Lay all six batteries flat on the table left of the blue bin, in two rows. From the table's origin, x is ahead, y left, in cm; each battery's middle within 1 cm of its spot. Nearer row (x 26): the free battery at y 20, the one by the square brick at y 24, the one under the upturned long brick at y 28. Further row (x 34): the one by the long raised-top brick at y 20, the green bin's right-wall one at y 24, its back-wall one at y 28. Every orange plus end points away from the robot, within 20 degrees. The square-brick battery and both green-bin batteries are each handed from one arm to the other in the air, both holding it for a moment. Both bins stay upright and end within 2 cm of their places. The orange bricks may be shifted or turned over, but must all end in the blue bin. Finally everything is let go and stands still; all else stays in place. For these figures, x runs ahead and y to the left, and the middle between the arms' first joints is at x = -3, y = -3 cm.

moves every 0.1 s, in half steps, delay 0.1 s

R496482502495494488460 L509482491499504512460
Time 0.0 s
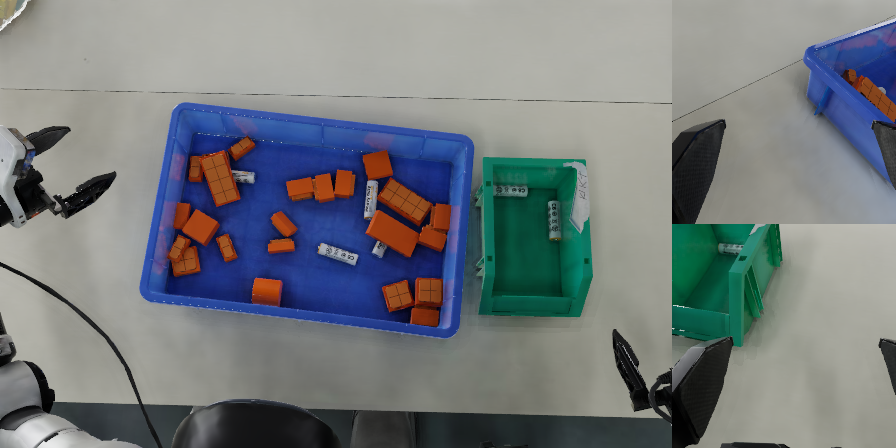C577 R592709273480547586598504520082e565687205 L433705324569537563571485431082e421688252

R492464503490486477460 L519462483500510524460
R483454513488480467460 L542454473500516536460
R476454526488478465475 L562458470498518536475
R470464536488476465487 L576470467499522538487
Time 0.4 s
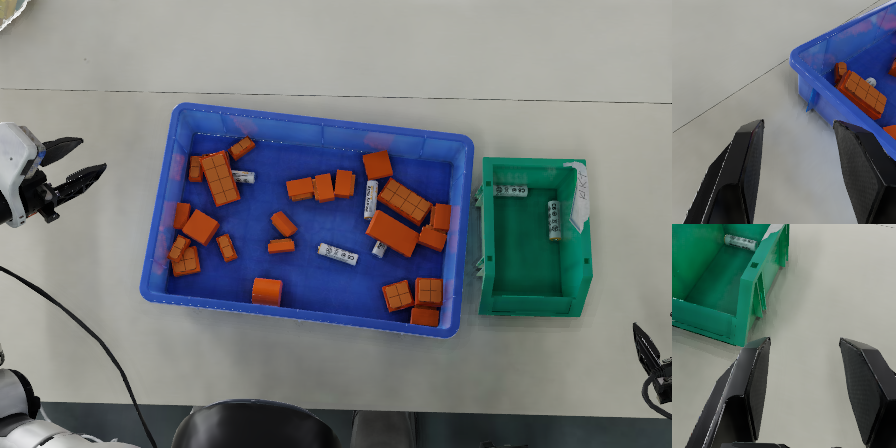C577 R590703274480554581595492529033e567683205 L437699320566547559568496427033e419685250

R471472538488476467500 L578478469497522538500
R469482540486476467500 L580486469496522536500
R467486542486474469500 L578490469494522536500
R465492544486474469500 L578500467492524537500
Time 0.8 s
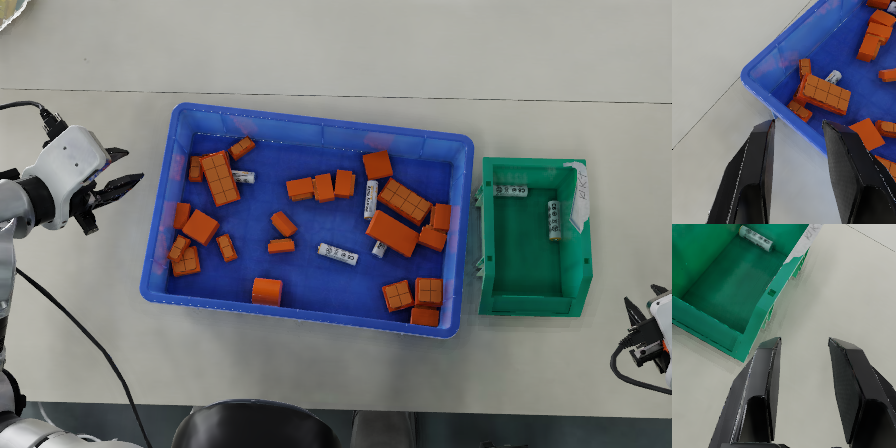C577 R585698281480565573586476545025e571676209 L451694315561562549556510418025e417680252

R467496544486474471500 L576506469492524537500
R469504544486474471500 L572514469490524537500
R469504544486472471500 L570516469488524537500
R471512542486472475500 L568522469488524535500
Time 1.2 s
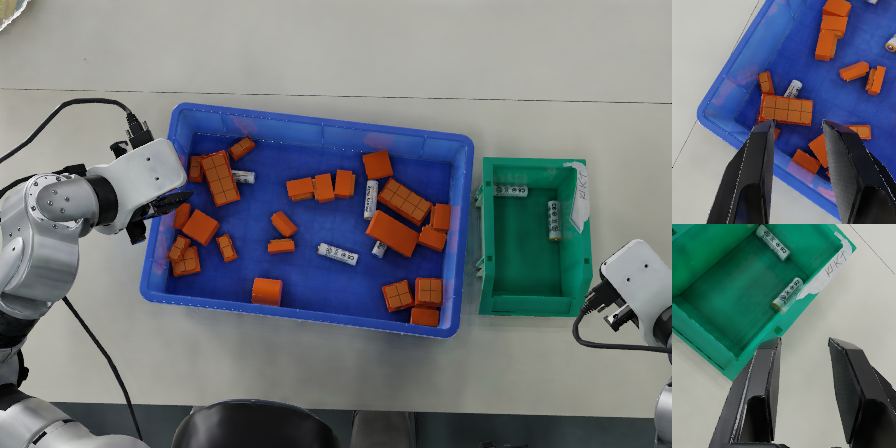C577 R578697289481575564571466561025e574668217 L466692310554575538537519409025e421674260

R473516542484472477500 L568526471488526535500
R471518544485470479500 L568528473488526533500
R475524540485470479500 L568526475488526533500
R482548527479474481500 L565528478486526531500
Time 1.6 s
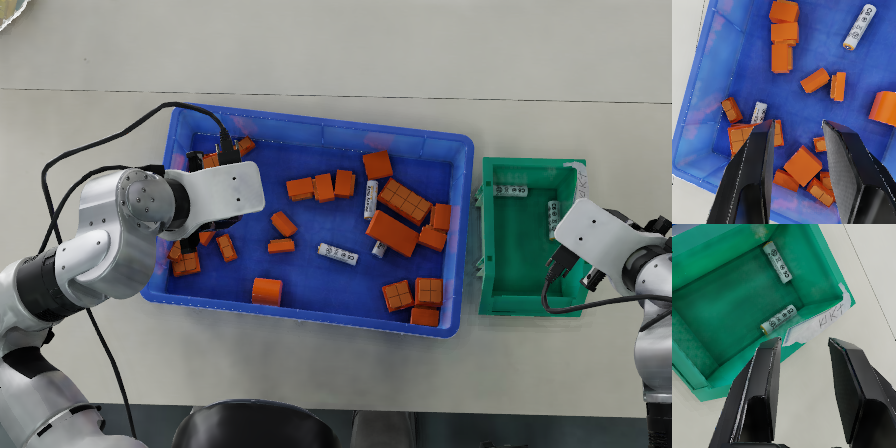C577 R571695300481580557550458576025e574660228 L481695304544587524515519403025e430668270

R489566519472474476500 L563528482488526529500
R497552522476474472500 L561536484488528527500
R496544526480470473500 L563538484488530525500
R498542524484470477500 L555540490488528523500
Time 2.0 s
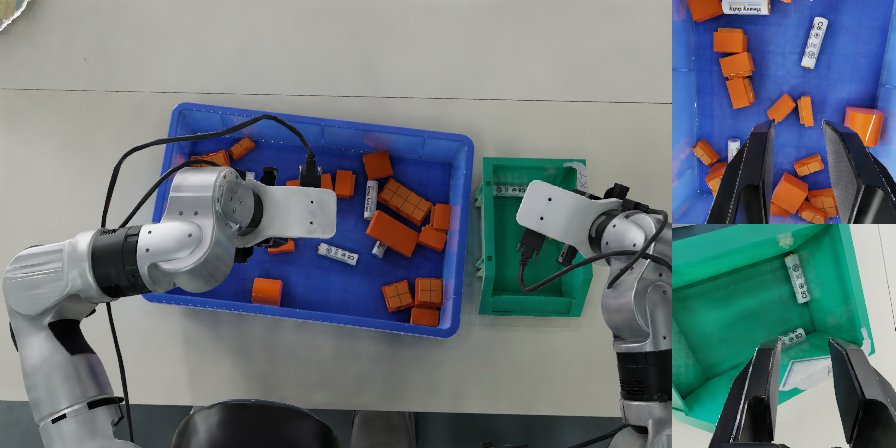C577 R566704305481588542530464588025e573667239 L493700299532594508492511401025e443664277

R497540520487474481500 L548540493489526519500
R499530516491480485500 L536534500493520515500
R499522514495484490500 L524528502497514510500
R501518512497490492500 L517524507500508506500
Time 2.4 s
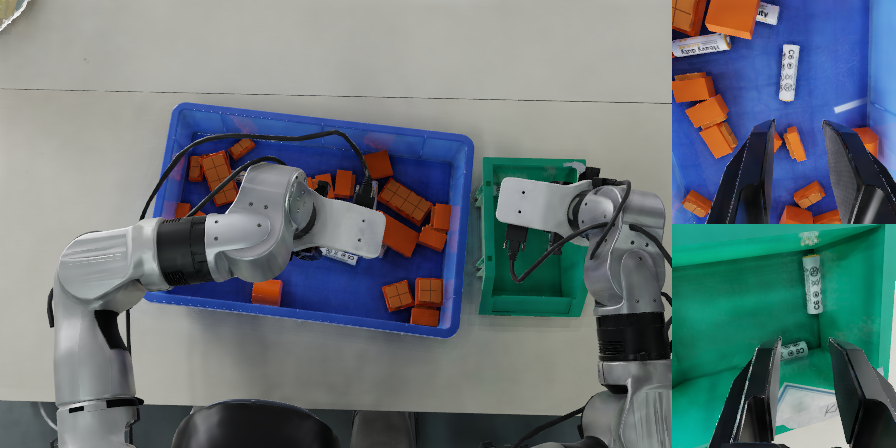C577 R564711307483593532513470594025e570671246 L501708296521598496475502403025e453664280

R499514512500492494500 L513520507500506504500
R499508514502492496500 L513518507e514498501
R499504514502494496500 L511514507500504502500
R497502514502494498500 L510512503
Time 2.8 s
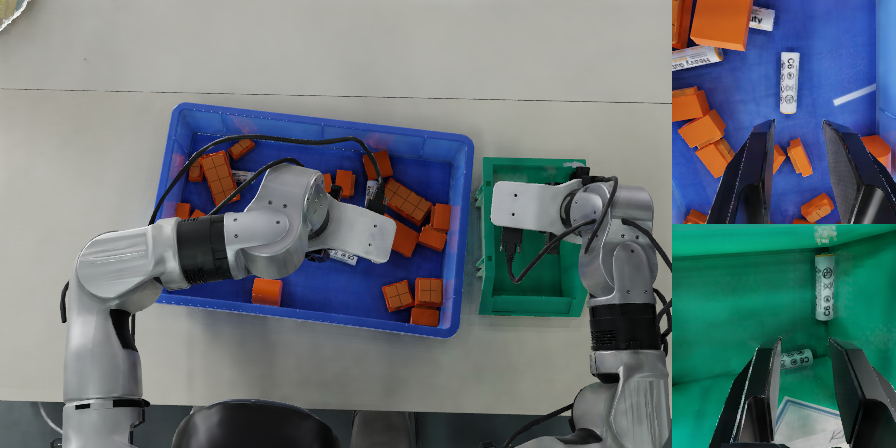C577 R564716308484595529507472596025e569673248 L503712296518598494471499404025e456666280

R497502512502494498500 L512510501500504500500
R497502512502494498500e497490510 L510510503500504500500
R497498512504496496500e497490510 L510510503
R497496510 L506504506
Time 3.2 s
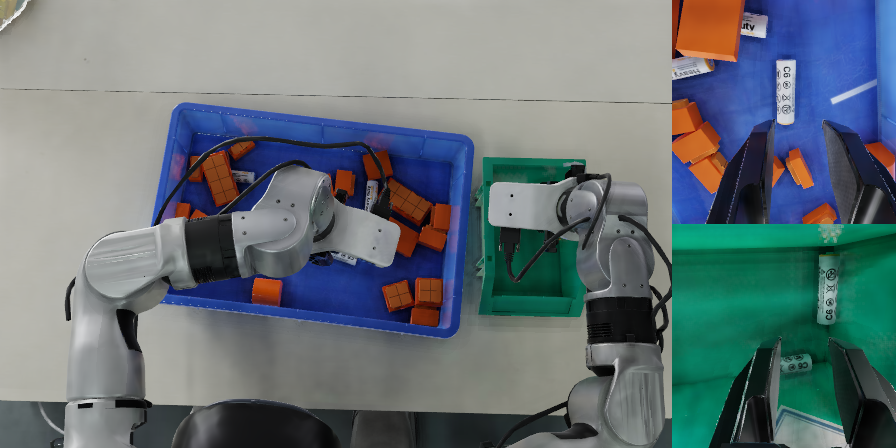C577 R565718309486595527503473596025e568674250 L504715295517598492469497405025e457666280

R497494508 L506498506
R497492508 L505496508
R497490508 L505496508
R497490508 L505496508
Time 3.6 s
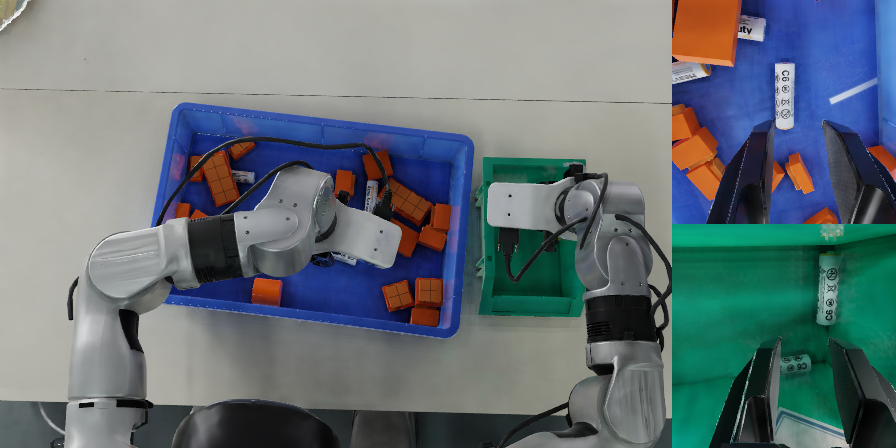C577 R565718309486595527503473596025e568673250 L504716295517598491468497405025e458666280

R497490508 L504496506
R497490508 L504496506
R497490508 L502496506
R497490508 L502496506
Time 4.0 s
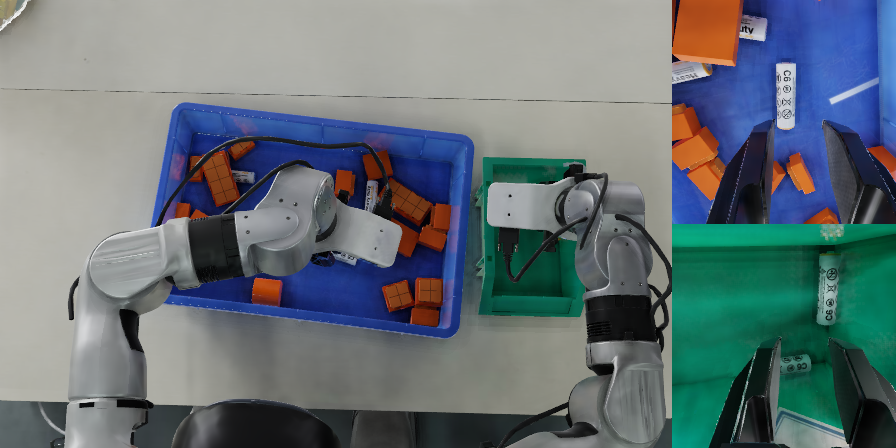C577 R564718309486595528503473596025e568673250 L505716295517598491468497405025e458666280

R496492506 L502496506
R496494504 L502496506
R496496504 L502496506
R496496504 L502496504
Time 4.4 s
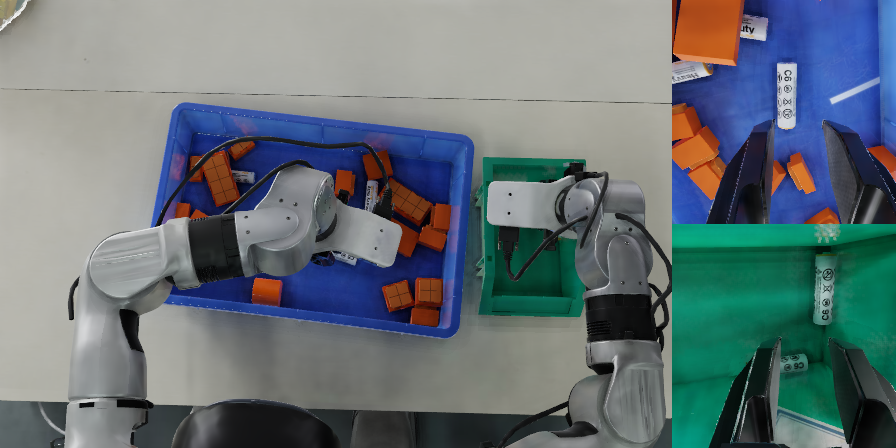C577 R564718309486595528503472596025e568673250 L504716295517598491468497405025e458666280

R496496504 L504496504
R496494504 L504496502
R496496504 L504496502
R498496504 L502496502
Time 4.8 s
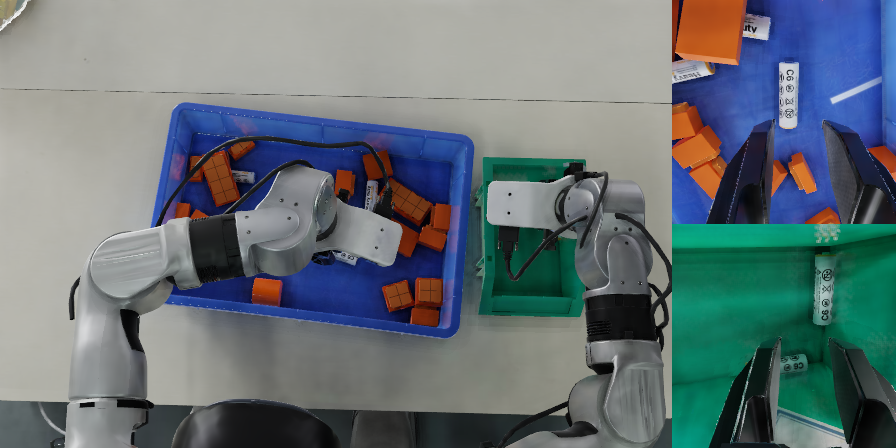C577 R564717309486595528503472596025e568673250 L505716296517598492469497405025e458666280

R498496504 L502496502
R498496504 L502496502
R496496504 L502496502
R496496502 L502496502
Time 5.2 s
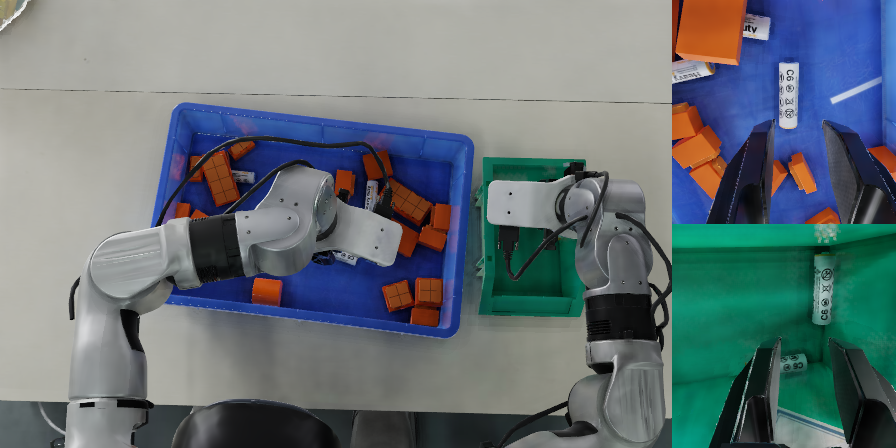C577 R564718310486595528503472596025e568673251 L505716296517598492469497405025e458667280

R496496502 L502496502
R489508513 L506512504
R484520523500498502500 L511528507
R480532529 L510542505
R486534529 L506546506
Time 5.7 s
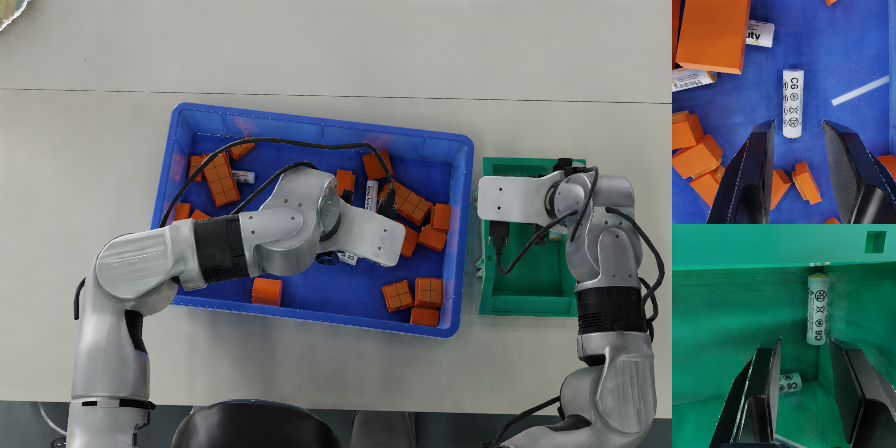C577 R561720312483595528502472596025e567674253 L506718296518598492469498405025e459668280

R491530521 L506542502
R501524512 L506538502
R508516505 L502528500
R504510504 L500518500
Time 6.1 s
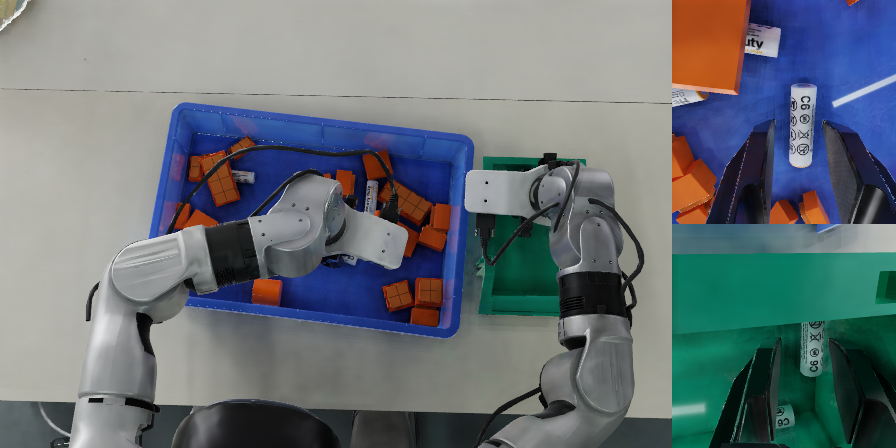C577 R559725315484595528503472596025e563677256 L507725297518598492469498405025e461672279

R502506502 L498510500
R502506500 L500506498
R502506494 L500504496500502502494
R501506490 L500504496500502502494
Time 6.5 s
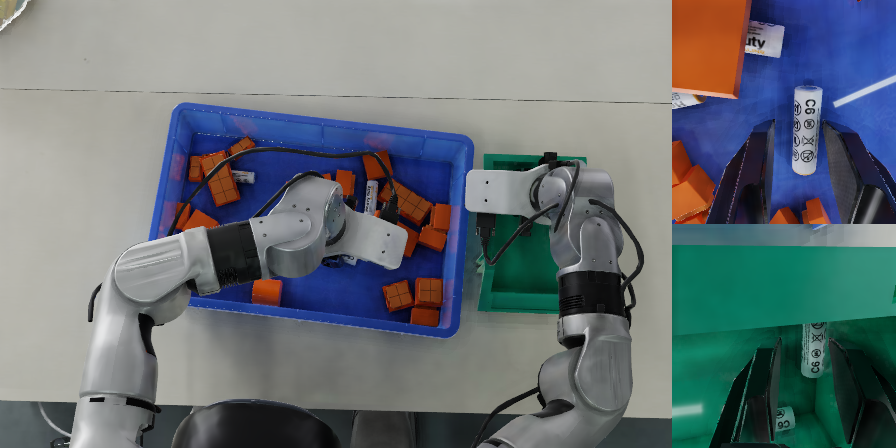C577 R560726315484594529503471596025e563677256 L507727297518598493469498405024e461673279

R499506482496498498500 L498504496500500502478
R501504478492500501500 L500504498500500502480
R498504476492500501500 L500502496500502500488
R498504476492500501500 L500502498500502500488
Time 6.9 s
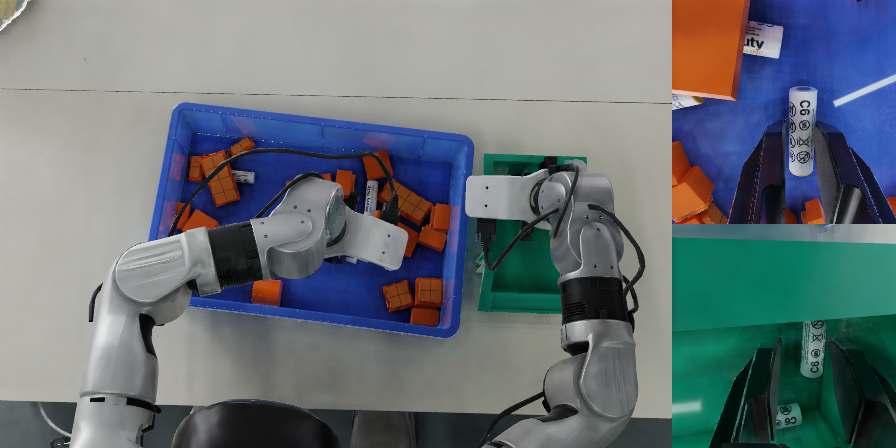C577 R560726313485595528502472596025e565677254 L507727297517598493469499405013e461673279

R499504480 L498486496500502500488
R497502484 L498470496
R497494488 L496456498
R499488492 L500456496
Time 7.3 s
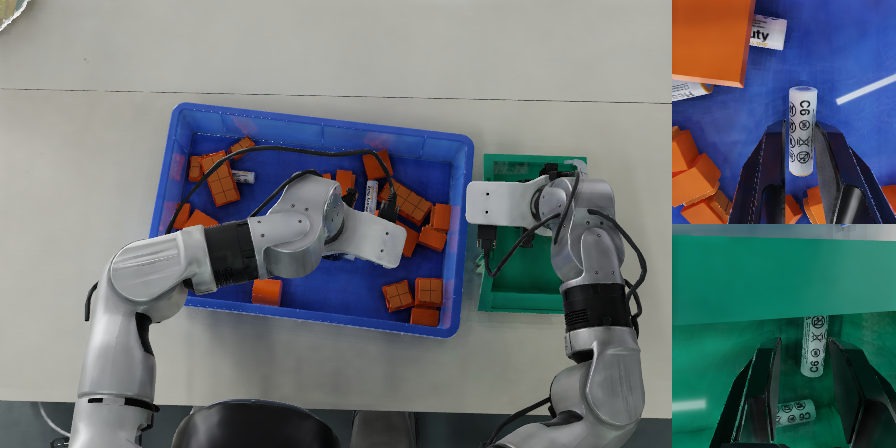C577 R560725311485595526501474597025e566677253 L506723298517598495469501405013e461671279

R500484496 L500462494
R500482500 L500470494
R498482502 L500478494
R502484506502500502506 L502486496
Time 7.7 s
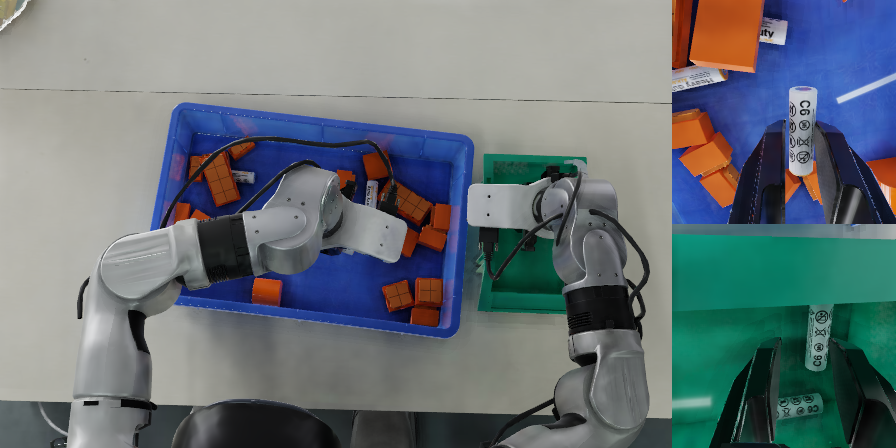C577 R560724310485596524502476597025e566676253 L506718298517598495469500405013e460668280

R505484510502500502506 L502494496
R509482511 L502496498
R509484511 L502496498
R509484509 L502498498
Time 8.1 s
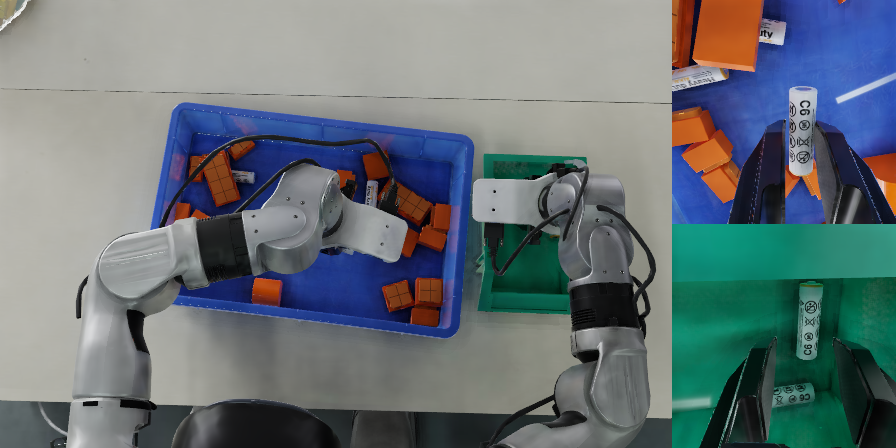C577 R561722311485596525502475597030e566675253 L506717298517598494469500405013e460667280

R505488508 L502496498
R502492504 L502496498
R498496504 L502496496
R498496504 L502498498
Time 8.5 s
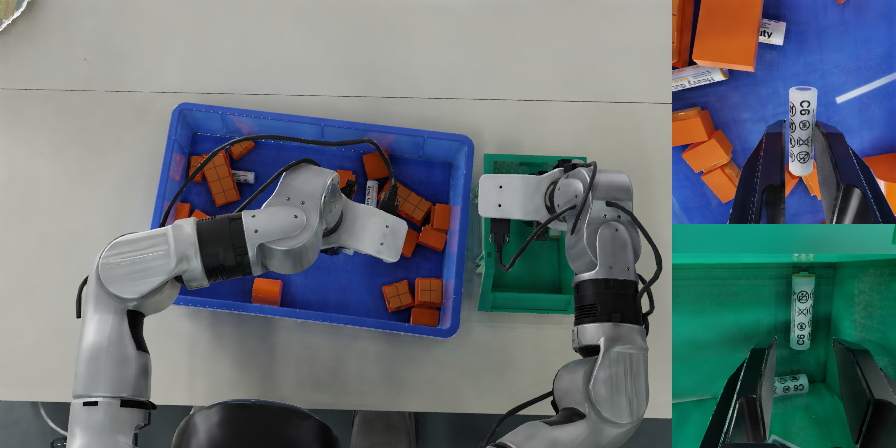C577 R562721311484596524502476597030e566674254 L506717298517598494469500405013e460667280

R498494504 L502498498
R498494504
R498494504 L502498498
R498494504 L502498498
R498494504 L502498498
R498494504 L502498498
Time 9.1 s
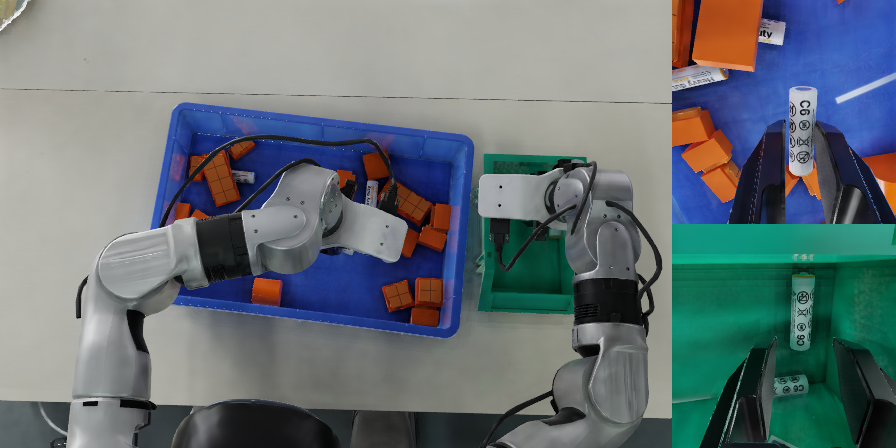C577 R562721312484596524502476597030e566675254 L506717297517598494469500405013e460667280

R498496502 L502498498
hold
hold
hold
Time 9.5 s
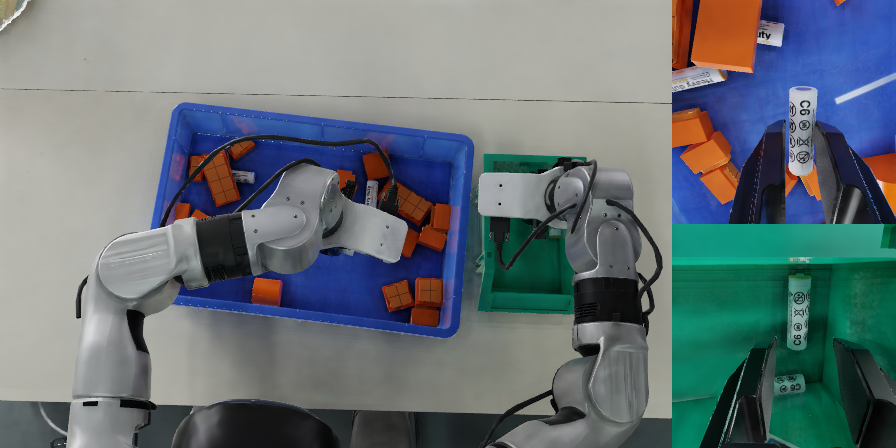C577 R562720312484596525502475597030e565674254 L506717297517598494469500405013e460667280

hold
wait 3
R506516500500502500500 L484482501508510495490
R510532499500506498500 L468466502517520491490
R510540501 L452458501525532490490
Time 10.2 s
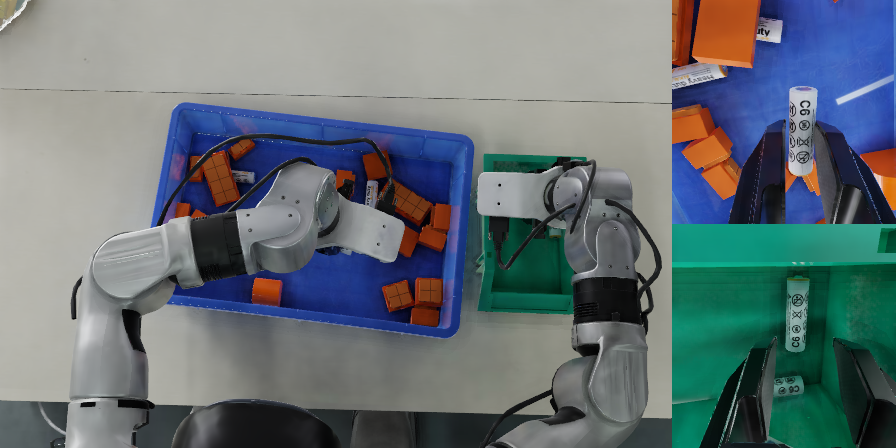C577 R562722312484595526503474597030e565675255 L503714298519598496466503406013e455665279

R504540502 L446462500531536490490
R504528502 L440466502534538494490
R504522500 L440470500534540496490
R506514498 L436476502532540500490
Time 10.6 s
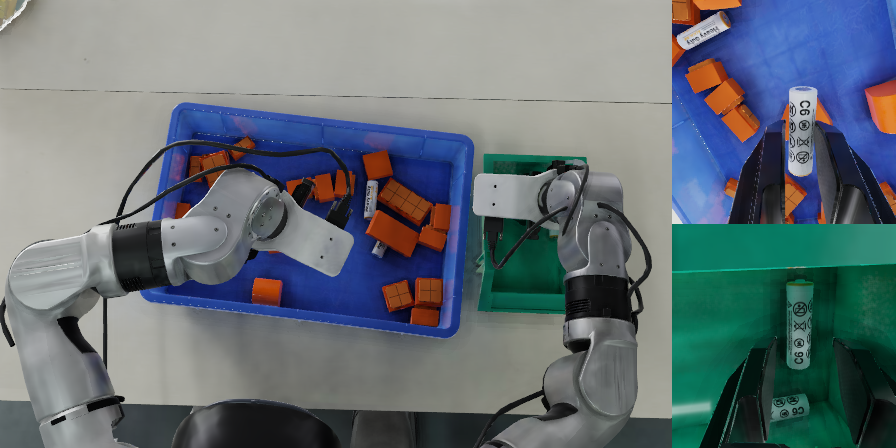C577 R562726313484595526505474596030e564677255 L493708299523597508451519415013e441662276

R506510498 L434480498530540504490
R504508498498500498489 L430484501529540508490
R502508498498500498489 L426486501527540512490
R502508498500498498493 L454496499517528509490
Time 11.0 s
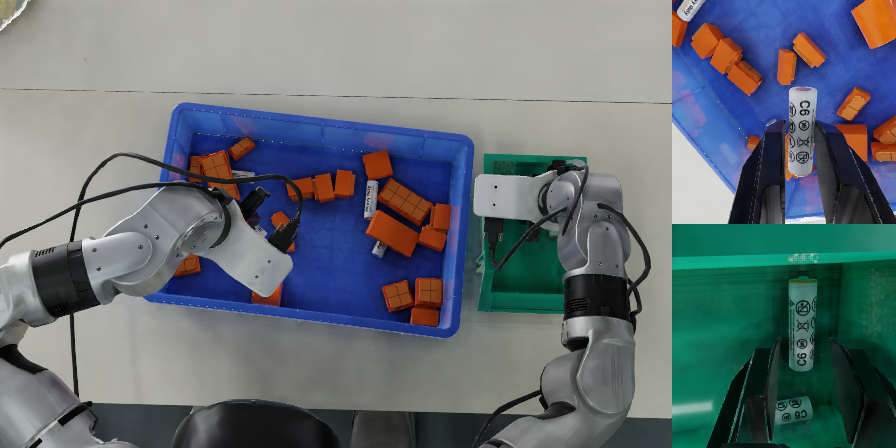C577 R562727313484595526505475597023e564677256 L479703300524595521434532432013e428658268

R504506498500498498480 L452500499513528513490
R504506498500498498481 L442502500511530519490
R504506496498500498488 L446504502509522515490
R504506496498500498488 L444510500505524518490
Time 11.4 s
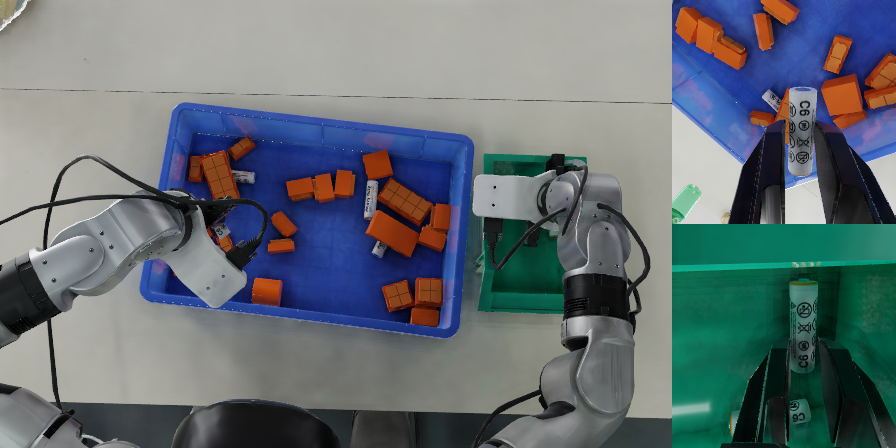C577 R562727313484595526504474596013e564677256 L469701300521594527420532450013e421656261

R504506496498500498488 L432512501503528522490
R504506496 L440510504501520518490
R506492494 L440518502497524520490
R505478492 L432524501494528524490
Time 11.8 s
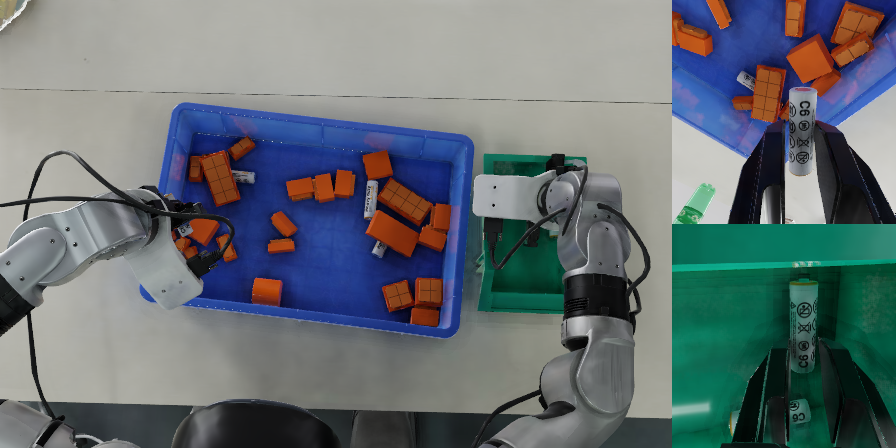C577 R562727313484595526504474597013e564677256 L461701301516595528411526462013e419655257

R504480494 L442522500495520518490
R500468496 L442530498491522519490
R500452496 L436540498487528519490
R502436496 L428556501482534523490
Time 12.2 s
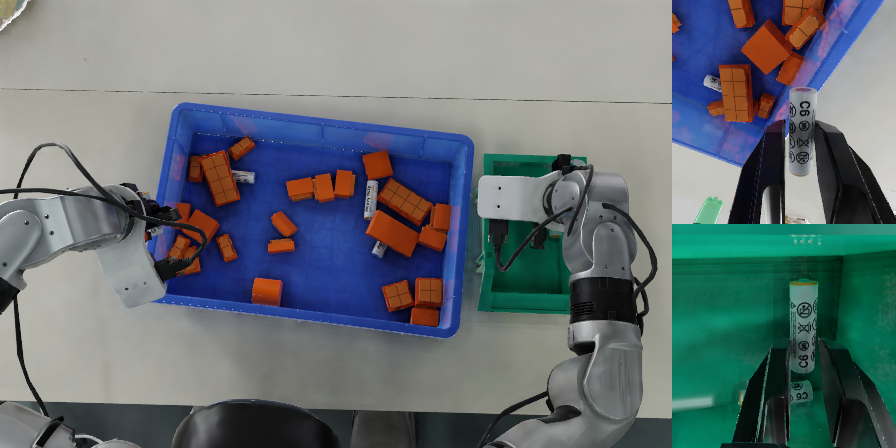C577 R563723312486596525504475597013e565675254 L452704302509597524404515476013e419656258

R500436494 L434564498477534522490
R498456496 L452550495483522515490
R498476498 L463546492485516509490
R496492502 L473546492486514507490
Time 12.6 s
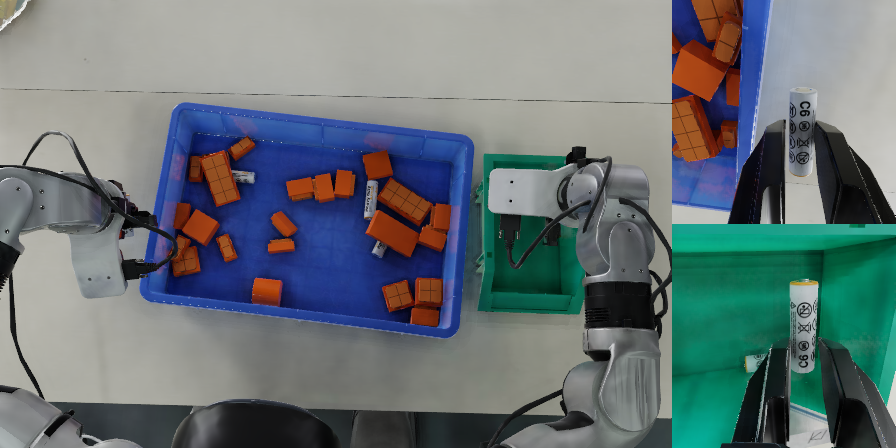C577 R564714311486596525504475597013e567672253 L443712303502599515400503494013e422659262

R498494502 L478548494486516507490e513530519
R498496502 L480538495488512507490e511528515
R498496502 L486522499494506502490
R498496502 L490516499
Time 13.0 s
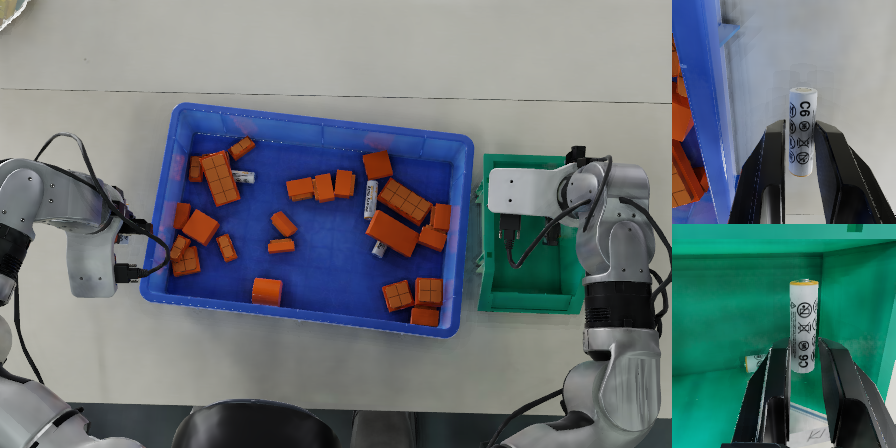C577 R564714311486596525504475597013e567671253 L440719303500600509400500504013e424663265

R498496502e502486500 L492520497498500502490
R498496502e502484500 L494524496
L494524496
R496504498 L494522496
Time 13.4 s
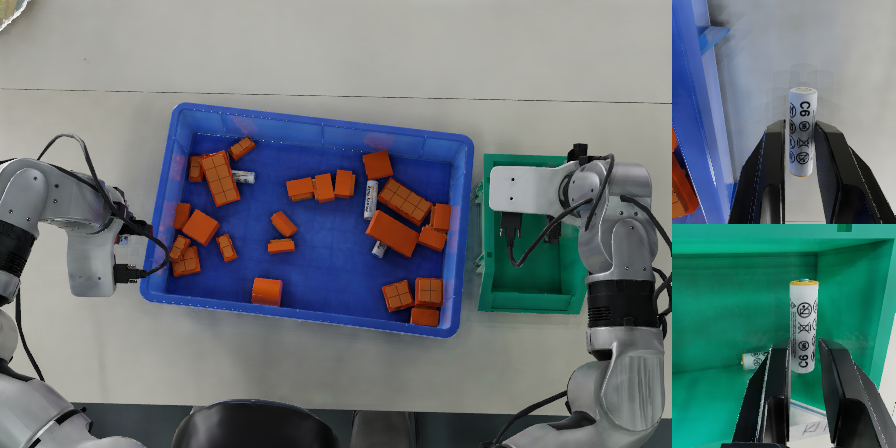C577 R564713311486596526504475597013e567670253 L440721302500600508400499505013e424664266

L494522496496500500490
L496518496
L494512494
R500496502 L493508492
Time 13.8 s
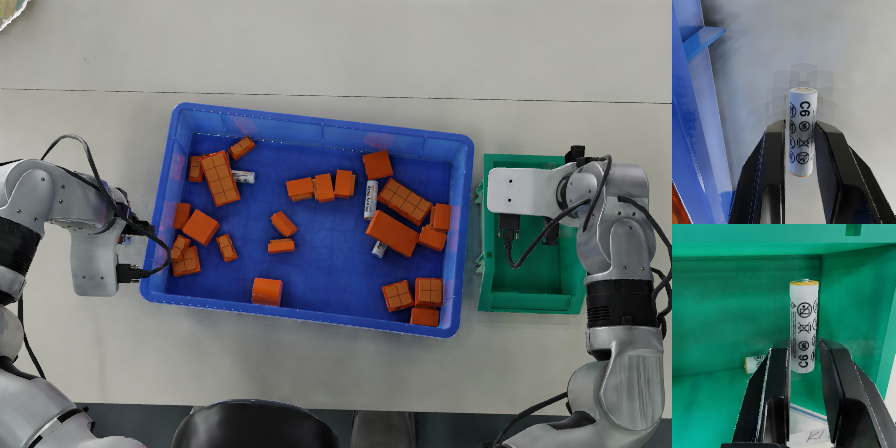C577 R564714311485596525504475597013e567670253 L440723303500600508400500505013e425665266

L495508492
L495508492
L496508494
L496506494
L496506494
L496506494
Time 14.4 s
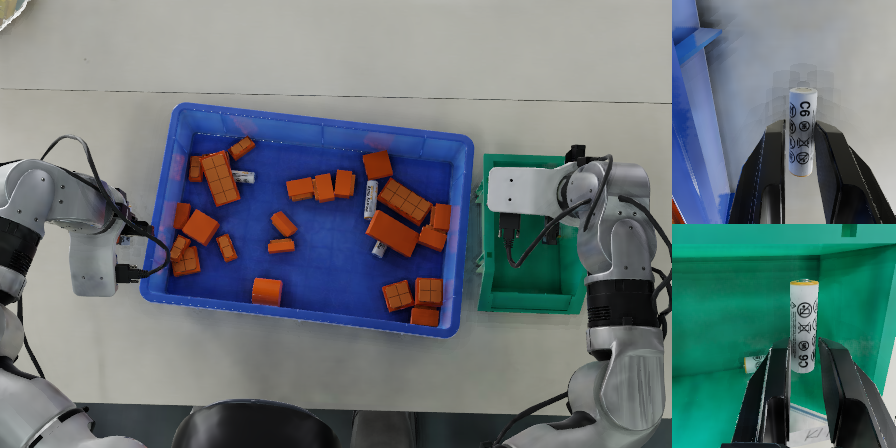C577 R563713311485596525504475597013e567669253 L439724303500600508400500505013e425665266

L494506494
L496506494
L496506494
L496506494
L496506494
R490480499503506510490 L495516492
R482462497505514520490 L495526490
R464450498508518528490 L495526490
R450452497506518534490 L498520494
R440458498504518536490 L498514496
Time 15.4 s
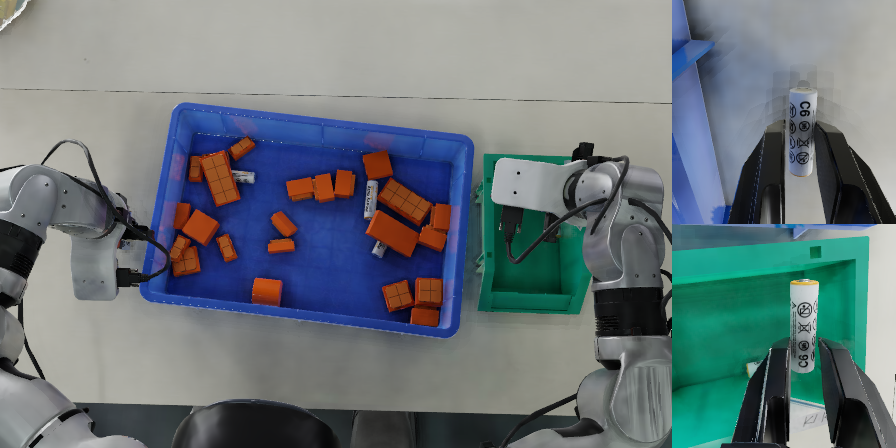C577 R559706311475592531516472595013e569668251 L439726302500600507400500505013e424666266

R436460498505518538490 L498510494
R434464498503518540490 L496508494498498500514
R434468498501516540490 L495508492496498500511
R432470499499514542490 L495508492496498500508
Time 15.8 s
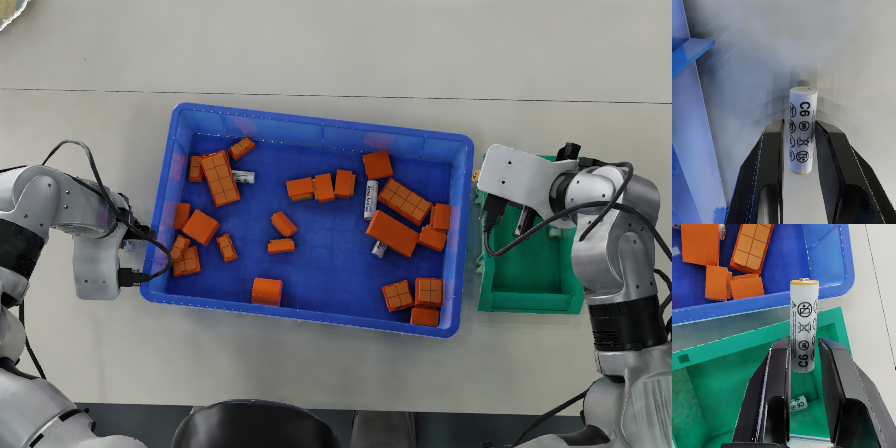C577 R549699311459583537532476591013e570667249 L439727302500600508400500505023e425667266

R432472499499514542490 L495508492
R432476499495512542490 L498482494500498498500
R434476500493510543490 L498458494500498496500
R434478500491508541490 L506444494507498482500
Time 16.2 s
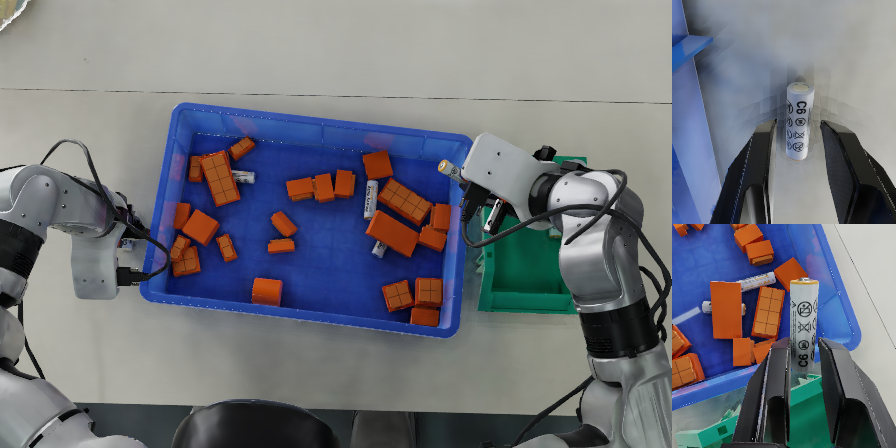C577 R539695311445574539543485589013e569669249 L439725303500600508400500504023e424666265

R436480498489508541490 L512448493512498467500
R436480496485506541490 L512452493517496459509
R438480496485506541490 L518454499519498457509
R440482496483504539490 L518454501519500459506
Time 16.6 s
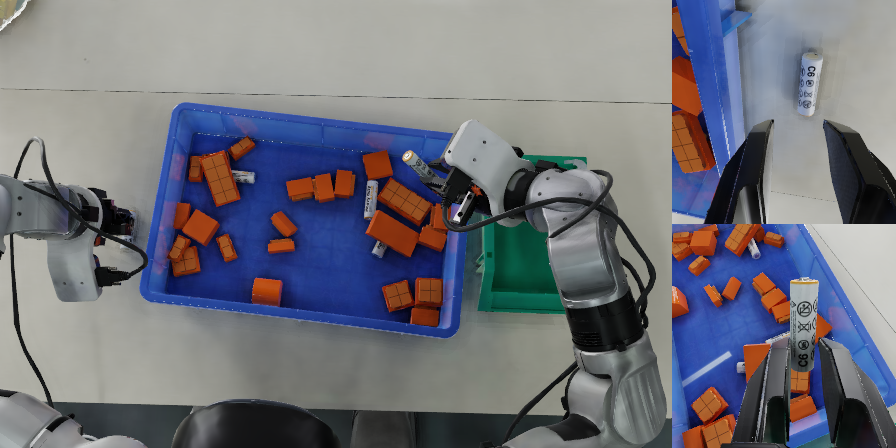C577 R528692311430561537549502587013e567672252 L440715302518597517402518503029e420662260

R442482498481502539490 L522452504519500459500
R442484498476500538490 L524454504519498457500
R442482500476500536490 L522454504519498457500
R442482498476498534490 L525454508519498457500
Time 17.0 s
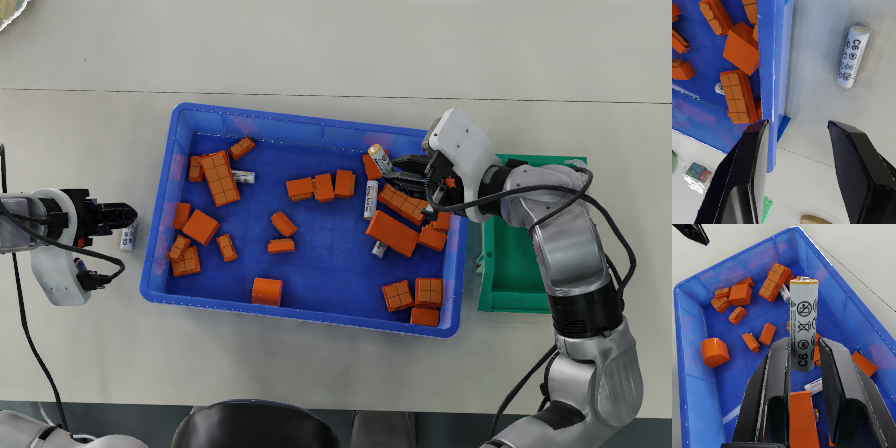C577 R517689311418548532547524585013e564675256 L443707303541587528409542506032e416660253

R442484498474498534490 L529454510519498457500
R444484498474496532490 L531458510519498457500
R442484498472496532490 L531456510519496457500
R446484498472496528490 L537456510519498455500
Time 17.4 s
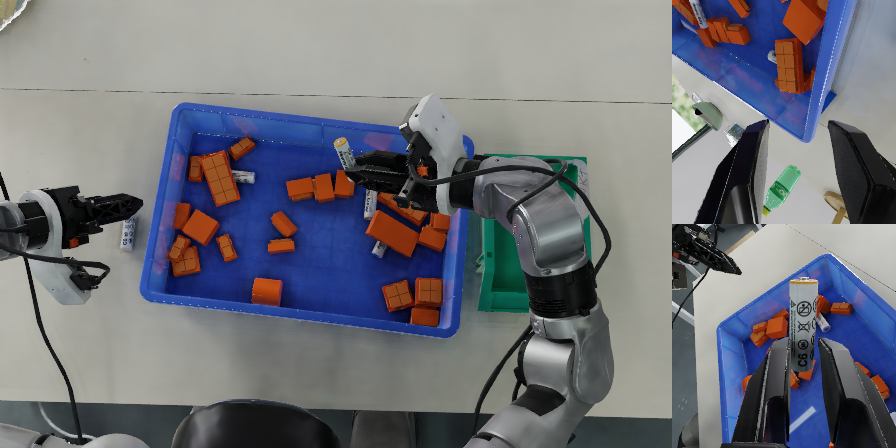C577 R507687312410535525540545580013e559678261 L448699304561570538422562511032e414658249

R444486498472494528490 L537456512519498453500
R444486496472492526490 L539460511519498453500
R444488496472492526490 L537460514519496455500
R444488496470490524490 L537462516519496455500
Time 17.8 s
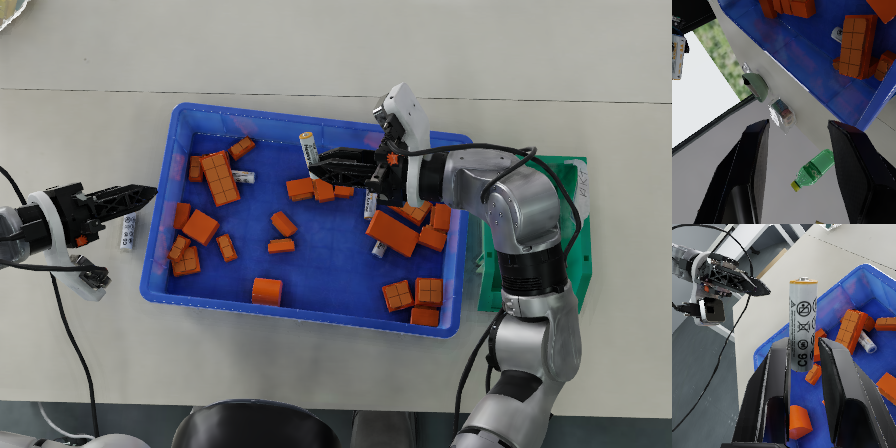C577 R498685312405524517529563572013e552680265 L455693306577547544441579519032e414659247

R442488496470490524490 L539464515519498455500
R444490496469488520490 L539470515519498455500
R445494494471488518490 L539476515517498455500
R464496494481492511490 L523486510510496469500
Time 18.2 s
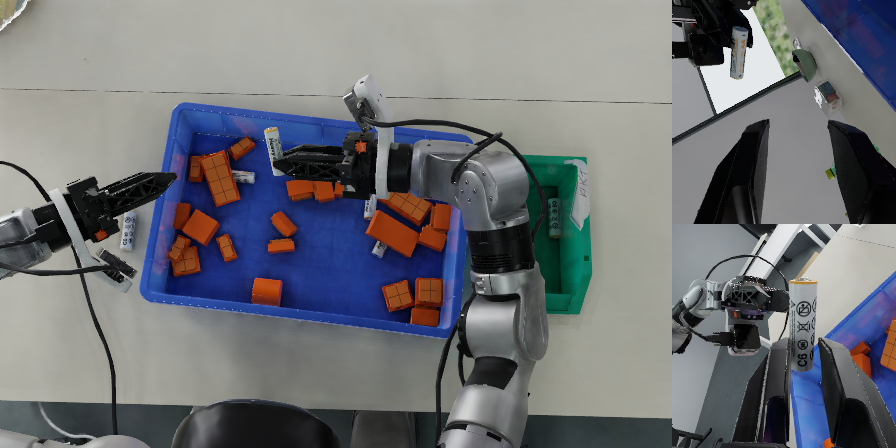C577 R488683312401514510517578560013e545679269 L462687309586519548464589529032e414662247

R468498494483492511490 L517488511508496473500
R468496494485492511490 L517490509508498473500
R463496492485490511490 L521492511508498471500
R478498494492494505490 L511496507505498482500
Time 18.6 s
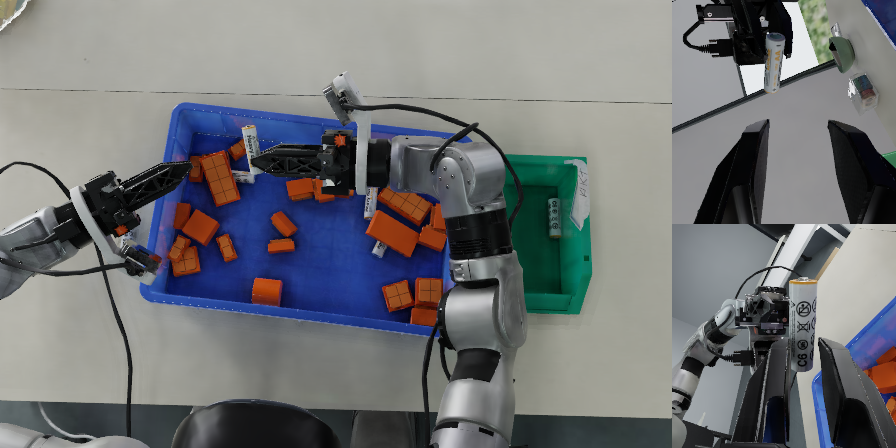C577 R483683312400506505508586550013e540678272 L468684311588498548482591536032e414667250

R482500495494494502490 L505498508503496486500
R482500495496494502490 L504500506503498486500
R480502495494494502490 L509500507503498484500
R480504493494494502490 L509502507503498486500
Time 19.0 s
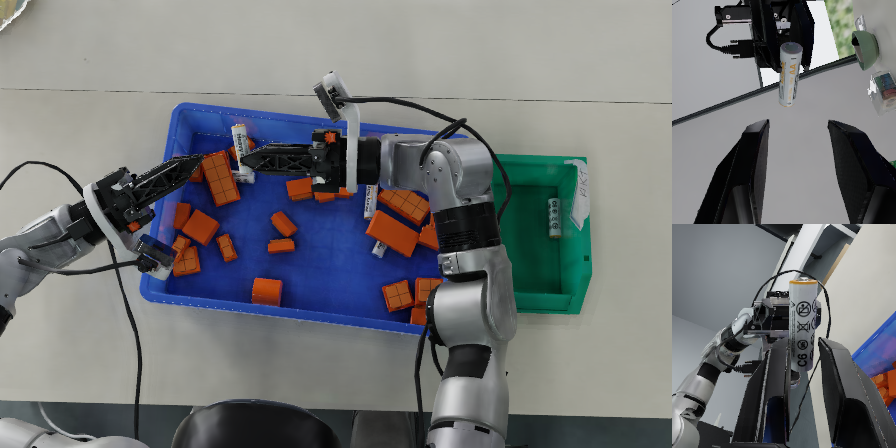C577 R481682313400504503505588546013e538676273 L470683312587490548489591539032e415670251

R480502493494494502490 L507502508503498486500
R482500493496494502490 L506504506503498488500
R486500495 L500506504501498492500
R490500495 L496506500
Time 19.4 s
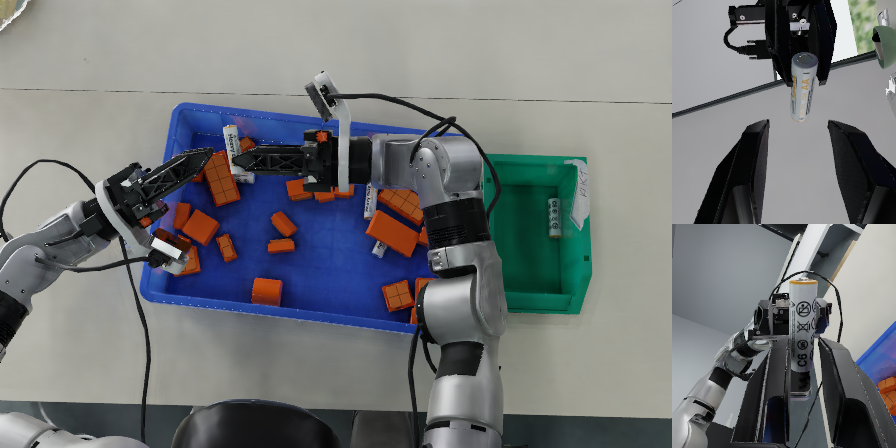C577 R479683313400502502503590543013e535676273 L473682313586481547497591542032e416673253

R491500493 L494508498
R491500493 L496508498
R491500493 L496508498
R491500493 L496508498
R491500493 L496508498
R491500493 L496508498
R491500493 L498508498
R491500493 L498506498
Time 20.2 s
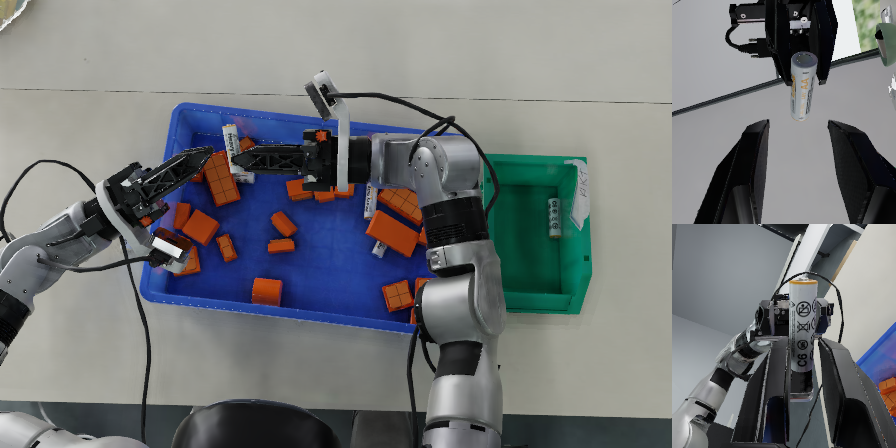C577 R479683313400502502503591542013e535675274 L472682313585480548497590543032e416673253

R491500493 L498504498
R491500493
R491500493
R491500493
R491500493
R494500494
R496498496
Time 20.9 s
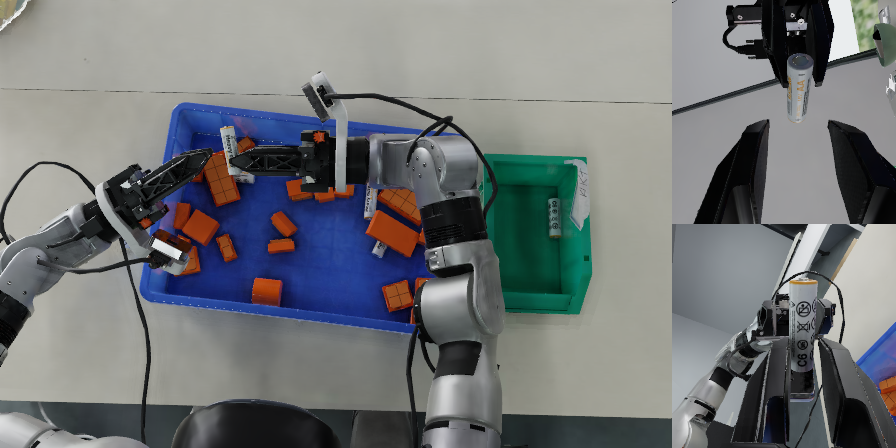C577 R478683312400502501503590543013e535675274 L472683313585480548497591542032e416674253

R498498498
hold
L509496509
L517494517
L517494517
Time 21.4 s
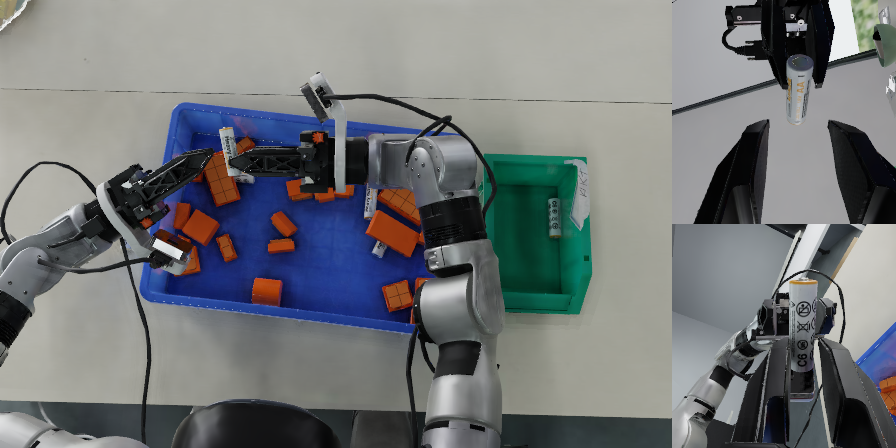C577 R478683312400503501503590543013e535675274 L473682314585480548497591542032e416674253

L515496513
L515496511
L517494513
L513494511498500500500
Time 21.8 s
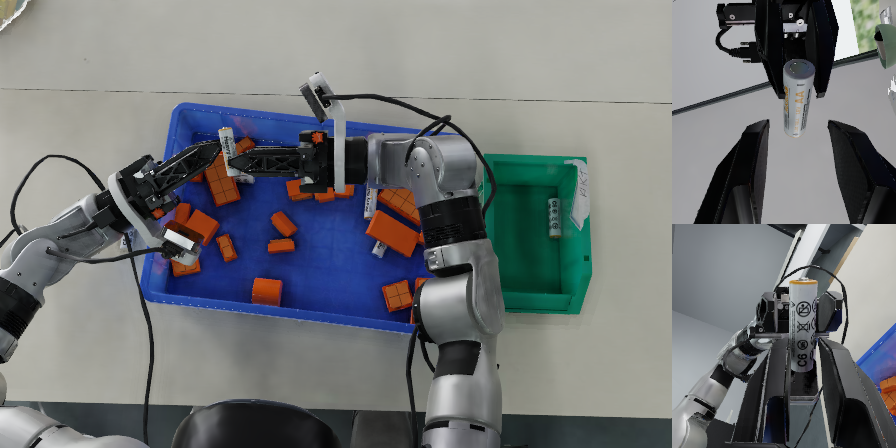C577 R478683312400503500502590543013e535675274 L476682316585481548497591542032e418675255

L513496511
L515496511
L513496509
L506496506
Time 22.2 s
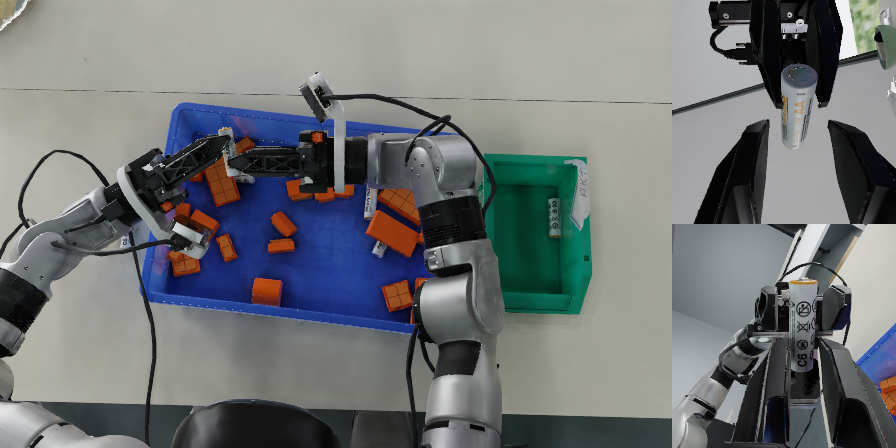C577 R478683312400503500502590543013e535675274 L478681317586481548497591541032e419675257

L504496504
L504496502500500500493
L504496502502500500493
L504496502502500500495
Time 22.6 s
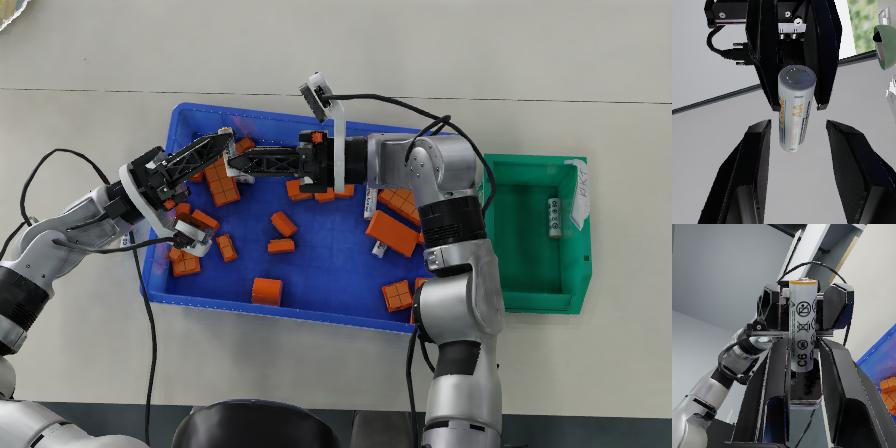C577 R478683312400503500502590543013e535675274 L478681318585482549497591540026e419676257

L502496500
L504496500
L504496500
L502496500500502500475
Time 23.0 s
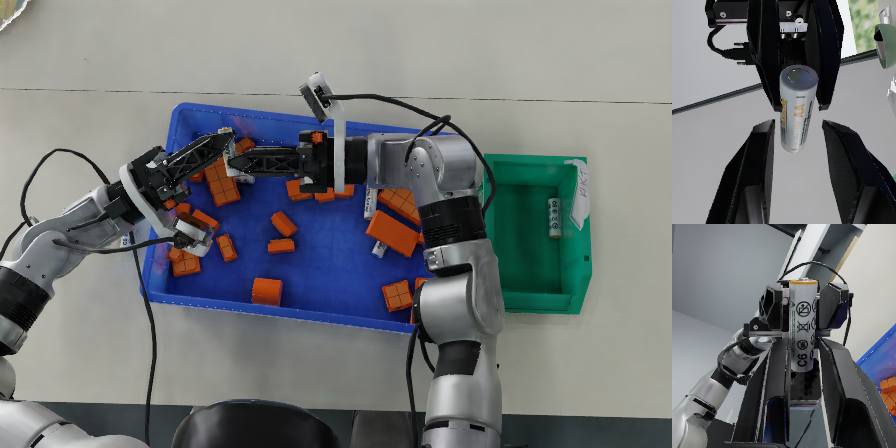C577 R478683312400503500502590543013e535675274 L478681318585481549497591541025e419676257

L502496500500502500475
R498496498 L502500502500500500487
R498496498 L502500502500500500488
L502500502500500500488
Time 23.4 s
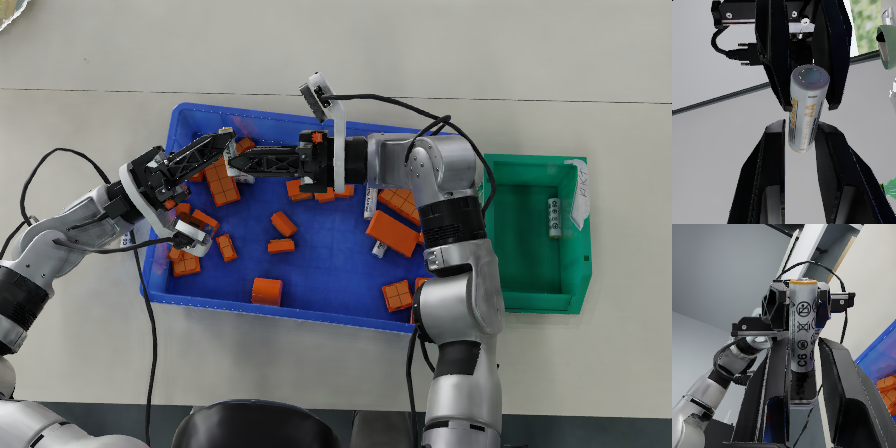C577 R478683312400504501504590544013e535675274 L478681317586481548497591541013e419676257

hold
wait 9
R500498498500500502517
R500498498500500502517
R500500498500498500513
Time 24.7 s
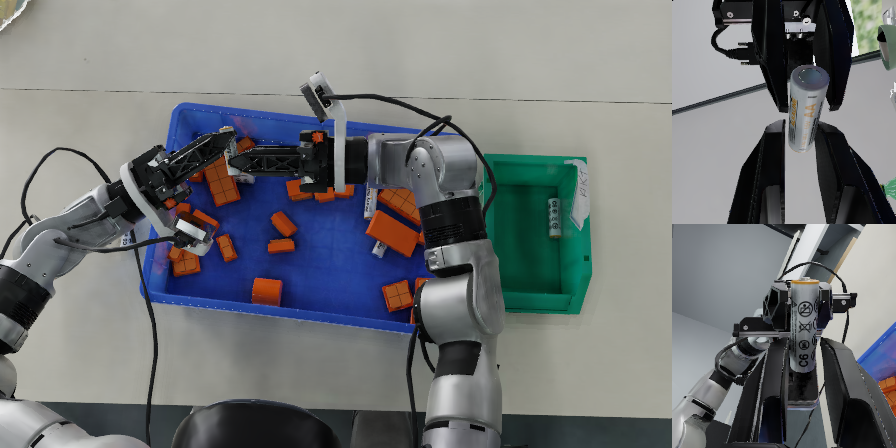C577 R478682312400502500502590544022e535675274 L479681318585481548497591541014e419676258

R502508504
R504510504
R504510506500504494500
R504510506502504494500
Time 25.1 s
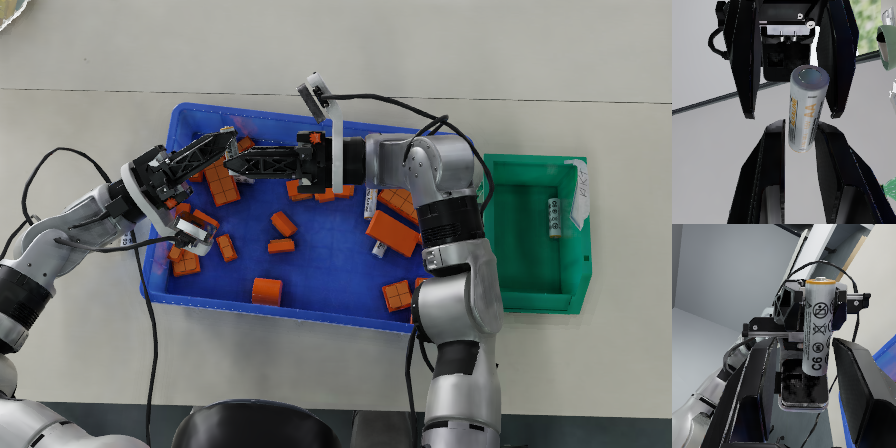C577 R477682311400500499500590543029e535675274 L479681318586481548497591541014e419676257

R524514502503504492500 L478508497499498508490
R542518499503504490500 L458518495495496516490
R554524498511504481500 L442528498492494529490
R552532496514504471500 L444532498488494535490
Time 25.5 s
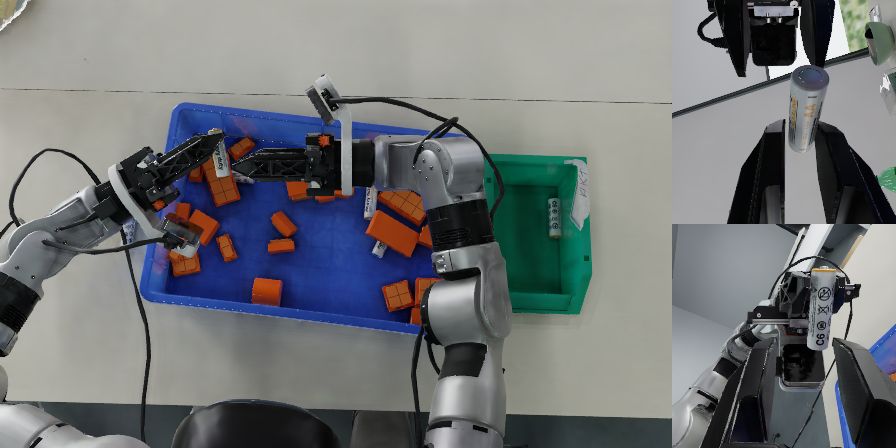C577 R481682310400502499501589545029e538676273 L474682318586487550490591540014e418673256

R552538496520506463517 L442534502489492541490
R554544498521506456517 L440534504489492541490
R554544498523506456510 L440536506489492543490
R554546500523506454500 L438538508489492543490
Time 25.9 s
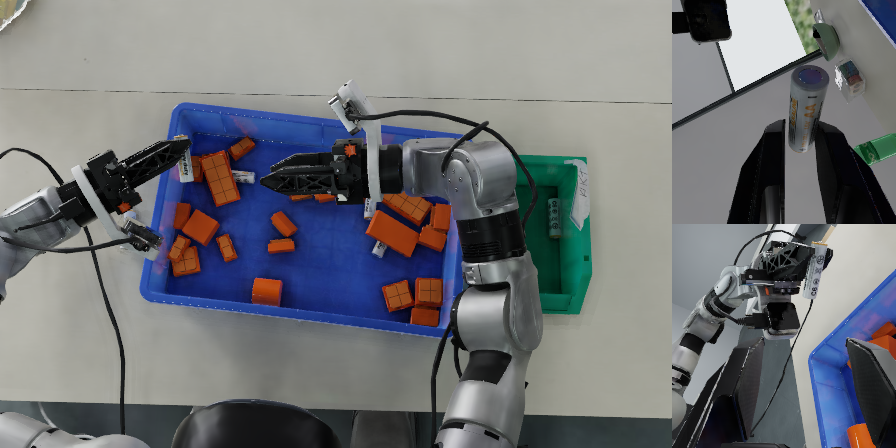C577 R488684308402518500515582556045e545676271 L464688318584511554467588534014e416668253

R554546498523504454500 L438540508487490543490
R556546500523504454500 L436542508487490543490
R558548502521504456500 L436542508489490543490
R558548502521504456500 L434542508489490545490
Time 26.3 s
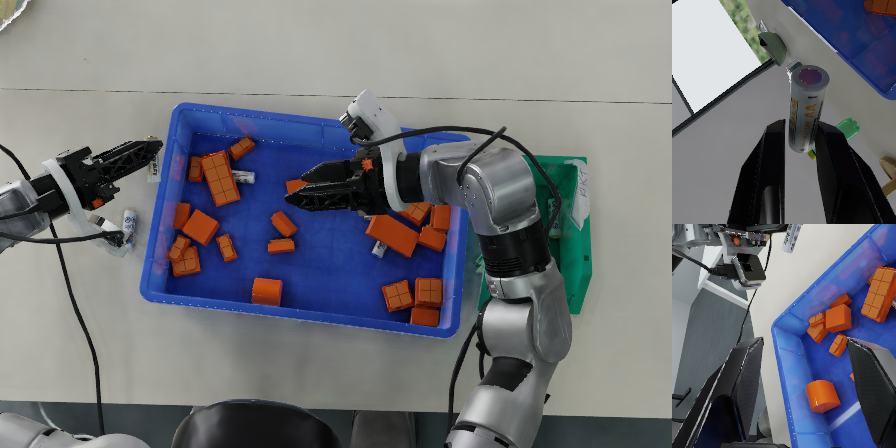C577 R495688306408539502530568567046e550675268 L455694320575535556443578527014e416664253

R560546504521504456500 L434544508487490545490
R558544502523504456500 L434542508487490545490
R560544504523502456500e533480480 L434544508487490543490
R560544504523502456500e531478480 L434548508487492545490
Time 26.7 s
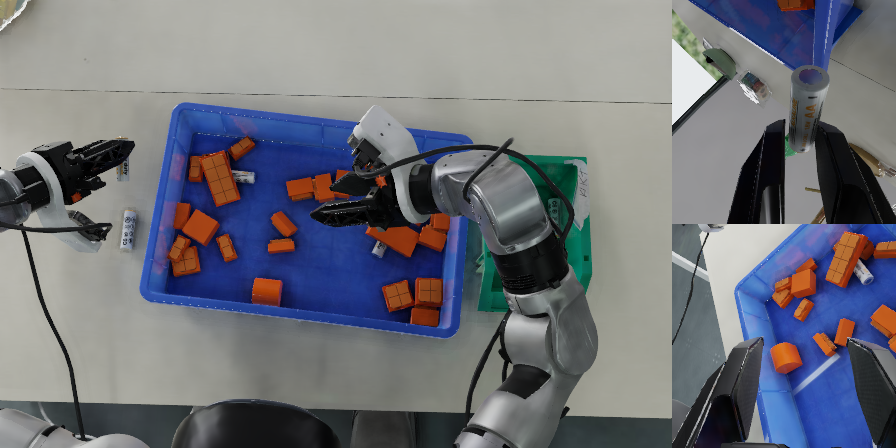C577 R502693303418557505540551576046e555672266 L445700322560557557423561519014e417663255

R557544506521500458500 L434548508487492545490
R550538505520498463500 L436548508487492545490
R555536510521500460500 L436550506487490545490
R557536510523500458500 L436550508487490545490
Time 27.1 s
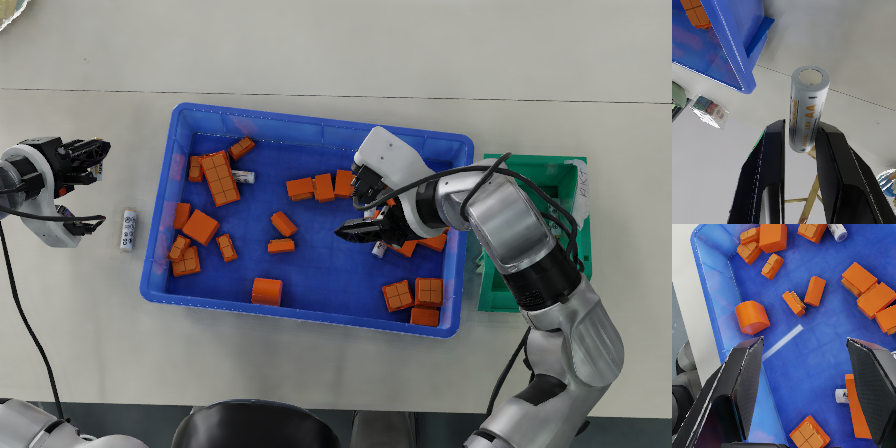C577 R509699301431572507545535582046e559669263 L435707324540573555409540513014e419662259

R557536512523500458500 L438550508489492545490
R557536514523500460500 L438550508489492547490
R545526519516502471500 L454534503492494533490
R541524519516504477500 L464532504494494526490
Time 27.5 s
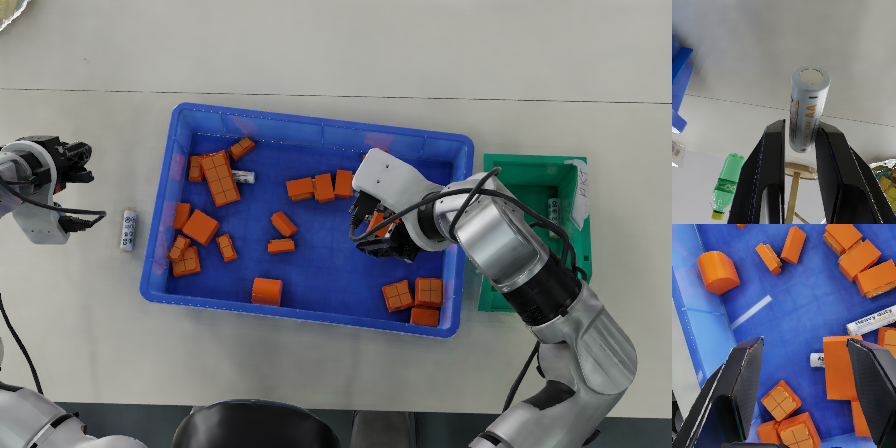C577 R514705299446584510545518587046e561668261 L427715325519584551402517508014e421664262

R539526519515504479500 L466530504494494524490
R539528519515504479500 L470534506494496524490
R536522522513506483500 L472522504495496518490
R536522522511508485500 L478516503499498510490
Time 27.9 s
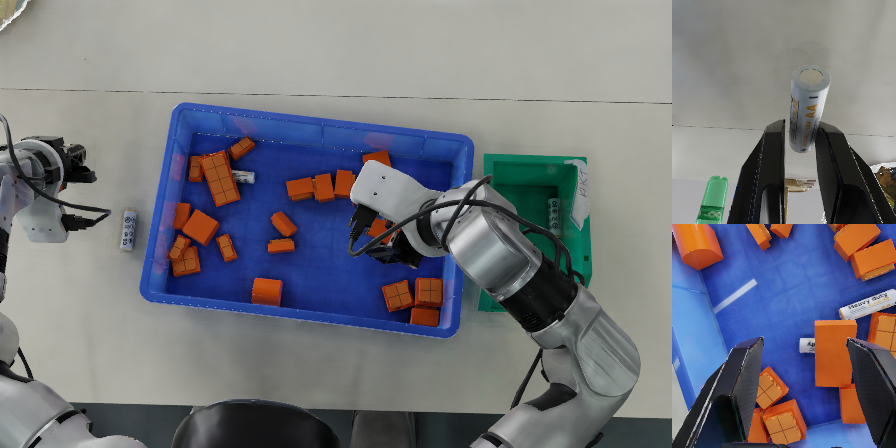C577 R516708298453588512543511590046e562668261 L423720327507587548400505505014e424666265

R534522522511508487500 L482516501498498506490
R534522522511508487500 L486516501
R534520522511508487500 L488518499
R533520520511508487500 L488516499
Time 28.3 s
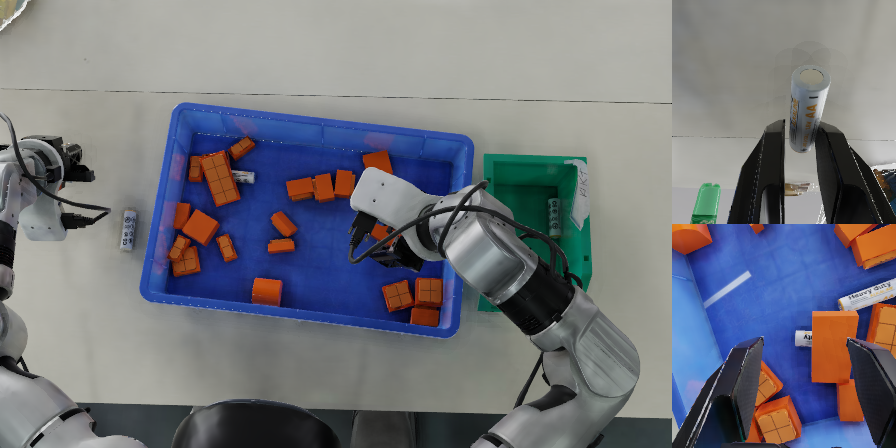C577 R518711298456589512542508590046e562669260 L421722327503588548400502504014e425667266

R533520520511508489500 L488518499
R531518520511508489500 L486516499
R530510522509508491500 L488512497
R526506524509510491500 L490506497
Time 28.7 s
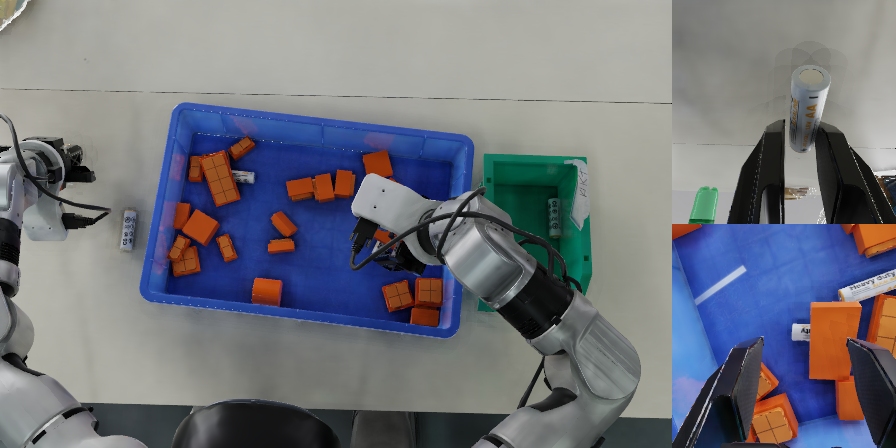C577 R519714298459590513541506591046e562670260 L421725328503588548400502504014e426668267

R526504522510510493500 L492504497
R526502524510510493500 L492504497
R526502522508510493500 L492502497
R526502522508510493500 L494502496
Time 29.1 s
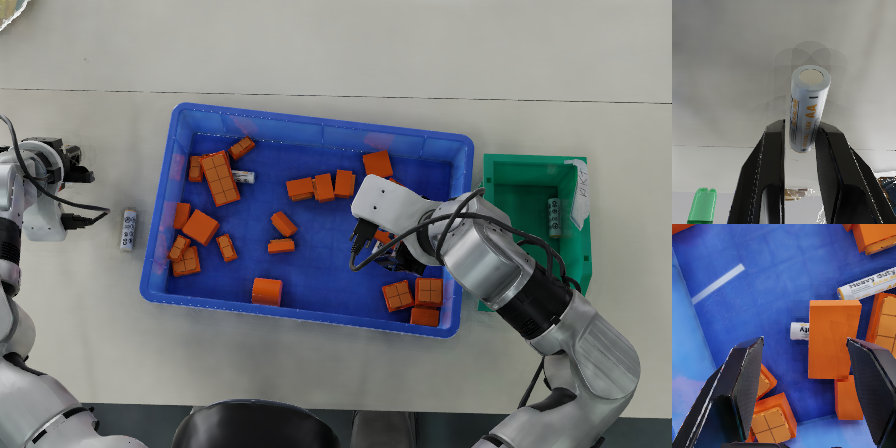C577 R519715298459590513541505591046e562670260 L420725328503588548400502504014e426668267

R526502524510510493500 L494502496
R526502524510510493500 L494502496
R526502524510510493500 L494502496
R526502524510510493500 L494502496
R526502522508510493500 L494502496
R526502522508510493500 L494502496
R526502522508510493500 L494502496
R536512536510506493500 L494510496498500504490
R547522549510502493500 L494518498
R533528544508498495500 L494518498
R520532531508500495500 L492516497
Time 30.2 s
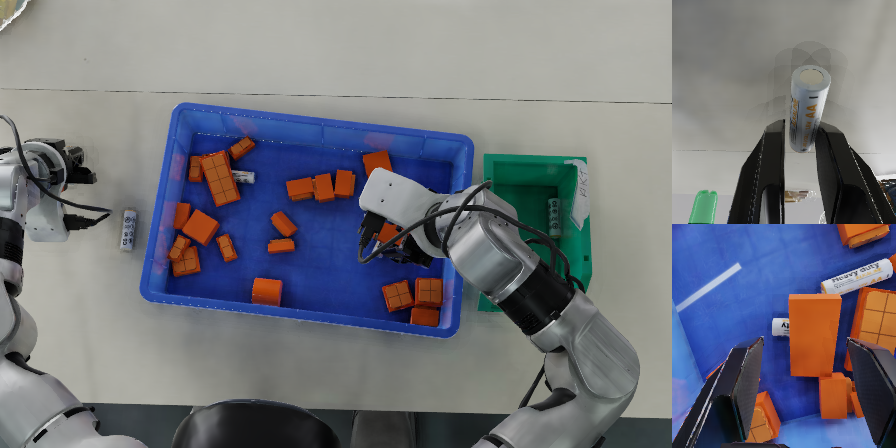C577 R523718302460591514541504591046e562670260 L421727328503588548400501504014e426669268

R505530522506502496500 L490510495
R507532520506504496500 L492506497
R511524519506506496500 L494504496498500502514
R515520517506506496500 L494504496498500504511
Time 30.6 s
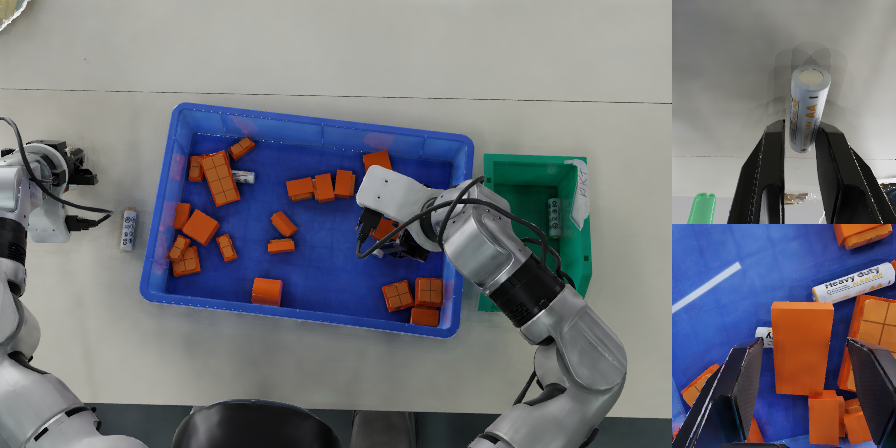C577 R521722303459590514539504592046e561672261 L420728328503588548400501504014e427670268

R515510515506506496500 L494502496500500504508
R515508513506504494500 L494502496
R517504511506504494500 L494502496
R517504511506504496500 L496500498
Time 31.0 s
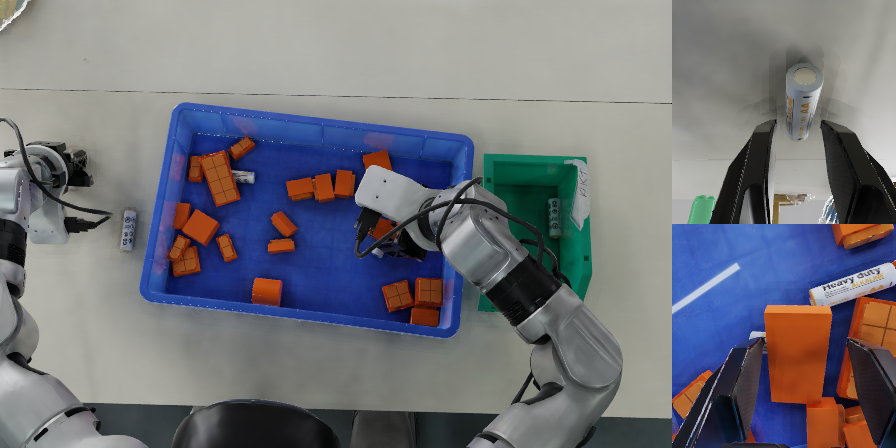C577 R520723304460590514539503592046e560673261 L420728328501588548400499504023e426670267

R517502511506506496500 L496500498
R517502511506506496473 L494486494
R517502511504504496473 L493470492
R517502511504504496483 L495454488
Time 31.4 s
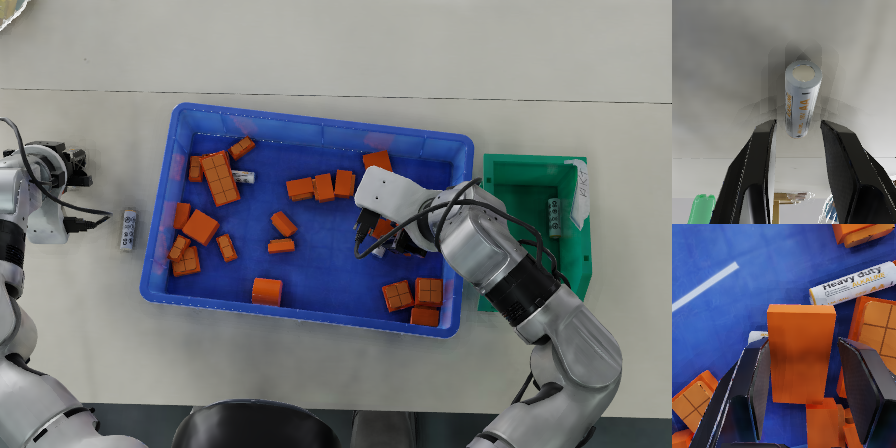C577 R520723304460590515540503592030e560673261 L419726327501587548400499504023e425668266

R517502511504504496489 L495446486
R519488511506506496489 L493442480
R521474511506506496489 L495442478
R519468509506504496490 L497462484
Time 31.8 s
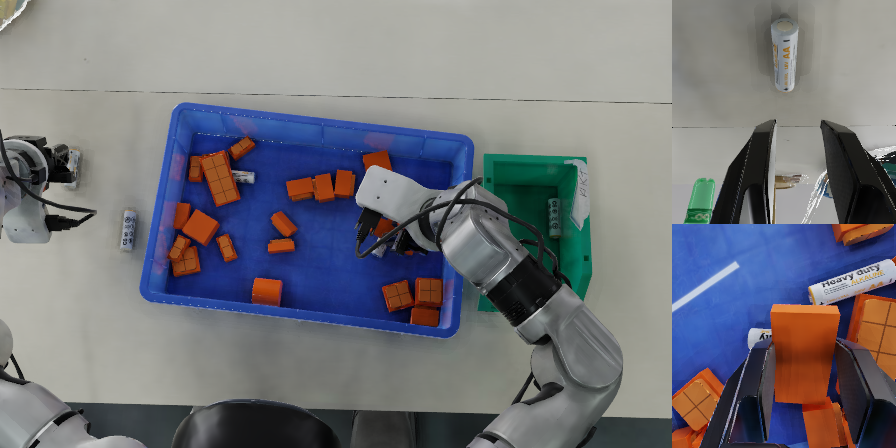C577 R521722304461591515540502592030e560673261 L417715325500587549400498503023e423663264

R515472509504504498490 L499480490
R513478507 L500494494
R513480509504504498490 L498492494
R515480509504506498490 L498492494
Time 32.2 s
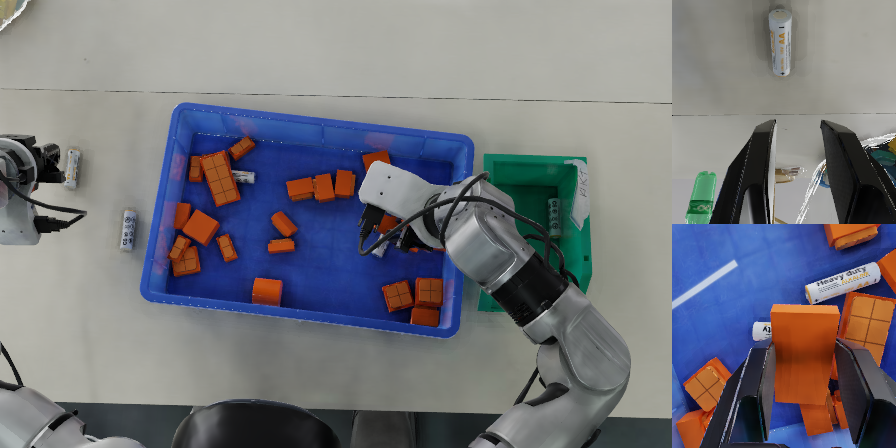C577 R522718303461591515539502592030e561670261 L417712324500588548400498504023e422661262

R515480509504506498490 L496492496
R515482509504506498490 L498492498e502486500
R513488511506504498490 L498496498e502488502
R513492511506504500490 L496504494
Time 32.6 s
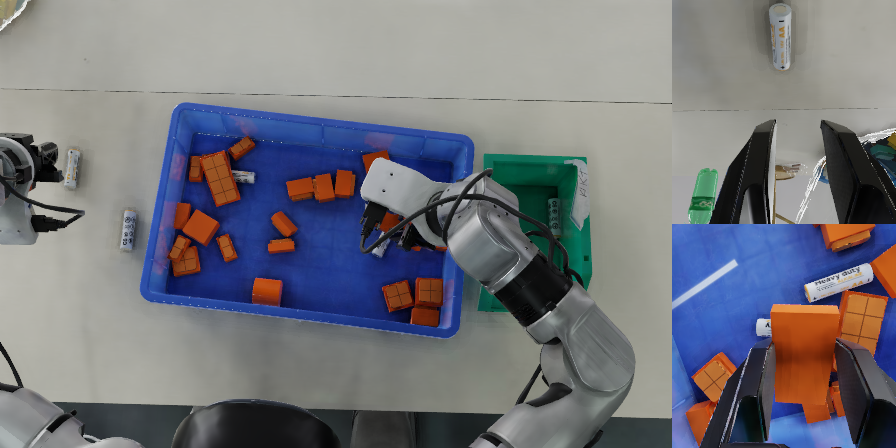C577 R522715303461591515540502592030e561669261 L417710324501587549400498504023e421660262

R513494511506504500490 L495510492
R511496511504504500490 L496504496
R511498509 L496504496
R511498511504506498490 L496502496
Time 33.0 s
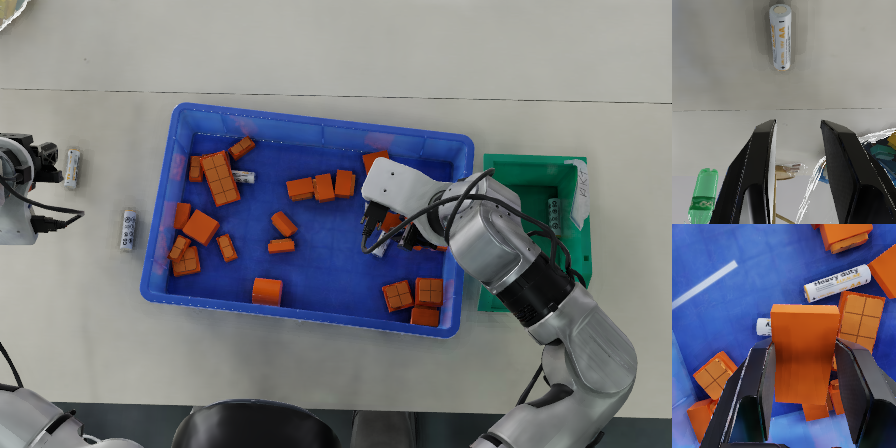C577 R522715303461591515539502592030e561669261 L417711324501587549400498504023e422659262

R513498511506506498490 L498502496
R513498511506506498490 L496502496
R513498511506504498490 L498502496
R513500511504504498490 L496502496
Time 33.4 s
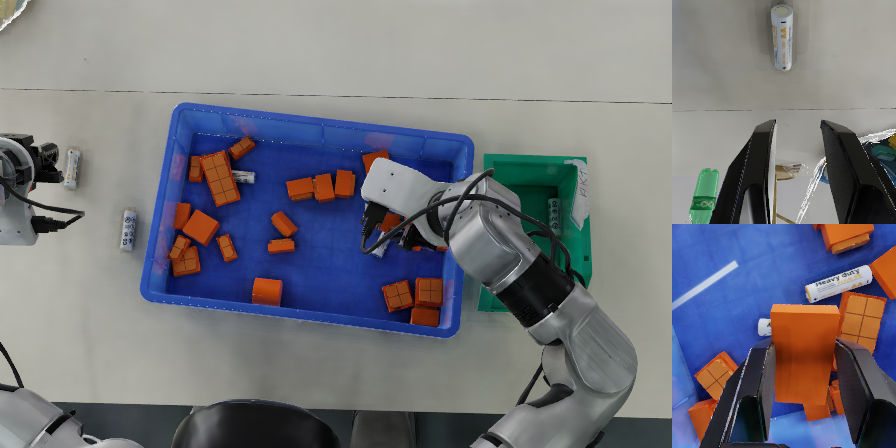C577 R522715303461591515540502592030e561669261 L417711324501587549400499504023e421659262

R513500511504504498490 L496502496
R513500511504506498490 L496502498
R513500511504506498490 L496502498
R513500511504506498490 L496502496
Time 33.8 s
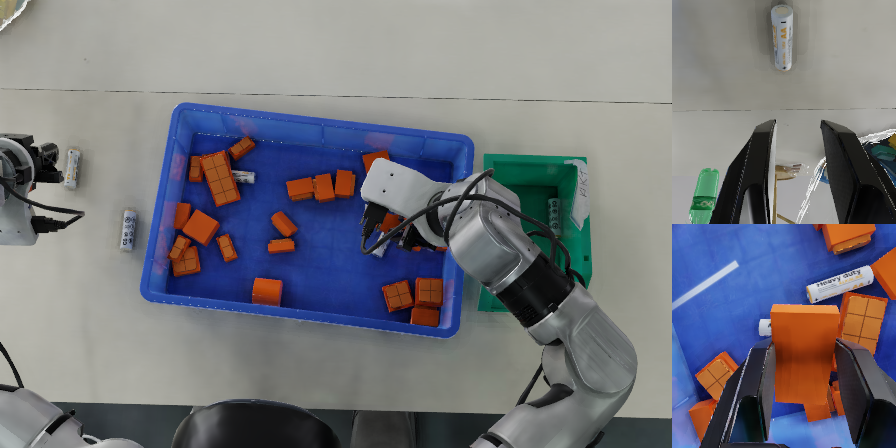C577 R522715303461591514539502592030e561669261 L417711324501587549400499504023e421659262

R513498513504506498490 L498502496
R513500511504504498490 L498504496
R513500513506504498490 L498502498
R513498511506504498490 L496502498
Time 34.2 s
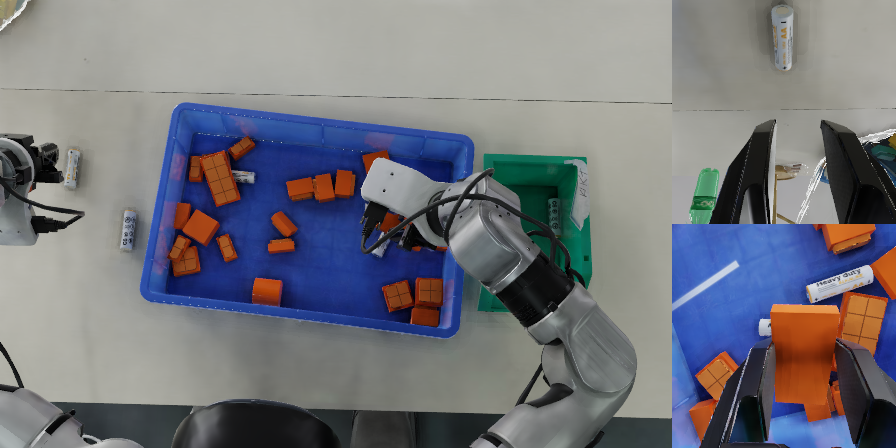C577 R522715303460591514539503592030e561669261 L417711324501587549400499504023e421659262

R515498513506506498490 L496504498
R515500511504506498490 L496502498
R513500511504506498490 L498502496
R513500511504506496490 L498502496
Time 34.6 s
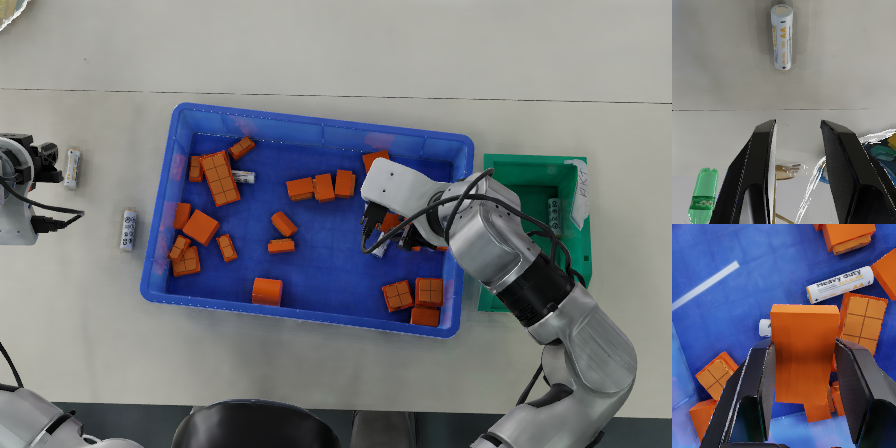C577 R522715303460591514539503592030e561668261 L417711324501587549400499504023e421659262

R492494505503498488490 L498502496
R470488496503490478490 L496502498
R451496487500484470490 L496504498
R449508485498484466490 L496502498
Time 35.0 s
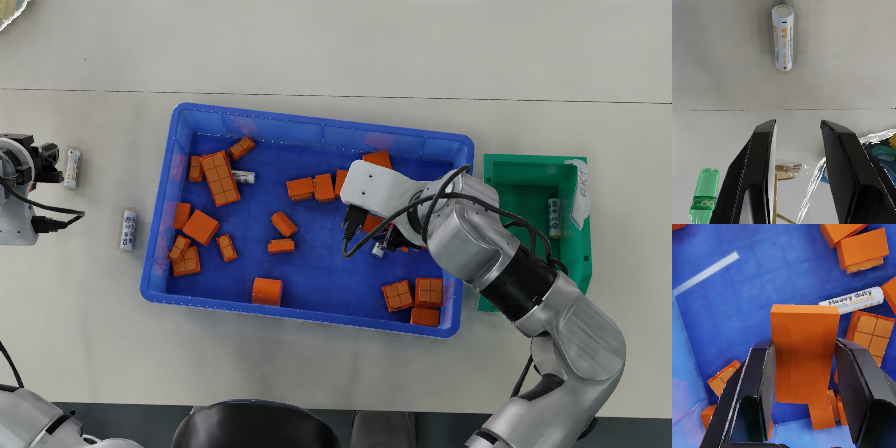C577 R516713302465593511533501594030e557667264 L417711324501587549400499504023e421659262

R467514492500492472490 L496502498
R466522496500490472490 L498504496
R462526499500488470490 L496502496
R466524502500490474490 L498502498
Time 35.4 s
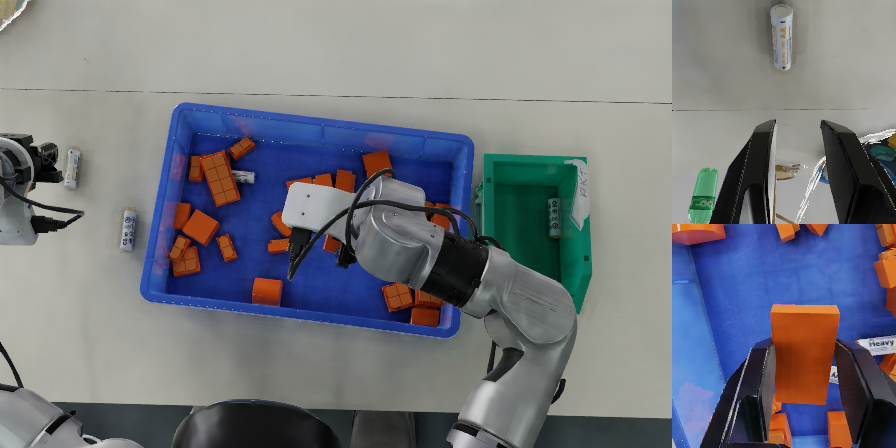C577 R505715297479598503521501598030e546666271 L417711324501587549400499504023e421659262

R478536507500492474490 L496504496
R474546506498488472490 L496502498
R479548511500488476490 L496502498
R497544518503494484490 L496502496
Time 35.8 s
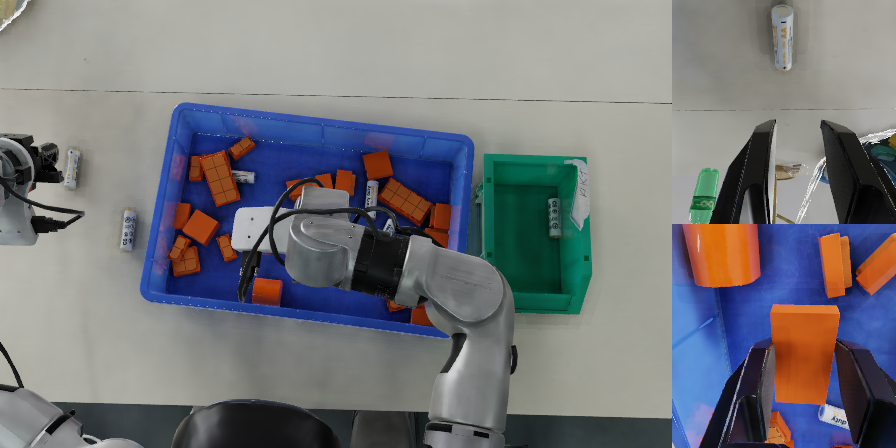C577 R496722293493600496508504600030e533666275 L417711324501587549400499504023e421659262

R512526523505502492490 L496502498
R511512519508502495490 L498504498
R511512515508502495515 L496504496
R511512515508502495515 L498502496
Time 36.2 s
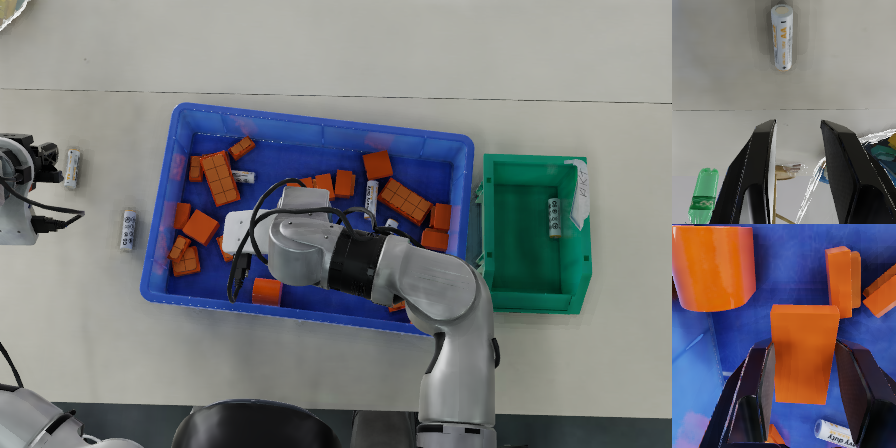C577 R495725294497600496507505600032e528667275 L417711324501587549400499504023e422659262

R511508513506504498511 L496502496
R509502517506504498500 L496502498
R509502517506504498500 L496502498
R509502517506504498500 L494502496
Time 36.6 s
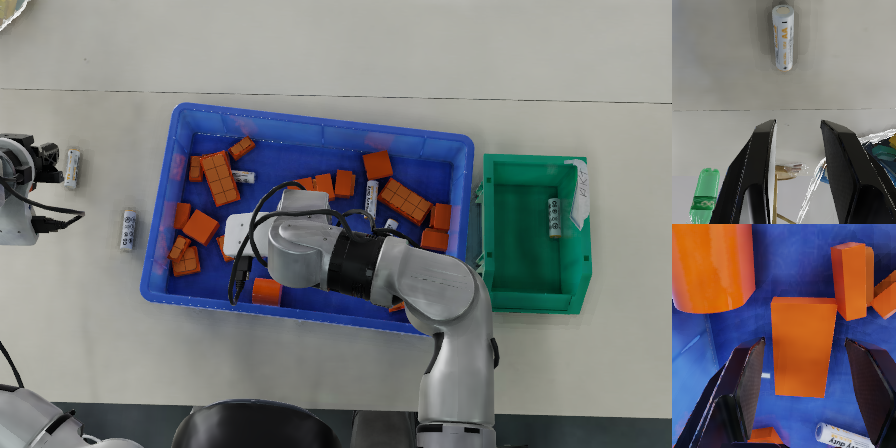C577 R496726294498600495507505600044e528668275 L417711324501587549400499504023e421659262

R507502518508502499500 L498502496
R507500518508502499500 L498502496
R507500518508502499500 L496502498
R513474519508498497500 L498476494504488496500
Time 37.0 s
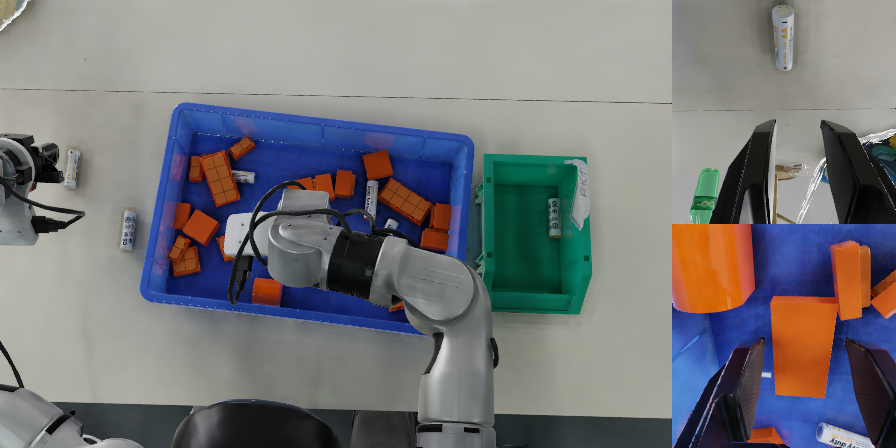C577 R496726293499600495507505600044e529666275 L417711324501587549400499504023e421659261

R519448521508492497500 L499450490507478491500
R538432522510478495500 L517424487515470483500
R547434515510466495500 L533416488517468479500
R557442512508456493480 L557418488518468475500
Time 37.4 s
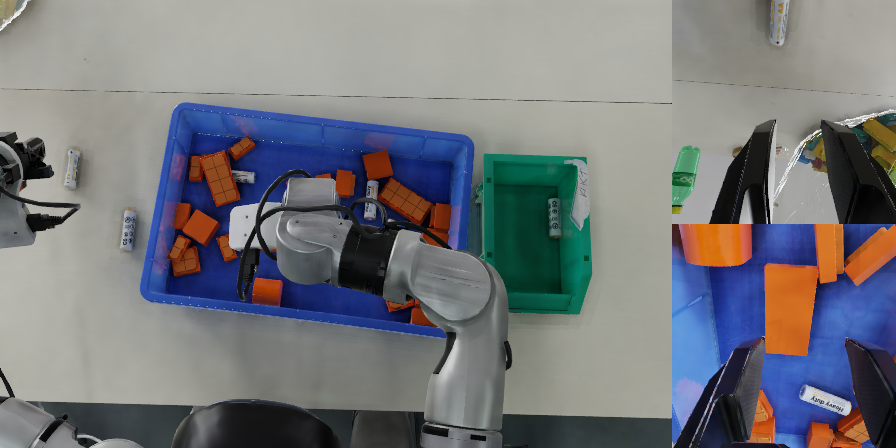C577 R500717296500600498498502600044e532660275 L416702322497584554401503489023e419656258

R563448518509454491480 L567422487516468473500
R565460520509454491489 L582434492514470469500
R565466520509454491500 L584448490510472467500
R552476521508466493500 L564464494508478473500
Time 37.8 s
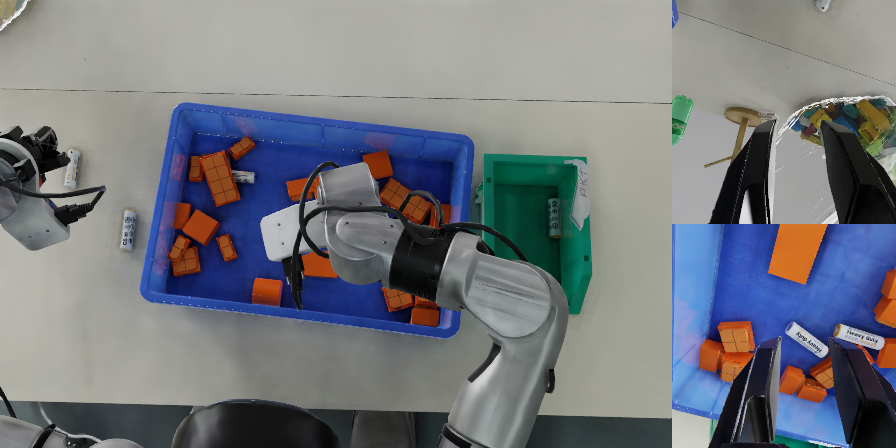C577 R510708296504600501473500596025e542651271 L427689320496579561406517471023e416654252

R552480523507466491500 L564472494506478472500
R560478524507464491500 L572476495504476470500
R556480524510472493500 L562482496502480474500
R558482524510470493500 L564490496498478474500
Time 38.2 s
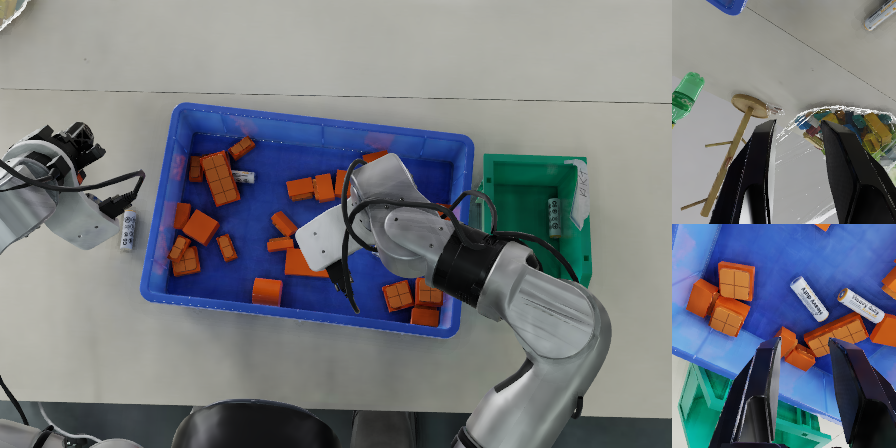C577 R520704298507600503453501588025e549648267 L438685319500578563414532460023e416654251

R564484524509466491500e532488472 L570496497496476472500
R560486526510472493500e524486476 L562496498496480476500
R562490524505470492500 L560504498494478476500
R570494523505466492500 L564510500490474475500
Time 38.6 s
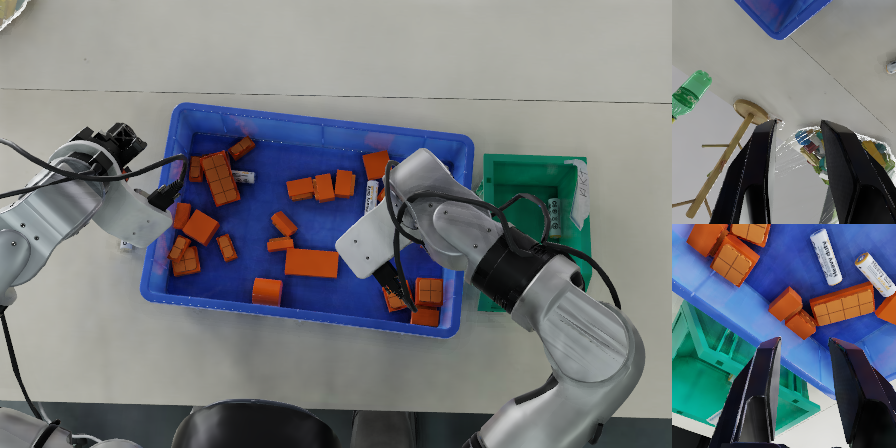C577 R528701299509599506437501578025e554646263 L449684318503579561424541449023e418655255

R562492522505474492500 L554508500493478478500
R567498519505470490500 L550516501491474481500
R576502521503466490500 L554526500487470479500
R563502518503474492500 L546522501489478485500
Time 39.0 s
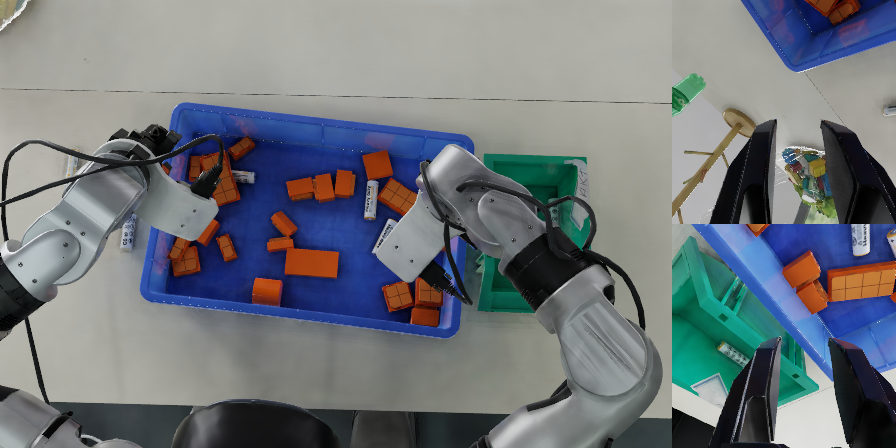C577 R538700302512599509424503564025e558646260 L460687317505583556437546437023e422657262

R567506517503472490500 L536530504485474487500
R575510517503468488500 L540538505481470487500
R565510516501476490500 L534532506487476491500
R569516513501472490500 L525536508487472493500
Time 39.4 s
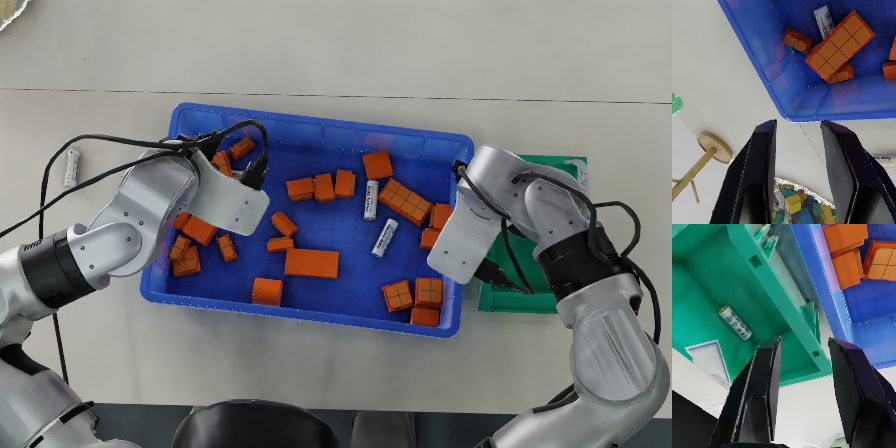C577 R548701304515598513413507548025e559648259 L470694317506589546450543425023e429660270

R575524515499468488500 L527546508483468493500
R565520510499476488500 L525538508488476495500
R561524508499476488500 L511540509488472499500e535500520
R557530508499476490500 L505544510486472499500e535500516
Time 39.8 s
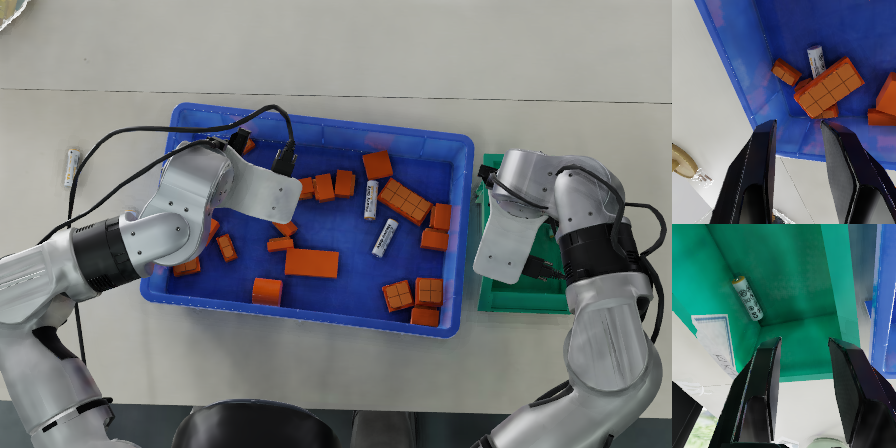C577 R557704306517597516406511531025e559650261 L475700317503592538464537414023e437663275

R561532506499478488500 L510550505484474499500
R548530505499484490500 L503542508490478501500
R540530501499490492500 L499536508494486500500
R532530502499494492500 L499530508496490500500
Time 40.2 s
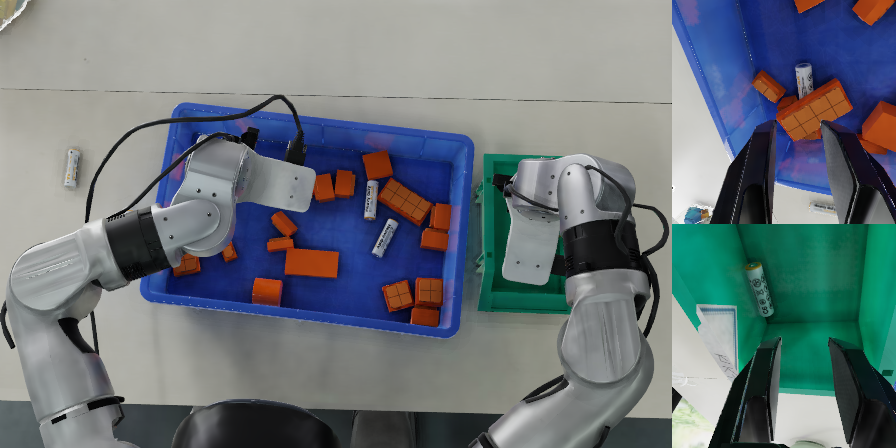C577 R563710308518597518402515516025e559653262 L478709317499596529477528407023e443665277

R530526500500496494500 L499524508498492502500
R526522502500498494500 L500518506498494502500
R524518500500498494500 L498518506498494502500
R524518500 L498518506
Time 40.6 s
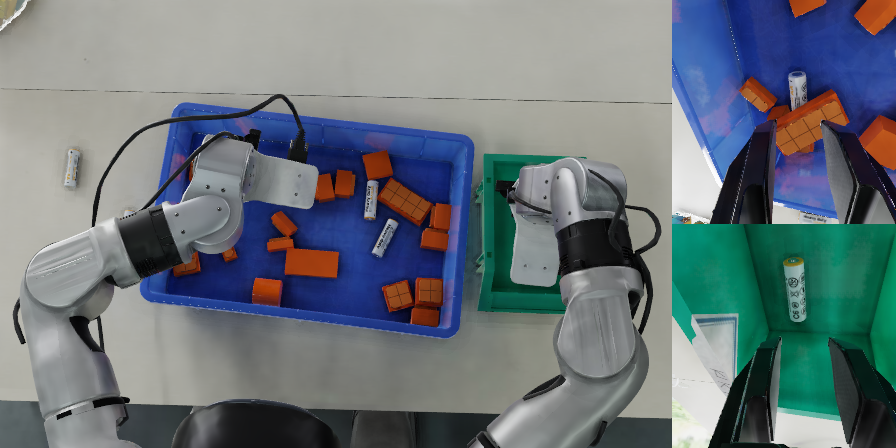C577 R564714308519596519402517512025e558655263 L478713318498596527480526405023e444667278

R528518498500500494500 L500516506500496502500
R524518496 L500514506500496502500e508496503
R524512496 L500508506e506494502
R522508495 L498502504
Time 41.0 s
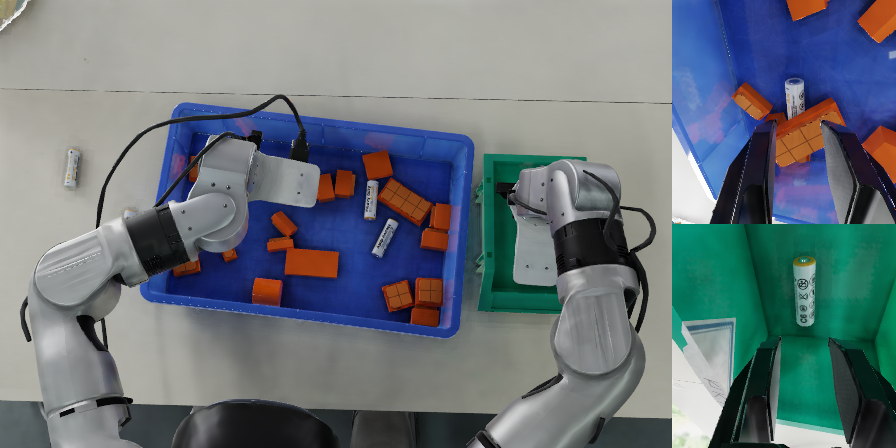C577 R565716309519596519402518510025e558656263 L478716318497597525482524405023e446668278

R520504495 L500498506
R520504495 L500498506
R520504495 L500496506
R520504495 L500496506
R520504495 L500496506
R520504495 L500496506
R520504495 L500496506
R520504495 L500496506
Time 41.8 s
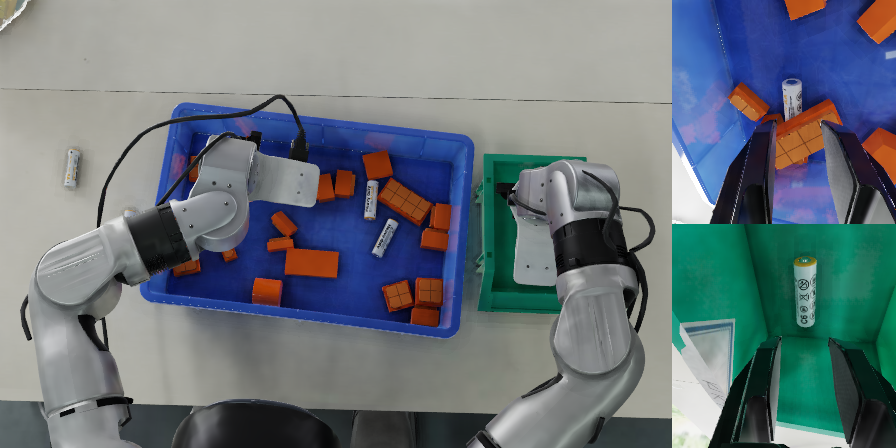C577 R566716309520596520402518510025e558656263 L478716318497597524483524404023e446668278

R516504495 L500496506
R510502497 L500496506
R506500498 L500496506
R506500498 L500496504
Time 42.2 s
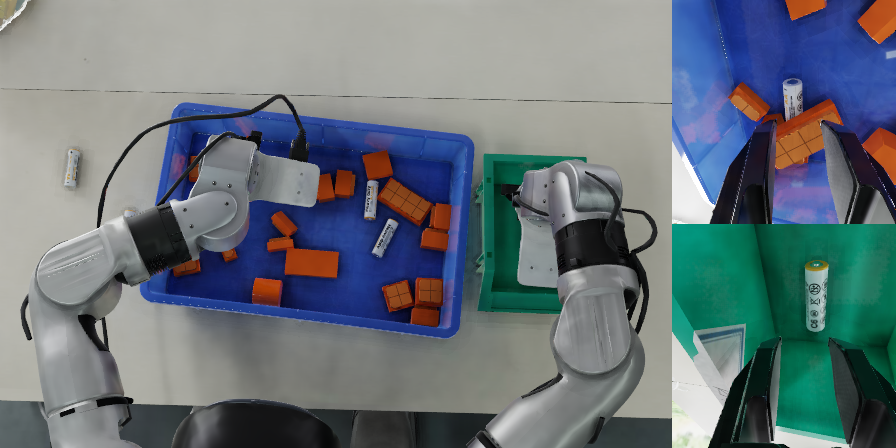C577 R567717309521596519402519511025e558656263 L478716318497597525483524404023e446668278

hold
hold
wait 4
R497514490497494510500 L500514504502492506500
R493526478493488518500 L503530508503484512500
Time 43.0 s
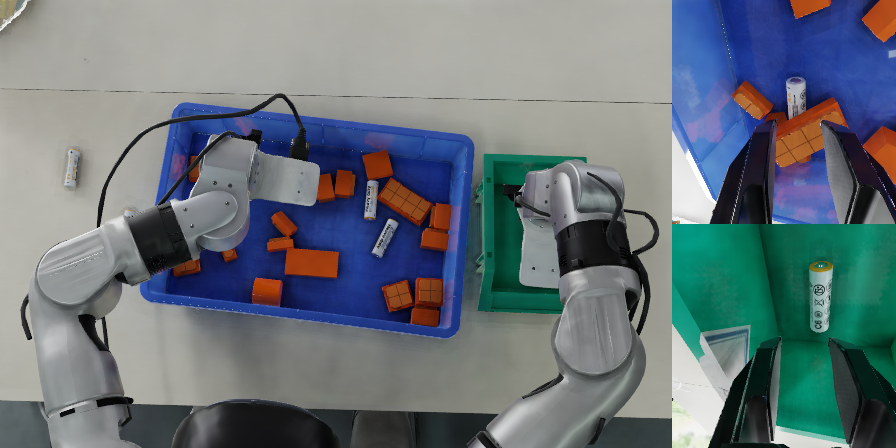C577 R567717308519596519402517511025e559657262 L478716319496597526484525405023e448668279

R492534474494486522500 L499540512503480514500
R492538476493486520500 L489544513503480514500
R495536490497492512500 L487542511501488508500
R500532502 L487538511500494504500
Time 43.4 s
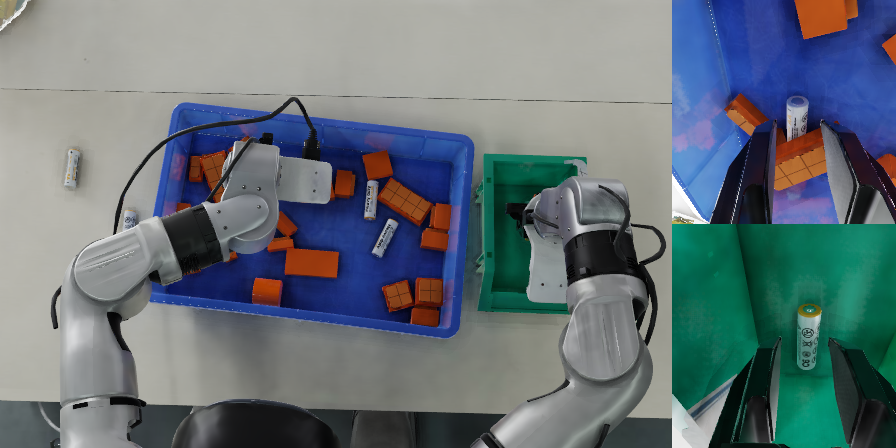C577 R567723304507598516400507504025e560658261 L479722320488596527490525404023e453671279

R500522506 L489526509
R502512506 L496516504
R502506504 L500508502
R500502504 L500506500
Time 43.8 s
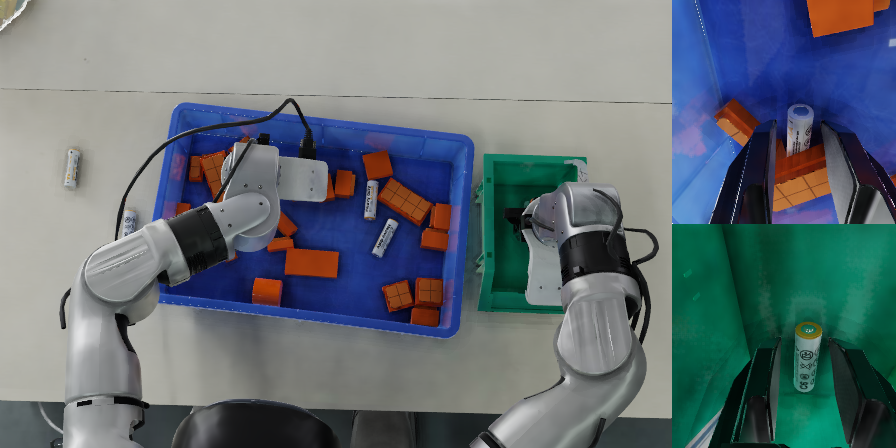C577 R567727304506599516400506503025e560660262 L478726321486595527491526404023e454673279

R500502502500500500495 L500506500
R500500502500500500495 L498508500
R502500502500500500477 L498506498498500500477
R502500502500500500480 L500506498498500500477
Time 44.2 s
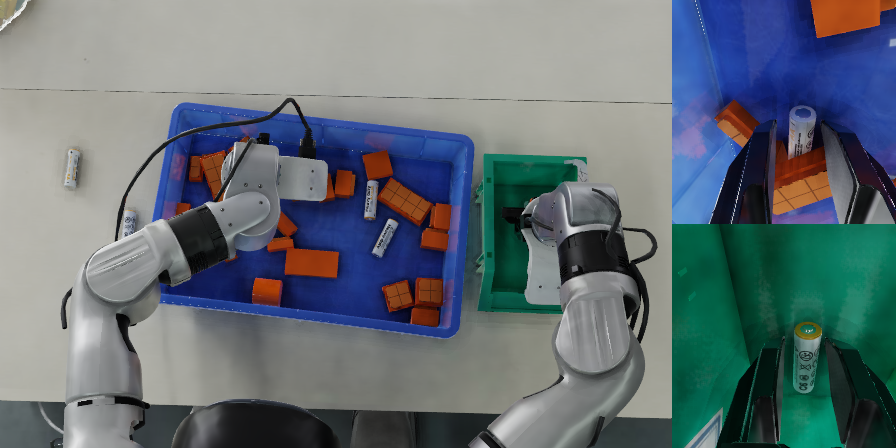C577 R567727304506599516400505503017e560661262 L478726322486595527491526404018e454674279

R500500502500500500488 L500504498498500500488
R500500500500500500488 L500504498498500500488
R500500500500500500488 L500504496498500500488
R500488500 L514502495
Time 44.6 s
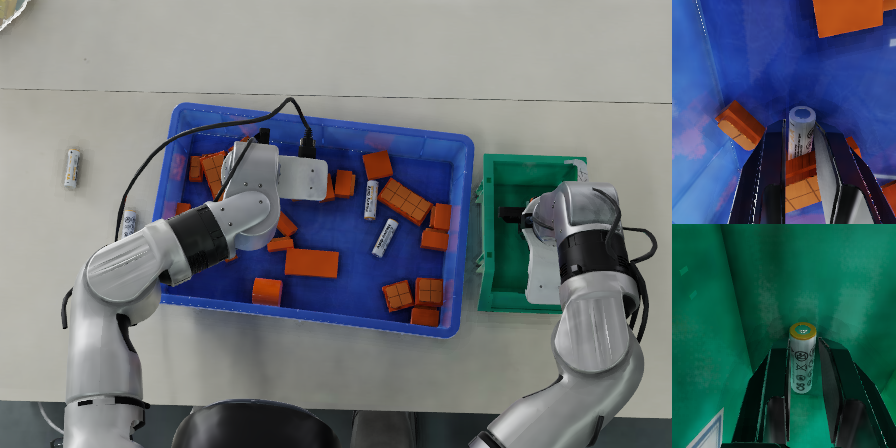C577 R567727305506599516400505503013e560660262 L478726322486595527491526404013e455674279

R500478500 L528500494
R498458498 L532490492
R496448496 L526480492
R496460496 L512484495
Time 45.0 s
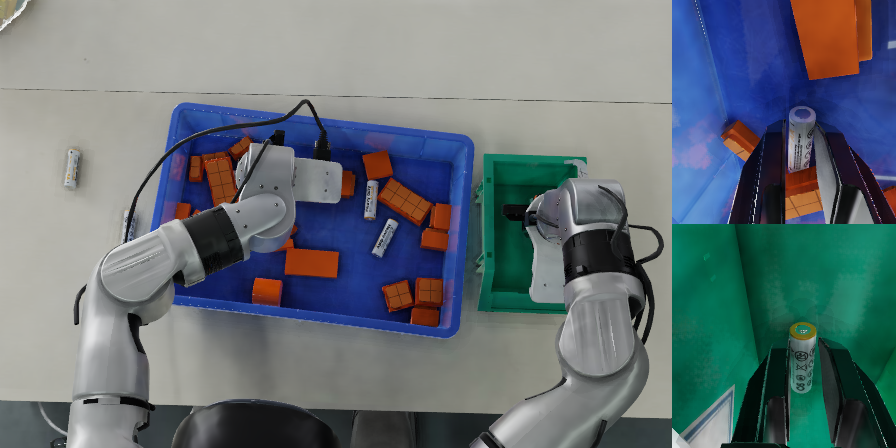C577 R567723304506598516400506503013e560658262 L482725321487595527491526404013e458673279

R490458497 L508480493
R490448497 L505472492
R492458499 L505472492
R492482497 L499480492
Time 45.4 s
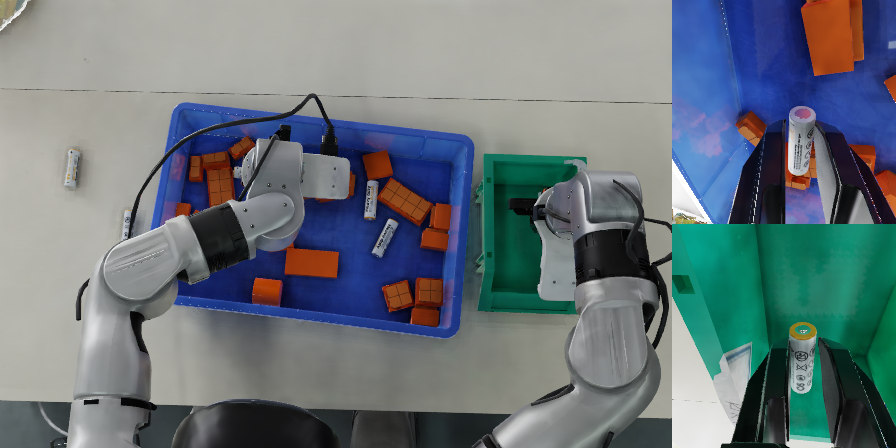C577 R567714304507598516400506503013e560654260 L484720321486595527491526404013e459670280

R494496498 L499486492
R492496503 L500486494
R492496505 L500486494
R492496505 L498492496
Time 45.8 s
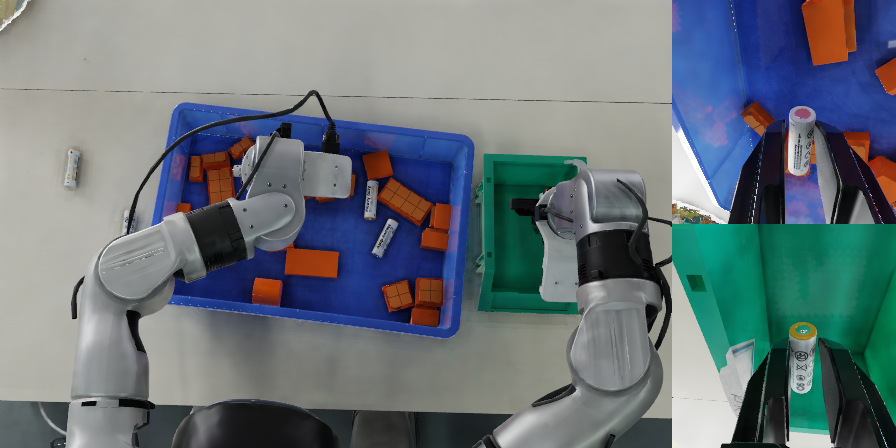C577 R567714303507599515400506503013e561653260 L484717320486595527491526404014e459668280

R492496505 L498498496
R494496504
R494496504
R494496504
R494496504
R494496504
R496496502
R496498502
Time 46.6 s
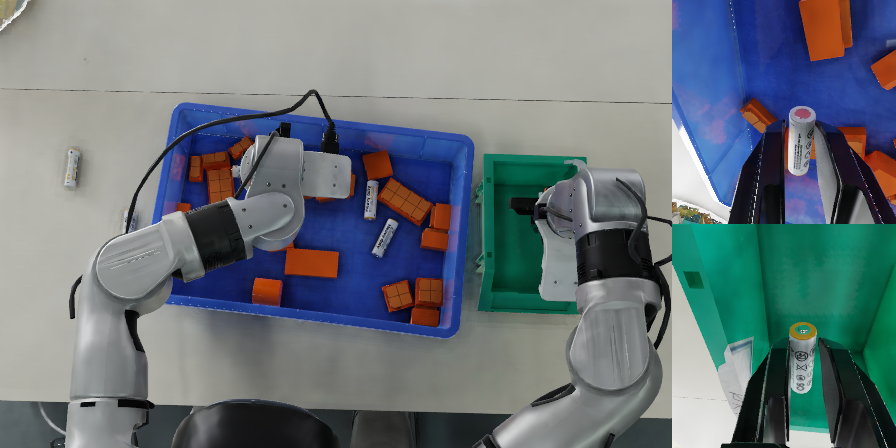C577 R567713303507599516400506503013e560653260 L484716320486595526491525404014e458667280

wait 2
L496480498498516502490
L494458496496530502490
L482448495494542504490
L479454491492548505490
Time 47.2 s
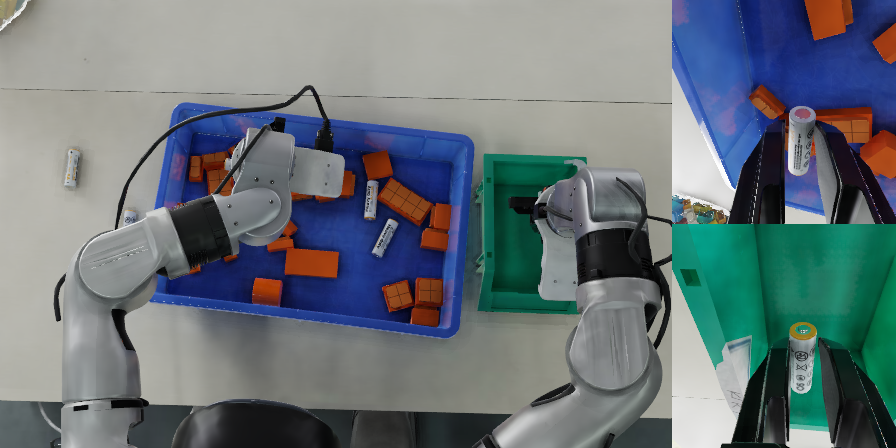C577 R567713304506599516400506503013e560653260 L482712320487596527482524405014e454664280

L467464490492550505490
L463468490492550503490
L459476489492552503490e440468476
L457478493494552500490e444470472
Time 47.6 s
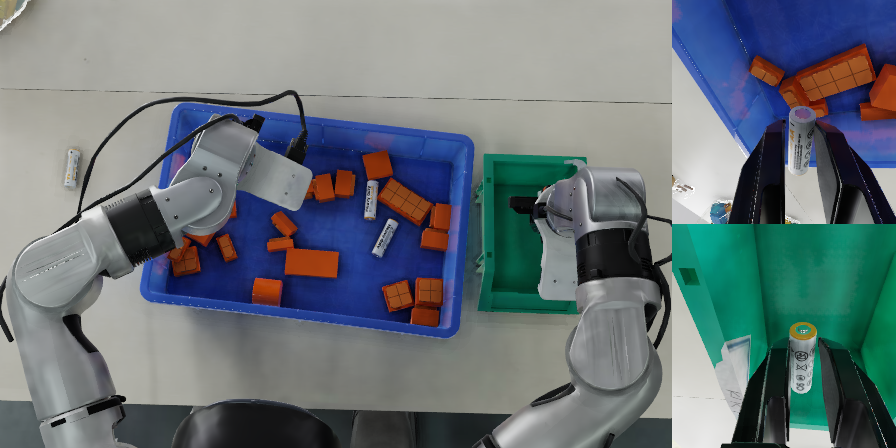C577 R567713304506599516400506503013e560653260 L473704319492596526454519413013e442658277

L455490493494552502490
L453502491494550502490
L452504495496550502490
L446508496496548502490
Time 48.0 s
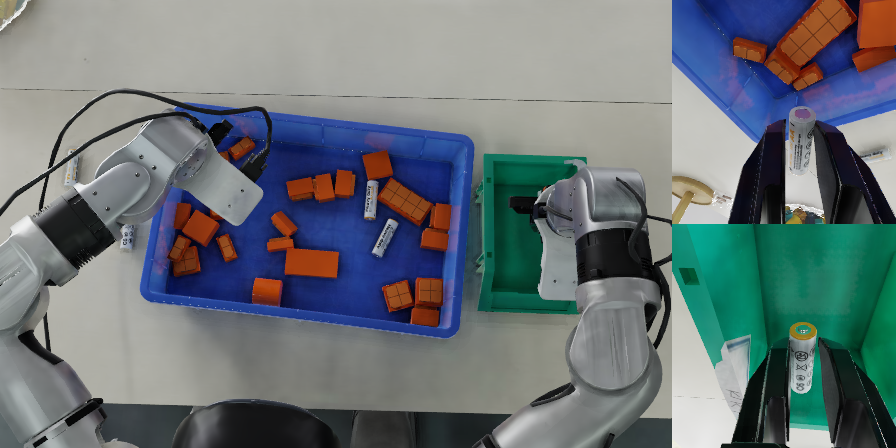C577 R567713304506599516400506503013e560653260 L464702318497597525433517427013e434655272

L446512500498550502490
L444516500500548502490
L446522500500548502490
L446528498500548502490
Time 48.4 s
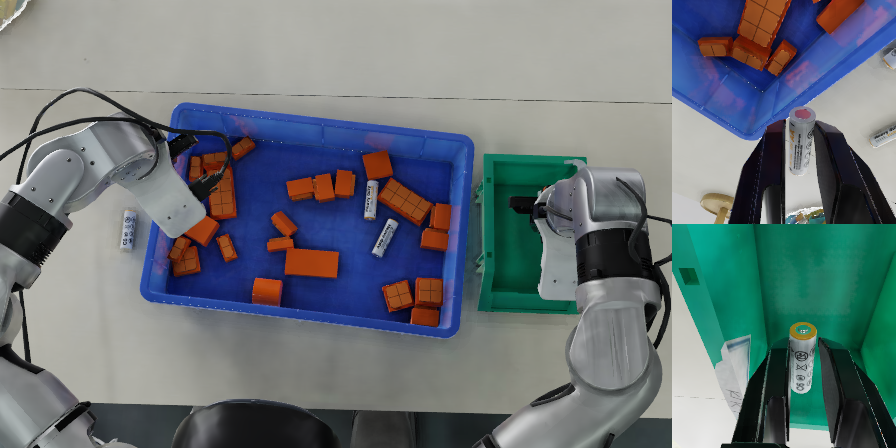C577 R567713304506599516400506503013e560653260 L454704318503597525415515449013e429655269

L450534497500548502490
L448540498500546504490
L454546497500546504490
L458550497500544504490
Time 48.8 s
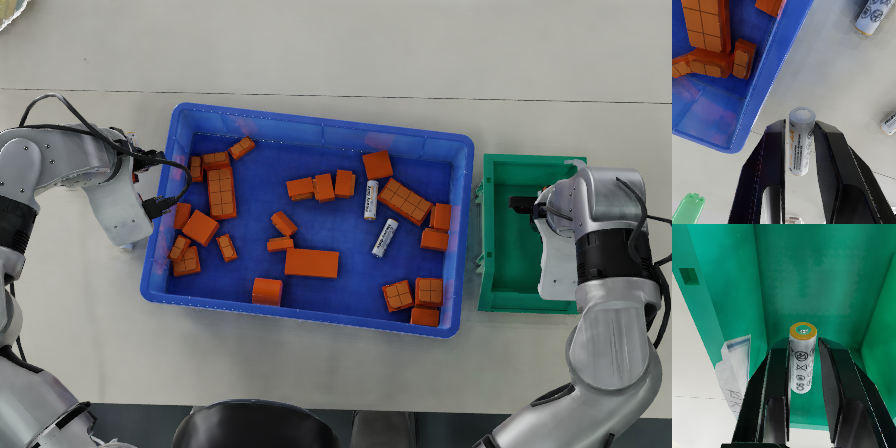C577 R567713304506599516400506503013e560653260 L446710318508596525404515475013e429657269

L472534496498528502490
L476534496498522504490
L486534499500520500490
L486536499500522502490
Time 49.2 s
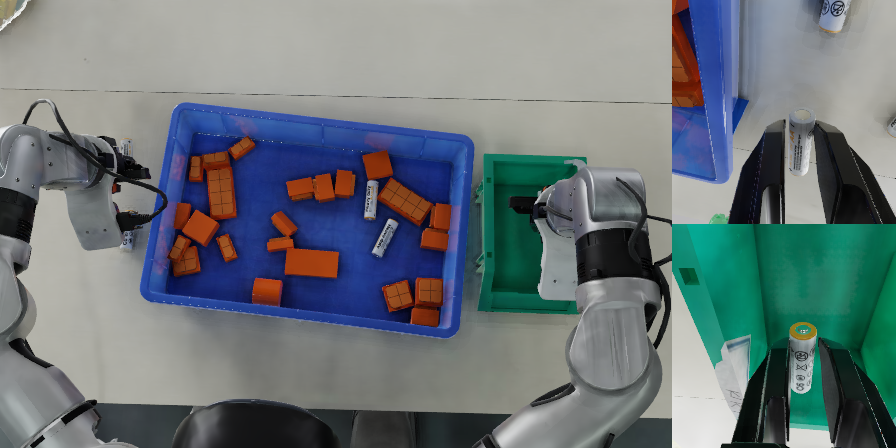C577 R567713304506599516400506503013e560653260 L442716318513596524401514495013e431659271

L486530499500516504490
L488526499500508502490
L494524498
L498524498
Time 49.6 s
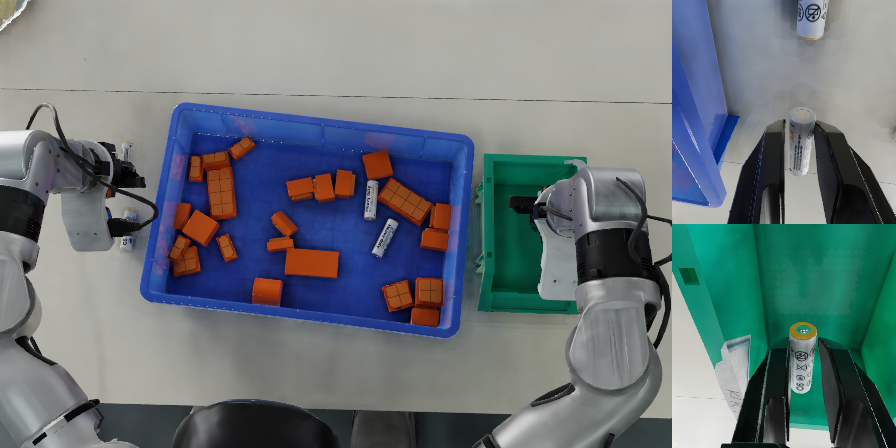C577 R567713304506599516400506503013e560653260 L440721319514596524401513504014e431661272

L498524498
L496524498
L496522498
L496514498
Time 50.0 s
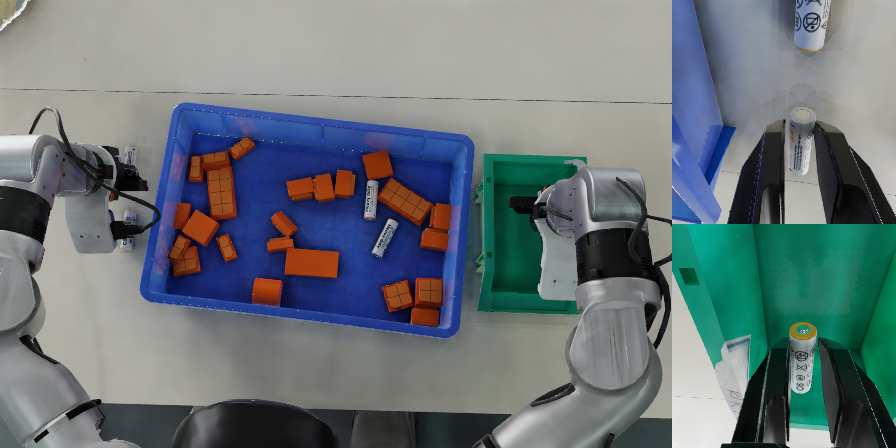C577 R567713304506599516400506503013e560653260 L440724319514596524401514504014e432662272

L496510496
L496506496
L498506496
L498506496
L498506496
L496506496
L496506494
L496506494
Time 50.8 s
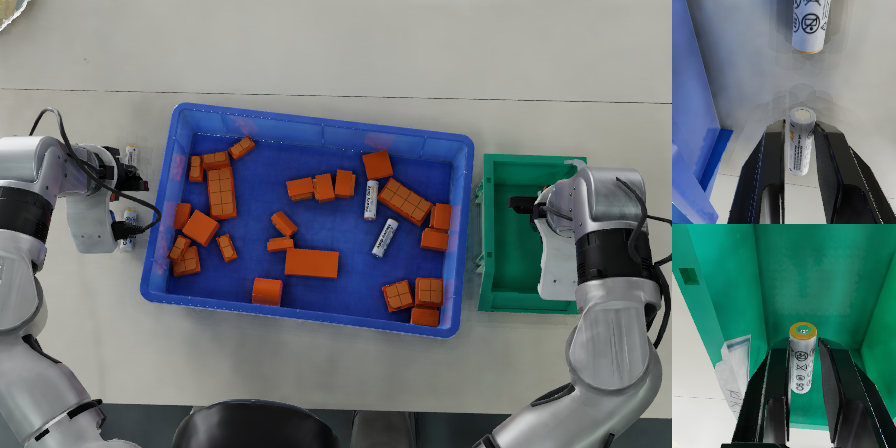C577 R567713304506599516400506503013e560653260 L440724319514596524401514504014e432663272

L498506496
L498506496
L498506496
L498506496
R488490499507512508490 L498514496
R474478498515522517490 L500522498
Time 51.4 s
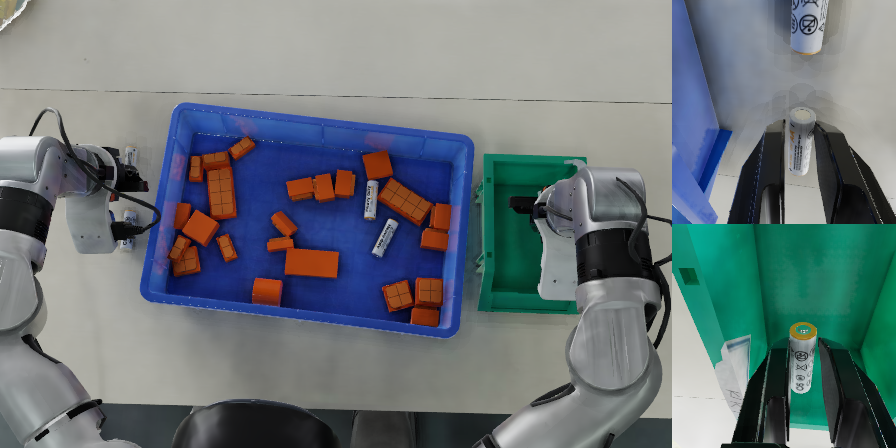C577 R567713304506599516400506504013e561653259 L440724319514596524401513504014e432663272

R458472499520528529490 L500524498
R448474502520528533490 L498520498
R444478502518528535490 L496512496
R444480500516528535490 L496508496
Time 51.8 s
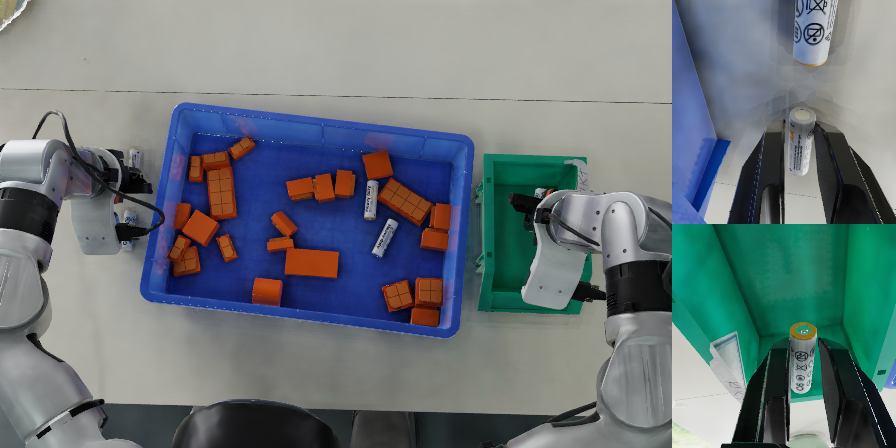C577 R562708303496596527403491520013e566652252 L440727319514596524401514504014e432664272

R444480502517526537490 L496506496498500502514
R446478502515526537490 L496508494498500502511
R448478500513526537490 L496506494498500500508
R446478500513526539490 L498506496
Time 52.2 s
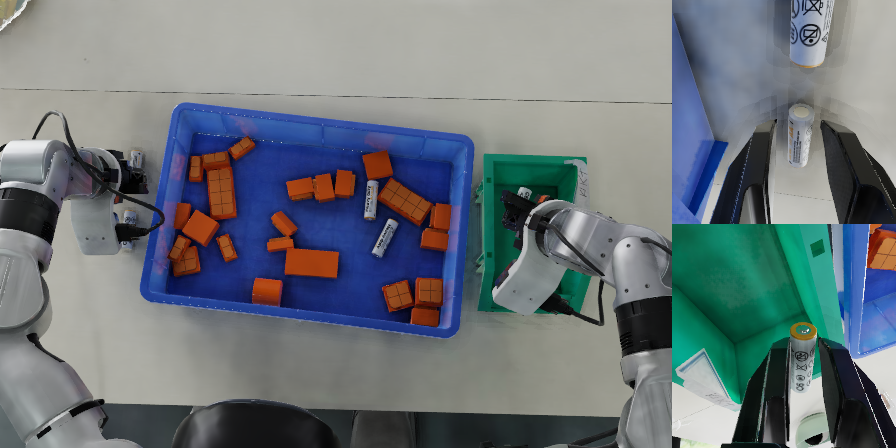C577 R555705302483591537411469534013e569652245 L440727319514596524401513504023e432664272

R448480500511526539490 L498490494
R446478500509524541490 L495476492498500500500
R446476502507522544490 L501466488502506496500
R450476501507522544490 L507464487505510492500
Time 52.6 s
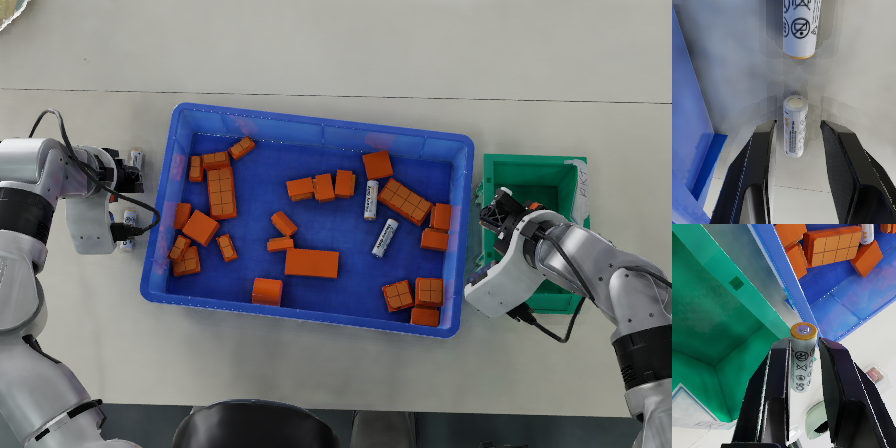C577 R546701302468582547429446545013e571652239 L439723319514596524401513505023e430662271

R452478499505520544490 L511466489509516487509
R452478497503520546490 L519466491513522485509
R452480497499518546490 L515468491517524485506
R452480497497518546490 L519466491519524483500
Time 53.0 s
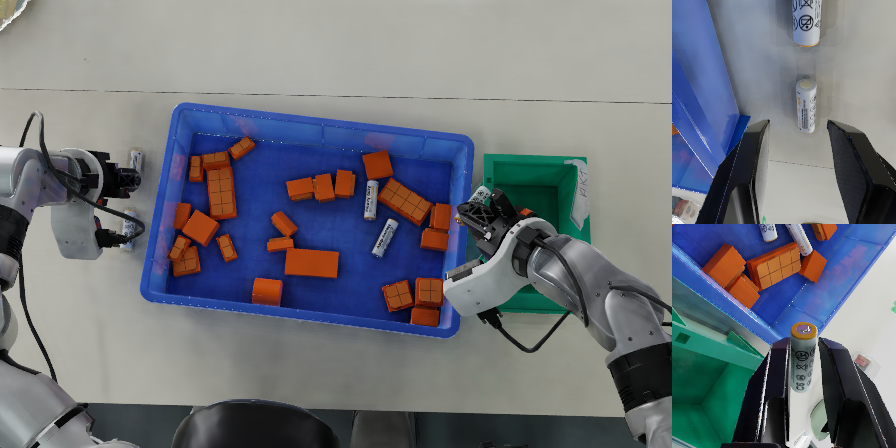C577 R540698302456573553448431550013e572652236 L439718317522593529403519514031e426659267

R452480497497516546490 L521466491521524483500
R456480497495516546490 L521466491521524483500
R456482495493514547490 L523468488521526483500
R456482495491514547490 L523470486519526485500
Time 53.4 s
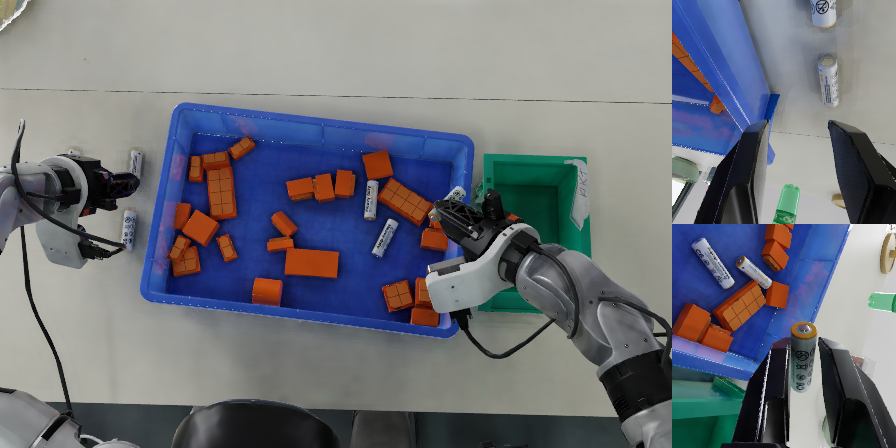C577 R532695302444560557472422555013e572652235 L441712315535586536408525530032e421657260

R456482495489512547490 L519468487519526485500
R456480495487510547490 L521468487519526483500
R454480495485508547490 L523468486519526483500
R454480495485506547490 L525466484521526483500
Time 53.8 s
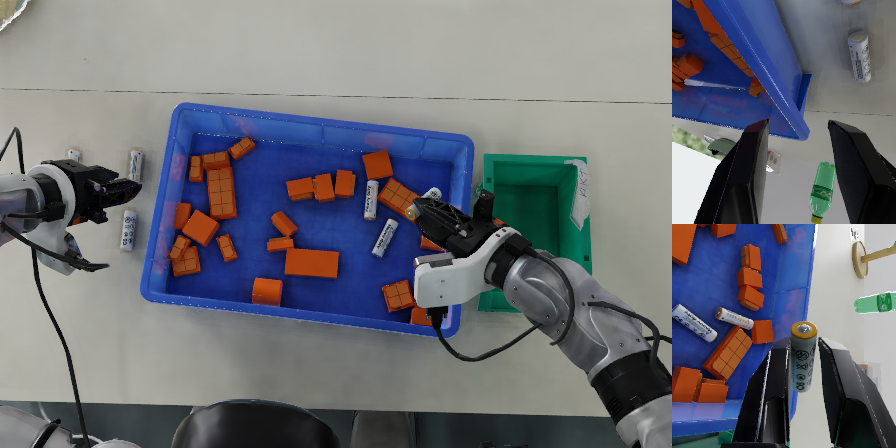C577 R525692302434547559497421561013e572653236 L444706313548578539416529546032e418655255

R453480493483504547490 L523466482521524483500
R455480493483504547490e503522512 L525466482519526483500
R453478493481504547490e503524512 L525466482517526483500
R452468497485502547490 L525466482517526483500
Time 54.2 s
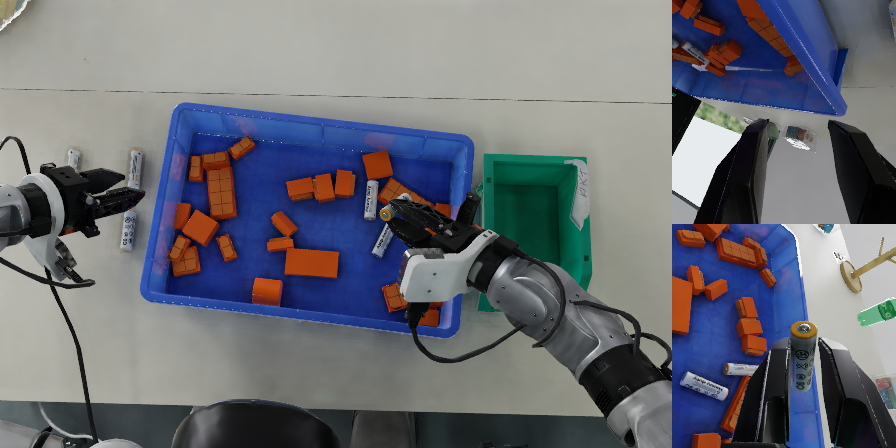C577 R518691300425535556520431569013e572655239 L447700310562568540427531561032e416654250

R452460501487500545490 L525468480517524483500
R454470497481500545490 L525468480517524483500
R456474495479498544490 L525468480515524483500
R456474495477498544490 L525468480513524483500
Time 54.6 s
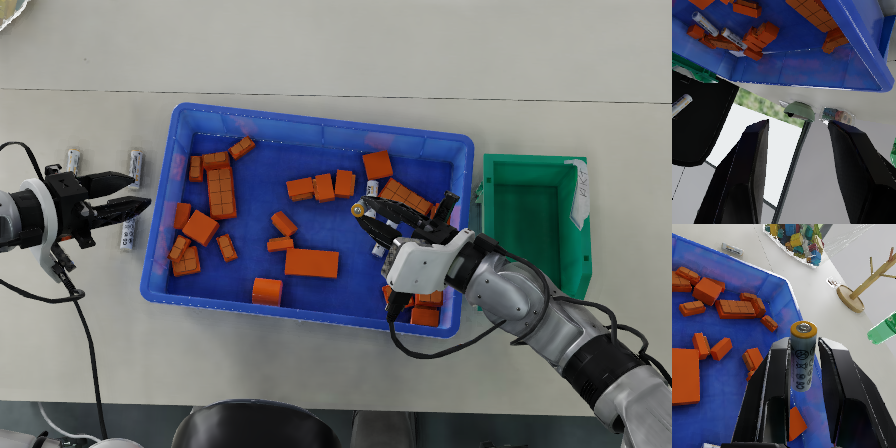C577 R510687301418521554536445576013e572659242 L451695307573557536440530574032e415654247

R458476495475496542490 L525470480511524483500
R456474495475496542490 L525470480511524483500
R455474493475494542490 L523472480511522483500
R455476493473494542490 L523474480509522483500
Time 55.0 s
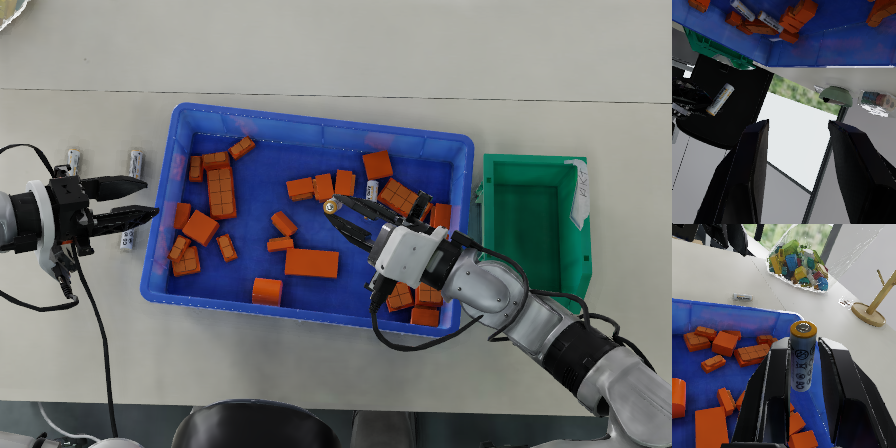C577 R502684300414509550544466583013e570662247 L455690303583548529454530584032e414654246

R456474495473494542490 L523474482509520485500
R456474495473492540490 L525476482509520485500
R458474495471490538490 L525476484507518483500
R458476495471490538490 L525478482507518483500
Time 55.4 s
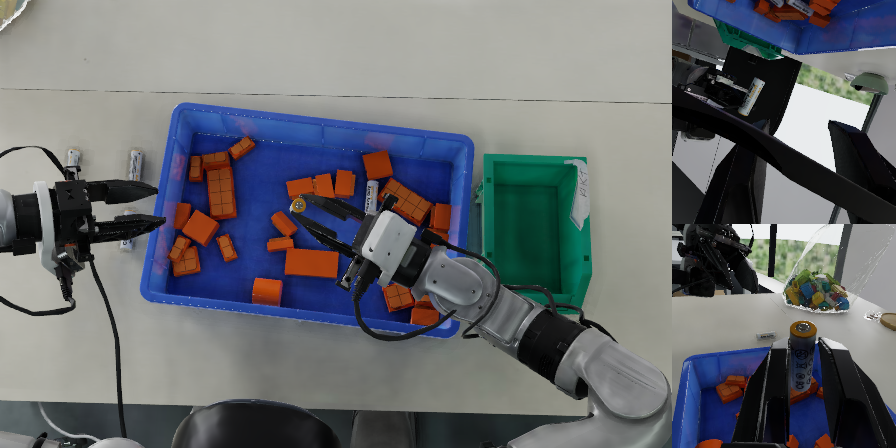C577 R494682299411497545546491589013e568667252 L459686300589540521467528590032e415654247

R458476497470490536490e481536519 L525480486507518483500
R456476495470490536490 L527482488507516485500
R460478497472488532490 L525486490505514486500
R466478498476490528490 L520488493503510488500
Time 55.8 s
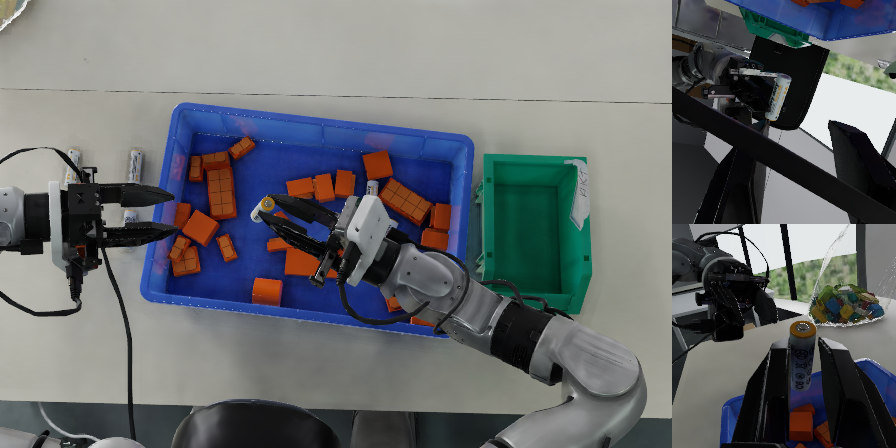C577 R486679299410487541539517591013e564672257 L463683298594533512479526594032e415655248

R472484498480492523490 L516492493501508490500
R484488497487496517490 L510494497502504494500
R488488497491496515490 L508494497502504494500
R488488497493496513490 L508494497500504494500
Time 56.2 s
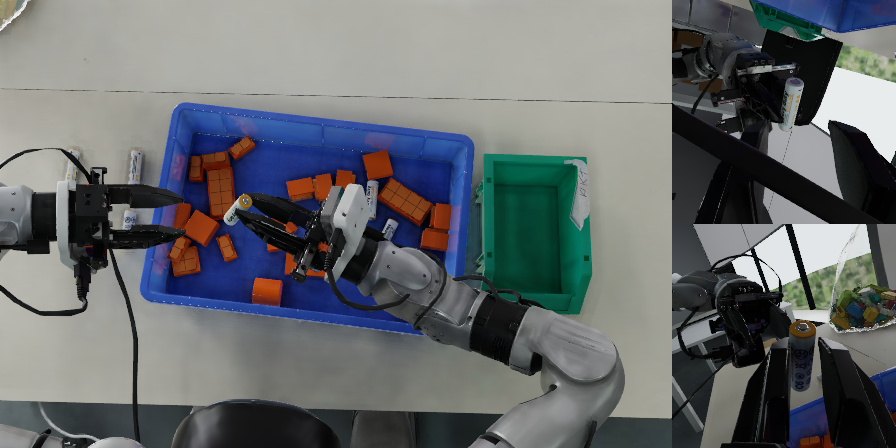C577 R481678299410482539533531589013e561676260 L465682297595529509484525596032e415655249

R484488497491494515490 L508494497500504494500
R486488499491494515490 L508494499500502494500
R486488497489494515490 L508494499502502494500
R488488497491496513490 L506494500502502494500
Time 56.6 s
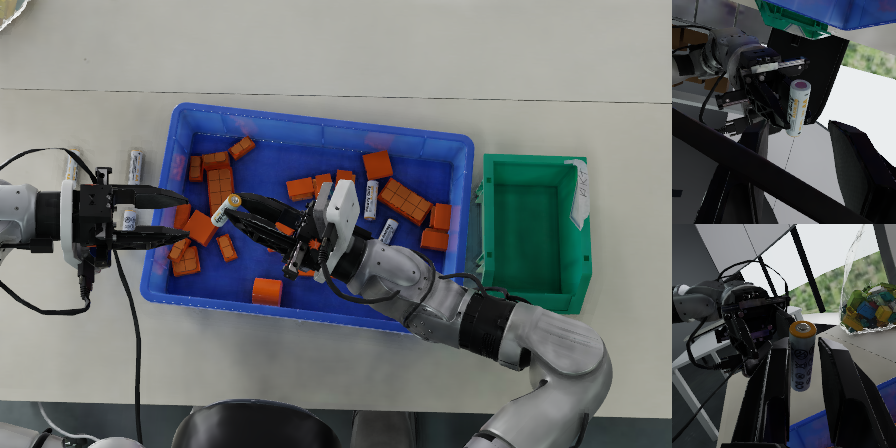C577 R478678299410479538528538588013e559677261 L466682297596528507486524596032e415656250

R492490497495496510490 L504496500500502494500
R498490496498498506490e498514496 L502496500
R502490498
R500488494
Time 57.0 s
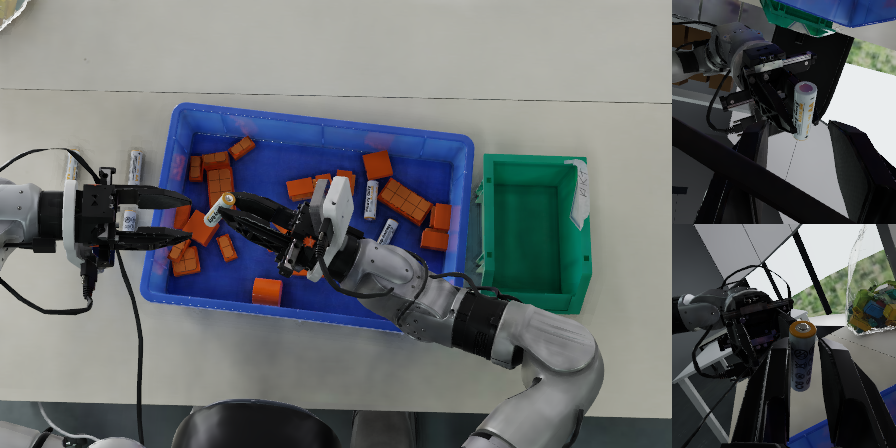C577 R477678299410477538526543586013e557679262 L467682296596527505488524596032e415656250

R497488492
R497488492
R497488492
R499490492
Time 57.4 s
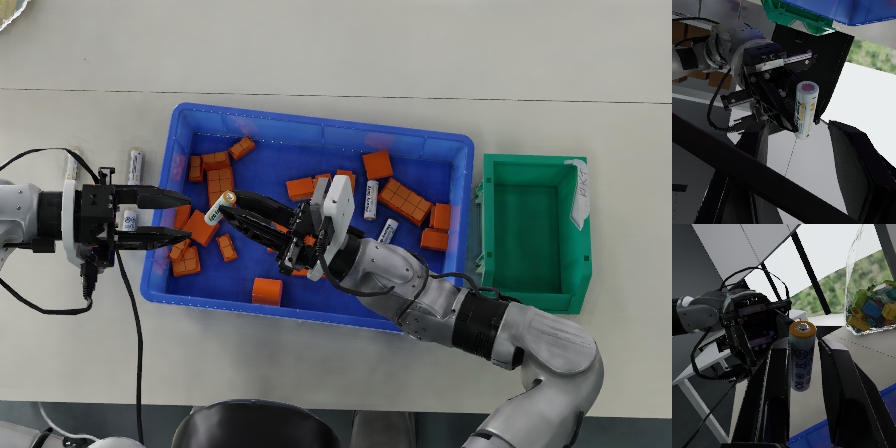C577 R477678299411477538526543586013e558679261 L467682296597526505488525596032e415656250

R499488492
R499488492
R499490492
R499490492
R499488492
R499490492 L512504503
R497488492 L522506504500498498500
R499488492 L518506503
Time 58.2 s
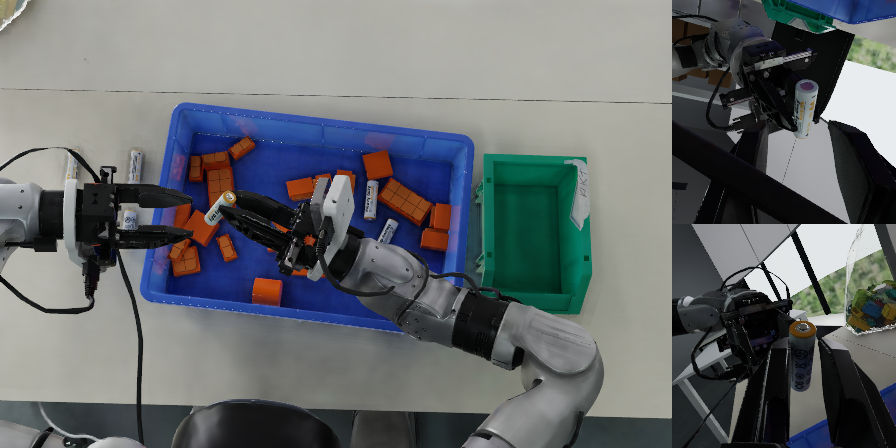C577 R477678299411477538526543586013e558679261 L468682297597525506488525596032e415656250

R499490492 L516506503
R499488492 L516506503500500498500
R499488492 L518508503
R499490492 L514508503
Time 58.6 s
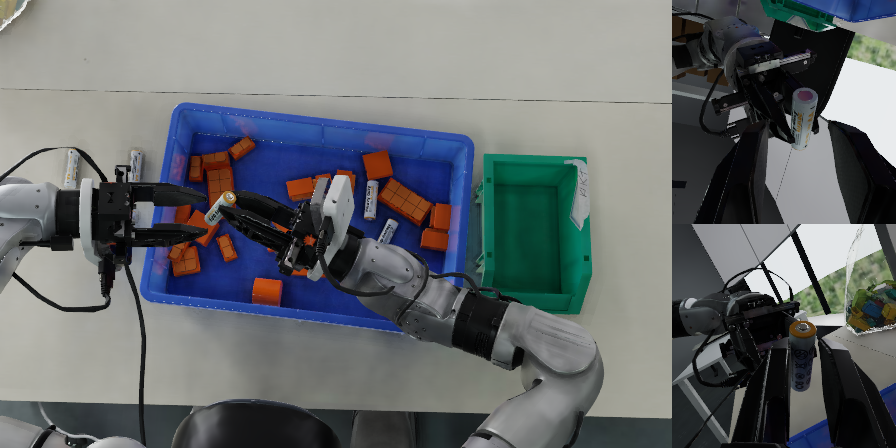C577 R477678299411477538526543586013e558679261 L471683297597524506488525596032e416657252

R499488492 L514508501
R499490492 L516506501
R499488492 L514506499
R499488492 L510504497
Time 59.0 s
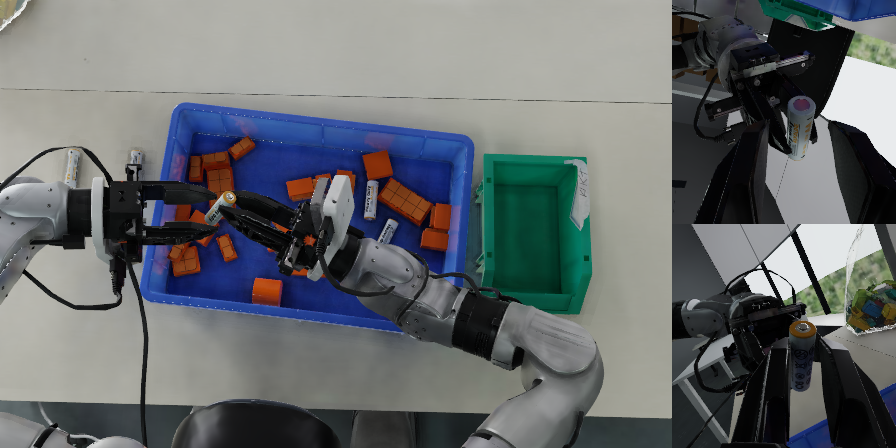C577 R477678299411477538526543586013e558679261 L474683298597523507488525596032e416658253

R499488492 L504504498
R499488492 L502502498498500500492
R499488492 L500502500498500500492
R497492492 L500502498498500500495
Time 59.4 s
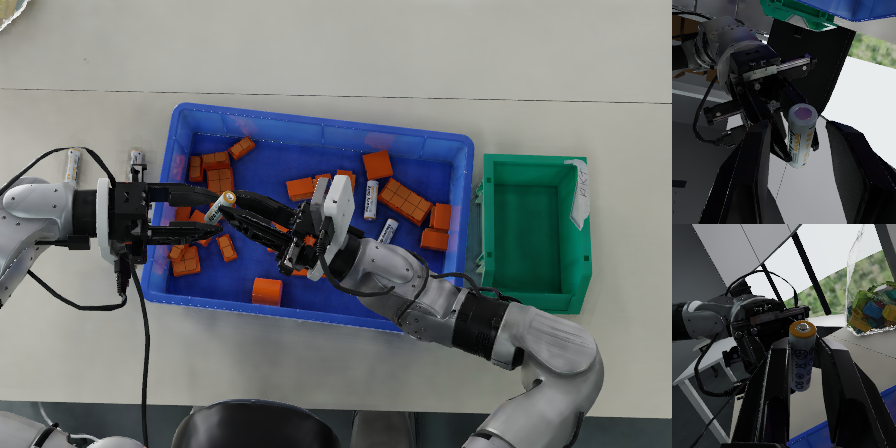C577 R477677299411477538526543586013e558679261 L475683298597523506488525596027e416658253

R498496496
hold
hold
L500504498500500500475
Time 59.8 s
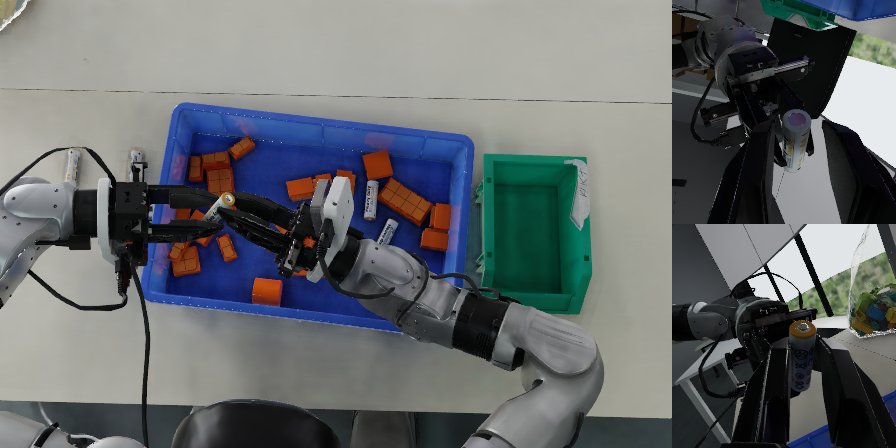C577 R477677299411476538525543587013e558680261 L475683298597523506488525596025e416658253

L500502498500500500476
L500502502500498502487
L500502502500498502488
L500502502500498502488
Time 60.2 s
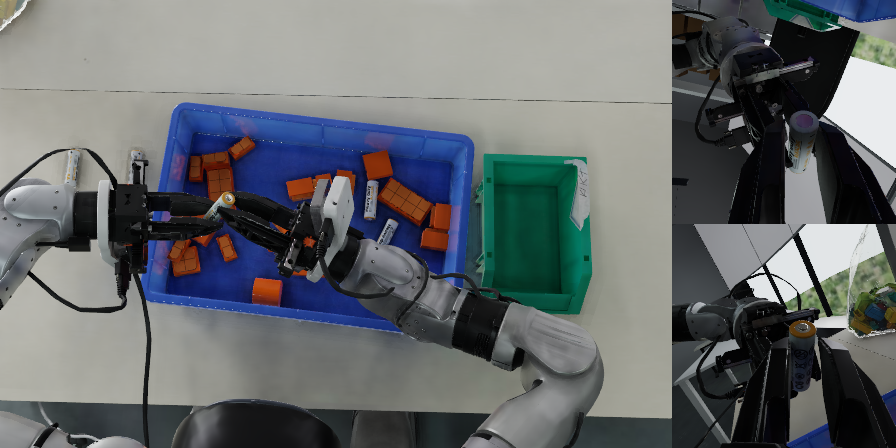C577 R477677299411476538525543587013e558680261 L475684297597522505489525596014e416658253

hold
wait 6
R500500498500500500517
R500500498500500500517
R500498498500498500514
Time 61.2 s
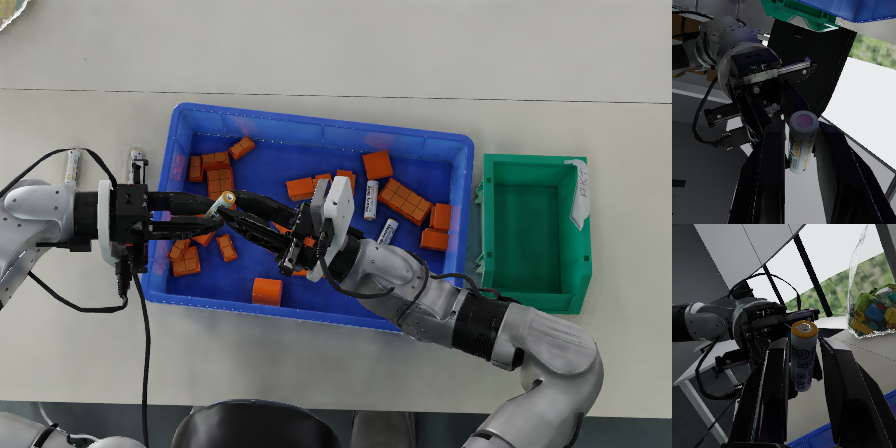C577 R477677299411476537525543587021e558680261 L475684298597523507487525596014e416658253

hold
R502502504
R504502506
R504502506
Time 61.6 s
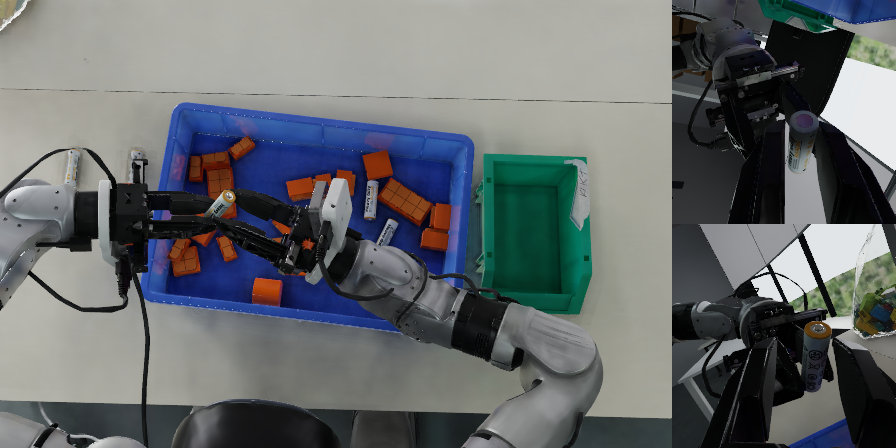C577 R476676298410475536523542588029e558680261 L475684298597524507487525596014e416658253

R524508500502504494500 L484500503498496502490
R544514497505506490500 L470502508496492506490
R546518497512510477500 L459506511495488510490
R532518496518510469500 L459508513495486512490
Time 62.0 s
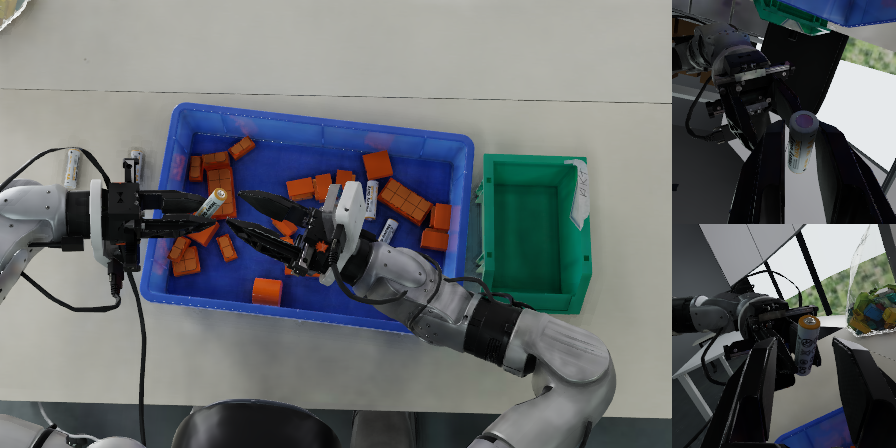C577 R481677297410477537526538588029e561678259 L472684298596526509484526595014e416657252

R526518500522512462495 L455512515493482515490
R526518502521512460495 L455514517493478517490
R526520504521510458500 L453516519493476518490
R528520504521508458500 L455518519493474518490
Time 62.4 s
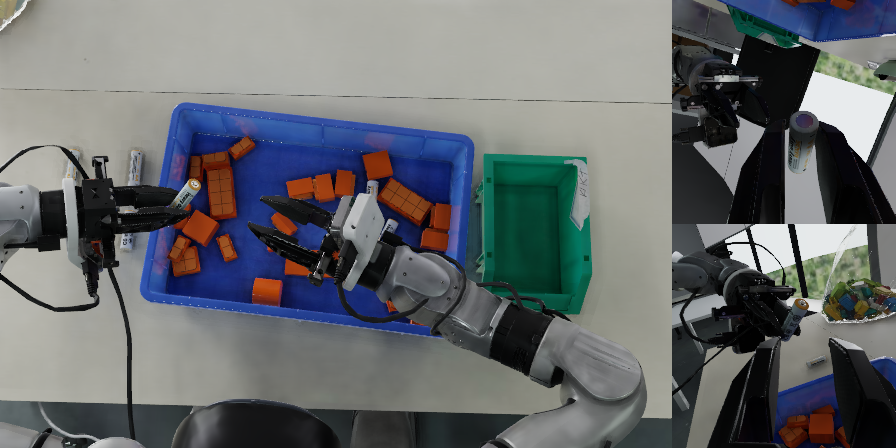C577 R485679297408491539537519591025e565672256 L464686301592535518471527592014e415656249

R528522506521508458500 L457520519491474519490
R529522508523508458500 L457522519491472519490
R529522508523506458500e513480481 L459524519491474521490
R531522510521504458500e511482481 L457524519491474521490
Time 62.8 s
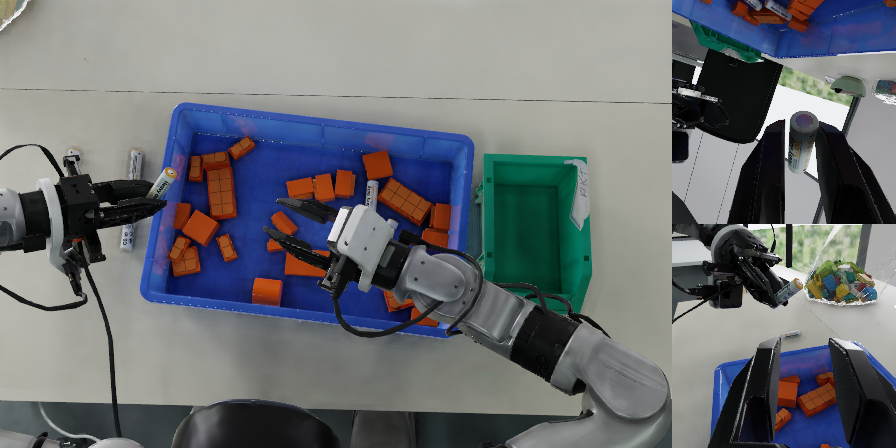C577 R489681296409507540540495591025e568665253 L457689304584546530454527585014e415654247

R531520512521504458500 L459524519489474521490
R531518514523502458500 L457524519489472521490
R531518514523502458500 L457526519489472519490
R531520514523500458500 L459526519489472519490
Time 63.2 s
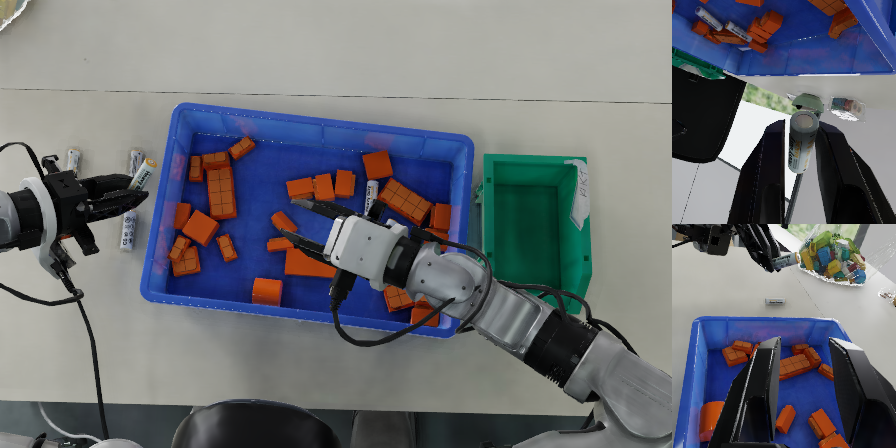C577 R493683297412523541535473590025e569662250 L451693307572557539439526575014e415654246

R531520514521500458500 L461526521487474519490
R533522516521500458500 L463526519487474519490
R535522516519498459500 L463528519487474519490
R535522516519496461500 L463526519487474519490
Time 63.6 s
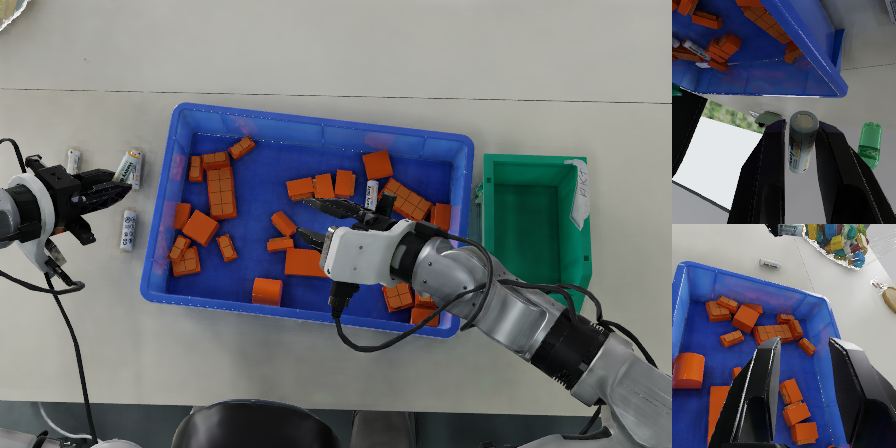C577 R497686298417538542522453585025e569658249 L444698310558568545425522563014e415654248

R535524518519496461500 L469526516487474517490
R533522518521496458500 L469526516485474515490
R533522520519496459500 L471528514485474515490
R533522520519494459500 L471528516485474515490
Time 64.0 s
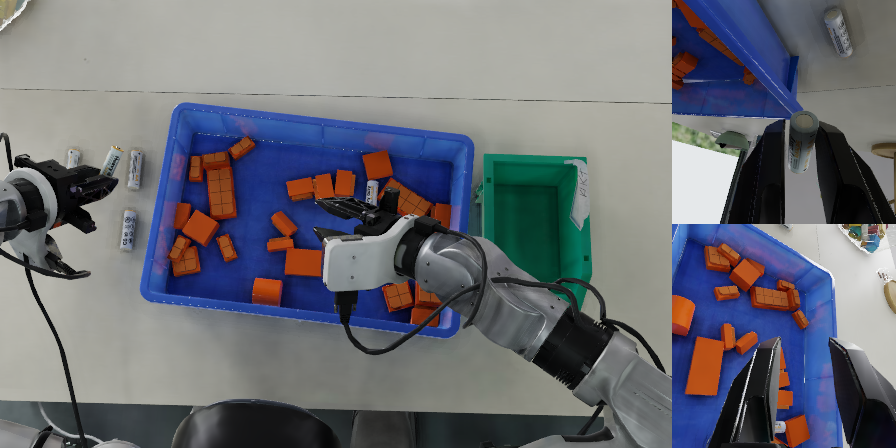C577 R501689299425551542503439579025e569656249 L439703313543578546415518549014e416654251

R531524518517490461500 L471530512485476513490
R531522518517490461500 L473530512485476513490
R531522520517490461500 L473528510485476513490
R531522520517490459500 L477528510485476513490
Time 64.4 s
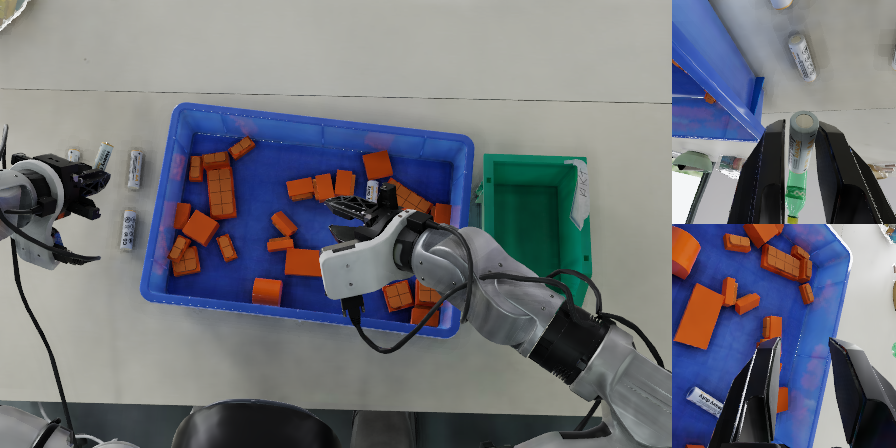C577 R504692300435564541480433571025e568655251 L435708316529585544408513536014e418655256

R531522520515488459500e495506510 L477528510487476513490
R531522520515488461500e495506512 L478530507487476513490
R530516522516486463500 L480528507487478511490
R527516520515484461500 L480530505487478511490
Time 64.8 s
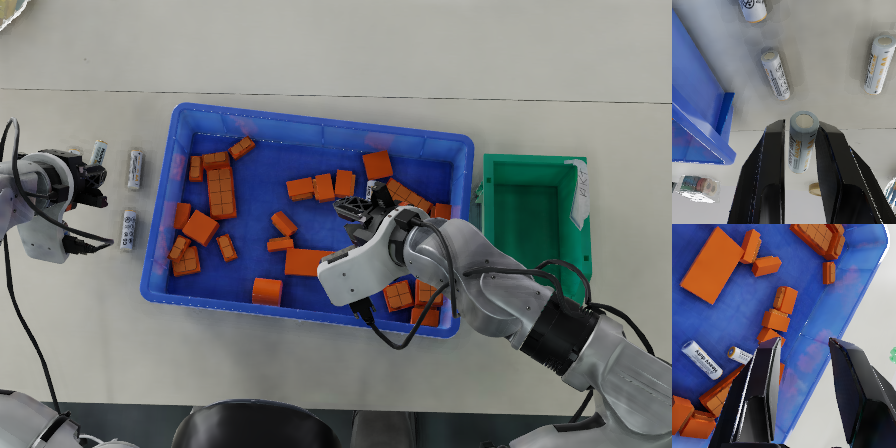C577 R507696301447575541456435562025e566655253 L432713318517590540403508523014e421657261

R525520518511484461500 L480530503489478511490
R527522516509484461500 L484530503489480511490
R527524516509482461500 L486528503491482509490
R525524516509482461500 L484526503491482511490
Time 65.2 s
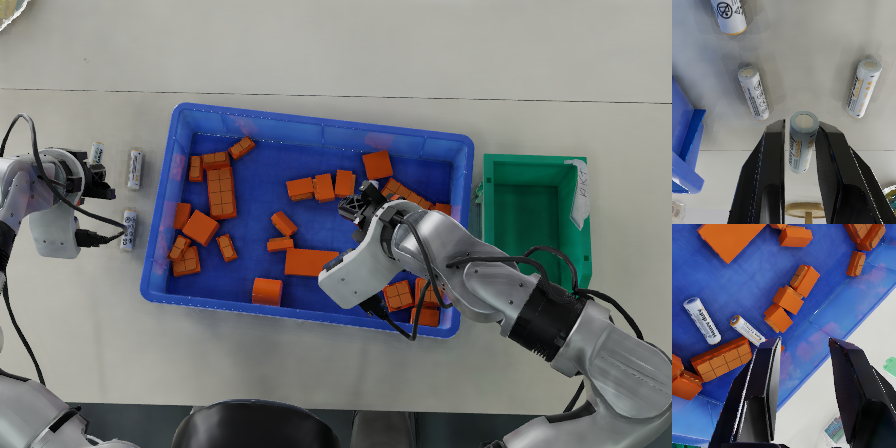C577 R510699302461583539433445550025e564654256 L431718319507593535401503512014e424659265

R523524516507480461500 L484524501494488506490
R523522516506480464500 L492522501496494504490
R525522516506480464500 L490520501
R523522514504480464500 L492518503
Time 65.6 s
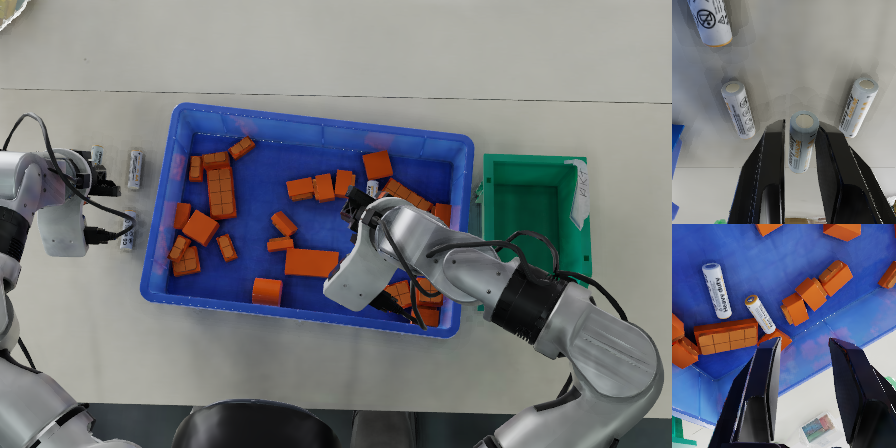C577 R512704303474589537415461536025e560654260 L430722320502595532400500506014e427661268

R521524515503478462500e480508523 L490518501500496502490
R521524515501478462500e478510524 L492516501
R517522517500478464500 L494510500
R517520515500478464500 L496504502
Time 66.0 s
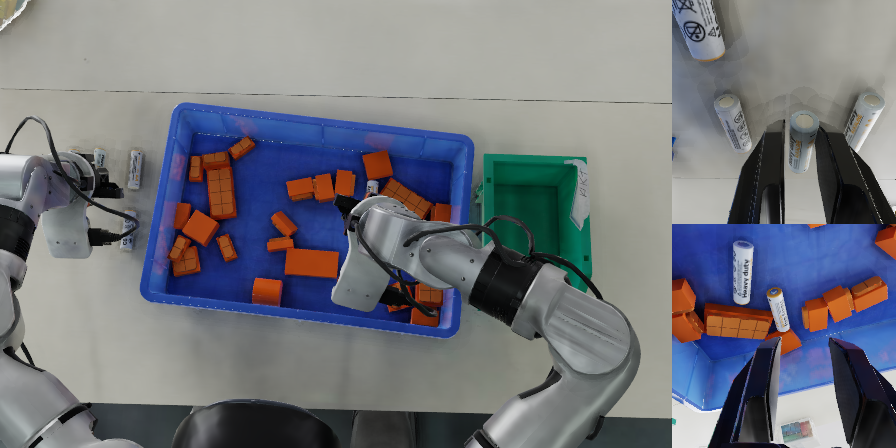C577 R513709304491593535403484518025e556654265 L429726320502595532400500505014e427663268

R519524515500486474500 L494500500
R519524513501494484500 L494500498
R515520511499500492500 L494500498
R511520509 L494500498
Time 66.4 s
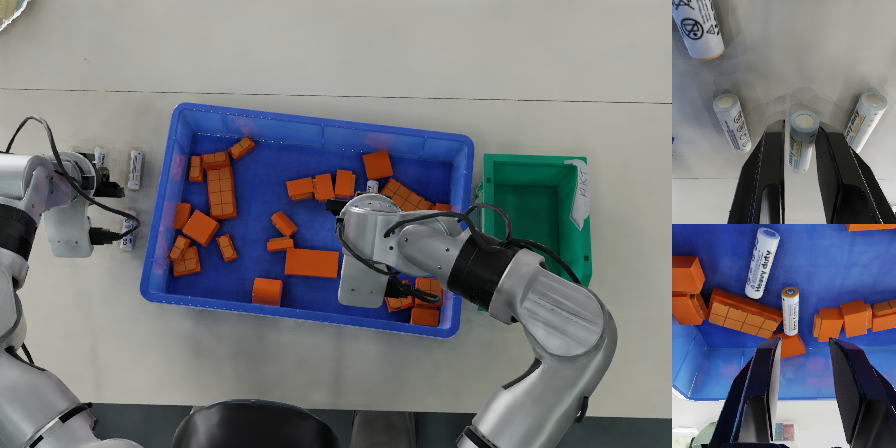C577 R514712305500594534400497509025e552655268 L429726320502595532400500505014e427663269

R511518509500502496500 L494500498
R511518507500502496500 L494500498
R511518507500500496500 L494500498
R511514507 L494500498
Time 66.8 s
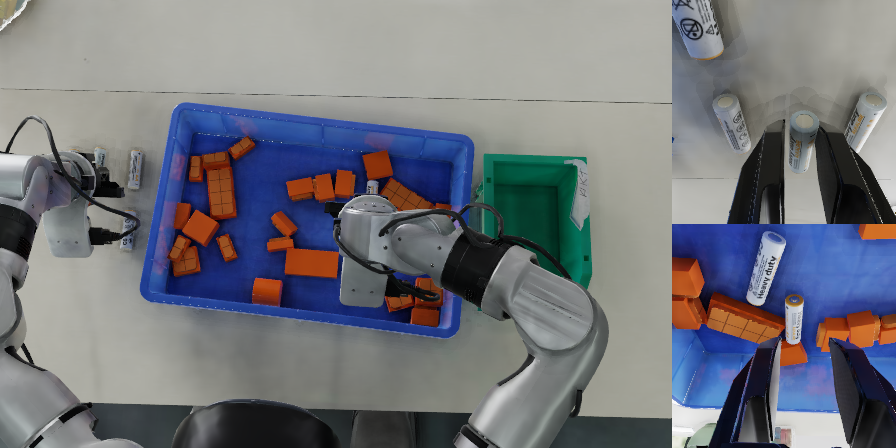C577 R515715306502594534400500507025e551656269 L429726320502595532400500505014e427663269

R509508507 L494500498
R508504505 L496500500
R506504504
R508502505
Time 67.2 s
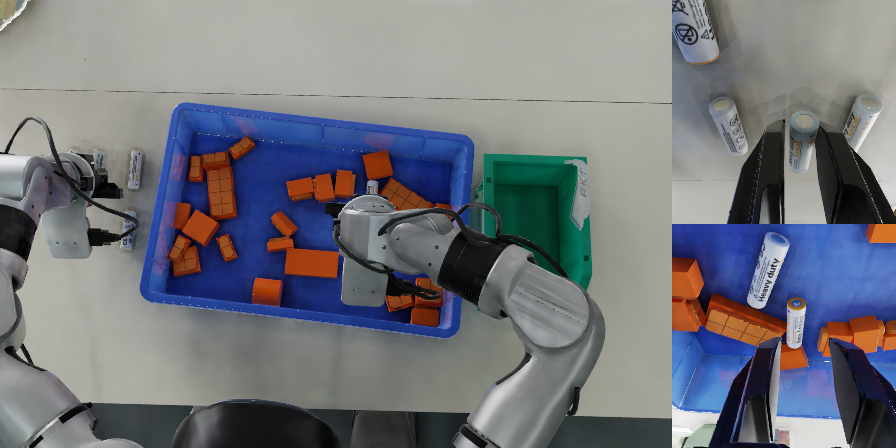C577 R515716306503594534400501506025e550657269 L429726320501595532400499504014e427663269

R506502506
R506502506
R506502506
R508502503
R508502503
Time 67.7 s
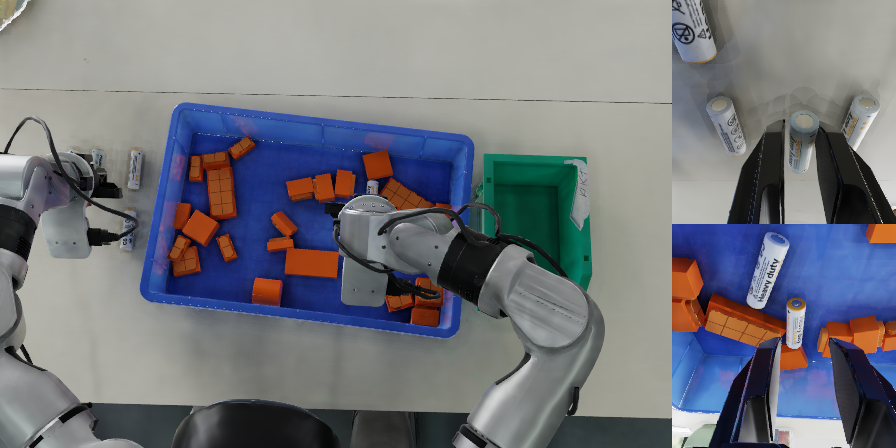C577 R515716306503594534400501506025e550657269 L429726320501595532400499504014e427663269

R506502504
R506502504
R506500504
R506500502
R506500502
R504500502
R504500502
R504500504
R504502502
R504502502
R504500502
R507516508 L502508500
R509532513 L504516502
R511542519 L502518502
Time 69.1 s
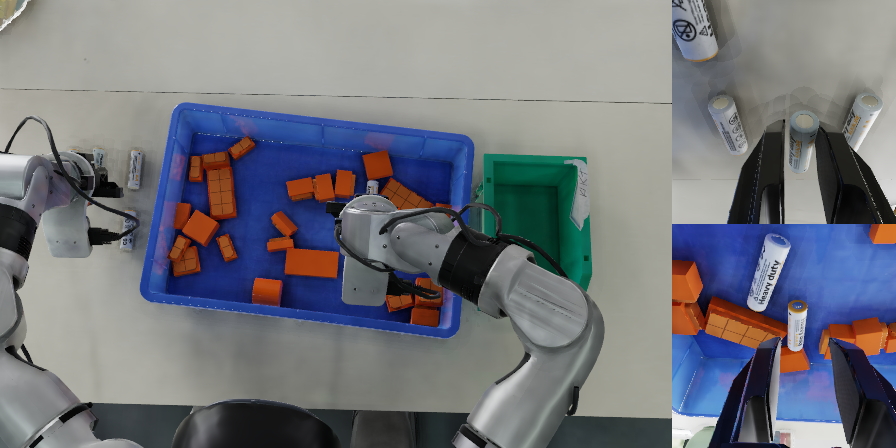C577 R515718307503594534400501506025e550658269 L429726320501595532400499504014e428663269

R511544521 L500516498
R509538519 L496510498
R509534519 L498506498
R509522515 L498504496498500500514
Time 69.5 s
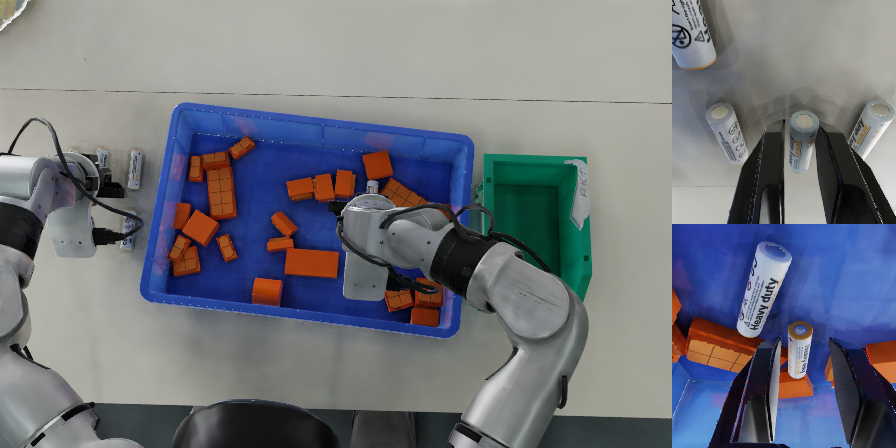C577 R516725309503594534400500507025e548662270 L429728321501595533400499504014e428664269

R509514511 L498504496498500500510
R509506507 L498504496498500500508
R508504503 L498504496
R508502501500504500494 L498488494
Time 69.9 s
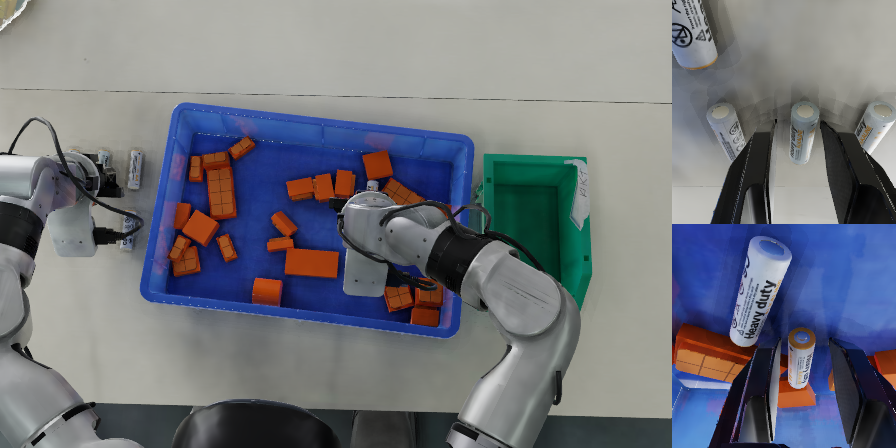C577 R516727311503594534400500507025e547663271 L430728321501595533400500504023e428664269

R506502502500504500494 L495472492
R506502502500504500478 L495454488
R508502501498502500480 L493448486
R506502502498502500488 L495444482
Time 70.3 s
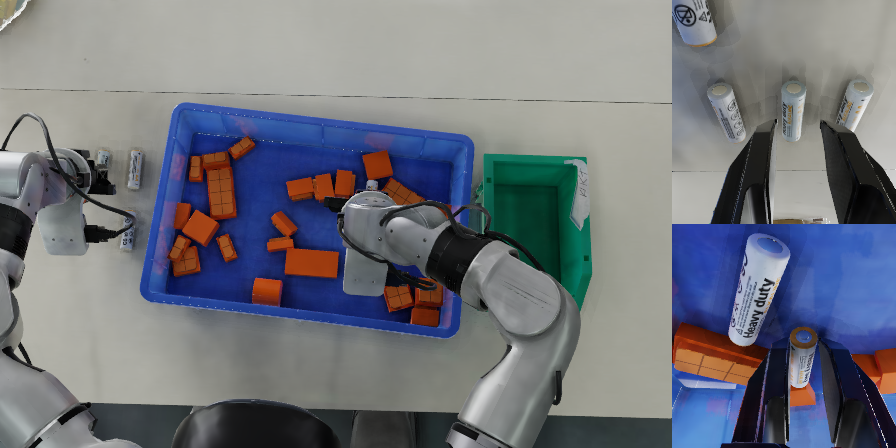C577 R516727311503594534400500507013e547663271 L428721320500594533400498504023e427660268

R506502500498502500488 L495444482
R506502500500504500488 L497464486
R506486498 L499476490
R506470494 L497482492
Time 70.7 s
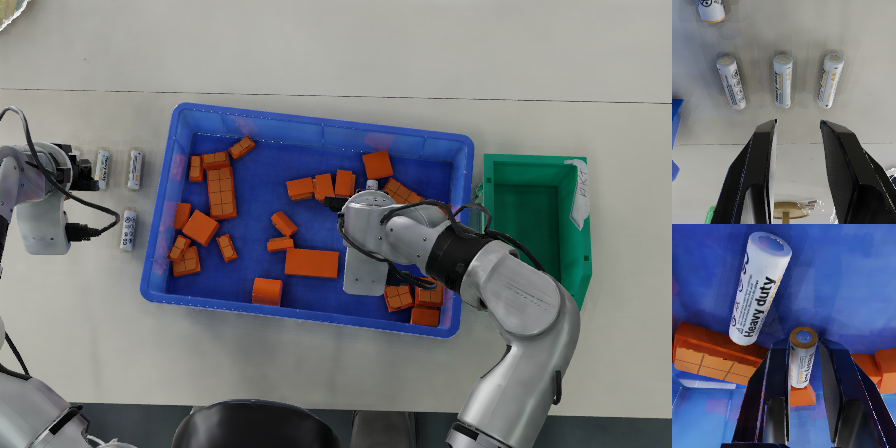C577 R516727311503594534400501507013e548663271 L427713318500595532400499504023e425656266

R504462494 L498484494
R498464494 L500494496
R500472496
R500476498
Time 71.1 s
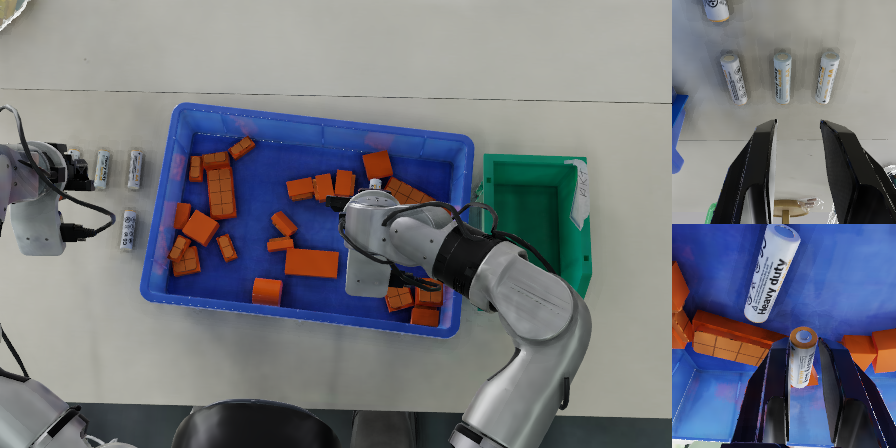C577 R517722310504594535400501507013e549660270 L426711317501595532400499504023e425655265

R500478498
R500478498
R500478498
R500482500
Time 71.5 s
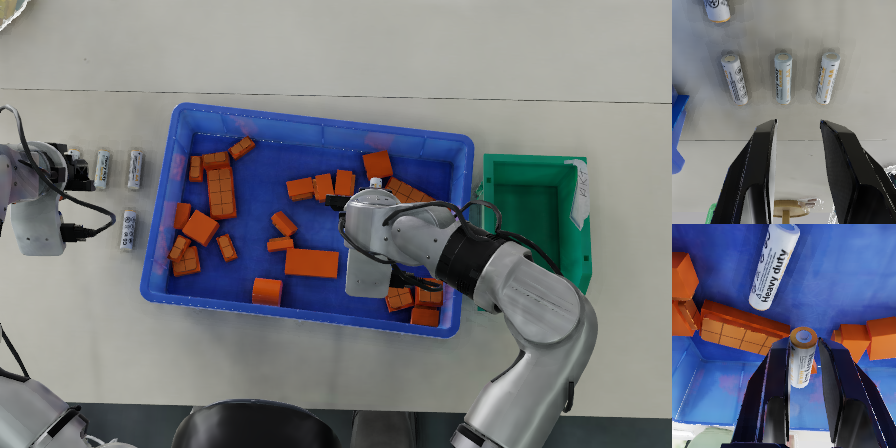C577 R516719309504594535400501507013e550659270 L427711317501595532400499504023e425655265

R500488500
R500492502
R502492502
R500492502
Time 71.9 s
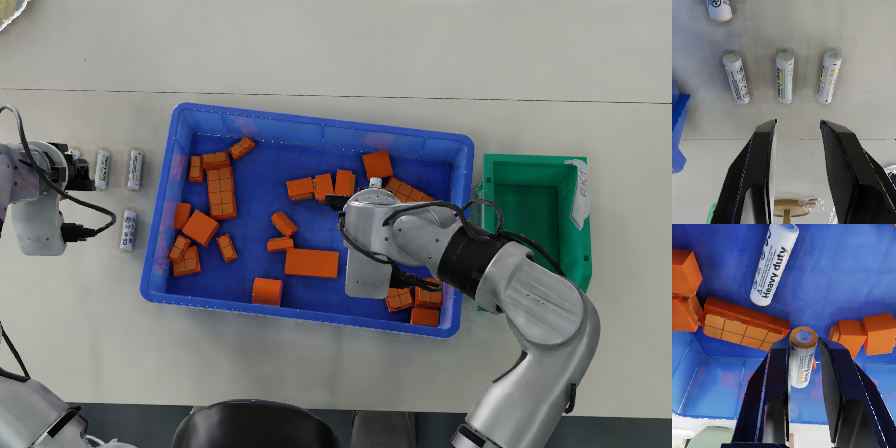C577 R516718309504594534400501507013e550658269 L427711318501595532400500504023e425655265

R500494502
R500494504
R500494504
R500494504
R500494504
R500494504
R500496502
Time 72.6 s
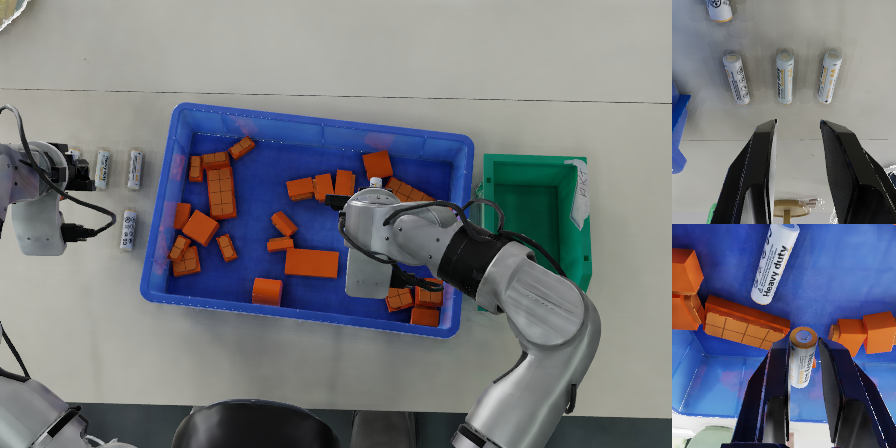C577 R516718309504594534400501507013e550658269 L427711317501595532400500504023e425655265

R500496502
R500496502
R500496502
R500496502
R500496502
R500496502
R498488502497512514490 L510492495500504494510
R496482500494520526490 L521482491501510488510
R492476501492528535490 L531474488501514484506
R490478499488528537490 L537470487503516482500
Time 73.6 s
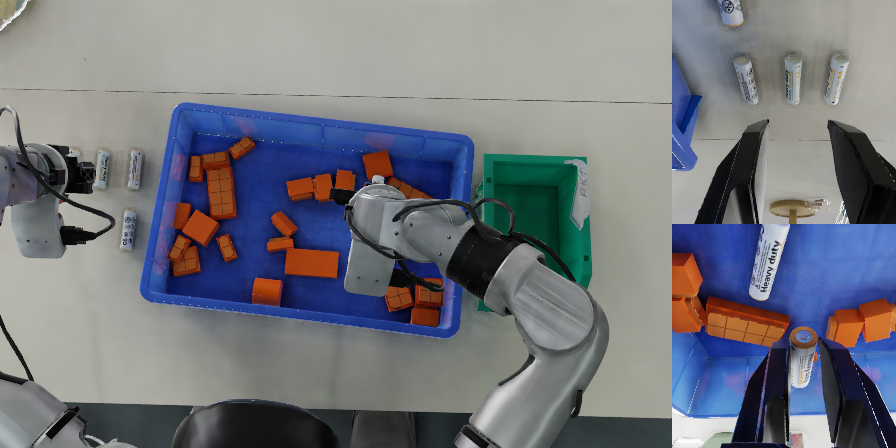C577 R516715309498595532401493515013e552657268 L429710316506595531400504507032e425654264

R488480497486528537490 L545470487503518480500
R488480497486530537490 L547470485503520478500
R486480497484530537490 L553470484504520476500
R484480497484530537490 L553470484504520476500
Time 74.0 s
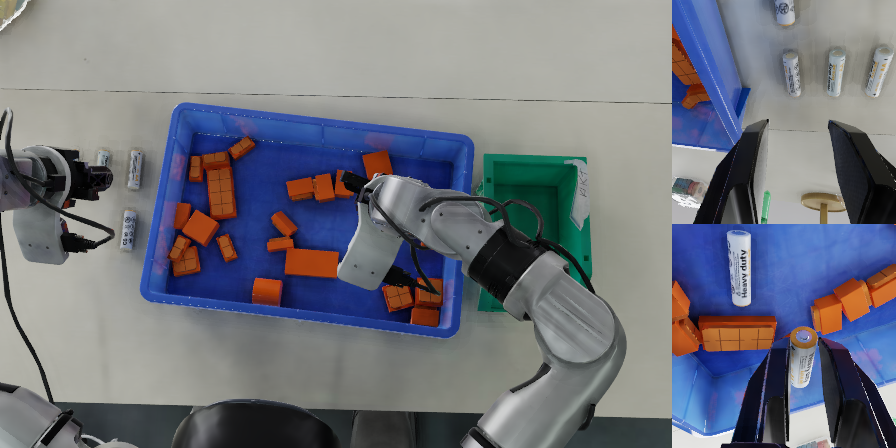C577 R515712308483595528409474532013e555657266 L436705314520593531403515518032e423653262

R484480499482528537490 L555470484506520474500
R486478499482530537490 L559468486506520474500
R486478499480528535490 L559468486508520473500
R486476499480528535490 L561468486508520471500
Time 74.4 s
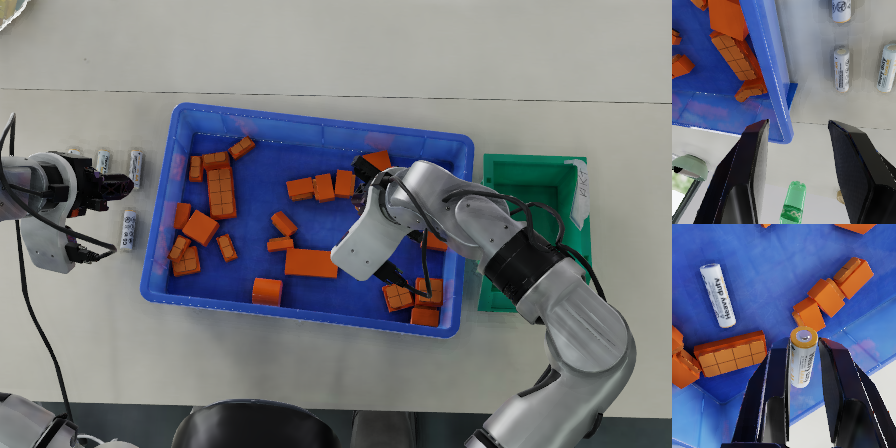C577 R513708308468592523422461550013e557658264 L443701311536588530408527529032e421652259

R484478499478528536490 L561466486510520471500
R486476499476528536490 L561468484510520473500
R486478499474528534490 L561470482510518473500
R486476501474528534490e508518495 L561470484510518471500
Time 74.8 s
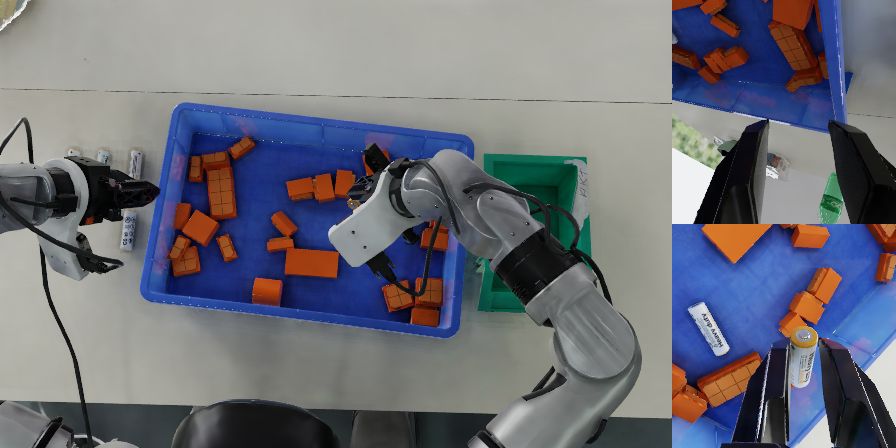C577 R510705308454587518440455566013e559659263 L453697308551581529417538540032e420652257

R486476501474526534490e506520496 L559470486510516471500
R486472501474526534490 L557470486512516473500
R484470501472524532490 L555470486512514473500
R484474499470524532490 L555472486512514473500
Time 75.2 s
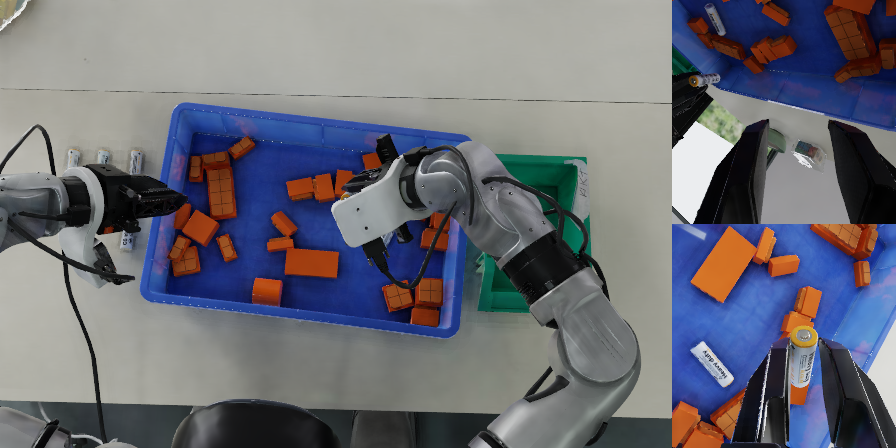C577 R508701308441579513460457581013e560662263 L461693305565571528427547550032e418652255

R484476501470524532490 L553472488512514475500
R484478499468522532490 L551472489512512475500
R484476499468520532490 L547472489512512477500
R484476499466520532490 L545474489510510477500
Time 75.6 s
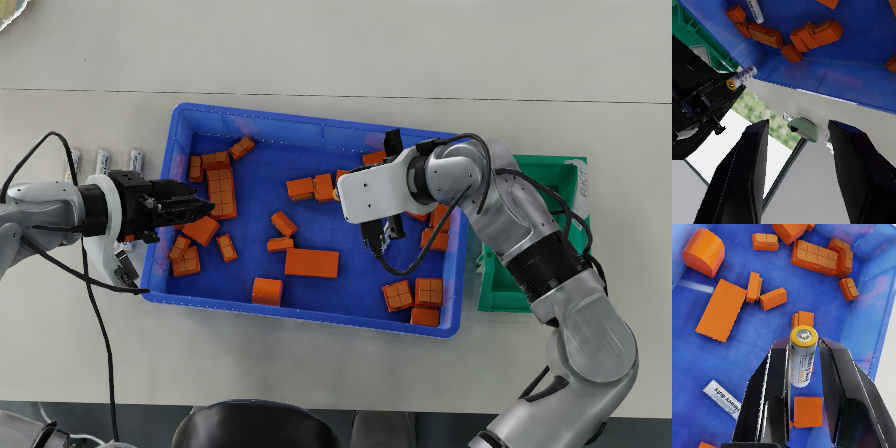C577 R506697308429570508478467592013e560663263 L470690303575560527438552559032e418653254

R484476499466520530490 L543476491511508479500
R482476499464518531490 L540480493509508479500
R482476499464516531490 L536480496509506481500
R482476499464516531490 L534482498509506481500
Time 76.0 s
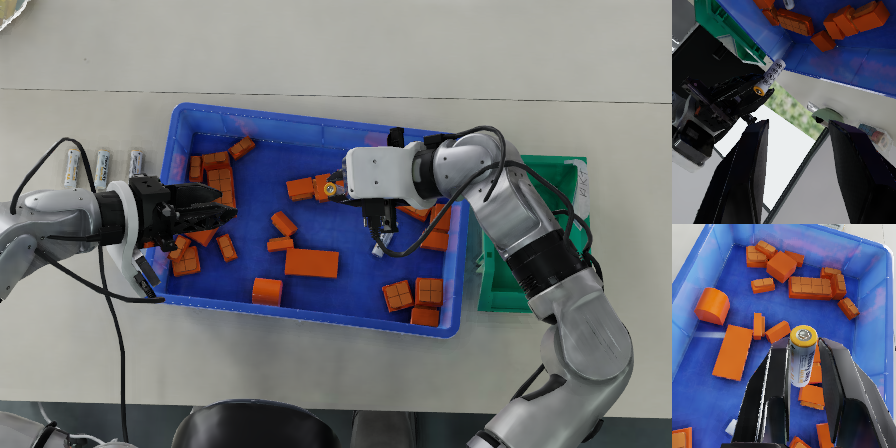C577 R503694307419558504493483598013e559664263 L476688301582551525447554565032e417654253

R484476499462516529490 L530484496509506483500
R484476499462514529490 L528484498507504485500
R484478499460512529490 L518486499505502490500
R484478499460512529490 L510490499502502494500
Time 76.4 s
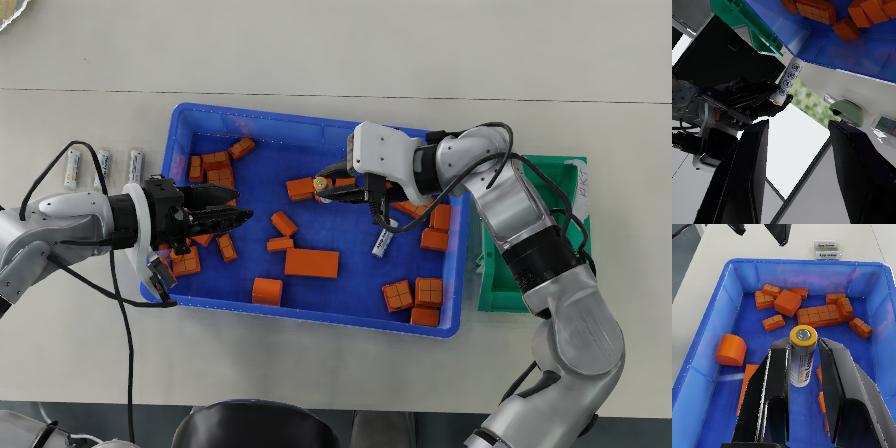C577 R500690307411545500502505600013e558666264 L480687301587544525453555568032e417655254

R484478499460510529490 L504492500
R482478499460508529490e488522507 L502492502
R482478501460508529490 L502492502
R482476501460506527490 L502492502
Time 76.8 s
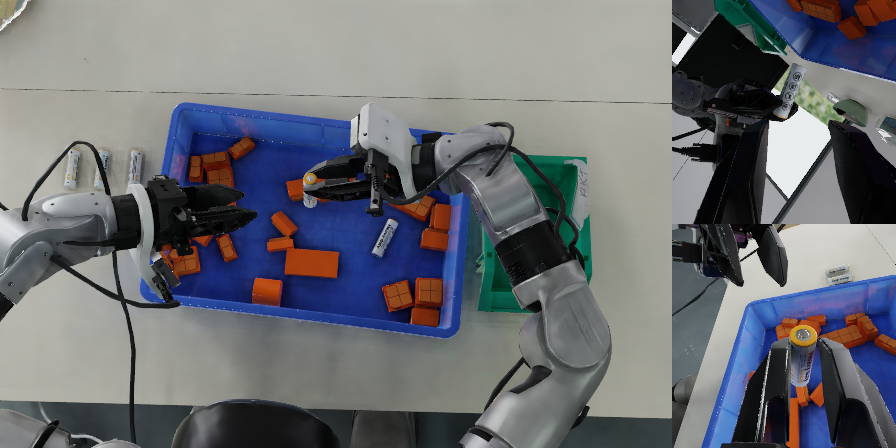C577 R497688307405530496505529596013e556668266 L481687301587543524454556569032e417655254

R484476501460506527490 L502492502
R482480499458504527490 L502492502
R488484499473502520490 L502492502
R490490501475500516490 L502492500
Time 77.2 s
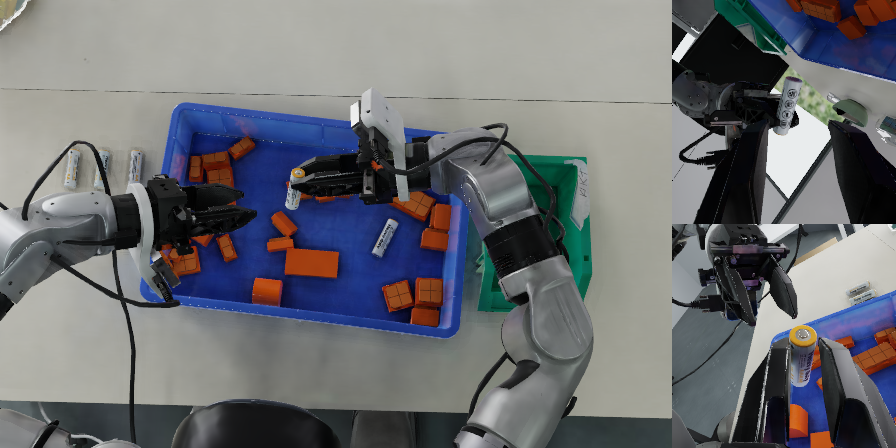C577 R494684307401515494503550587013e553671268 L481687301587543524454556569032e417655254

R488492499475500516490 L502492500
R486492499473500518490 L502492500
R486492499473500518490 L502494500
R484496499471498518490 L502494500
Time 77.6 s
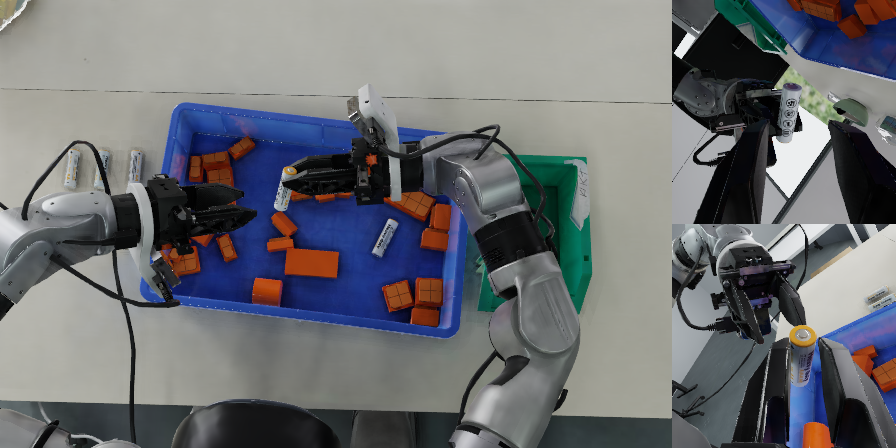C577 R491683307400506493498562579013e550672269 L481687301587543524454556569032e417655254

R486496501471498518490 L502494500
R494498502481500511490 L502494500
R500498500490500507490 L502494500
L502494500
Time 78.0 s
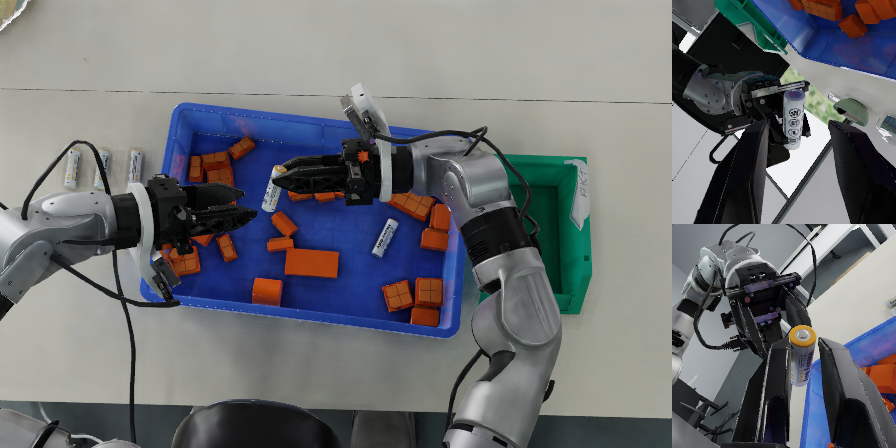C577 R489683308400497492492571570013e547674270 L481686301587542524454556569032e417655254

L502496500
L502496500
L500496500
L500496500
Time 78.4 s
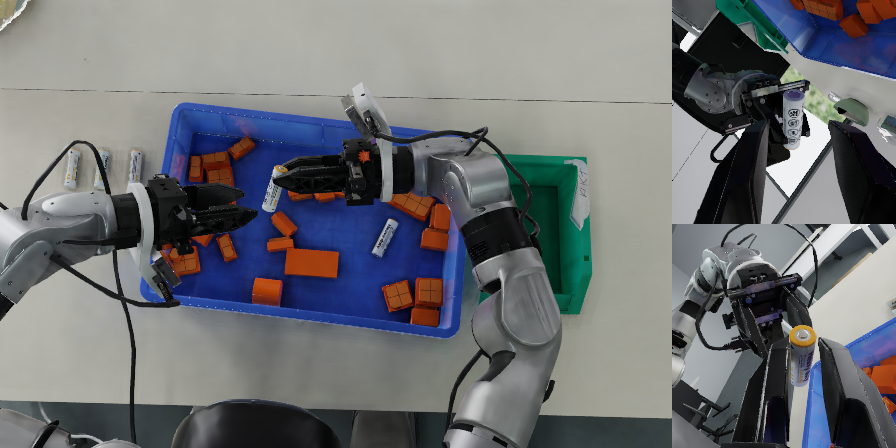C577 R489683308400496492491572569013e547674270 L481686301587542524454556569032e417655254

L500496500
L500496500
L500496500
hold
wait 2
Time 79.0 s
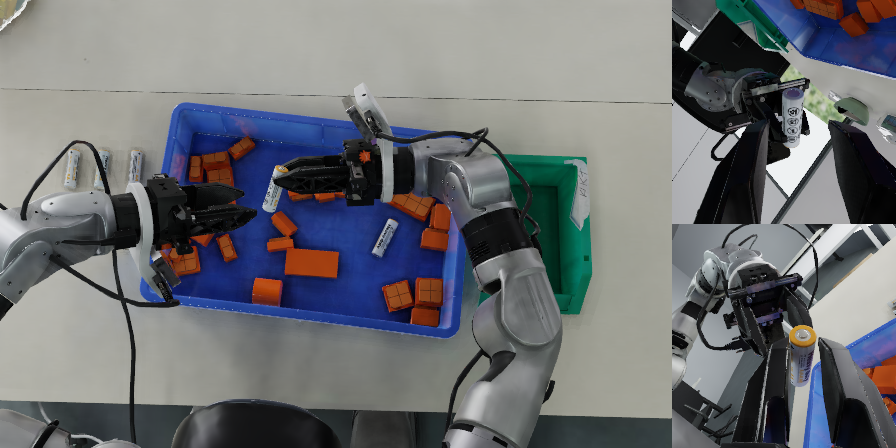C577 R489683308400495492491572569013e547674270 L481686301588542524454556569032e417655254

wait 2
L512502505
L521506509
L519506509
L513504509
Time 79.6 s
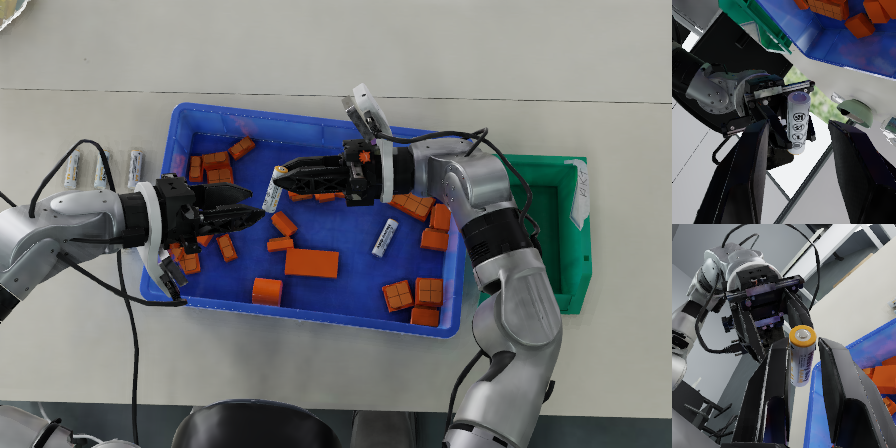C577 R489683307400495492491572569013e547674270 L484686301588541523455556569032e418655256

L513506507
L517508507
L515508507
L513508507
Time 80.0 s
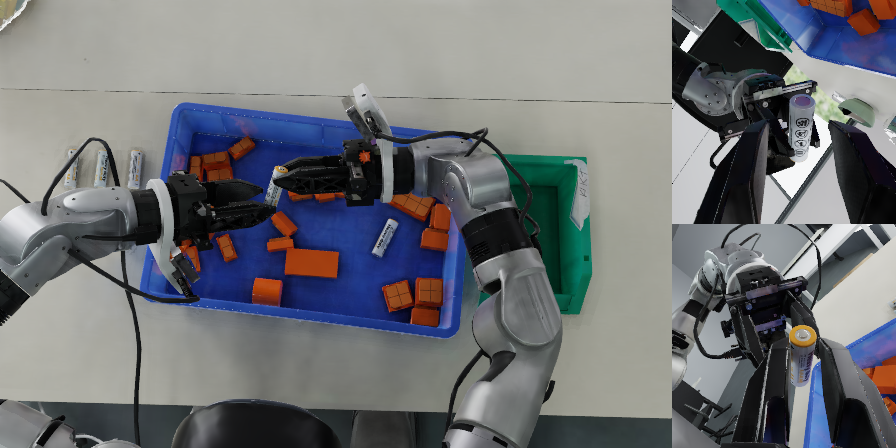C577 R489683307400495492491572569013e547674270 L486687302588541524455556570032e419656258

L511510507
L508510505
L504508504
L500506504
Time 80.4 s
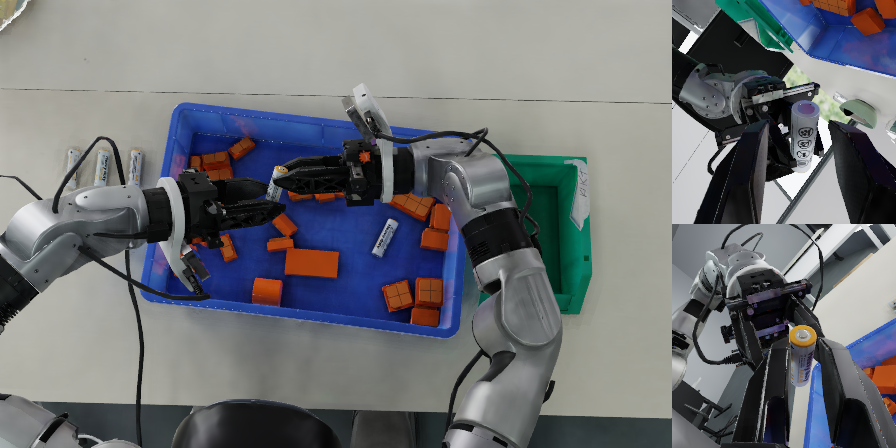C577 R489683307400495492491572569013e547674270 L488687303588541524455556570032e420656259

L498506502498498502492
L498506502498498502492
L498506500498498502495
L498504500
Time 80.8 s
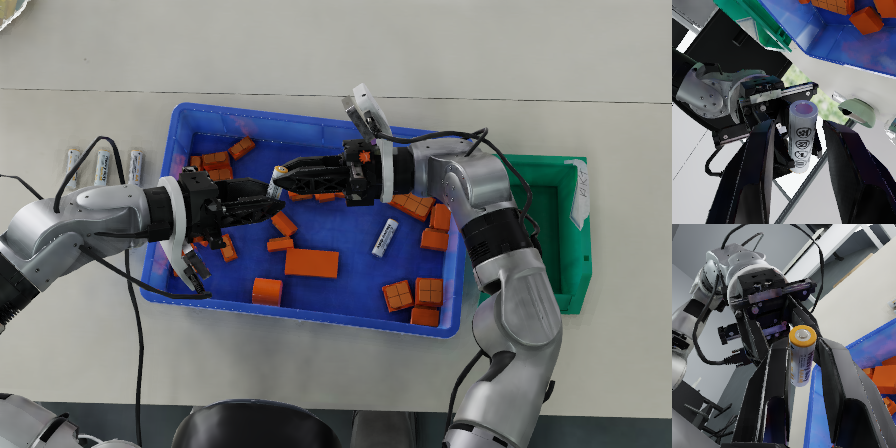C577 R489683307400495492491572569013e547674270 L489688303588541525454556569025e420656259

L500504500
L500504500
L500504500500500500475
L500504500500500500475
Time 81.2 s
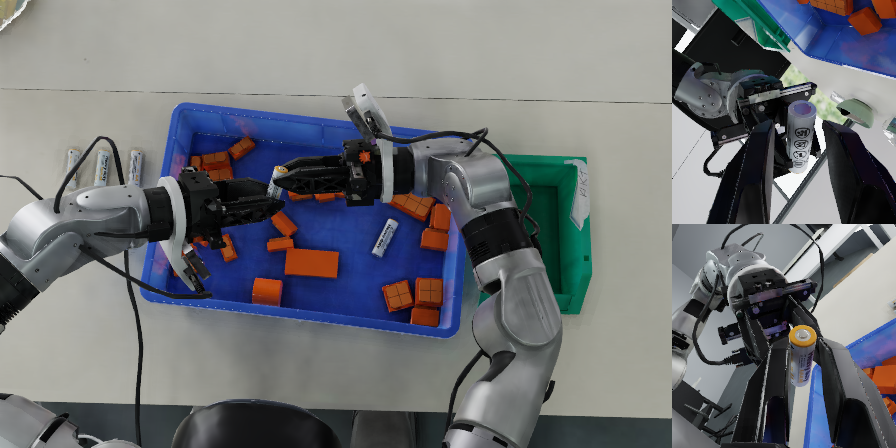C577 R489683307400495492491572569013e547674270 L488688303588541525454556569019e420656259

L498504500500500500487
L498504500500500502488
L498504500500500502488
L498504500
L498504500
L498504500
L498504500
L498504500
L498504500
L498504500
L498504500
hold
R498500500500500500517
R500500500500500500517
R500500500500500500513
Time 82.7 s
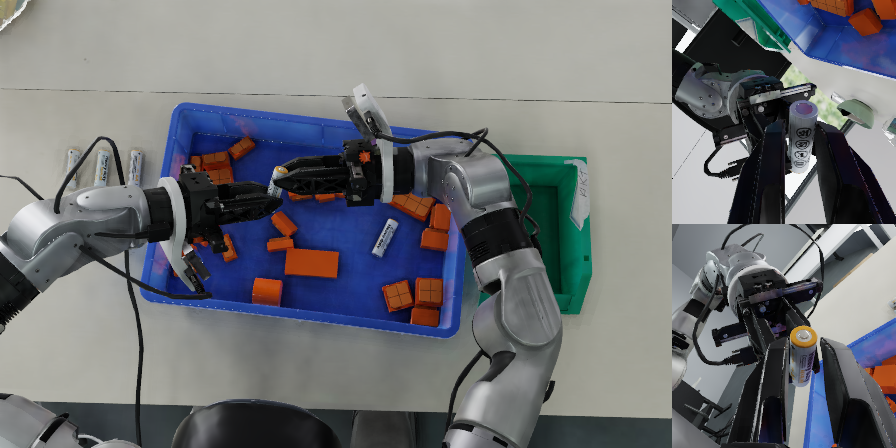C577 R489683307400495492491572569027e547674270 L488689303587542524454556569014e420656259

L502496502
hold
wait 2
R512500501 L476500498494498504490
R526502502502502498500 L449504493491496513490
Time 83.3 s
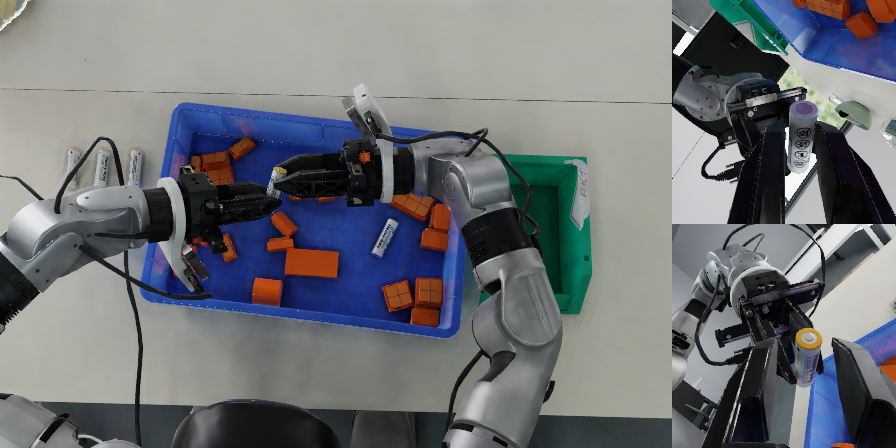C577 R490683307400495492491572569029e547674270 L488689303587543525453556568014e420656259

R542504501502506494500 L427516493484490523490
R548510501503508490500 L423530491476488530490
R530510498501506492500 L445526492482492523490
R534508498503510490500 L441532494480490525490
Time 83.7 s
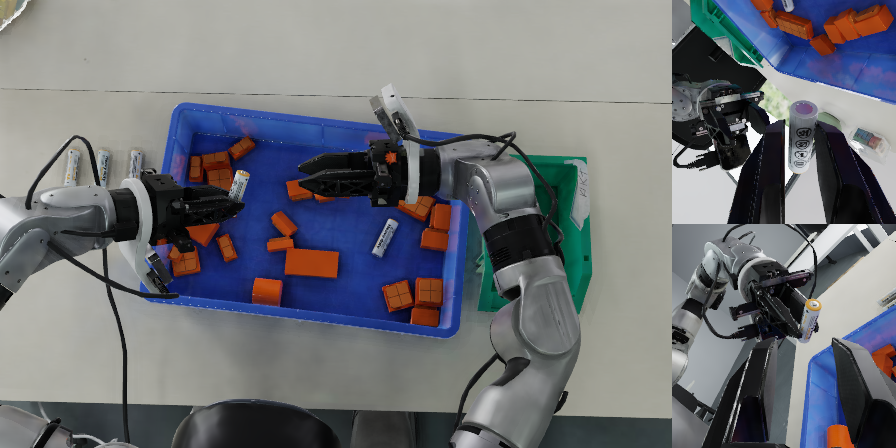C577 R496683308400497496495571570029e552673268 L477690302580555525443555561014e418654256

R546506499505514486500 L433536494480486529490
R540500499505512490500 L444530496484488525490
R536500496505512492500 L440532496484486525490
R546504499505518490500 L434538496482484529490
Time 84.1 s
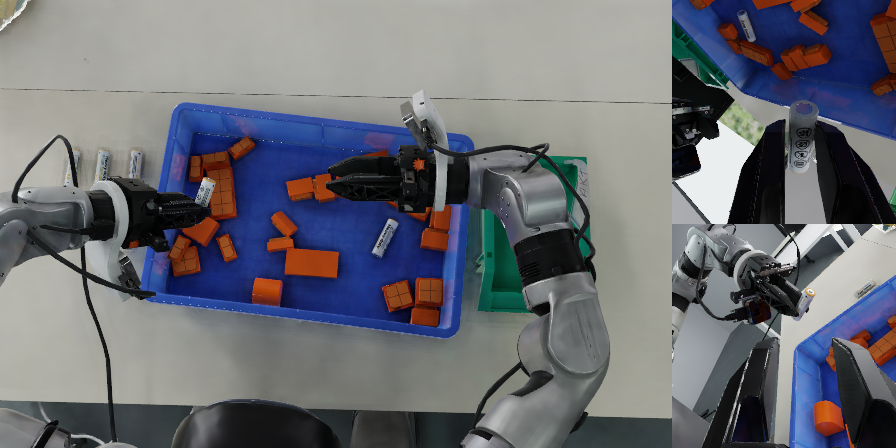C577 R504684307400504503505570572029e558671264 L467695301569569524431551551014e418653255

R540502499505516492500 L444530498486486525490
R538498499508516493500 L442534496484486527490
R548500499508518493500 L436540496482484529490
R544498501508516493500 L446534498486486525490
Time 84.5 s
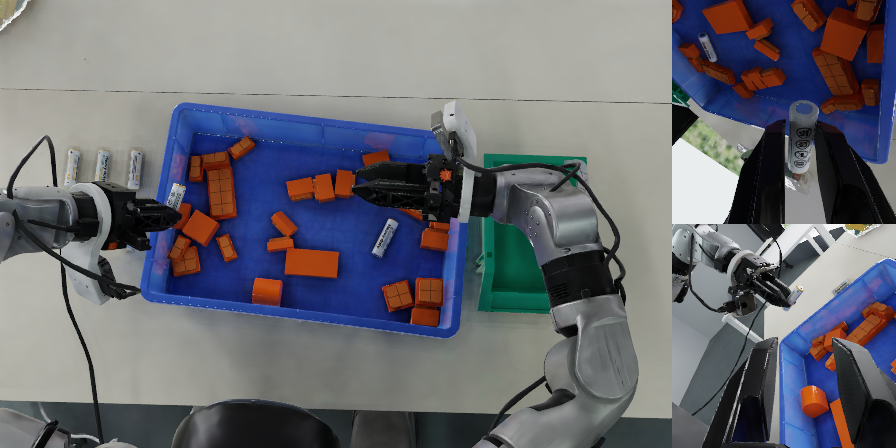C577 R512685307401510513517567572029e563670258 L458700301556580522420544541014e418652255

R542496501508516493500 L442538496488484527490
R548500501508518493500 L438542496486482529490
R542500501508516495500e518506471 L450534497488484523490
R540500501508516495500e516508469 L446538496488482525490
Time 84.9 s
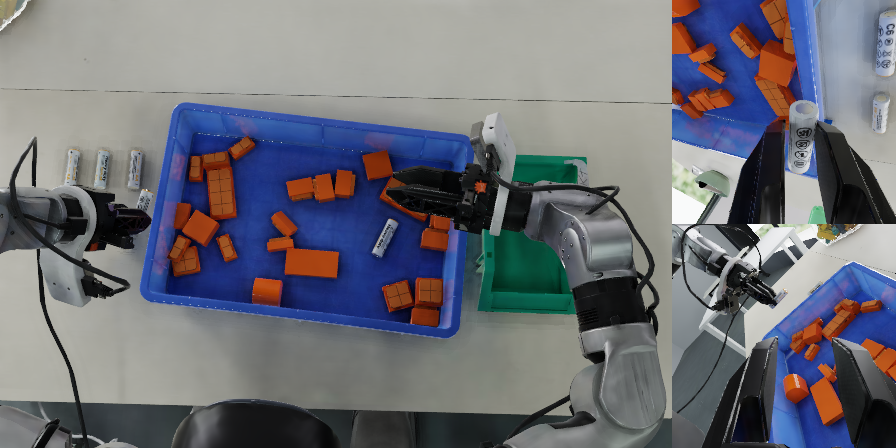C577 R521685306404514525528563572029e568669252 L447706301537590521409531529014e419652256

R548498503510520493500 L439546494488480529490
R544500501507518491500 L451540493490484525490
R540500501510516495500 L452544495490482525490
R544498501512518497500 L446550498490480529490
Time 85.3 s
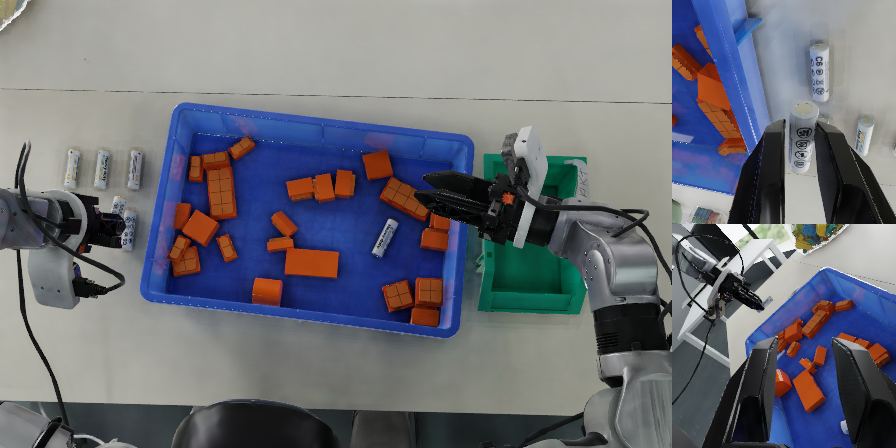C577 R527686306407516534536560571029e570669247 L439712301523595519404519520014e419653257

R540500503508516497500 L456544497492482523490
R538496503510516497500 L456546497494482522490
R544500503510518497500 L454556497494482524490
R554508500508518495500 L460560497495486520490
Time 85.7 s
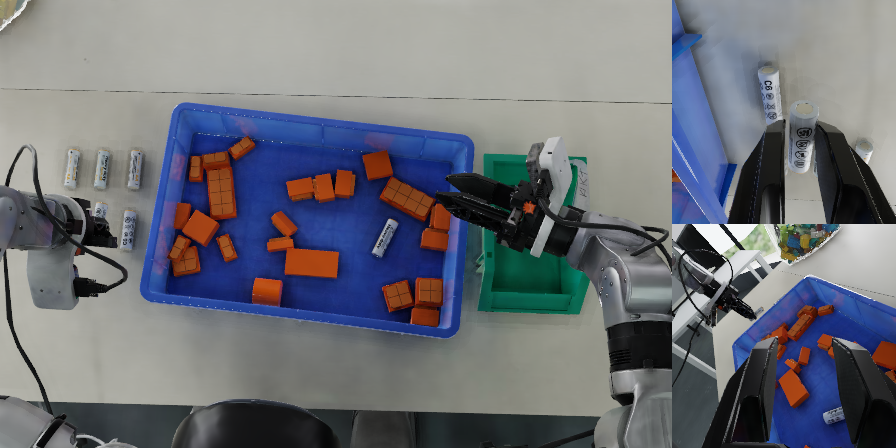C577 R534687306411516543544556570029e572669243 L432719301508598517401506509014e420655259

R550506503510514497500 L472552500497492512490
R548508503508512499500e501514490 L484534501498496504490
R548512503506512498500e501516490 L486522501e498518502
R542510503506510496500 L488510497e496512496
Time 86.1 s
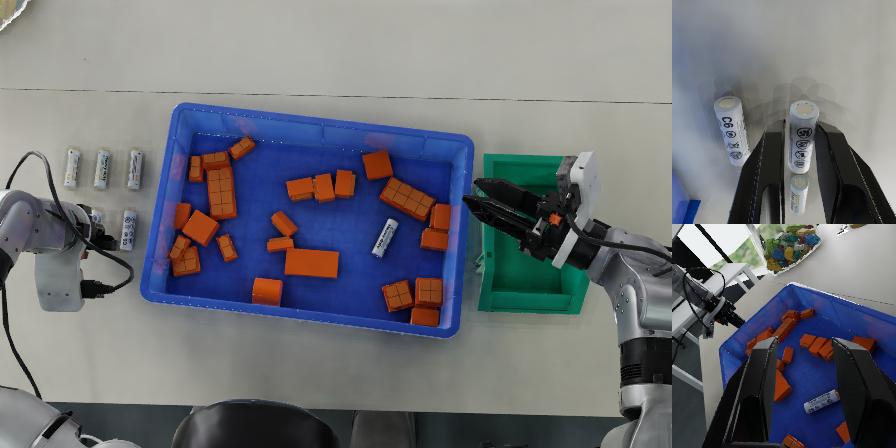C577 R541689306414514550549554569029e573669240 L429727301501599515400500504014e421659261

R536508504504508496500 L496502502
R524508502502504496500 L496498500502500502514
R516506501 L496500498500500504511
R510506499 L496502498500500502508
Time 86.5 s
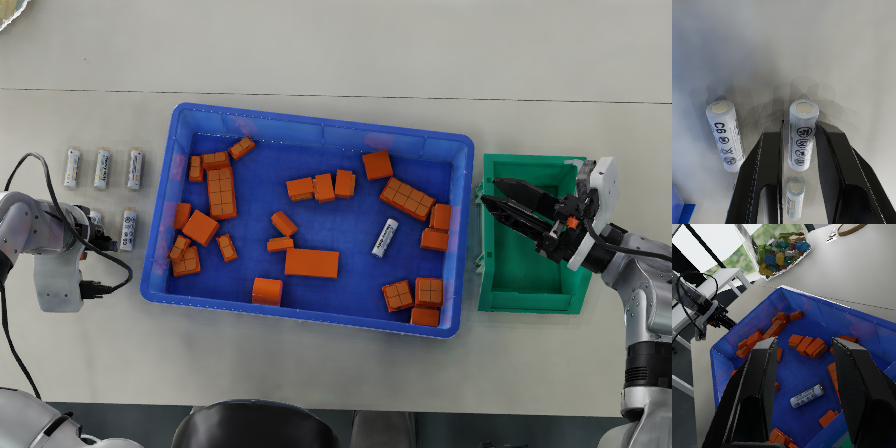C577 R545689306416513553551552568029e573671239 L428728301501599515400500504019e420660261

R508506499 L496504496
R508506499 L498502496
R506504500 L496502496
R506504500 L496504496
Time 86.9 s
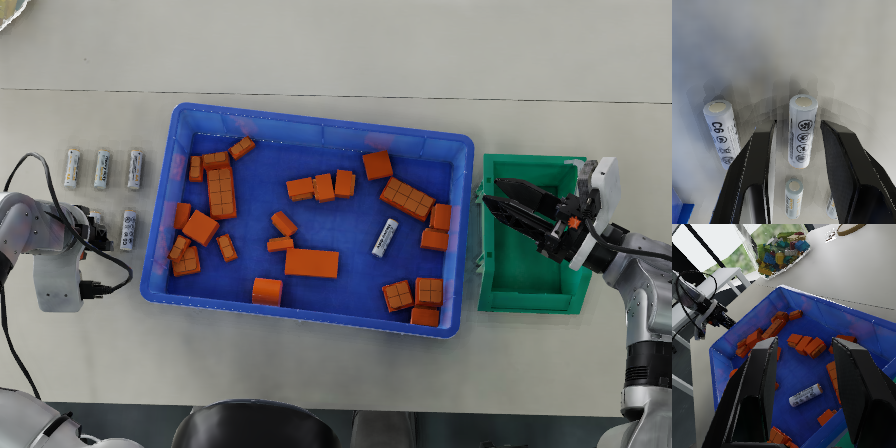C577 R546689306416513553551552568029e573671239 L428728301500599516400500504023e420660261

R506504500 L496504496
R508504499 L502478496
R508504499 L510452495498502500500
R508504499 L532436492498506498500
R508504499 L547440489496508496500
R508504499 L553446486496508496500
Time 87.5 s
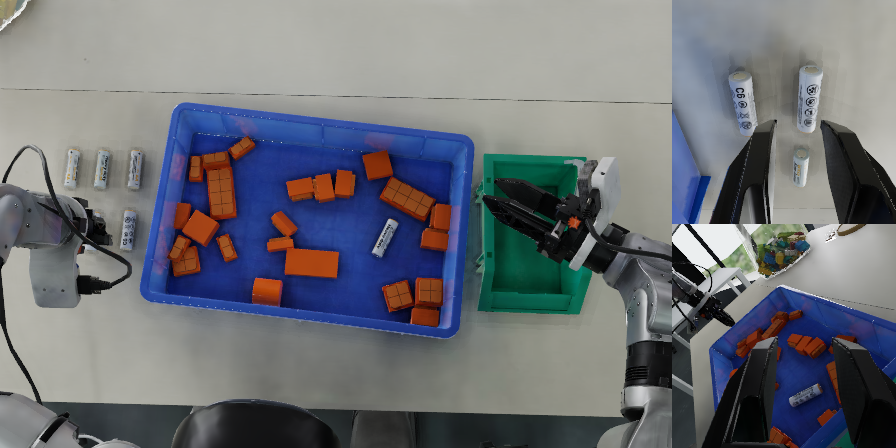C577 R546689306416513553551552568029e573671239 L431719301501599517400500506023e420657260

R506504500 L561454488496510496500
R504504500 L569460489498510494500
L575462489498510494500
L577468489498510494500
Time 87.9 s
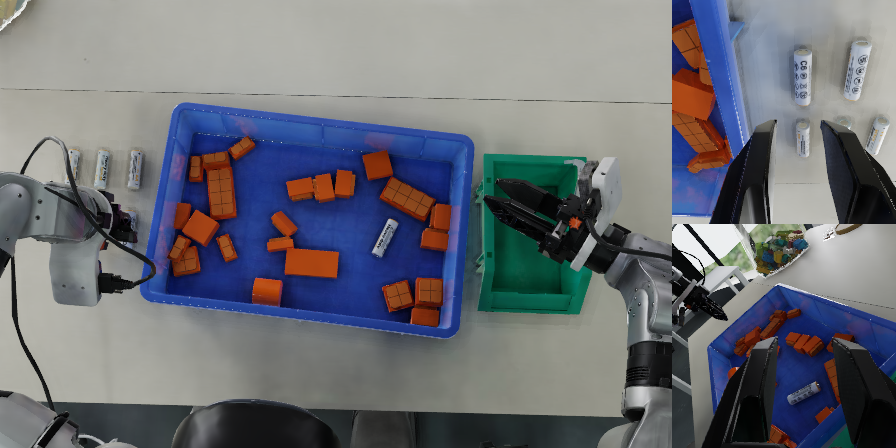C577 R546690306416514553552552568029e573671239 L442710301503599517401501512023e422653261

L582472490496510494500
L580476491496510496500
L582480492498508496500
L582484492498508496500
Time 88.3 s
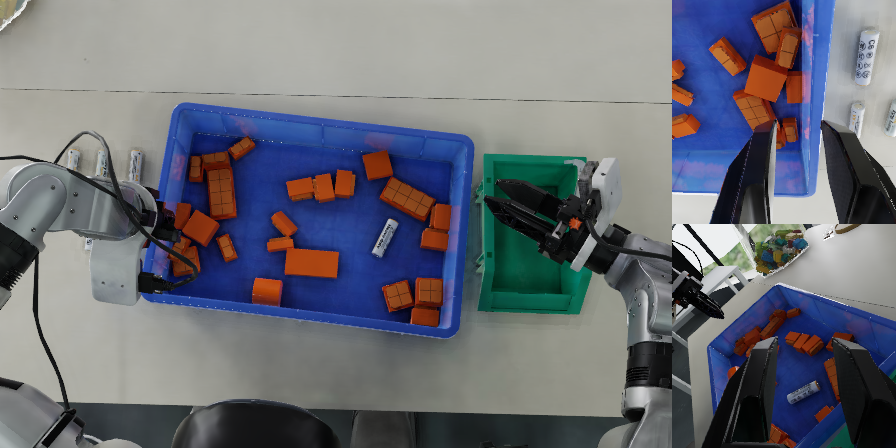C577 R546690306416514553552552568029e573671239 L457704300507598516402504520023e426651265

L582486492498508494500
L582488494498508494500e534504530
L582488494500508496500e536506530
L588486498502508494500
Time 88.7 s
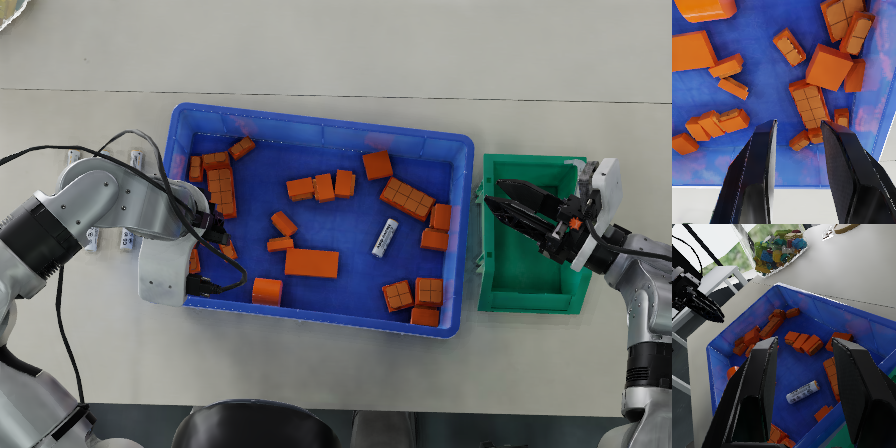C577 R546690306416515553552552568029e573671239 L470702299510598515403506525023e432650269

L586488500502508494500
L584492500502508494500
L582494504502506494500
L582498502504506494500
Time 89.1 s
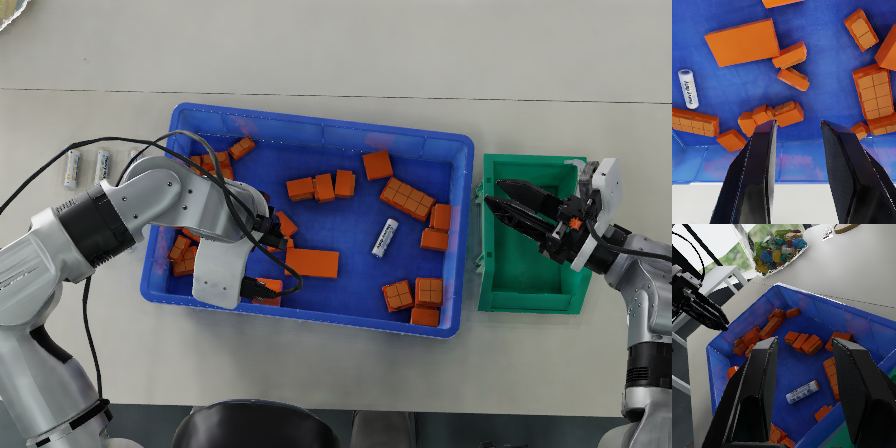C577 R546690306416515553552552568029e573671239 L485702298513598515406508532023e440651275

L582502504504506494500
L583504506504506494500
L581512509504508494500
L577520509504506496500
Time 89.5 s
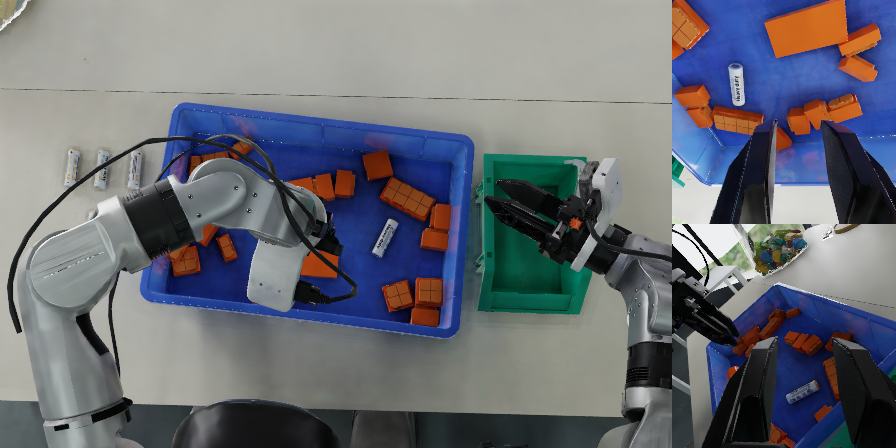C577 R546690306417515553552552568029e573671239 L500703298517598514408511537023e451652278

L567522512506504496500
L547518509504502496500
L527522512504502498500
L519528511
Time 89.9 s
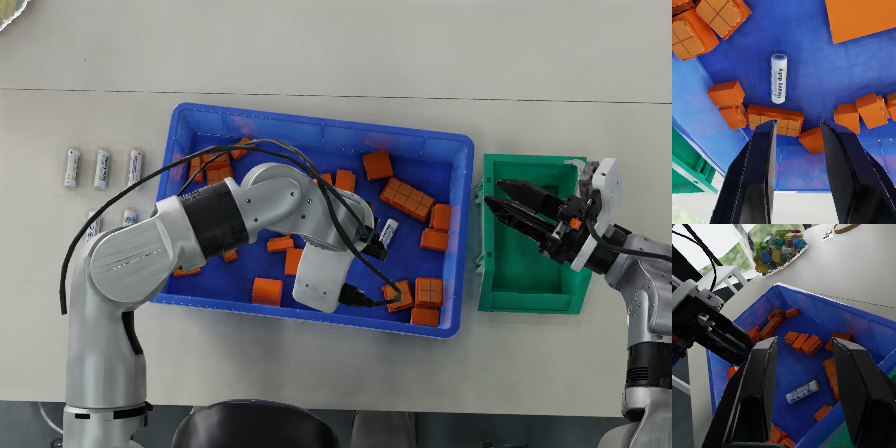C577 R546690306417515553552552568029e573671239 L512707298520597515410512541023e462656279

L517530507502502500500
L513528507
L509522507504500500500e510522501
L507518508e508518501
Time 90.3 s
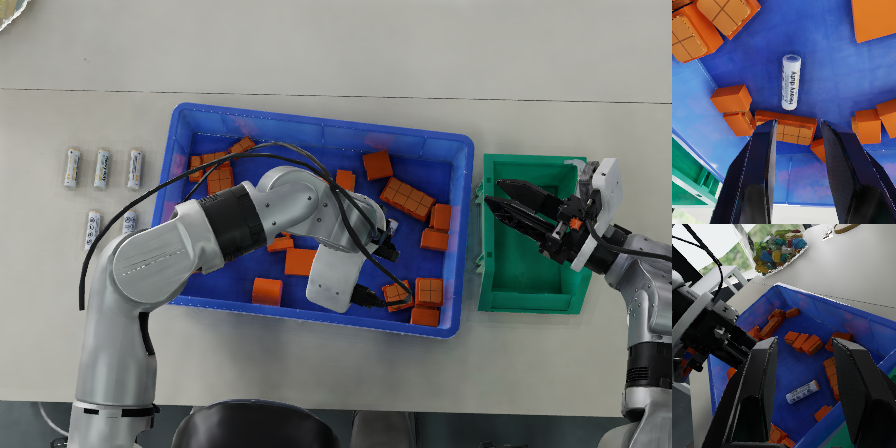C577 R546690306417515553552552568029e573671239 L514712298521597514410513542023e465658279

L508514505
L510510505502502500500
L510512503
L506512506
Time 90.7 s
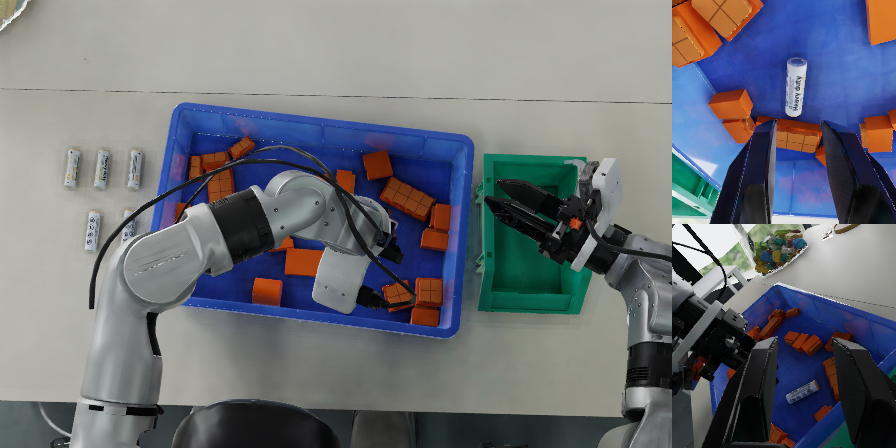C577 R546690306417515553552552568029e573671239 L516715299522596515411513543023e466661279

L502510504
L498506504
L496504502
L496502500
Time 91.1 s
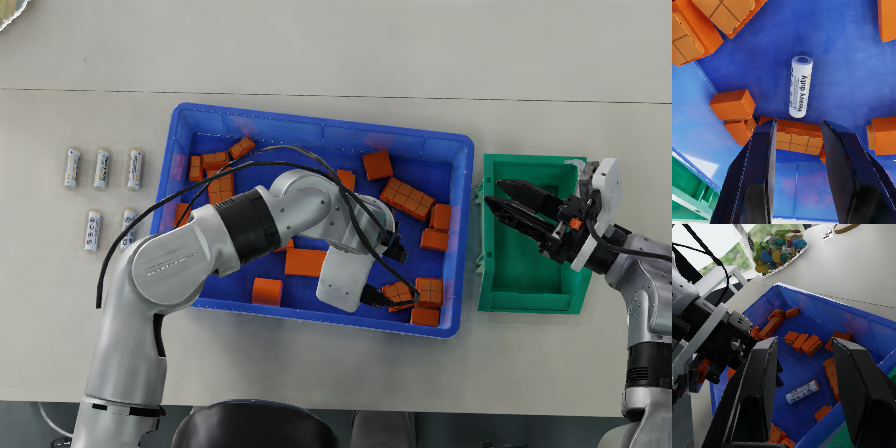C577 R546690306417515553552552568029e573671239 L517716299522596515411513543023e467662279

L496502500
L496502500
L496502502
L496502502
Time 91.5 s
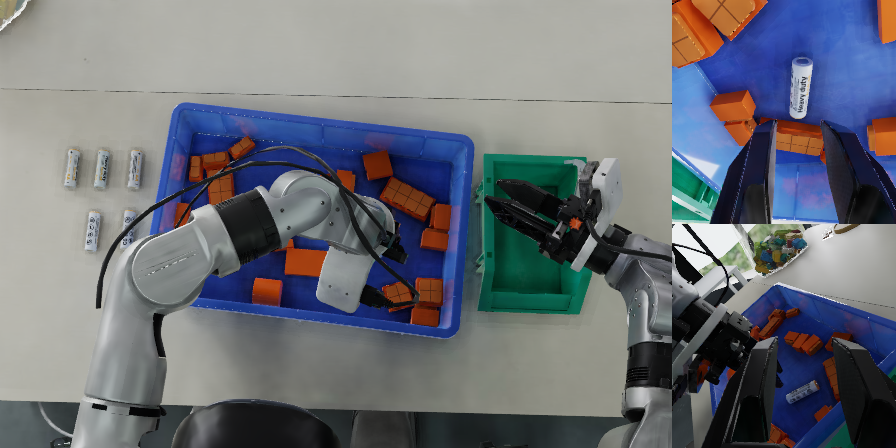C577 R546690306417515553552552568029e573671239 L517716299522596515411513543023e467662279

L496502502
L496502502
L496502502
L496502502
L496502502
L498518504
L498534504
L502546506502502500500
L505546508
L507540510
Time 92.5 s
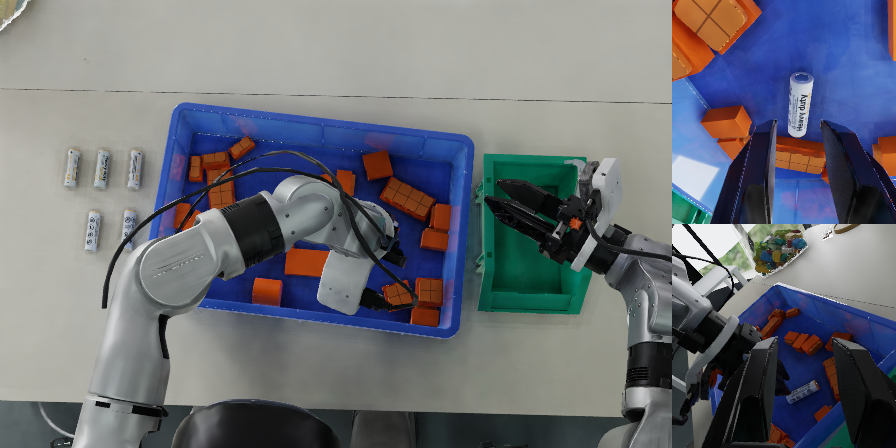C577 R546690306417515553552552568029e573671239 L518721299522596514411514543023e469664279

L505534512
L499524512
L498516506
L496508504
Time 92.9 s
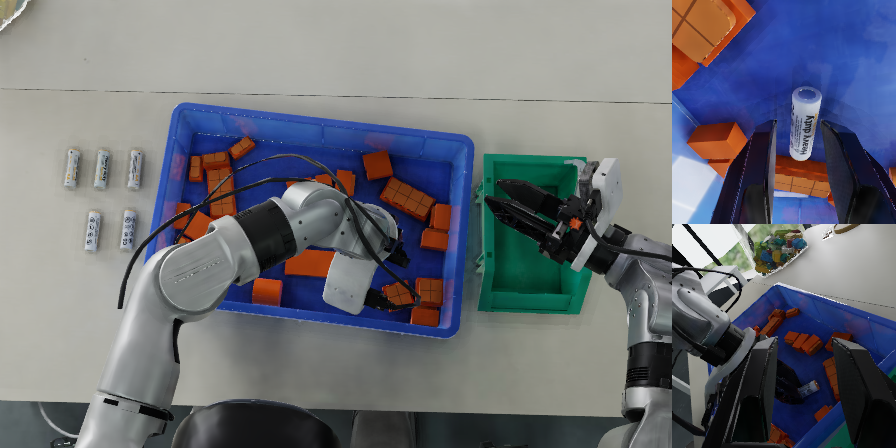C577 R546690306417515553552552568029e573671239 L519727300523596515411514543023e471667278

L498506502
L498504502
L498506502
L496506500502500502477
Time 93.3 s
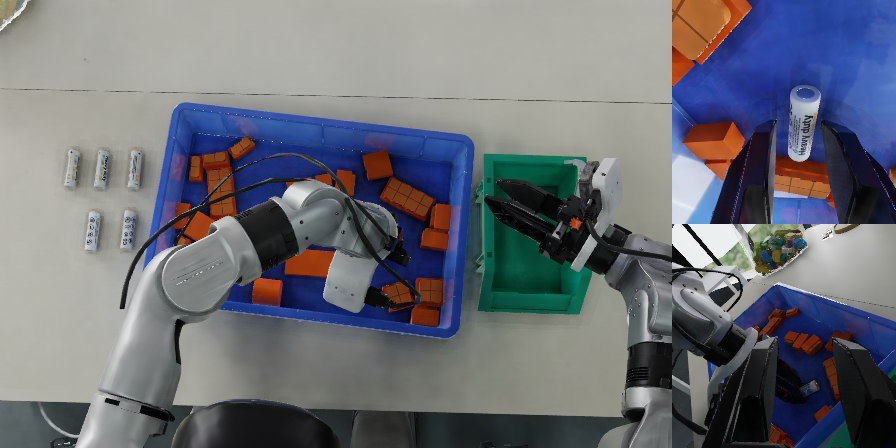C577 R546690306417515553552552568029e573671239 L519727301523596515411514543023e472668278

L496506500502500502477
L498504498500500502488
L498504498500502504488
L498504496500502504488
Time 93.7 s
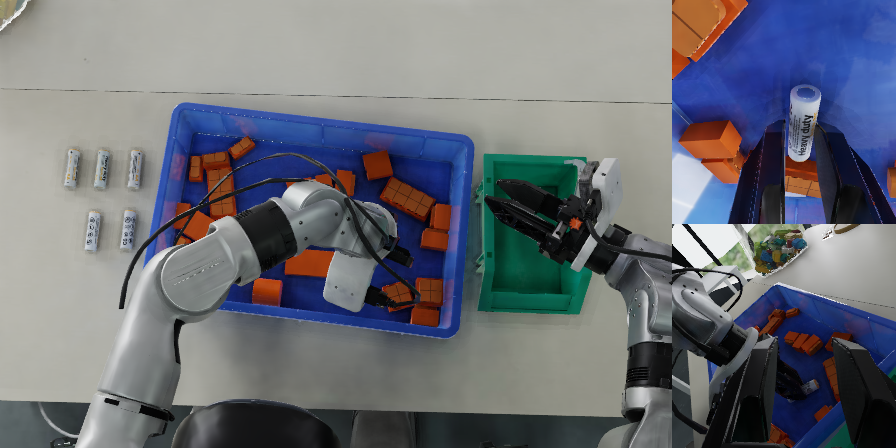C577 R546690306417515553552552568029e573671239 L519727301523596516411514543013e471668278

L494488496
L492472495
L493448492
L499430490
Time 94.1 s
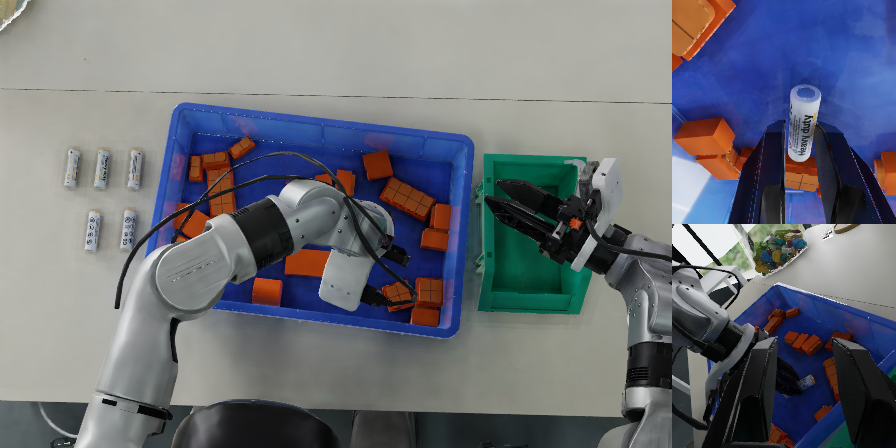C577 R546690306417515553552552568029e573671239 L517725301520596517410511543013e470666278

L501450490
L503476490
L504494494
L502494498
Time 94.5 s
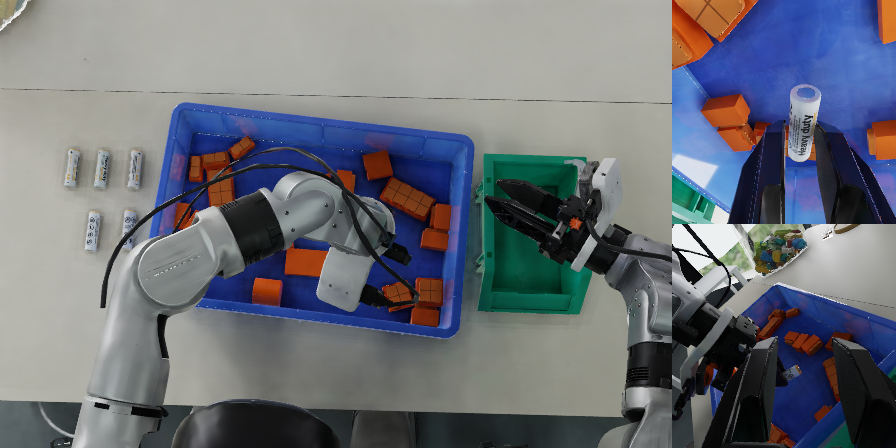C577 R546690306417515553552552568029e573671239 L517718300521596516411512544013e468662279

L502496500
L502496500
L502496500
L502496500
L502496500
L502496500
L502496500
L502496500
L502496500
L486472501500498500490
L470450498500494500490
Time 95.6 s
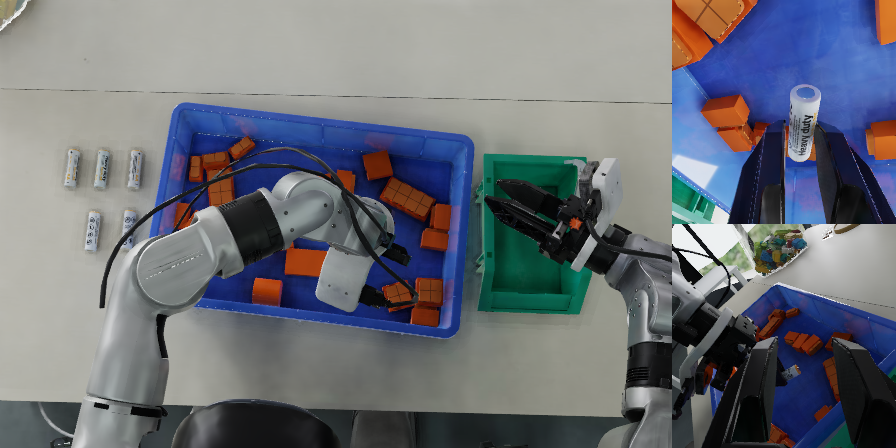C577 R546690306417515553552552568029e573671239 L517717300521597516411512543013e467662279

L450446497500492502490
L443458488498494502490
L433464490498494502490
L459474491
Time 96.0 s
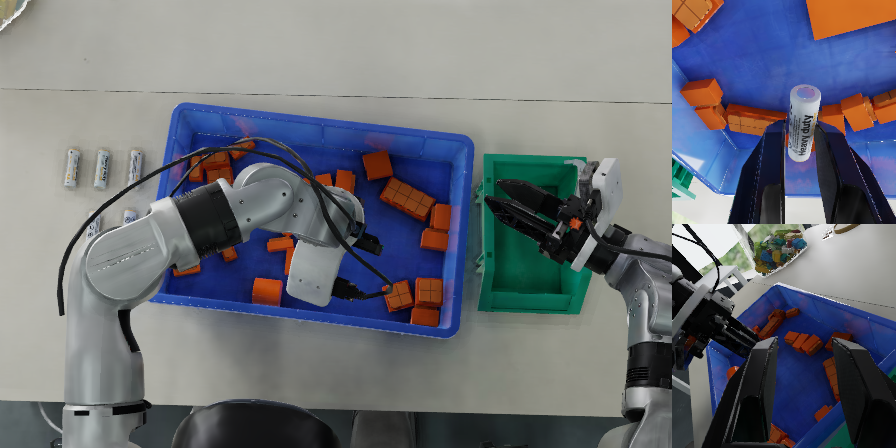C577 R546690306417515553552552568029e573671239 L506710301518597518408510538013e458658280

L457480491498498500490
L447484494498496500490
L427482495500494502490
L449490493
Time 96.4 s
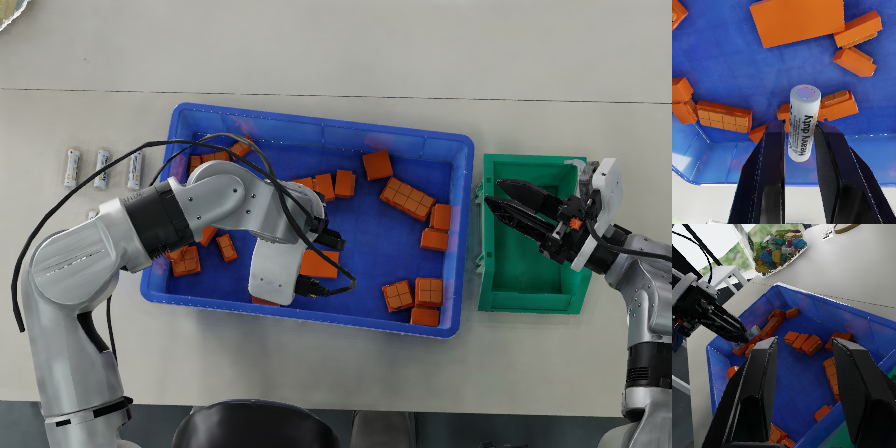C577 R546690306417515553552552568029e573671239 L496706301516597519406509533013e448655278

L449494491498498502490
L439496494498496502490
L420494499500492502490
L446498496e459508481
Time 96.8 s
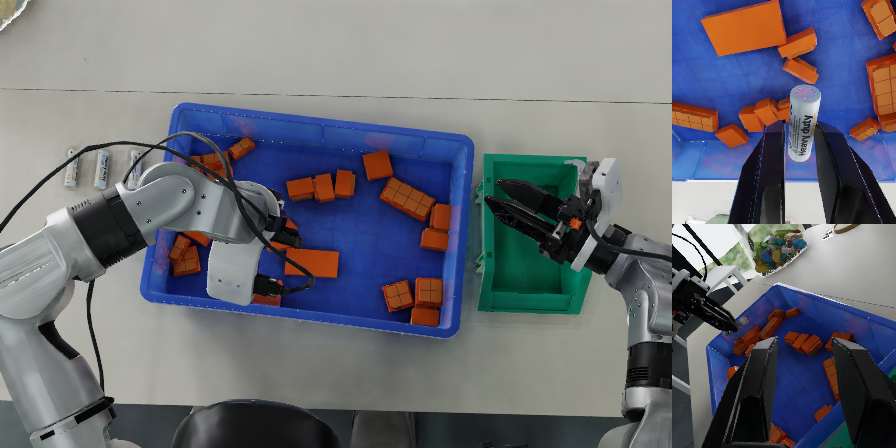C577 R546690306417515553552552568029e573671239 L484704301513597519405507529013e439654275

L446500496500498502490e463510480
L440500498500496502490
L422498503502494502490
L446502500
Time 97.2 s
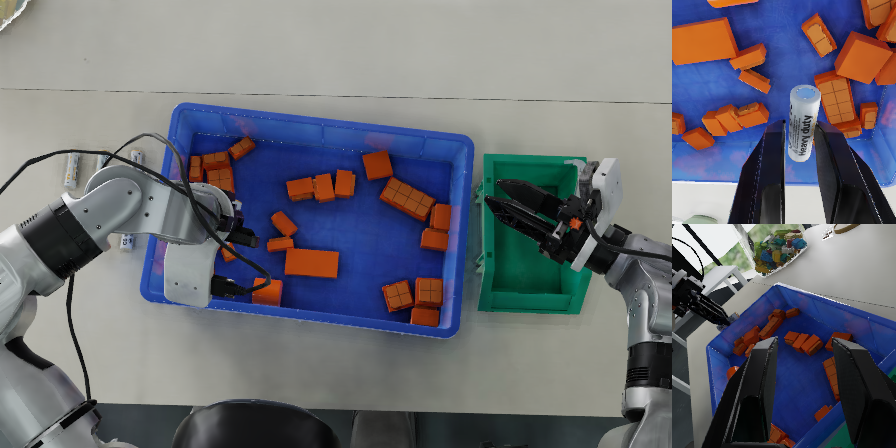C577 R546690306417515553552552568029e573671239 L472704300512597519403507525013e431655270

L446504500500498502490
L438506500500496502490
L418508504502492504490
L442506502500494504490
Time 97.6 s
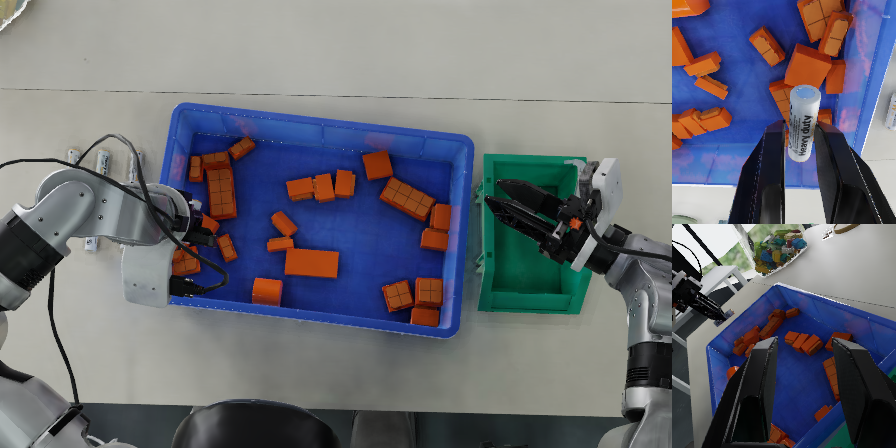C577 R546690306417515553552552568029e573671239 L461705300510597520402505522013e426655266

L444508502500496504490
L438512502500494502490
L416516504502492504490
L440512504502494502490
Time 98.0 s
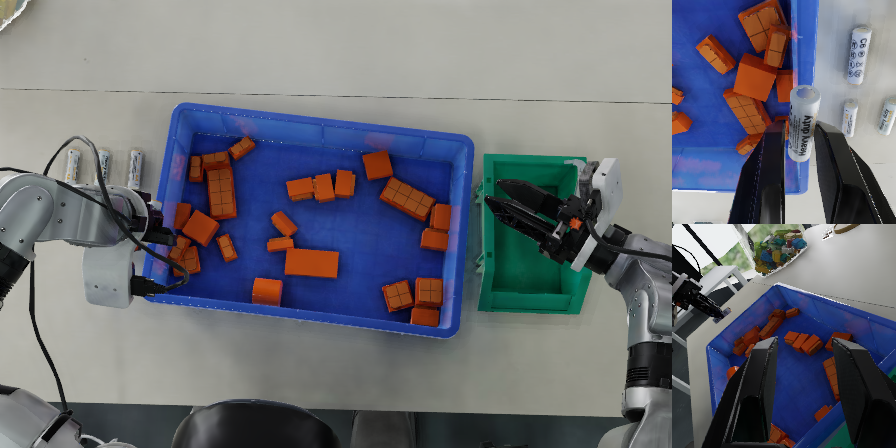C577 R546690306417515553552552568029e573671239 L450707301507598521402504517013e422655261

L440514504502496504490
L436520504500494502490
L416524506500490506490
L440518504502494504490
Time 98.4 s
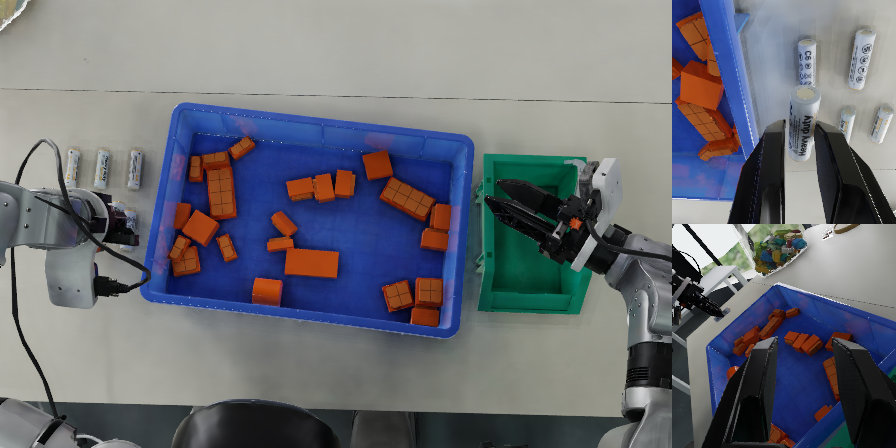C577 R546690306417515553552552568029e573671239 L439710301506598521401503514013e419656258

L440524504502494504490
L436532504502494504490
L422540507502490506490
L424548509502490506490
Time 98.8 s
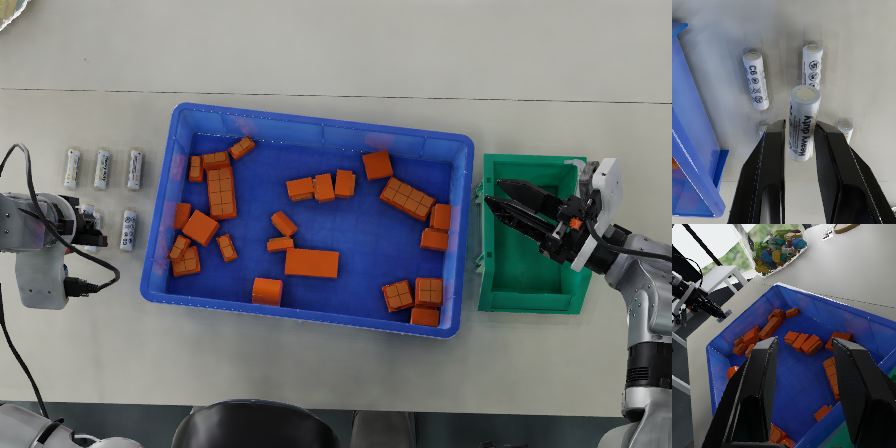C577 R546690306417515553552552568029e573671239 L429715301504597522400502510013e418658256

L432558509502490506490
L454546503500494504490
L468540502
L478542501
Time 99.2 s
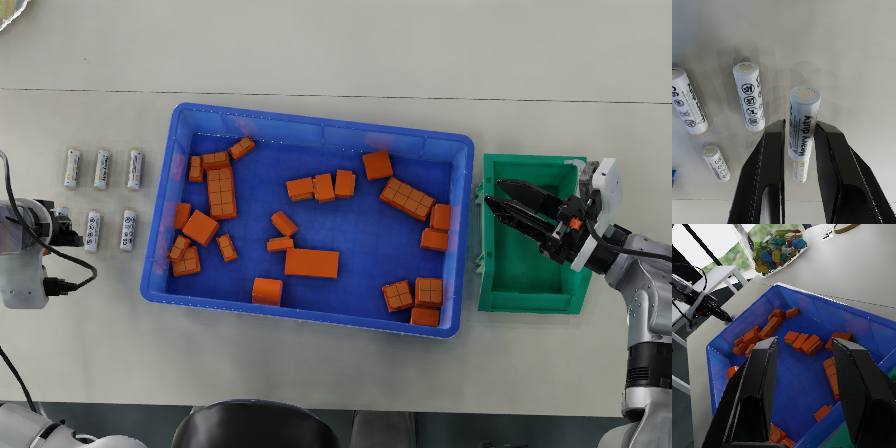C577 R546690306417515553552552568029e573671239 L420722303502597524400501505013e418661256

L484536499
L488522499
L490510497
L491510493
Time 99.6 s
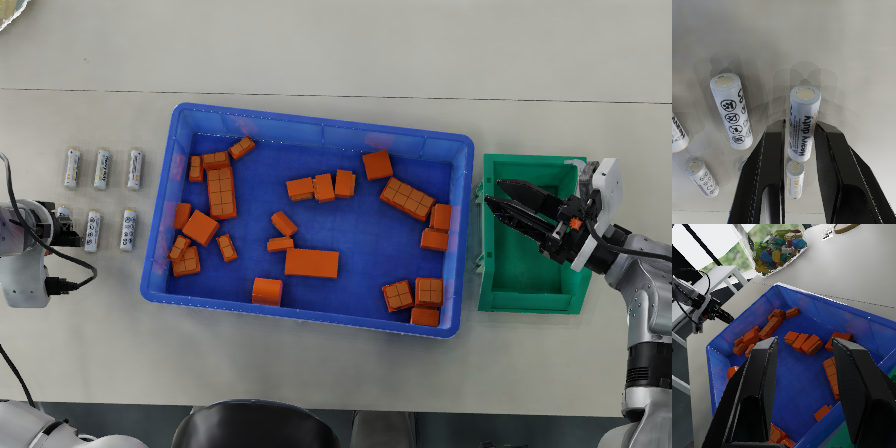C577 R546690306417515553552552568029e573671239 L419727304502597524400501505014e418663257

L491508493498498504514
L491506493498498504511
L493506492498500502508
L493504492
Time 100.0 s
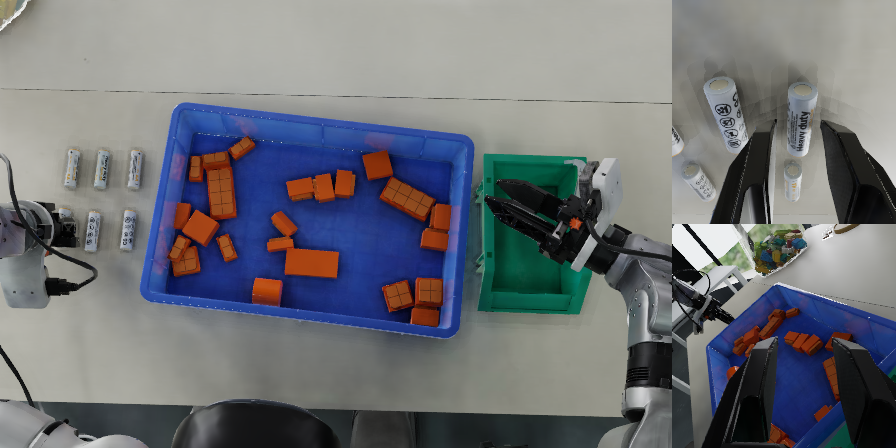C577 R546690306417515553552552568029e573671239 L418727304501597524400500505023e418663257

L493504492
L493506492
L491504493
L493506492
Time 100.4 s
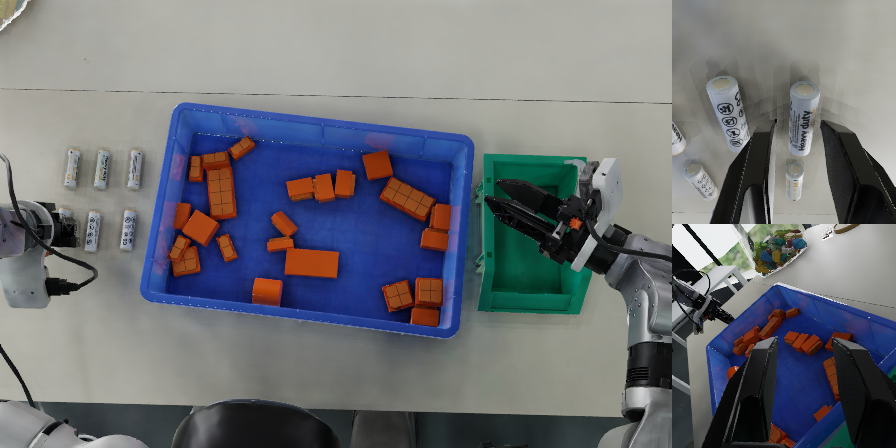C577 R546690306417515553552552568029e573671239 L419727304502597525400501505023e418662257

L491480491
L489454487
L483416481
L476398478
L485432479
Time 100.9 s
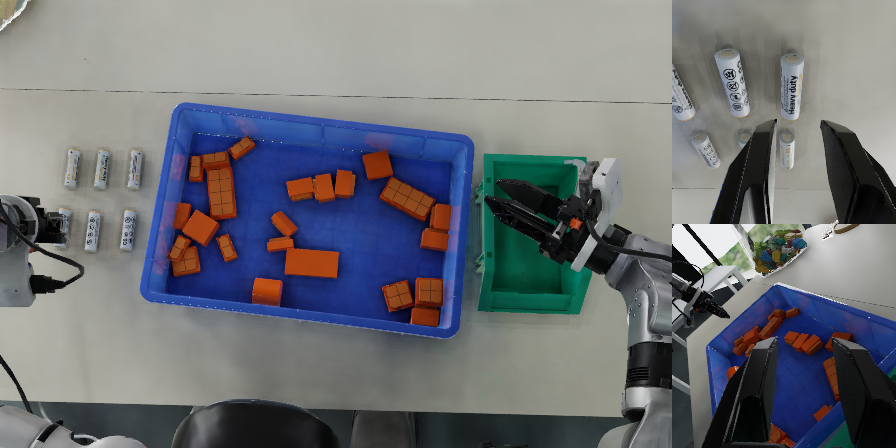C577 R546690306417515553552552568029e573671239 L417716303502597526400500505023e417659255

L487478481492498503500
L491504489494498502500
L492502495
L496502496
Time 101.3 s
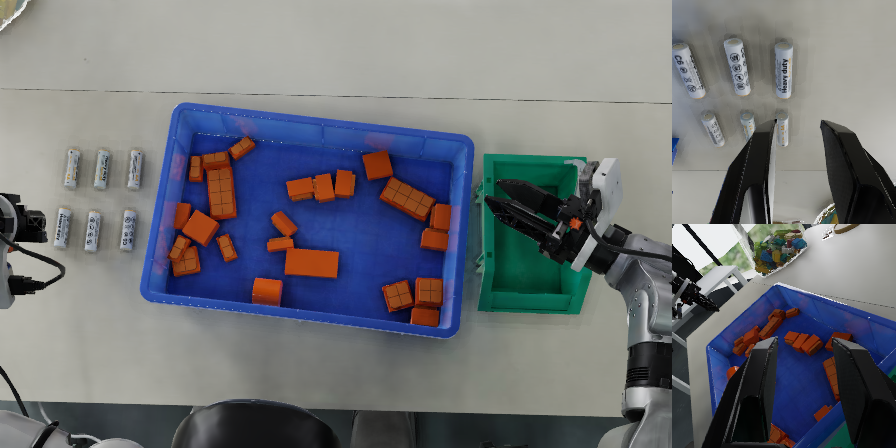C577 R546690306417515553552552568029e573671239 L416710301501597524400500505023e417655254

L496502496
L496502496
L496502496
L496502496
L496502496
L496502496
L496502496
L496502496
L496502496
L496502498
L498502498
L498502498
hold
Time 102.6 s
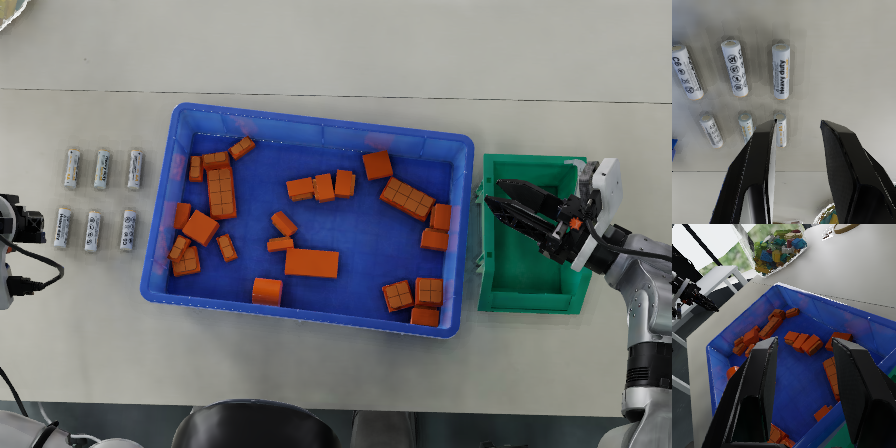C577 R546690306417515553552552568029e573671239 L415710301501597524400500505023e417655254

hold
hold
hold
hold
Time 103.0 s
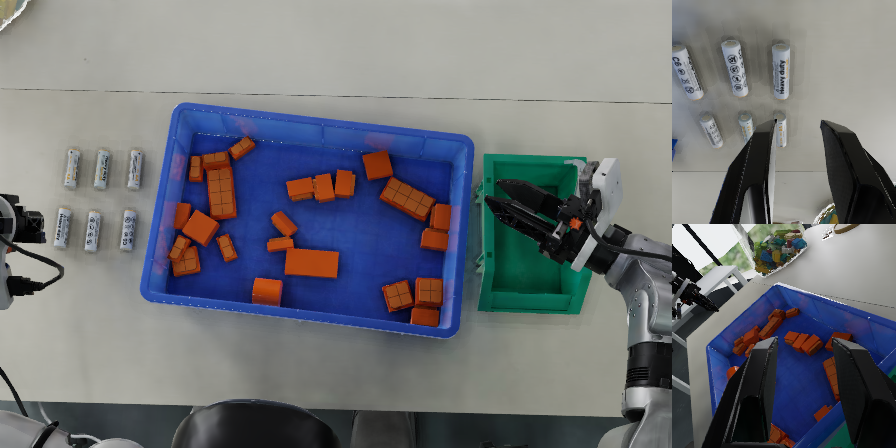C577 R546690306417515553552552568029e573671239 L415710301501597524400500505023e417655254

hold
hold
hold
hold
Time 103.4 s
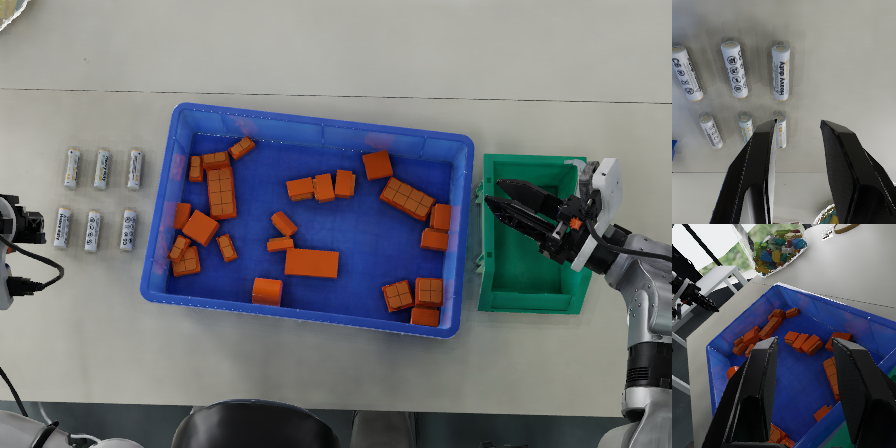C577 R546690306417515553552552568029e573671239 L415710301501597524400500504023e417655254

hold
hold
hold
hold
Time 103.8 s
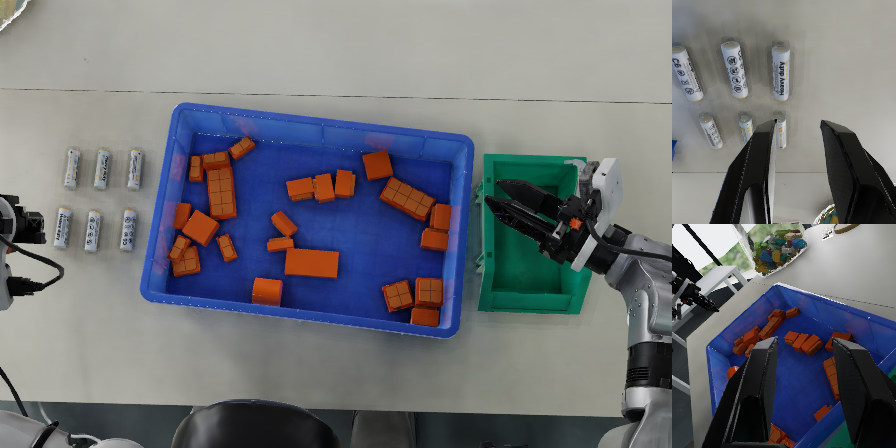C577 R546690306417515553552552568029e573671239 L415710301501597524400500504023e417655254

done
